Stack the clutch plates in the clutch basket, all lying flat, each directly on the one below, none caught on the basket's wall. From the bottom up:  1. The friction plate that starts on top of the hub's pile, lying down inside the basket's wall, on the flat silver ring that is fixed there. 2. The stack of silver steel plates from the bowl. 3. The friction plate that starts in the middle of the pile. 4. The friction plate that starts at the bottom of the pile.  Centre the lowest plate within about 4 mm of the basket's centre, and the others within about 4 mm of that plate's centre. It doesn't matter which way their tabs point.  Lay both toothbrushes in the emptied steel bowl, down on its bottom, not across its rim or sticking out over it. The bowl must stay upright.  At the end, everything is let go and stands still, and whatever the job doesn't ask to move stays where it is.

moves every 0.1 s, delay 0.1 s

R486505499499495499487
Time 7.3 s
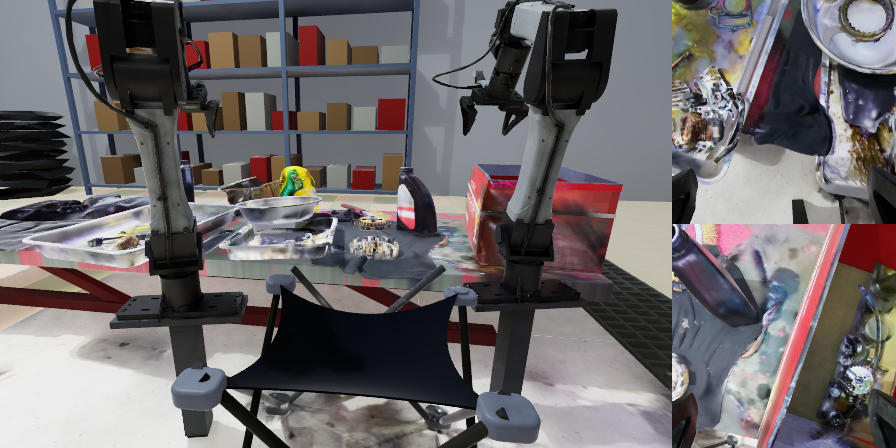C516 R591503474495588546600501510098 L417504457497589546600499508098

R472510498499490498487
R460515497499486497493
R472509498500491498500
R474505498502492498486
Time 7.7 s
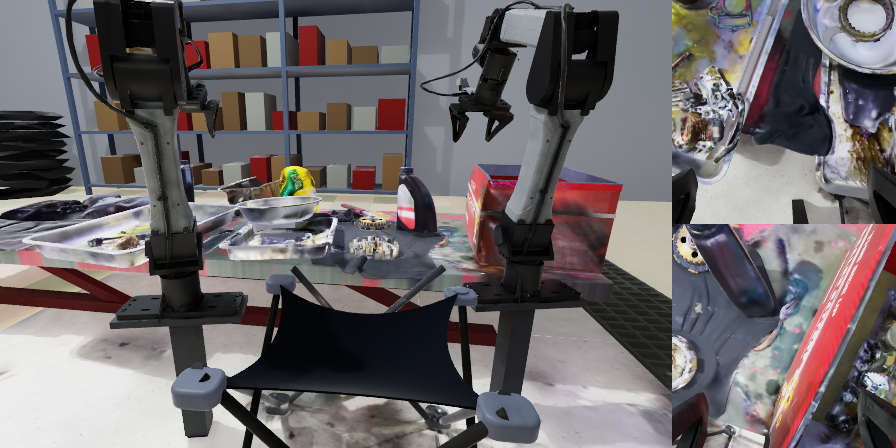C516 R581508473490590542597500523086 L417504457497589546600499508098

R471505499502492498486
R462510498501489497492
R472507498501492498500
R475508500502493498486
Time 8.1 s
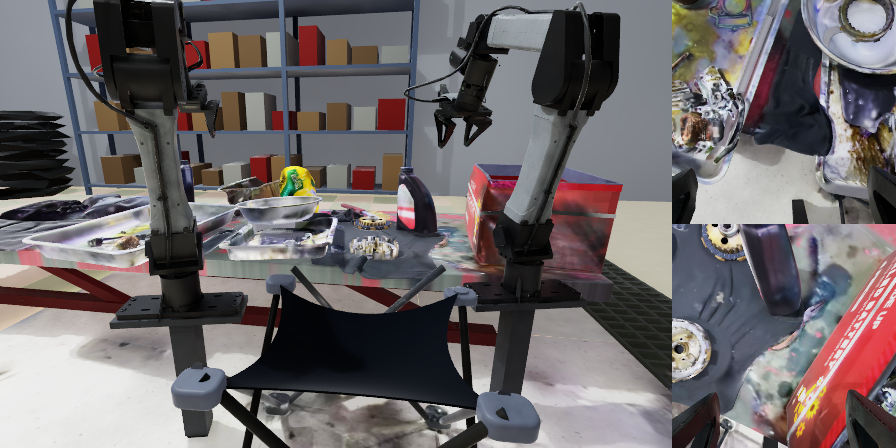C516 R570511472487591540593498536072 L417504457497589546600499508098

R472510501501492498486
R463513500500489497493
R471509501500491498500
R473512502500492498487
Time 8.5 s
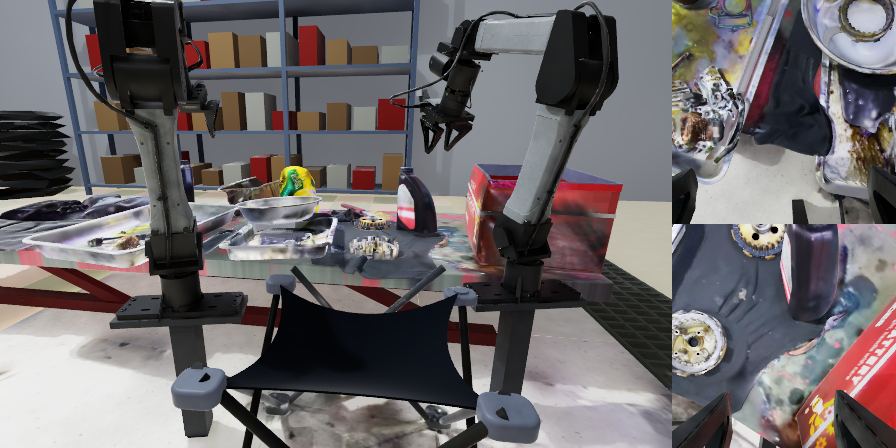C516 R559514470485591538588495547059 L417504457497589546600499508098

R470513501500491498487
R462516500499489497493
R470512501499492498500
R471513502500492498486
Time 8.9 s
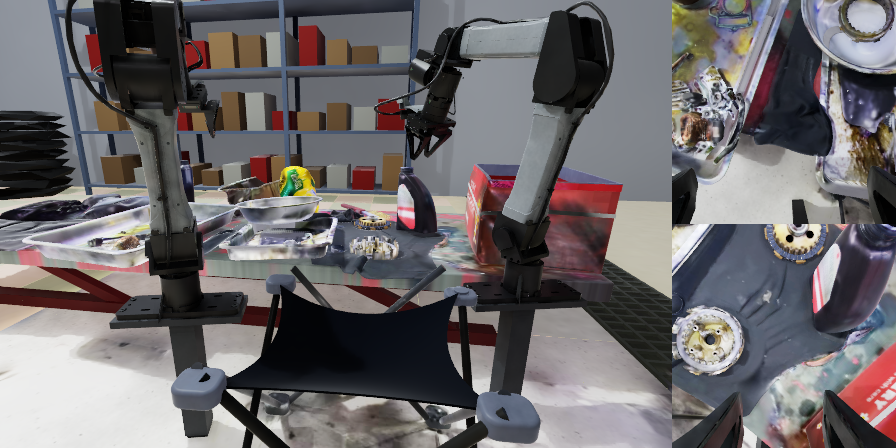C516 R549518470482592534581494558047 L417504457497589546600499508098

R469512501500491498486
R462515500500488497492
R470513501499491497500
R471512505500490497486
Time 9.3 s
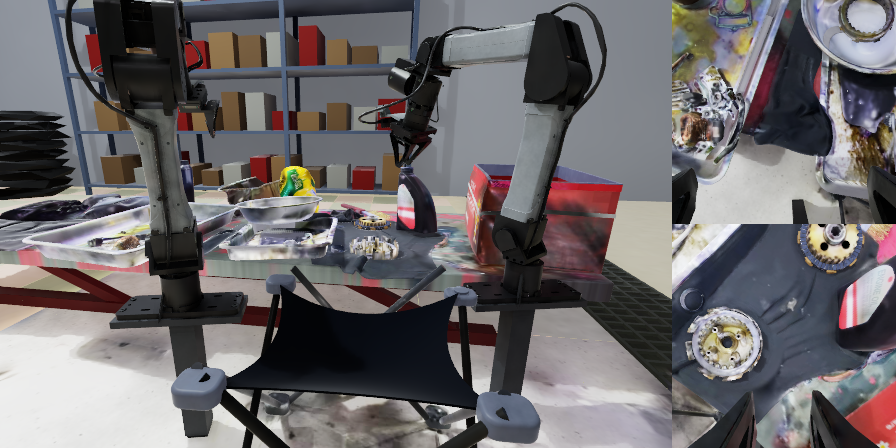C516 R538523469481593530573493568033 L417504457497589546600499508098

R469511508501488498486
R466509509501486498493
R467513516502484498493
R471515524503483497493
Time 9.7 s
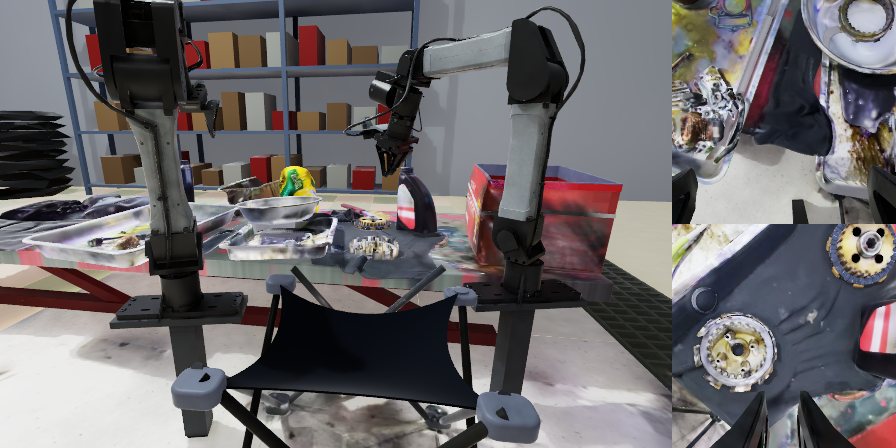C516 R529529470482595526565492575018 L417504457497589546600499508098

R478512523503486498500
R484513529503487498500
R491513534504488499500
R494514540504488499500
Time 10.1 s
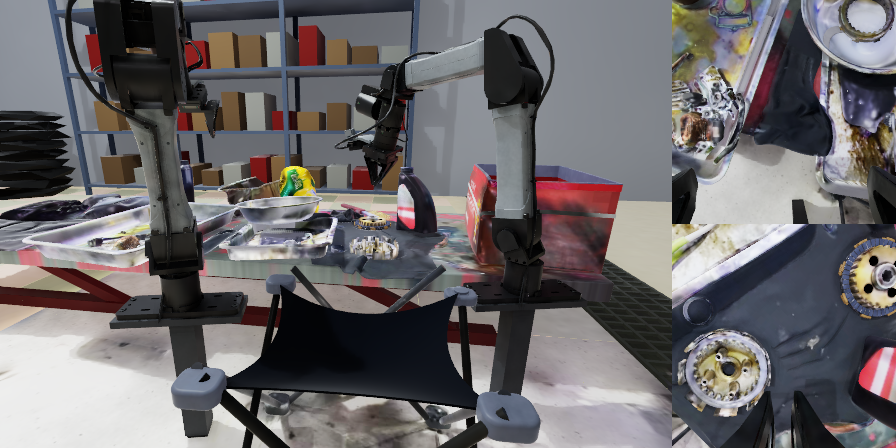C516 R524535477483595525554488583013 L417504457497589546600499508098

R497517542504487498495
R496517542504486498495
R496516542504486498500
R496510531503489499500
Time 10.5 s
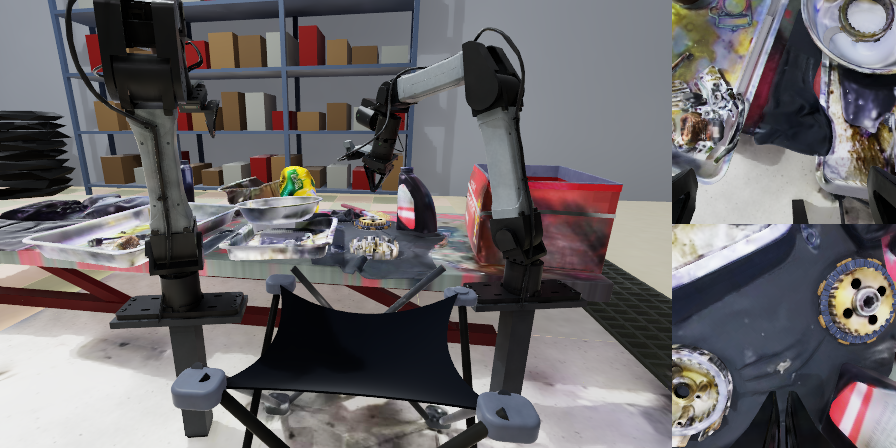C516 R524542489485596525546484587007 L417504457497589546600499508098

R496511532503489499500
R497512533502488499500
R497516540502488499500
R499515531501490499500
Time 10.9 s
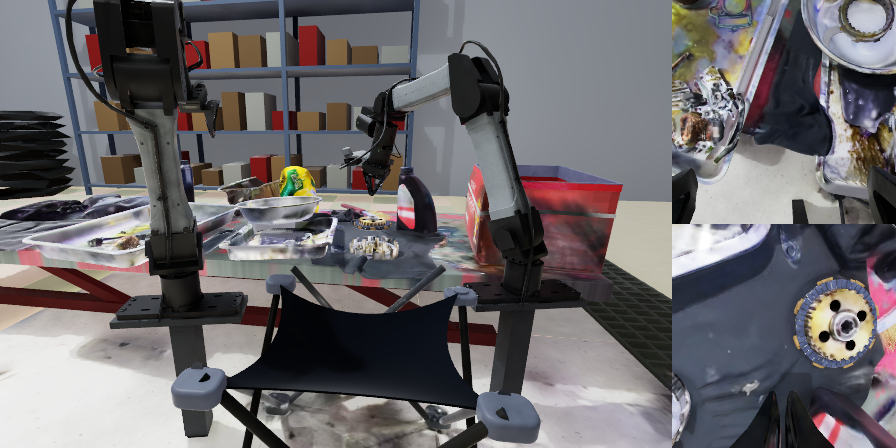C516 R524547500485595527537481591007 L417504457497589546600499508098

R500515530501490499493
R500513531502490499493
R500514538503489499500
R504517541503492500500
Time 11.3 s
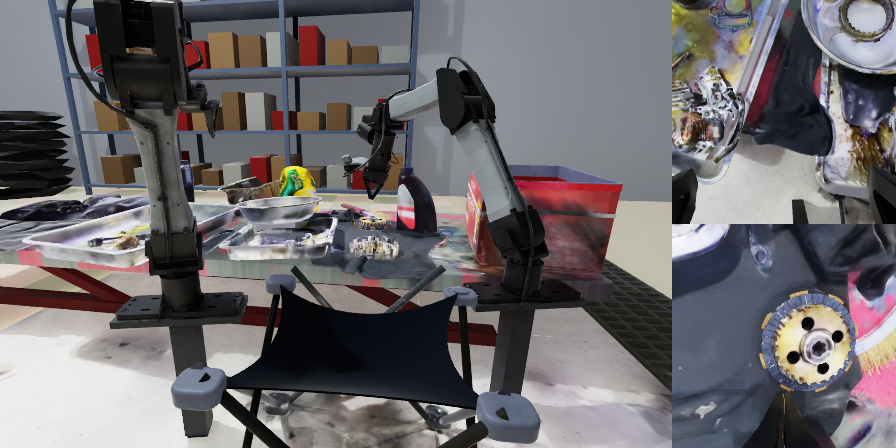C516 R525552511485595528530478593000 L417504457497589546600499508098

R505517542504494501500
R504513535504495502500
R503510533504495503500
R501508530504496503500
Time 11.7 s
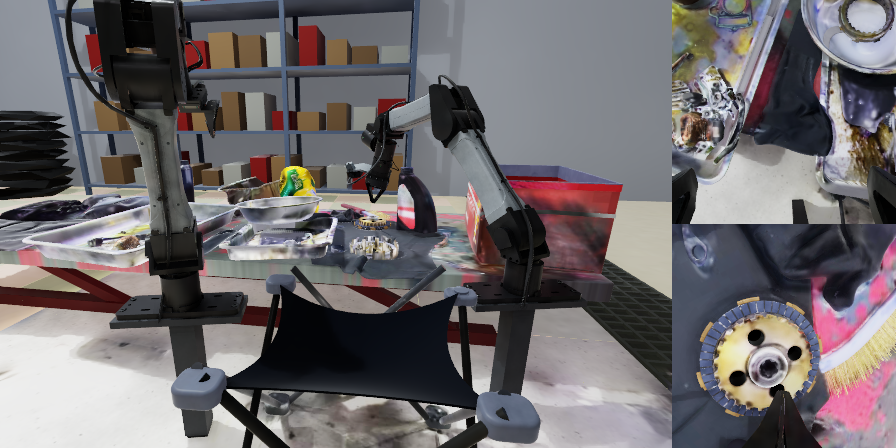C516 R528557523485594531526474593000 L417504457497589546600499508098

R500508528504496504500
R501510523503497503500
R500508516501497503500
R500508513501497502500
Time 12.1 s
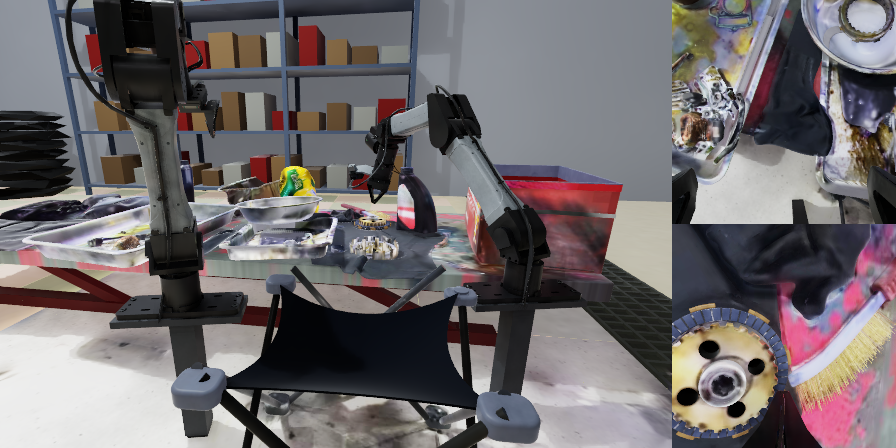C516 R529560531483592534525470592000 L417504457497589546600499508098

R500508510500497502500
R500510508500498502500
R501511508
R501511507
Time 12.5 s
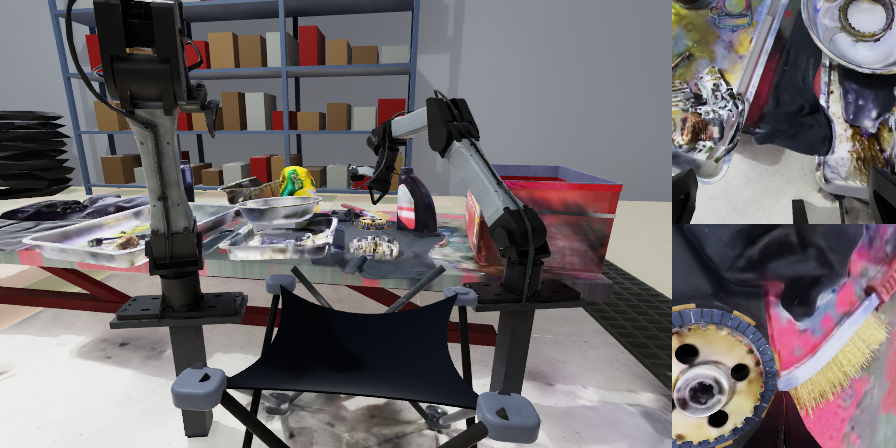C516 R530561534482592535525469592000 L417504457497589546600499508098

R501512507
R501512507
R500511505
R499507504
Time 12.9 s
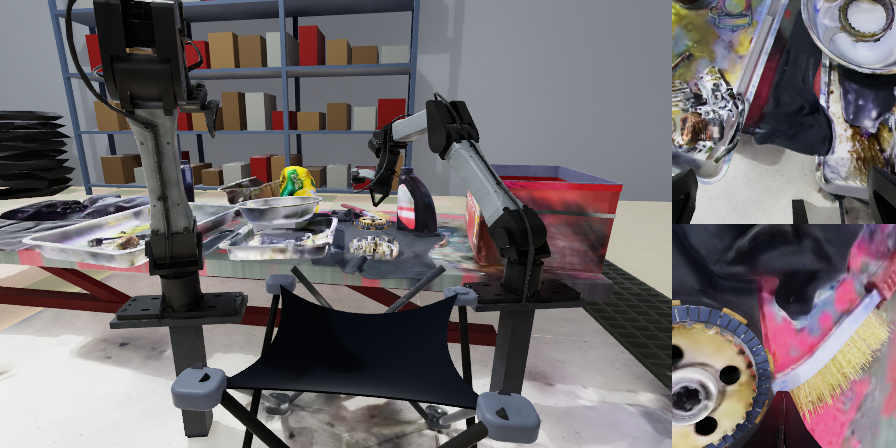C516 R531564535482592535525469592000 L417504457497589546600499508098

R498503503
R497503503
R497503502
R497503502
R498503502
R498503502
R498503502
R498503502
R498503502
R498503502
R498503502
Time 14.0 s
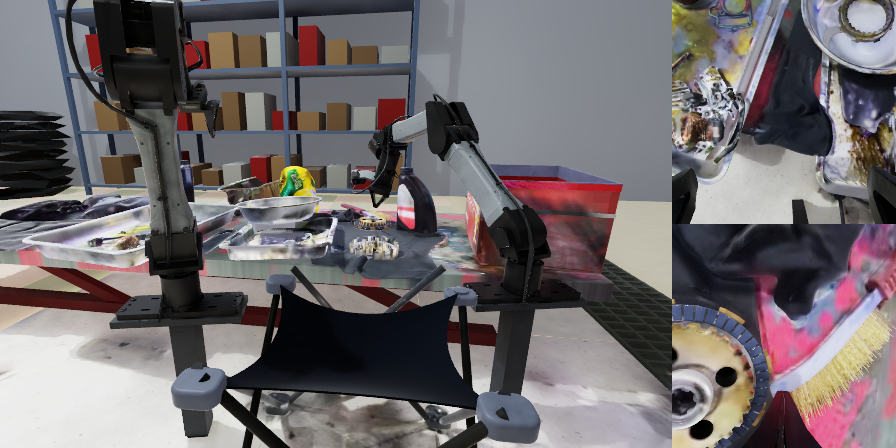C516 R531564536482592536525469592000 L417504457497589546600499508098

R498503501
R499503500
R499502500
hold
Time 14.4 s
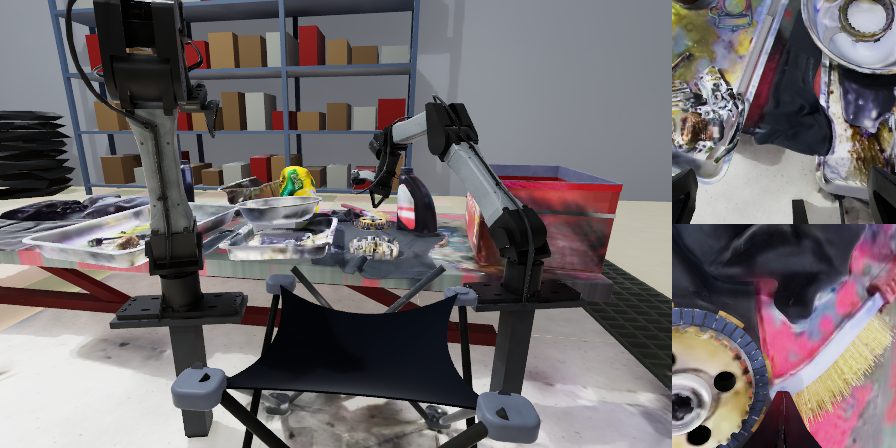C516 R530565536481592535524470592000 L417504457497589546600499508098

hold
hold
hold
R501504501
R501506502
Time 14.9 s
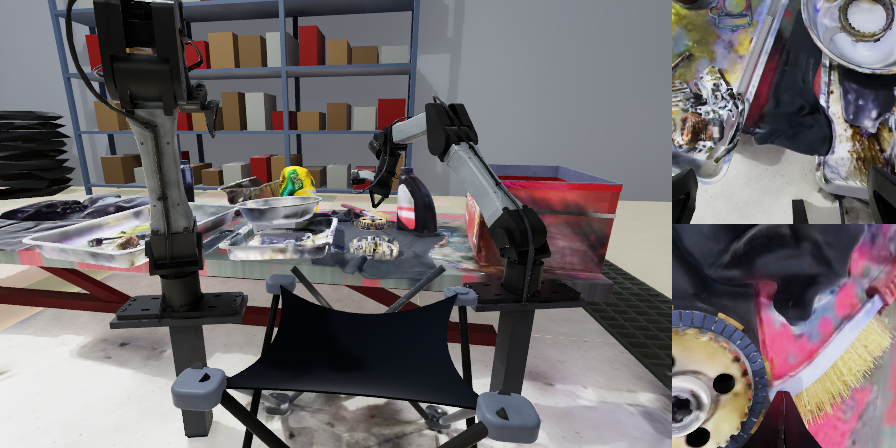C516 R530565536480592535524470592000 L417504457497589546600499508098

R501507502
R501508503
R500507505
R500506505
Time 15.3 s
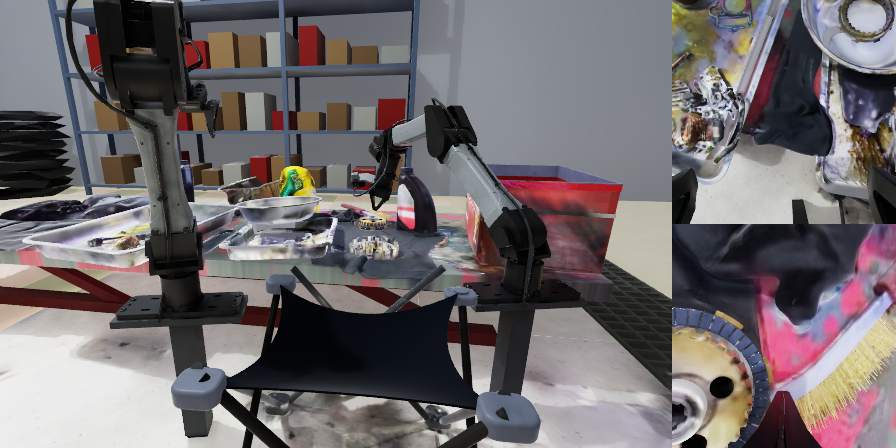C516 R531567537481592534524471593000 L417504457497589546600499508098

R500506505
R501506505
R500505505
R500506505
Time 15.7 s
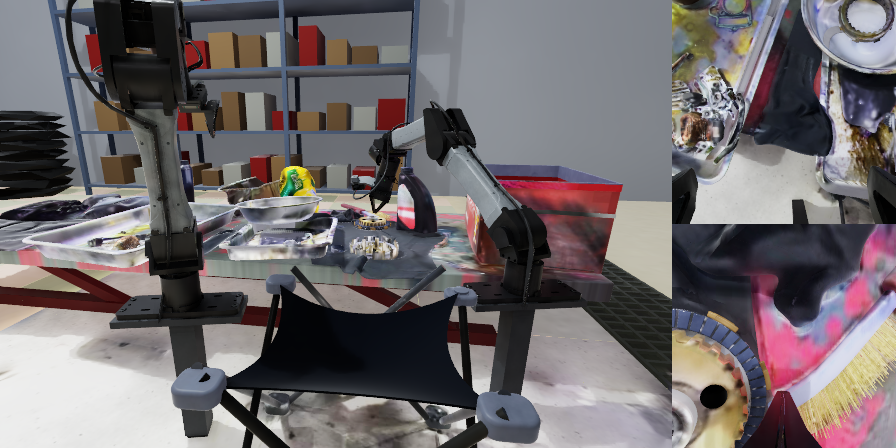C516 R531569538481592534524471593000 L417504457497589546600499508098

R500507505
R500506504
R500507503
R501507502
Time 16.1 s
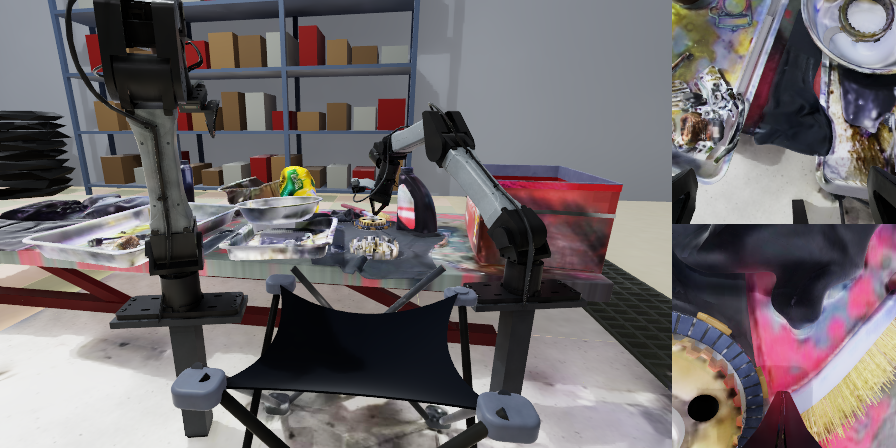C516 R531572539481592534524471593000 L417504457497589546600499508098

R501508501
R501512498
R502514497
R502514496
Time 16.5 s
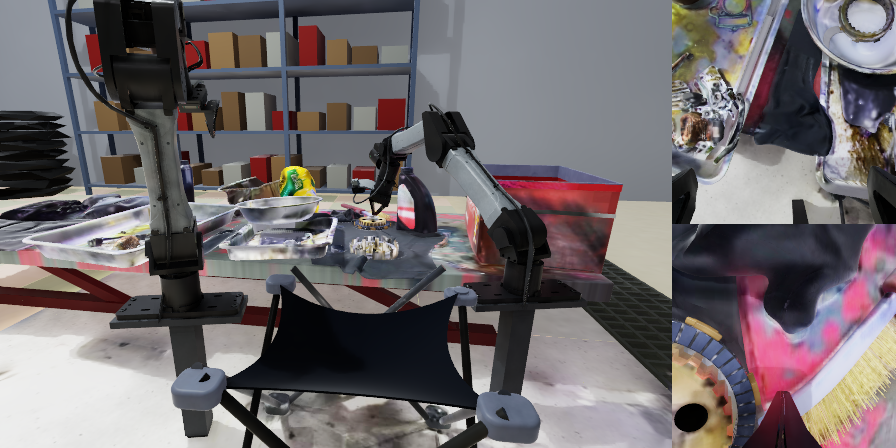C516 R531573540480591536524469592000 L417504457497589546600499508098

R501513497
R502514496
R502513496
R502513496
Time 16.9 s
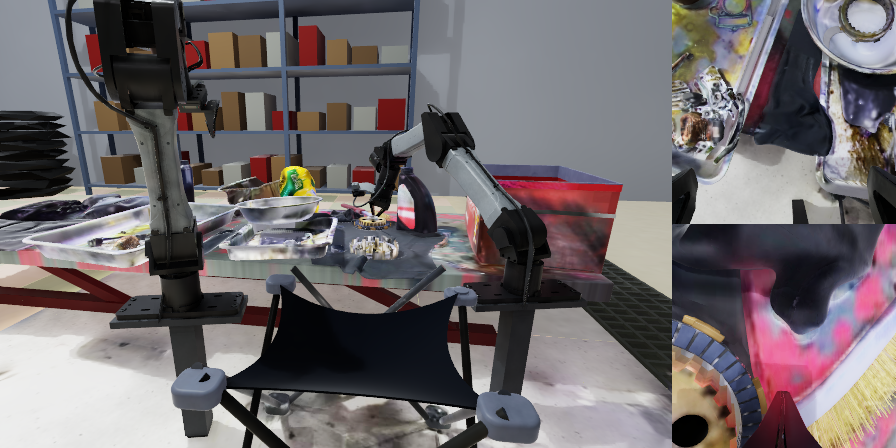C516 R531576539480591535524470592000 L417504457497589546600499508098

R501512497
R501511498
R502512497
R502513496
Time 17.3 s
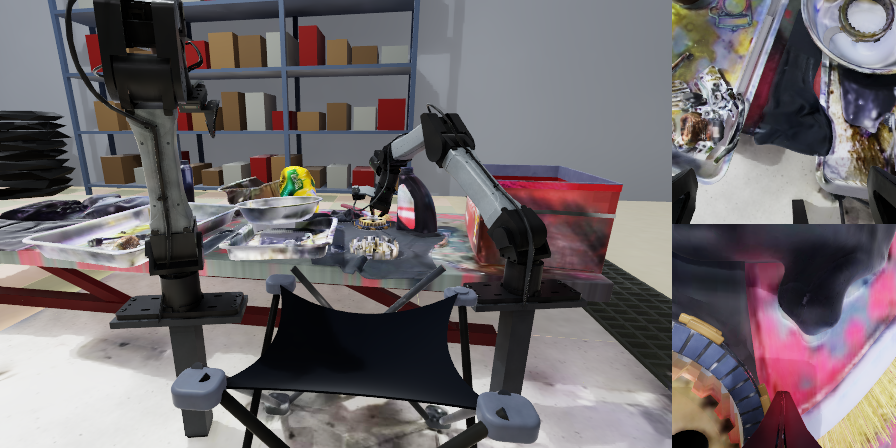C516 R531578539480591536524469592000 L417504457497589546600499508098

R500500500500500500500
R500500500500500500500
hold
hold
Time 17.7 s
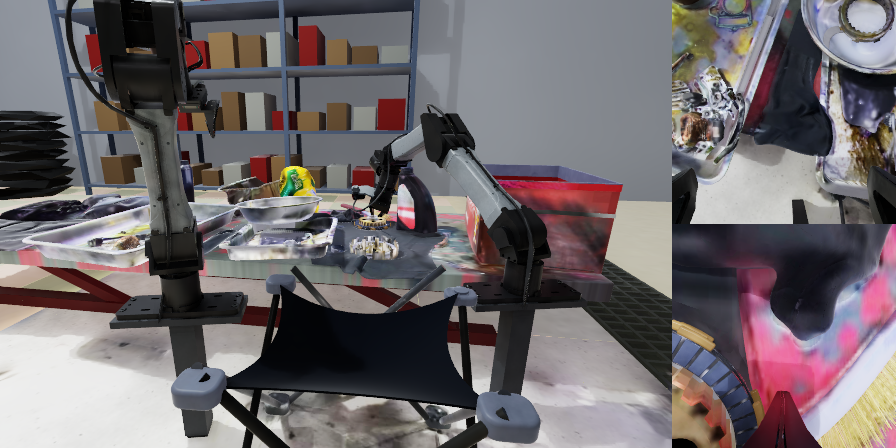C516 R530578540479590537524468592000 L417504457497589546600499508098

hold
R500499499499500500514
R501498499499500500509
R501496499500500500513
R501498497499500499505
R501498496499500499515
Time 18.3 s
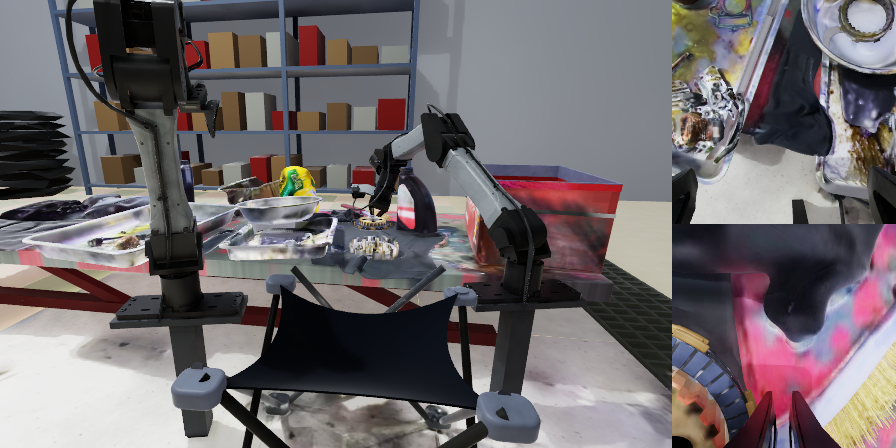C516 R530577541479590538524467591013 L417504457497589546600499508098

R501498497499500499511
R501499496499500499506
R501500495
R500500495
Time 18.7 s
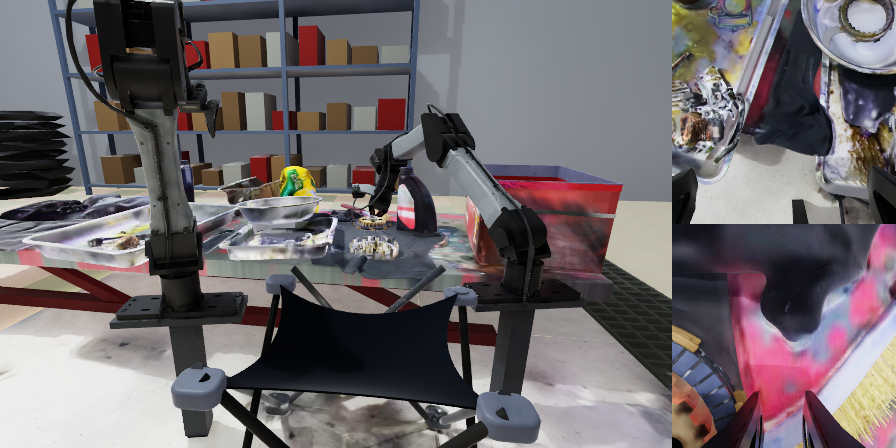C516 R530576541479590538524467591025 L417504457497589546600499508098

R500500495
R500499495
R501500495
R501491496
R501483497
R499472494498500499494
R497465491499500500494
R494468480496500499490
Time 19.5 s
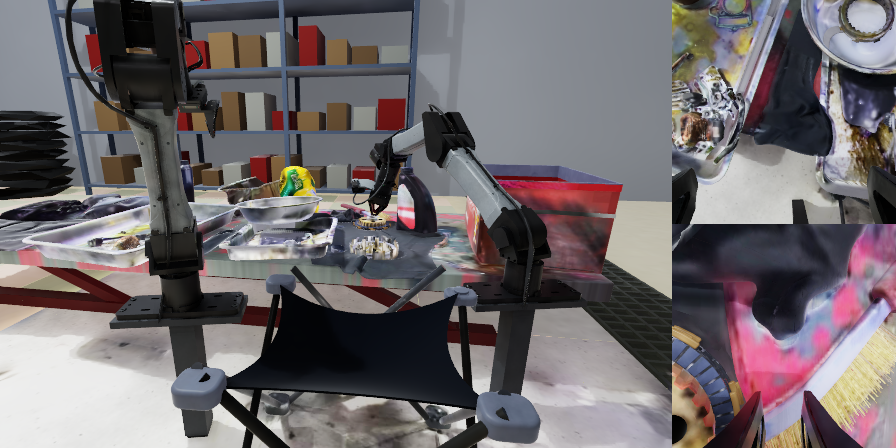C516 R530571542479590538524467591022 L417504457497589546600499508098

R490469471495501498493
R485467463495501498492
R478464458495502498495
R482468462496502498500
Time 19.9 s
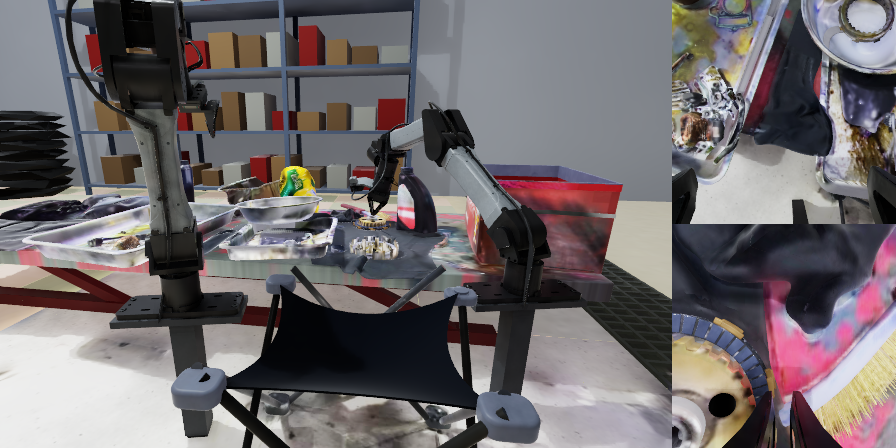C516 R528569535480593531523473594011 L417504457497589546600499508098

R489477459493503496500
R497487454490505495500
R502490461491505495500
R505489460491505494500
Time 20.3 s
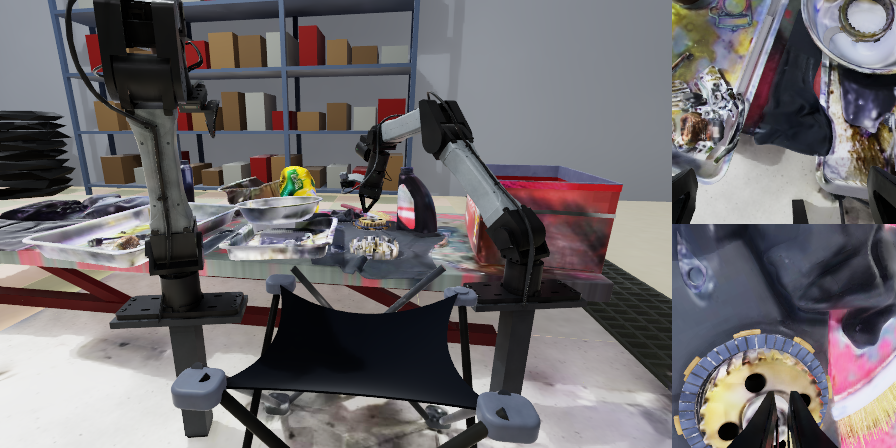C516 R522566523482596524521480596009 L417504457497589546600499508098

R505486462493505495500
R505486461493504495500
R505489466494504496500
R505491474496503497500
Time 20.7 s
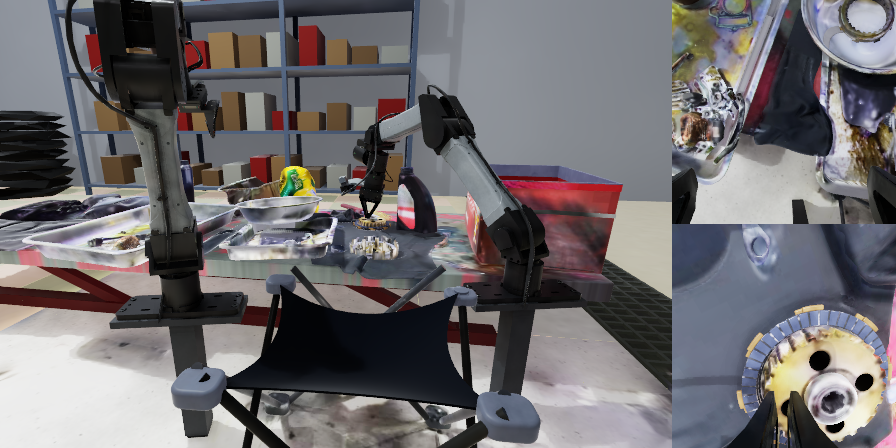C516 R523567513487598515523488597009 L417504457497589546600499508098

R506492481497503497500
R505494487499503498500
R503494492
R503496493
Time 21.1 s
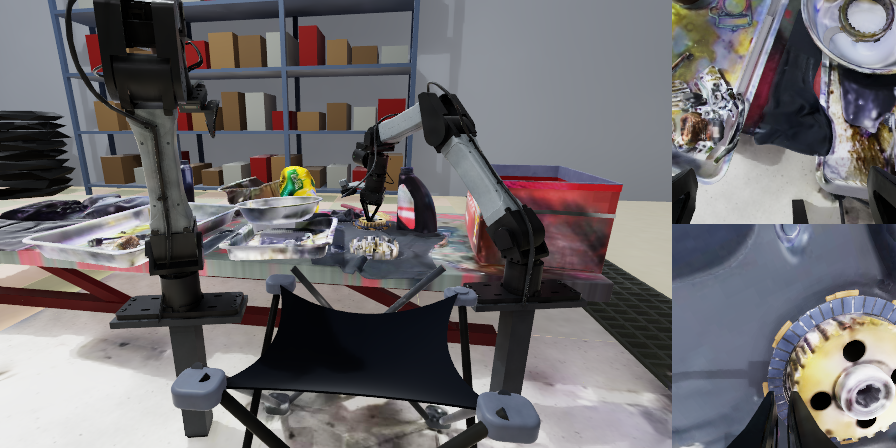C516 R524570509489599510524492597009 L417504457497589546600499508098

R502494496503501499507
R502494497503501500507
R502494498503501500500
R502493498503501500500
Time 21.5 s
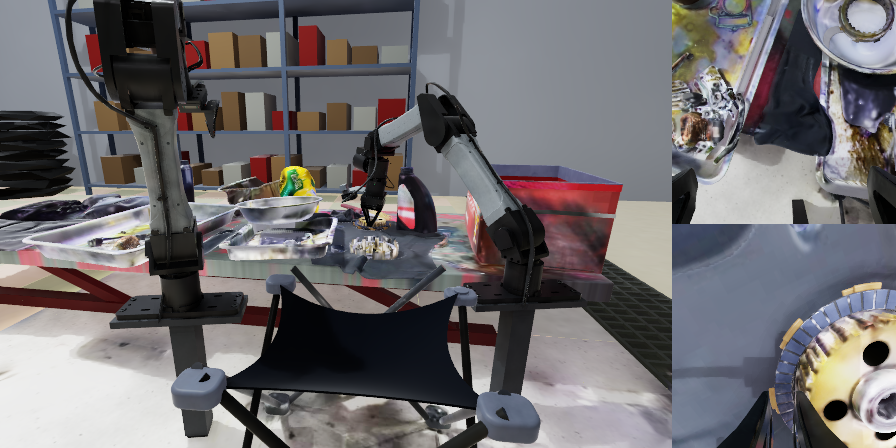C516 R524573508490599509524493597015 L417504457497589546600499508098

R501490498503501500500
R501489498503501500500
R501487497503501499500
R502487497
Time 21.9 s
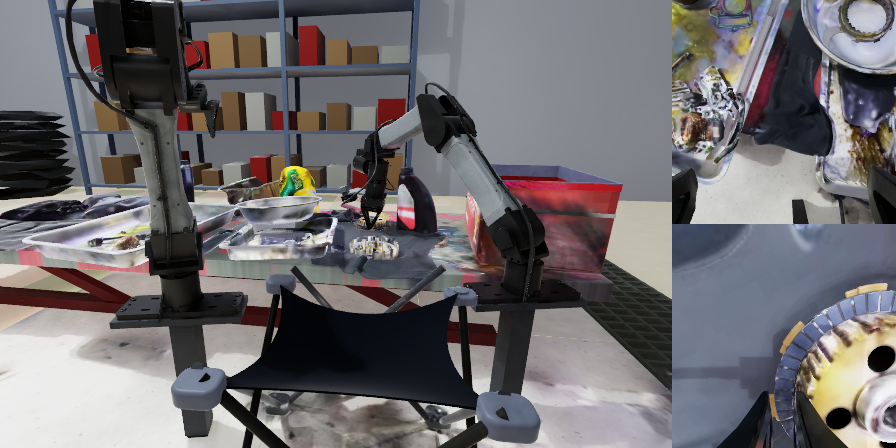C516 R524574509490599510524493597015 L417504457497589546600499508098

R502487497
R502487497
R502487497
R502487497
R502487497
R501487498
R500489499
R499494499
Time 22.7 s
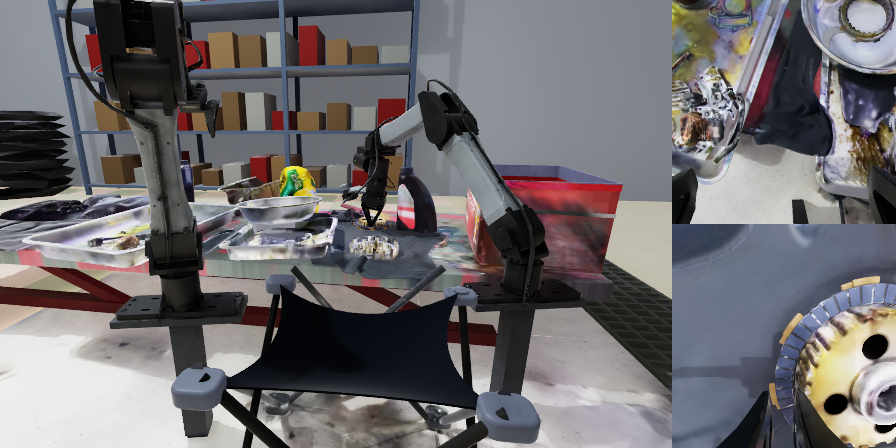C516 R525572508490599512525491596015 L417504457497589546600499508098

hold
hold
R500501498
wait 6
R501501499
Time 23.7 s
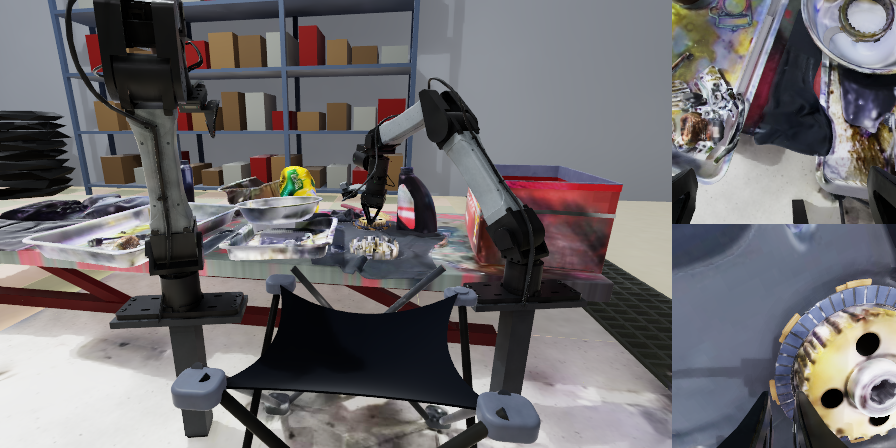C516 R524571508491599513525490596015 L417504457497589546600499508098

R500503499
R500504499
R499503501
R498503502
R498503502
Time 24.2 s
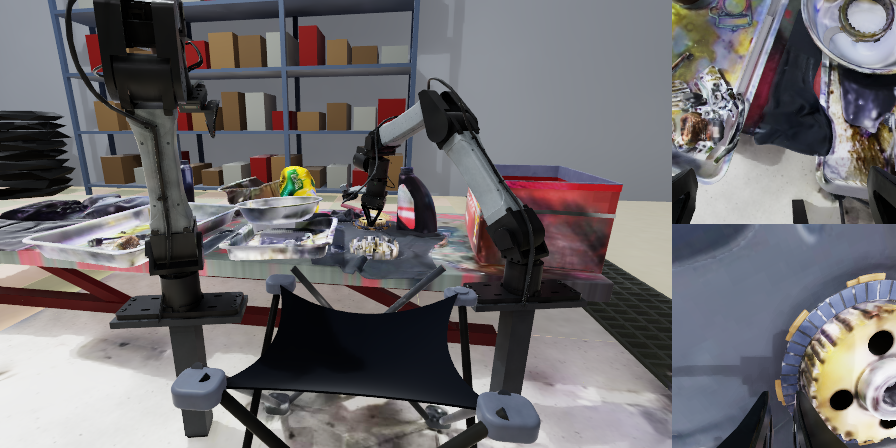C516 R525572507491599512525491596015 L417504457497589546600499508098

R498505502
R498505502
R498505502501500501507
R499506502501500501507
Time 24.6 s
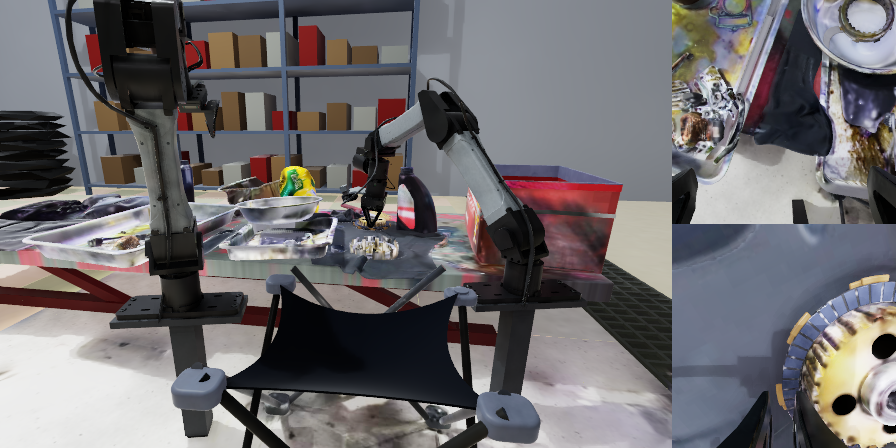C516 R525573507491599512525491596017 L417504457497589546600499508098

R499507502
R498505503
R498504504
R498506503
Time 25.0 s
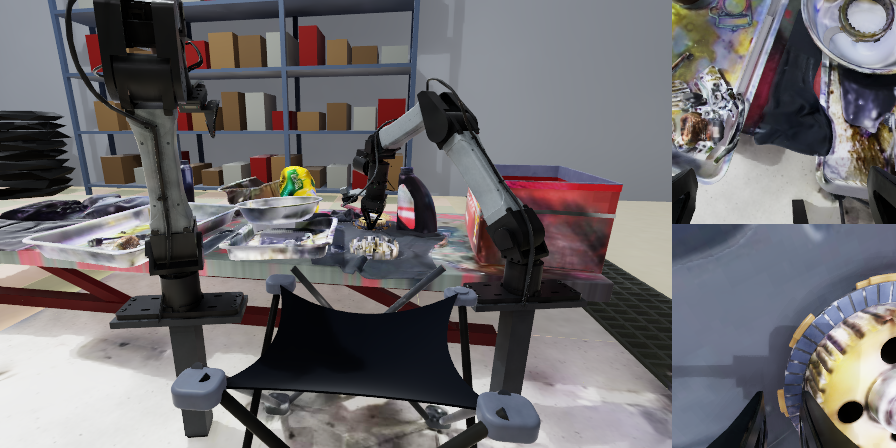C516 R525574507491599512525491596021 L417504457497589546600499508098

R499507502
R500500500
hold
hold
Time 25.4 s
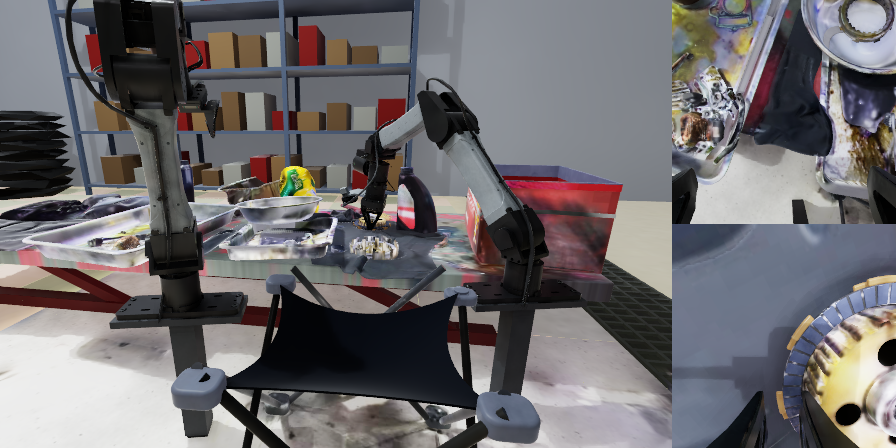C516 R524574507491599513525490596021 L417504457497589546600499508098

hold
R500494500
R500488500
R500483501
R498477502
R496480505501500501488
R495486506501500501488
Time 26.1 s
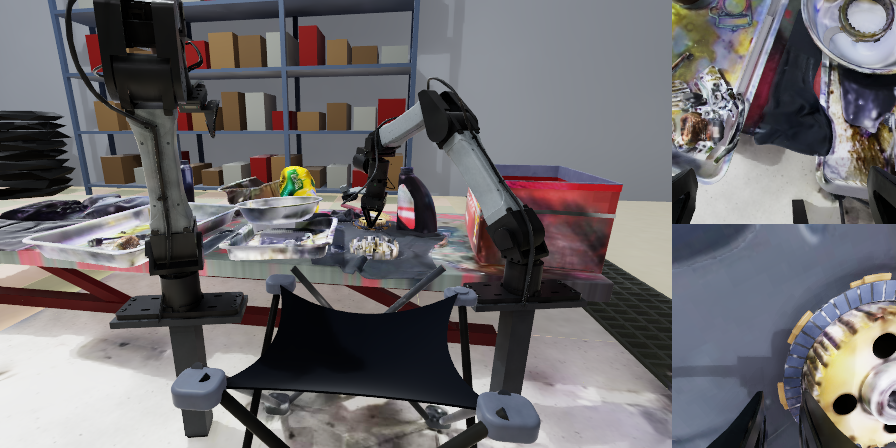C516 R525572507491599512525491596019 L417504457497589546600499508098

R496495504
R497502502500500501505
R498505501500500500505
R499506501
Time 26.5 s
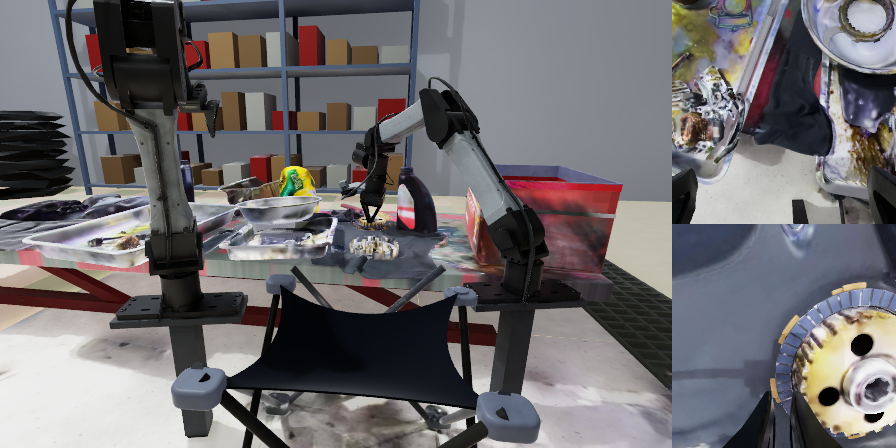C516 R524570508490599513525490596013 L417504457497589546600499508098

R499505500
R499505501
R499505501
R499504501
R499504501
R499504501
R499504501
R499504501
R499504501
R499504502
R499504501
R499504501
R499504501
R499504501
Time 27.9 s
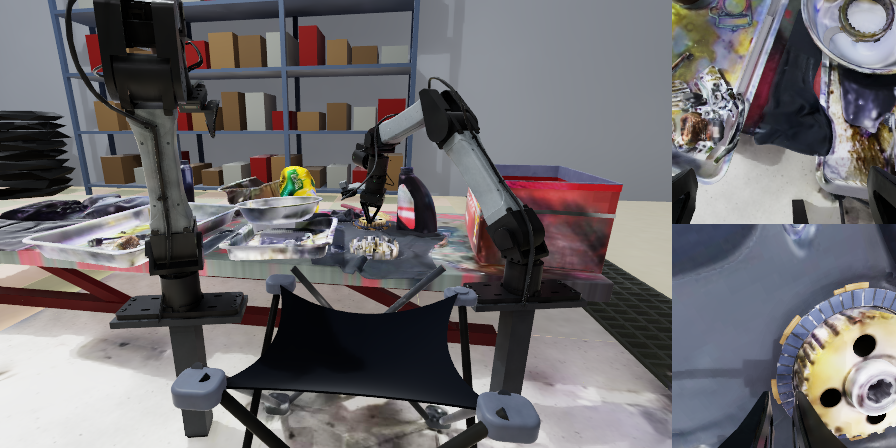C516 R524570508490599513525489596014 L417504457497589546600499508098

R499504501
R499504501
R499504501
R499504501
R499504501
R500504501
R500504501
R500504501
R500504501
R500504500
R500505500
R500507500
R501508500
R501510499
R502511499
R502512498
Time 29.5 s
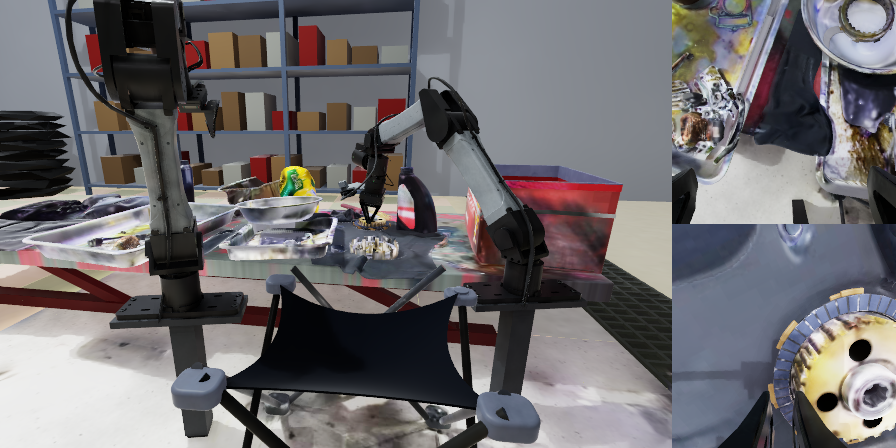C516 R523570509490598514525489596014 L417504457497589546600499508098

R502512498
R503513498
R503514498
R502514498
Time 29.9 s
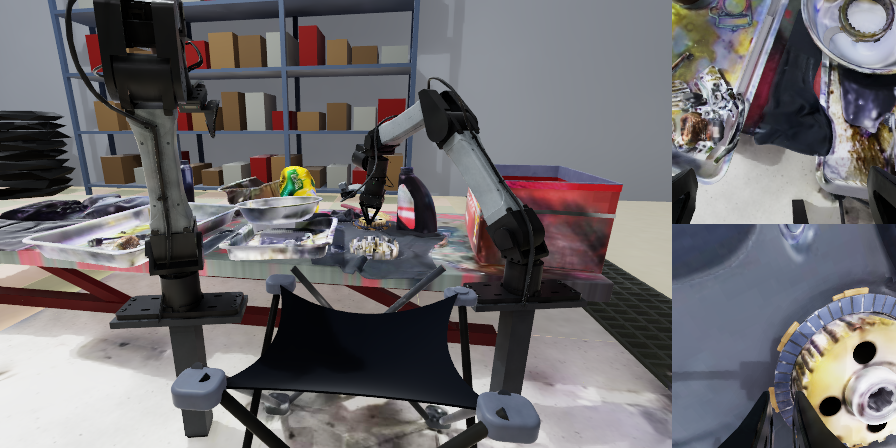C516 R523571509489598515525489596014 L417504457497589546600499508098

R502514498498500499507
R503514498498500499507
R503515498498500499505
R503516498
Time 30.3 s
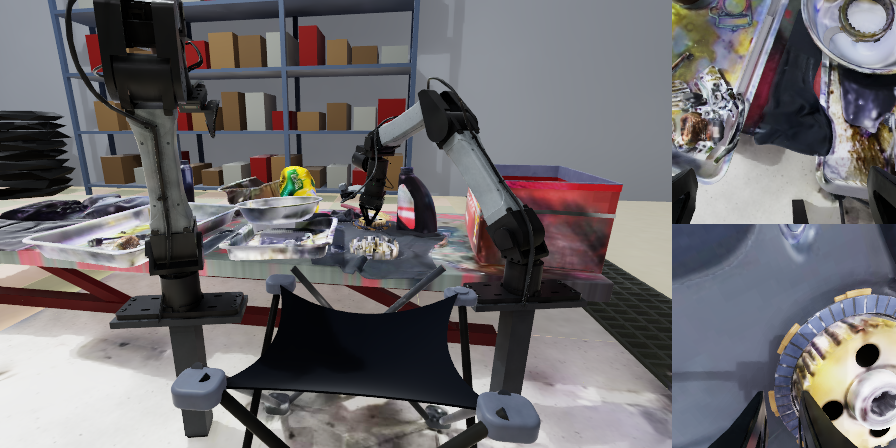C516 R523572509489598515525488596021 L417504457497589546600499508098

R503517498
R500500500500500500500
hold
R500500500
R500499499
R501498499
R501497499
R501496499
R501495498
R501494498
R501494498
R501491498
R501488498
R502487497499500500494
R503485497499500500494
R502487498499500500494
R502490498
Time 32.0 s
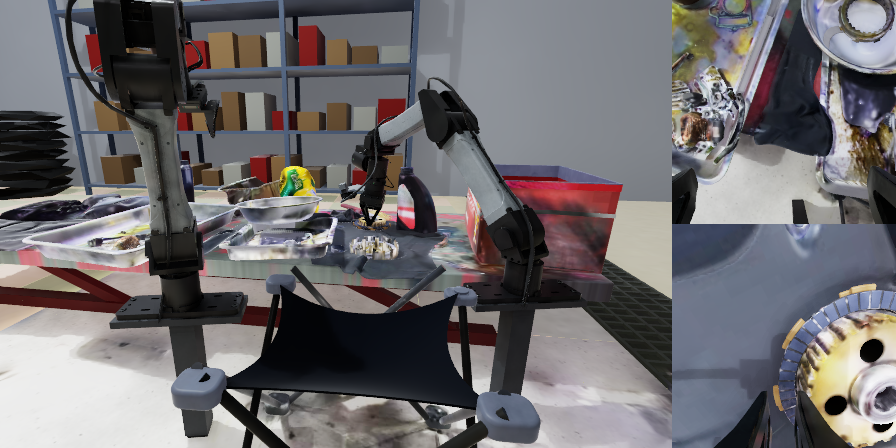C516 R524571508490599514525489596016 L417504457497589546600499508098

R502492499
R502495499
R501495499
R502495499
R502495498
R502495498
R502495498
R502495498
R502495498
R502495498
R502495498
R501495499
R500495499
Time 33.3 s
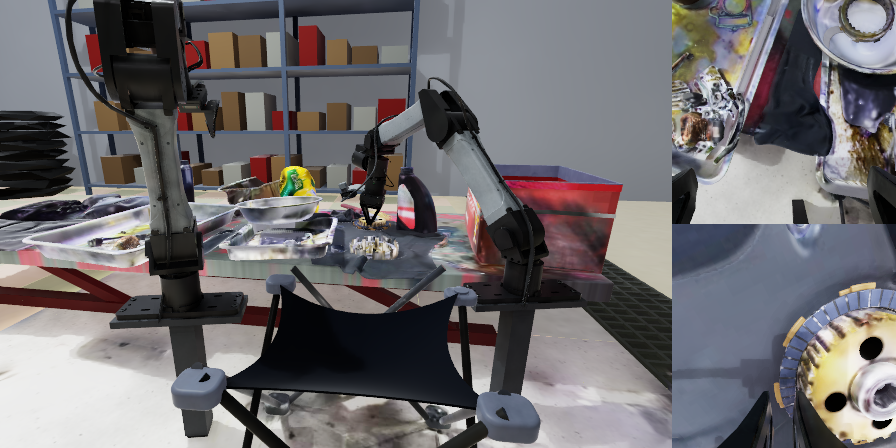C516 R524571508490599513525490596015 L417504457497589546600499508098

R500495499
R500495500
R500495500
R500495500
R500495500
R500495500
R499495500
R499495500
R500495500
R500495500
R500495500
R499495500
R500495500
R500495500
R500497500
R499498500
R500499500
R500500500
R500501500
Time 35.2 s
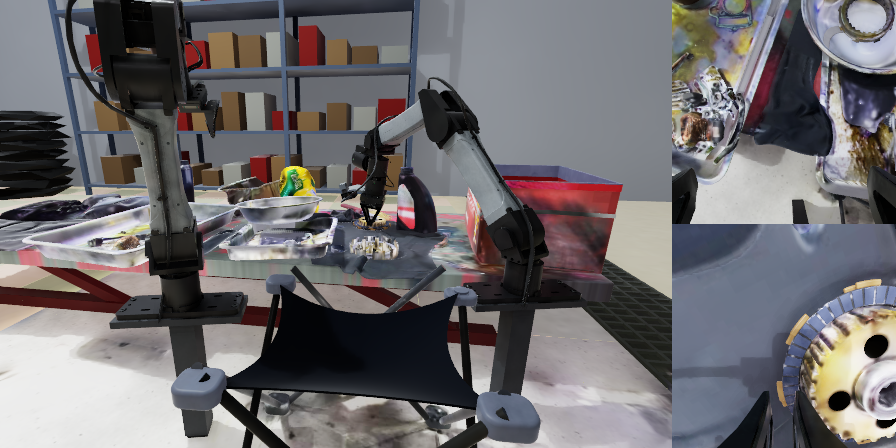C516 R524571507491599512525490596015 L417504457497589546600499508098

R499501501
R498501502
R498501503
R498502504501499501511
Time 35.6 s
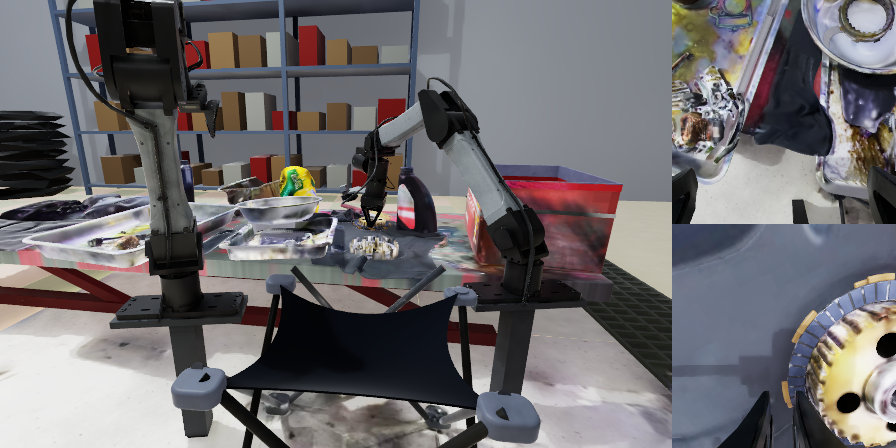C516 R524573507491599511525491596015 L417504457497589546600499508098

R498502504501499501511
R498503504501499501506
R498504504
R498505504
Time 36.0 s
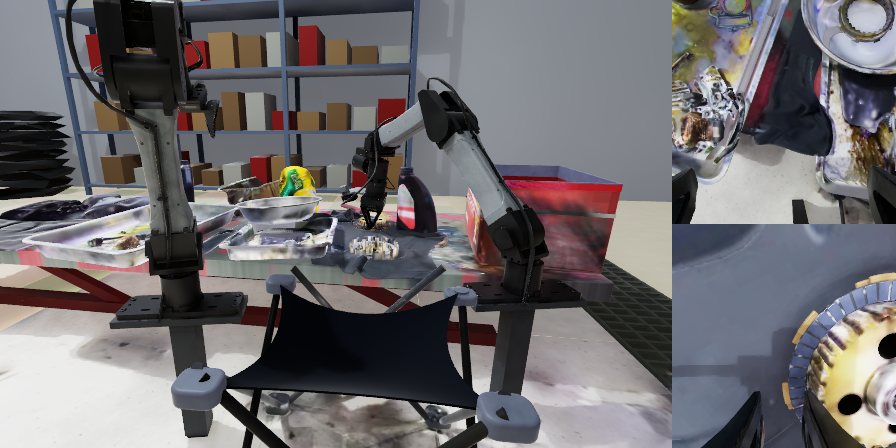C516 R524573507491599512525491596025 L417504457497589546600499508098

R497507503
R498508502
R498510502
R499511502
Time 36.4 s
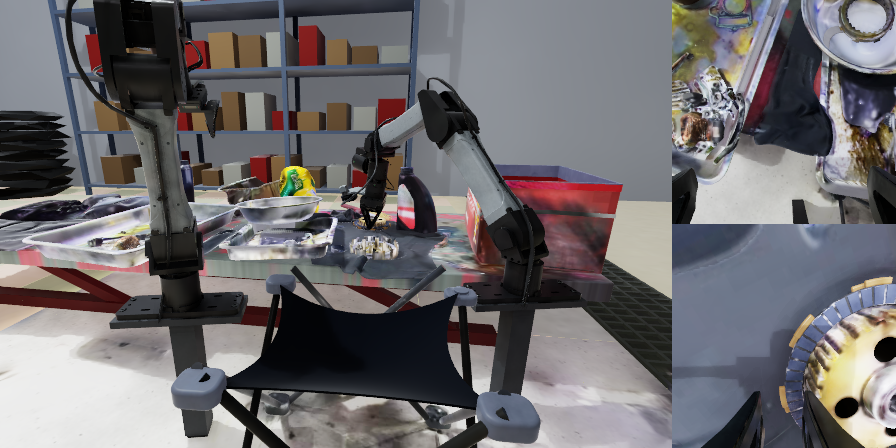C516 R524573507491599512525490596025 L417504457497589546600499508098

R498510502
R499512501
R499513501
R499513501
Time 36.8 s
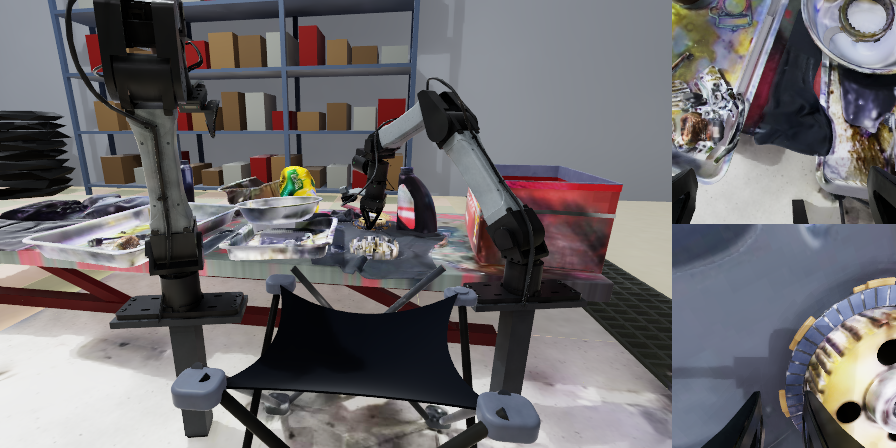C516 R524574507491599513525490596025 L417504457497589546600499508098

R498513502
R498513501
R499514501
R500516500
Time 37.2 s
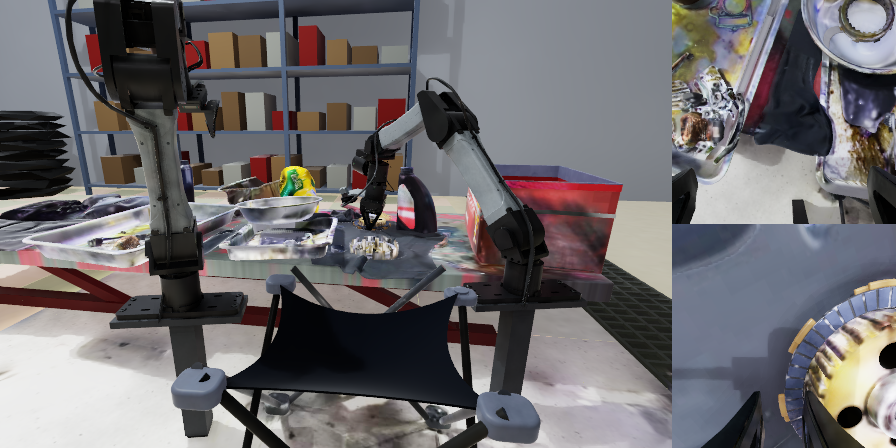C516 R524575507490599513525489596025 L417504457497589546600499508098

R500516500
R500516500
R500517500
R500500500500500500500
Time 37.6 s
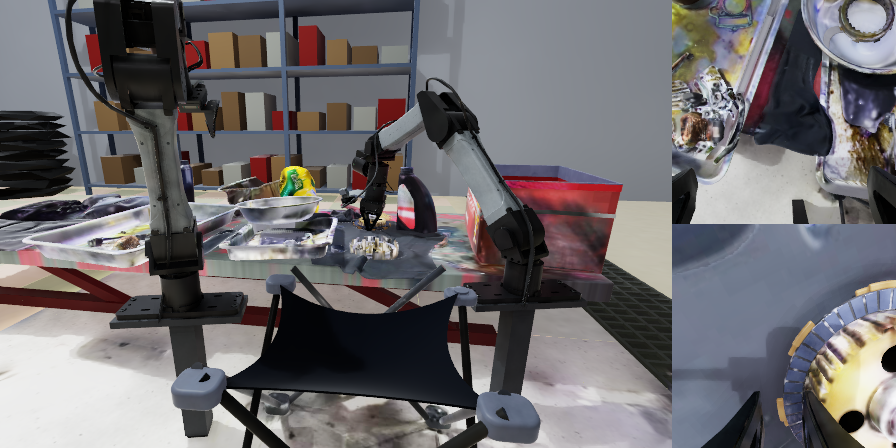C516 R524575508490599514525489596025 L417504457497589546600499508098

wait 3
R501501502500500500495
R501502503500500500495
R501502503500500500492
R500502502500500500492
R500501502500500500492
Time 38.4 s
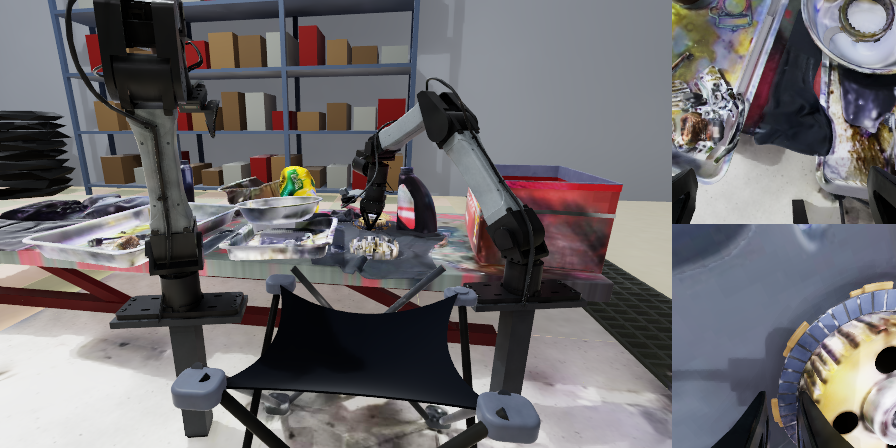C516 R524575508490598515526488596017 L417504457497589546600499508098

R500502501499499500493
R500502501499499500495
R500502500499499500495
R500502500499500500495
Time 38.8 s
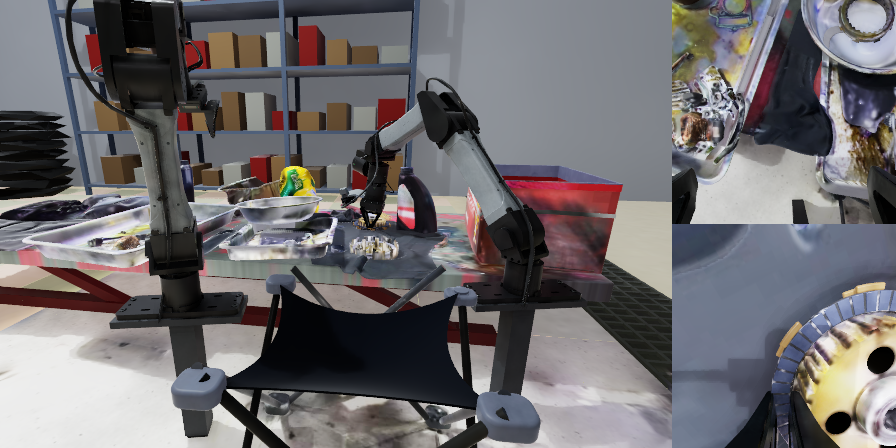C516 R524575509490598515526488596010 L417504457497589546600499508098

R500502500499500500495
R499496502499500500506
R499490503
R499481504
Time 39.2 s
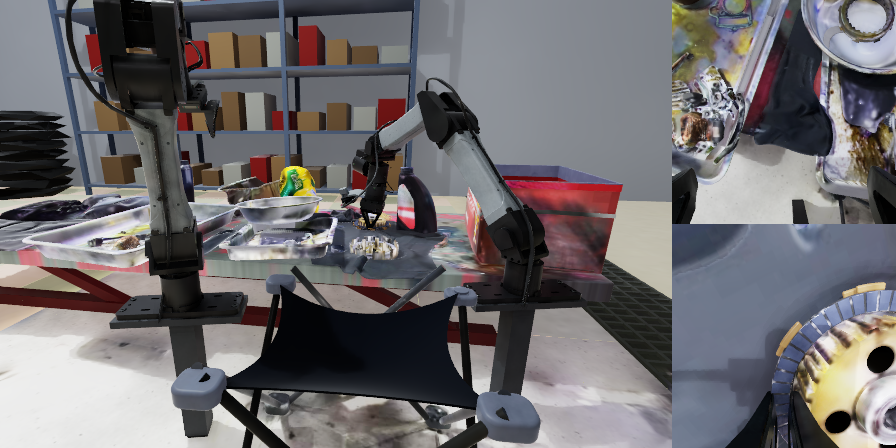C516 R524574508490598515526488596010 L417504457497589546600499508098

R499476504
R500472502
R501469500
R501479499
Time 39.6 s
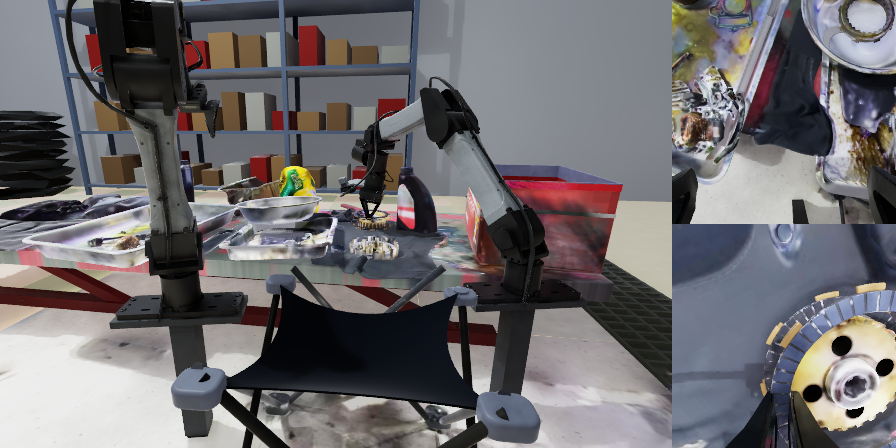C516 R523566510490598515526488596010 L417504457497589546600499508098

R502489498
R502499498
hold
hold
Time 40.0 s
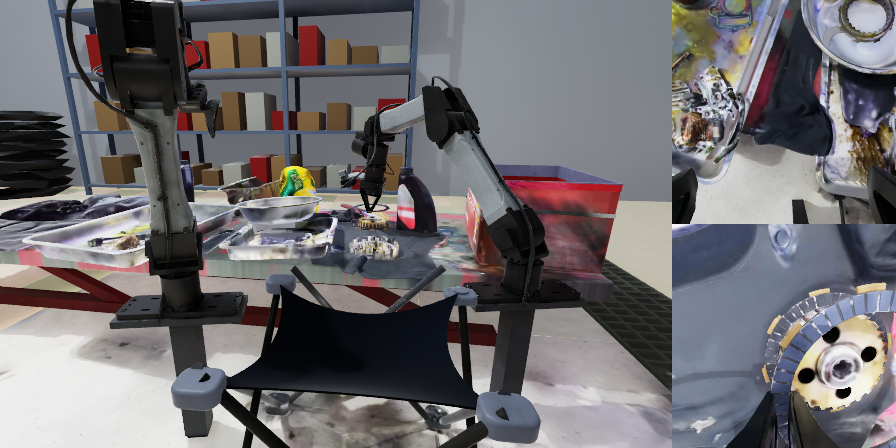C516 R524562509490599514526489596010 L417504457497589546600499508098

R500500502
R499500503
R499500503
R499500503
R499500503
R499500503
R499500503
R499500503
R499500503
R499500503
R499501503
R500501502
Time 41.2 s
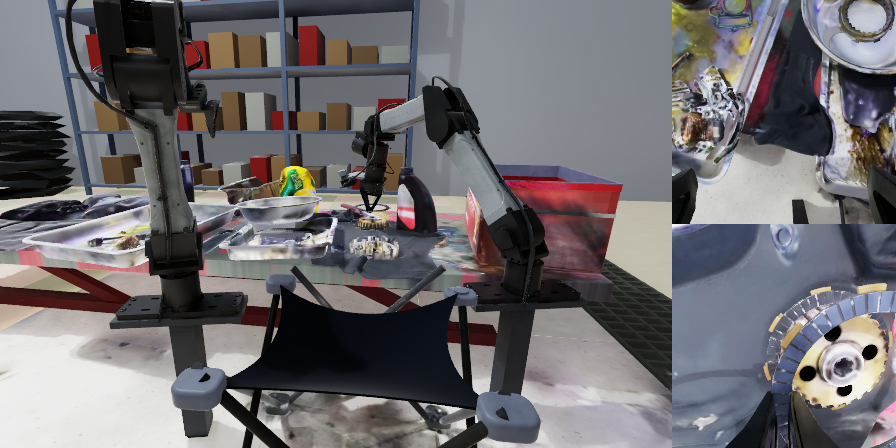C516 R524561509490599514526489596010 L417504457497589546600499508098

R500503501
R500504500
R500504500
R500504500
R500504500
R500504500
R500504500
R500504500
R495495493
R491486486499502500500
R483486475498504500500
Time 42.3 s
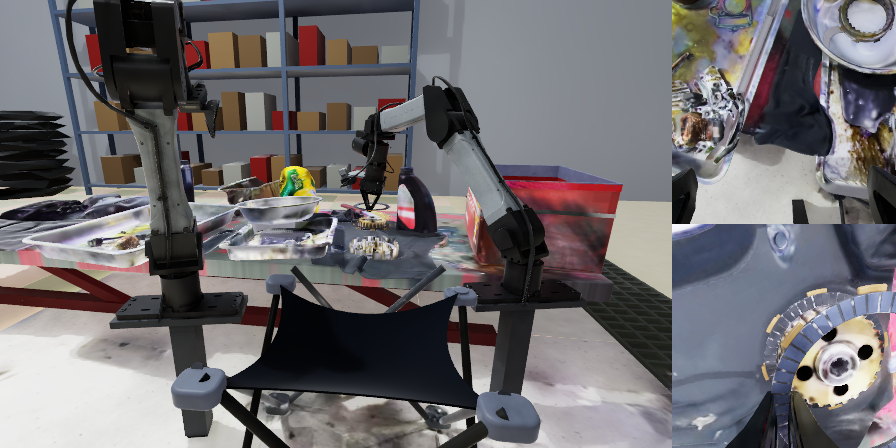C516 R524561509490599514526489596010 L417504457497589546600499508098

R476486466498506500500
R474485462499507501500
R477484458500509501500
R482483460501511501500
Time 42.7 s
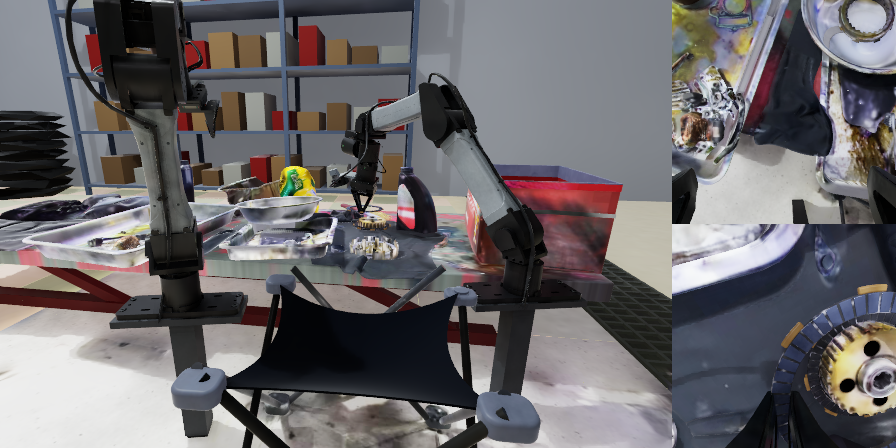C516 R516560500490599510529493596010 L417504457497589546600499508098

R487485466502511501500
R490487466502512501500
R492490463502514501500
R495490467502513501500
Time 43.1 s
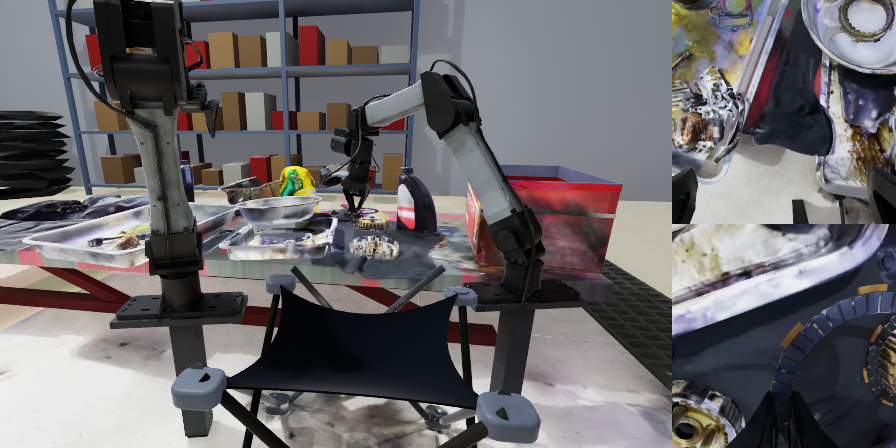C516 R511559487491599508536496593010 L417504457497589546600499508098

R498491465502514501500
R501491464503515502500
R504493464503515502500
R504493463503515502500
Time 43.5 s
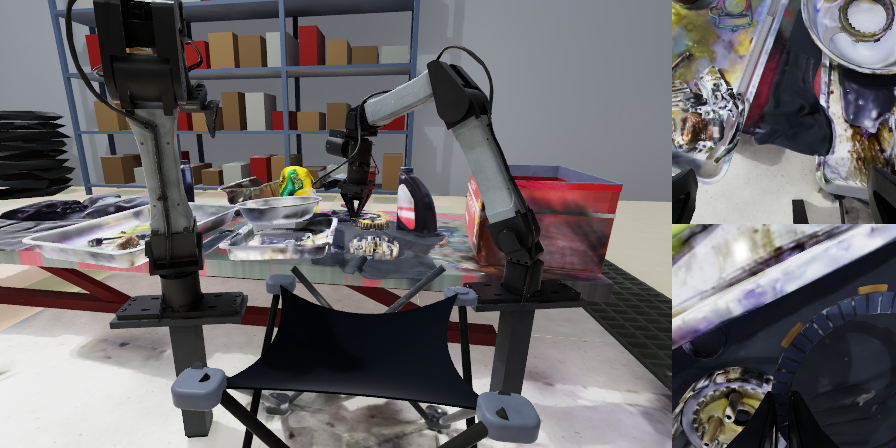C516 R511559474493600506546498589010 L417504457497589546600499508098

R502493463503516502500
R503495465502515502500
R504497468502514502500
R505498473503513502500
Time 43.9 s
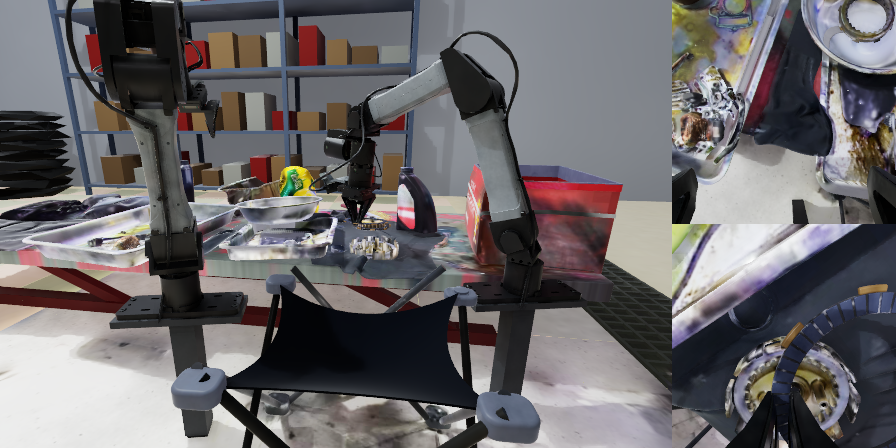C516 R511558461493600506556499583010 L417504457497589546600499508098

R505498477503512502500
R503498481503510502500
R503497487503508502500
R503499491504506501500
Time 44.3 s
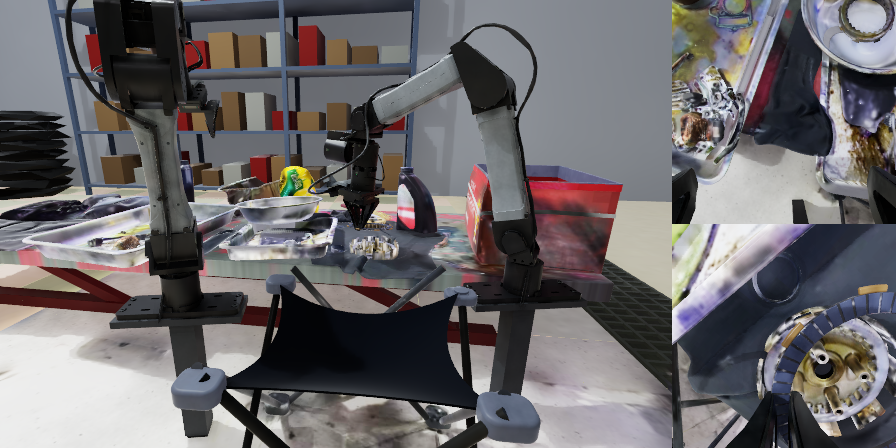C516 R512559453493600505563500577010 L417504457497589546600499508098

R504501493504504501500
R504502493504503501500
R504502494504502501500
R503501495504502501500
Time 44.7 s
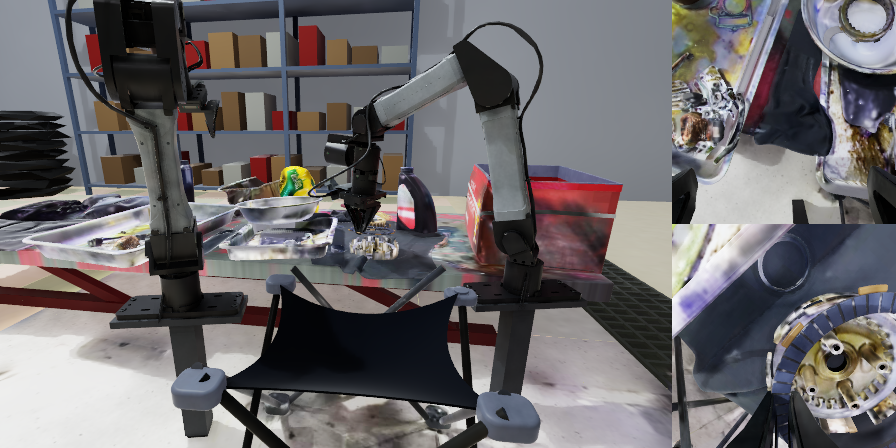C516 R513561450493600505566501575010 L417504457497589546600499508098

R503501495504501501500
R503499497504501501500
R503498499505501501500
R502496500505501501500
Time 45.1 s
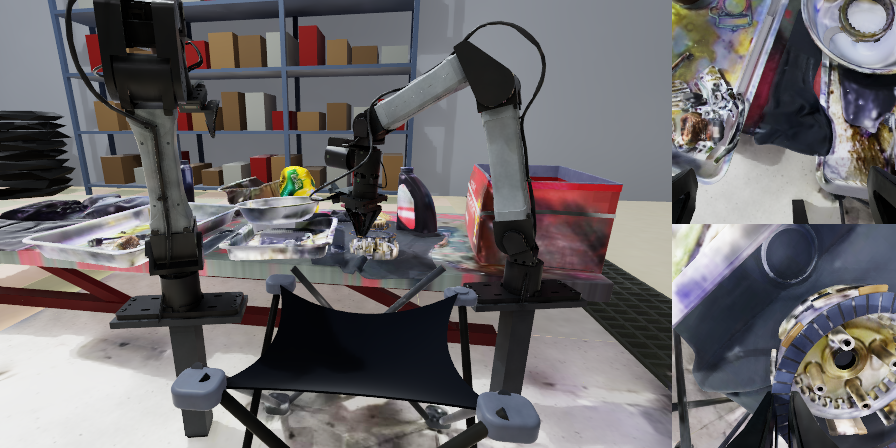C516 R513563449493600505566501575010 L417504457497589546600499508098

R502496500504501501500
R503496500504501500500
R503496500504501500500
R503496500504501500500
R503496500504501500500
R503496500504501500500
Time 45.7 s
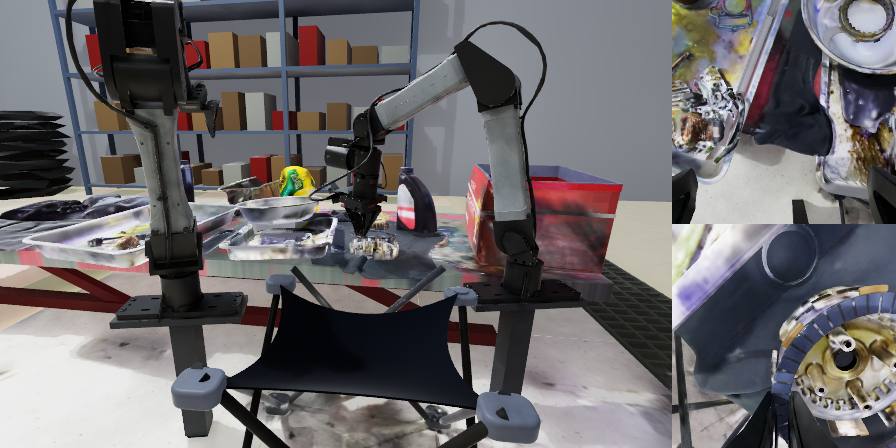C516 R513563449493600506566501575010 L417504457497589546600499508098

R503496500503500500500
R502498501
R502499501
R501501501
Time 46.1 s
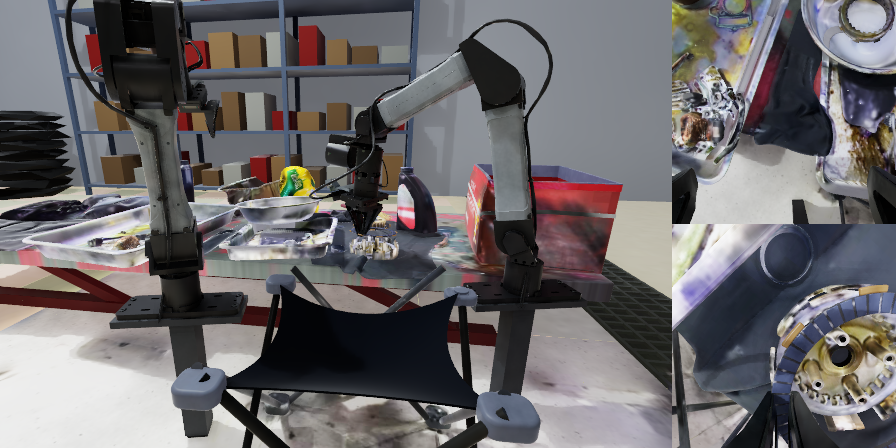C516 R514561449492599508567499575010 L417504457497589546600499508098

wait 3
R501505500
R500508499
R500511498500498500500
R499512499
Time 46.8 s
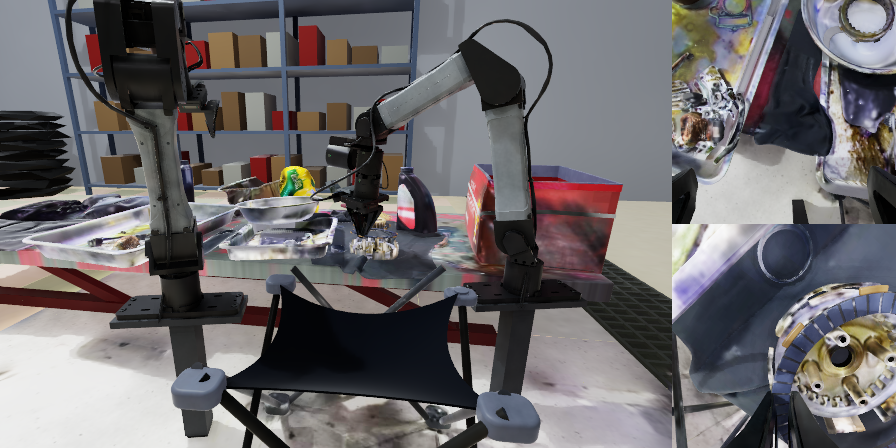C516 R514563449493599508567498575010 L417504457497589546600499508098

R498512499
R497512499
R497512500
R498513500
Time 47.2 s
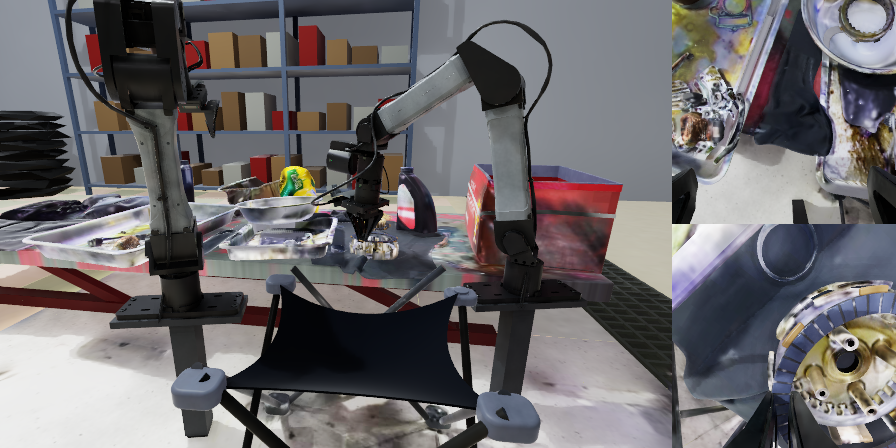C516 R514565448492599509566499575010 L417504457497589546600499508098

R499513500
R500514500
R501512501
R502511502
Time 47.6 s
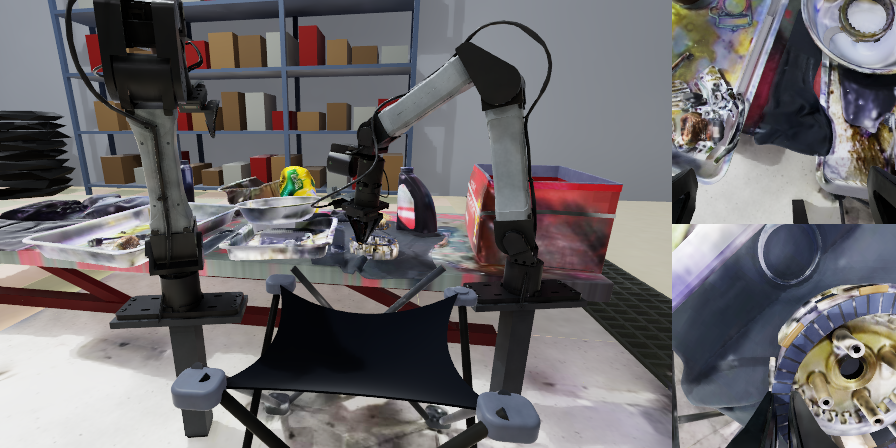C516 R514567448491599510566499575010 L417504457497589546600499508098

R503510503
R504510503499498498500
R503510502499498497500
R503509502499498497500
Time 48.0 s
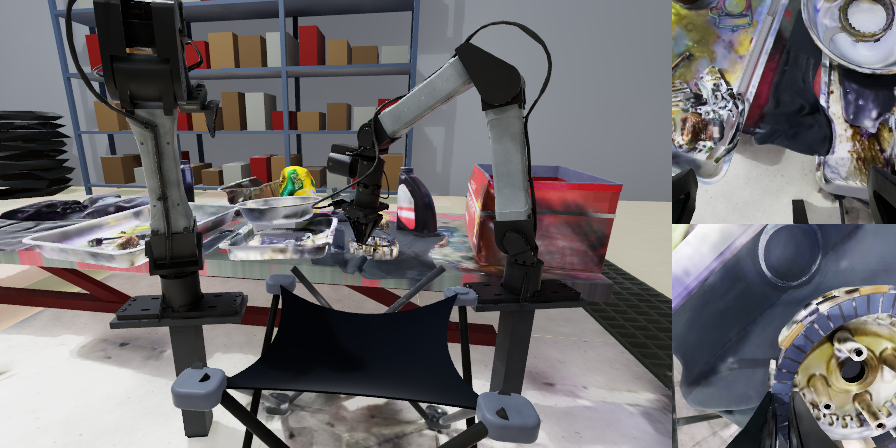C516 R514567449490599510566499575010 L417504457497589546600499508098

R503508502499498498500
R503508502499498498500
R503508502499499498500
R503508502498499498500
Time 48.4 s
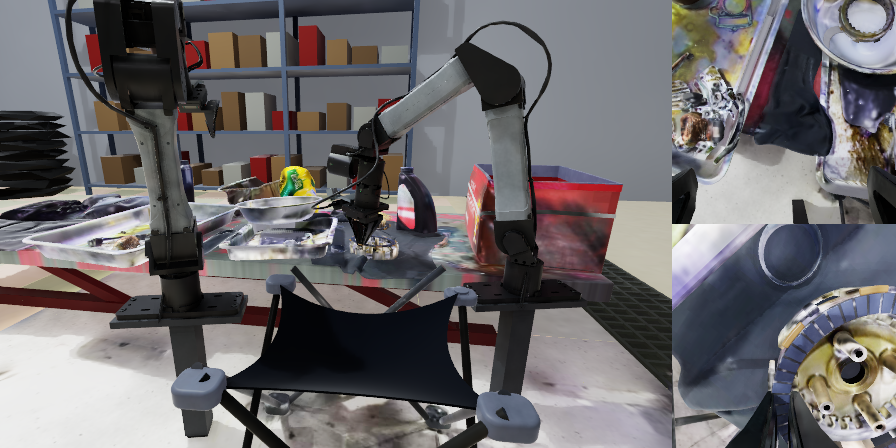C516 R514567449490599510565499576010 L417504457497589546600499508098

R503508502498499498500
R503508501498499498500
R502508501498499498500
R502508500498499497500
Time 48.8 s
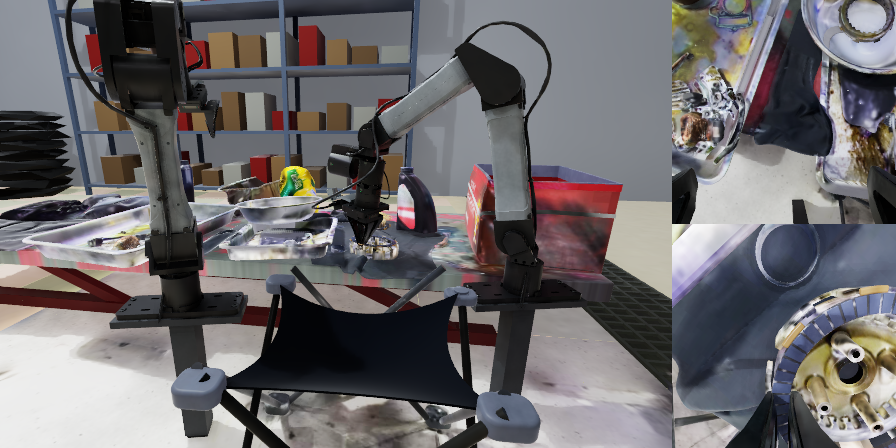C516 R514567449490599510566499575010 L417504457497589546600499508098

R502508501498499498500
R502508501498499498500
R502508501498499498500
R502508500498499498500
R502508501498499498500
R502507500
R501506500
R501506500
R501506500
R501506500
R501506500
R501506500
R501505500
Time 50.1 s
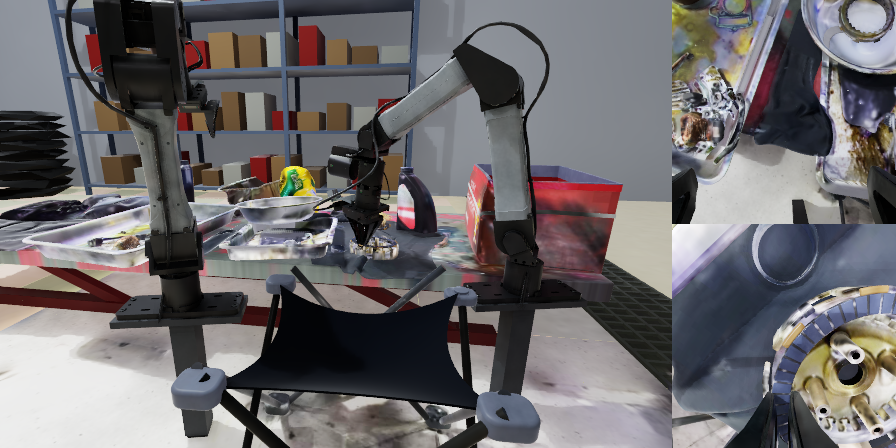C516 R514568449492599509566498576010 L417504457497589546600499508098

R500502500
R499500500
hold
hold
R499500500500500500514
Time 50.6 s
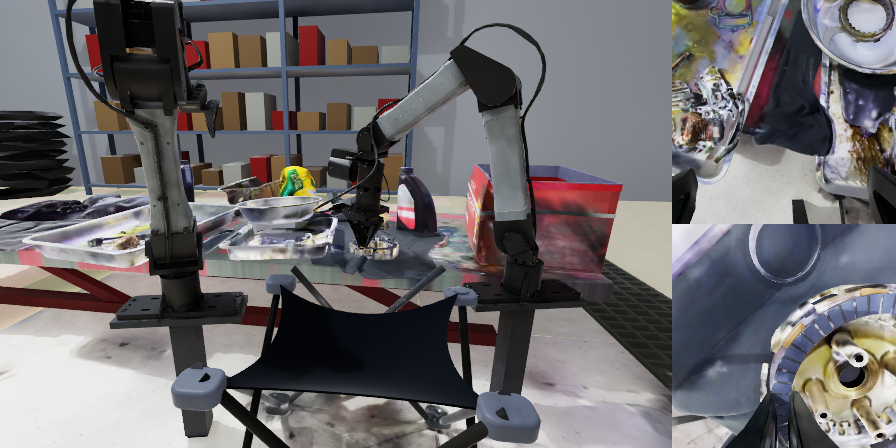C516 R515569449492599509565498576010 L417504457497589546600499508098

R499500500500500500507
hold
hold
hold
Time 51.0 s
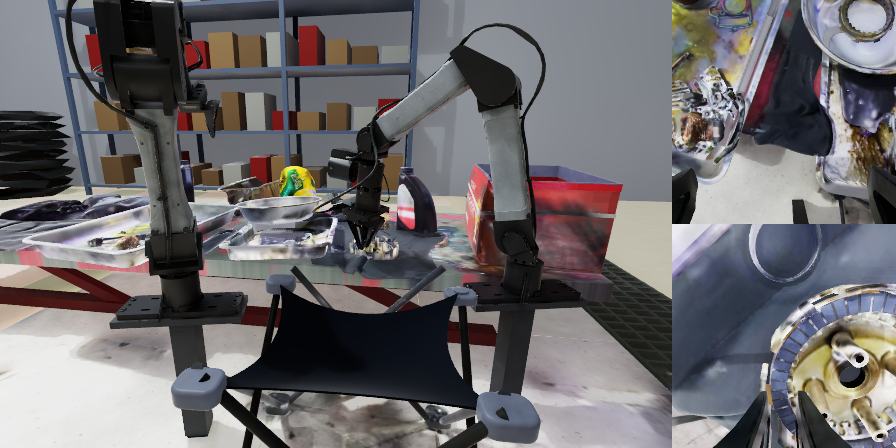C516 R515569449492599509565498576017 L417504457497589546600499508098

hold
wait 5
R499495500 L506508511500501500489
R499490500 L513515523499502500489
R500486500 L518522533499503500494
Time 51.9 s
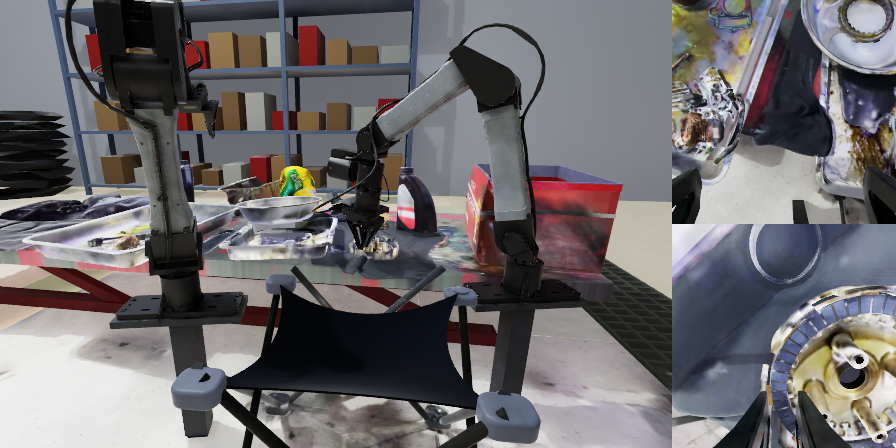C516 R514569449492599509565498576017 L418505458497589546600499507091

R501488499 L511518527
R504483497 L509518528500500500489
R504477497 L511517530501500501489
R504469498 L517522536501501501494
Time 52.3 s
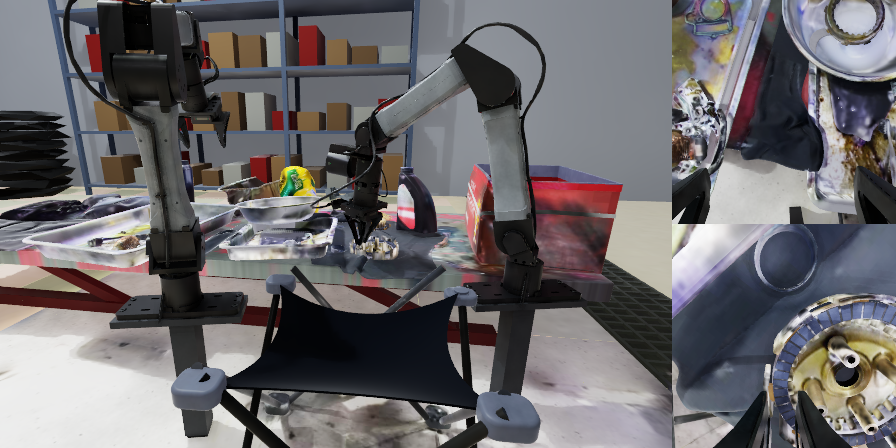C516 R513566450492599509565498576017 L423510466500589545600499502080

R503473498 L512519528
R510470498501501501500 L510519529500499500488
R517467498502503502500 L511517531501499500488
R521460500502505503500 L516522536501501500494
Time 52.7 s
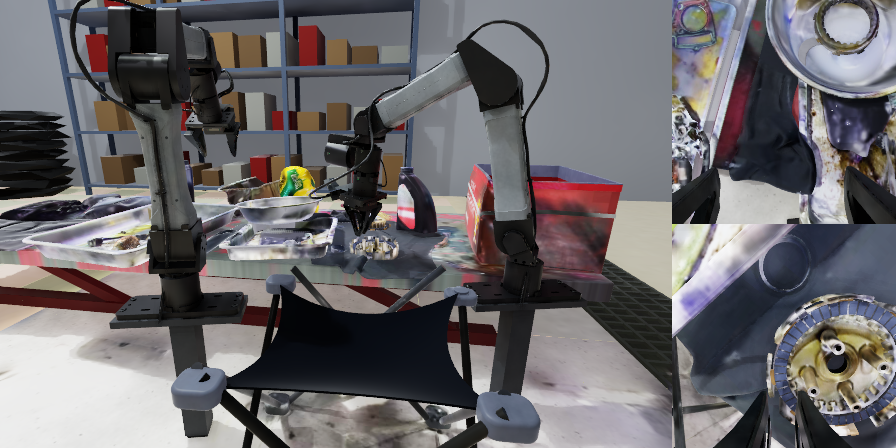C516 R513560450492599509565498576017 L427517475501590544600499500069

R516466501503504503500 L512517528
R519466502503505504500 L512516529501500500489
R524467501503506503500 L513517530501500501489
R530462503503508504500 L518522536500502501494
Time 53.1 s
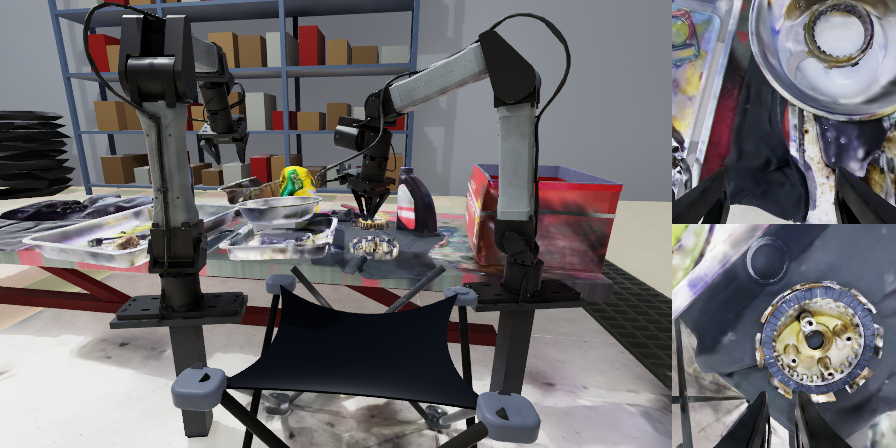C516 R518551451490599511568499573017 L432523483502590543600499497058

R523469501503506503500 L513515529
R526471500503507503500 L512511531503501500488
R529473499503508503500 L513509533504500500488
R536470500504510504500 L518513539503501500494
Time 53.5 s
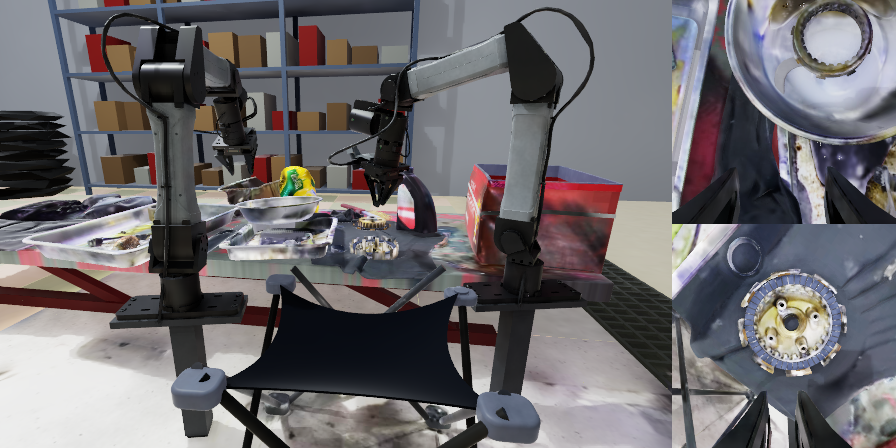C516 R525543452487598514572499569017 L436530491503591541600499494047

R529476498504508503500 L515513530
R533481495503509502500 L513516529501501501489
R538486494503510500500 L513516530502501501489
R545486495503513500500 L515518536502502501494
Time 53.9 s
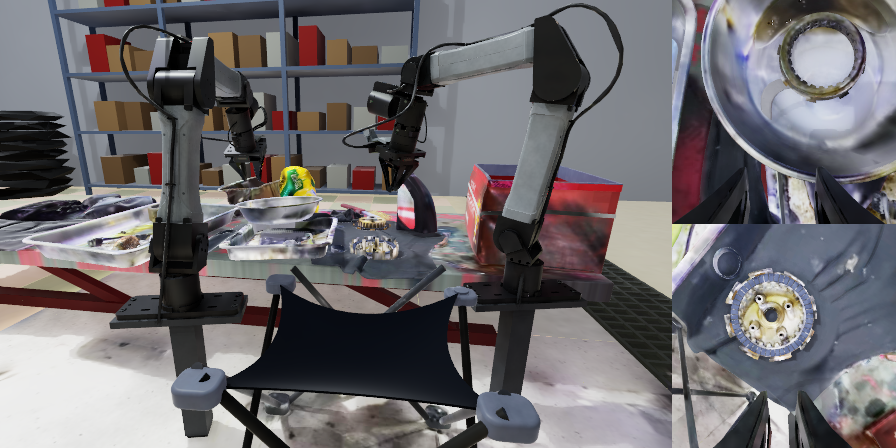C516 R533535453484597519578500563017 L441535499504591540600499491037

R549483494505514501500 L514522533500501500500
R549483494505514501500 L511523529498500500500
R550486493504513500500 L508521526498499500500
R536492494502509499500 L507513518
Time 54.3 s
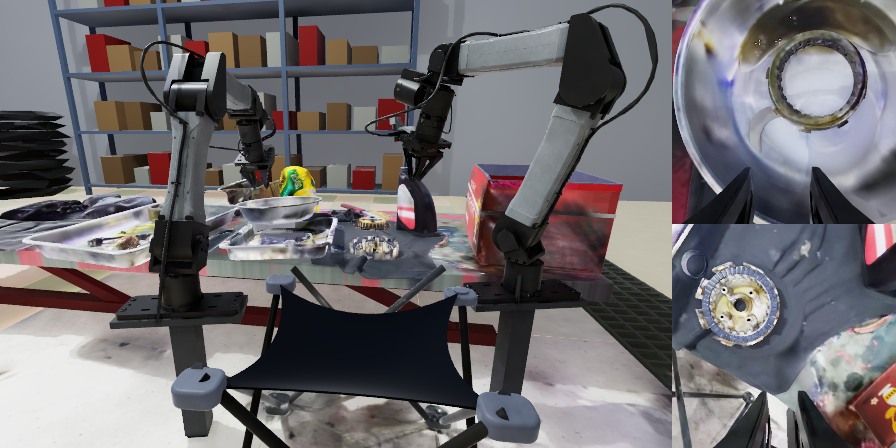C516 R546528453484595527586500551017 L444543509505592539599499489034

R536494493502509499505 L506515515498499499500
R538493493503508499505 L505518514497499499500
R543490493504510500500 L505521517496499499500
R534491492503507500500 L505521511495499499500
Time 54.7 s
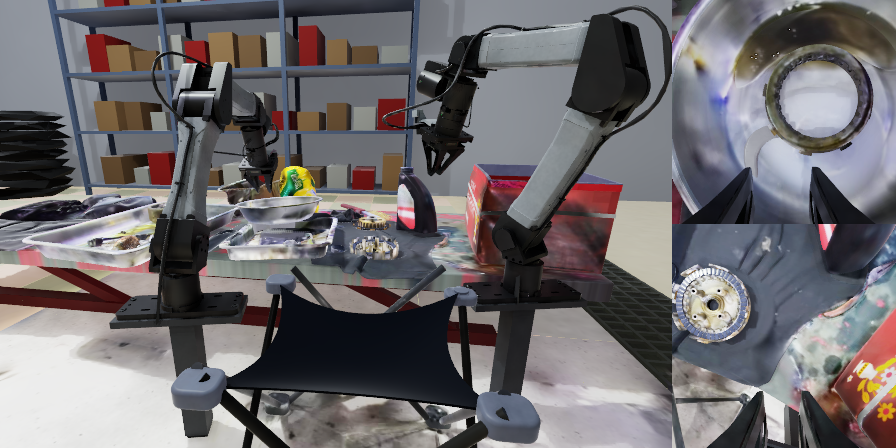C516 R558525454486594532592500540021 L445547514505592538599499490034

R527494491502504500500 L504519508495499500500
R522496492501503500500 L504515506496499499500
R521495494501503500500 L504513507497499499500
R517495493502502501500 L503514505496499499500
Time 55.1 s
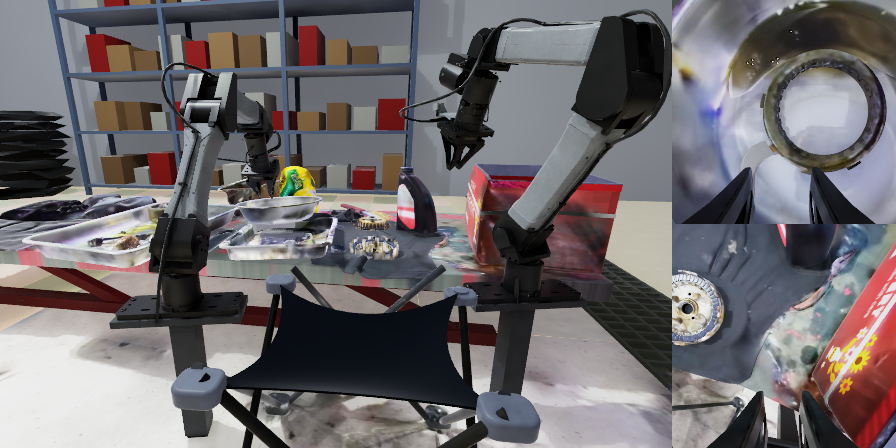C516 R568522453490593535595498532021 L446552517505594535600499490034

R513494493502501501500 L503514504496499499500
R510494494503500502500 L503513503496499499500
R509494495502500502500 L503512502496499499500
R508494495503500502500 L503511502497500499500
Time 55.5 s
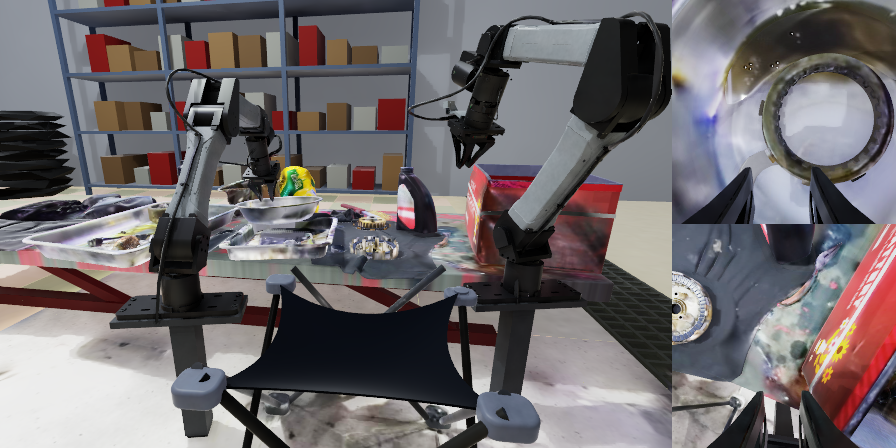C516 R572521453491593536596499528021 L446554519505594534600498490034

R507494496503500501500 L503511502497500499500
R507493496503500501500 L503511502497500499500
R504493496503500501500 L503509502497500499500
R502494496 L503508500497500499500
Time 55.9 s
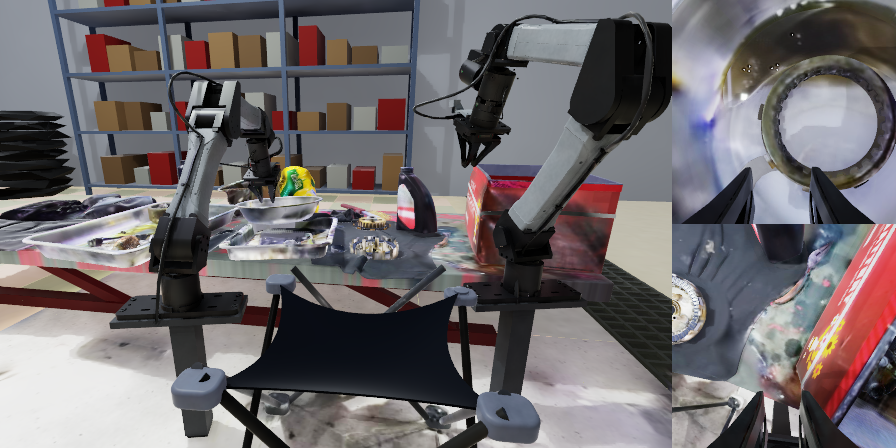C516 R575521452491593537597499526021 L446556520505594533600498491034

R499494496503499502500 L503507499
R499495497503499502500 L503507499
R499495497502499501500 L503506499
R500495497 L503507499
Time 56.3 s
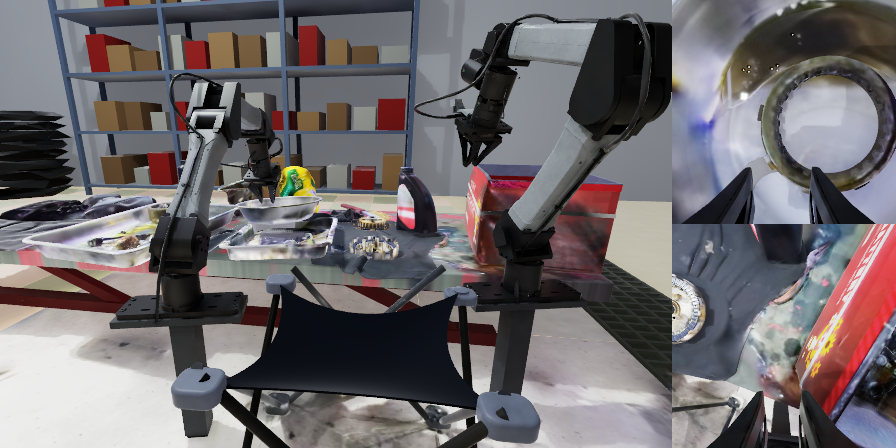C516 R575520452491593537597499526021 L446556520505595532600498491034

R500495497 L503507499
R500496498 L503507499
R500496498 L503507499
R500496498 L503507499
R500496498 L503507499
R500496498 L503507499
R500496498 L503507499
R500496498 L503506499
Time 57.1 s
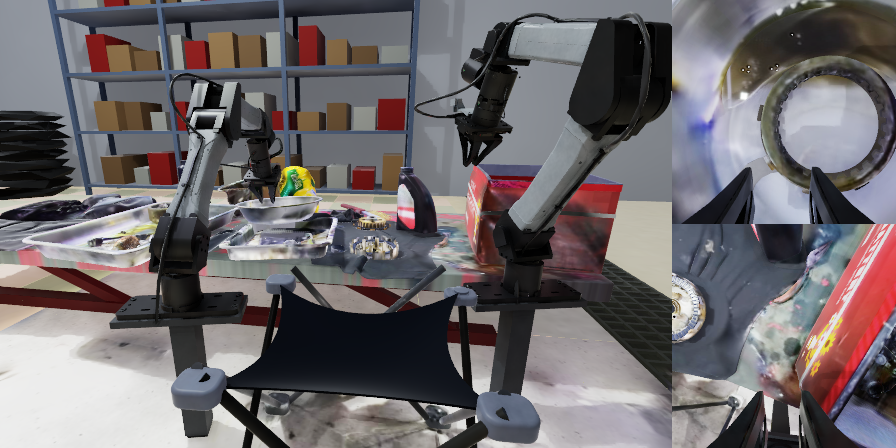C516 R575520452491593537596499526021 L446556520505595532600498490034

R499497498 L502504499
R499498499 L502501500
hold
hold
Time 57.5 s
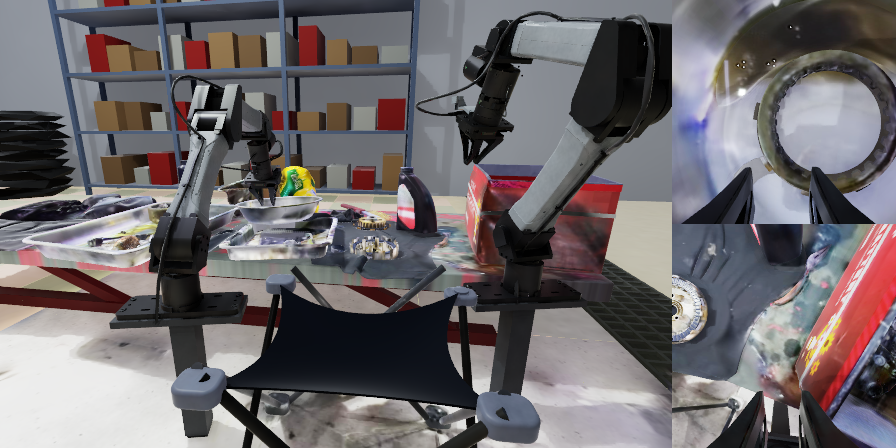C516 R575519451490592538596499527021 L446558520505595530600498490034

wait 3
L500503502
L500505503
L499505504
L498506505501499499500
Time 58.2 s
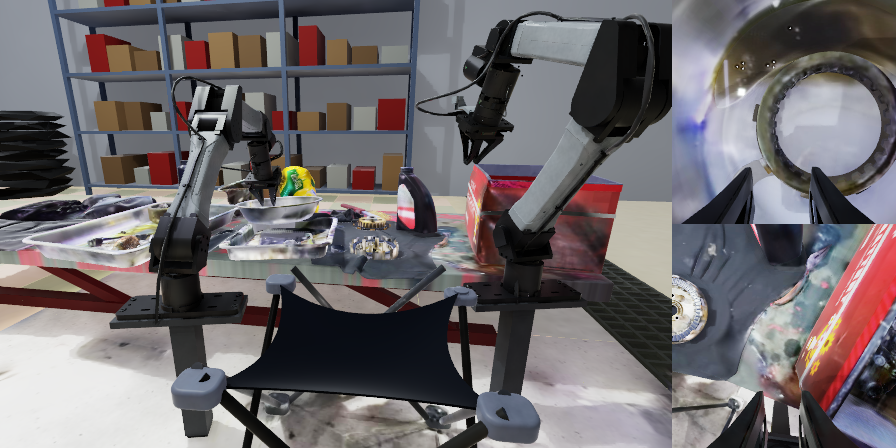C516 R575519451490592538596499527021 L447559520505595529600497491034

L498505507
L497504507
L496505508
L495506509
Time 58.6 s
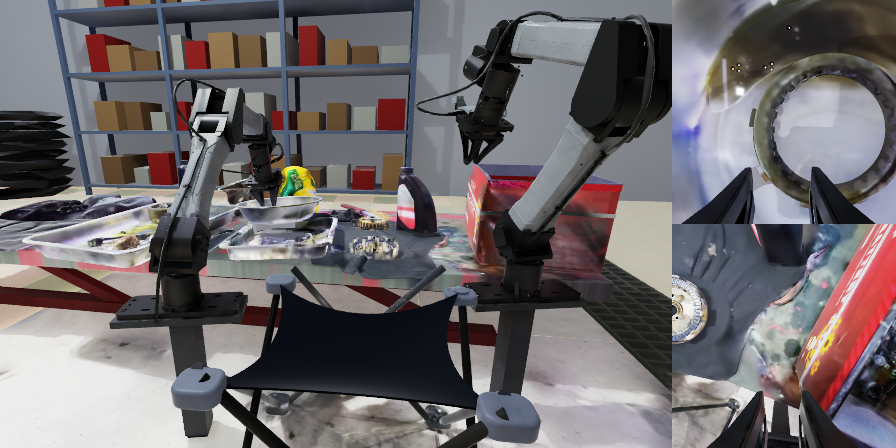C516 R575519451490592538596499527021 L447561521506595529600497491034

L496504509
L495504508
L495504509
L495503509
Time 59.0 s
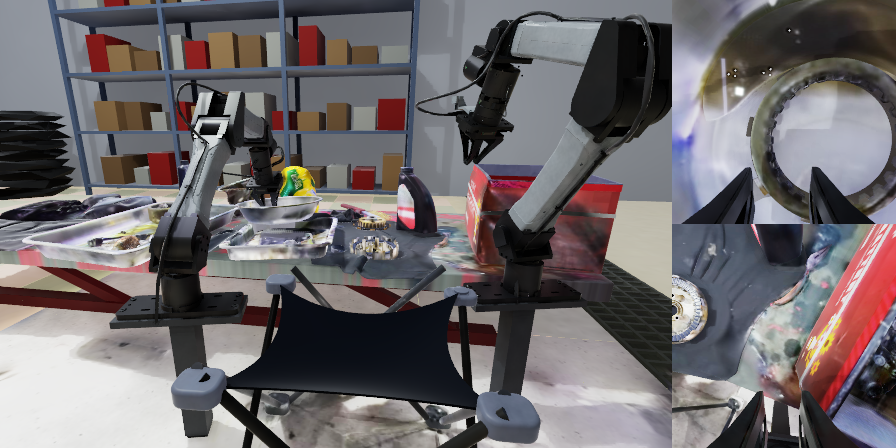C516 R575519451490592538596499527021 L447563522506596529600496491034

L494504509
L493505508501499499500
L493504508
L492505507
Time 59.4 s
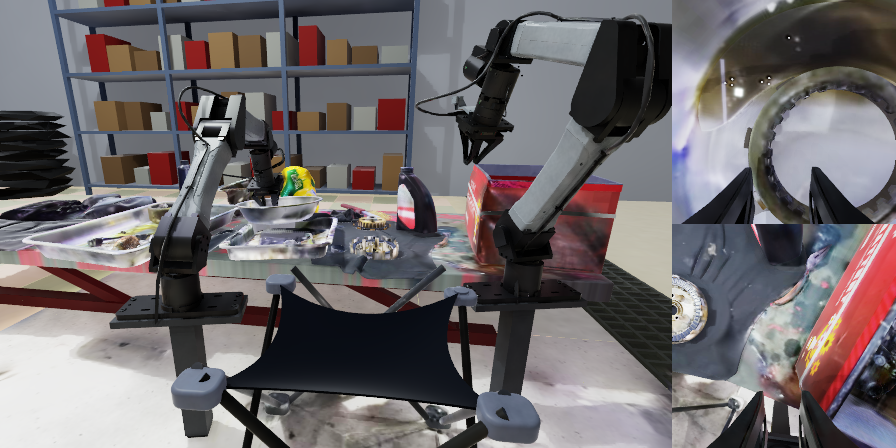C516 R575519451490592538596499527021 L447564524507595529599496491034

L491507505
L492506504
L492507504
L493509503
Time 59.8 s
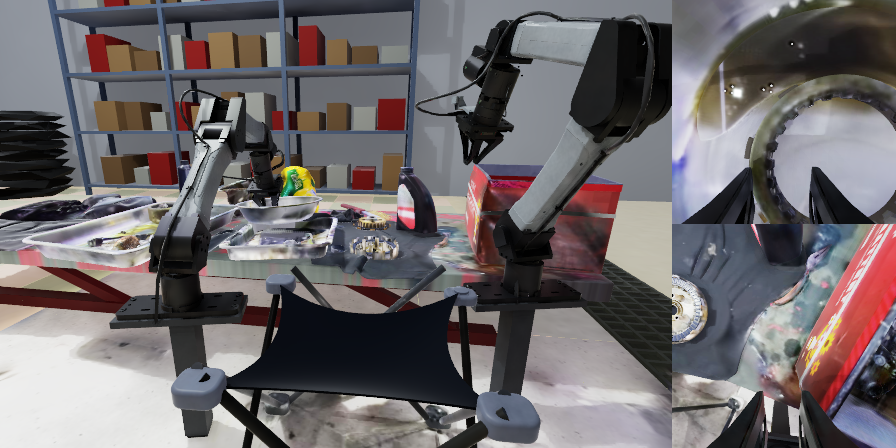C516 R575519451490592538596499527021 L447566525507595530599495491034

L493510502
L492513501
L492516500
L492516499
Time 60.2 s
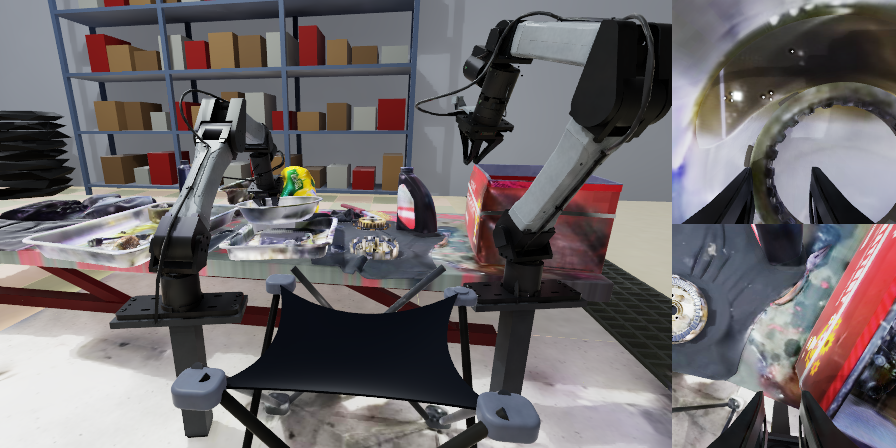C516 R575519451490592538596499527021 L447567526507595531599495491034

L492516499
L500500500500500500500
L500500500500500500500
hold
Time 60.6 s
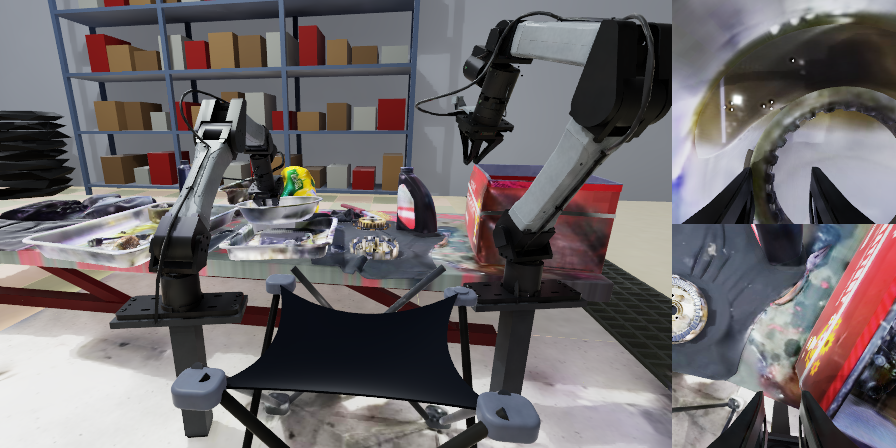C516 R575519451490592538596499527021 L447567527507594533599495491034

L497501500
L497501500
L494499500499499500500
L492498500498499500500
L491498499
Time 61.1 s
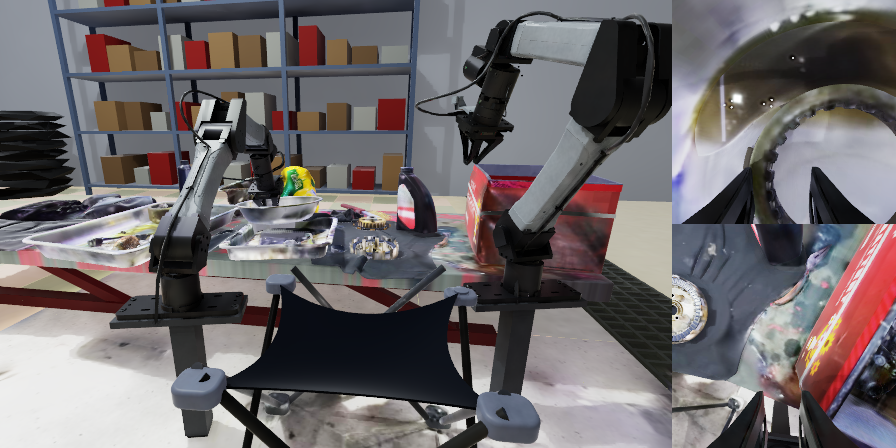C516 R575519451490592538596499527021 L447567527507594532599495491034

L491501498497499501500
L489504496496499501500
L489506498497499501500
L489509498
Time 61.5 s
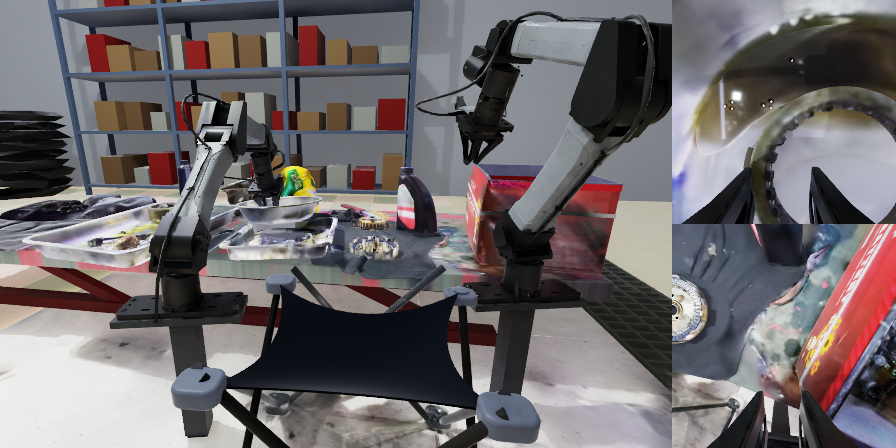C516 R575519451490592538596499527021 L447566527507595530599495491034

L490508498
L491509499
L491511499
L491513499
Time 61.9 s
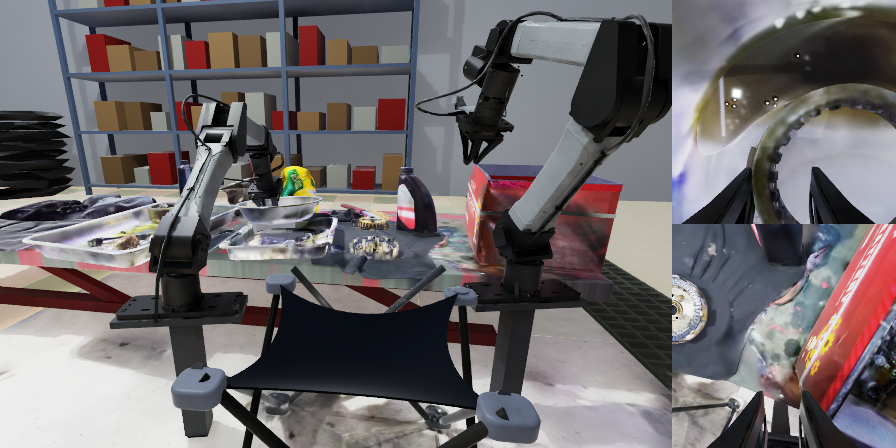C516 R575519451490592538596499527021 L447567527507595530600495491034

L491515498
L491515499
L491514499
L491514500
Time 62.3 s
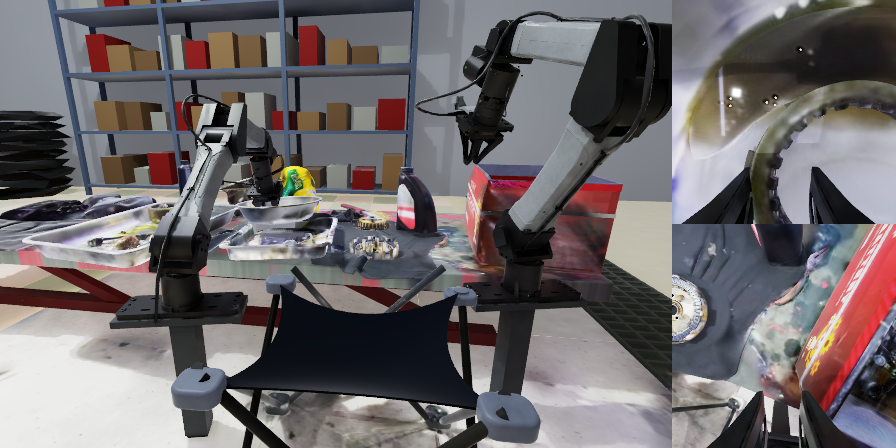C516 R575519451490592538596499527021 L447570526507595529600495492034

L491515500
L492516499
L500500500500500500500
L500500500
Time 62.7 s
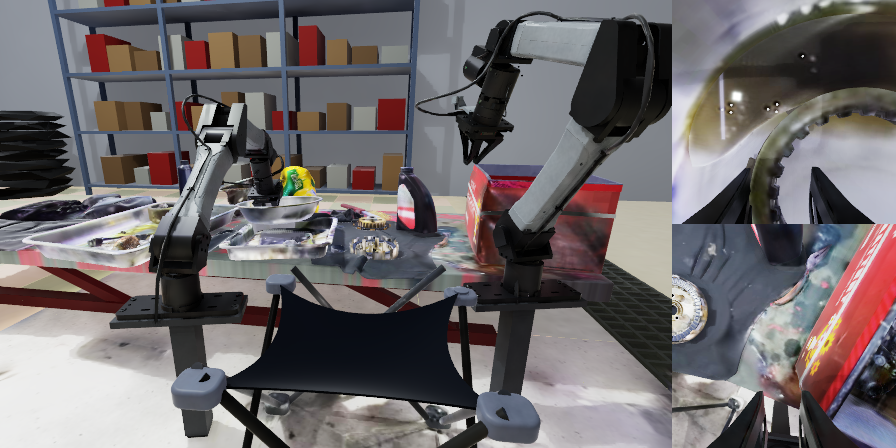C516 R575519451490592538596499527021 L447570528507595531600495491034

hold
L497501500
L497502499
L497502499
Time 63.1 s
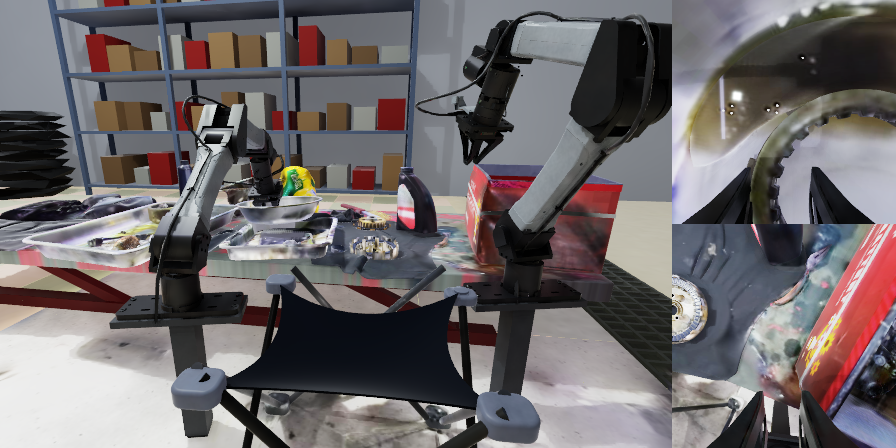C516 R575519451490592538596499527021 L447570528507595531600495492034

L497501500501500500466
L497500500501500500466
L498500500501500500486
L497500500501500500485
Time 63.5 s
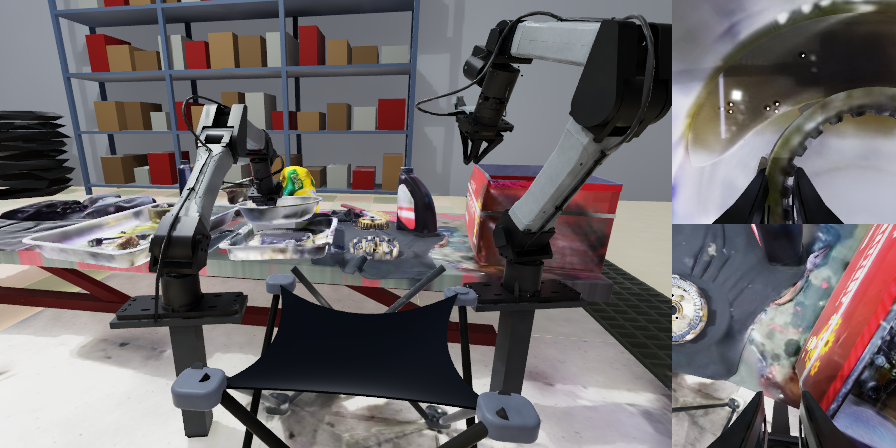C516 R575519451490592538596499527021 L447570528507595530600495492015

L497501500501499500485
L497494500
L497488500
L498472498502500501490
L498456497504500501490
L498442498507500502490
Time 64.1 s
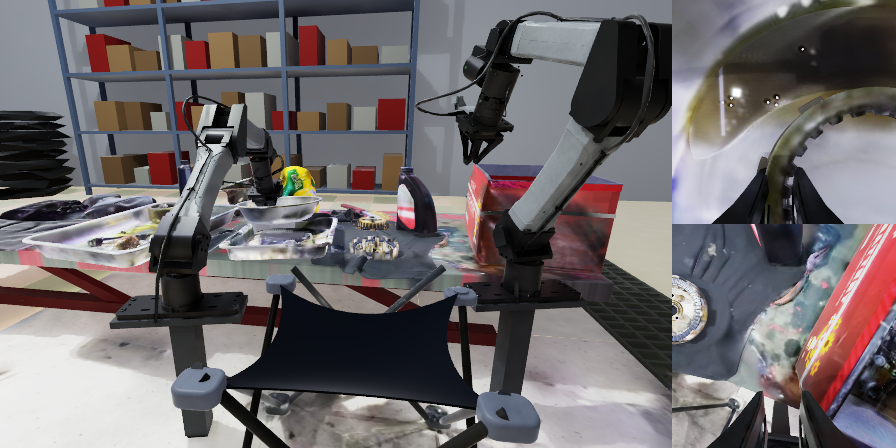C516 R575519451490592538596499527021 L447569527507595529600495492016

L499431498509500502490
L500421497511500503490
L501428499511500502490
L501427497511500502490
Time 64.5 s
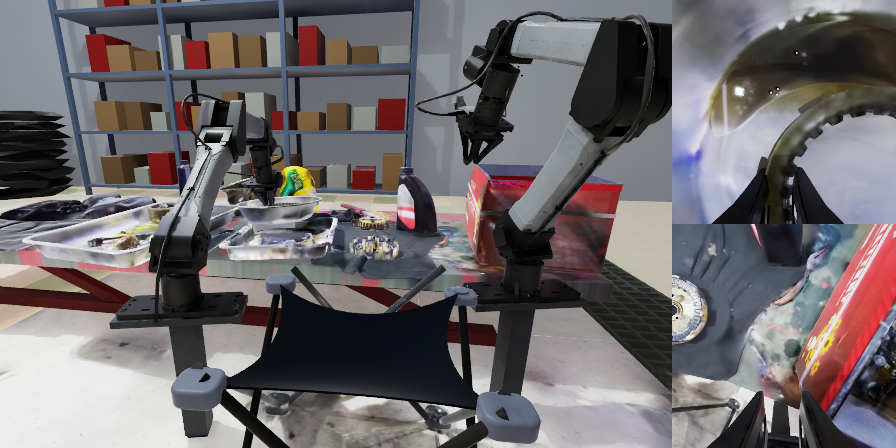C516 R575519451490592538596499527021 L447560526506595530600496491016

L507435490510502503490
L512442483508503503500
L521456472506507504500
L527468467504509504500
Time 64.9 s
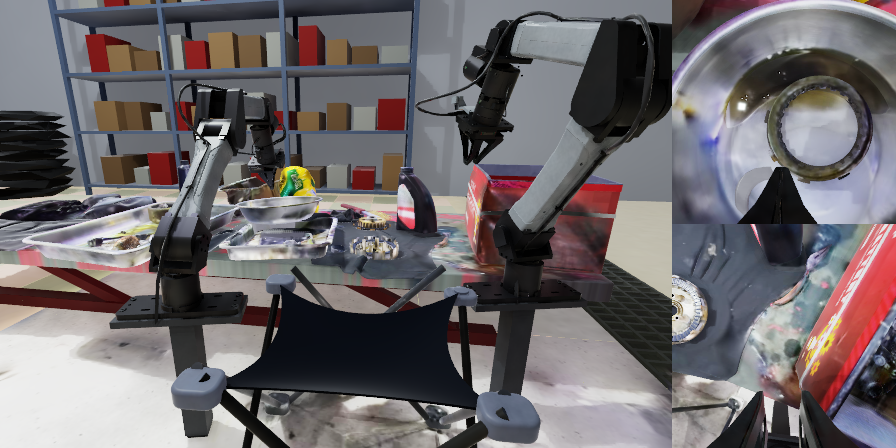C516 R575519451490592538596499527021 L450545524507593537599497488000

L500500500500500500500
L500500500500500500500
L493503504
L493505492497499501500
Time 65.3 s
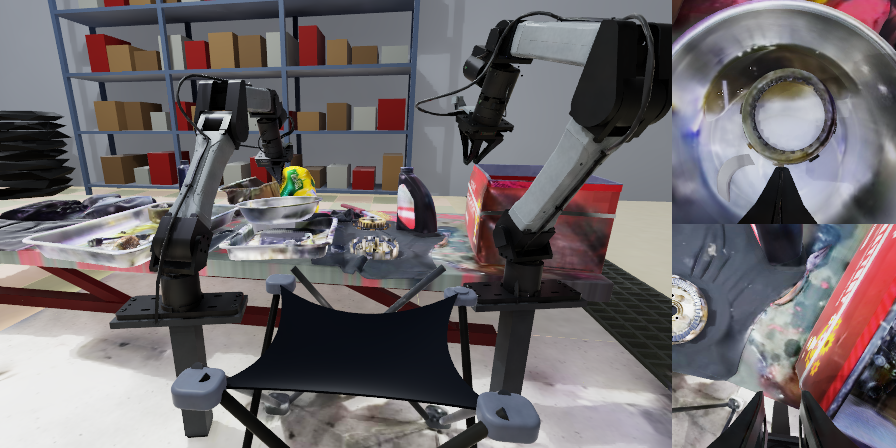C516 R575519451490592538596499527021 L456542521508593536599497484000

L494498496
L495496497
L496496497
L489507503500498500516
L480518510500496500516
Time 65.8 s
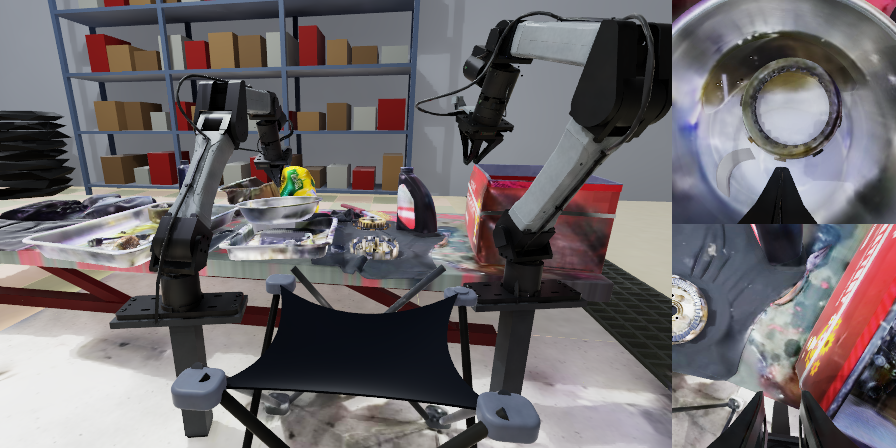C516 R575519451490592538596499527021 L456543520508594535599497484002

L481518509500496500512
L478526513499496500517
L480528513499496499516
L483526513499497499508
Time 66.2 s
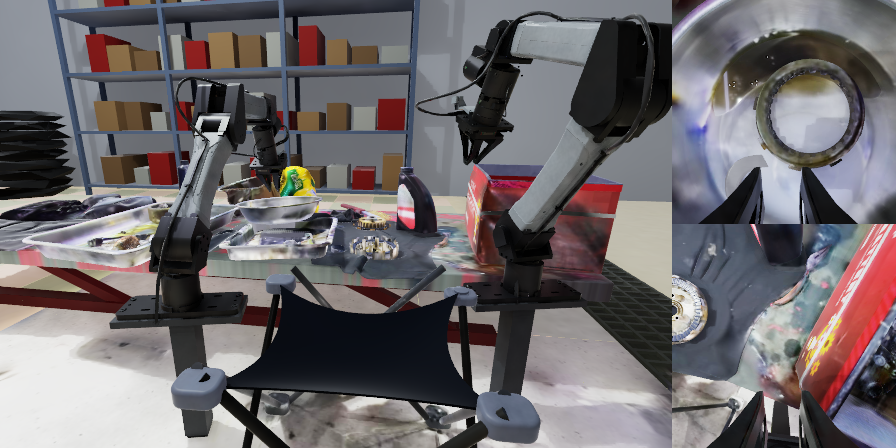C516 R575519451490592538596499527021 L451548522507594534599497488027

L486523512
L490519511
L493515511
L494509509
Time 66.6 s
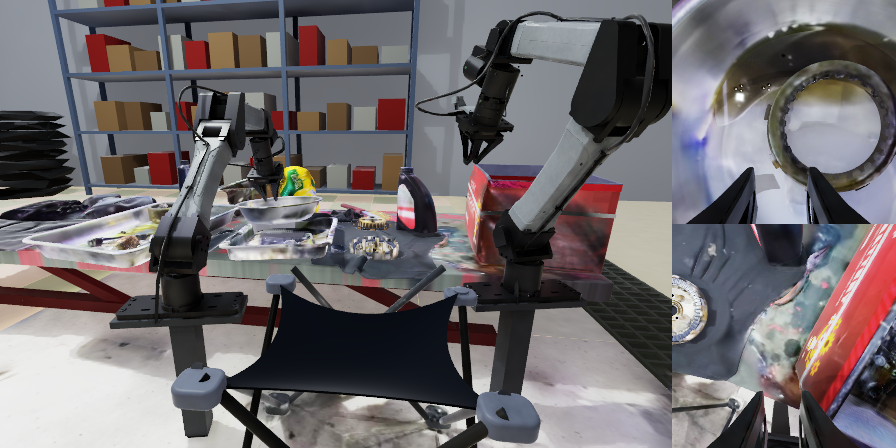C516 R575519451490592538596499527021 L448556525507595532599496490031

L494508508
L494508507
L493509507
L493511507
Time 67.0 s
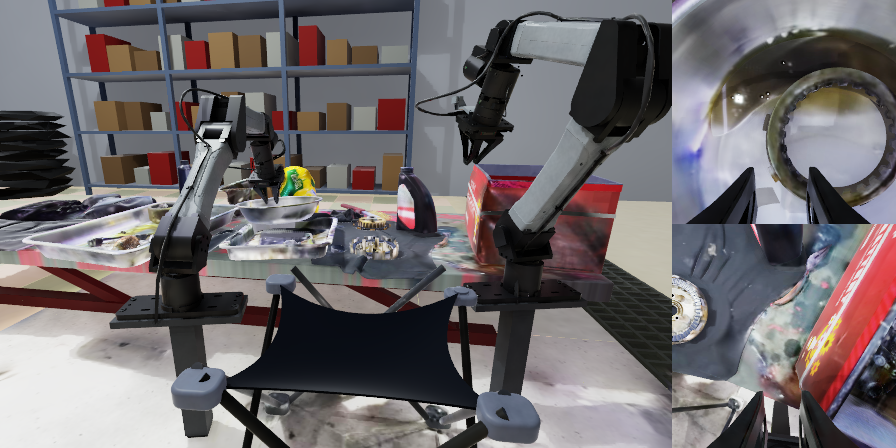C516 R575519451490592538596499527021 L448558526507594533599496490031

L493512506
L494511505
L494508504
L494506503
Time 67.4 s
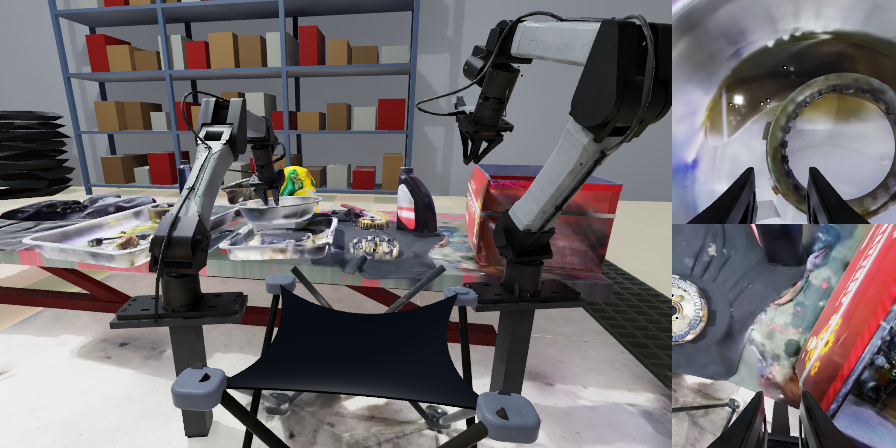C516 R575519451490592538596499527021 L448560527507594533599496490031

L494505502
L494506501
L493506501
L493506501
L494506501
L494506501
L494505501
L493505501
L494504501
L494504501
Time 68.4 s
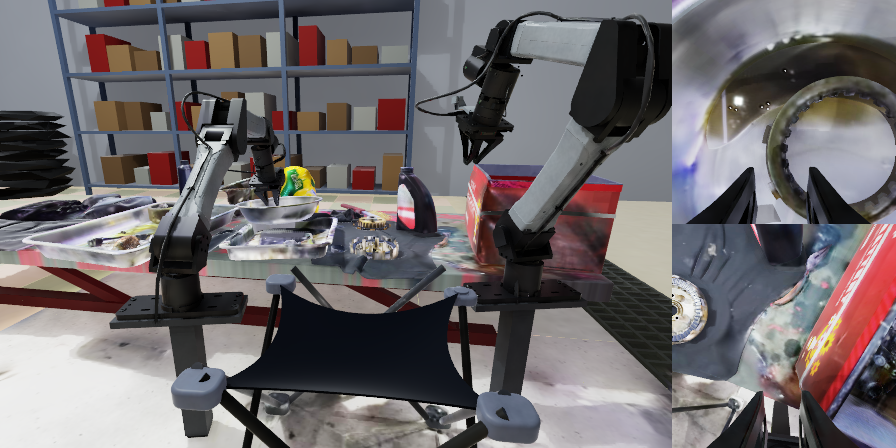C516 R575519451490592538596499527021 L448561528507594533599496490031

L493504501
L493504501
L494504501
L494504501
L494504501
L494504501
L493504501
L493504501
L494504501
L494504501
L493504501
L493504501
L494504501
L492507501
L491509501
L489512500
L489513500
L490512500
L491510502501500501500
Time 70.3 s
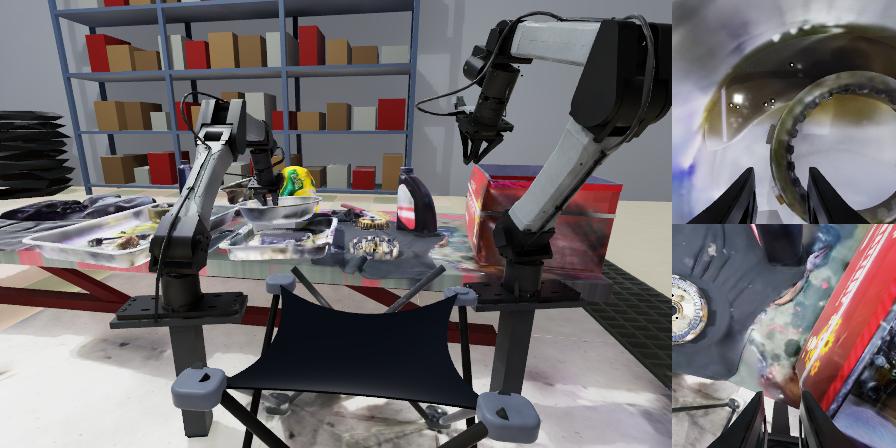C516 R575519451490592538596499527021 L447564527507594532600495491031

L492510502
L493510502
L493511501
L493512500
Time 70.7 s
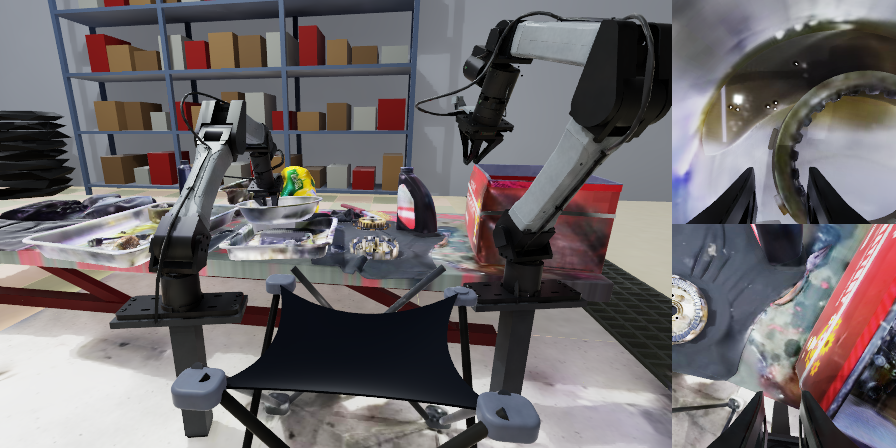C516 R575519451490592538596499527021 L447566528507594533600495491031

L493512501
L493511501
L493511501
L493512501
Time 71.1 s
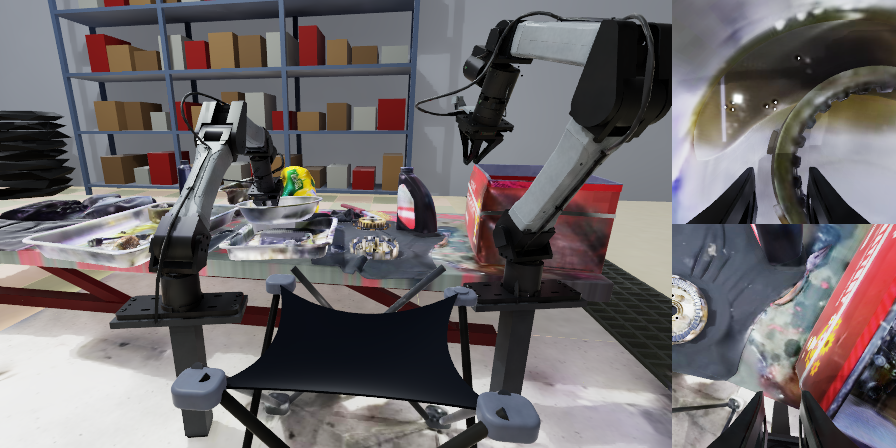C516 R575519451490592538596499527021 L447569528507594532600495491031

L492512501
L492512501
L492513500
L492516499
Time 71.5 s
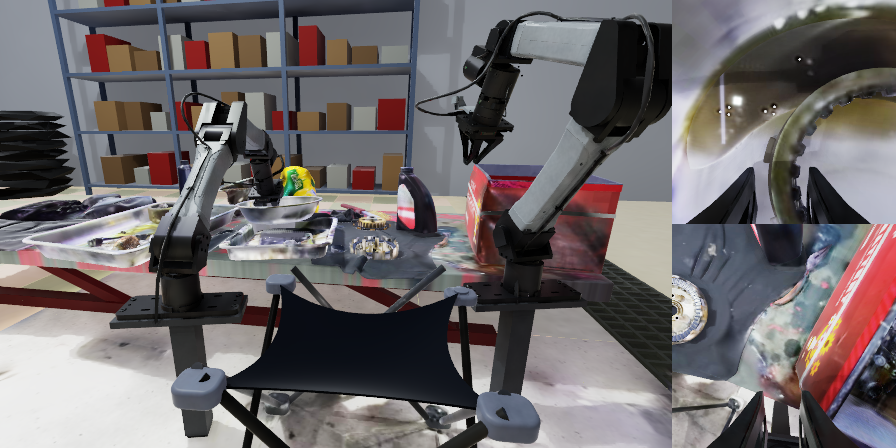C516 R575519451490592538596499527021 L447570528508594534599495491031

L492516497
L492515495
L500500500500500500500
L500500500
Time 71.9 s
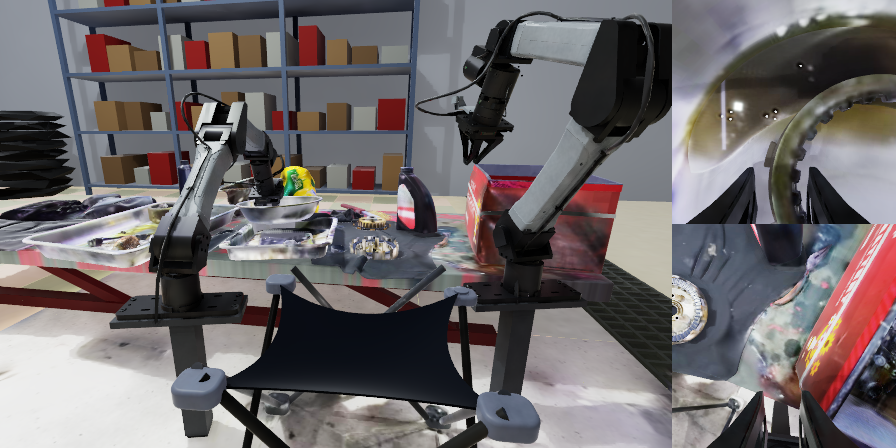C516 R575519451490592538596499527021 L447571530508593536599495491031

hold
L497500501
L497500500
L497500501
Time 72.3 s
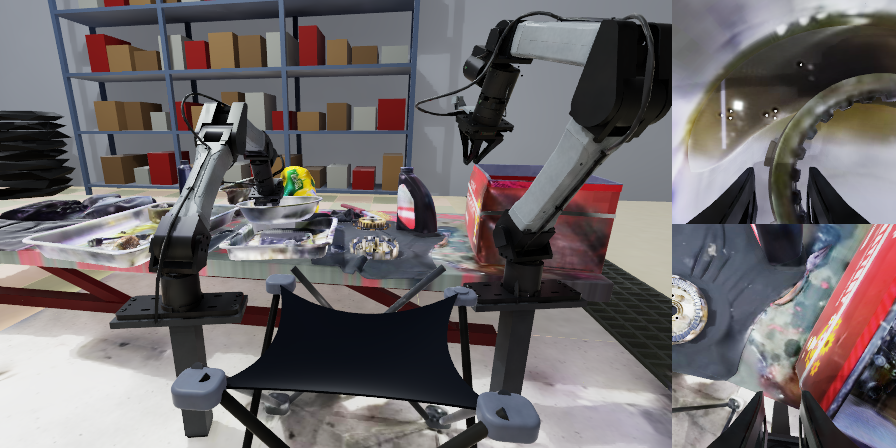C516 R575519451490592538596499527021 L447571530508593536599495491031

L497501501501500500469
L497500501501500500469
L497501500501500501484
L496501500501500501484
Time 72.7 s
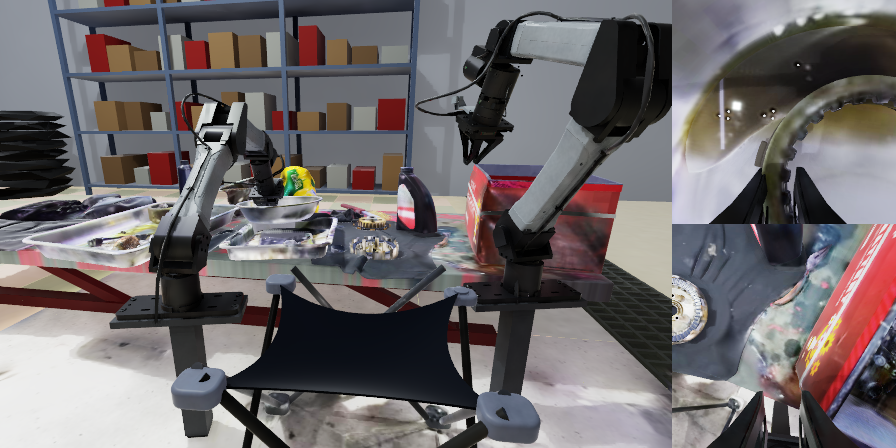C516 R575519451490592538596499527021 L448570530508593536599495491017

L496501500501499501484
L496501500
L496501500
L496501500
L496501500
L496501500
L496501500
L496501500
L496501500
L497501500
L497501499
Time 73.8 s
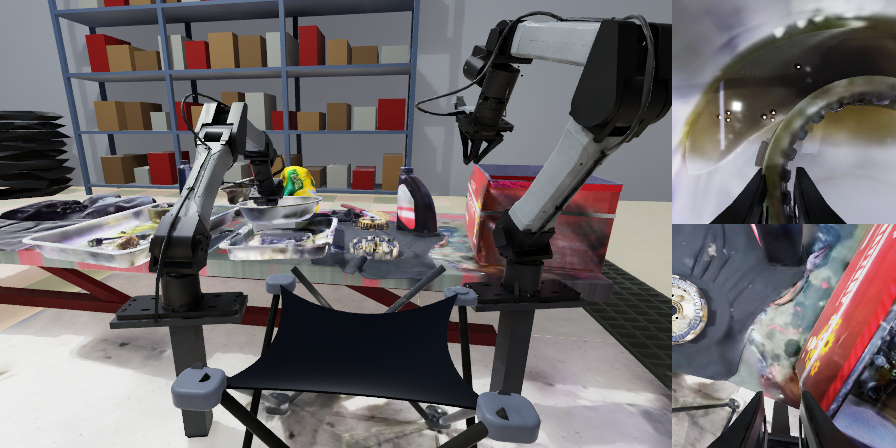C516 R575519451490592538596499527021 L448570530508593536599494491017

L498501499
L498501499
L498495498
L498489498
L498474494
L498460490502500502490
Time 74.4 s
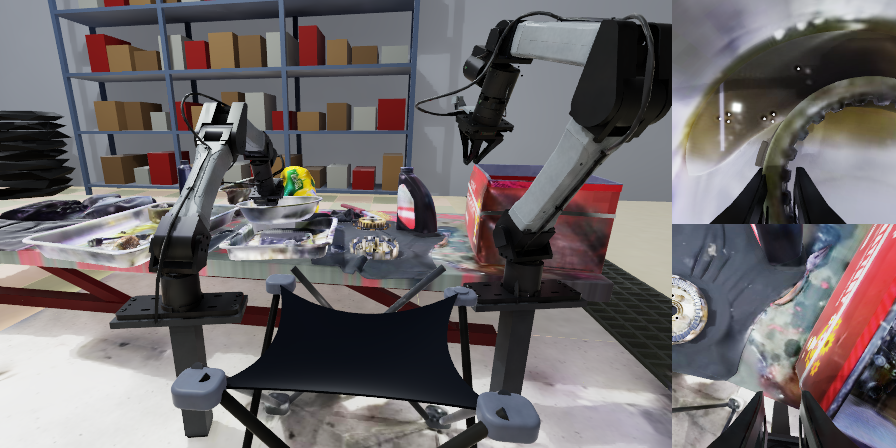C516 R575519451490592538596499527021 L448570530508593536599494491017

L498445488504500502490
L498431487506500502490
L500422488509501502490
L501419488510501502490
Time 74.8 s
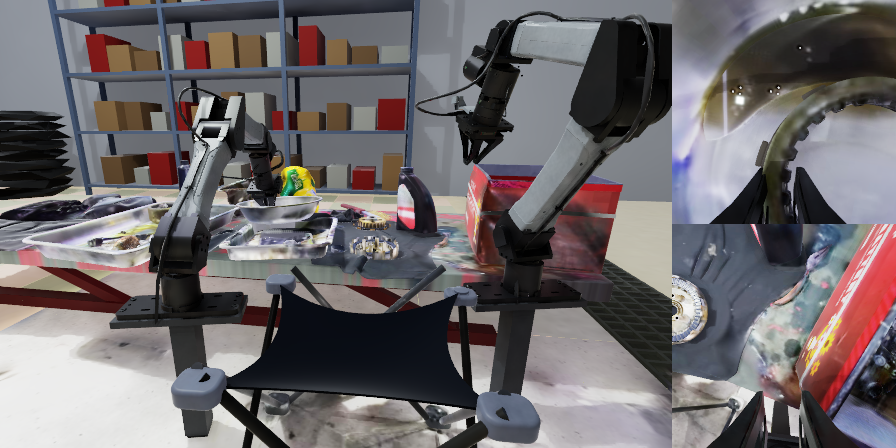C516 R575519451490592538596499527021 L446564526506594534600496492017

L507426486510502502490
L512433483509502502490
L522445478508506503490
L530456472506510503490
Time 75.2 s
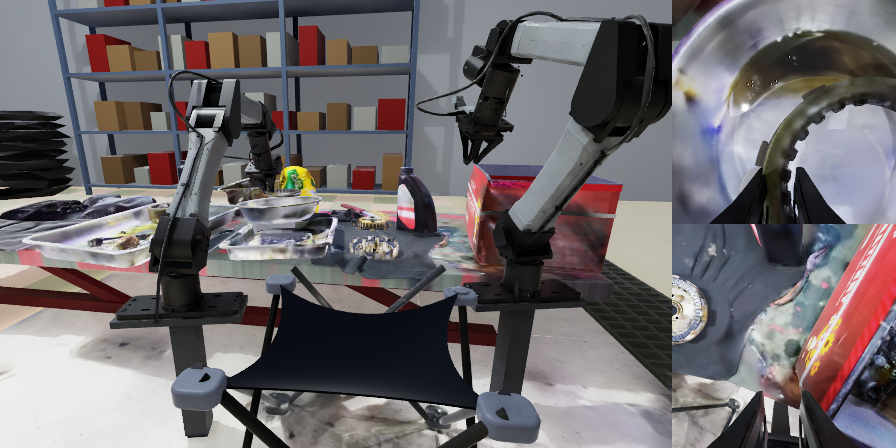C516 R575519451490592538596499527021 L448548522505592539600499490017

L531466471505511502490
L532471472505512502490
L532473473506512502490
L533473475507513502490
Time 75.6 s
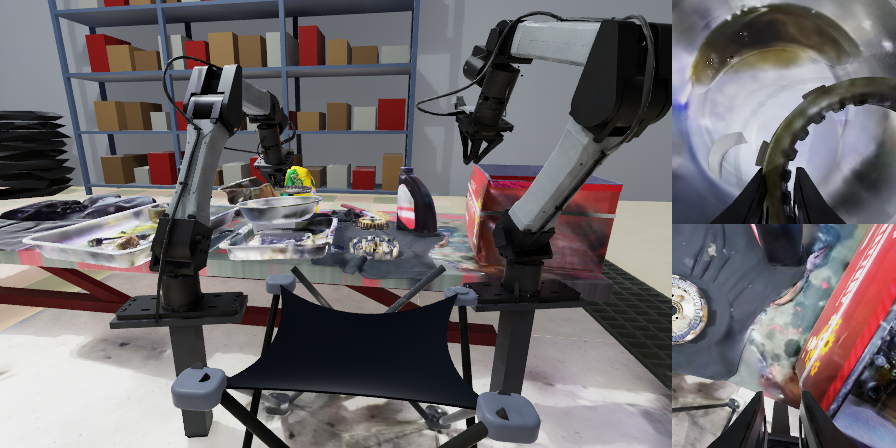C516 R575519451490592538596499527021 L458545512507593536598500480017

L526471484509510501490
L526471485510510501490
L527472484510510501490
L532473479509511501490
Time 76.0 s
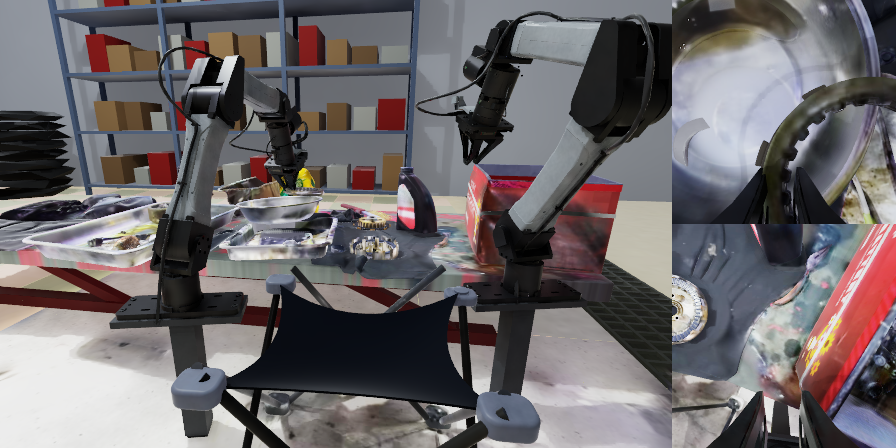C516 R575519451490592538596499527021 L467545504509593535595502470017

L527473485508509500490
L528473485508510500490
L527475483508510500490
L530477477508511501490
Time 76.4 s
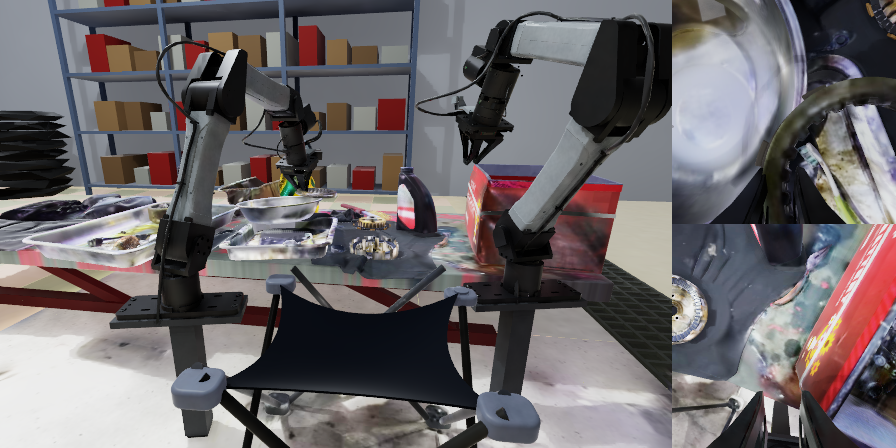C516 R575519451490592538596499527021 L477544497511593535592504460017

L526476482508509500490
L528477483508510499490
L527479484508510499490
L530483480508511500490
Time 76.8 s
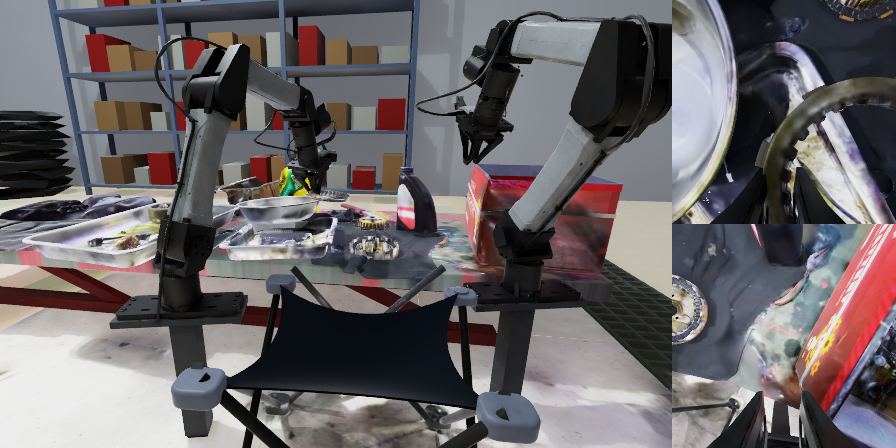C516 R575519451490592538596499527021 L487545488513593534586506450017

L535487478508512500490
L536491478509512499490
L533492482509511499490
L531494485510510499490
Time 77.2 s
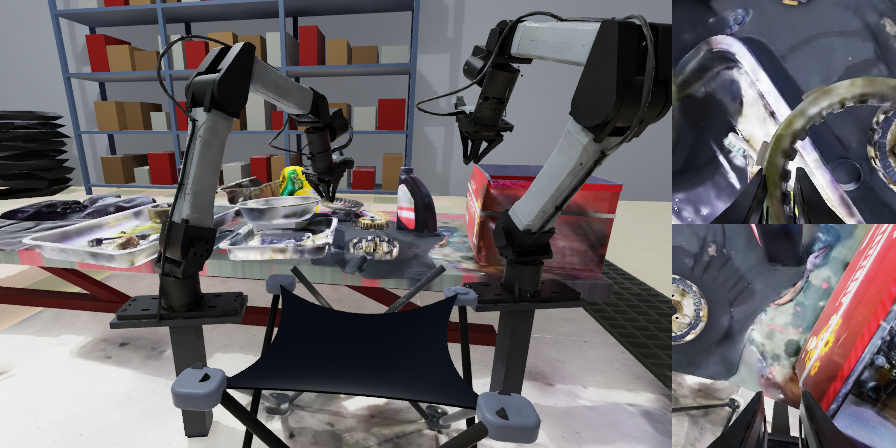C516 R575519451490592538596499527021 L496549480514594532580508440017

L532495487510510498490
L532498488510510498490
L529499490509509498490
L526497494509507497490
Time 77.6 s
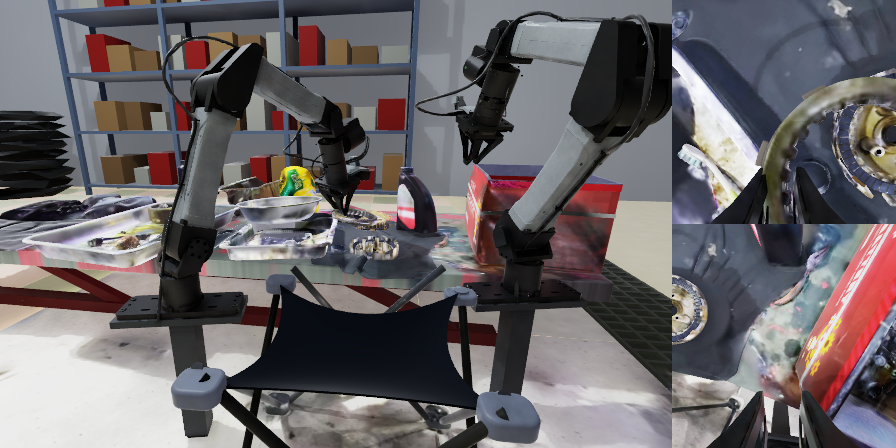C516 R575519451490592538596499527021 L505554472516593533572512432017

L521498497508505497490
L518498499507504498490
L514496501506503498490
L512498502505502498490
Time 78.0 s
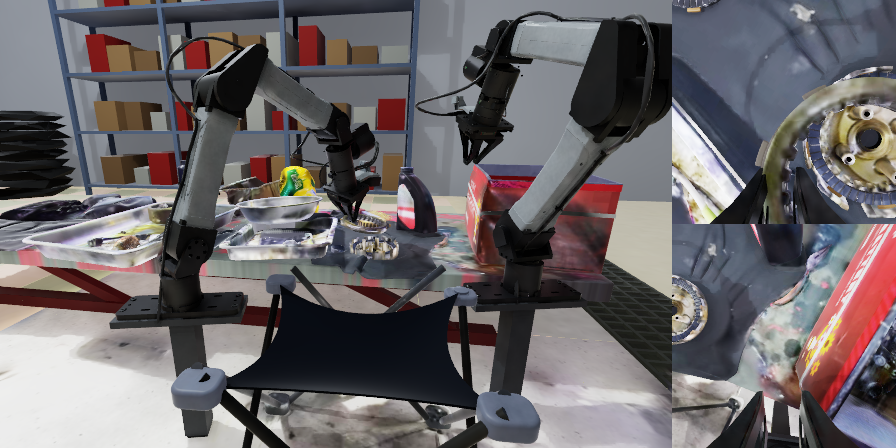C516 R575519451490592538596499527021 L511557469519592535568513428017

L510501502504501499490
L508503501504501499490
L509502501504501499490
L509501500503500499490
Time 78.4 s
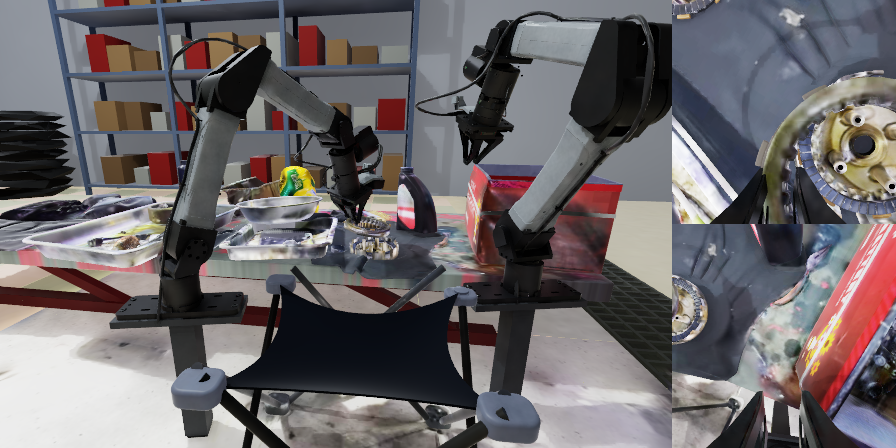C516 R575519451490592538596499527021 L513559468519591536567514427017

L510500502504500498490
L508499502503500498490
L506497503503499498490
L506495504503499498490
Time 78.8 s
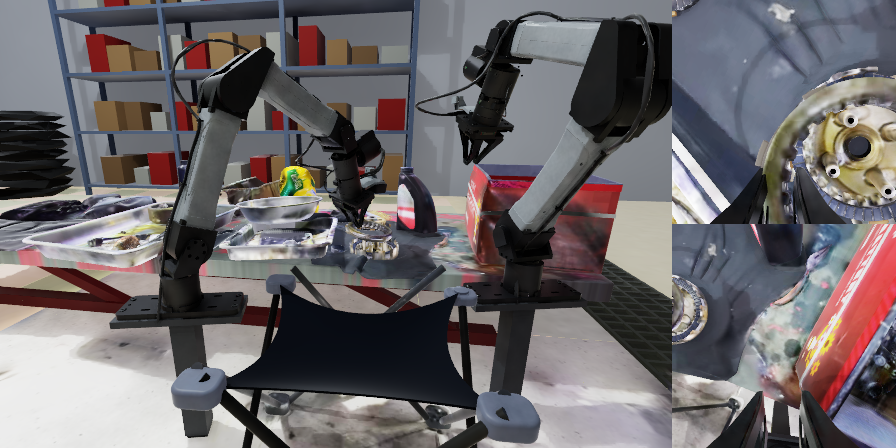C516 R575519451490592538596499527021 L514561467519591536566515427017

L505494504503499498490
L505494504503499498490
L505494504503499498490
L505495503503499498490
L504495503503500499490
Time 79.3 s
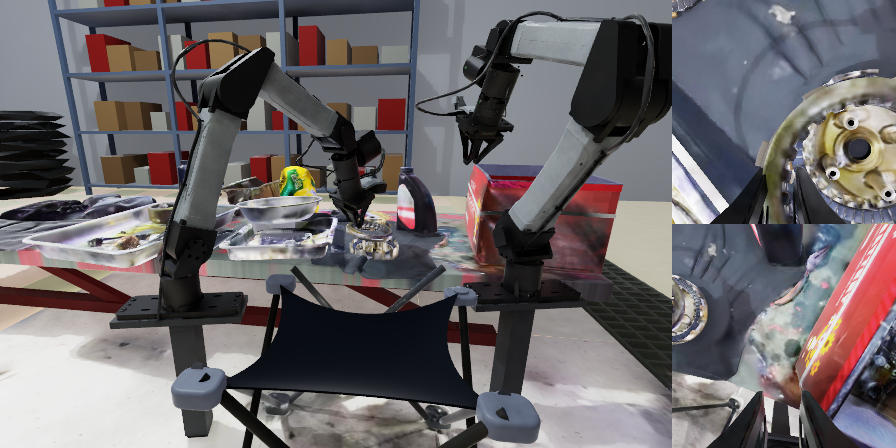C516 R575519451490592538596499527021 L514561467520591536567515427017

L504495503503500499490
L505494503503500499490
L504494503503500499490
L505494503503500499490
L504494503503500499490
L504494503503500499490
L504494503503500499490
L505494503503500499490
L505494503503500499490
L504494503
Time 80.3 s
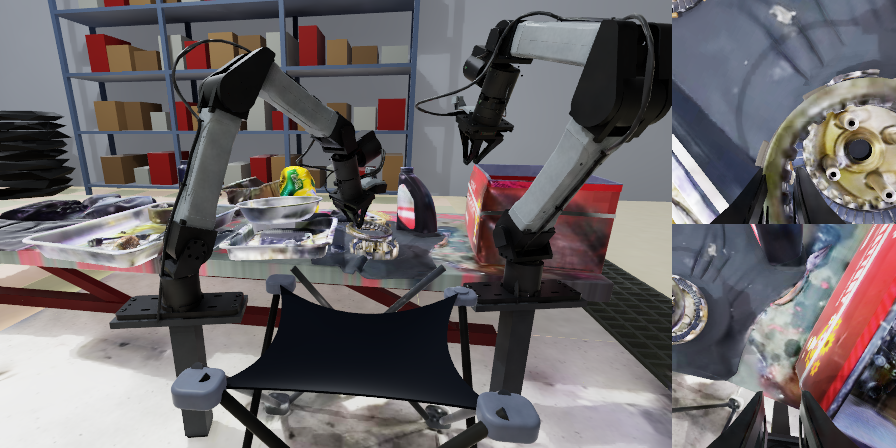C516 R575519451490592538596499527021 L514561467519591537567515427017

L504494504
L504494504
L504494504
L504494504
L504495504
L504495503
L504495503
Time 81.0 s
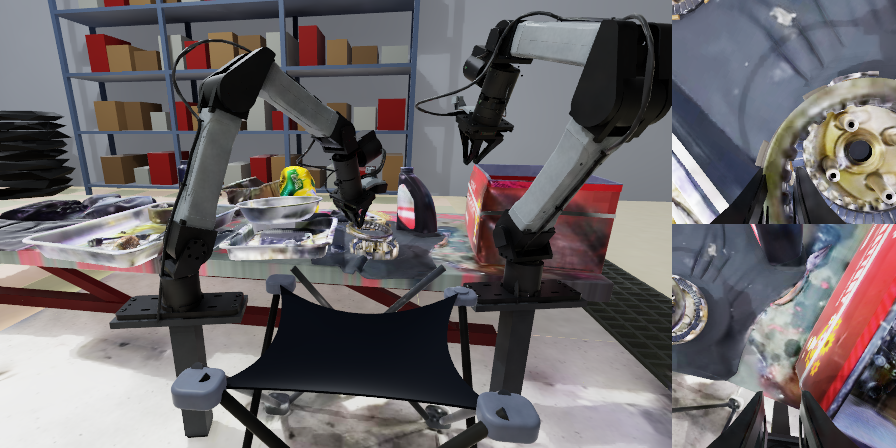C516 R575519451490592538596499527021 L514561468519591538567516427017

L503496502
L503496502
L503496502
L505498501500500498490
L507500500
L507500500
L508502500499500498490
L509502500498500497490
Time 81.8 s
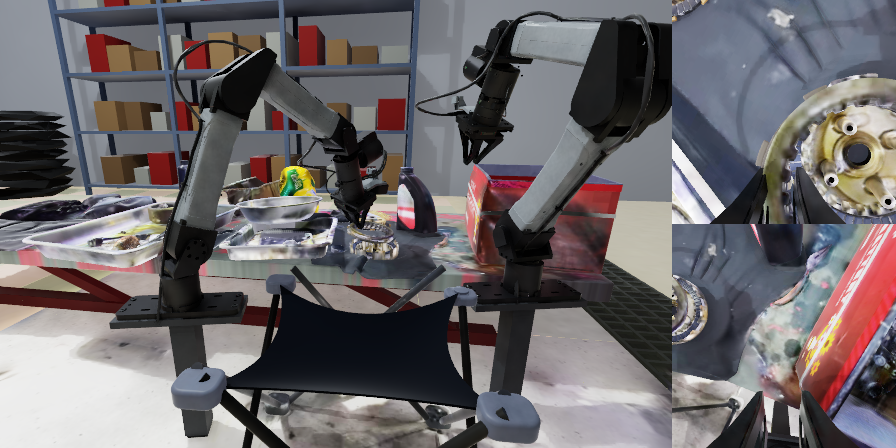C516 R575519451490592538596499527021 L515562467519591537567516427017

L509501500498500497490
L509498500499501497490
L509494501500501496490
L509492502500501496490
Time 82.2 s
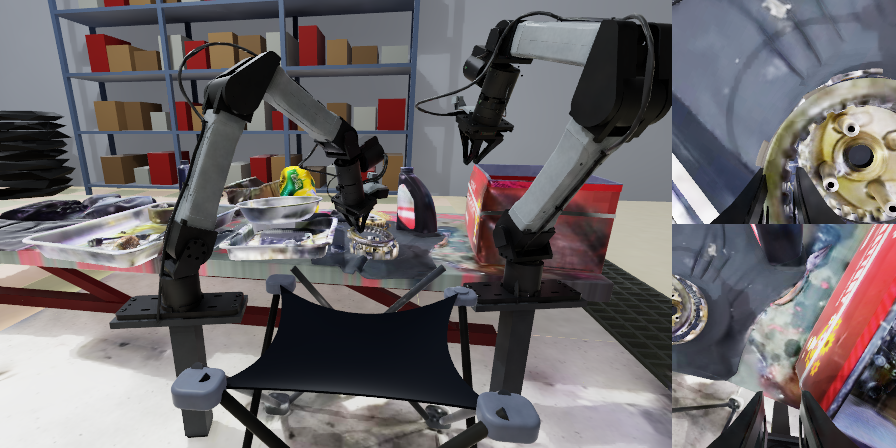C516 R575519451490592538596499527022 L515564467518591536567516427017

L508492501500501496490
L508493501500501497490
L508492501500501497490
L508492501500501497490
L507493501500500497490
L507493501500501497490
L507494501500501497490
L507494501500501497490
L507494501500501497490
L507494501500501497490
L507494501500501497490
L506494501
L505495501
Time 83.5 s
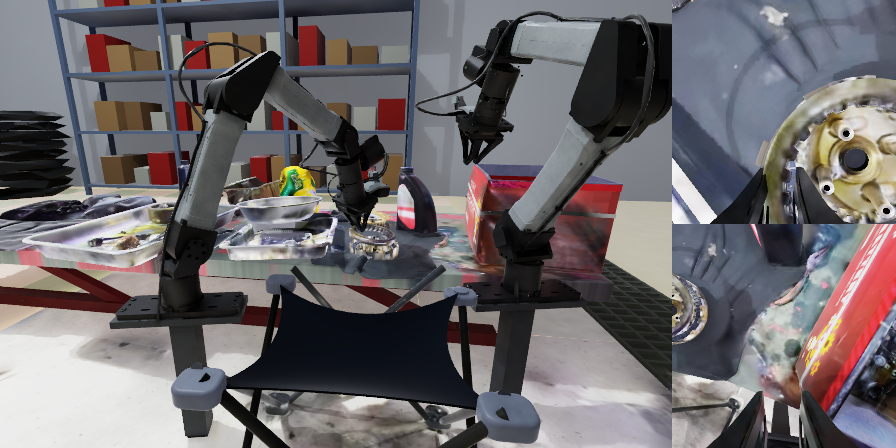C516 R575519451490592538596499527022 L516563468520591536567514427017

L503497500
L502498500
L501498500
L501498500
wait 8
L499502498
L499505497
L499507496
L498510496
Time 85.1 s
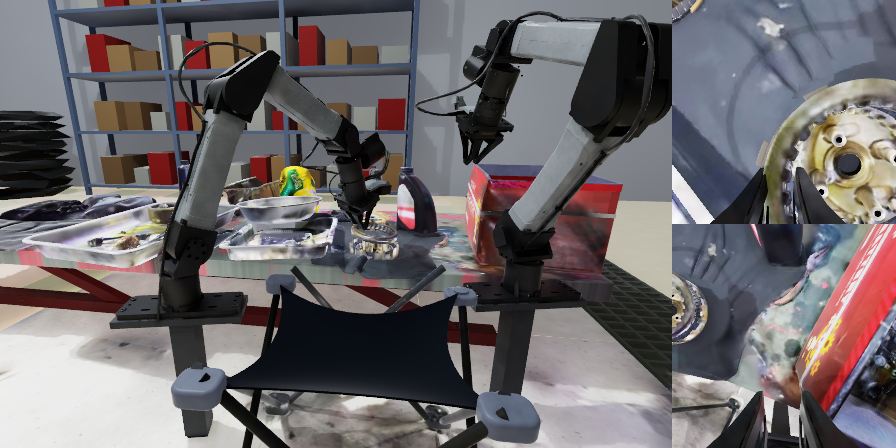C516 R575519451490592538596499527022 L518562468522591537567514427017

L496514496
L495516496
L495516497
L496517498
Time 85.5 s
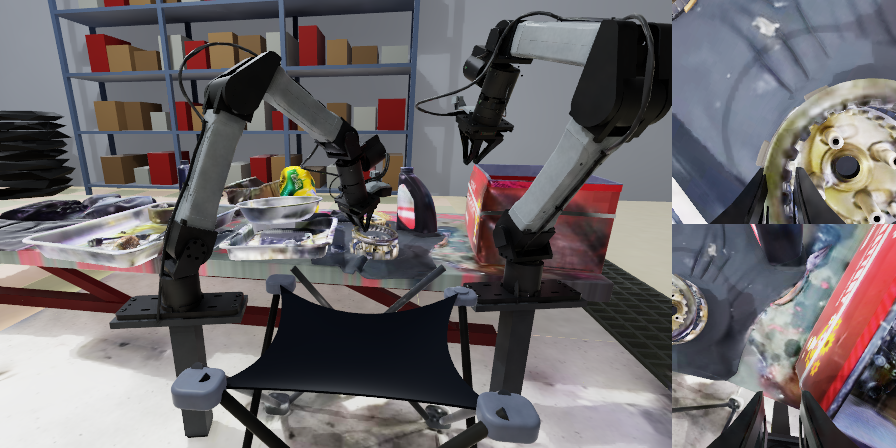C516 R575519451490592538596499527022 L518563467522590537566514426017

L496518498
L495520497
L495521497
L495521497
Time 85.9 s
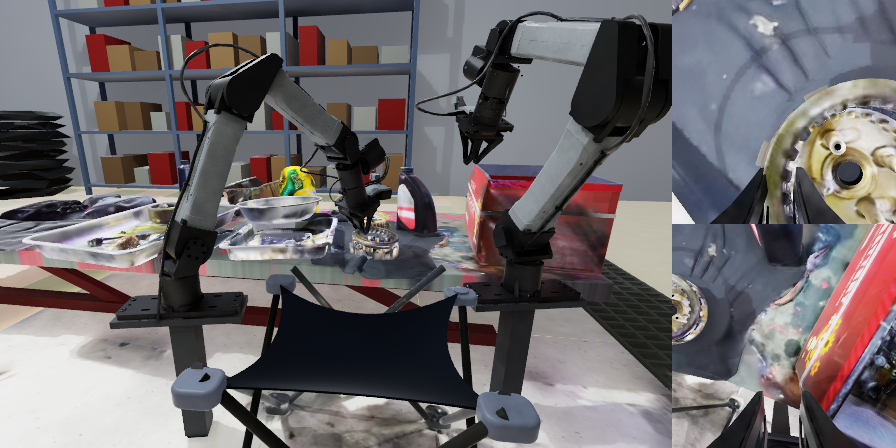C516 R575519451490592538596499527022 L518565467523590538567514427017

L494523496498499502490
L493525495498499503490
L500500500500500500490
L500500500500500500490
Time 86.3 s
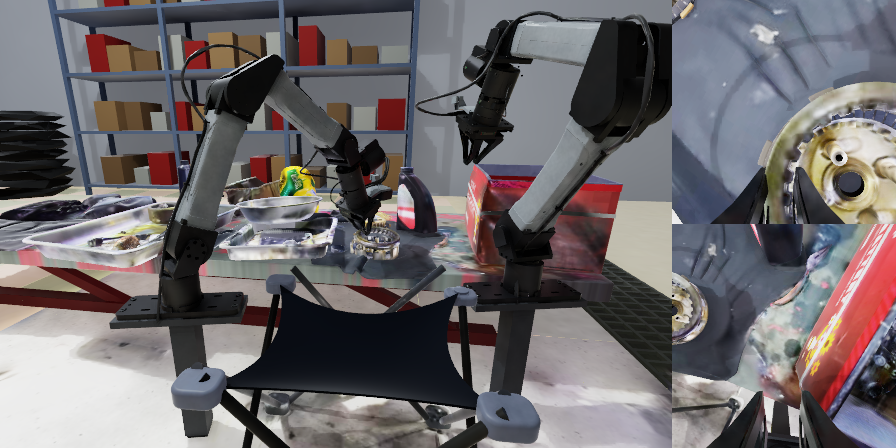C516 R575519451490592538596499527022 L519566468525588539567513427016

hold
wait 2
L498499499
L498496499499500502490
L496495498
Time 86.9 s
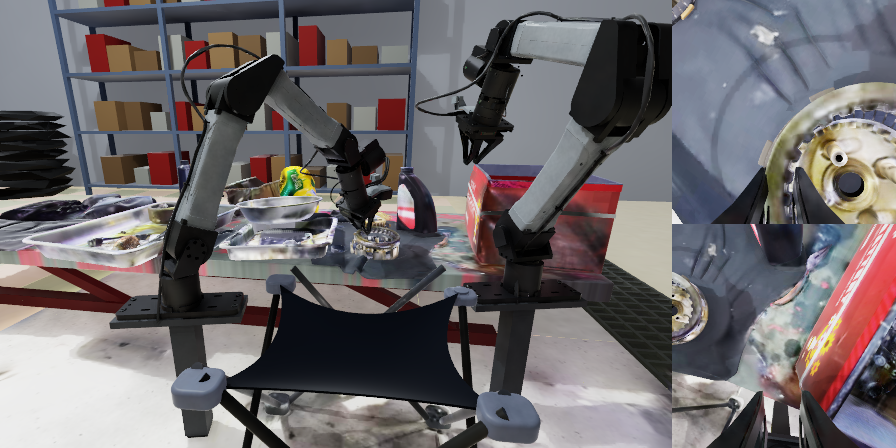C516 R575519451490592538596499527022 L519566468525589539567513427016

L496494498498500503490
L493498497497500504490
L491499496496500506490
L491502497497500505490
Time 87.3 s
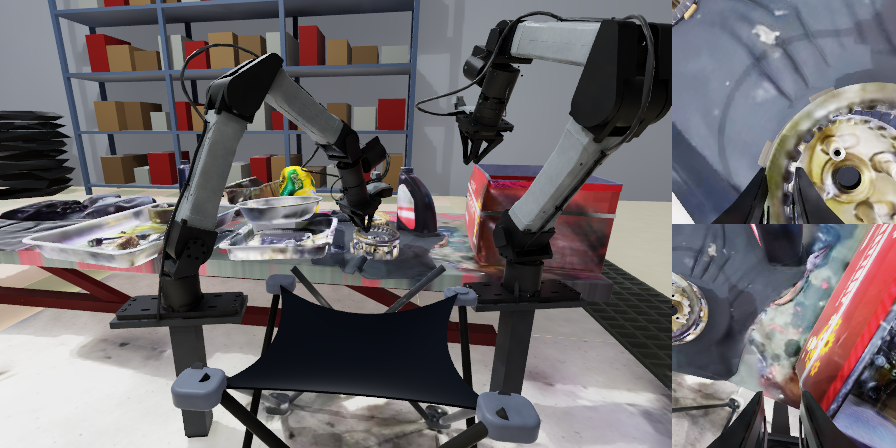C516 R575519451490592538596499527022 L519564468524590538567513427016

L492504497498500504490
L493506498498500503490
L494505499499500503490
L494505499
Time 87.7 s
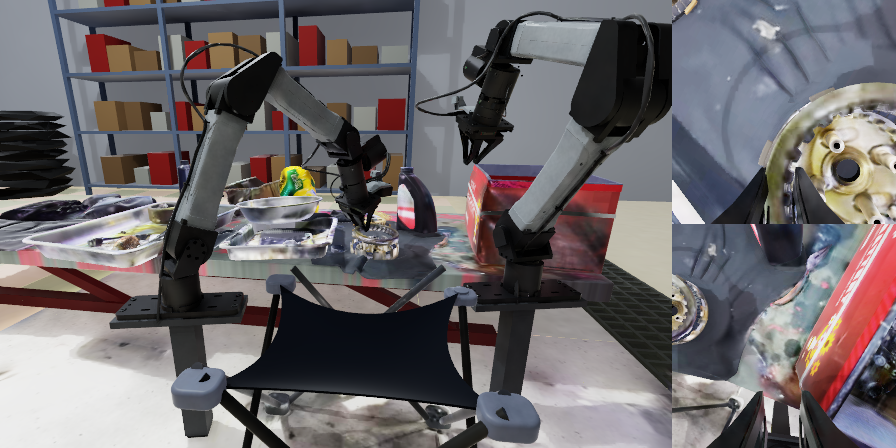C516 R575519451490592538596499527022 L518563468522590537567513427016

L495505499
L495505499
L495505499
L495505499
L495505499
L495505499
L495504499
L496504499
L496504500
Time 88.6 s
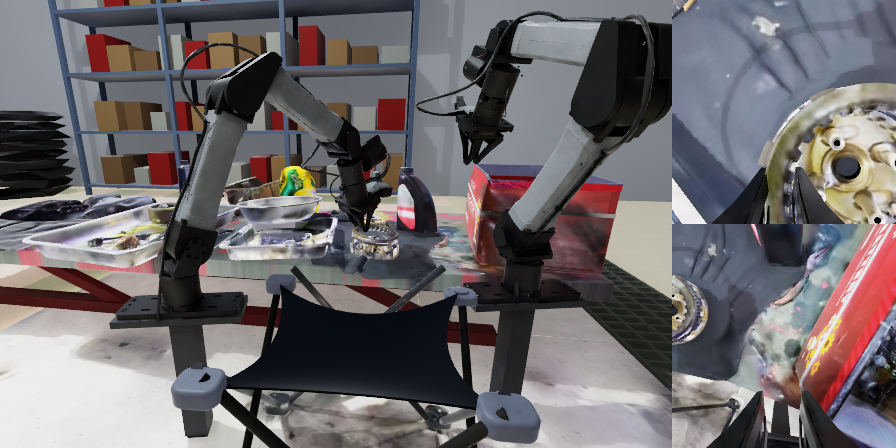C516 R575519451490592538596499527022 L518563467522591536567513427016

L497504500
L497504500
L497504500
L497503500
L497503500
L497503500
L497503500
L497503500
L497503500
L497503500
L498503500
L496504500499499501490
L494505499498499502490
L493506499498499502490
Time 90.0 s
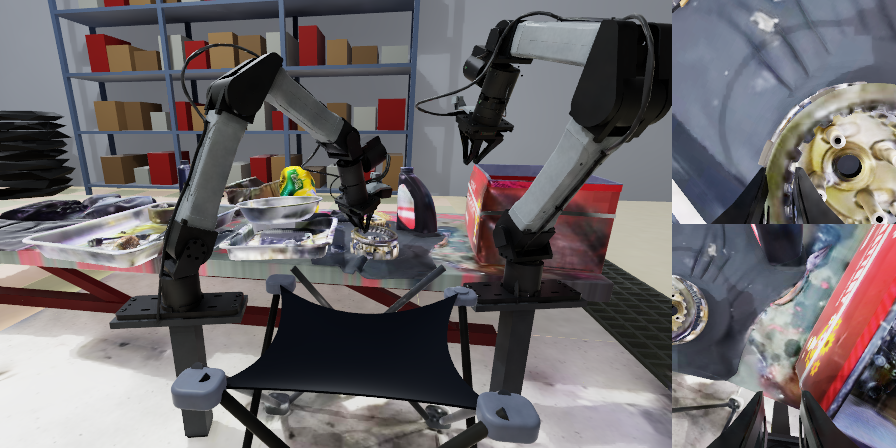C516 R575519451490592538596499527022 L518564467521591535566514426016

L493507499498499502490
L494508500
L494509501
L495510501
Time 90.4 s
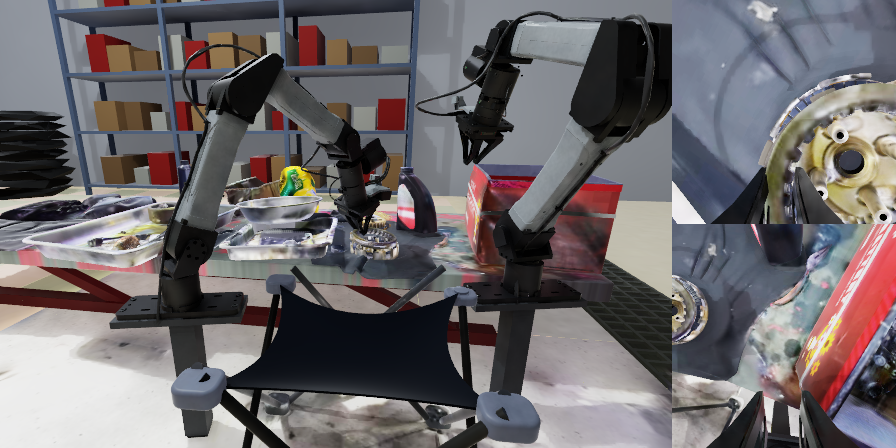C516 R575519451490592538596499527022 L517566466519592534566514426016

L497510502
L498511502
L498511501
L500500500
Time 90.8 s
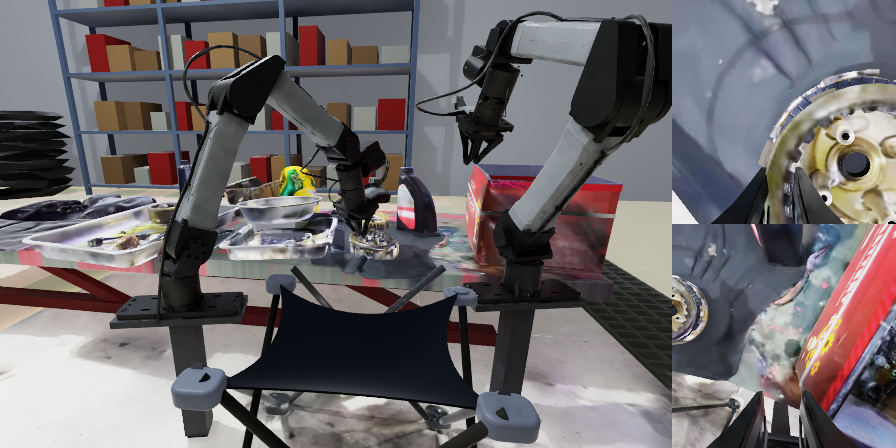C516 R575519451490592538596499527022 L516567467519592534566514426016

L500500500500500500490
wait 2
L501500499
L502501499
L503502499
L503502499499500499490
L504504499497500498490
L504505499495500496490
L504505500496500497490
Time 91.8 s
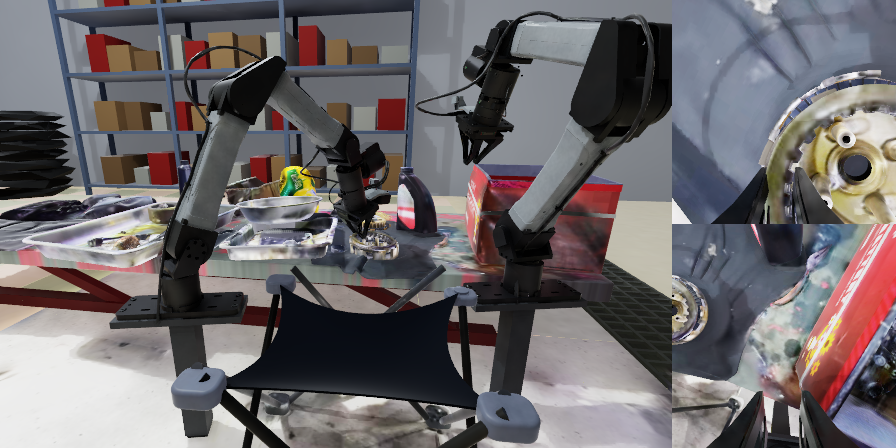C516 R575519451490592538596499527022 L517568467520592534566513426016

L504504500497500498490
L503503500
L502502500
L502502500
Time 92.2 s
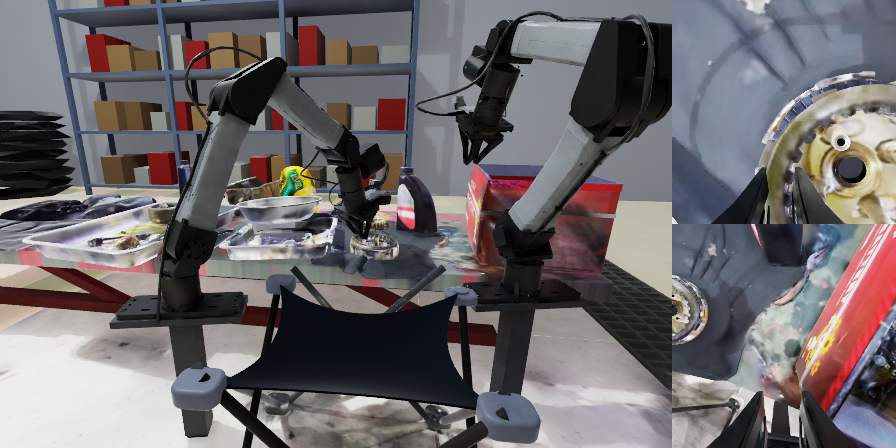C516 R575519451490592538596499527022 L517568466522592532566511426016

L502502500
L502502500
L502502500
L502502500
L501502499
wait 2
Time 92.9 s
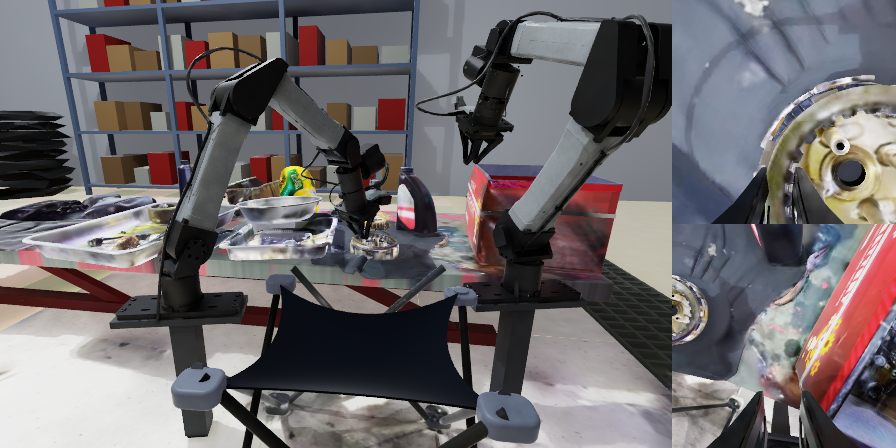C516 R575519451490592538596499527022 L518569467522592532566510426016

hold
L500501499499499499514
L500501499499499499508
L500501499499499500506
hold
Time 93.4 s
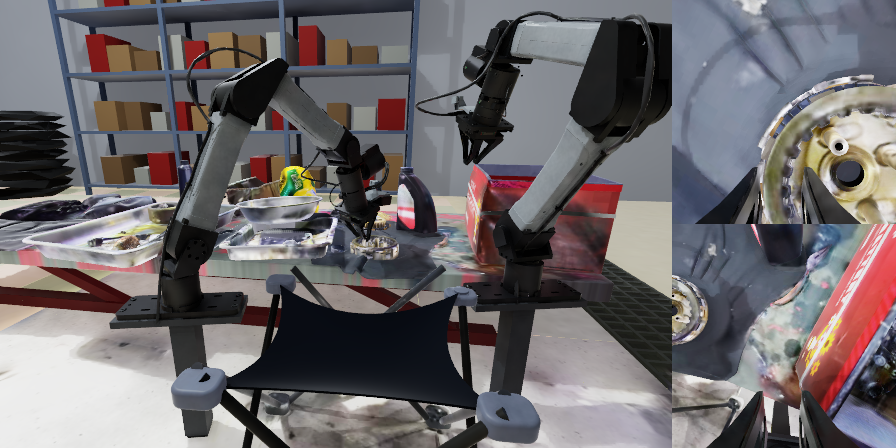C516 R575519451490592538596499527022 L518569466522592531566509426024

hold
hold
hold
hold
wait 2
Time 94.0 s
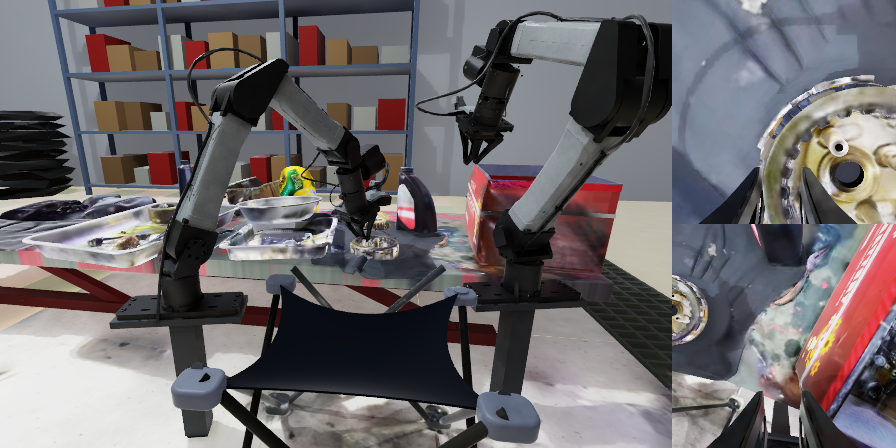C516 R575519451490592538596499527022 L518569466522592531567509426023

hold
L500492500
L500484500
L499470500
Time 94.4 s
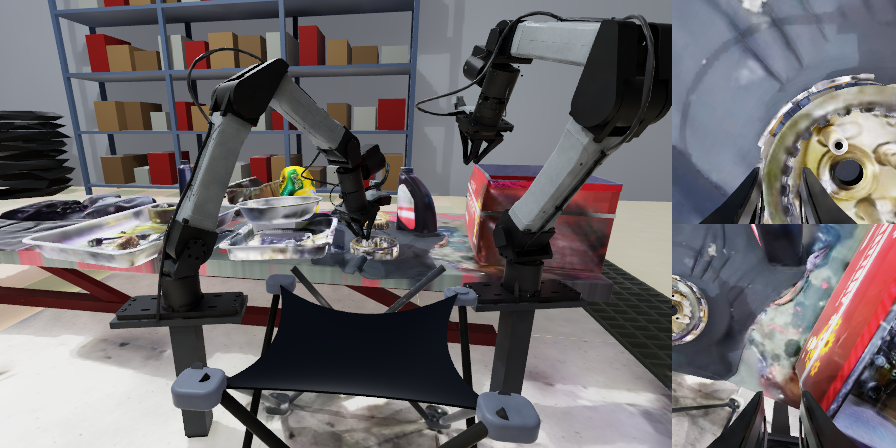C516 R575519451490592538596499527022 L518569466522593530567508426023

L497460499
L486460495498495500500
L476462491495489500500
L464467488492483501504
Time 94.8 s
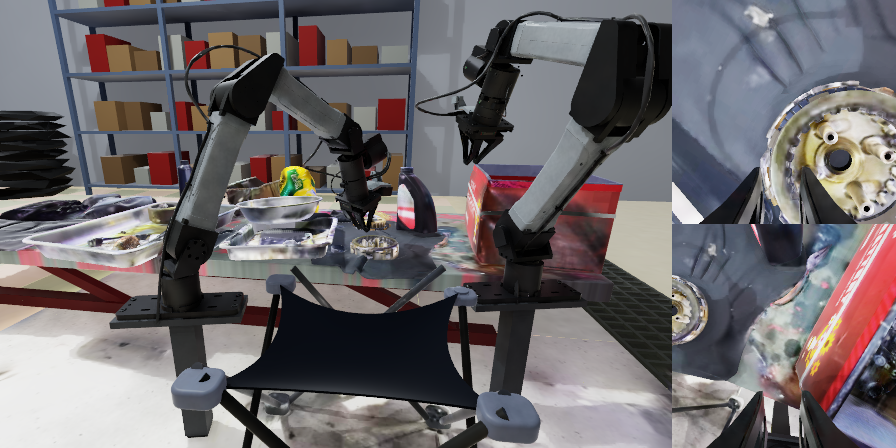C516 R575519451490592538596499527022 L517562466520594529568508427023

L458472488490479501500
L455476486489477502505
L454478484489476502500
L455478483489476502500
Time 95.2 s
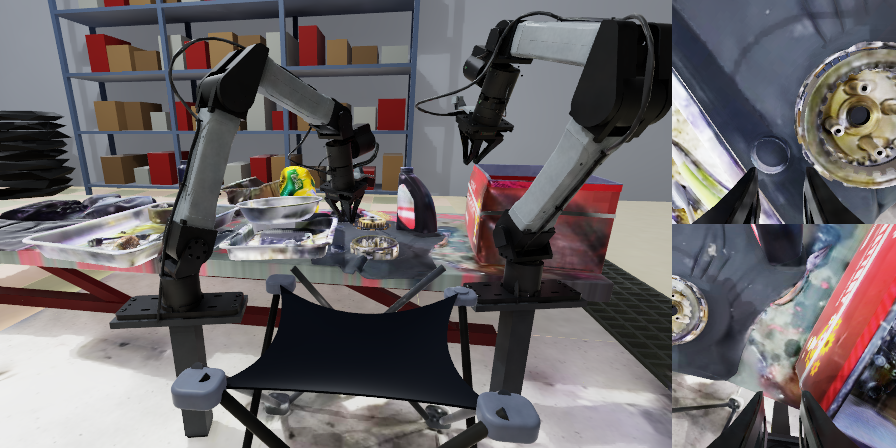C516 R575519451490592538596499527022 L506556463511597523581504442028

L455478482489476502500
L456481482488477502505
L458483482488477502505
L459487481489479502500
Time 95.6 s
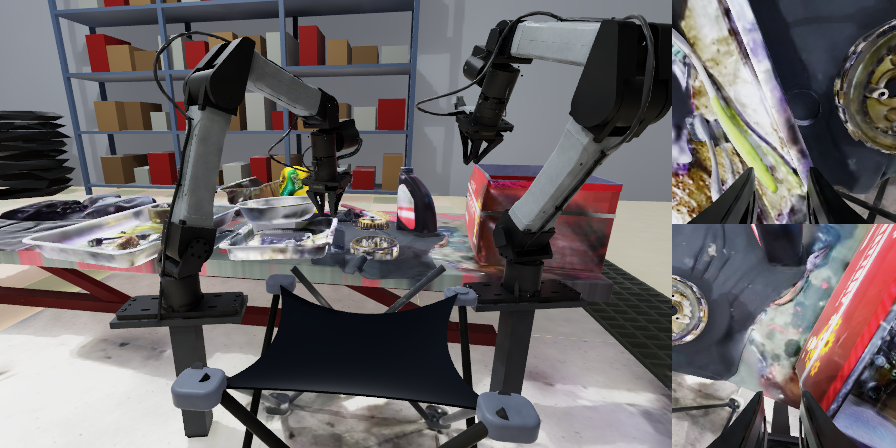C516 R575519451490592538596499527022 L494552460504599513593501462032

L462490481491483501500
L466492482493486501500
L475495484495491501500
L480499486496494501500
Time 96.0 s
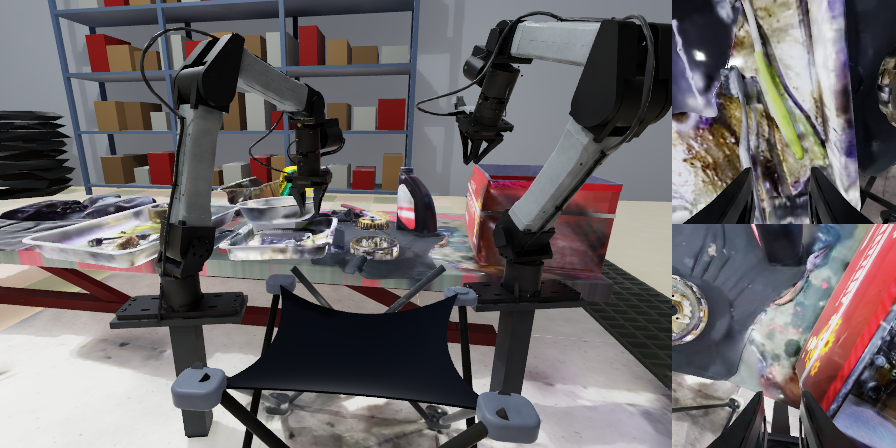C516 R575519451490592538596499527022 L484551458501600505598500479033

L482502487496495501500
L481503488497495500500
L483501490498495500500
L486500491499496500500
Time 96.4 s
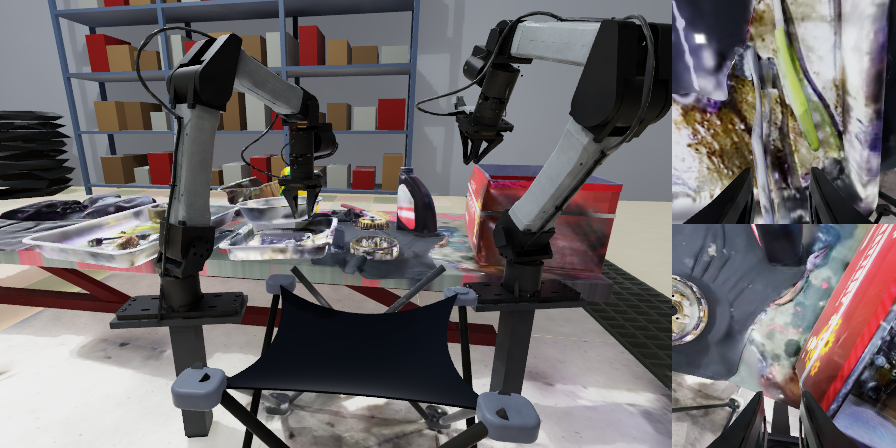C516 R575519451490592538596499527022 L479553455499600501599501484033

L488499493500497499500
L488500493499497499500
L488500493499497499500
L490498494
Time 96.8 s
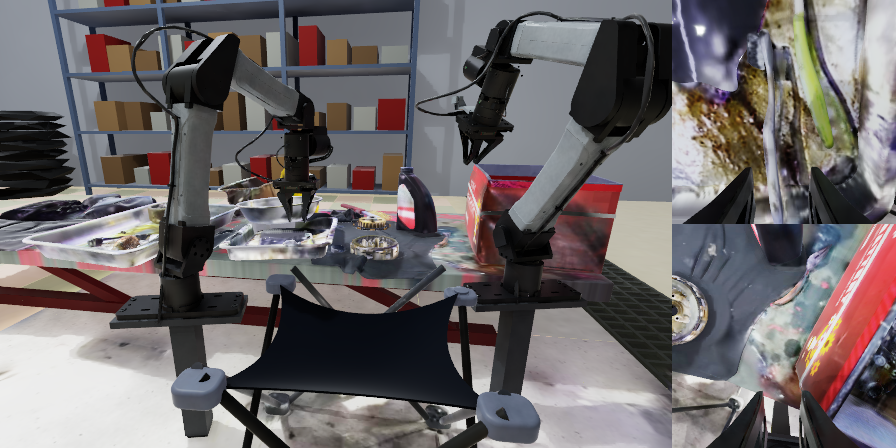C516 R575519451490592538596499527022 L476554454499600499599501488033

L493497494
L495495495
L495495495
L495495495
L495495495
L495496495
L495496495
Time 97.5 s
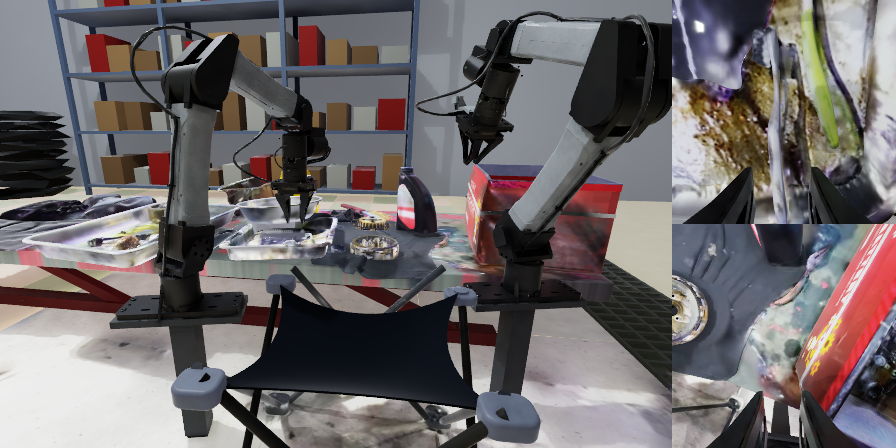C516 R575519451490592538596499527022 L475555454499600498599501489033

L496496496
L496497497
L496498497
L497498498
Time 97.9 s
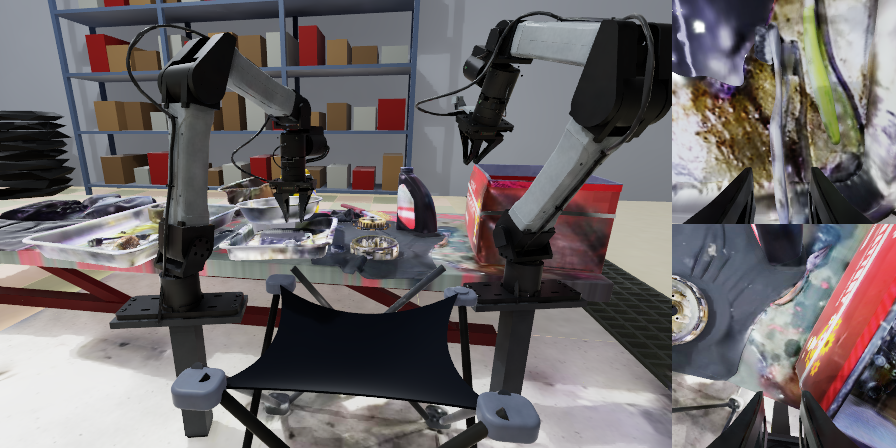C516 R575519451490592538596499527022 L475554453499600499599501489033

L498499498
L498499498
L498499498
L498499498
L498499498
L498499498
L498499499
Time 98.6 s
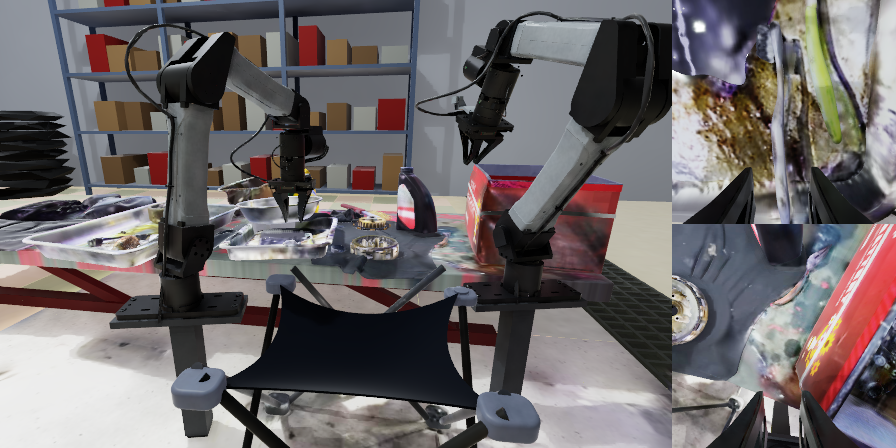C516 R575519451490592538596499527022 L475554453499600499599501489033

L499499499
hold
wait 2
L499511498
L498522497500499500500
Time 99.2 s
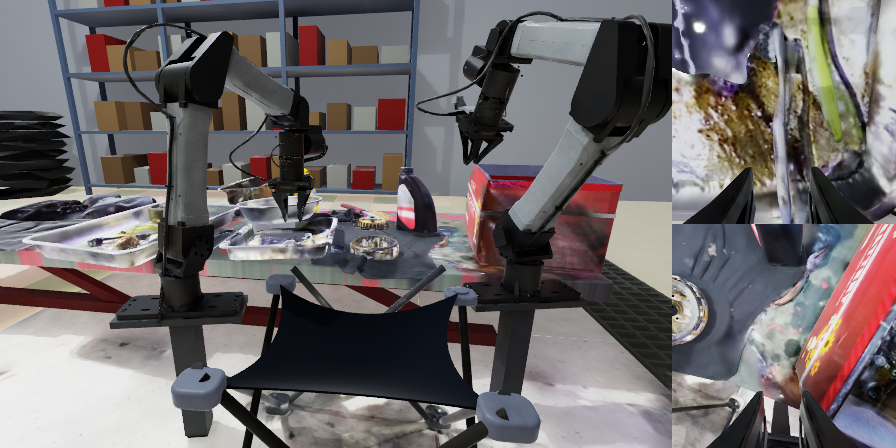C516 R575519451490592538596499527022 L474554453499600499599500489033

L498530498
L501528502
L503522506503498499500
L504519507503498499500
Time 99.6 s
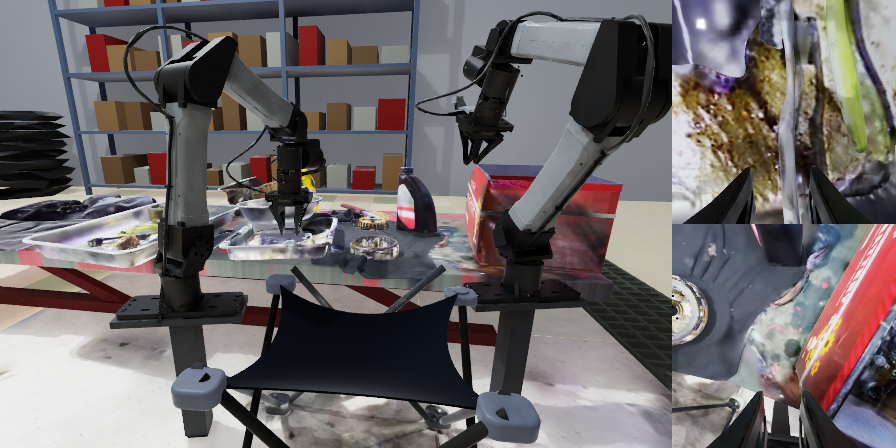C516 R575519451490592538596499527022 L473562451499600498599501490033

L503518506
L503517505
L502514504
L502514503
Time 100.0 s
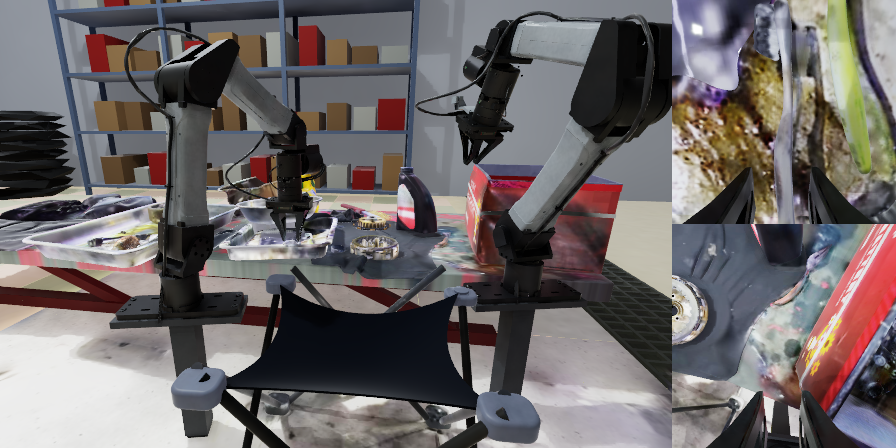C516 R575519451490592538596499527022 L473565451500600500600500491033

L501516502
L500518500
L500519500
L500516501
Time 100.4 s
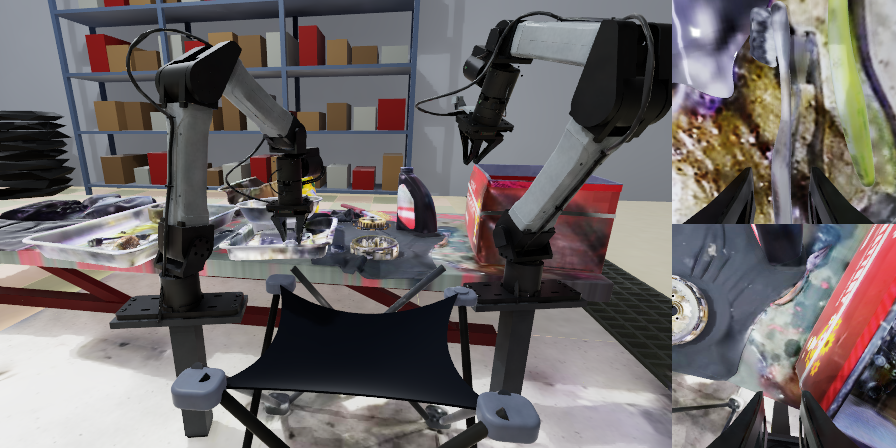C516 R575519451490592538596499527022 L473567452501600501600499491033

L501513501
L501510501
L500509500
L500509500
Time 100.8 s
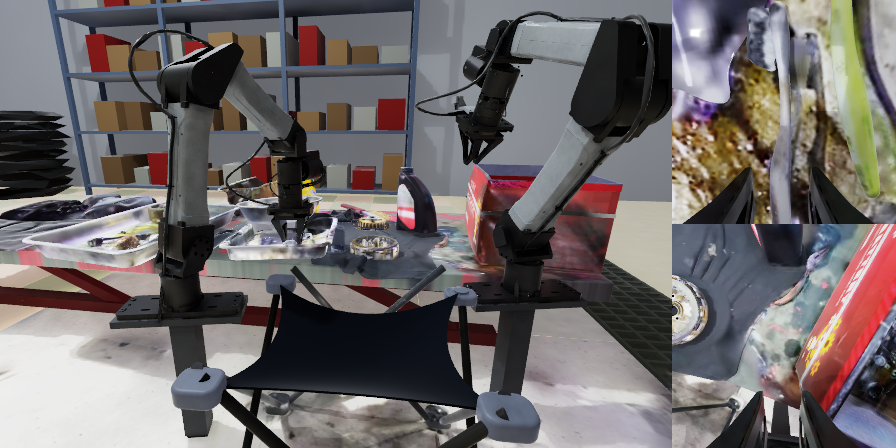C516 R575519451490592538596499527022 L474569452501600501600499491033

L499509499
L499509499
L499509499497500502500
L500509499497500502500
L500509499
L500508500
L500507500
L500507500
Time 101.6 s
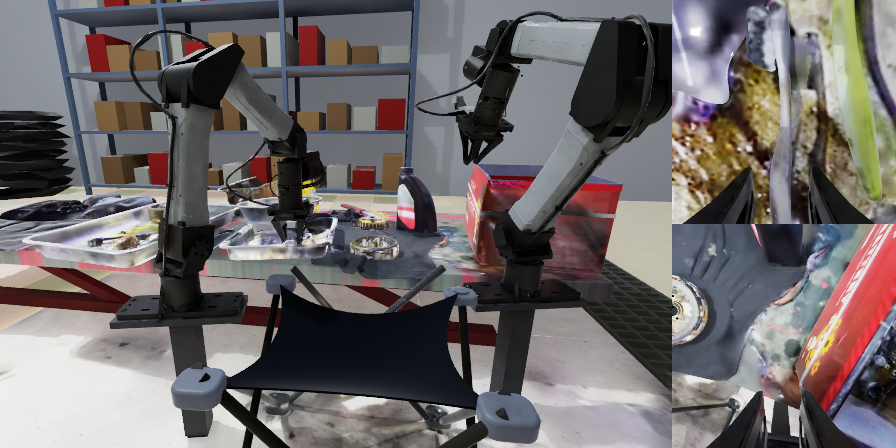C516 R575519451490592538596499527022 L473569452501600501600499491033

L500507500
L500507500
L500505500
L501502501
L501499502
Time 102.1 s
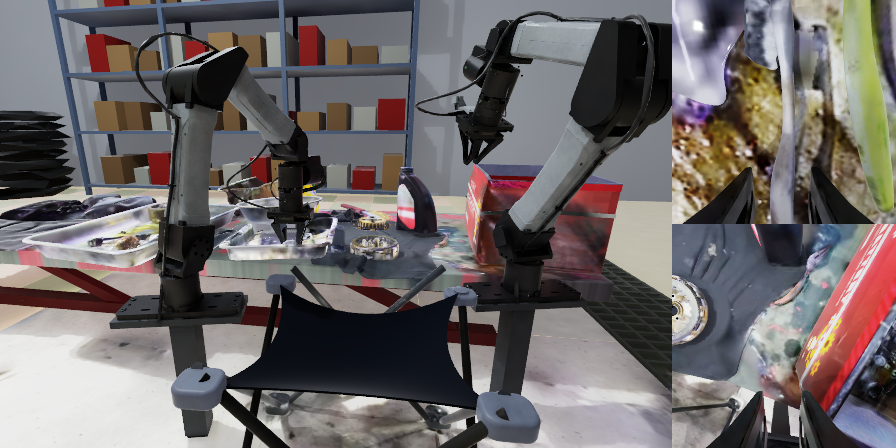C516 R575519451490592538596499527022 L473571451499600498600501491033

L501499502
L501499502
L501499502
L501499502
L501499502
L501499502
L501499502
L501499502
L501499501501500499495
L500500500501500500495
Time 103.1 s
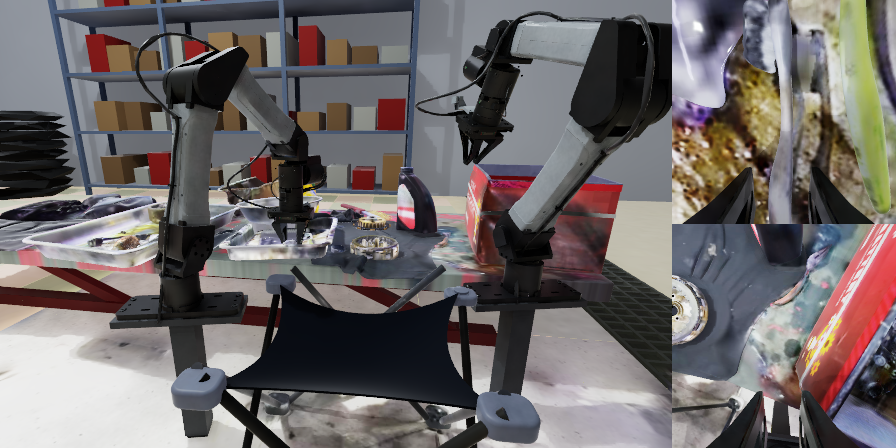C516 R575519451490592538596499527022 L473571452499600499600501491032

L500500500500500500490
L500500500500500500490
L500500500500500500490
L500500500500500500490
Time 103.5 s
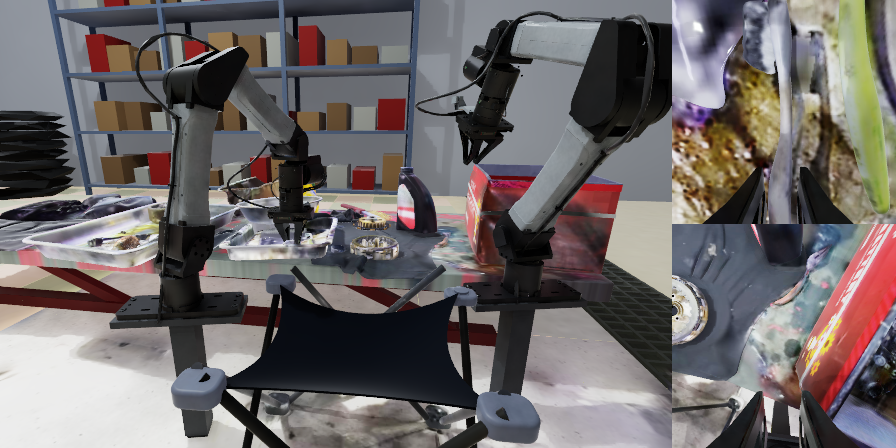C516 R575519451490592538596499527022 L473571452499600499600501491020

L500500500500500500491
L500500500500500500493
L500500500500500500495
L500500500500500500495
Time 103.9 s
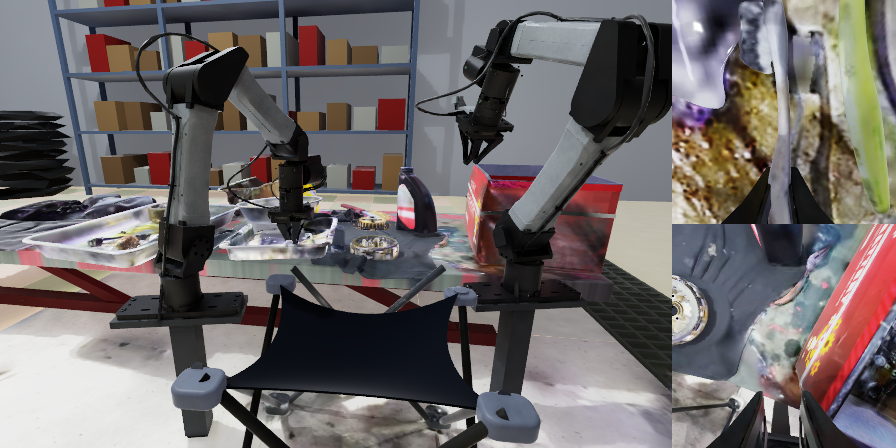C516 R575519451490592538596499527022 L473571452499600499600501491010

L500500500500500500495
L500500500500500500505
hold
hold
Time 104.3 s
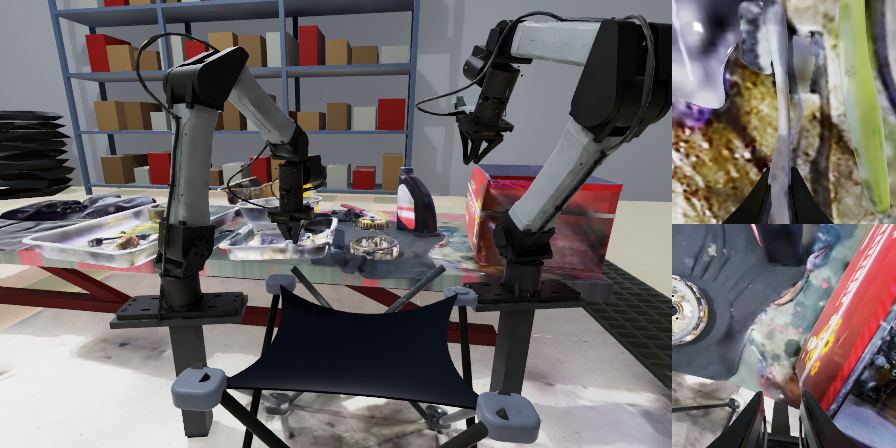C516 R575519451490592538596499527022 L473571452499600499600501491010

hold
L500492501502500500500
L500484502
L500471507510500499500
L500461511517500498500
L499454514523500498500
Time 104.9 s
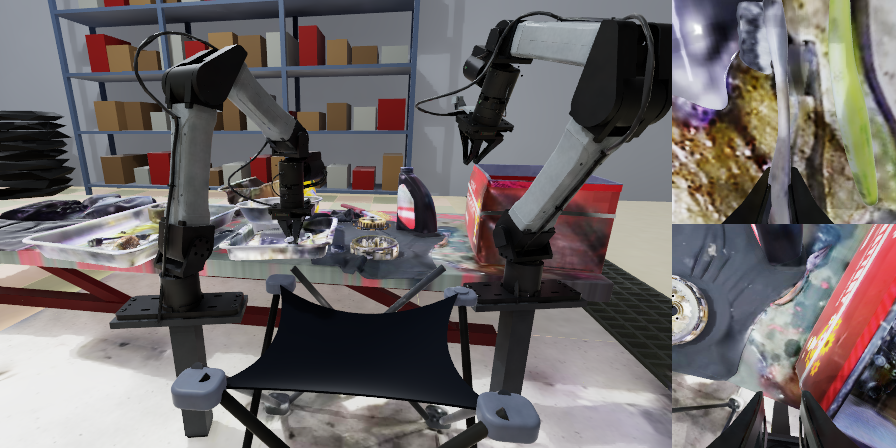C516 R575519451490592538596499527022 L474568453500600502600500491010

L499453516526499498500
L498461520526500499500
L495468524526499500500
L491476533520500501500
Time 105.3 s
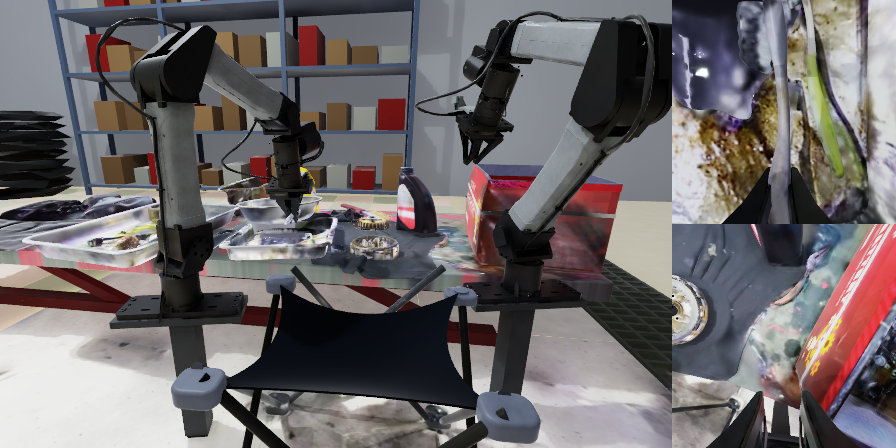C516 R575519451490592538596499527022 L474554458504597525600498491010

L489479540514501501500
L490482539509502501500
L489485544507503501500
L490492543505504501500
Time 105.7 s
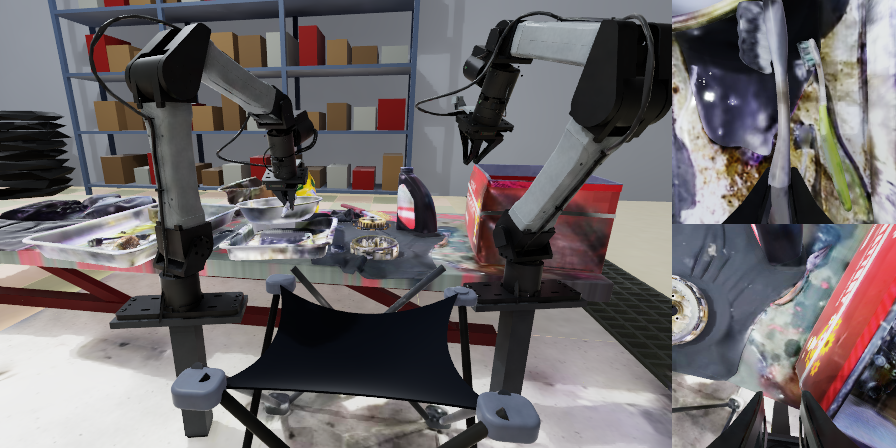C516 R575519451490592538596499527022 L470549468504593535600499493010

L489495545504505501500
L494496533504505500500
L496494534504506500500
L496493537503506499500
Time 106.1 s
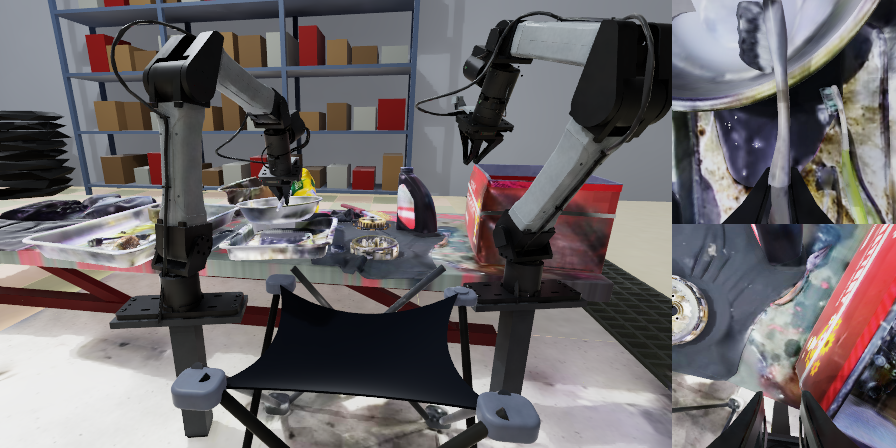C516 R575519451490592538596499527022 L466549480502593536600501492010

L492493546503505499500
L493496533502504500500
L493497529502505500500
L493496531501506500500
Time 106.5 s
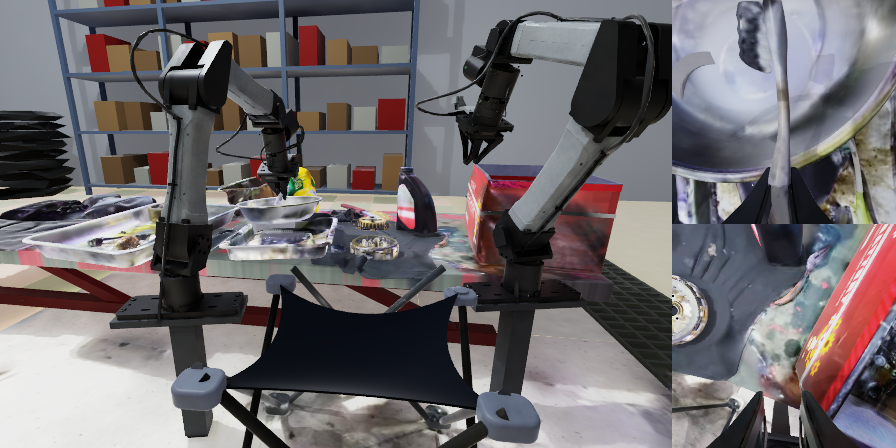C516 R575519451490592538596499527022 L462548492503593537600500491010

L492495541502506500500
L492497532502504500500
L492499529501505500500
L493498531500505500500
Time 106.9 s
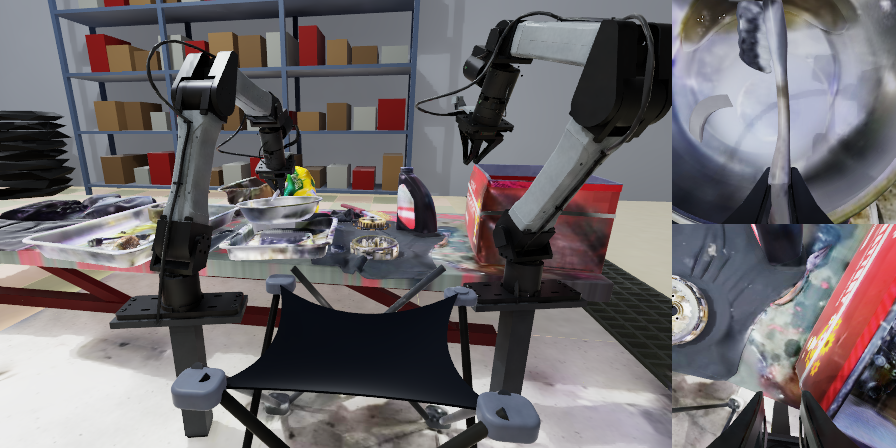C516 R575519451490592538596499527022 L459547503504592538599500489010

L491496541501505500500
L491499530501504500500
L492508525499504500500
L494513523498505500500
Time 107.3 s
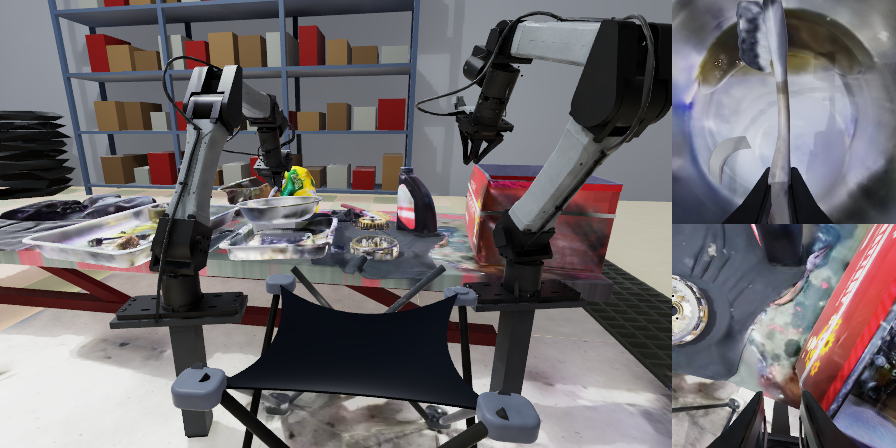C516 R575519451490592538596499527022 L455547515505592539599500488010

L497511522499505500500
L497518515498504500500
L499519508498503500500
L501517509499503500500
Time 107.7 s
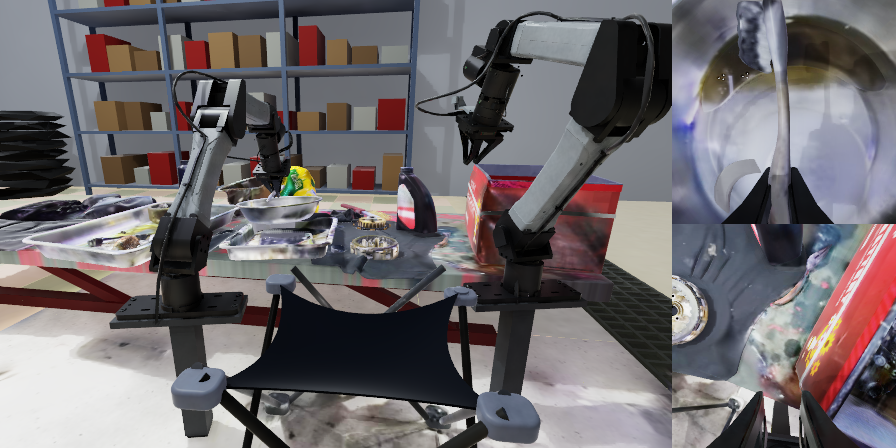C516 R575519451490592538596499527022 L453552520505593536599500486010

L501515509
L501513509501502500500
L501510509
L501509509
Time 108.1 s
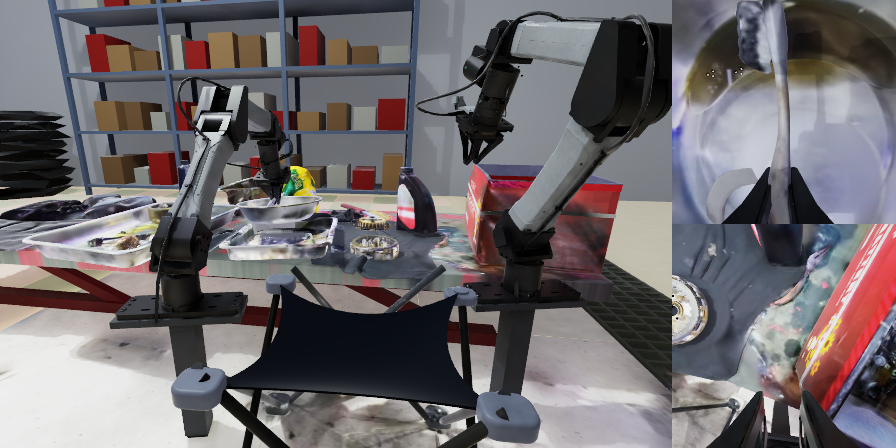C516 R575519451490592538596499527022 L453557521505594533599500485010

L501509509502502500500
L501510508
L500511508501502500500
L500509508
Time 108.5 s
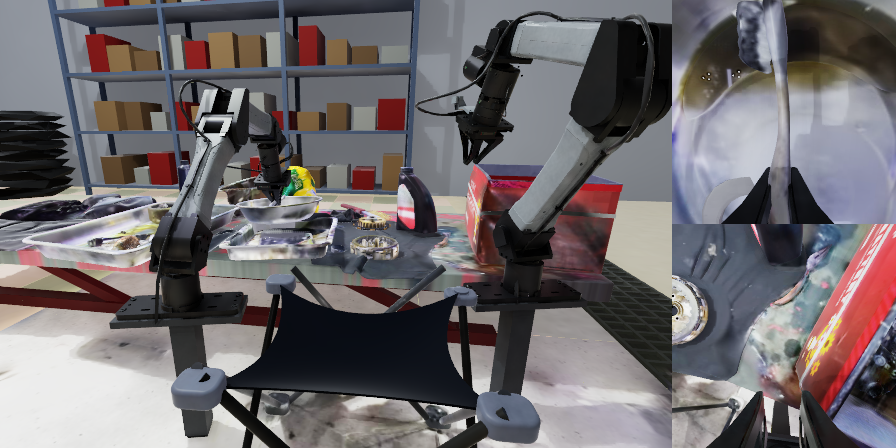C516 R575519451490592538596499527022 L453560522505595532599500485010

L501505507
L501501507
L502499507503501499500
L502499507503501499500
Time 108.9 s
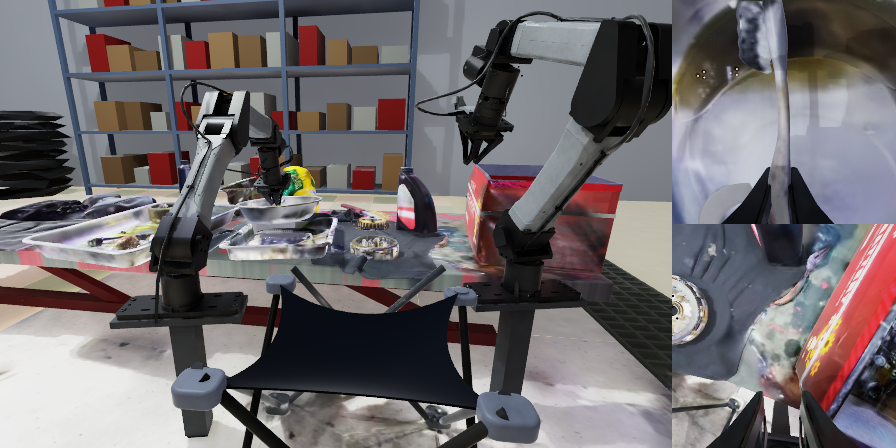C516 R575519451490592538596499527022 L453562522504595531599500485010

L502499507503501499500
L502499507503501499500
L502499507
L502499506
L501500504
L501500502
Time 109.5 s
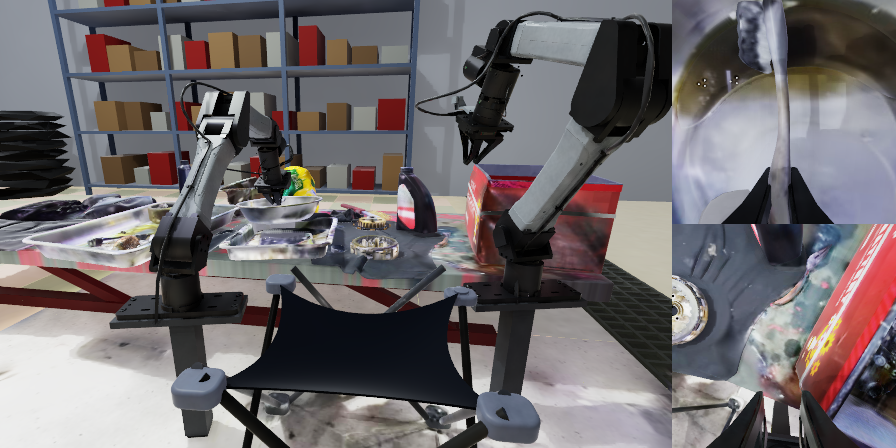C516 R575519451490592538596499527022 L453562523505594533599500485010

hold
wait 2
L500503500
L500506499
L499508499
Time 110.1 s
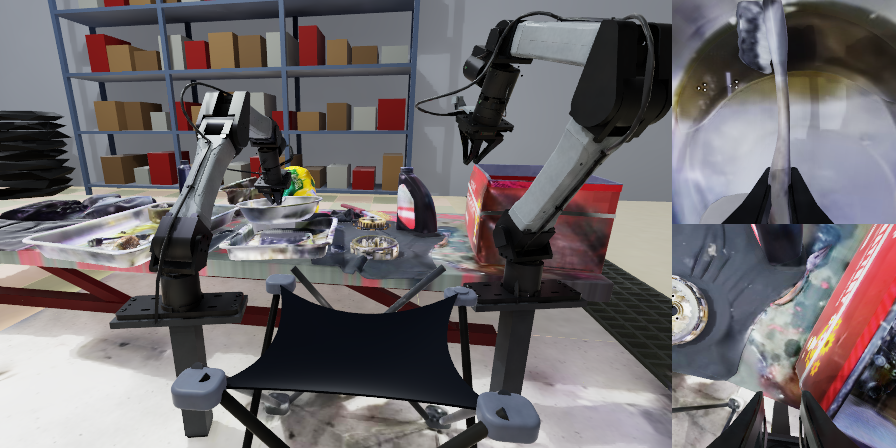C516 R575519451490592538596499527022 L453562524506594534599500484010

L499511496
L499512495
L499511495
L499509495
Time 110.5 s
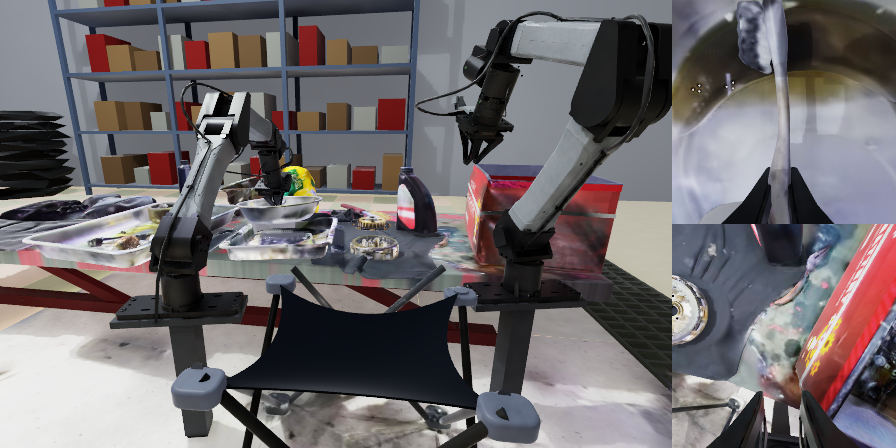C516 R575519451490592538596499527022 L453564524506594534599500484010

L499509496
L499508495
L499507496
L499507496
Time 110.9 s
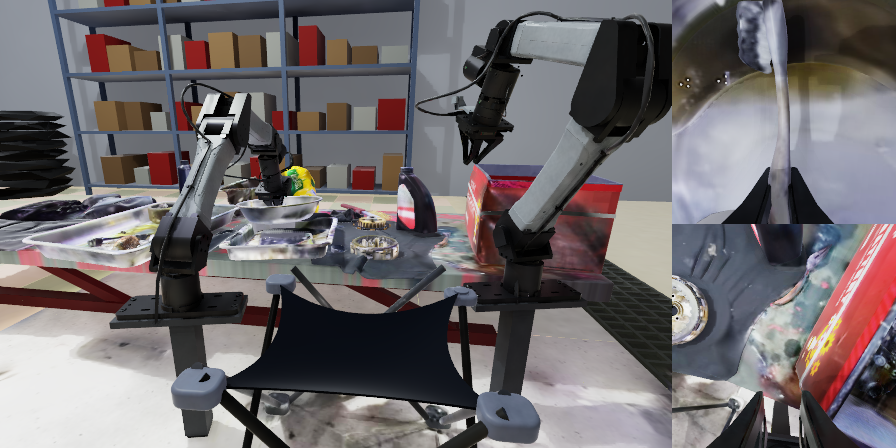C516 R575519451490592538596499527022 L453567524506594534599500484010

L499507494
L499508491
L498510489497501501500
L498510487496500501500
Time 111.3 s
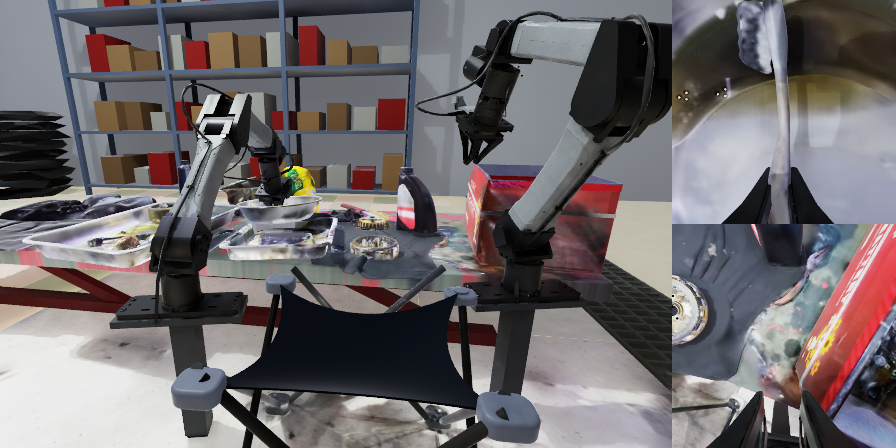C516 R575519451490592538596499527022 L453569525506593537599500484010

L500500500500500500500
L500500500
hold
L500502497
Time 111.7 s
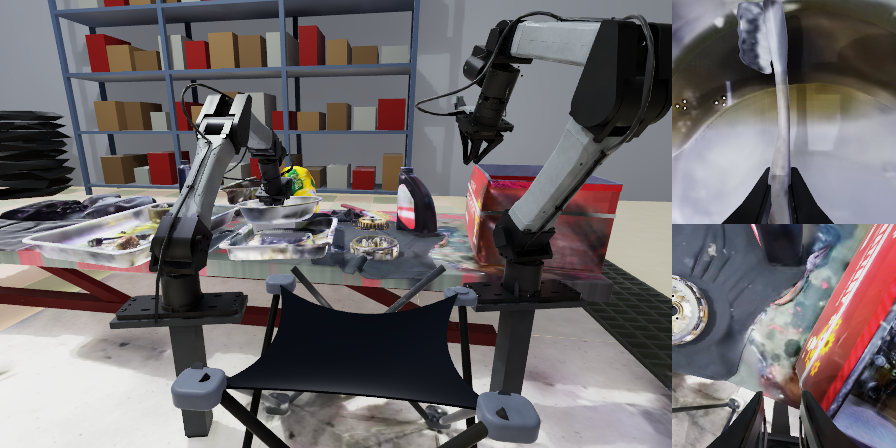C516 R575519451490592538596499527022 L454569526506592538599500484010

L500502497
L500502497499500500518
L500502497499500500518
L499502497499500500512
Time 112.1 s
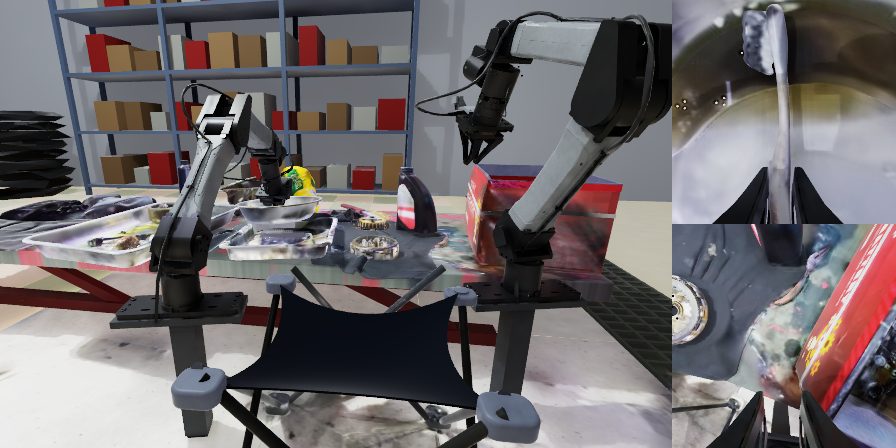C516 R575519451490592538596499527022 L454569526506592538599500484026

L500502497
L500502497
L500502497
L499502497
L500502497
L500502497
L500502497
L500502497
L499502497
L499502497
L500502497
L500501498
L499501498
L500501498
L500501498
L500501498
L499501498
L499501498
L500501498
L500501498
L499501498
L499501498
L500501498
L500501498
L499501498
L499501498
L500501498
L500501498
L499490496
L499479495
L498461486498499500500
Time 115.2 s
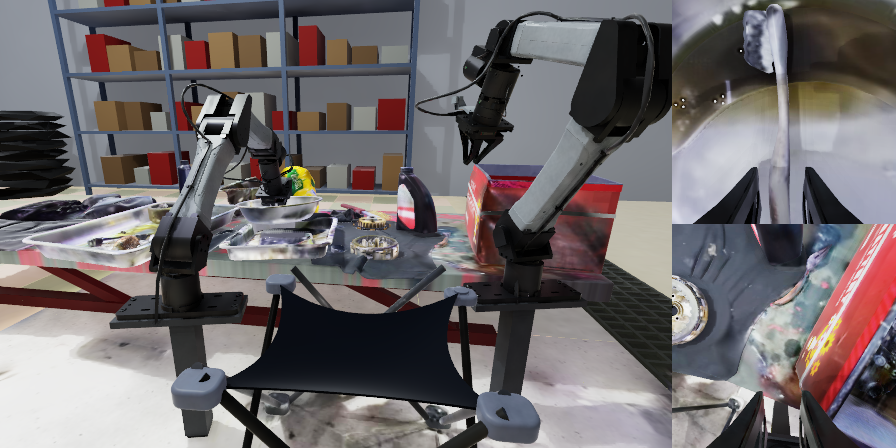C516 R575519451490592538596499527022 L453569525506593537599500484027

L498442481
L503434470500497500500
L509431462501495500500
L516445457500494500500
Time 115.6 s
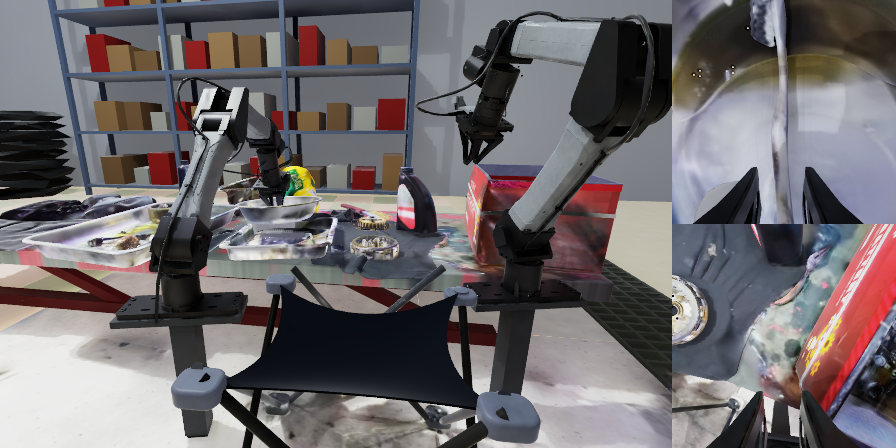C516 R575519451490592538596499527022 L453560520506594534599499485027

L522467452497493500500
L525486450495493501500
L516494463495493502500
L514490465497492502505
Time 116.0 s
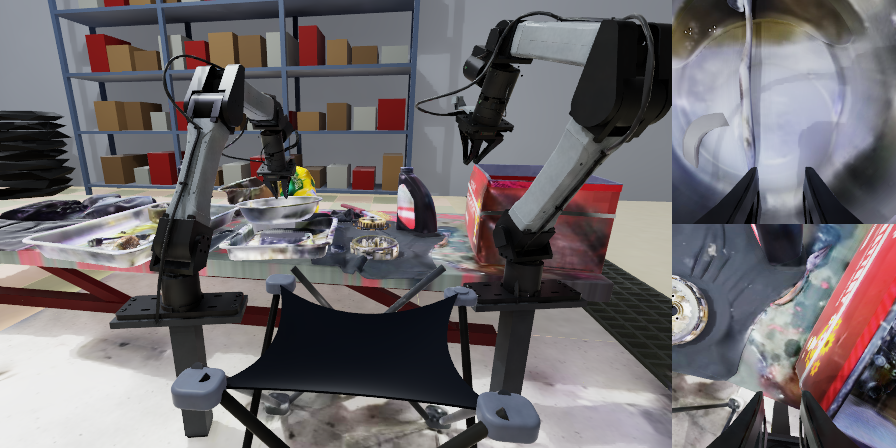C516 R575519451490592538596499527022 L460551507506595531599498488027

L514484466499491501505
L517482458499491502500
L516481466501492501500
L516483466500492501500
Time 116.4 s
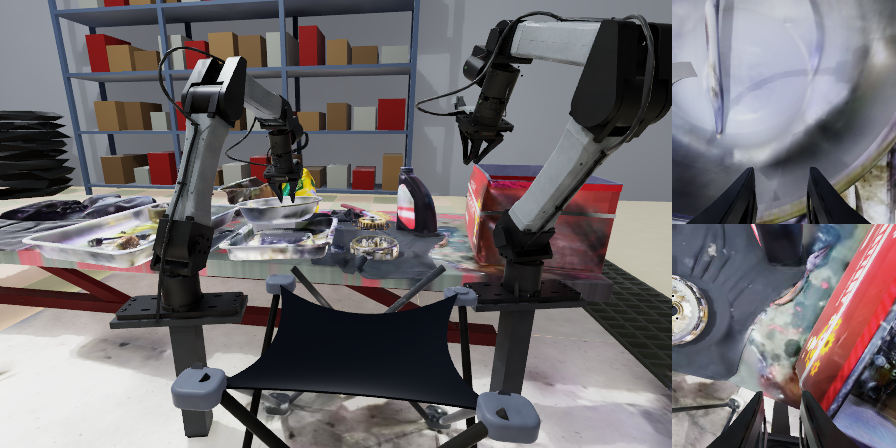C516 R575519451490592538596499527022 L466551497504596527600498493031

L514486464499491502500
L515488459498490502500
L513487465499492502500
L512489464499491502500
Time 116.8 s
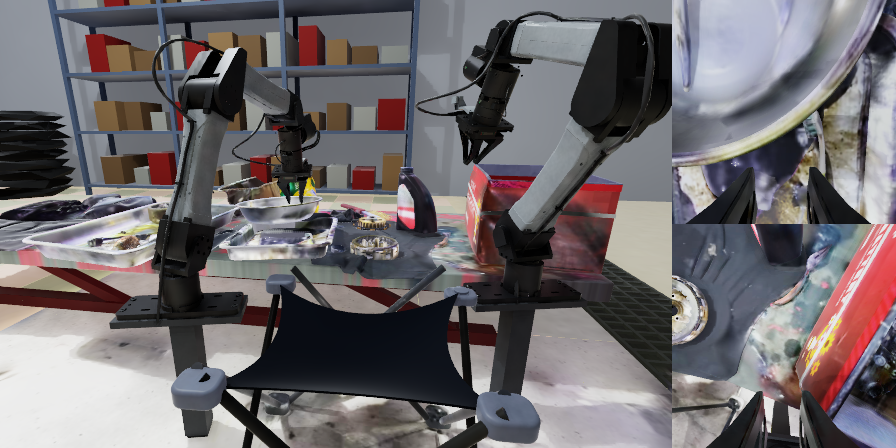C516 R575519451490592538596499527022 L473549487502597524600498498031

L512493463499490502500
L512496462498491503500
L512501464499492502500
L508504470500492502500
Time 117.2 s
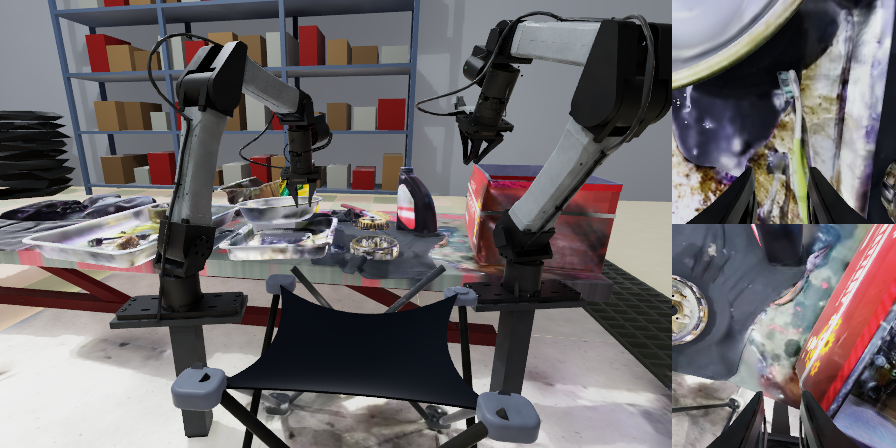C516 R575519451490592538596499527022 L479550476501598521600499503031

L504505475501493502500
L503499486503494501500
L502498490504495501500
L501498492504495501500
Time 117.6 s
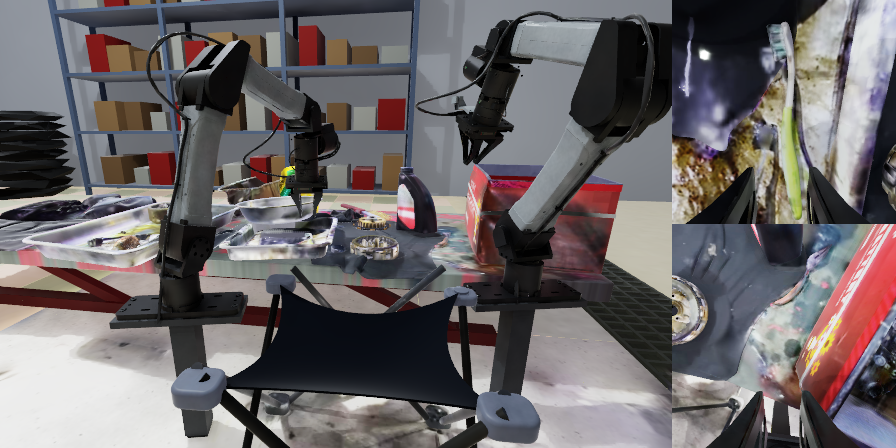C516 R575519451490592538596499527022 L482555469499598517600500507031

L501499491503496501500
L501498492503497501500
L500498493503497501500
L500498493504498501500
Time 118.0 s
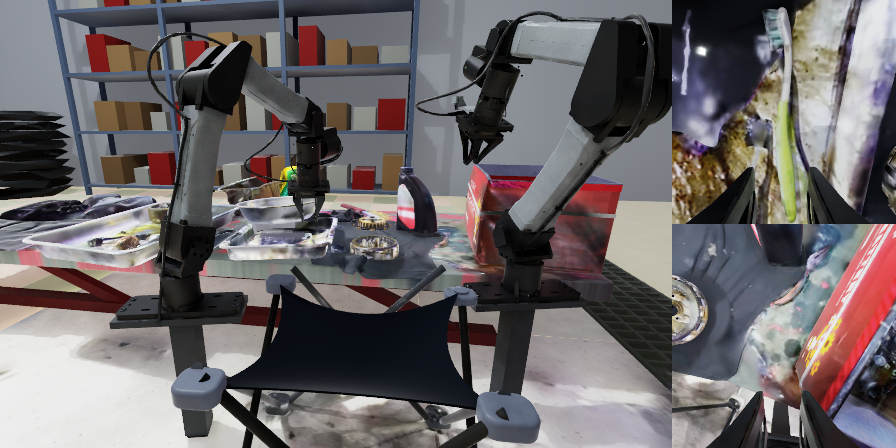C516 R575519451490592538596499527022 L483558467499599517600500509031

L500497493503498501500
L501497493504498501500
L500494495504498501500
L498493495503498502500
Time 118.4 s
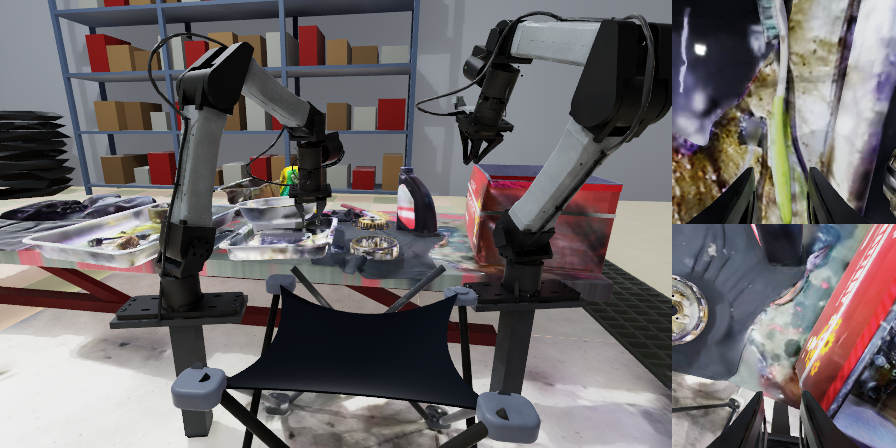C516 R575519451490592538596499527022 L484560465499598517600499510031

L497490497503498502500
L497490498503498502500
L497490498503499502500
L497490498503499502500
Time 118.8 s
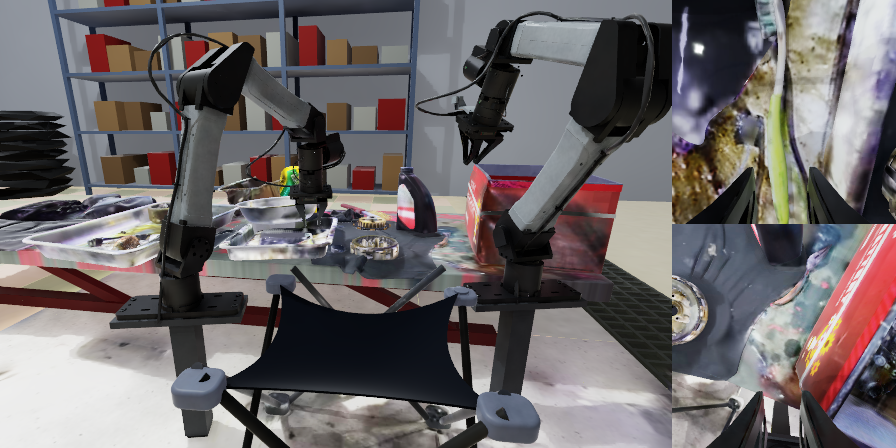C516 R575519451490592538596499527022 L485560465499598517599499511031

L497490498503499502500
L497490498503499502500
L497490498503499502500
L497490498503499502500
L497490498503499501500
L497492498
L497496499
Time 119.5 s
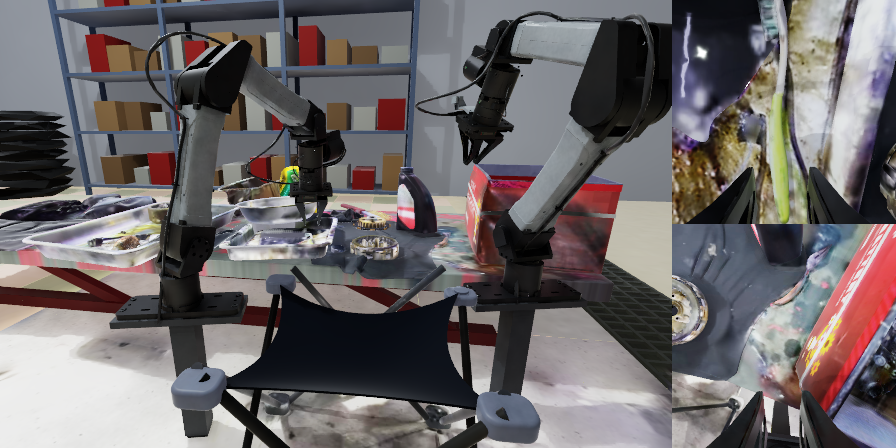C516 R575519451490592538596499527022 L484558465498598520599499511031

L498500498
L498502498
L498502498
L498502498
L498502498
L498502498
L498502498
L498502498
L498502498
L498502498
L499501498
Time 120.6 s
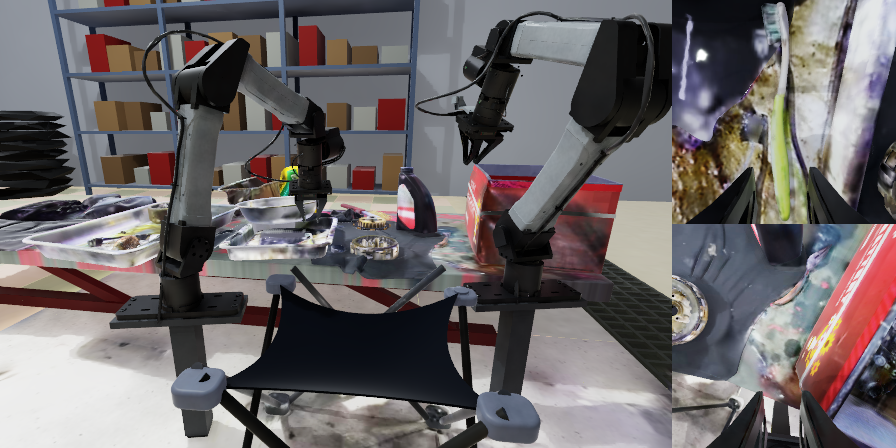C516 R575519451490592538596499527022 L484557465498598521599500512031

hold
hold
hold
L500511502
L499522505
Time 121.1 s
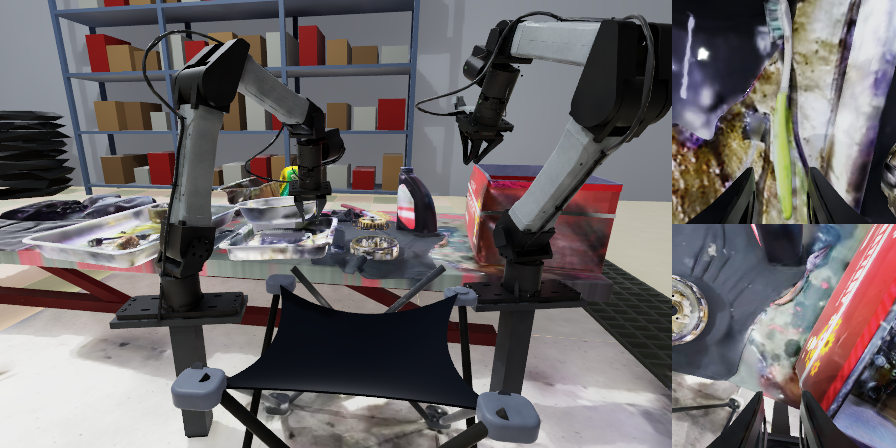C516 R575519451490592538596499527022 L484558465497598520599500512031

L499530507
L500531511
L501529512
L501527512
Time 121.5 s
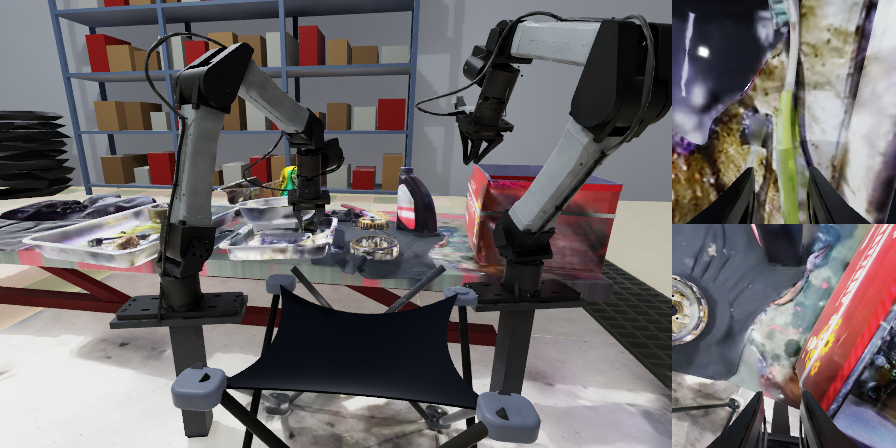C516 R575519451490592538596499527022 L483564464497598520599501512031

L500523511
L500521510
L499517508
L499517507
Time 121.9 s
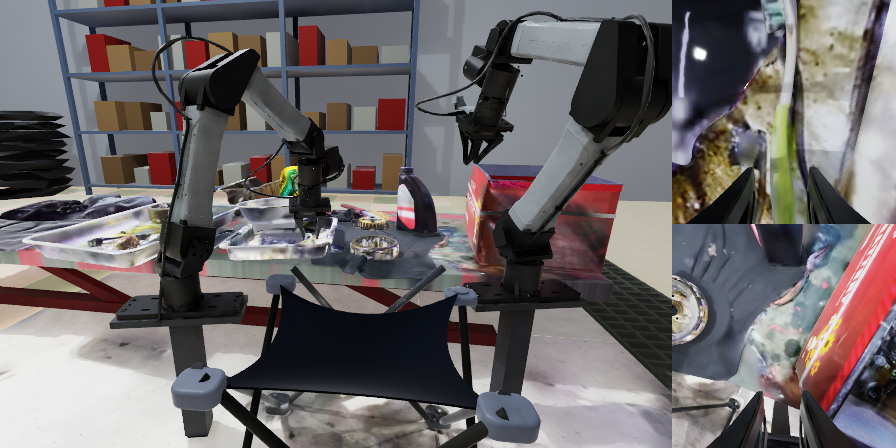C516 R575519451490592538596499527022 L483569465498598521599500512031

L498517507
L497519507
L497520506
L497518505
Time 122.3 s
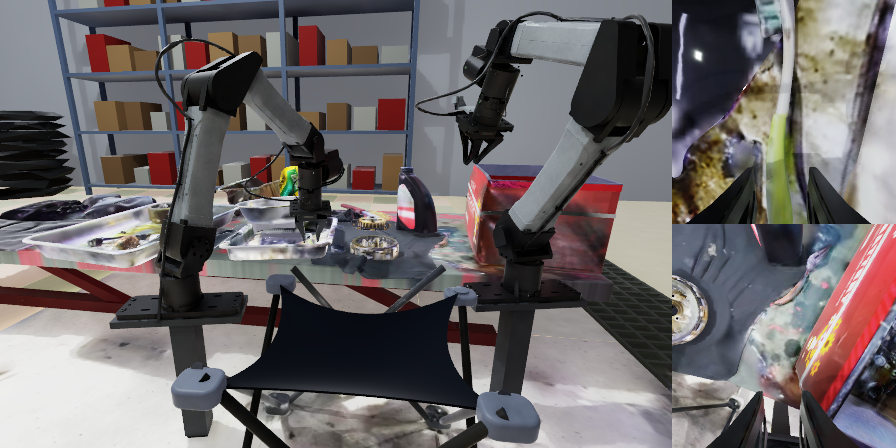C516 R575519451490592538596499527022 L484571466498598521599499512031

L498514505
L498512505
L498511504
L497511504
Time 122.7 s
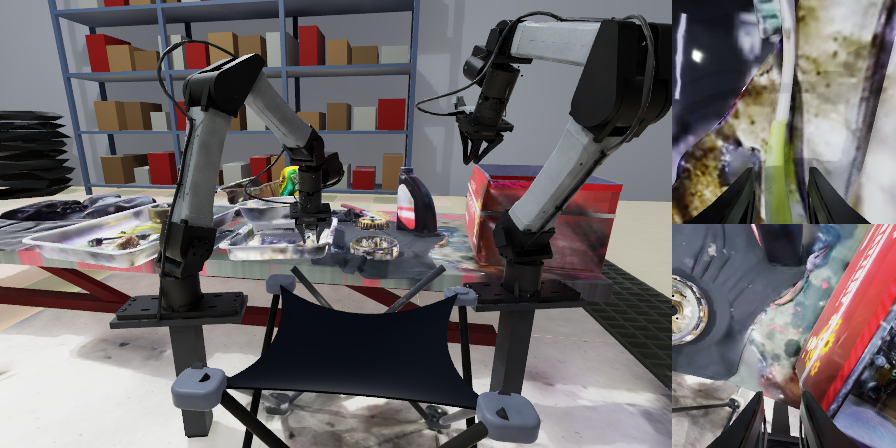C516 R575519451490592538596499527022 L484572467498598521599499512031

L497511503
L497511503
L497511503
L497511503
L497511503
L497511503
L497509503
L499505502
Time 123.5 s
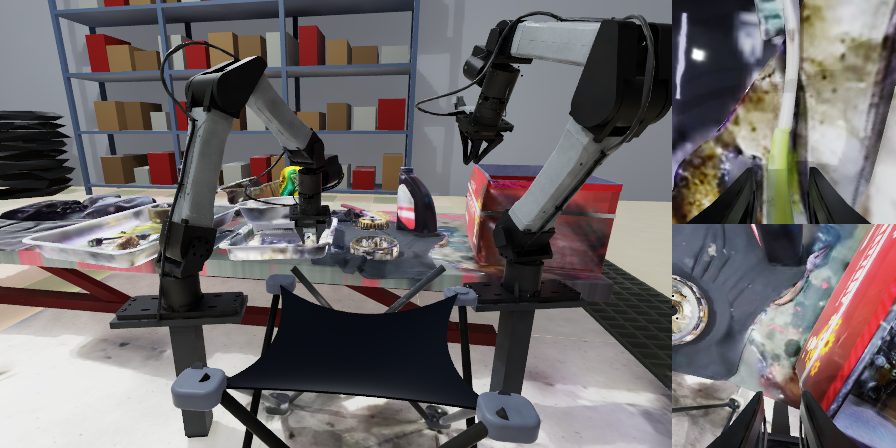C516 R575519451490592538596499527022 L483574467497598520599501512031

hold
hold
L501500500500501500495
L501500500500501500495
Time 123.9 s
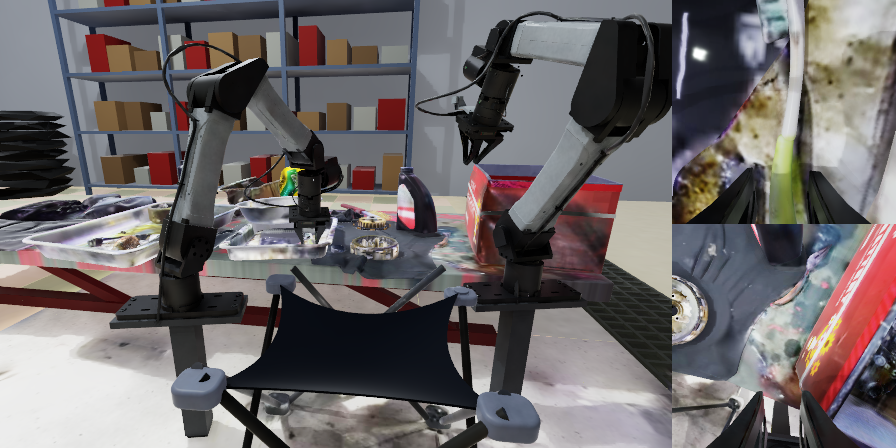C516 R575519451490592538596499527022 L483575468497598520599501512031

L501500500500500500490
L501500500500500500490
L501500500500500500490
L501500500500500500491
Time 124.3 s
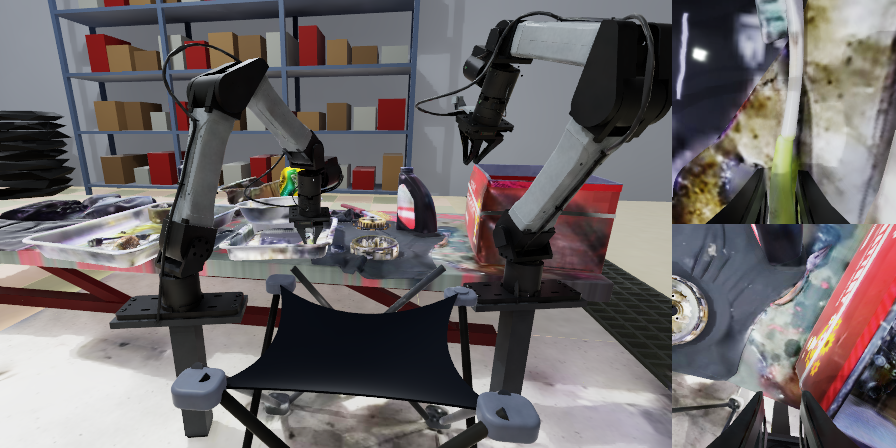C516 R575519451490592538596499527022 L483575468497598520599501511018

L501500500500500500492
L501500500500500500493
L501500500500500500495
L501500500500500500495
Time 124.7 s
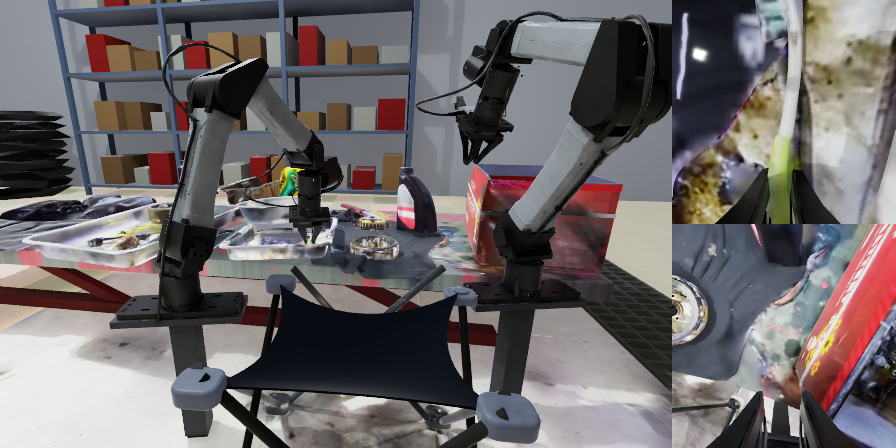C516 R575519451490592538596499527022 L483575468497598520599501511013

L501500500500500500505
hold
hold
hold
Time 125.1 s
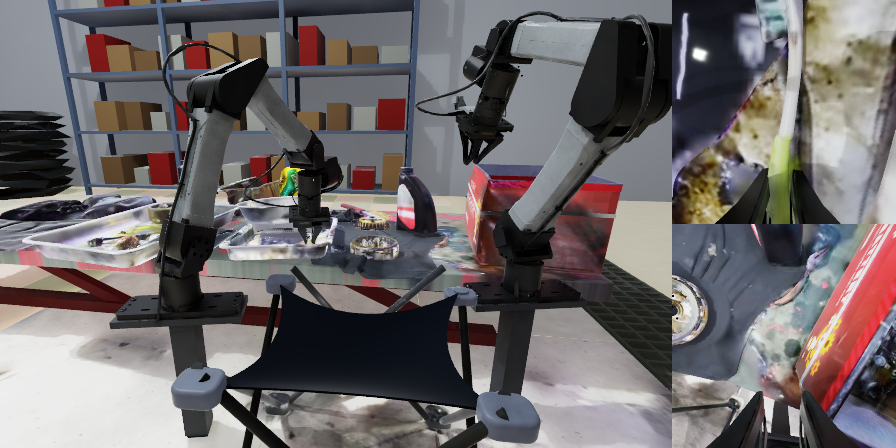C516 R575519451490592538596499527022 L483575468497598520599501511013

L501491500
L501482500501500500500
L501465499506500500500
L501449497510500500500
L502436495513500500500
L503427495516500500500
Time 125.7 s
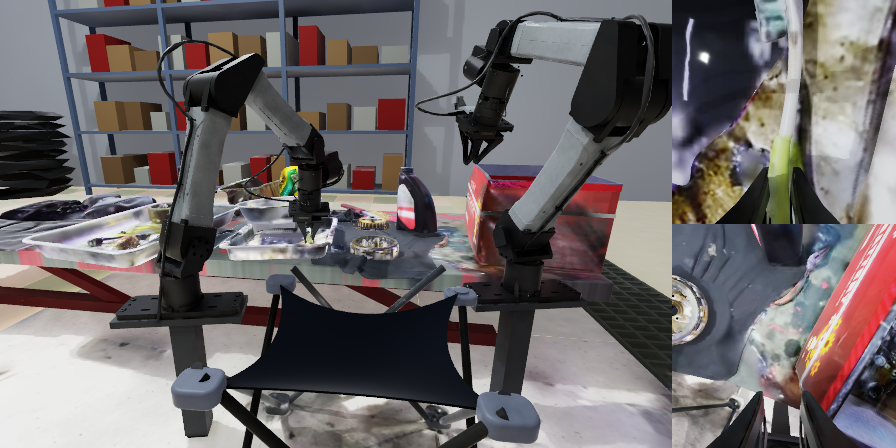C516 R575519451490592538596499527022 L483569467496597523599502510013

L497435505515500500500
L490446511512500501500
L483464524508502501500
L479476534505504501500
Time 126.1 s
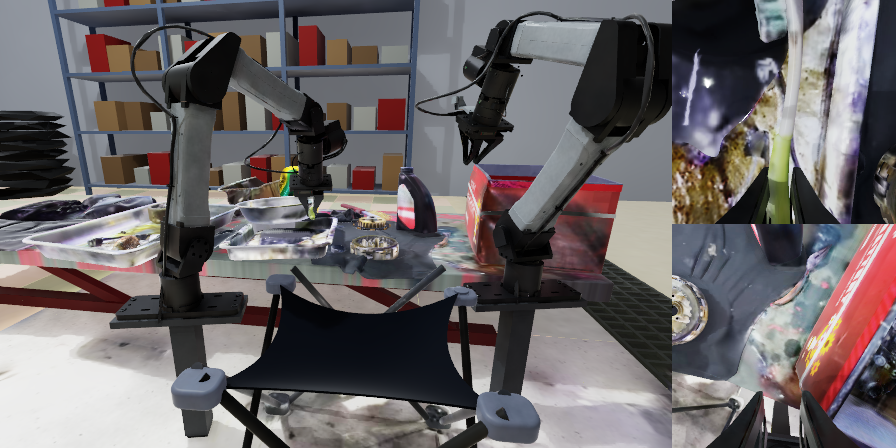C516 R575519451490592538596499527022 L484553468497594535600500509013

L476483542504506500500
L486489530502507500500
L492494528501509500500
L493494531501510499500
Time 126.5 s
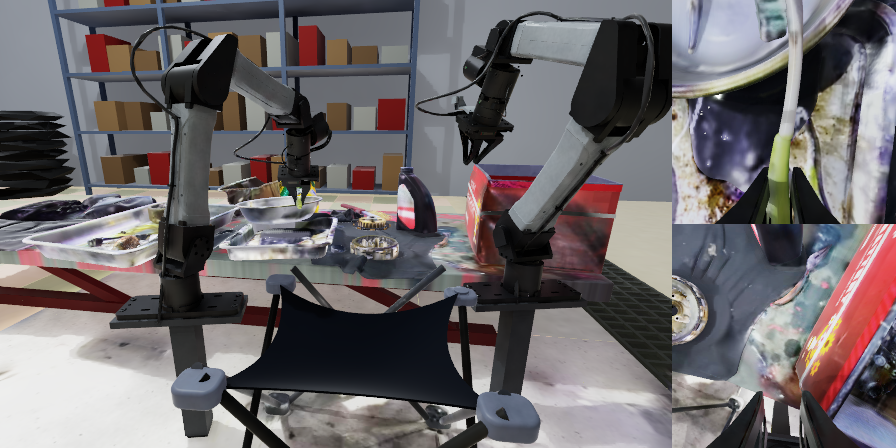C516 R575519451490592538596499527022 L475549479495593537600502508013

L492492540501511497500
L491492532502508497500
L492492532502509497500
L494491533502510497500
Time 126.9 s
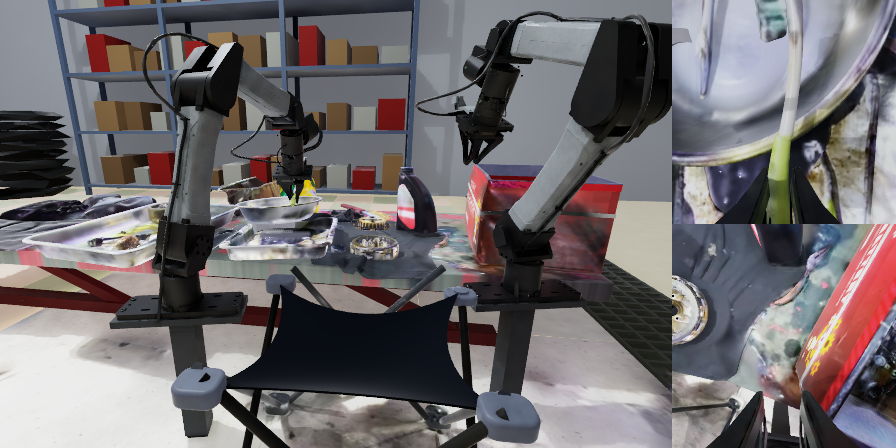C516 R575519451490592538596499527022 L471549489497593536600503502013

L493490541502511497500
L492492531501508498500
L491494528500508498500
L491493529500509498500
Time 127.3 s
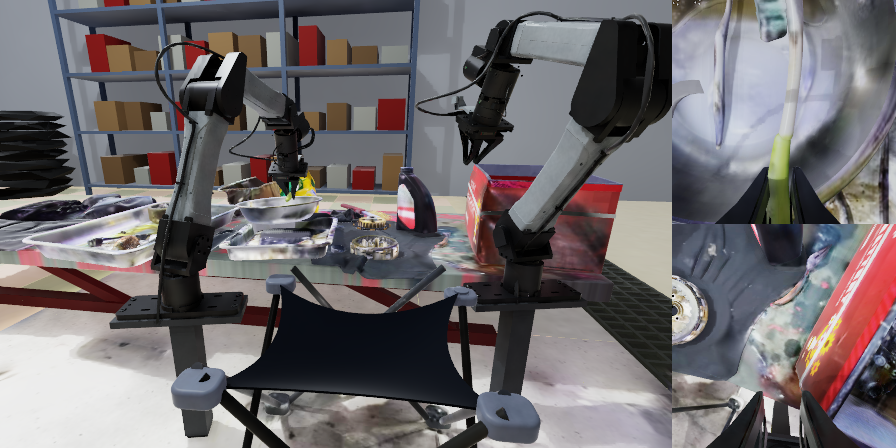C516 R575519451490592538596499527022 L467549501500593537600502496013

L490492537501510497500
L491494528501508498500
L491502524500508498500
L493508522499508498500
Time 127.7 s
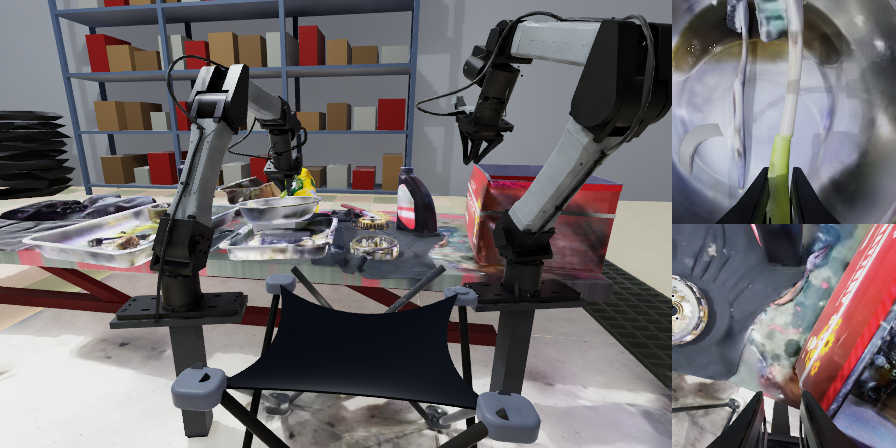C516 R575519451490592538596499527022 L462549511502593537600502491014

L497506519499507498500
L497511514499505498500
L498512508499504498500
L501510508499503497500
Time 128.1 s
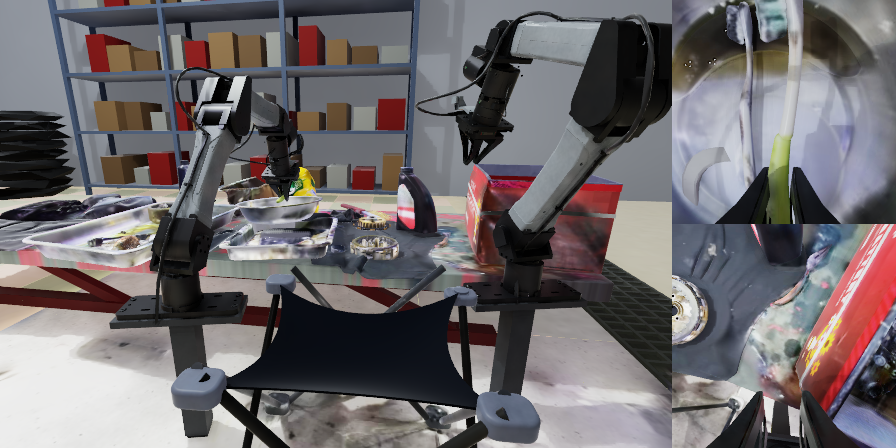C516 R575519451490592538596499527022 L460554516503594534599502486014

L501510509500502497500
L501508510501502497500
L501505509502501497500
L502502509502501497500
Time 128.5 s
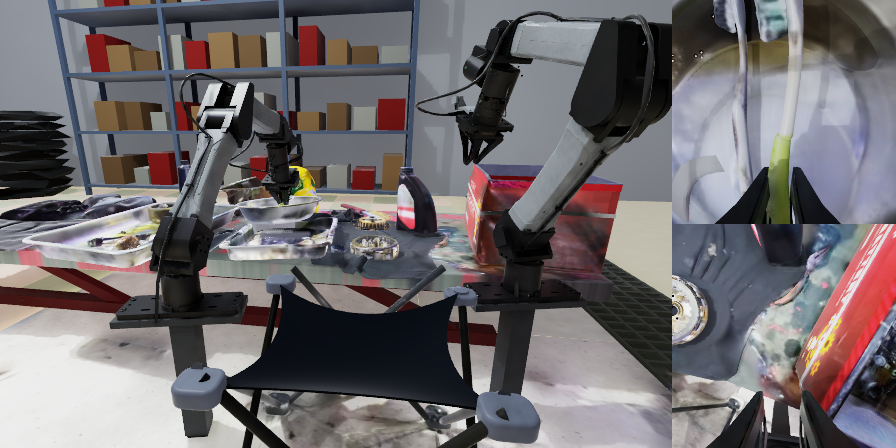C516 R575519451490592538596499527022 L460560517503595531599502485014

L502502508502501497500
L502504508502501497500
L501503509502501497500
L501501508502501497500
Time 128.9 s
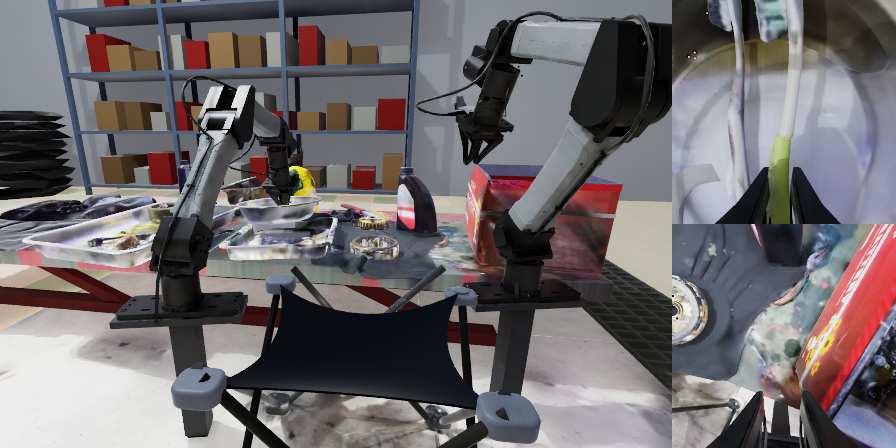C516 R575519451490592538596499527022 L459562517503595530599502485014

L501499507502501497500
L502496506503501497500
L502494507503501497500
L502494506503501497500
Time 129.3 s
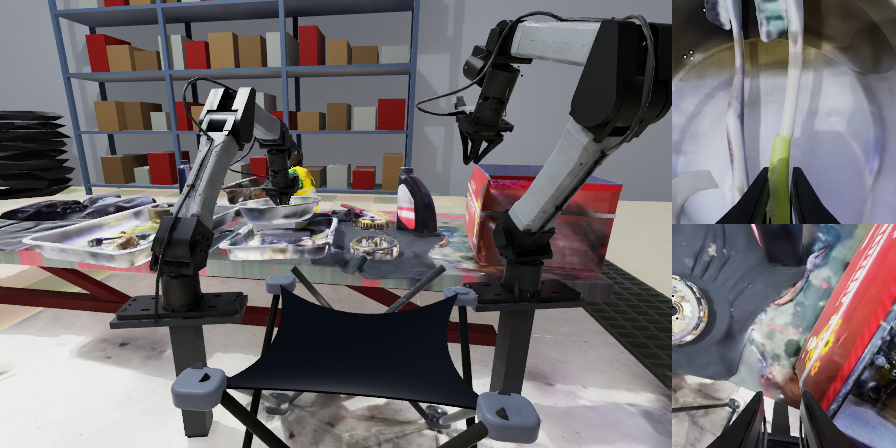C516 R575519451490592538596499527022 L459564518503595530599502485014

L502495505502501497500
L502494505502501497500
L502495505502501497500
L502494505502501497500
L502494505502501497500
L502494505502501497500
L502494505502501497500
L502494505502501497500
L502495505502501498500
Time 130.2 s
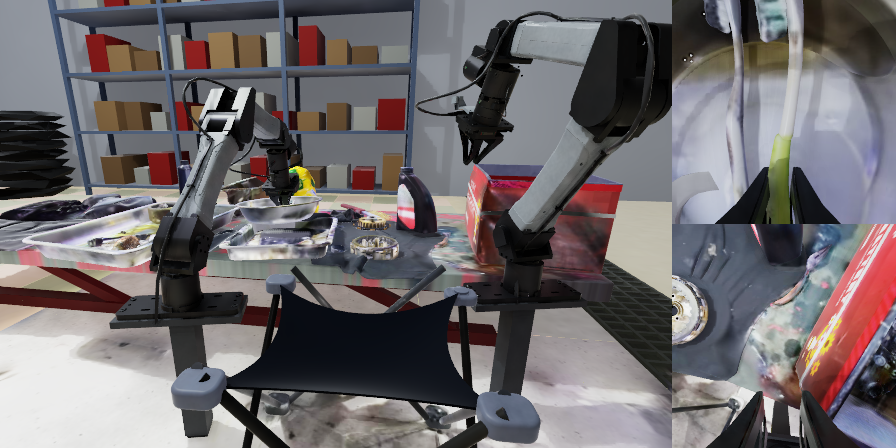C516 R575519451490592538596499527022 L459563518504595531599501484014

L501497504
L501498502
L501499501
L501499502
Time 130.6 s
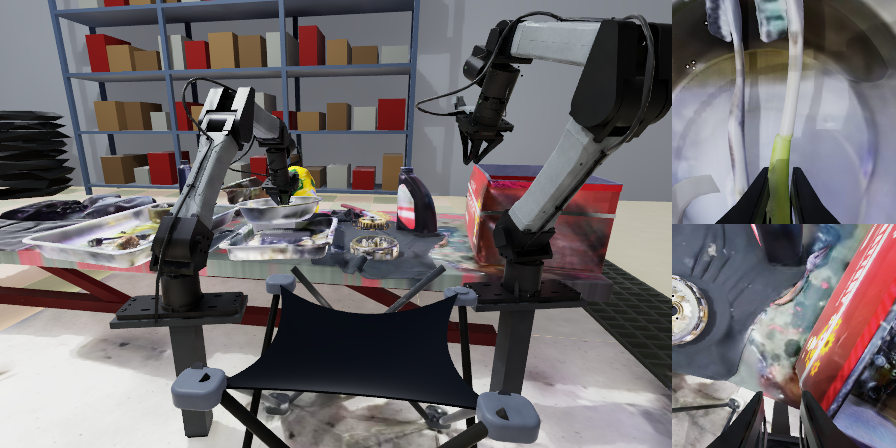C516 R575519451490592538596499527022 L460562519505595532599500484014

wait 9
L500503499
L500506499
L500507498
L499511496
L499514494
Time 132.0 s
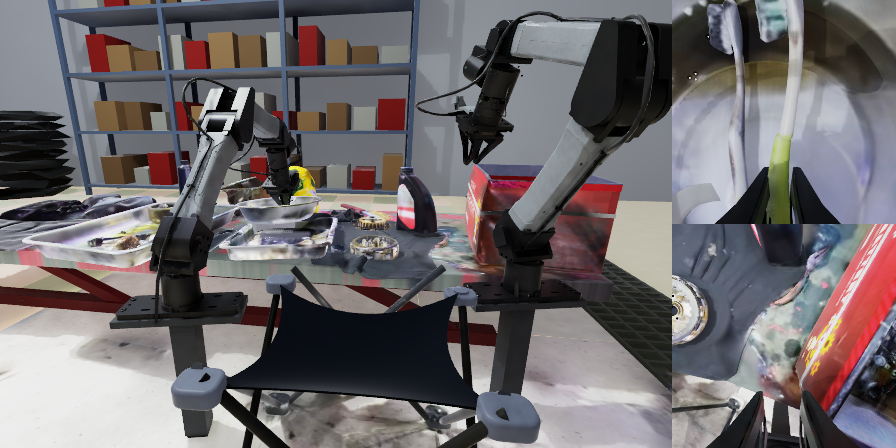C516 R575519451490592538596499527022 L460562520506594534599500484014

L499514494
L499513494
L499513495
L499513494
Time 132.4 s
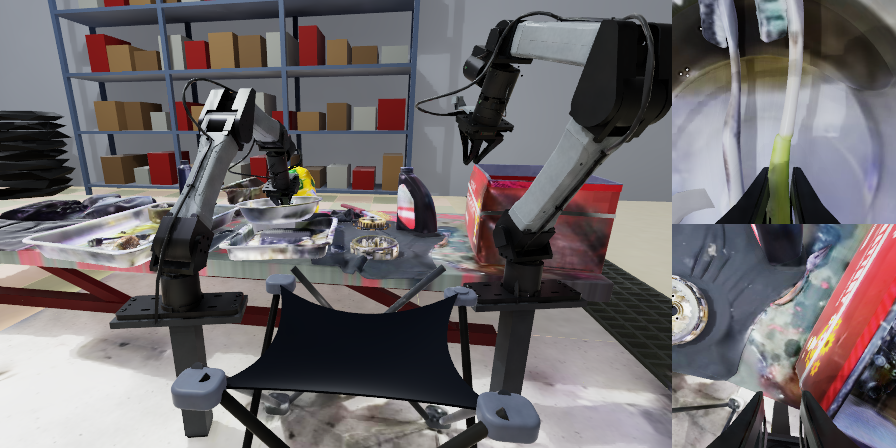C516 R575519451490592538596499527022 L460565520505594533599500484014

L499512494
L499513494
L499512494
L499512495
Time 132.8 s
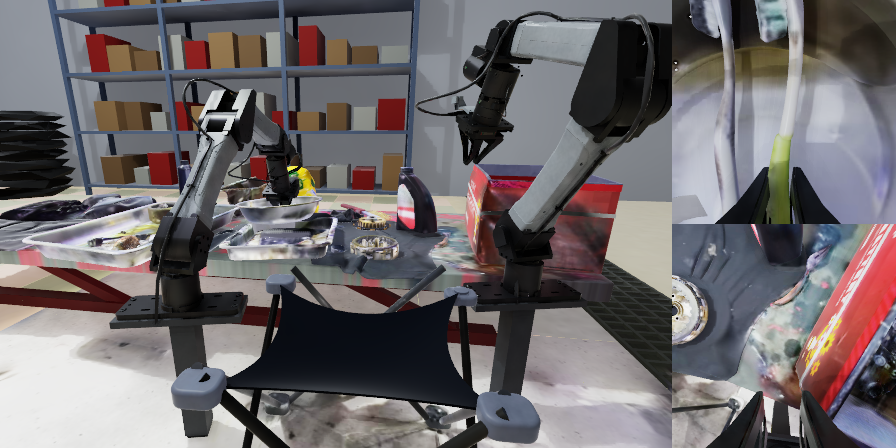C516 R575519451490592538596499527022 L460568520505594533599500484014

L499512495
L499512494
L499511494
L500500500500500500500
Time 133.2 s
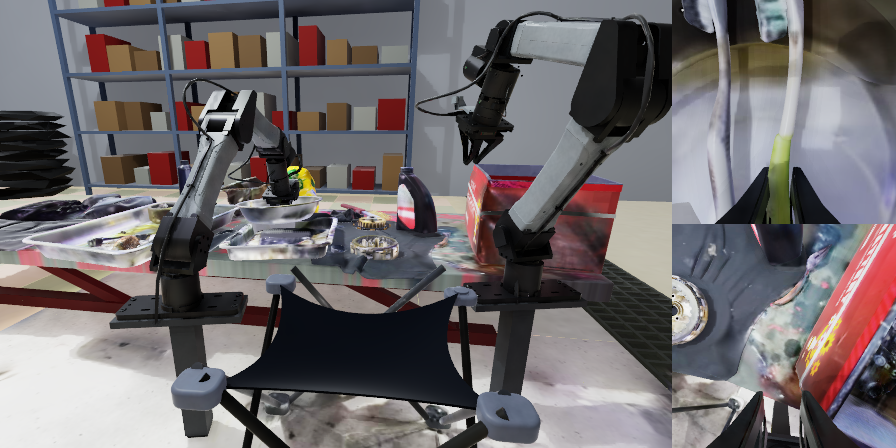C516 R575519451490592538596499527022 L460569520506594534599500484014

L500500500
hold
hold
L499501497499500500514
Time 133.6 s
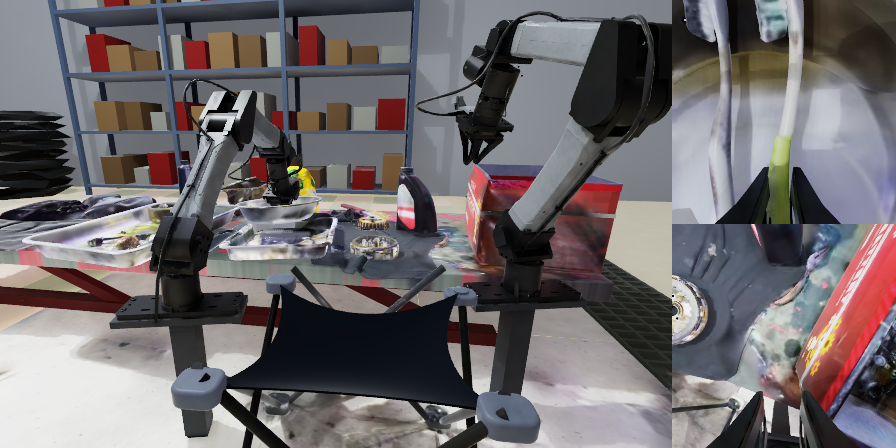C516 R575519451490592538596499527022 L460569521506594535599500484014

L499501497499500500514
L499501497499500500510
L499501497
L499501497
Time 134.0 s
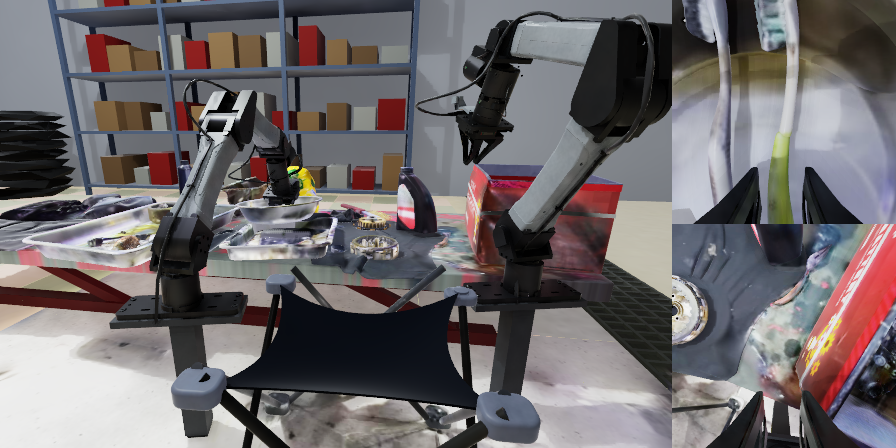C516 R575519451490592538596499527022 L460569521506594535599500483027

L499502497
L499502497
L499502497
L499501497
L499501497
L500501497
L500501497
L500501497
L500502497
L500502497
L500501497
L500501497
L500501497
L500501497
L500501497
L500501497
L500501498
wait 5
L500501498
hold
hold
hold
R487507501499498500500 L500494498
R473513502497495499500 L499487497
R465518503495495498500 L499482497
R464520506494497498495 L499470493
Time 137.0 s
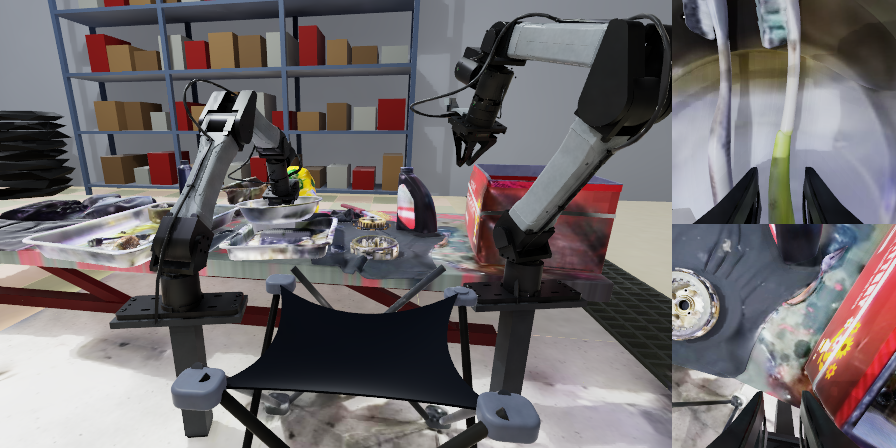C516 R569521450487592536594500533022 L460569520506594534599500483027

R465521509495499497495 L498458490502501500500
R466521509496500497492 L498449489504502499500
R466519508497499498492 L496441489506502499500
R465520509497499498493 L493441486506502499500
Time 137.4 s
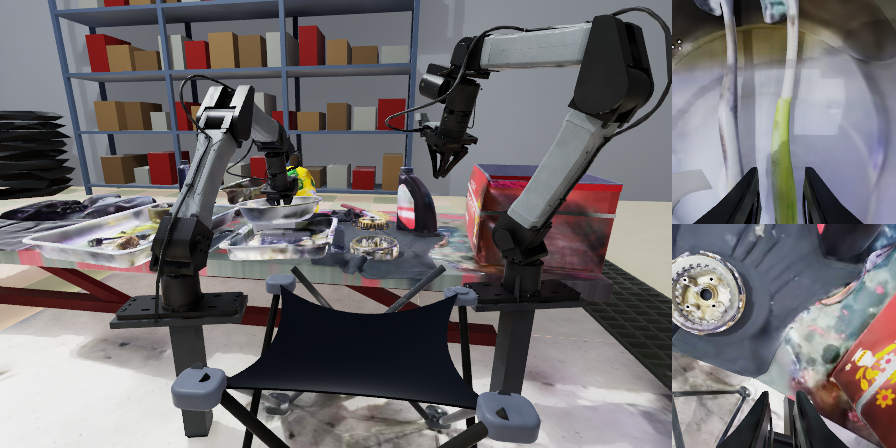C516 R557528452488596527591500541014 L459564516505595531598500483027

R467520509496499498500 L491449484505502499500
R468522510496498498495 L485455480504501499500
R469522511497498498495 L481458478503499499500
R470520511497497499500 L480458478503499499500
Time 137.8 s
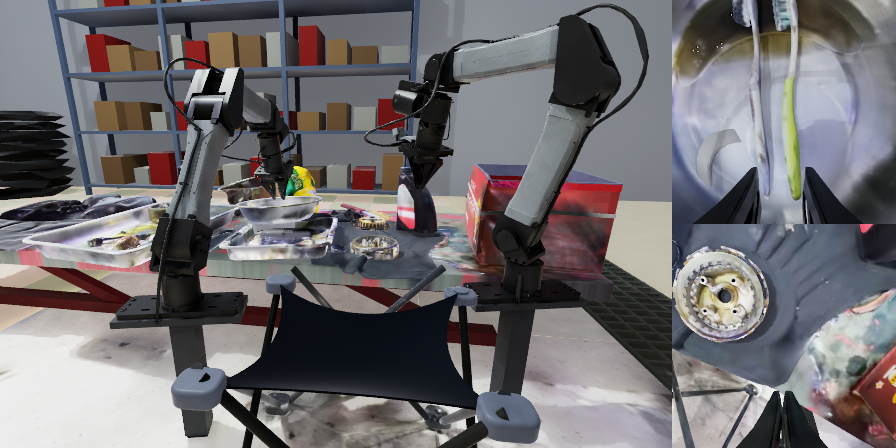C516 R546535453490597520589499545002 L456551511506594534598500482027

R472521512497497499500 L479456478504499499500
R475521514497497499500 L478457476504499499500
R475521514497496499500 L478459474504499500500
R476523515496496499500 L477460474503499500500
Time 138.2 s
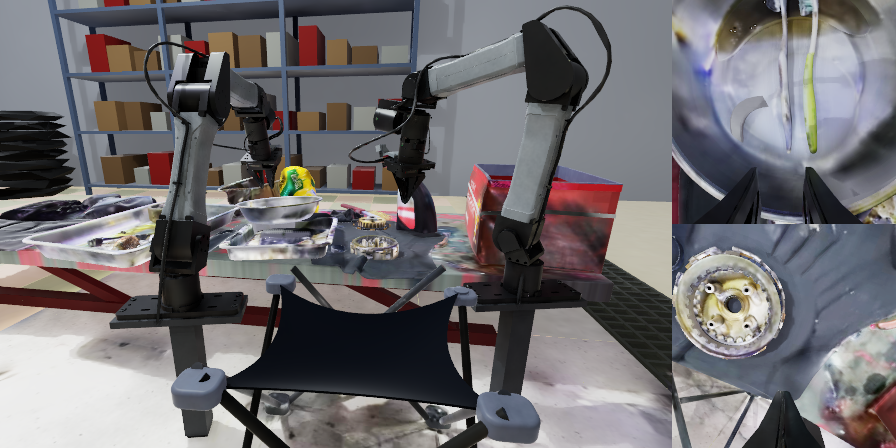C516 R539544456494599515588498548000 L449540504506593535599500484027

R477525515496495499500 L477460474503499500500
R479526515496494499500 L477461475503499499500
R483523513496494500500 L479464475503499499500
R486518510497495500500 L482467477
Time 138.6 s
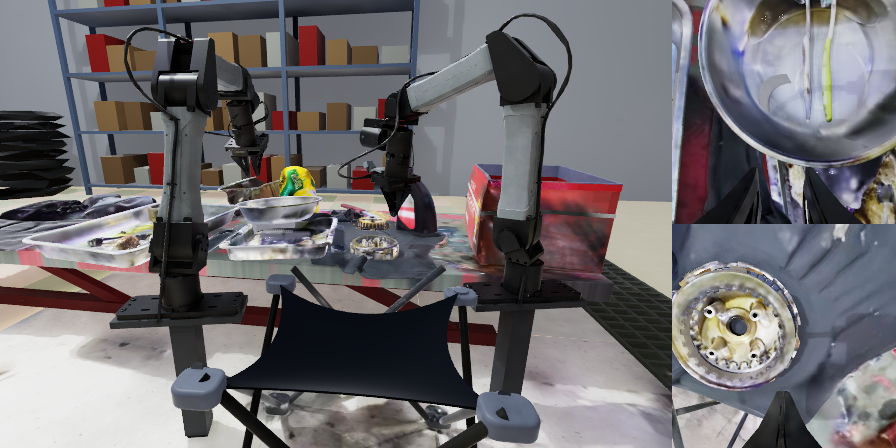C516 R533553460497600509586498551000 L440530497505593537599500487027

R489514508498496501500 L486471480
R490511507499496500500 L489475483502501500500
R492509506499497500500 L491477487503500500500
R493508505499497500500 L494476490504500500500
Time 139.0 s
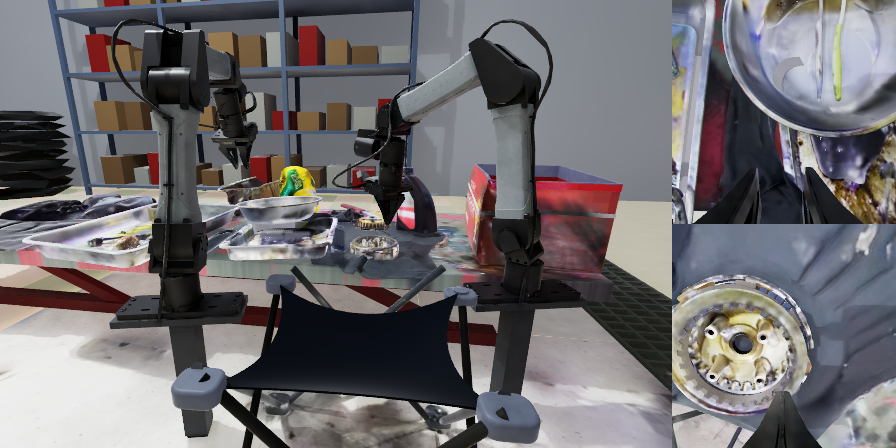C516 R530558462497600507585499553000 L435526491505593535599499488027

R495508503 L497477494505501499500
R496508502 L499480498506501499500
R497510501 L500481500506501499500
R499513499 L500482501506501500500
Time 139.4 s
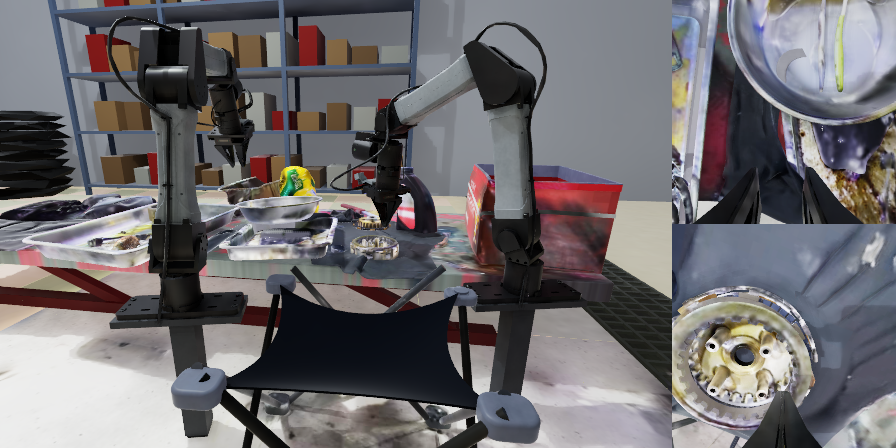C516 R529560463496600508584499554000 L434524488505594535599499488027

R501515498497499499500 L500482501506500500500
R502515496497499498500 L500482502506500500500
R502512496497498498500 L500482501506500500500
R502509496497498498500 L500482502506500500500
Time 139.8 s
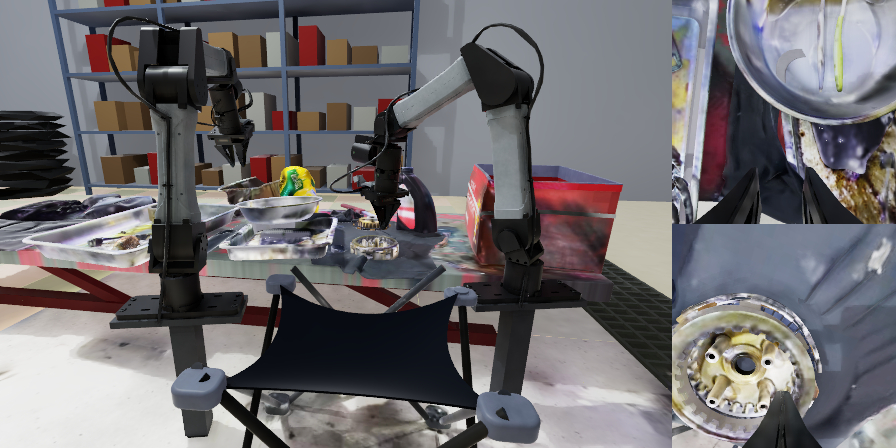C516 R528562464496600508584499554000 L434524488505594535599499488027

R503507496498499498500 L500482501506500500500
R503507496497499498500 L500482501506500500500
R503507496497499498500 L500482502506500500500
R503507496497499498500 L500483501506500500500
R503507495497499498500 L500483502506500500500
R503507495497499498500 L500483502506500500500
R503506496498499498500 L500483502506500500500
R503506496498499498500 L500483502506500500500
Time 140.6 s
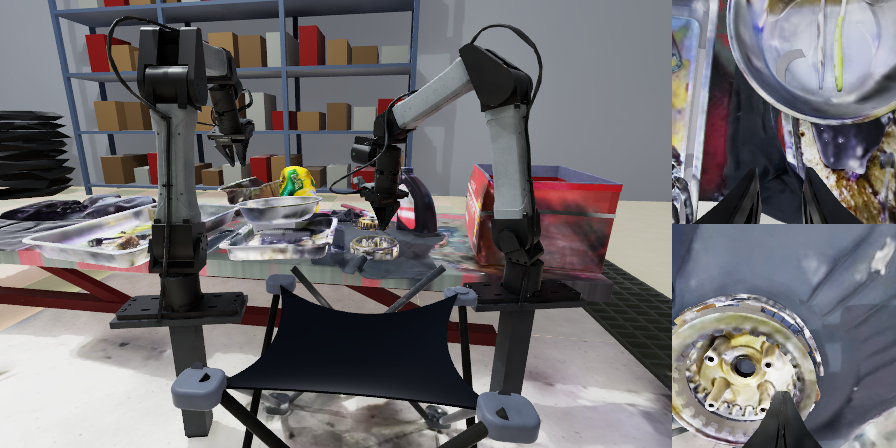C516 R528563464496600507584499554000 L434524488505594535599499488027

R503506496 L500483502506500500500
R503505496 L500484502505500500500
R503505496 L500487503504500500500
R503505496 L500493502
R503505497
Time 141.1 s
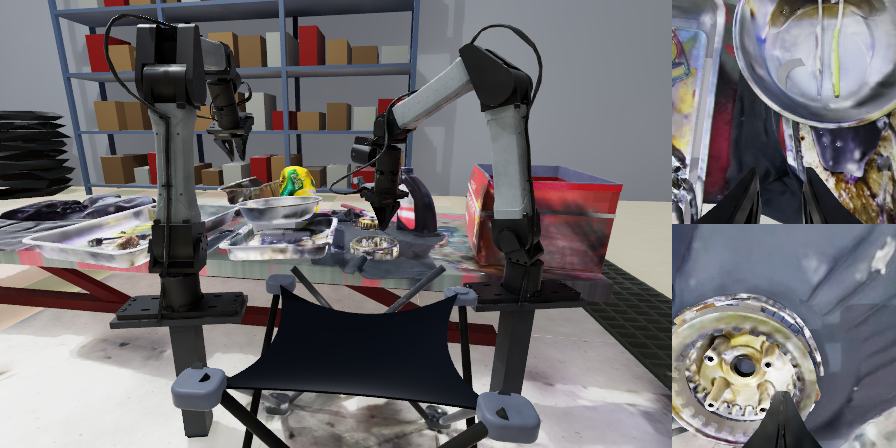C516 R528563464496600507584499554000 L434520489505592539599500488027

R503505497
R503505497
R503504497
R503504497
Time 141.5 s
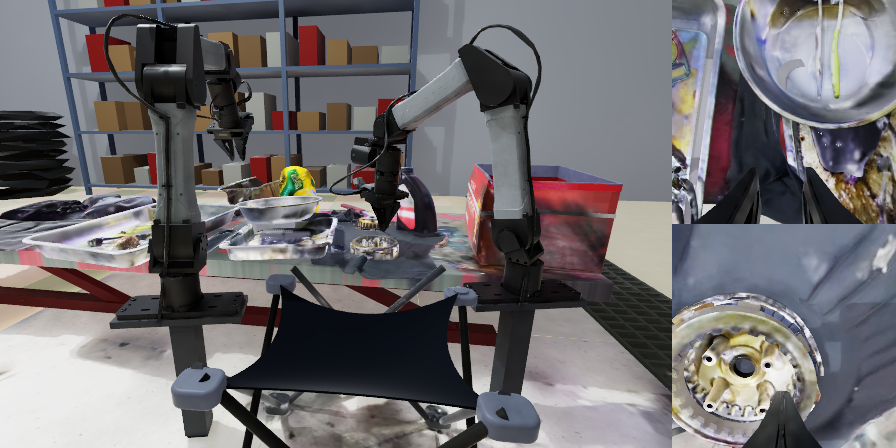C516 R528563464496600507584499554000 L434520489505592539599500488027

R503504497
R503503497
R502503498
R502503498
R502503498
R502503498
R502503498
R502503498
R501502498
R501502499
hold
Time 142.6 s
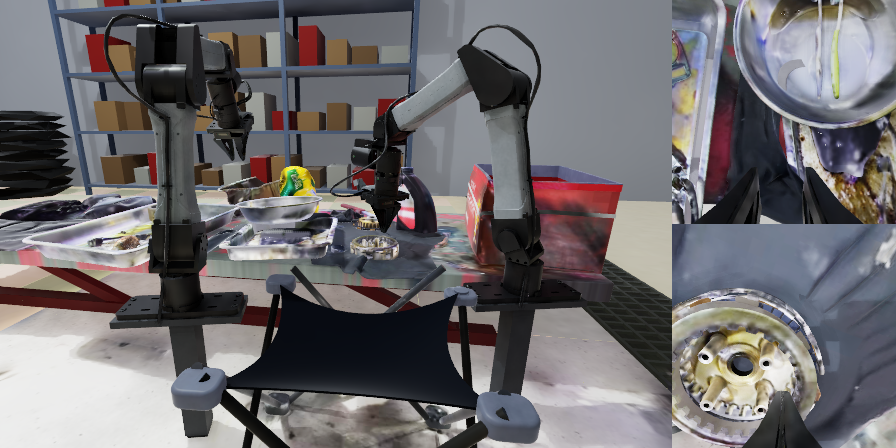C516 R529564463497600506584499555000 L434520489505592539599500488027

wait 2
R501503498
R502506497
R502508497
R502508499
R499506501
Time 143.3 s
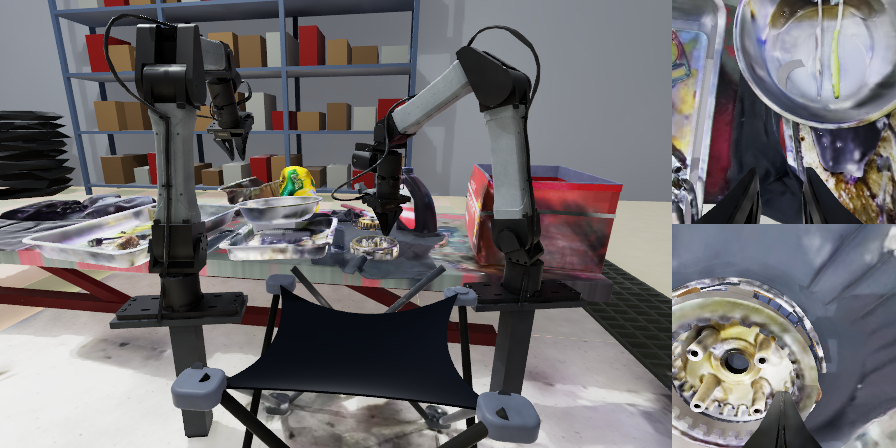C516 R530566462498600505584499555000 L434520489505592539599500488027

R498506502
R498506502
R498507502
R499508502
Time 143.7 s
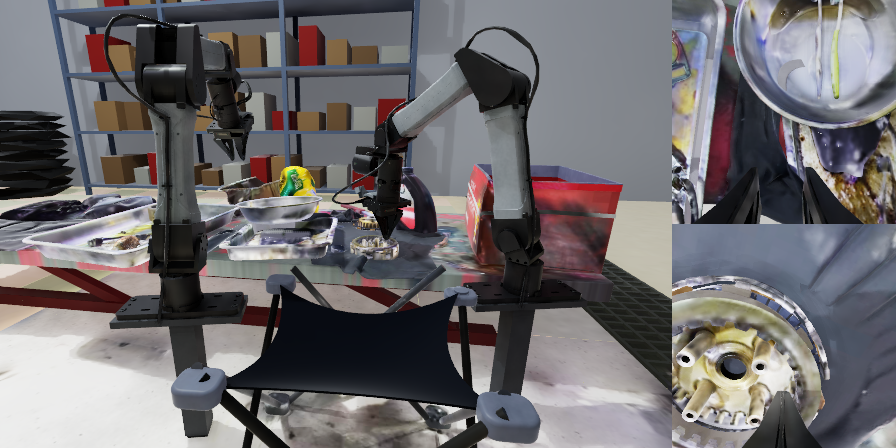C516 R530568462498600505584499555000 L434520489505592539599500488027

R498508502
R498505502
R498502502
R498500502
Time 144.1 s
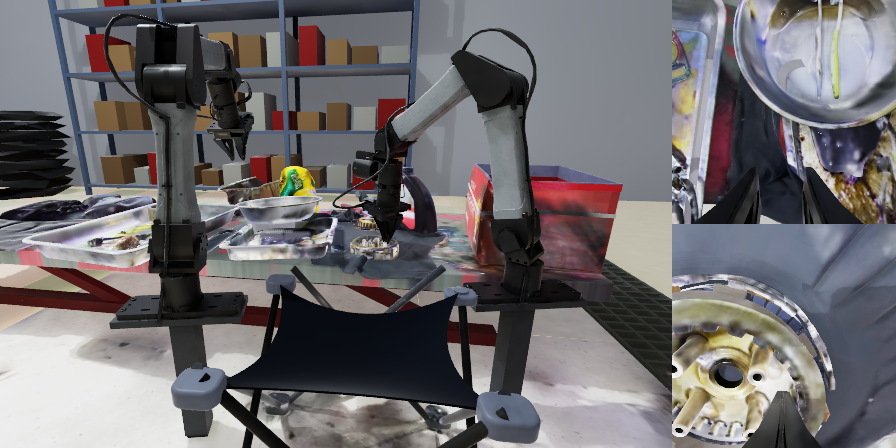C516 R530571462498600505584499555000 L434520489505592539599500488027

R498499502
hold
hold
R498499502500500501508
R498499503500500501508
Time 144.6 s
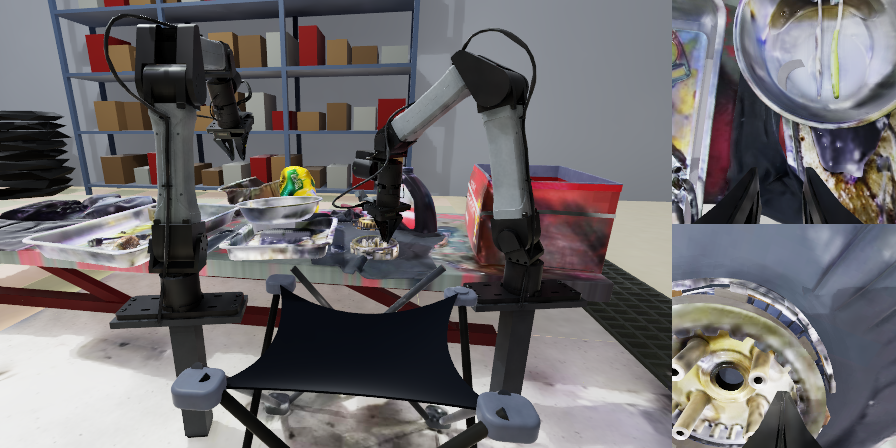C516 R530571462498600505584499555000 L434520489505592539599500488027

R497499503500500501507
R497499503
R497498504
R497497504
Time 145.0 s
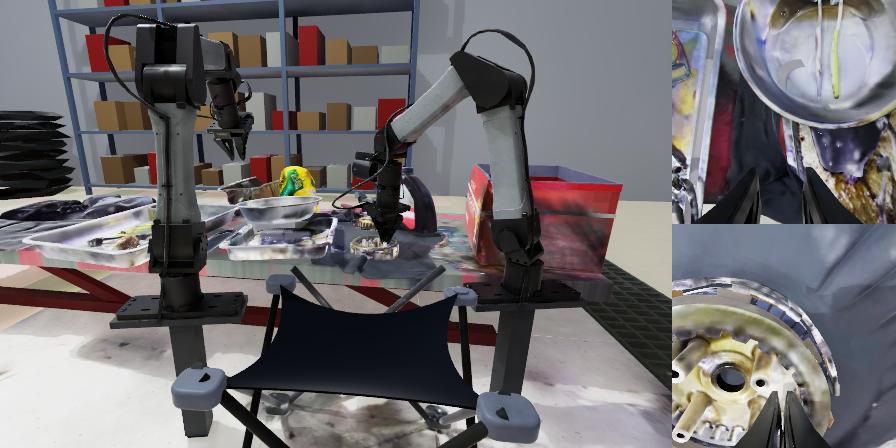C516 R530571462498600504583500555005 L434520489505592539599500488027

R497497504
R497497504
R497496504
R497496504
R498496504
R497496504
R497496504
R497496504
R497496504
R497496504
R497496504
R498497504
R499498503
hold
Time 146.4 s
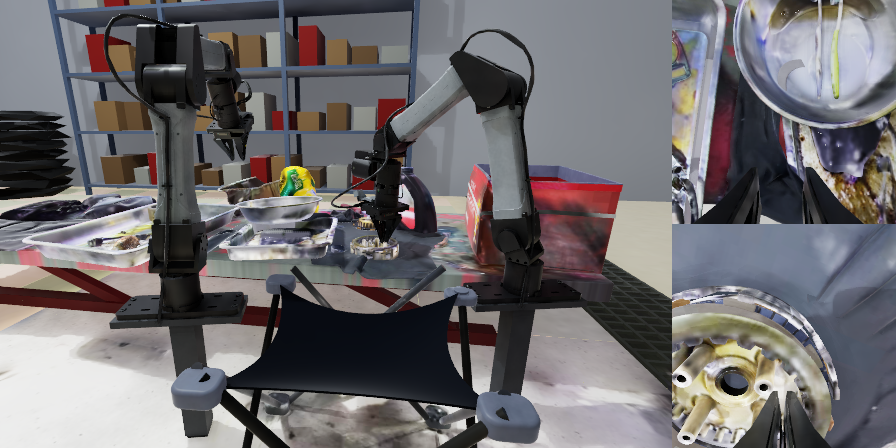C516 R529571463497600505583500555005 L434520489505592539599500488027

hold
R500499501500500500511
R500499501501500500511
R500500501501500500506
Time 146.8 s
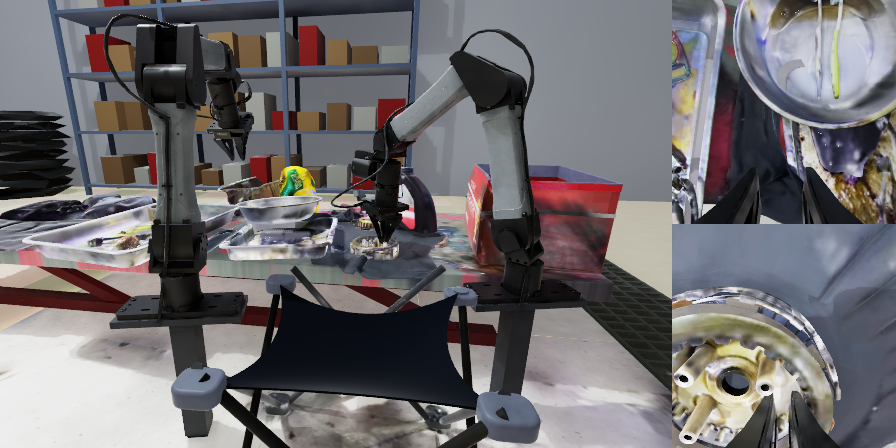C516 R529571463496600505583500555013 L434520489505592539599500488027

hold
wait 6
R501493500500500499495
R501485500500500499495
R495474506502495499494
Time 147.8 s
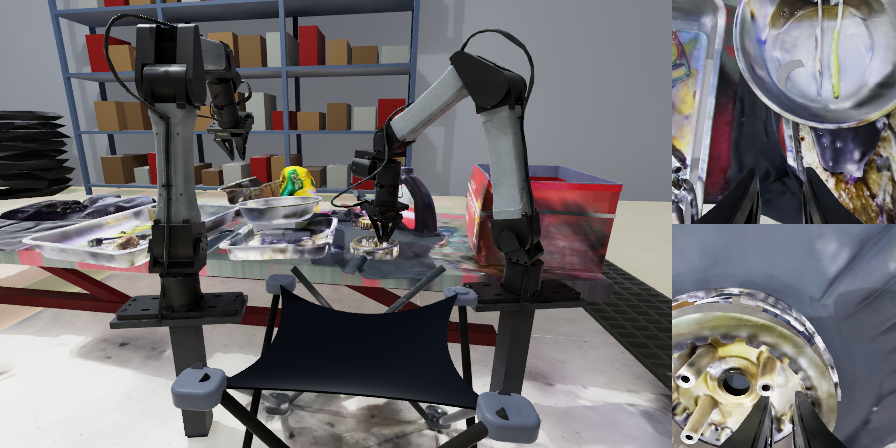C516 R529570463496600505583500555013 L434520489505592539599500488027

R490465511504490499495
R488464520505485498495
R490468526505482496495
R495482531504483495500
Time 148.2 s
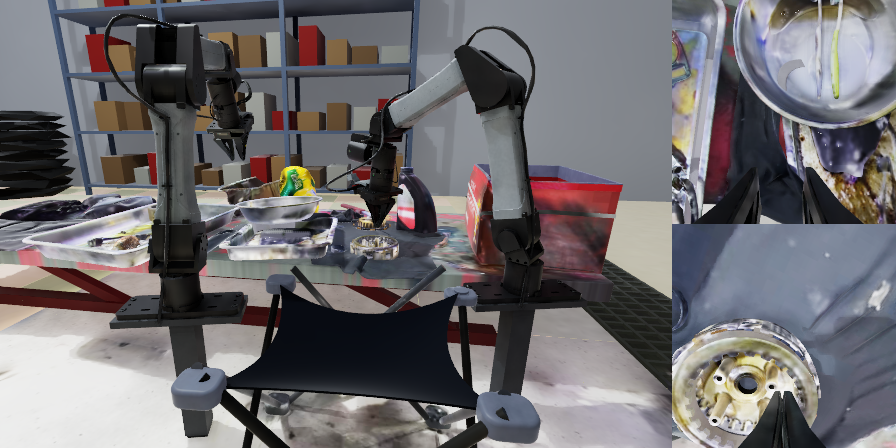C516 R524560469494599512578498562001 L434520489505592539599500488027

R500493535504485494500
R506499538503487494500
R505500527502491495500
R502498529503490496500
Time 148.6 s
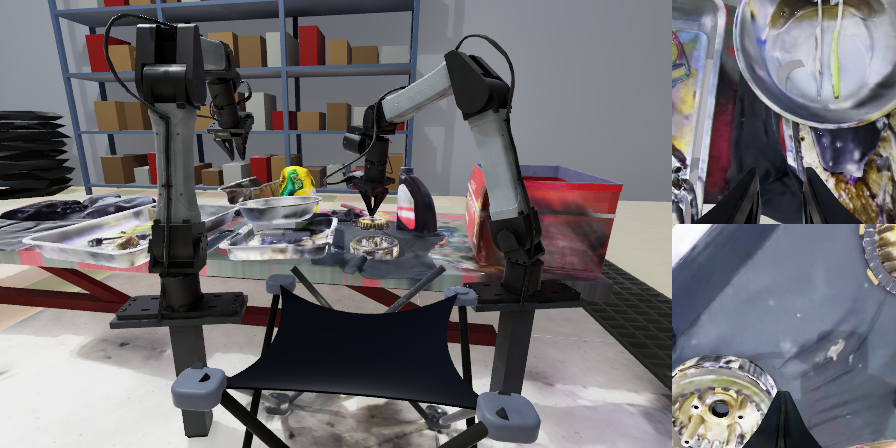C516 R522557481496599516569491572000 L434520489505592539599500488027

R500497532504490497500
R498497541505489497500
R502498532503492497500
R502499532503491497500
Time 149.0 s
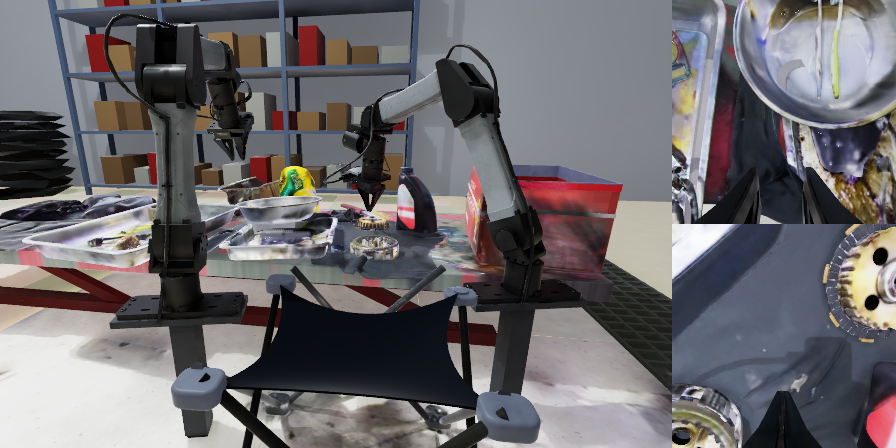C516 R522556492496598521563486577000 L434520489505592539599500488027

R501499533503490497500
R499498541505489497500
R501500531503491497500
R505502530503492497500
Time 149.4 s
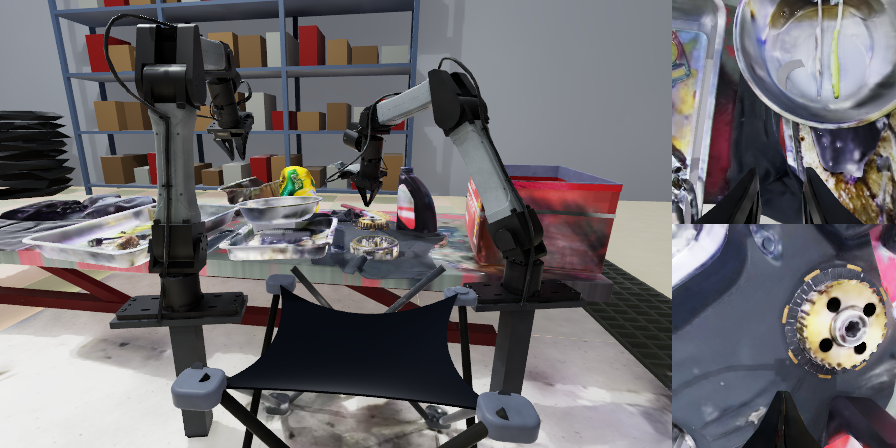C516 R521556504496597526556481581000 L434520489505592539599500488027

R506503531503491498500
R506503537504491498500
R511507540504493499500
R514510540504495500500
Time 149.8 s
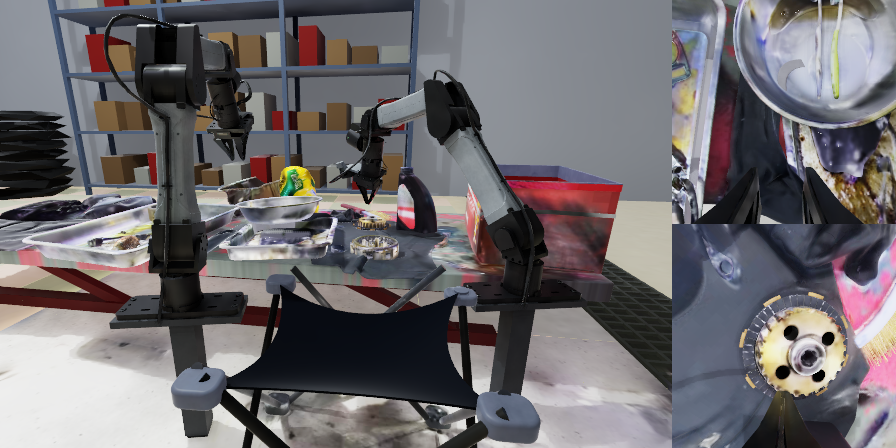C516 R523556515496595530550476583000 L434520489505592539599500488027

R513509533503496501500
R511509532504497502500
R508507529504497503500
R505507527504497503500
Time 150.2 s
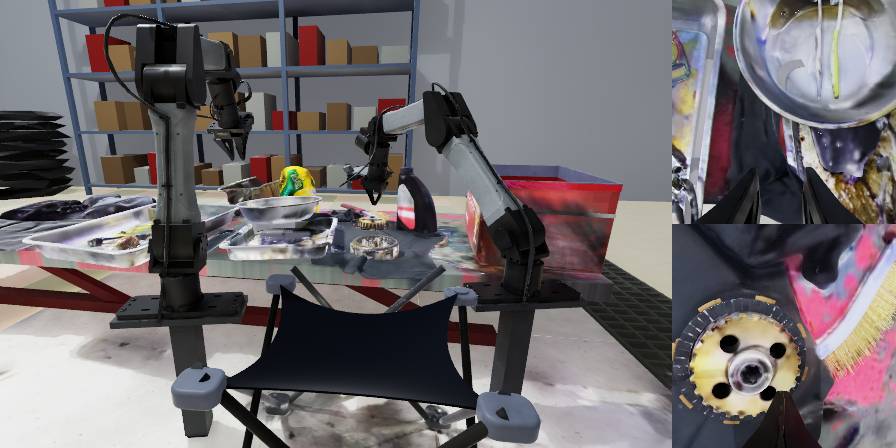C516 R530560526497594533548472583000 L434520489505592539599500488027

R504506524503497503500
R500505517502497504500
R499506512501498504500
R499507508501498503500
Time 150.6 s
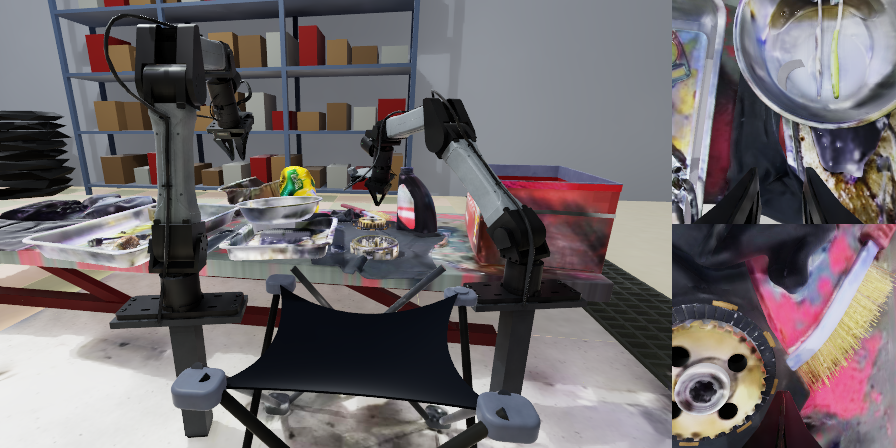C516 R532562532496593536547470583000 L434520489505592539599500488027

R499509508501498503500
R500511507500498503500
R501514506499499503500
R502517505498499502500
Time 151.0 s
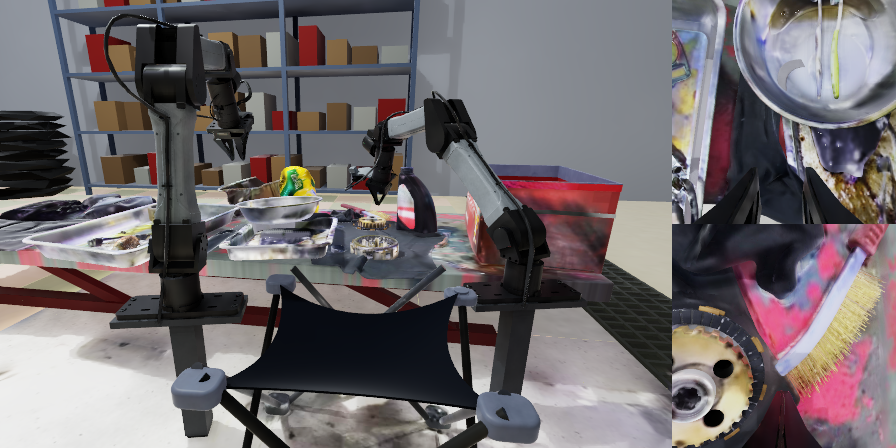C516 R533562534495592538546469583000 L434520489505592539599500488027

R501518504498499502500
R499515502498499502500
R498511500498499503500
R497509500498499503500
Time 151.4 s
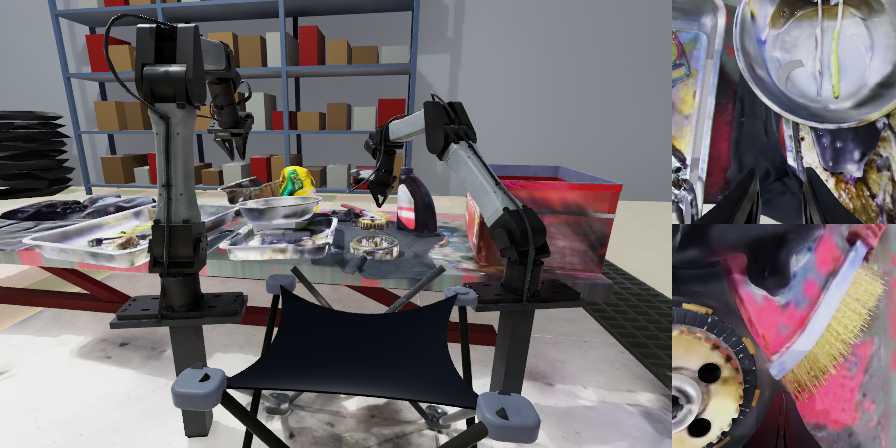C516 R534564535495592538546469583000 L434520489505592539599500488027

R498509499498499502500
R498508499498499502500
R498508499498499502500
R498508499498499502500
R498508499498499502500
R498508499498499502500
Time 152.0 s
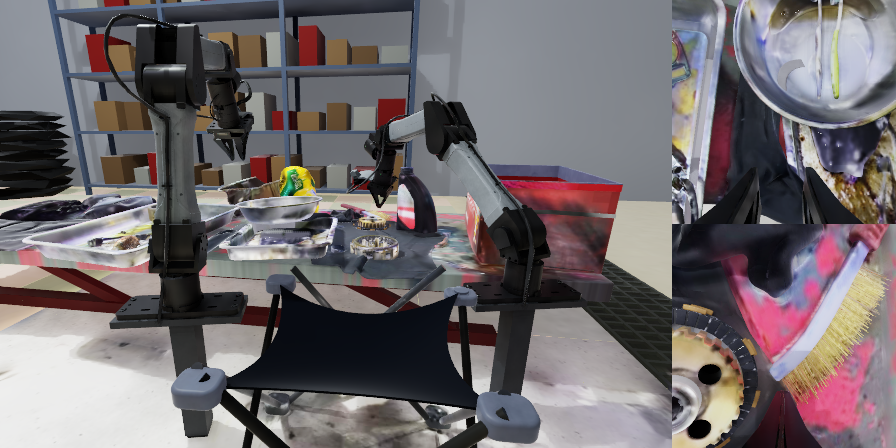C516 R534564535495592538546469583000 L434520489505592539599500488027

R498508499
R499507499
R499505499
hold
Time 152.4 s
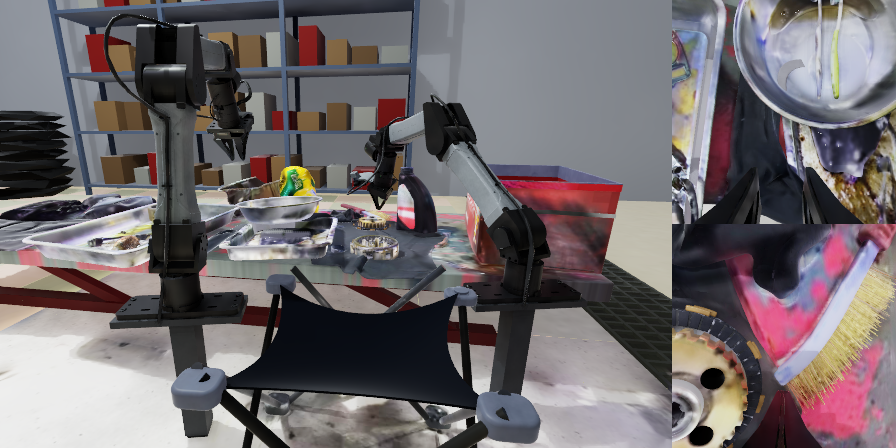C516 R533566535493593536546471584000 L434520489505592539599500488027

hold
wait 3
R501502501
R501505502
R501506502
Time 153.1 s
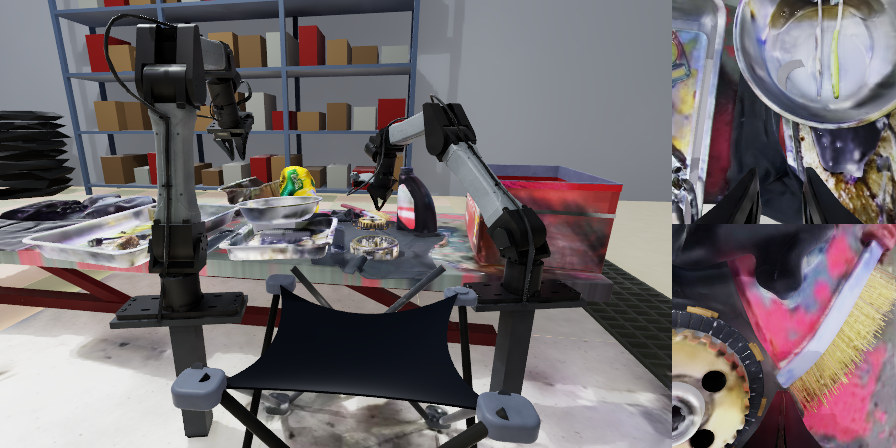C516 R533567535493593536546471584000 L434520489505592539599500488027

R502508502
R502509502
R502508502
R501507502
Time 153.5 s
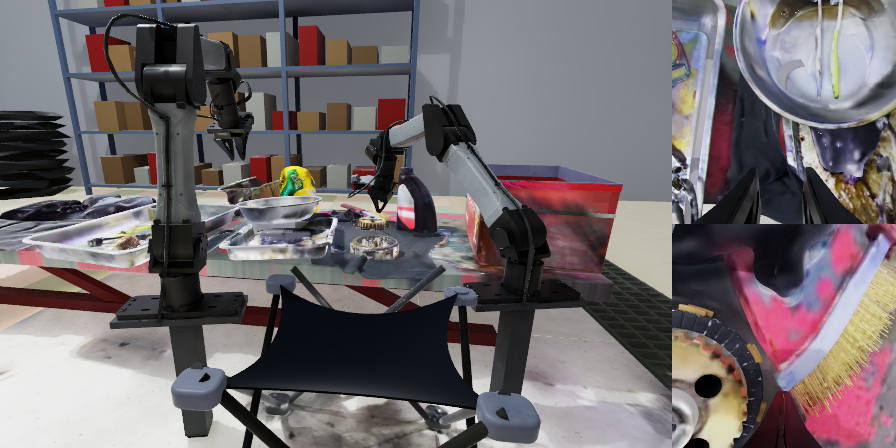C516 R534569535493593536546471584000 L434520489505592539599500488027

R500508502
R500507502
R500507502
R500508501
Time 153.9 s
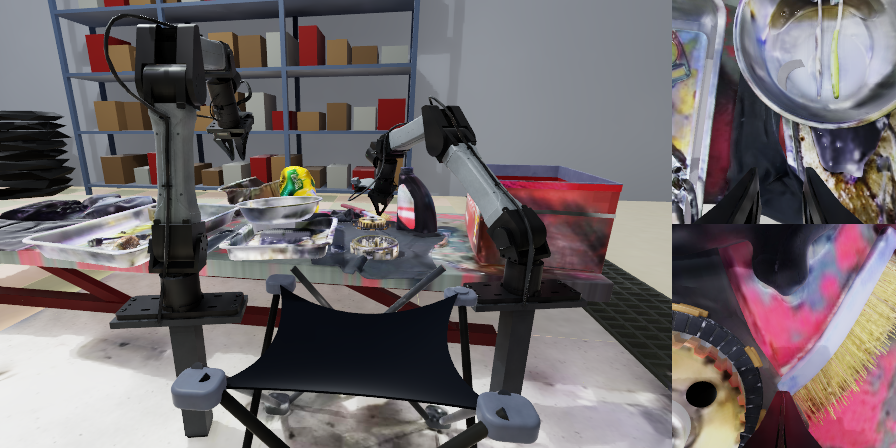C516 R534571536493593536546471584000 L434520489505592539599500488027

R500507501
R500508500
R500508501
R500507500
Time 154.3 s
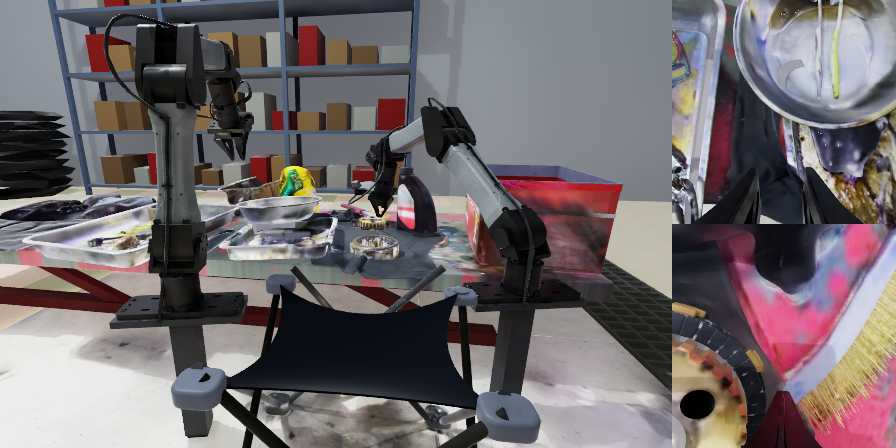C516 R534574536493593536546471584000 L434520489505592539599500488027

R500506501
R500506501
R500505501
R500505501
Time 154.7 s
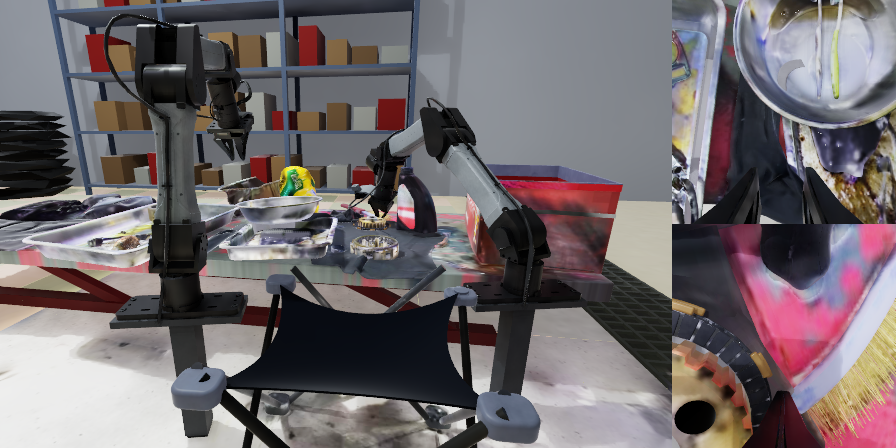C516 R535577535493593535546471584000 L434520489505592539599500488027

R500505501
R499505501
R500508499
R500500500
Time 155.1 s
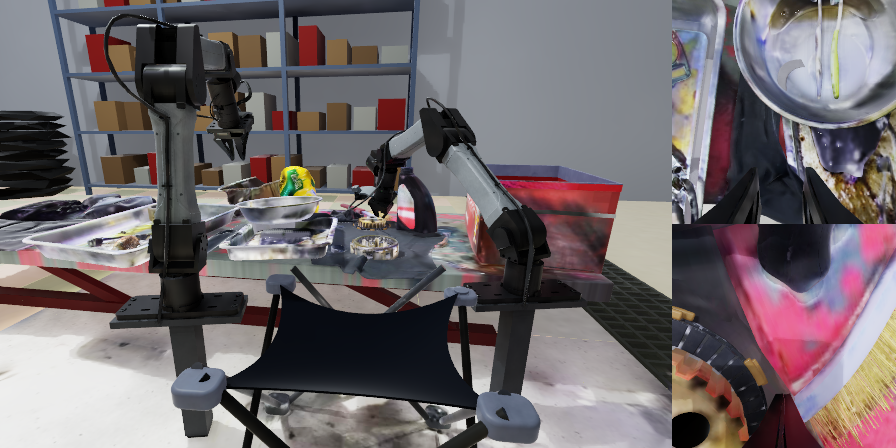C516 R534577536493593537546470584000 L434520489505592539599500488027

R500500500500500500500
hold
hold
R500499499500500500508
R500498499500500500508
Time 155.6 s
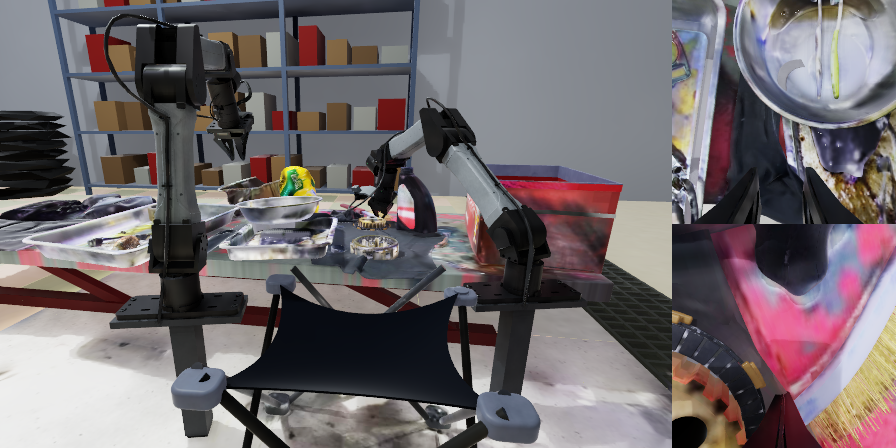C516 R534577536492592537546470583000 L434520489505592539599500488027

R500497499500500500510
R499496497499500500506
R499497497499500500511
R498497496498499500508
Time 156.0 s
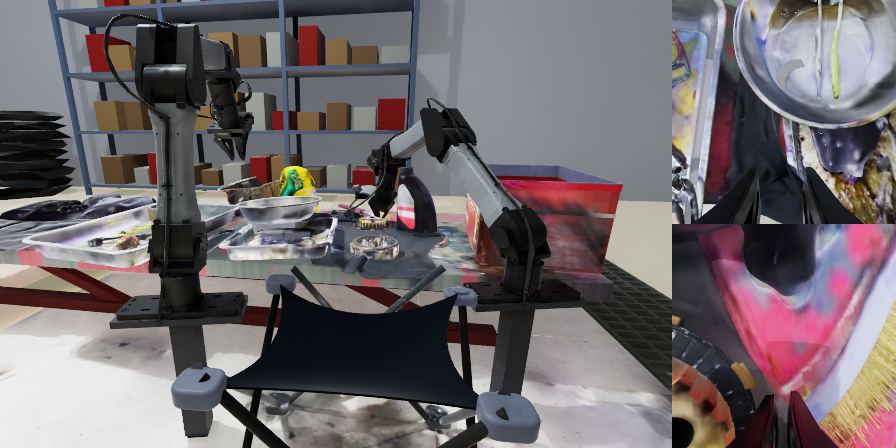C516 R535577537492592539547469583011 L434520489505592539599500488027

R498498494498499499505
R498498493
R498498493
R499498493497499499500
R499498494
R499498494
R499490494
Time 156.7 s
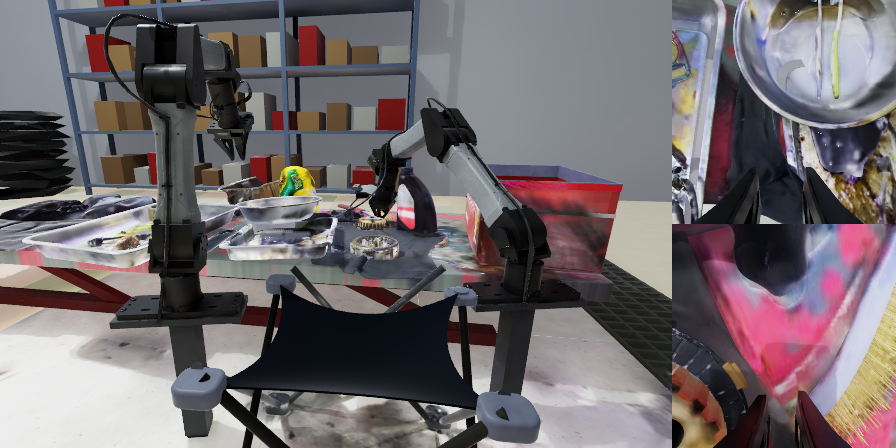C516 R535577538492592539547468582017 L434520489505592539599500488027

R499482496
R497470496
R493461497
R487462489498500500496
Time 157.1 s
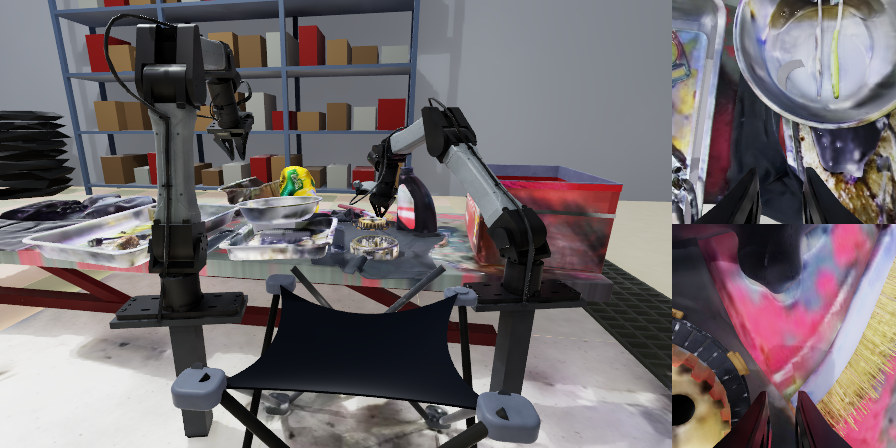C516 R535572538493592538547470583018 L434520489505592539599500488027

R484465482497500499500
R476476470494501498493
R470482463493502498495
R475484466495503498500
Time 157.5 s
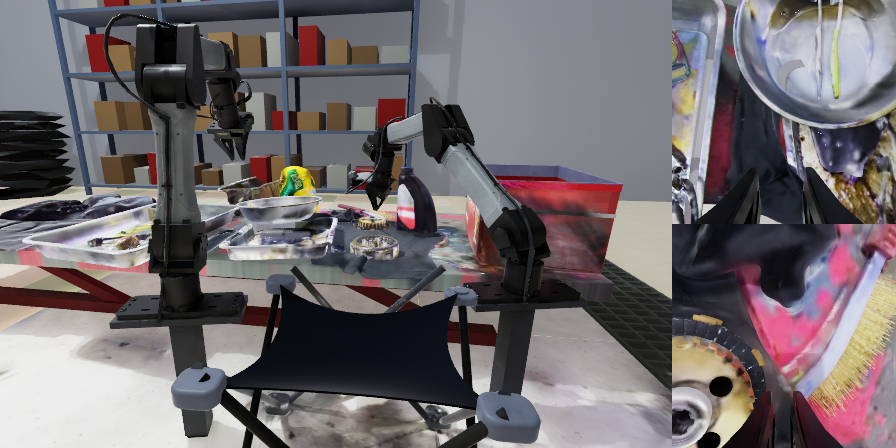C516 R530566533493594534545472585011 L434520489505592539599500488027

R480485465494504498500
R485483463494505497500
R491482469495505497500
R496482466495506496500
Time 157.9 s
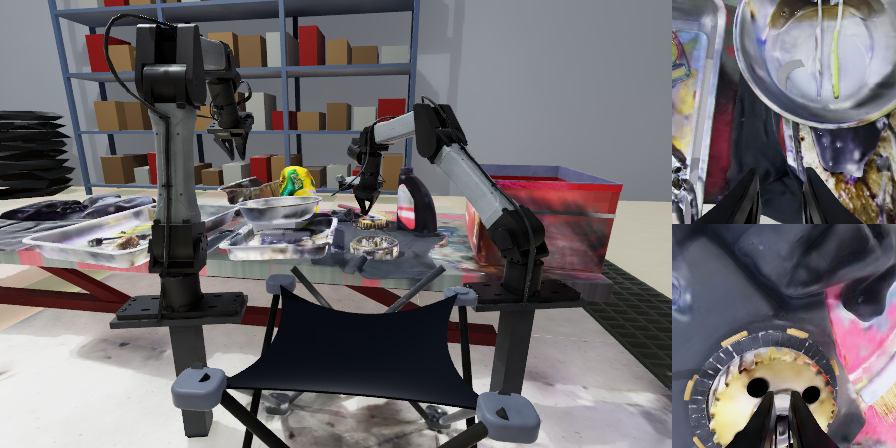C516 R521568523494596526544479587010 L434520489505592539599500488027

R496480465495505497500
R497479465495505497500
R497481471497504498500
R499483477498504498500
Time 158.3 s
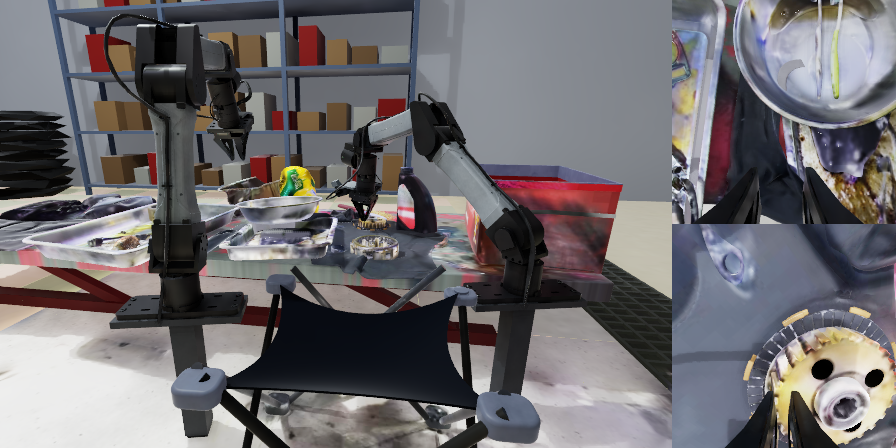C516 R520570513499598517546485588010 L434520489505592539599500488027

R501484484500504499500
R501485491502503500500
R501485495503502500500
R500484499504502501500
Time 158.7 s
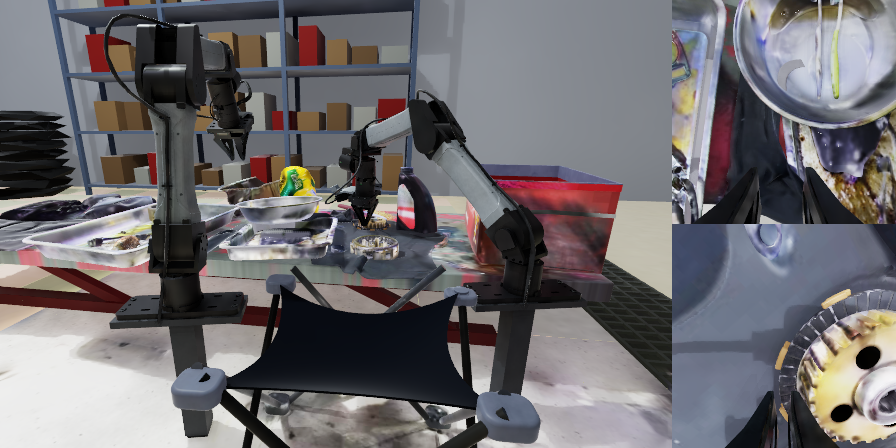C516 R520573508502599512547488588010 L434520489505592539599500488027

R498483502505502502506
R499485502505502502506
R499485501505502502500
R499484502505501502500
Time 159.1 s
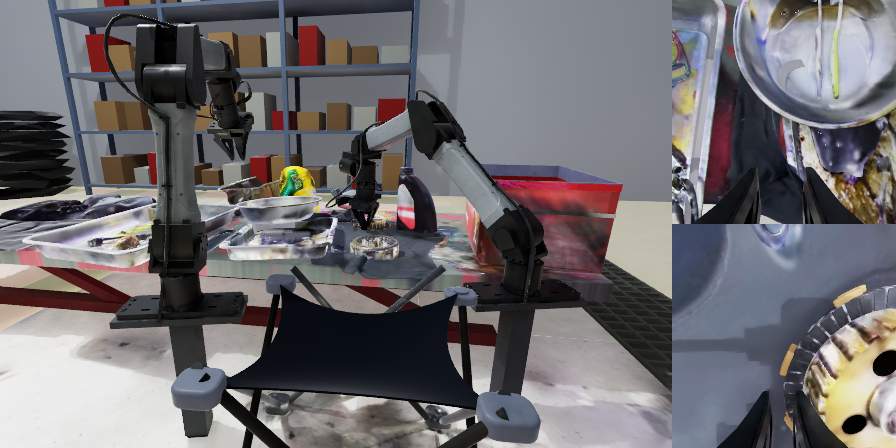C516 R521575508502599512547488588015 L434520489505592539599500488027

R499482502505501501500
R499482502504501501500
R498482502504501501500
R498482502504501501500
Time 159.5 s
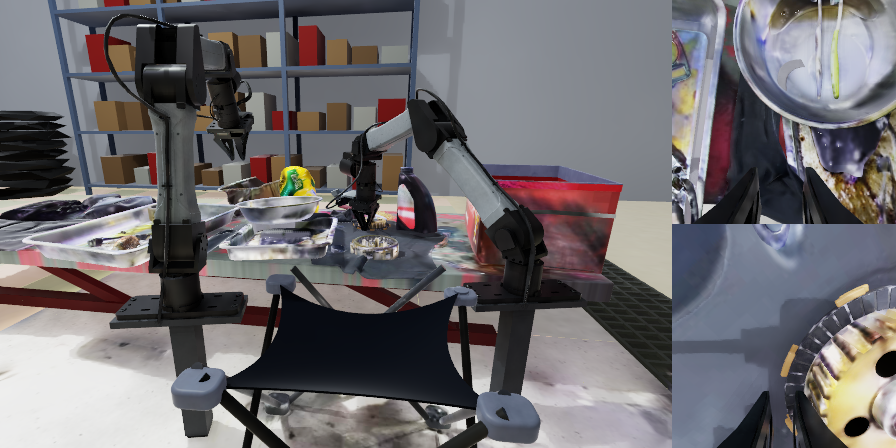C516 R521575508502599513547488587015 L434520489505592539599500488027

R498482502504501501500
R498482502504501501500
R498482502504501501500
R498482502504501501500
R499482502504502501500
R499484502504501501500
R500489501
R500495499
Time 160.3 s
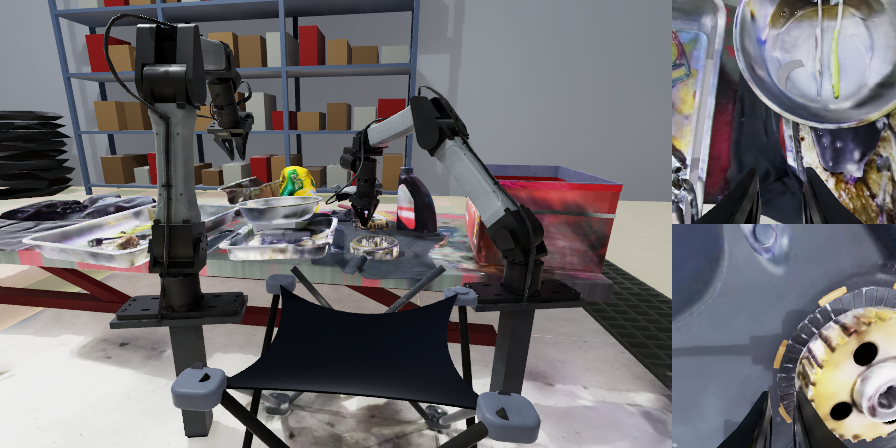C516 R520572509500599516548486587015 L434520489505592539599500488027

R501498498
R501498498
R500498498
R500498498
R500498498
R500497499
R500497499
R500497499
R500497499
R500497499
R500497499
R500497499
R499497498
R500498498
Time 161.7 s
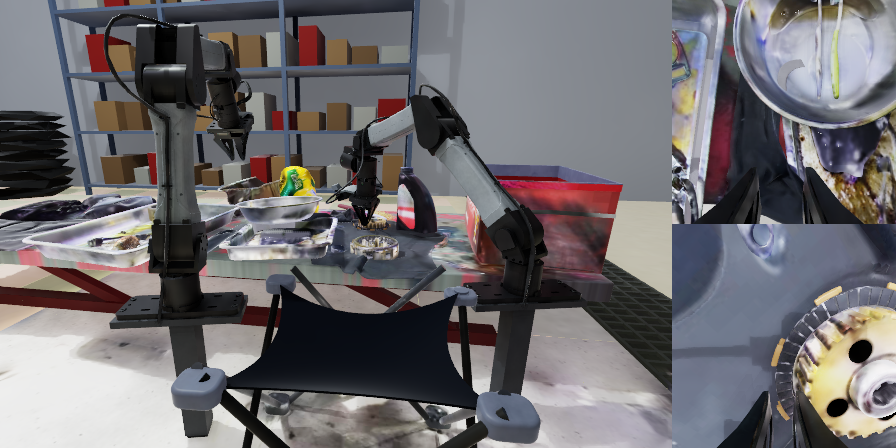C516 R521571509501599517548485586015 L434520489505592539599500488027

R500498498
R501501499
R501504499
R501505499
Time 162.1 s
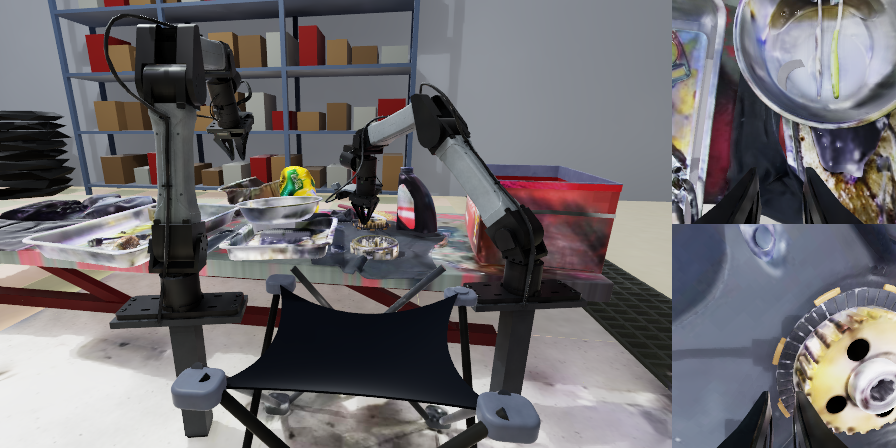C516 R520571509500599517548485586015 L434520489505592539599500488027

R501506499
R500506500
R500506501
R500506501
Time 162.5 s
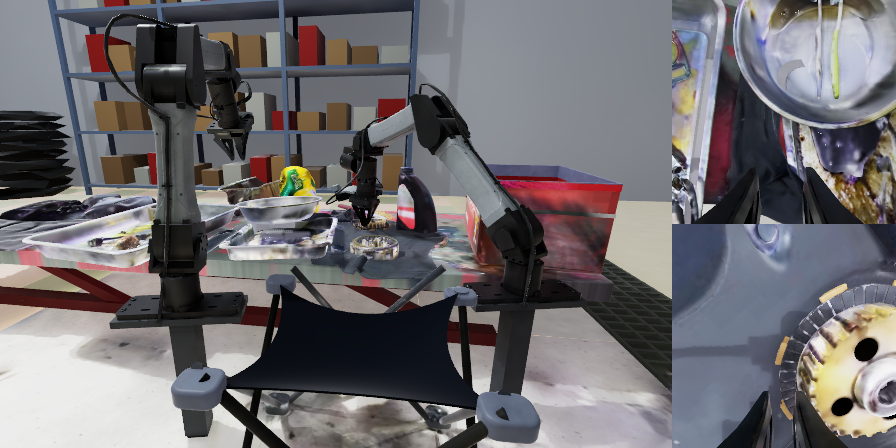C516 R521572508501599517548485587015 L434520489505592539599500488027

R500506501
R500507501500501500508
R500507501500500500508
R499507501
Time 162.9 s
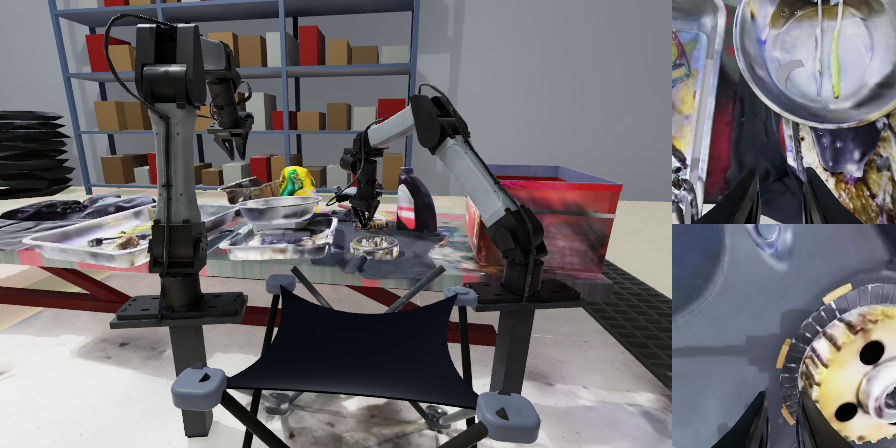C516 R521573508501599517548485586020 L434520489505592539599500488027

R500508500
R500509500
R500510500
R500509500
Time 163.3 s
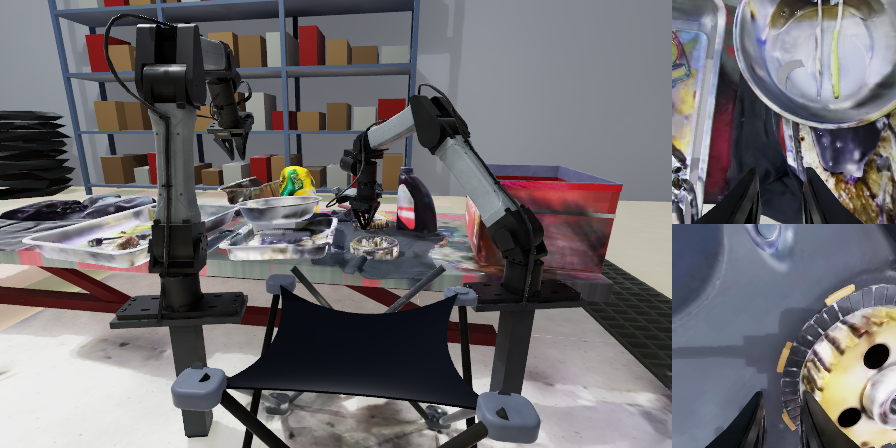C516 R521574508501599517548485586022 L434520489505592539599500488027

R499509501
R500510500
R500510501
R500512500
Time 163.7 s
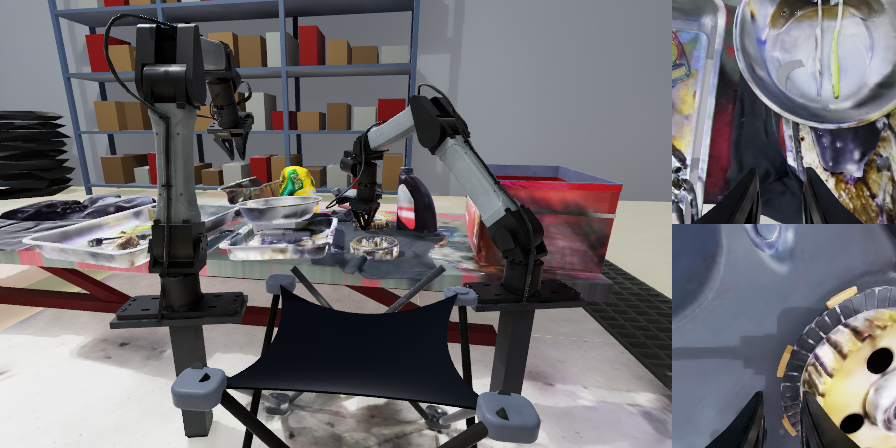C516 R521575508500598517548485586022 L434520489505592539599500488027

R500511500
R500512500
R500513499
R500513499
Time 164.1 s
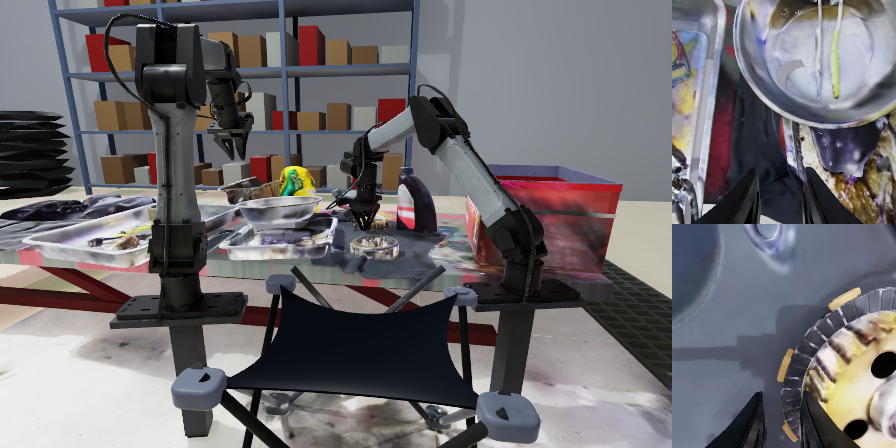C516 R520576508500598518548484586022 L434520489505592539599500488027

R501515499
R501515499
R501516498
R500500500500500500500
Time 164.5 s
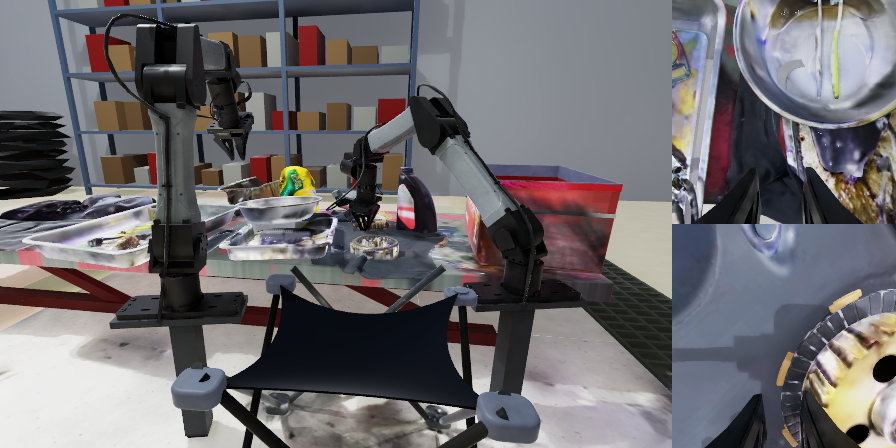C516 R520576509500598518548484586022 L434520489505592539599500488027

hold
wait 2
R501501501500500500495
R502502503500500500495
R501502502500500500492
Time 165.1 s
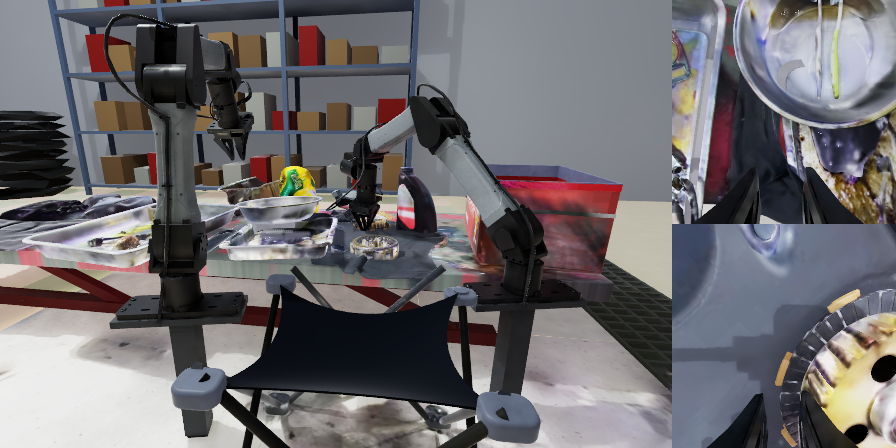C516 R520576509500598519548483586020 L434520489505592539599500488027

R501502501499500500492
R500502500499500500493
R500502500498500501495
R500502500498500501495
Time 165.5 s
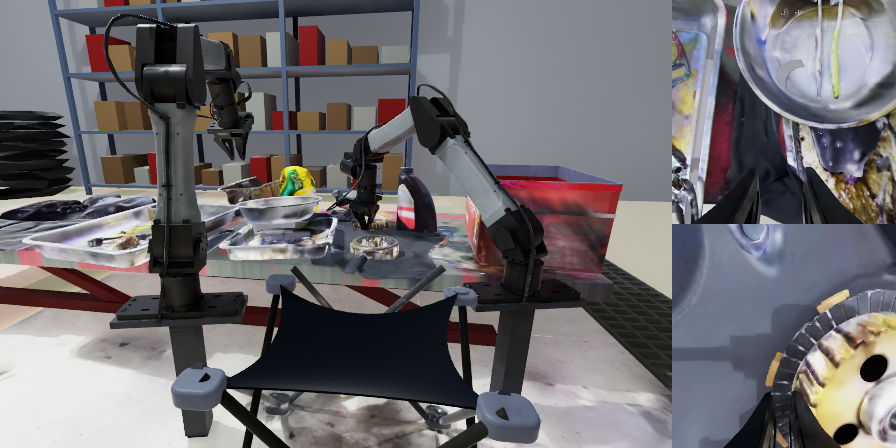C516 R521576510501598520548482586011 L434520489505592539599500488027

R500502500498500501495
R499502499498499501495
R498496501498499501506
R498490502
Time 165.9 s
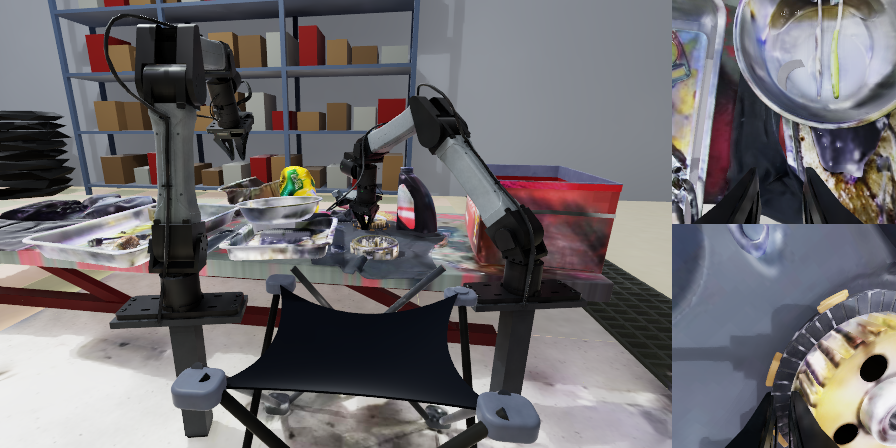C516 R521576510501598520548482586010 L434520489505592539599500488027

R498480503
R498475502
R500471499
R500469498
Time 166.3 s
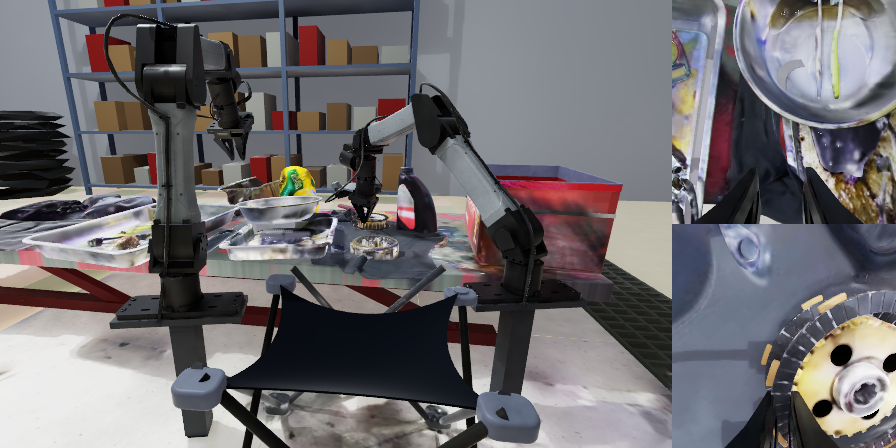C516 R520569511500598521548481585010 L434520489505592539599500488027

R502481496497499500500
R503494495496499499500
R503504493495499499500
R502504496496499499500
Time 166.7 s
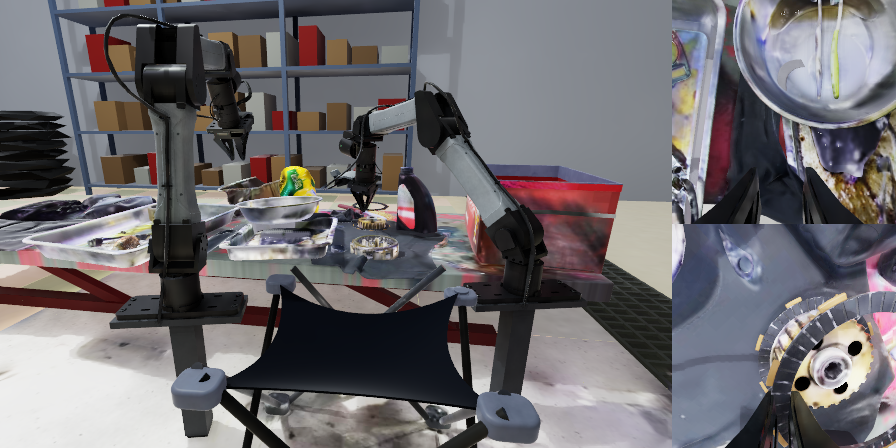C516 R520561511500598522548481585010 L434520489505592539599500488027

R500504499
R499503500
R499504501
R499504501
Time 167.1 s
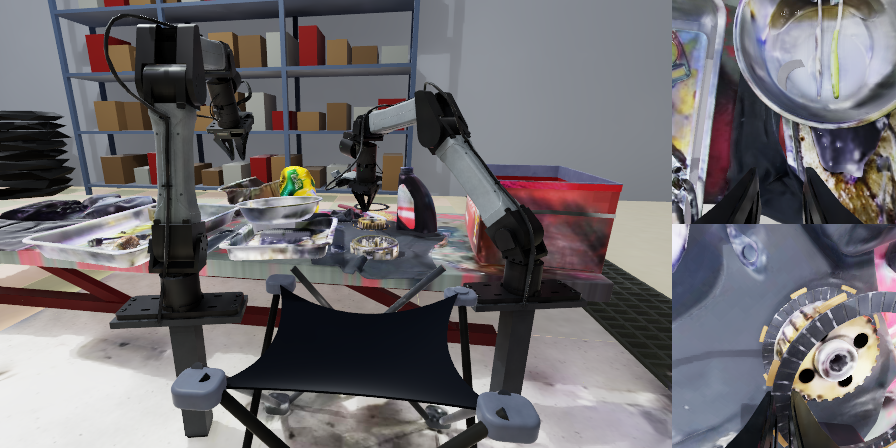C516 R520561510501598520548482586010 L434520489505592539599500488027

R499504501
R498504501
R499504501
R499504501
R499504501
R499504501
R499504501
R499504501
R499504501
R499504501
R499504501
R499504501
R498504501
R499504501
R500506500
R501508500
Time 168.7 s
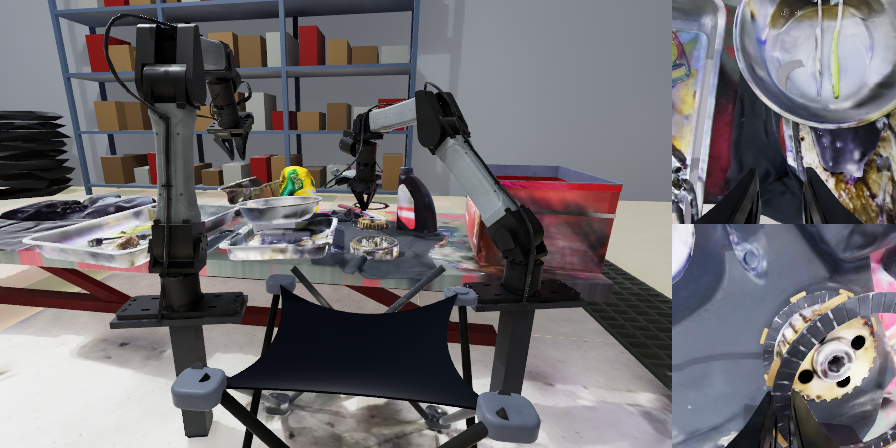C516 R520560510500598520548482586010 L434520489505592539599500488027

R501508500
R497499493
R492490485498501499500
R485489474
R479490465499503500500
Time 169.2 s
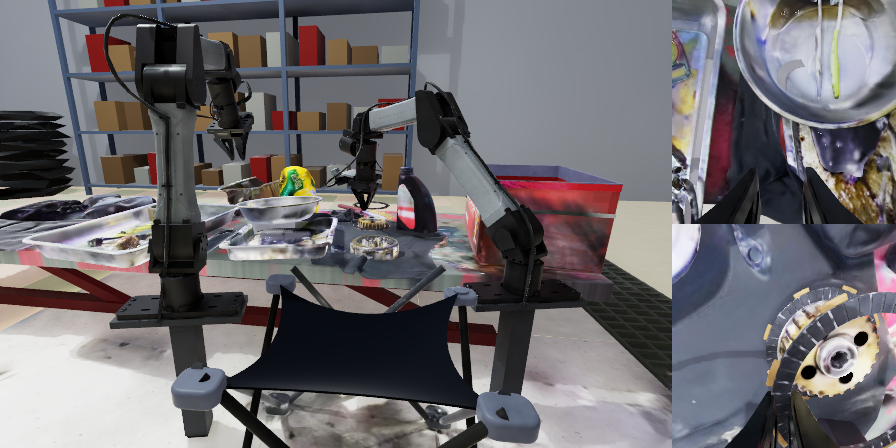C516 R519560509500598519548483586010 L434520489505592539599500488027

R479491462500503500500
R482490460501505500500
R485490463502507501500
R489492469502507500500
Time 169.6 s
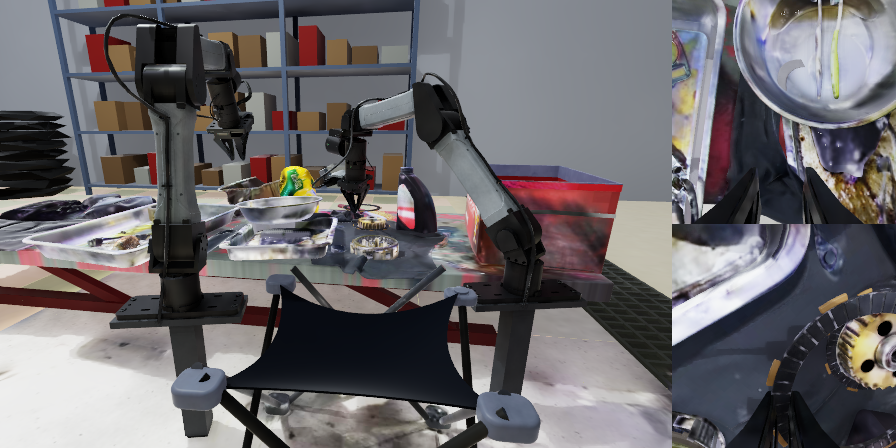C516 R511558495501599516548486587010 L434520489505592539599500488027

R493495468503507500500
R496497465503508500500
R500498467502508500500
R501498468503508501500
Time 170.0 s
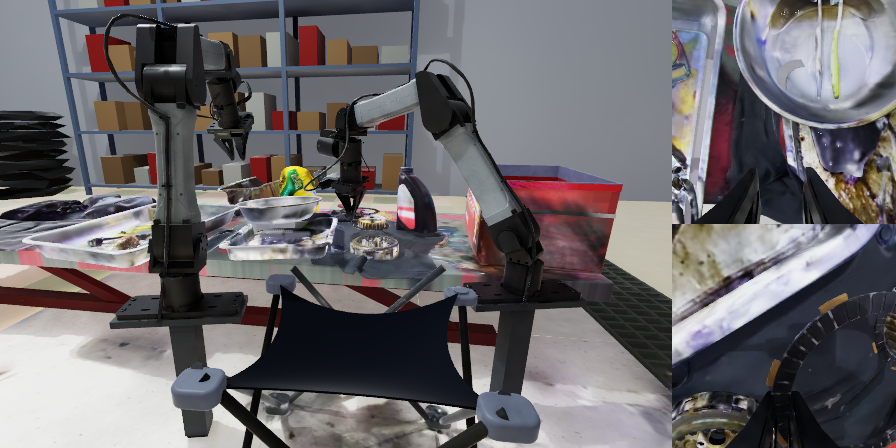C516 R509558483503599514551486585010 L434520489505592539599500488027

R504500467504509501500
R507502467504508500500
R506502466504508501500
R505502466504508501500
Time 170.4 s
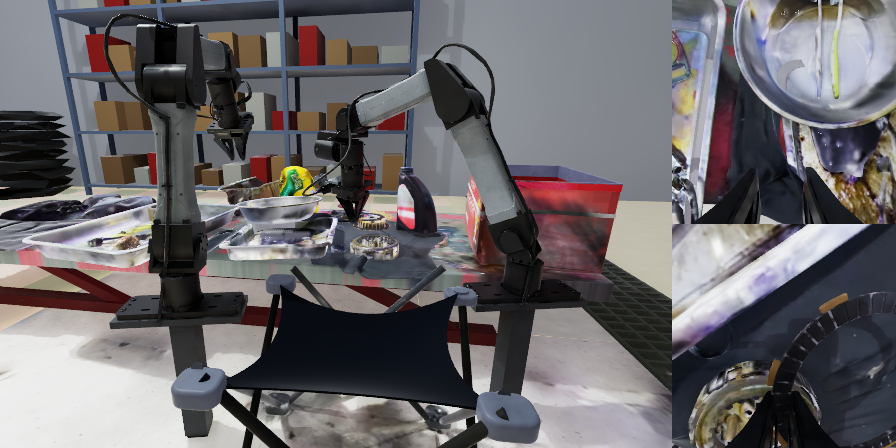C516 R510559468504599514555486582010 L434520489505592539599500488027

R507503468504508501500
R507504471503508501500
R506504475503508501500
R506504480503507501500
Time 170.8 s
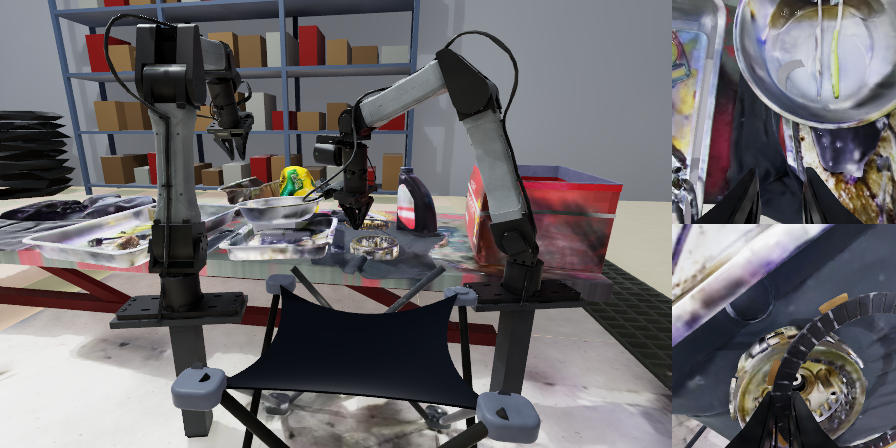C516 R512560458505599514558486580010 L434520489505592539599500488027

R505504483504506500500
R505503488504505500500
R505504492504504500500
R506505495503504500500
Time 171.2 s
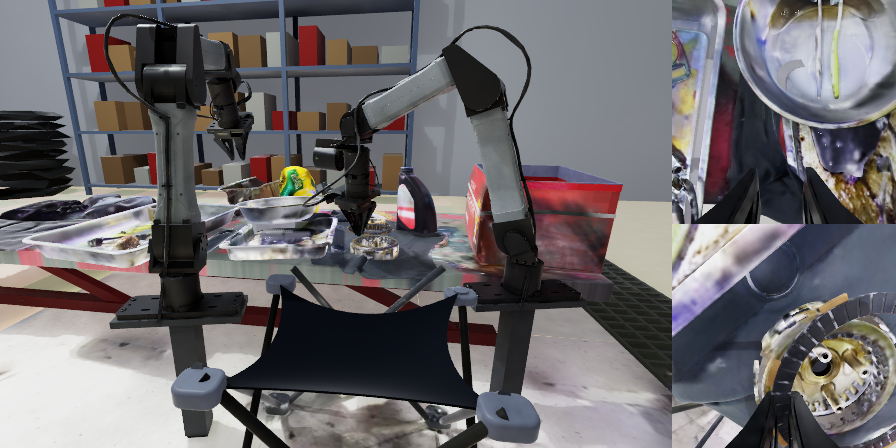C516 R512562452505599514561486578010 L434520489505592539599500488027

R506506496503503500500
R506506496503502500500
R505506496503502500500
R505505496503501500500
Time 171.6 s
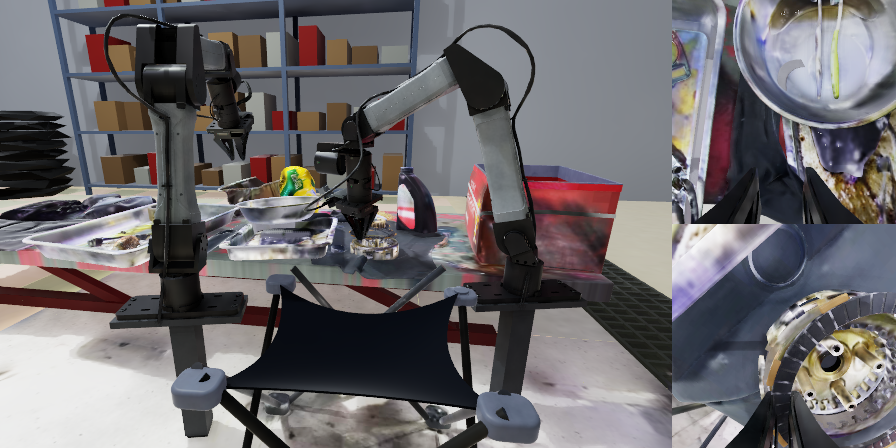C516 R514564450505599514563486577010 L434520489505592539599500488027

R504503498503501500500
R503501500503501500500
R503500501503501500500
R503500501503501500500
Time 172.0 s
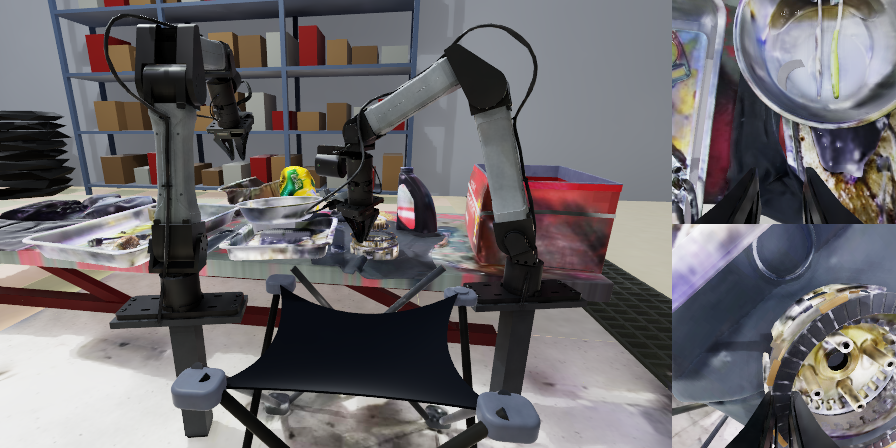C516 R514565449505599514563486577010 L434520489505592539599500488027

R504500501503501499500
R504500501503501499500
R505500501503501499500
R505500501503501499500
R505500501503501499500
R505500501503501499500
R505500501503501499500
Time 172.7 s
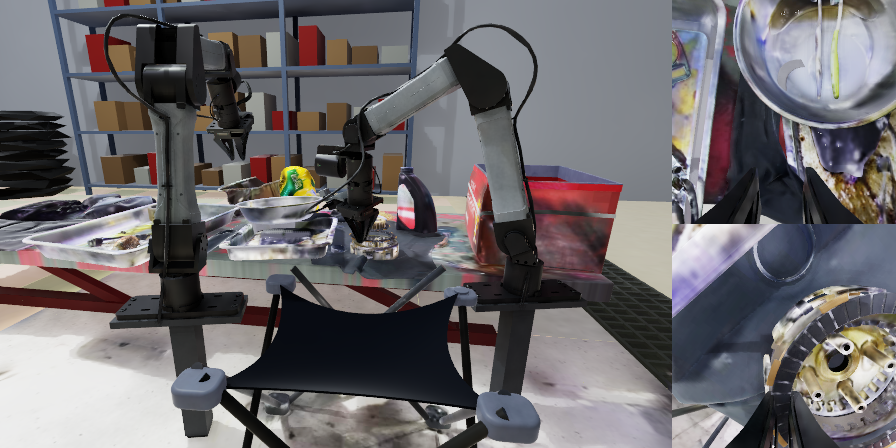C516 R514565449504599515563486576010 L434520489505592539599500488027

R503499501
R502499501
hold
hold
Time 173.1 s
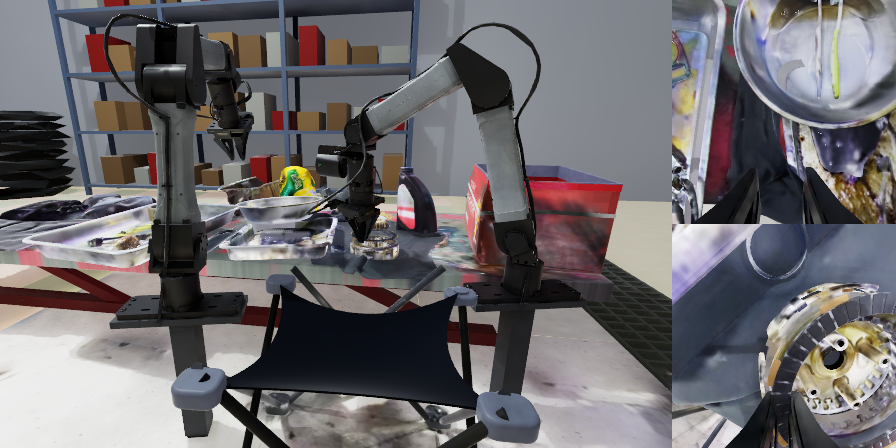C516 R514565449505598517563484576010 L434520489505592539599500488027

hold
R501503499
R501506498499499500500
R500506498
R499506499
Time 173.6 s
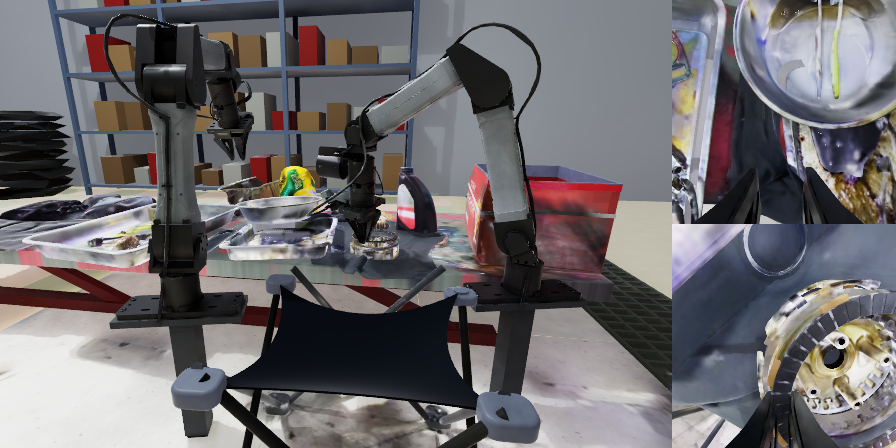C516 R515566449506598517563483576010 L434520489505592539599500488027

R498506500
R498506499
R499505499
R499504499
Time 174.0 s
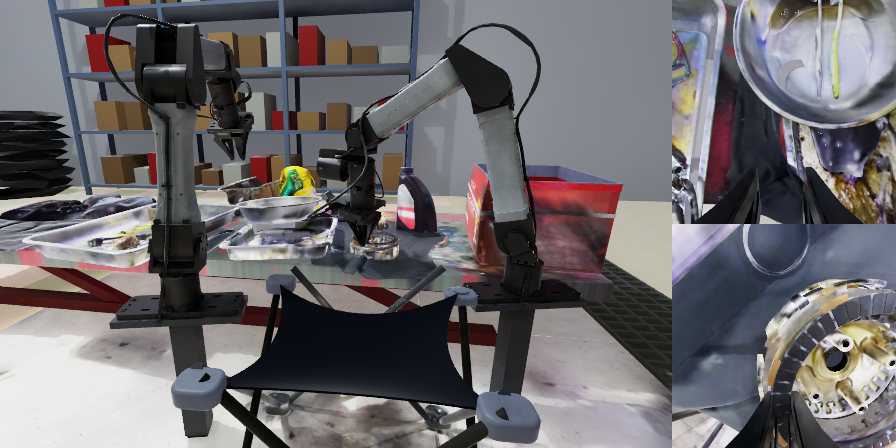C516 R515567449505598517563483576010 L434520489505592539599500488027

R499503499
R499503499
R499503499
R499503499
R499503499
R499503499
R500502499
R500502499
R500502499
R500502499
R500502499
R500502499
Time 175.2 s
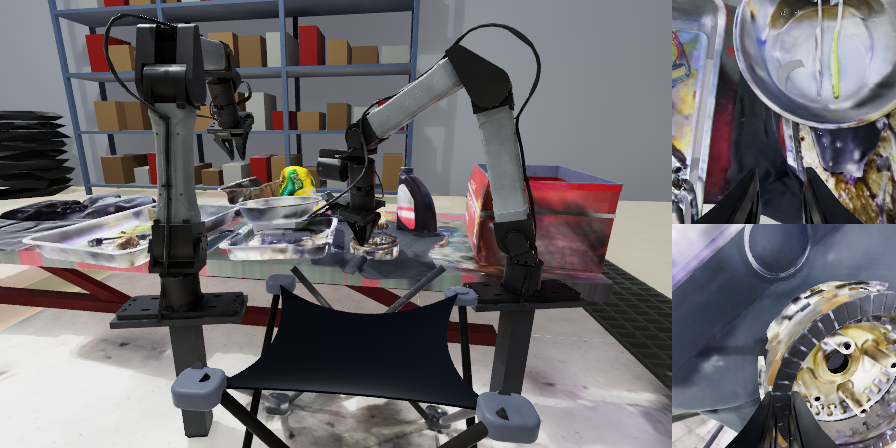C516 R515567449505598517563484576010 L434520489505592539599500488027

R500502499
R500502500
hold
hold
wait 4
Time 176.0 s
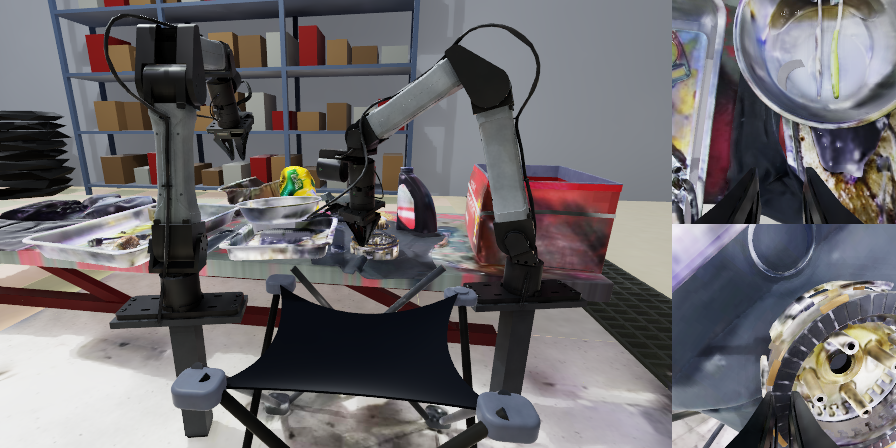C516 R515568448505599517563484576010 L434520489505592539599500488027

hold
hold
hold
R499500500501500500514
R499500500501500500510
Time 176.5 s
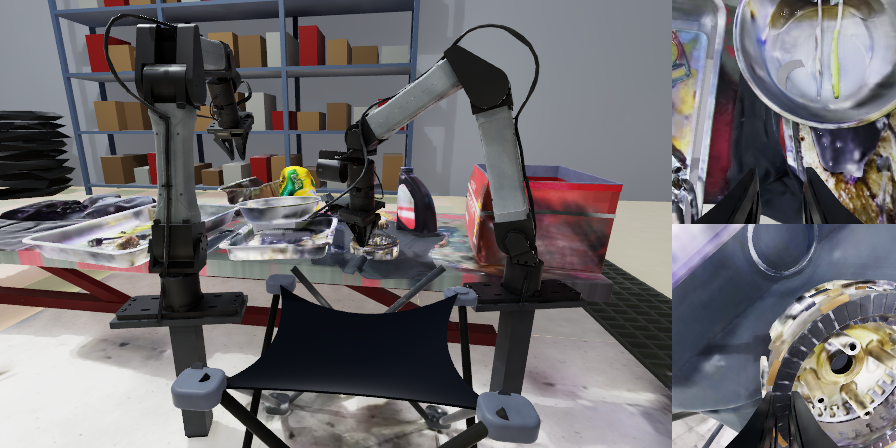C516 R515568448505599516563484576012 L434520489505592539599500488027

R500500500500500500505
hold
hold
hold
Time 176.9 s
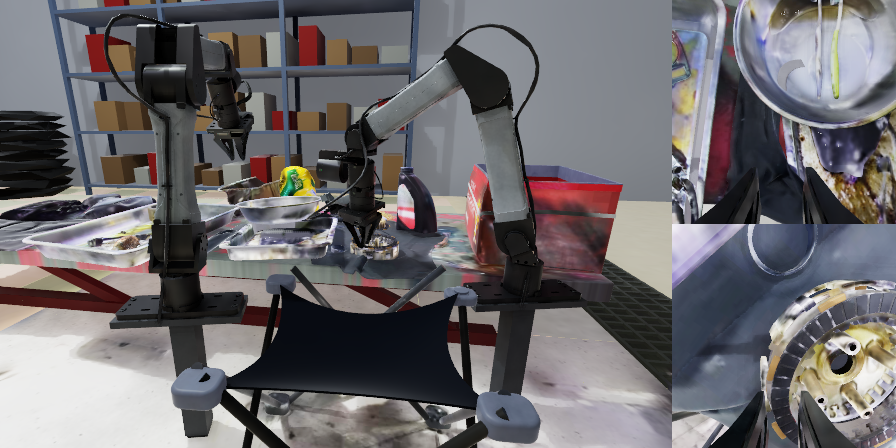C516 R515568448505599516563484576020 L434520489505592539599500488027

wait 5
R500492500
R500484500
R499470503
R500459505
R503463518501498500500
R507473529500496499500
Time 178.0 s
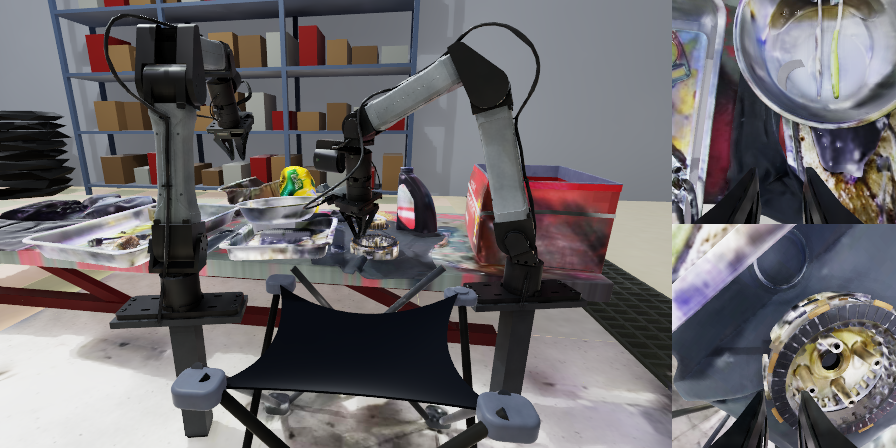C516 R512561450503598517562484577020 L434520489505592539599500488027

R511483531500496498500
R510492534499495498500
R507498535498494498500
R505500539498493498500
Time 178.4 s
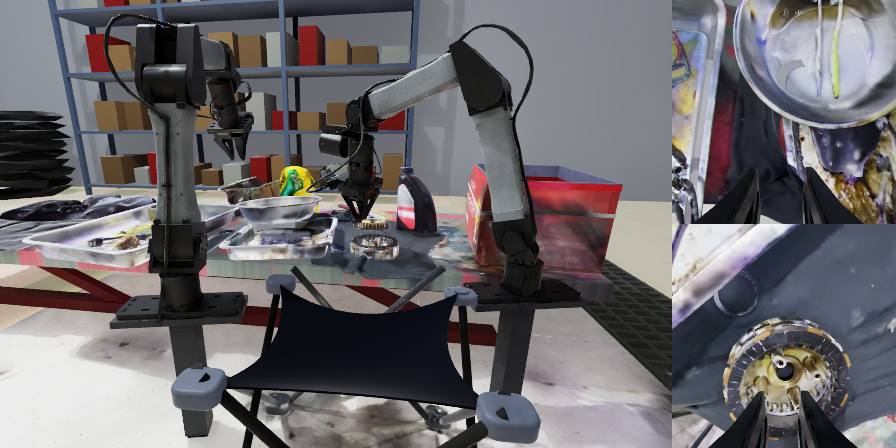C516 R514555461503598518561484577020 L434520489505592539599500488027

R504498529499495499500
R503497529499494499504
R502497531499493500500
R501497539499493500500
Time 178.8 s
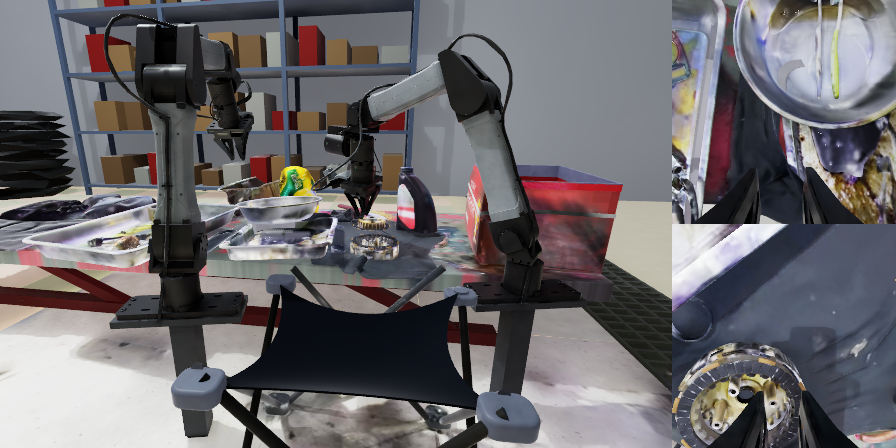C516 R515556473503598518558484580022 L434520489505592539599500488027

R504499530499495500500
R504499530499495500500
R503498530499494499500
R501498539499493500500
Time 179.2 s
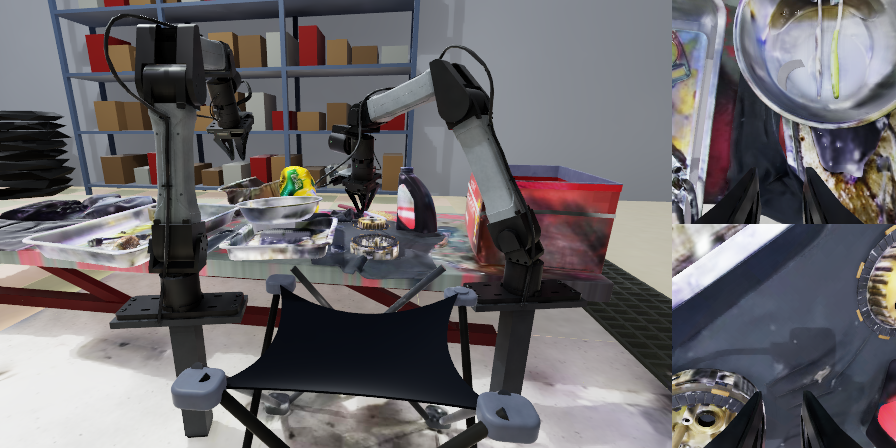C516 R516556484503598518555483582023 L434520489505592539599500488027

R503499529499495500500
R507503528498495499500
R506504527497494499500
R503505530498494500500
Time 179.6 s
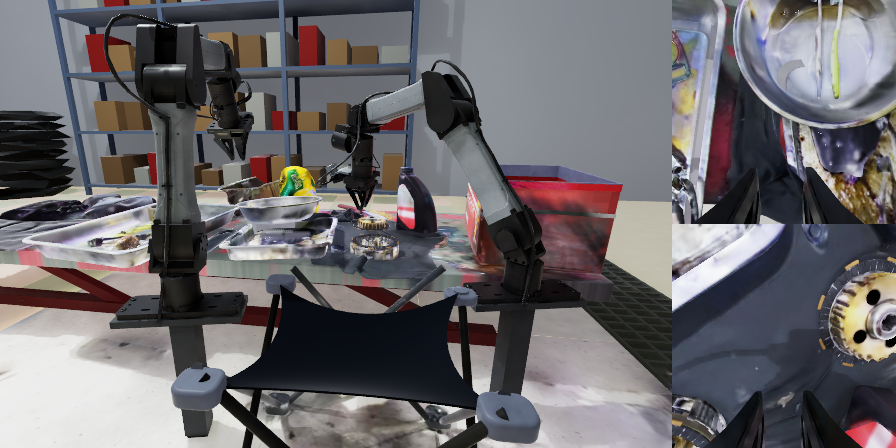C516 R516556496502598519552483584023 L434520489505592539599500488027

R506512525498496500500
R509516515498497499500
R507516509498498500500
R504514507
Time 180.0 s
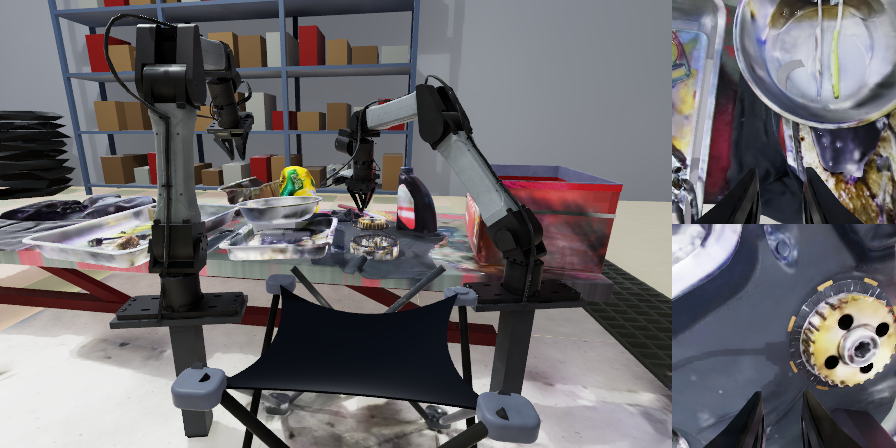C516 R518559504502598518549483586023 L434520489505592539599500488027

R502512506
R502514504
R502515502
R501516501
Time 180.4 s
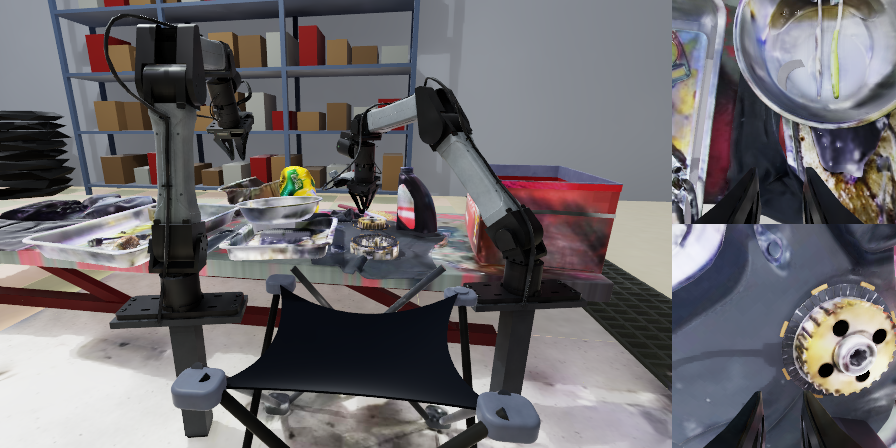C516 R519561506501598519548483586023 L434520489505592539599500488027

R501516501
R502516502
R502515502
R502512501
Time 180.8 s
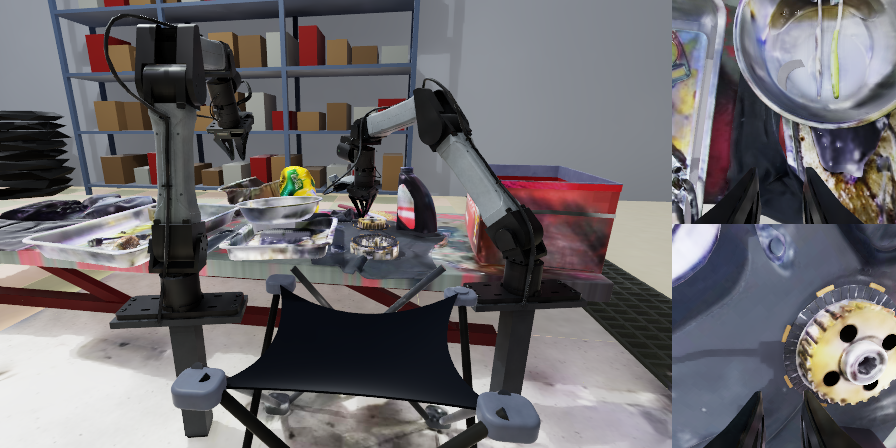C516 R519565506501598519548483586023 L434520489505592539599500488027

R501509501
R501507500
R501506500
R501507499
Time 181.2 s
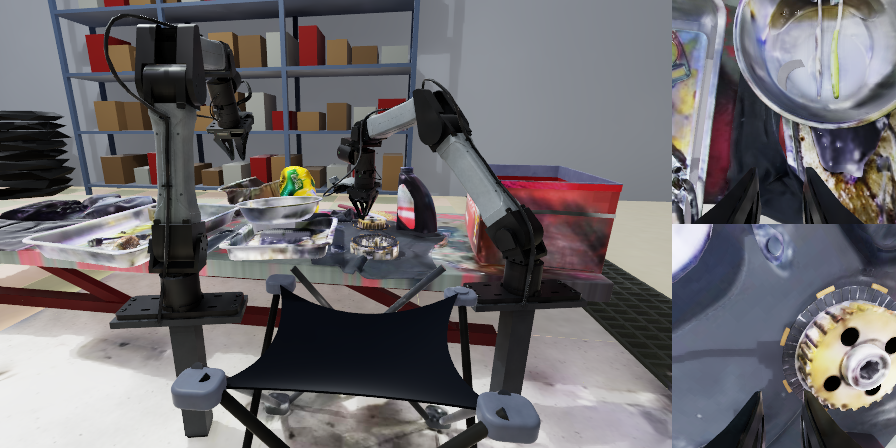C516 R519565507501598519548483586023 L434520489505592539599500488027

R501506499
R502506499
R502507499
R502506499
R502507499
R502507499
R502507499
R502507499
R502506499
R502507498
R502507499
R502507498
R502506499
R502506499
R502506499
R502506499
R502506499
R502506499
R501505499
R500503499
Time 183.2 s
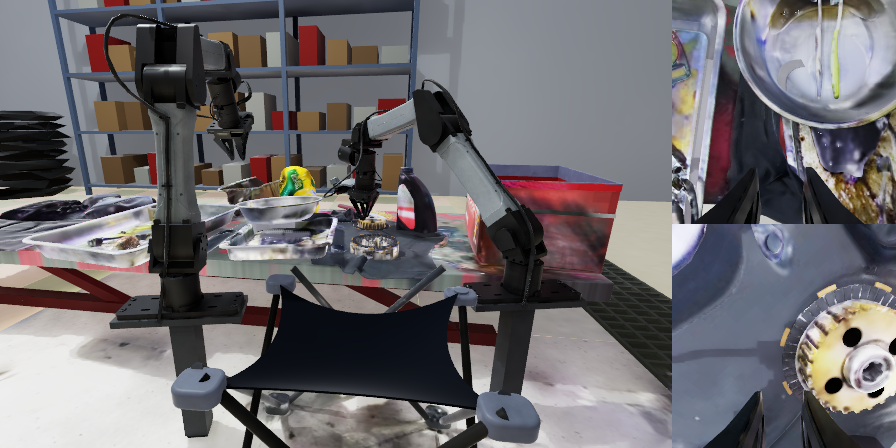C516 R519567507501598518548484586023 L434520489505592539599500488027

hold
hold
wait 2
R500502500
R500505500
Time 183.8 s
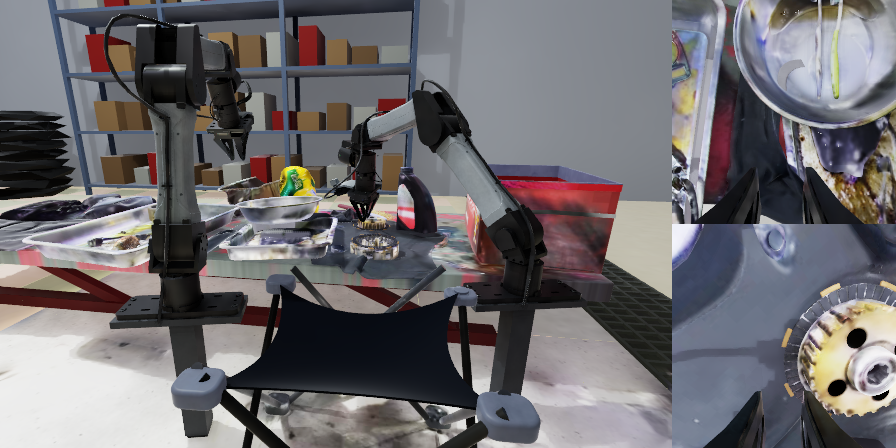C516 R519567507501598517548485586023 L434520489505592539599500488027

R500507500
R500507500
R499507501
R499507501
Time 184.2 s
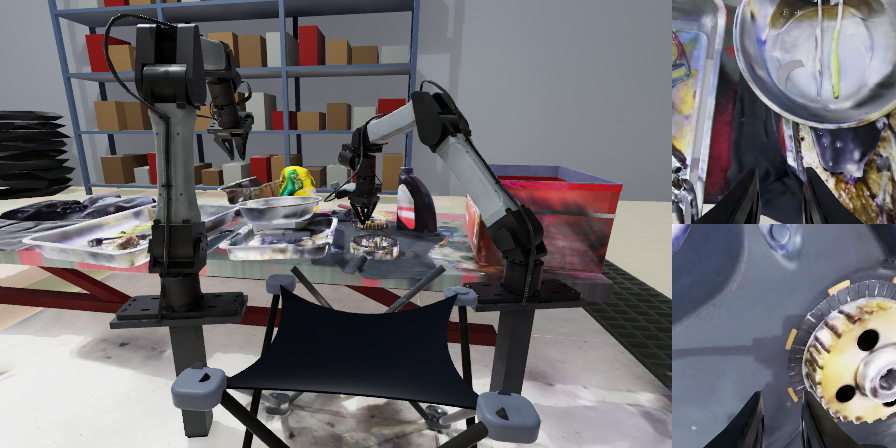C516 R520570506501599517548485586023 L434520489505592539599500488027

R499507502
R499507502
R499507501
R499506502
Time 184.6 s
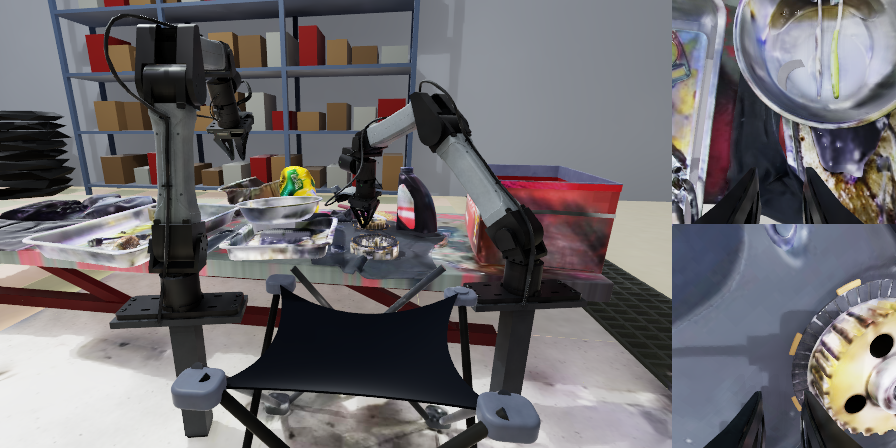C516 R520573506501599517548485586023 L434520489505592539599500488027

R499506501
R499505502
R499505501
R500505501
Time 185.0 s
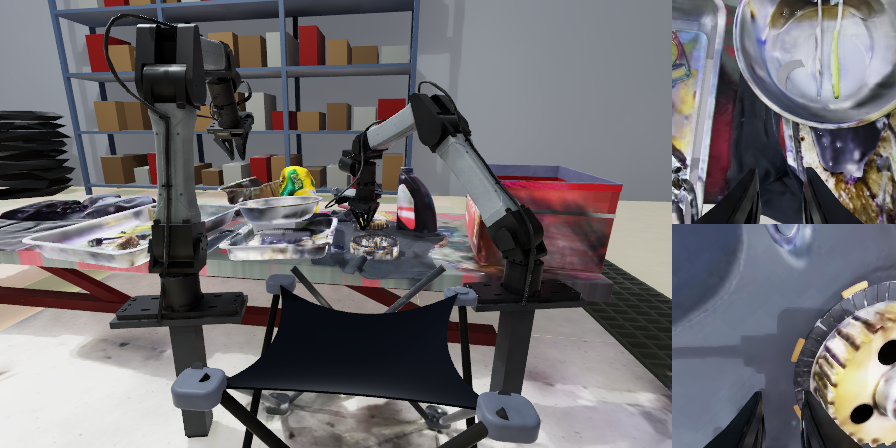C516 R520574506501598517548485586023 L434520489505592539599500488027

R500505500
R500505500
R500505501
R500505501
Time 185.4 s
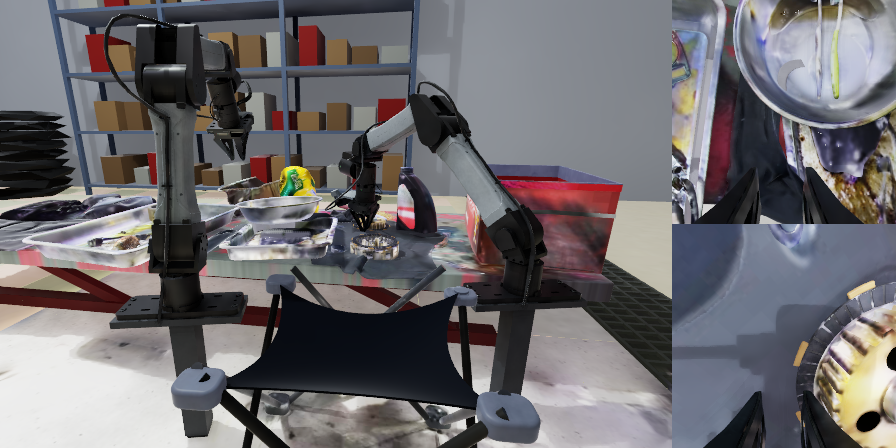C516 R520576506501598517548485586023 L434520489505592539599500488027

R500505501
R500505501
R500506500
R500507500
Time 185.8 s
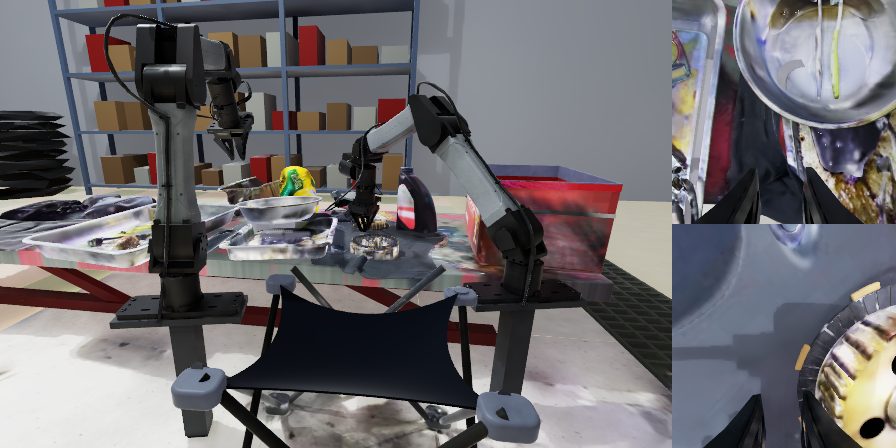C516 R520576506501598518548484586023 L434520489505592539599500488027

R500500500
hold
R500499500
hold
R500499500500500500496
R500498500
R500498500500500500492
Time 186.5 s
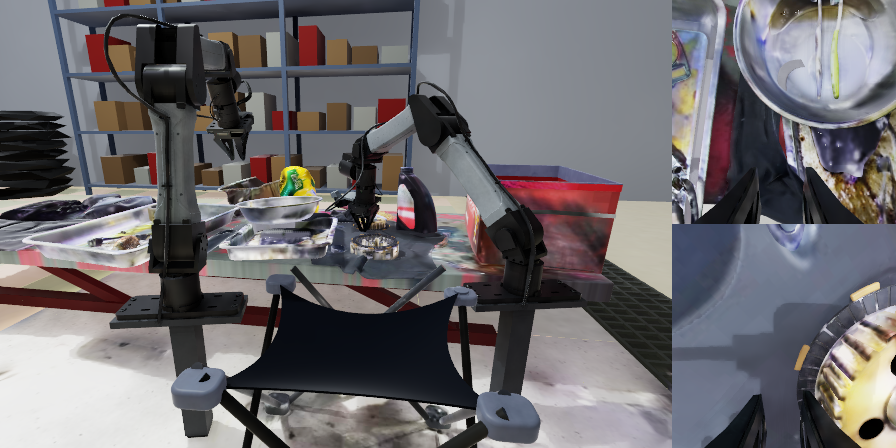C516 R520576506500598518548484586022 L434520489505592539599500488027

R499498499500500500494
R499498498
R498499497
R498499497
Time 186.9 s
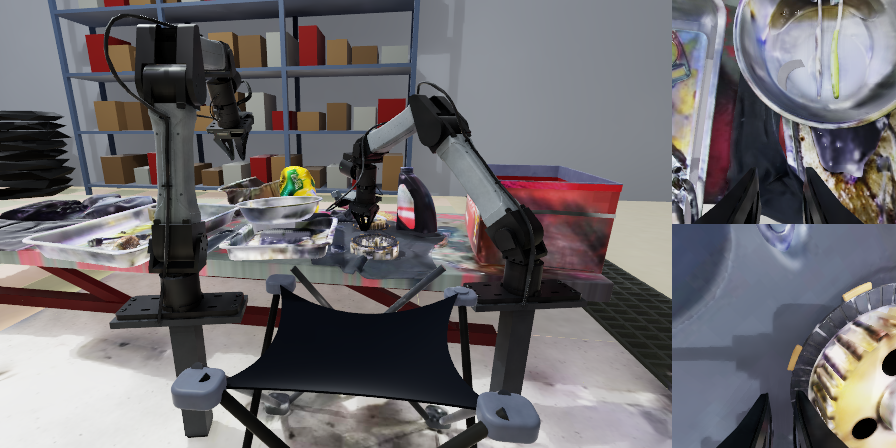C516 R520576507501598519548483586015 L434520489505592539599500488027

R498498497
R499499497499500500495
R499499497499500500495
R498499496
R498499495
R498499495
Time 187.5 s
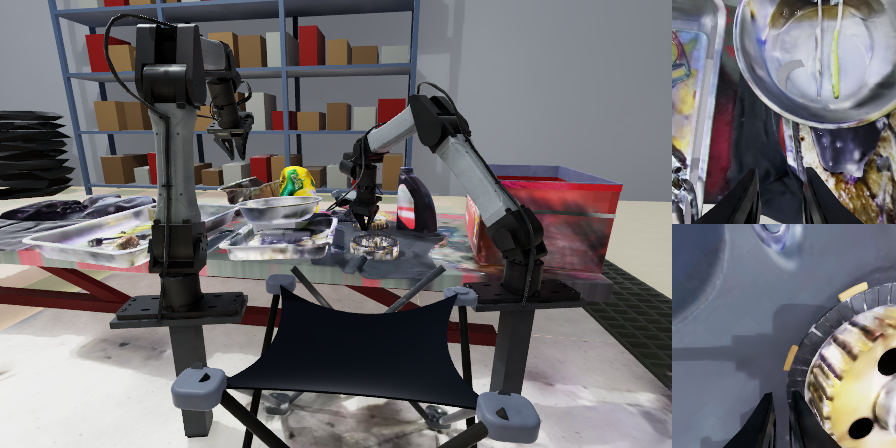C516 R520576508501598519549483586011 L434520489505592539599500488027

R498499495
R498494496
R498490496
R499486497
R499483498
R498483500
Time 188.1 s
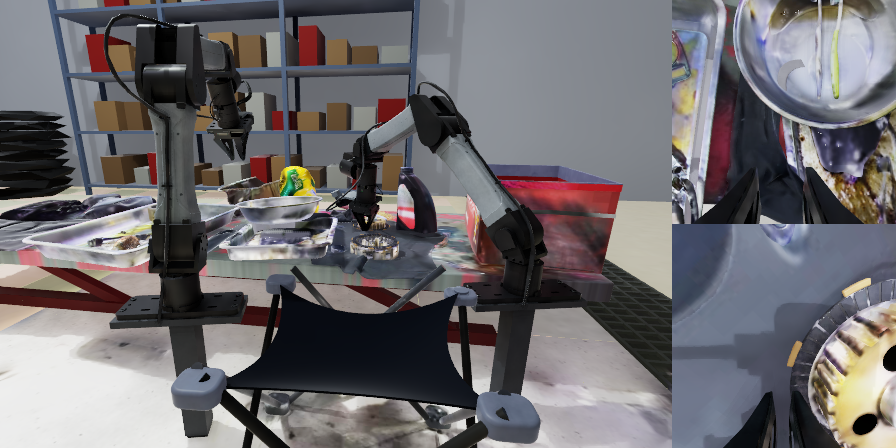C516 R521576506501598517548484586011 L434520489505592539599500488027

R497484502
R497487502
R497488502
R497489506
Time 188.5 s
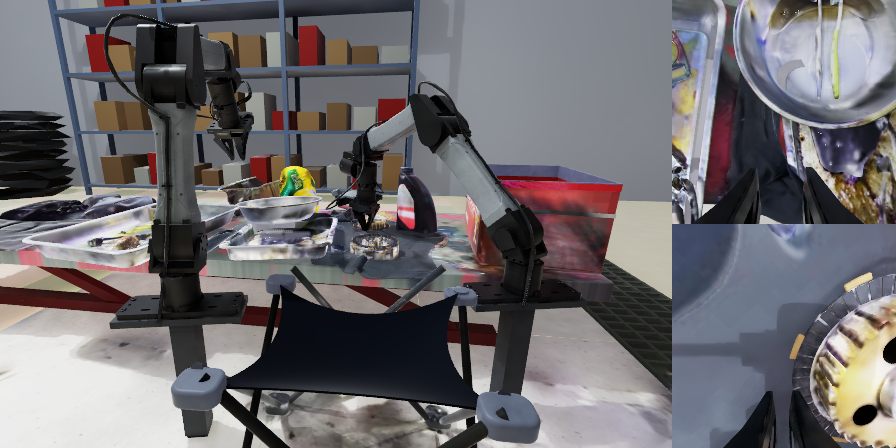C516 R521575506501599516548485586011 L434520489505592539599500488027

R498489509
R498489509
R499494509
R501499509
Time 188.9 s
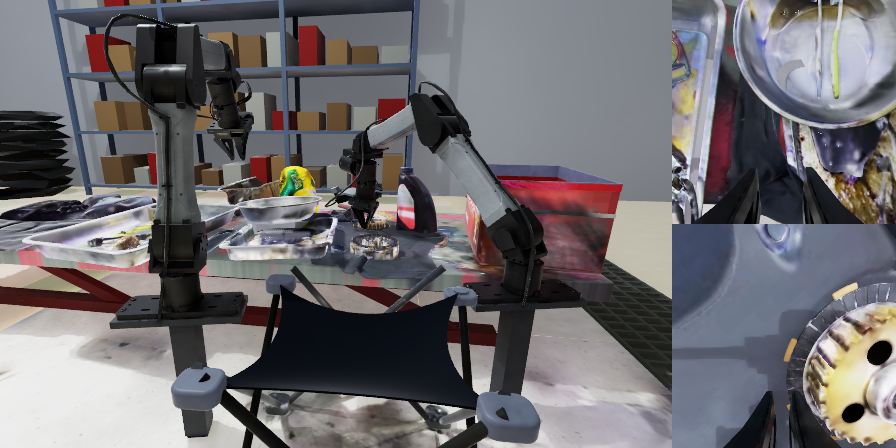C516 R520573507500598518548484586011 L434520489505592539599500488027

R502500508500499499500
R501498507
R500495505
R500493504
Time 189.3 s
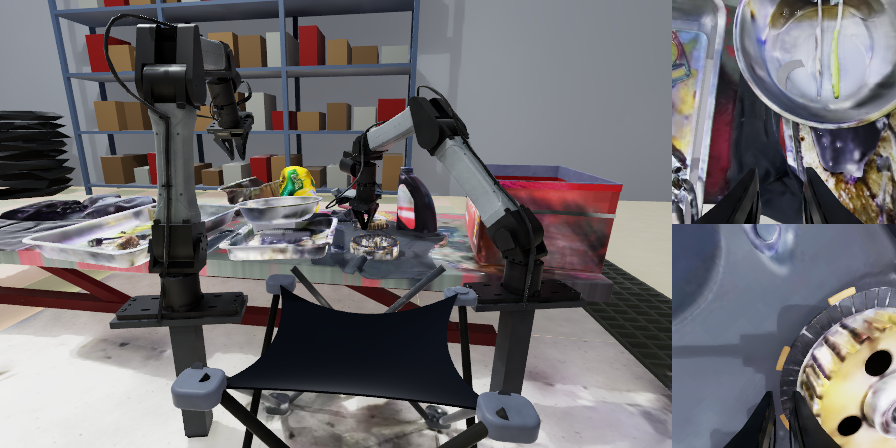C516 R520575508501599517548485586011 L434520489505592539599500488027

R500494503
R500494503
R500494503
R500494504
R500494504
R500494504
R500494503
R500494504
R500494504
R500494504
R500494503
R499494504
R500494504
R500494504
R500494504
R500494504
R500494504
R500495503
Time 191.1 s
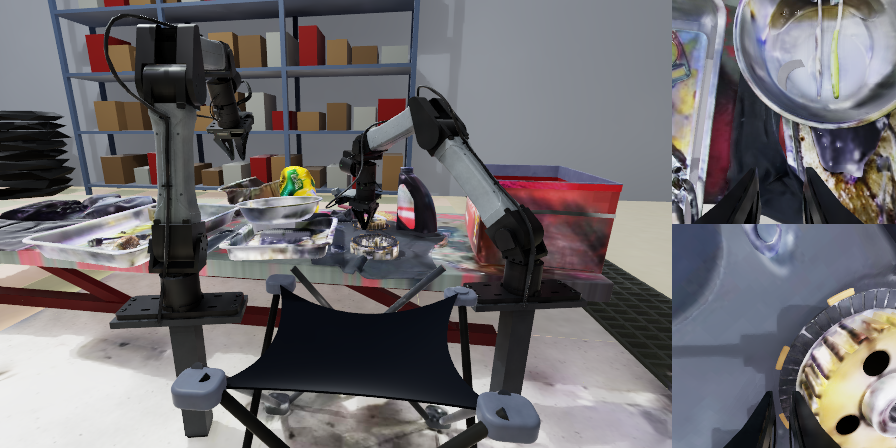C516 R520574509501599517547485587011 L434520489505592539599500488027

R500497502
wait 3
R501500501
R501502501
R501504500
R502505500
R502507499500501500508
R502508499500501500508
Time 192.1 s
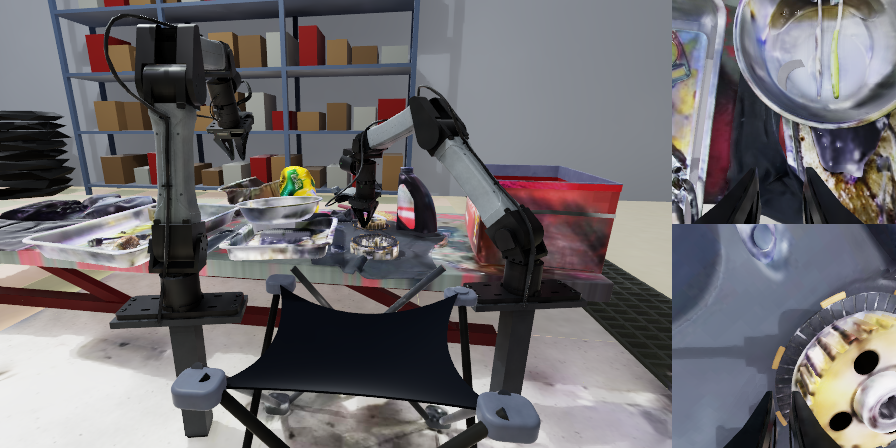C516 R520574509500598517547485587012 L434520489505592539599500488027

R502510499500500499507
R502509499
R502509499
R501511499
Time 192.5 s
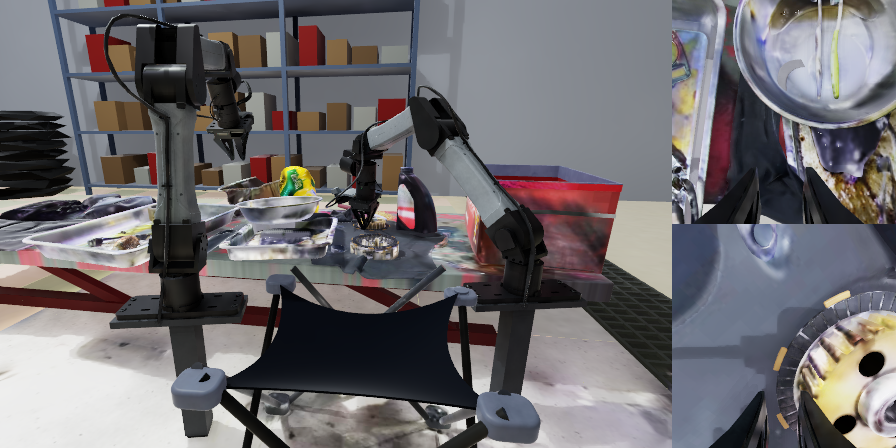C516 R520574509500599517547485587020 L434520489505592539599500488027

R501511499
R501511499
R501512499
R501513499
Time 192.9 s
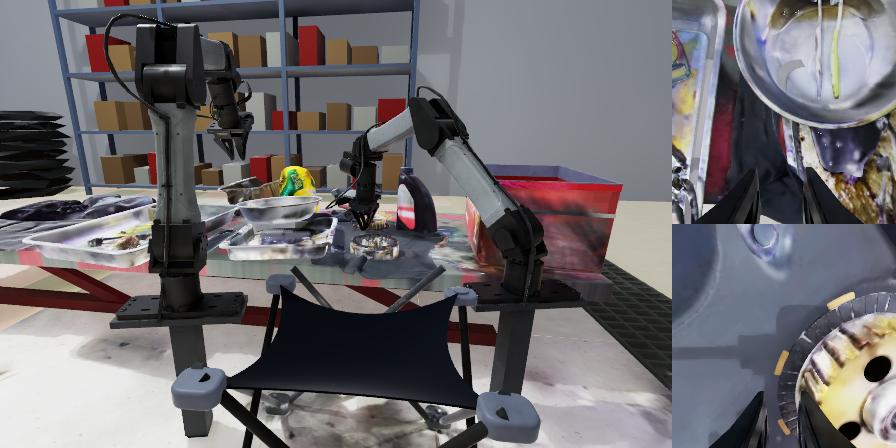C516 R520576509500598517548485587020 L434520489505592539599500488027

R501513499
R502512499
R502512499
R501512499
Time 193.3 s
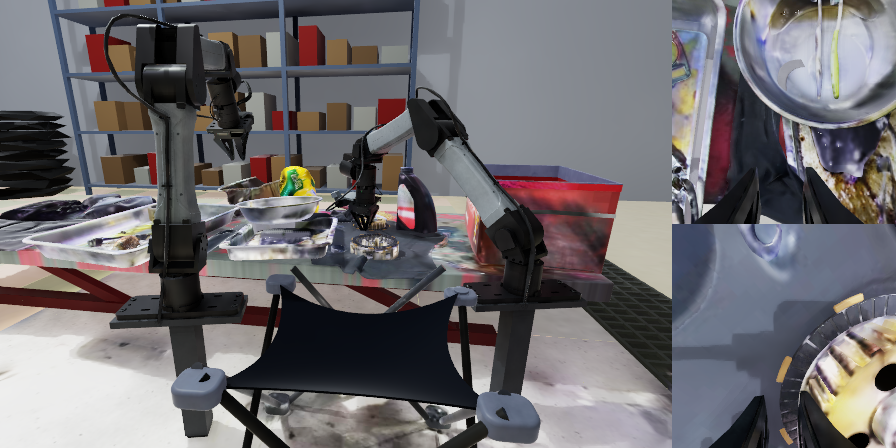C516 R520577509500599517547485587020 L434520489505592539599500488027

R500500500
hold
hold
hold
hold
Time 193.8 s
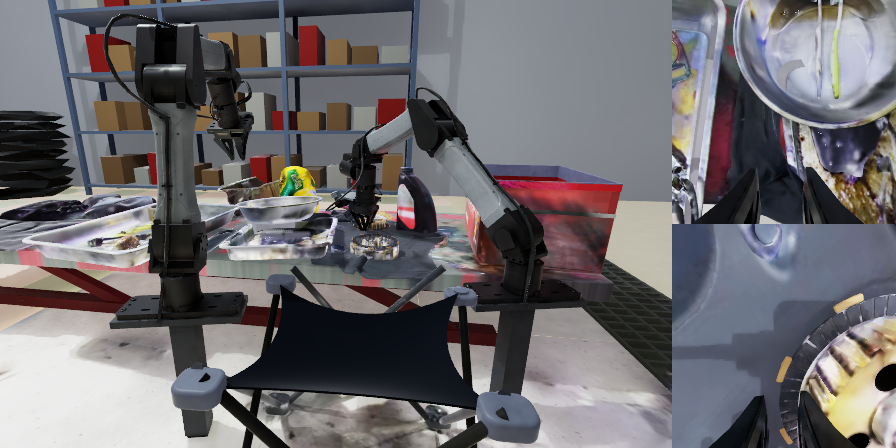C516 R520577509500599517547485587020 L434520489505592539599500488027

R501501502500500500495
R501502503500500500495
R501502502500500500492
R501502501500500500493
R501502500500500500494
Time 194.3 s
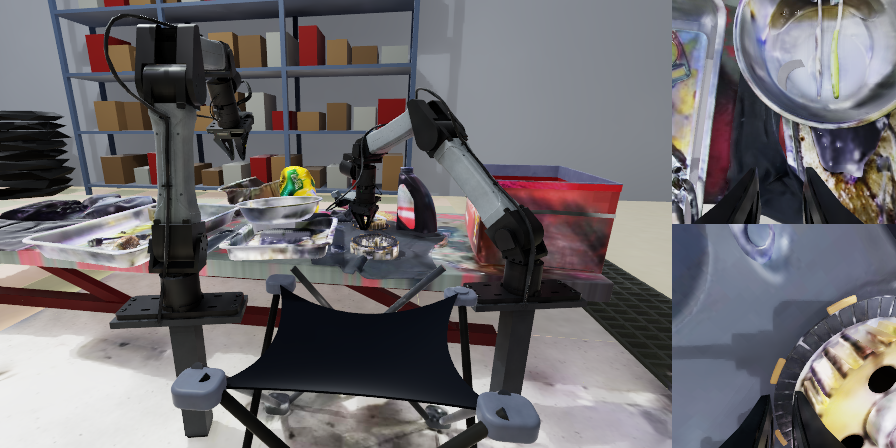C516 R520577510501598517548484587012 L434520489505592539599500488027

R501502499500500500495
R501502499500500500495
R501502499500500500495
R500496500500500500506
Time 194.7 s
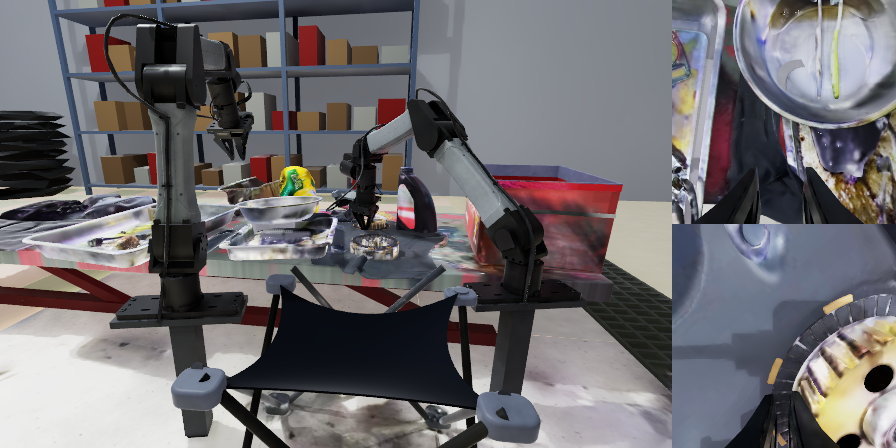C516 R520577510501598518548484586010 L434520489505592539599500488027

R500489502
R500478502
R499468503
R501463500
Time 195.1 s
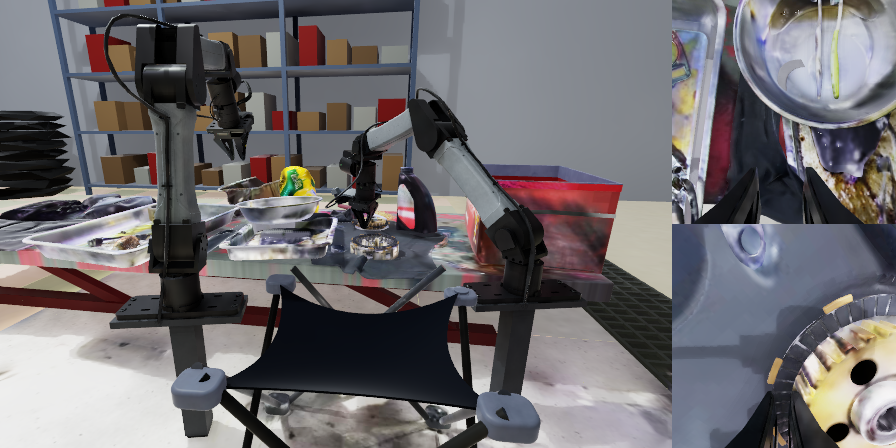C516 R520573511501598518548484586010 L434520489505592539599500488027

R502461499
R504475496
R505488494497500498500
R506500493496500498500
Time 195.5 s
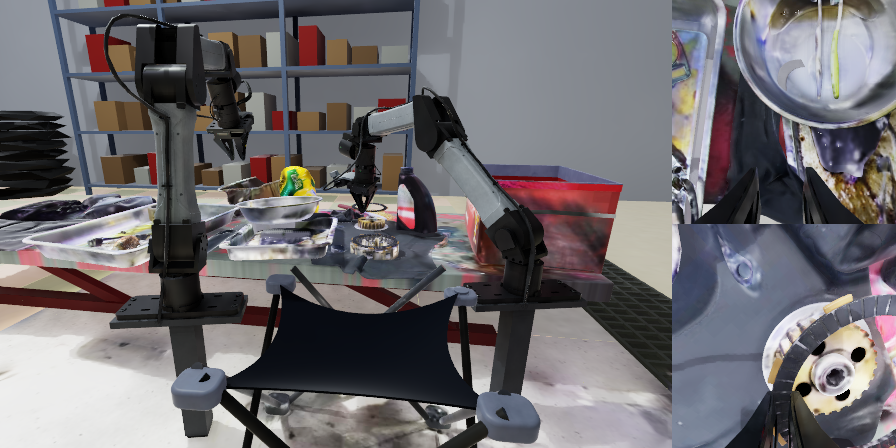C516 R519562513499598521548482586010 L434520489505592539599500488027

R504502495497500498500
R502500498
hold
R501498500
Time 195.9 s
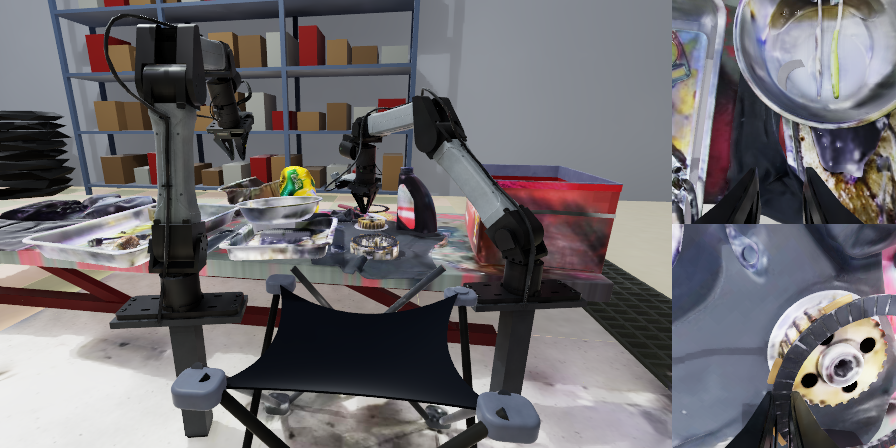C516 R520563511501598517548484586010 L434520489505592539599500488027

R500498500
R500498500
R500498500
R500498500
R500498500
R500498500
R500498500
R500498500
R500498500
R500498501
R500498501
R500498501
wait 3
R496490493
R491481485
R484480474500502501500
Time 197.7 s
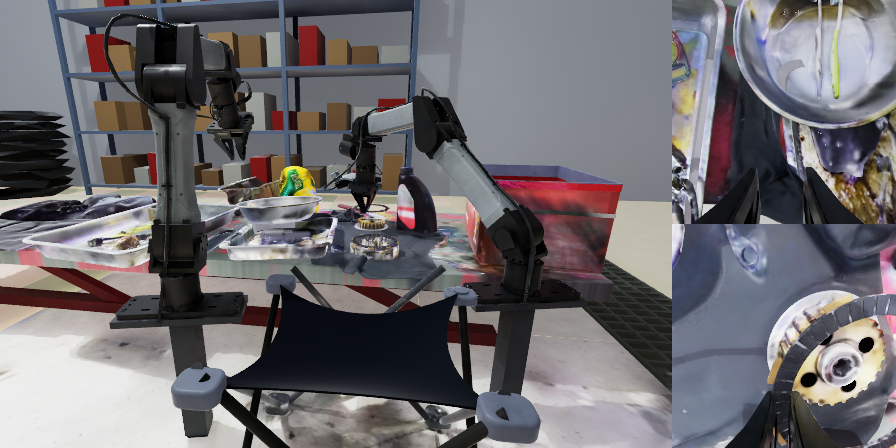C516 R520562511501599517548484587010 L434520489505592539599500488027

R478480465501503501500
R475479461502503502500
R478477458503504502500
R482477461504506503500
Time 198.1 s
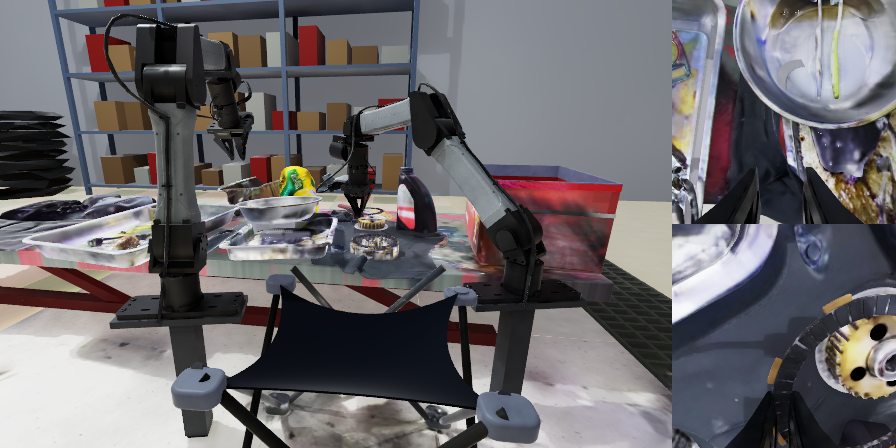C516 R514562500503599513546487588010 L434520489505592539599500488027

R487480467504507503500
R490483466504508503500
R492486463505508503500
R495488465504508503500
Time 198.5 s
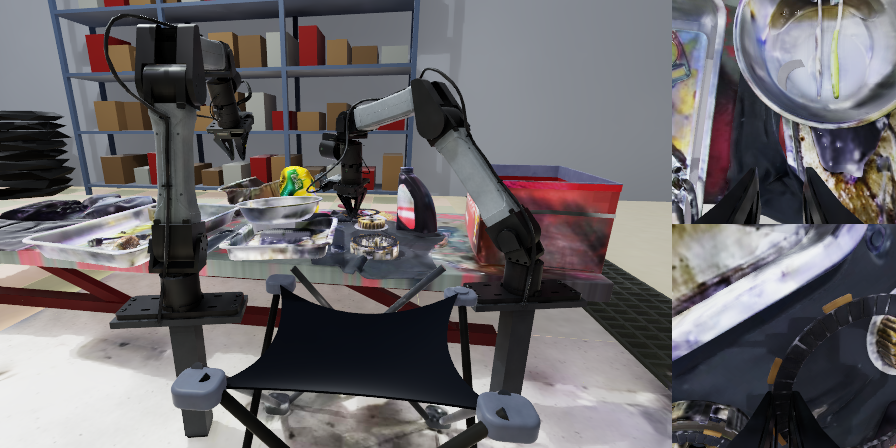C516 R510561487504599512549487586010 L434520489505592539599500488027

R497488464505508504500
R500489465506508504500
R503491466505508504500
R503491464505508504500
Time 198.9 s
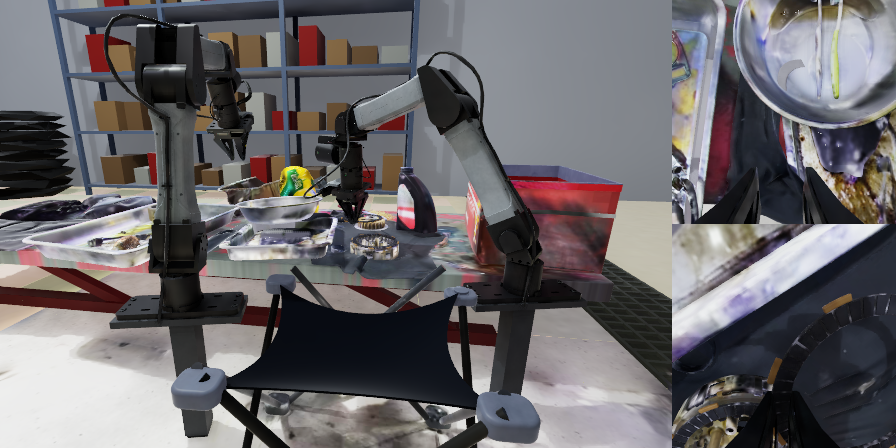C516 R510561474505599511552487584010 L434520489505592539599500488027

R502492464505508505500
R504493465505508504500
R503494467505508504500
R503495472505508504500
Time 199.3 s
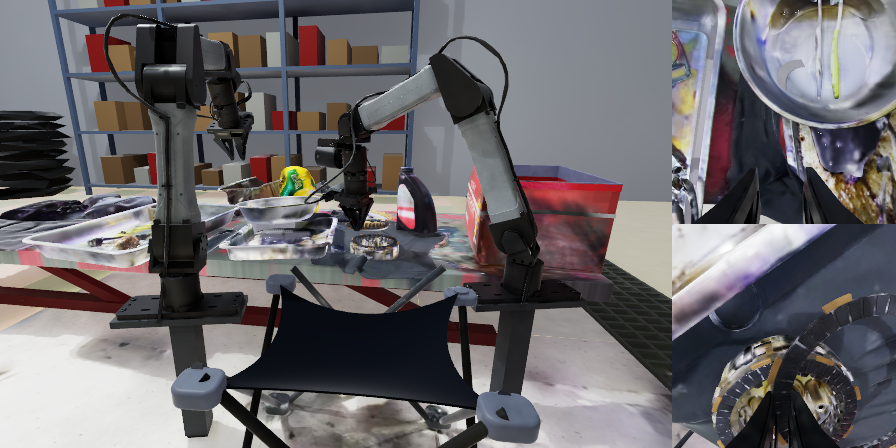C516 R512562461506599511556487582010 L434520489505592539599500488027

R503496477504507504500
R503496482504506503500
R502495486504505503500
R502496489504504503500
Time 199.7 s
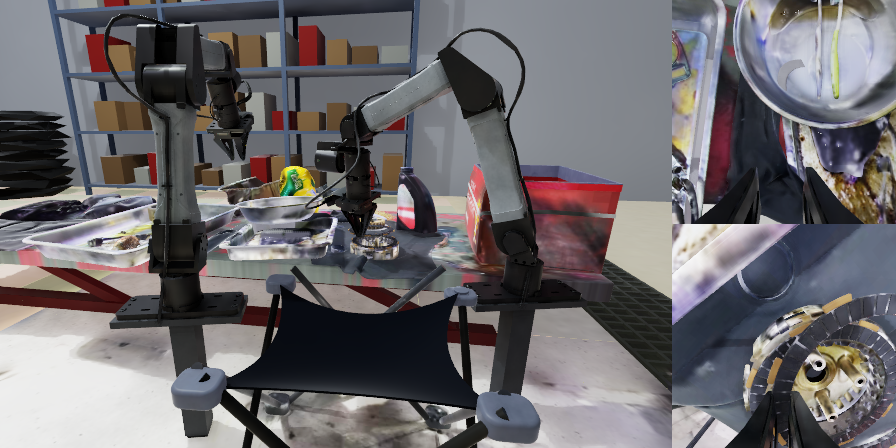C516 R513563453506599512559487580010 L434520489505592539599500488027

R503497492504504503500
R503497494504503503500
R503498494504503503500
R502498494504502503500
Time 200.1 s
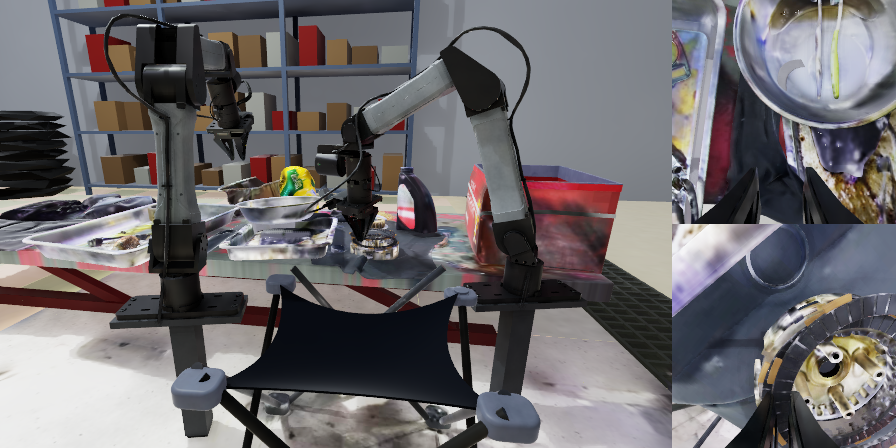C516 R514565451506599512561487578010 L434520489505592539599500488027

R502498494504502503500
R502495496504502503500
R501493498504502503500
R501492499504501503500
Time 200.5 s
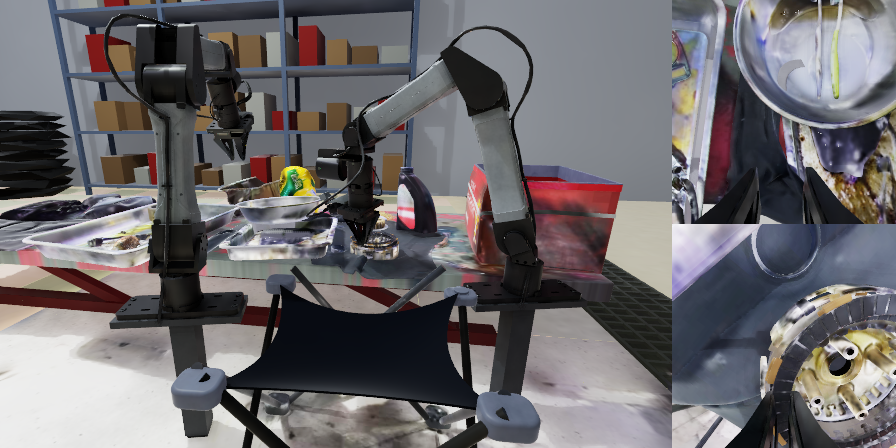C516 R514567449506599512561487578010 L434520489505592539599500488027

R501492500504501503500
R501492499504501502500
R501492499504501502500
R502492499504501502500
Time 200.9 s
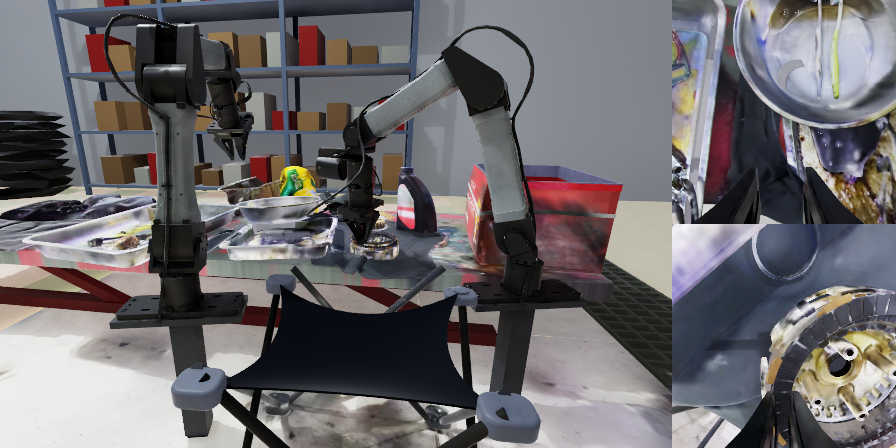C516 R514567449505599513561487578010 L434520489505592539599500488027

R502492499504501502500
R502492499503501502500
R502492499503501502500
R502492499503501502500
R502492499503501502500
R502492499503501502500
R501493499503501502500
R501496500
hold
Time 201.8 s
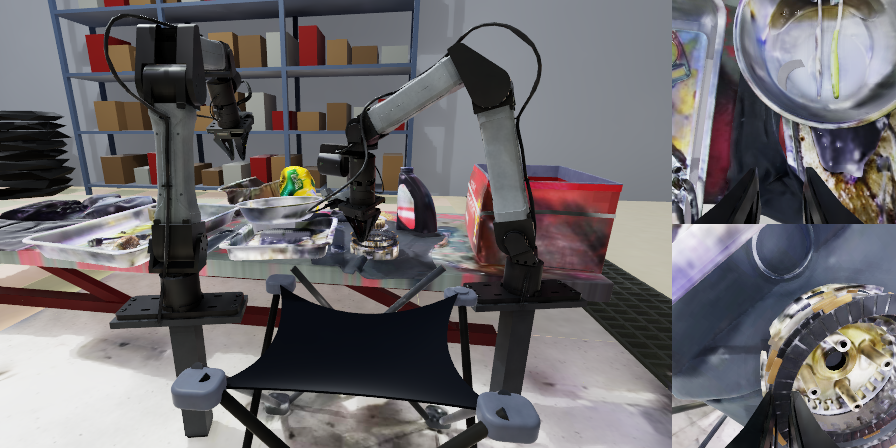C516 R514565449503599515562487578010 L434520489505592539599500488027

R501502500
hold
hold
hold
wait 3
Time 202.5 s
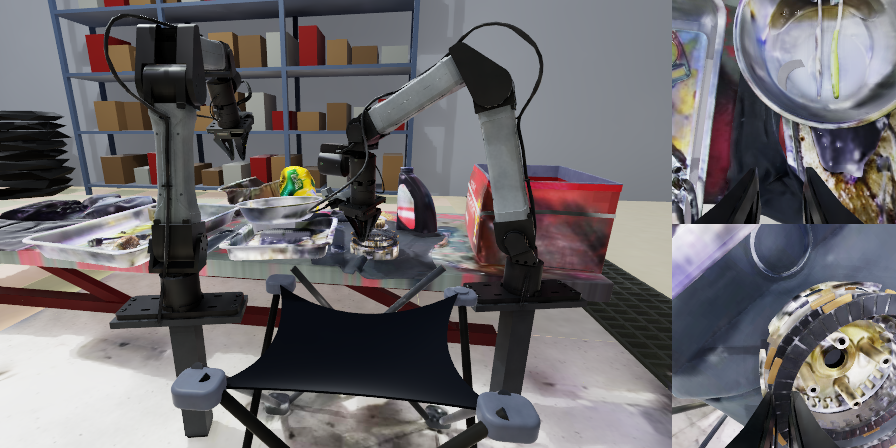C516 R515565449503599515562486577010 L434520489505592539599500488027

hold
R500503500
R500506499
R500508499
R499508499
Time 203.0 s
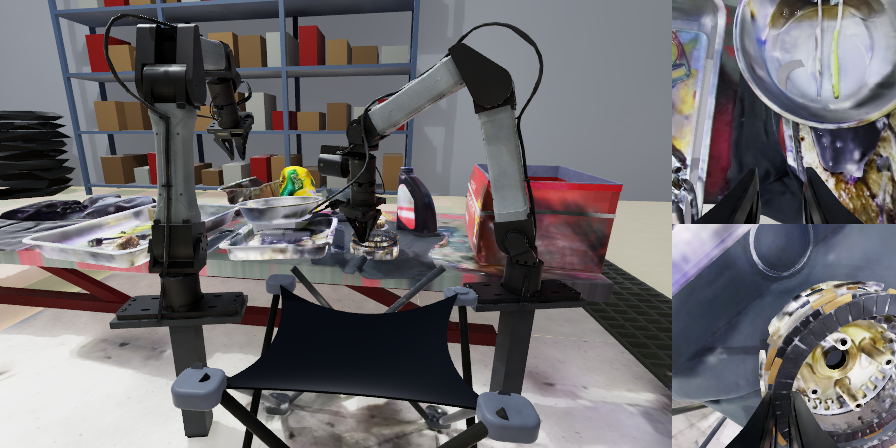C516 R515566448503599515562486577010 L434520489505592539599500488027

R498506500
R498504501
R499504501
R500504500
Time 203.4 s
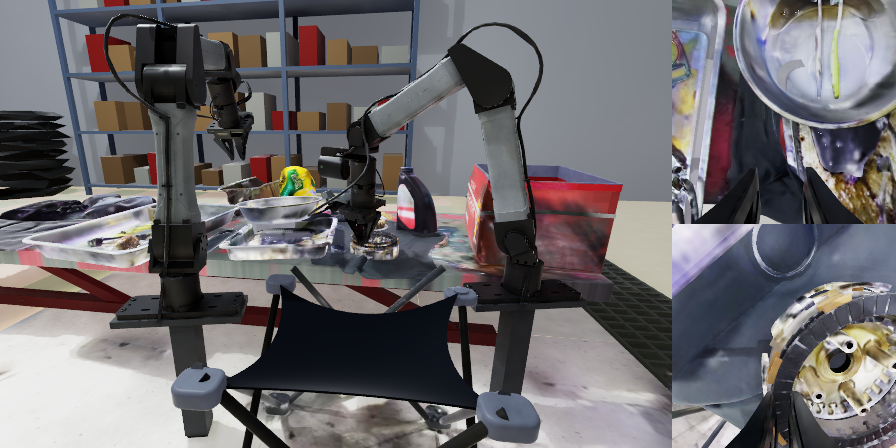C516 R514566448503599516562486577010 L434520489505592539599500488027

R500504500
R501504500
R501504500
R501504500
R501503500
R501503500
R501503500
R501503500
R501503500
R501503500
R501503500
R501503500
R501503500
R501503500
hold
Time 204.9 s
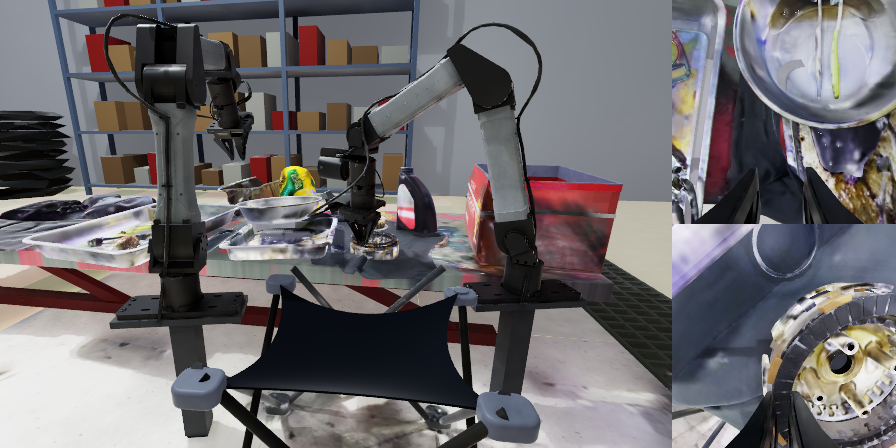C516 R514567448503599516562486577010 L434520489505592539599500488027

hold
hold
hold
R500500500500499499514
R500500500500499499509
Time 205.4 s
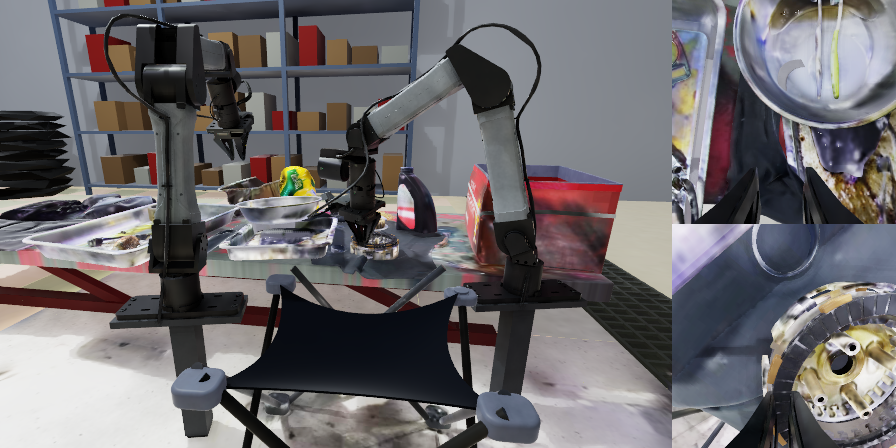C516 R515567448503599515562486577012 L434520489505592539599500488027

R499500500500499500505
hold
R498499501
hold
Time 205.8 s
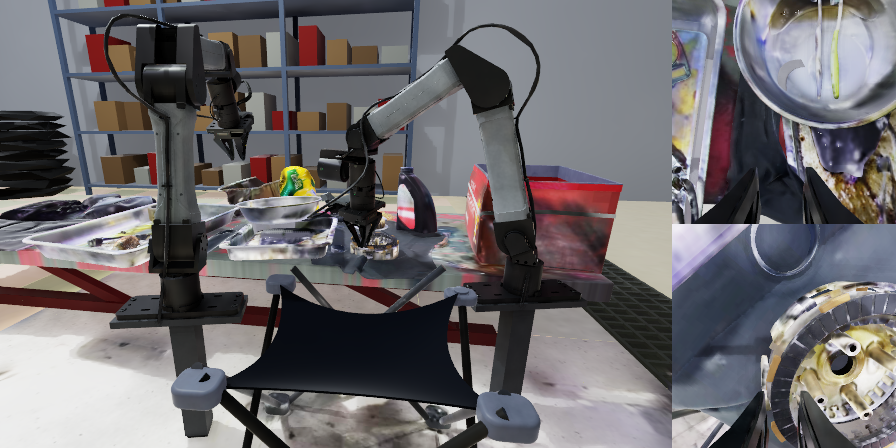C516 R515568448504599515562486577020 L434520489505592539599500488027

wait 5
R499492500
R499484500
R499470500
R499458500
R510450500500501504500
R522445498500503506500
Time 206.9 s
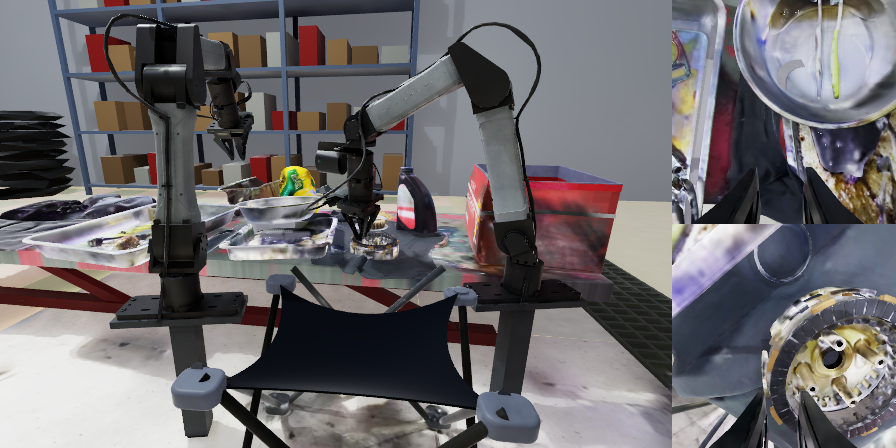C516 R513562449504599516562486577020 L434520489505592539599500488027

R535443496499504509500
R541444496497505512500
R543448495496505512500
R545454491495504511500
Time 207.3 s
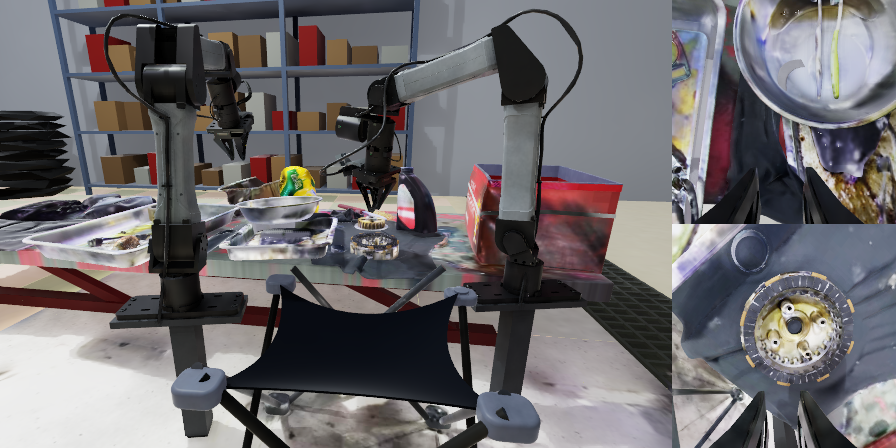C516 R523544451494598518567491573020 L434520489505592539599500488027

R530471489494501507500
R516485488495499504500
R504496490496497502500
R500497492497498502500
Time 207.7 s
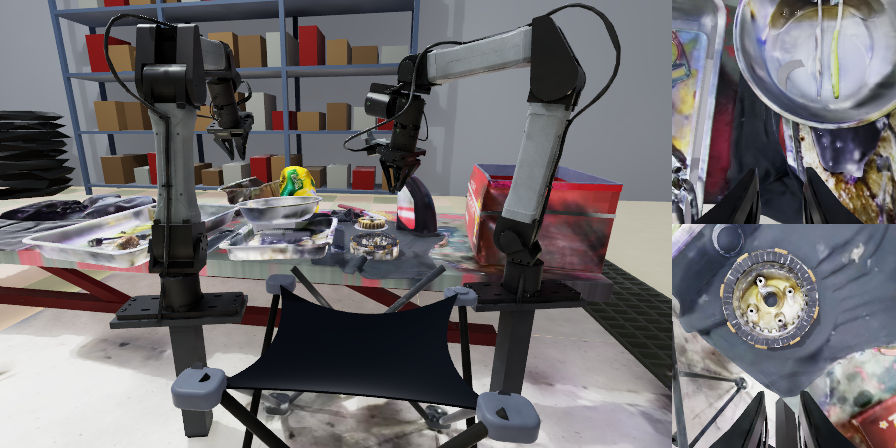C516 R533535450489598516571497570020 L434520489505592539599500488027

R499497494498498502500
R499497495498499502500
R499497495
R499497496
R499497496
R499497496
R499497496
R499497496
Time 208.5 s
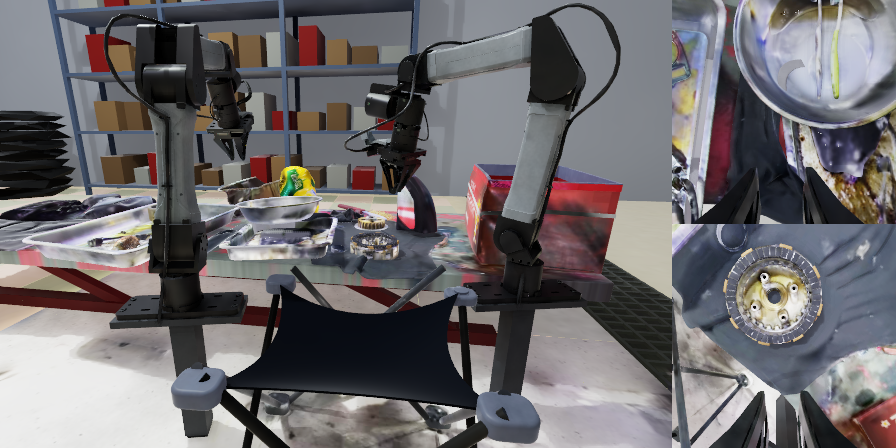C516 R533536450489598514570498571020 L434520489505592539599500488027

R500497496
R500497497
R500497497
R500497497
R499497497
R500497497
R500497498
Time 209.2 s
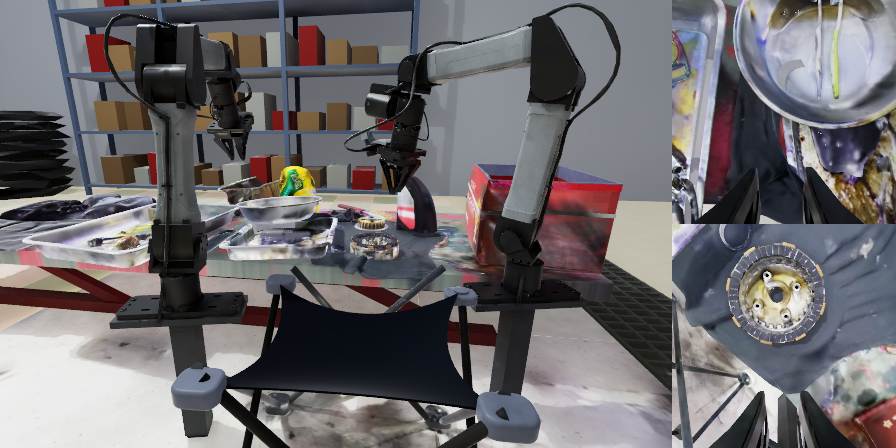C516 R532536449488598513570498572020 L434520489505592539599500488027

R500497498
R500497498
R500497498
R500497498
R500497498
R500497498
R500497499
R500497499
R500497499
R500497499
R500497499
R500497499
R500497499
R500497500
R500498500
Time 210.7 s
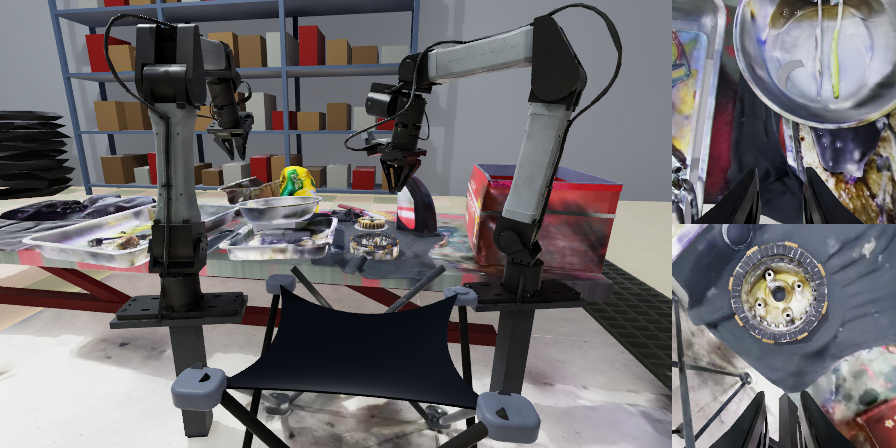C516 R532535449488598513570499572020 L434520489505592539599500488027

hold
hold
hold
hold
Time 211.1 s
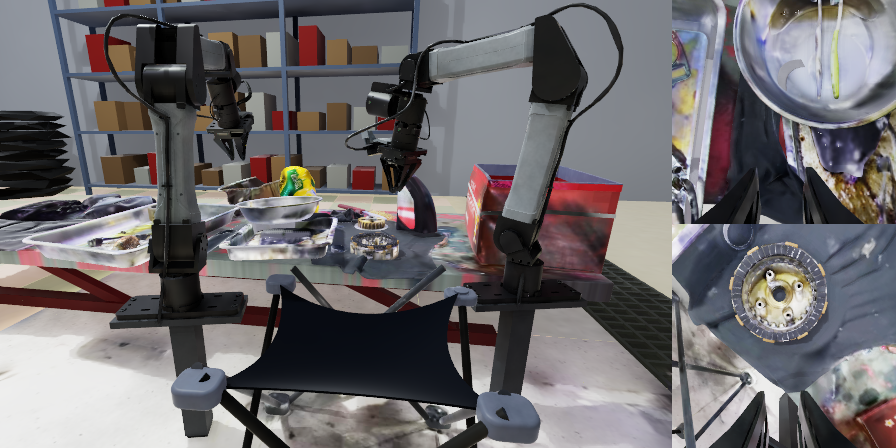C516 R533535449487598513570499572020 L434520489505592539599500488027

done
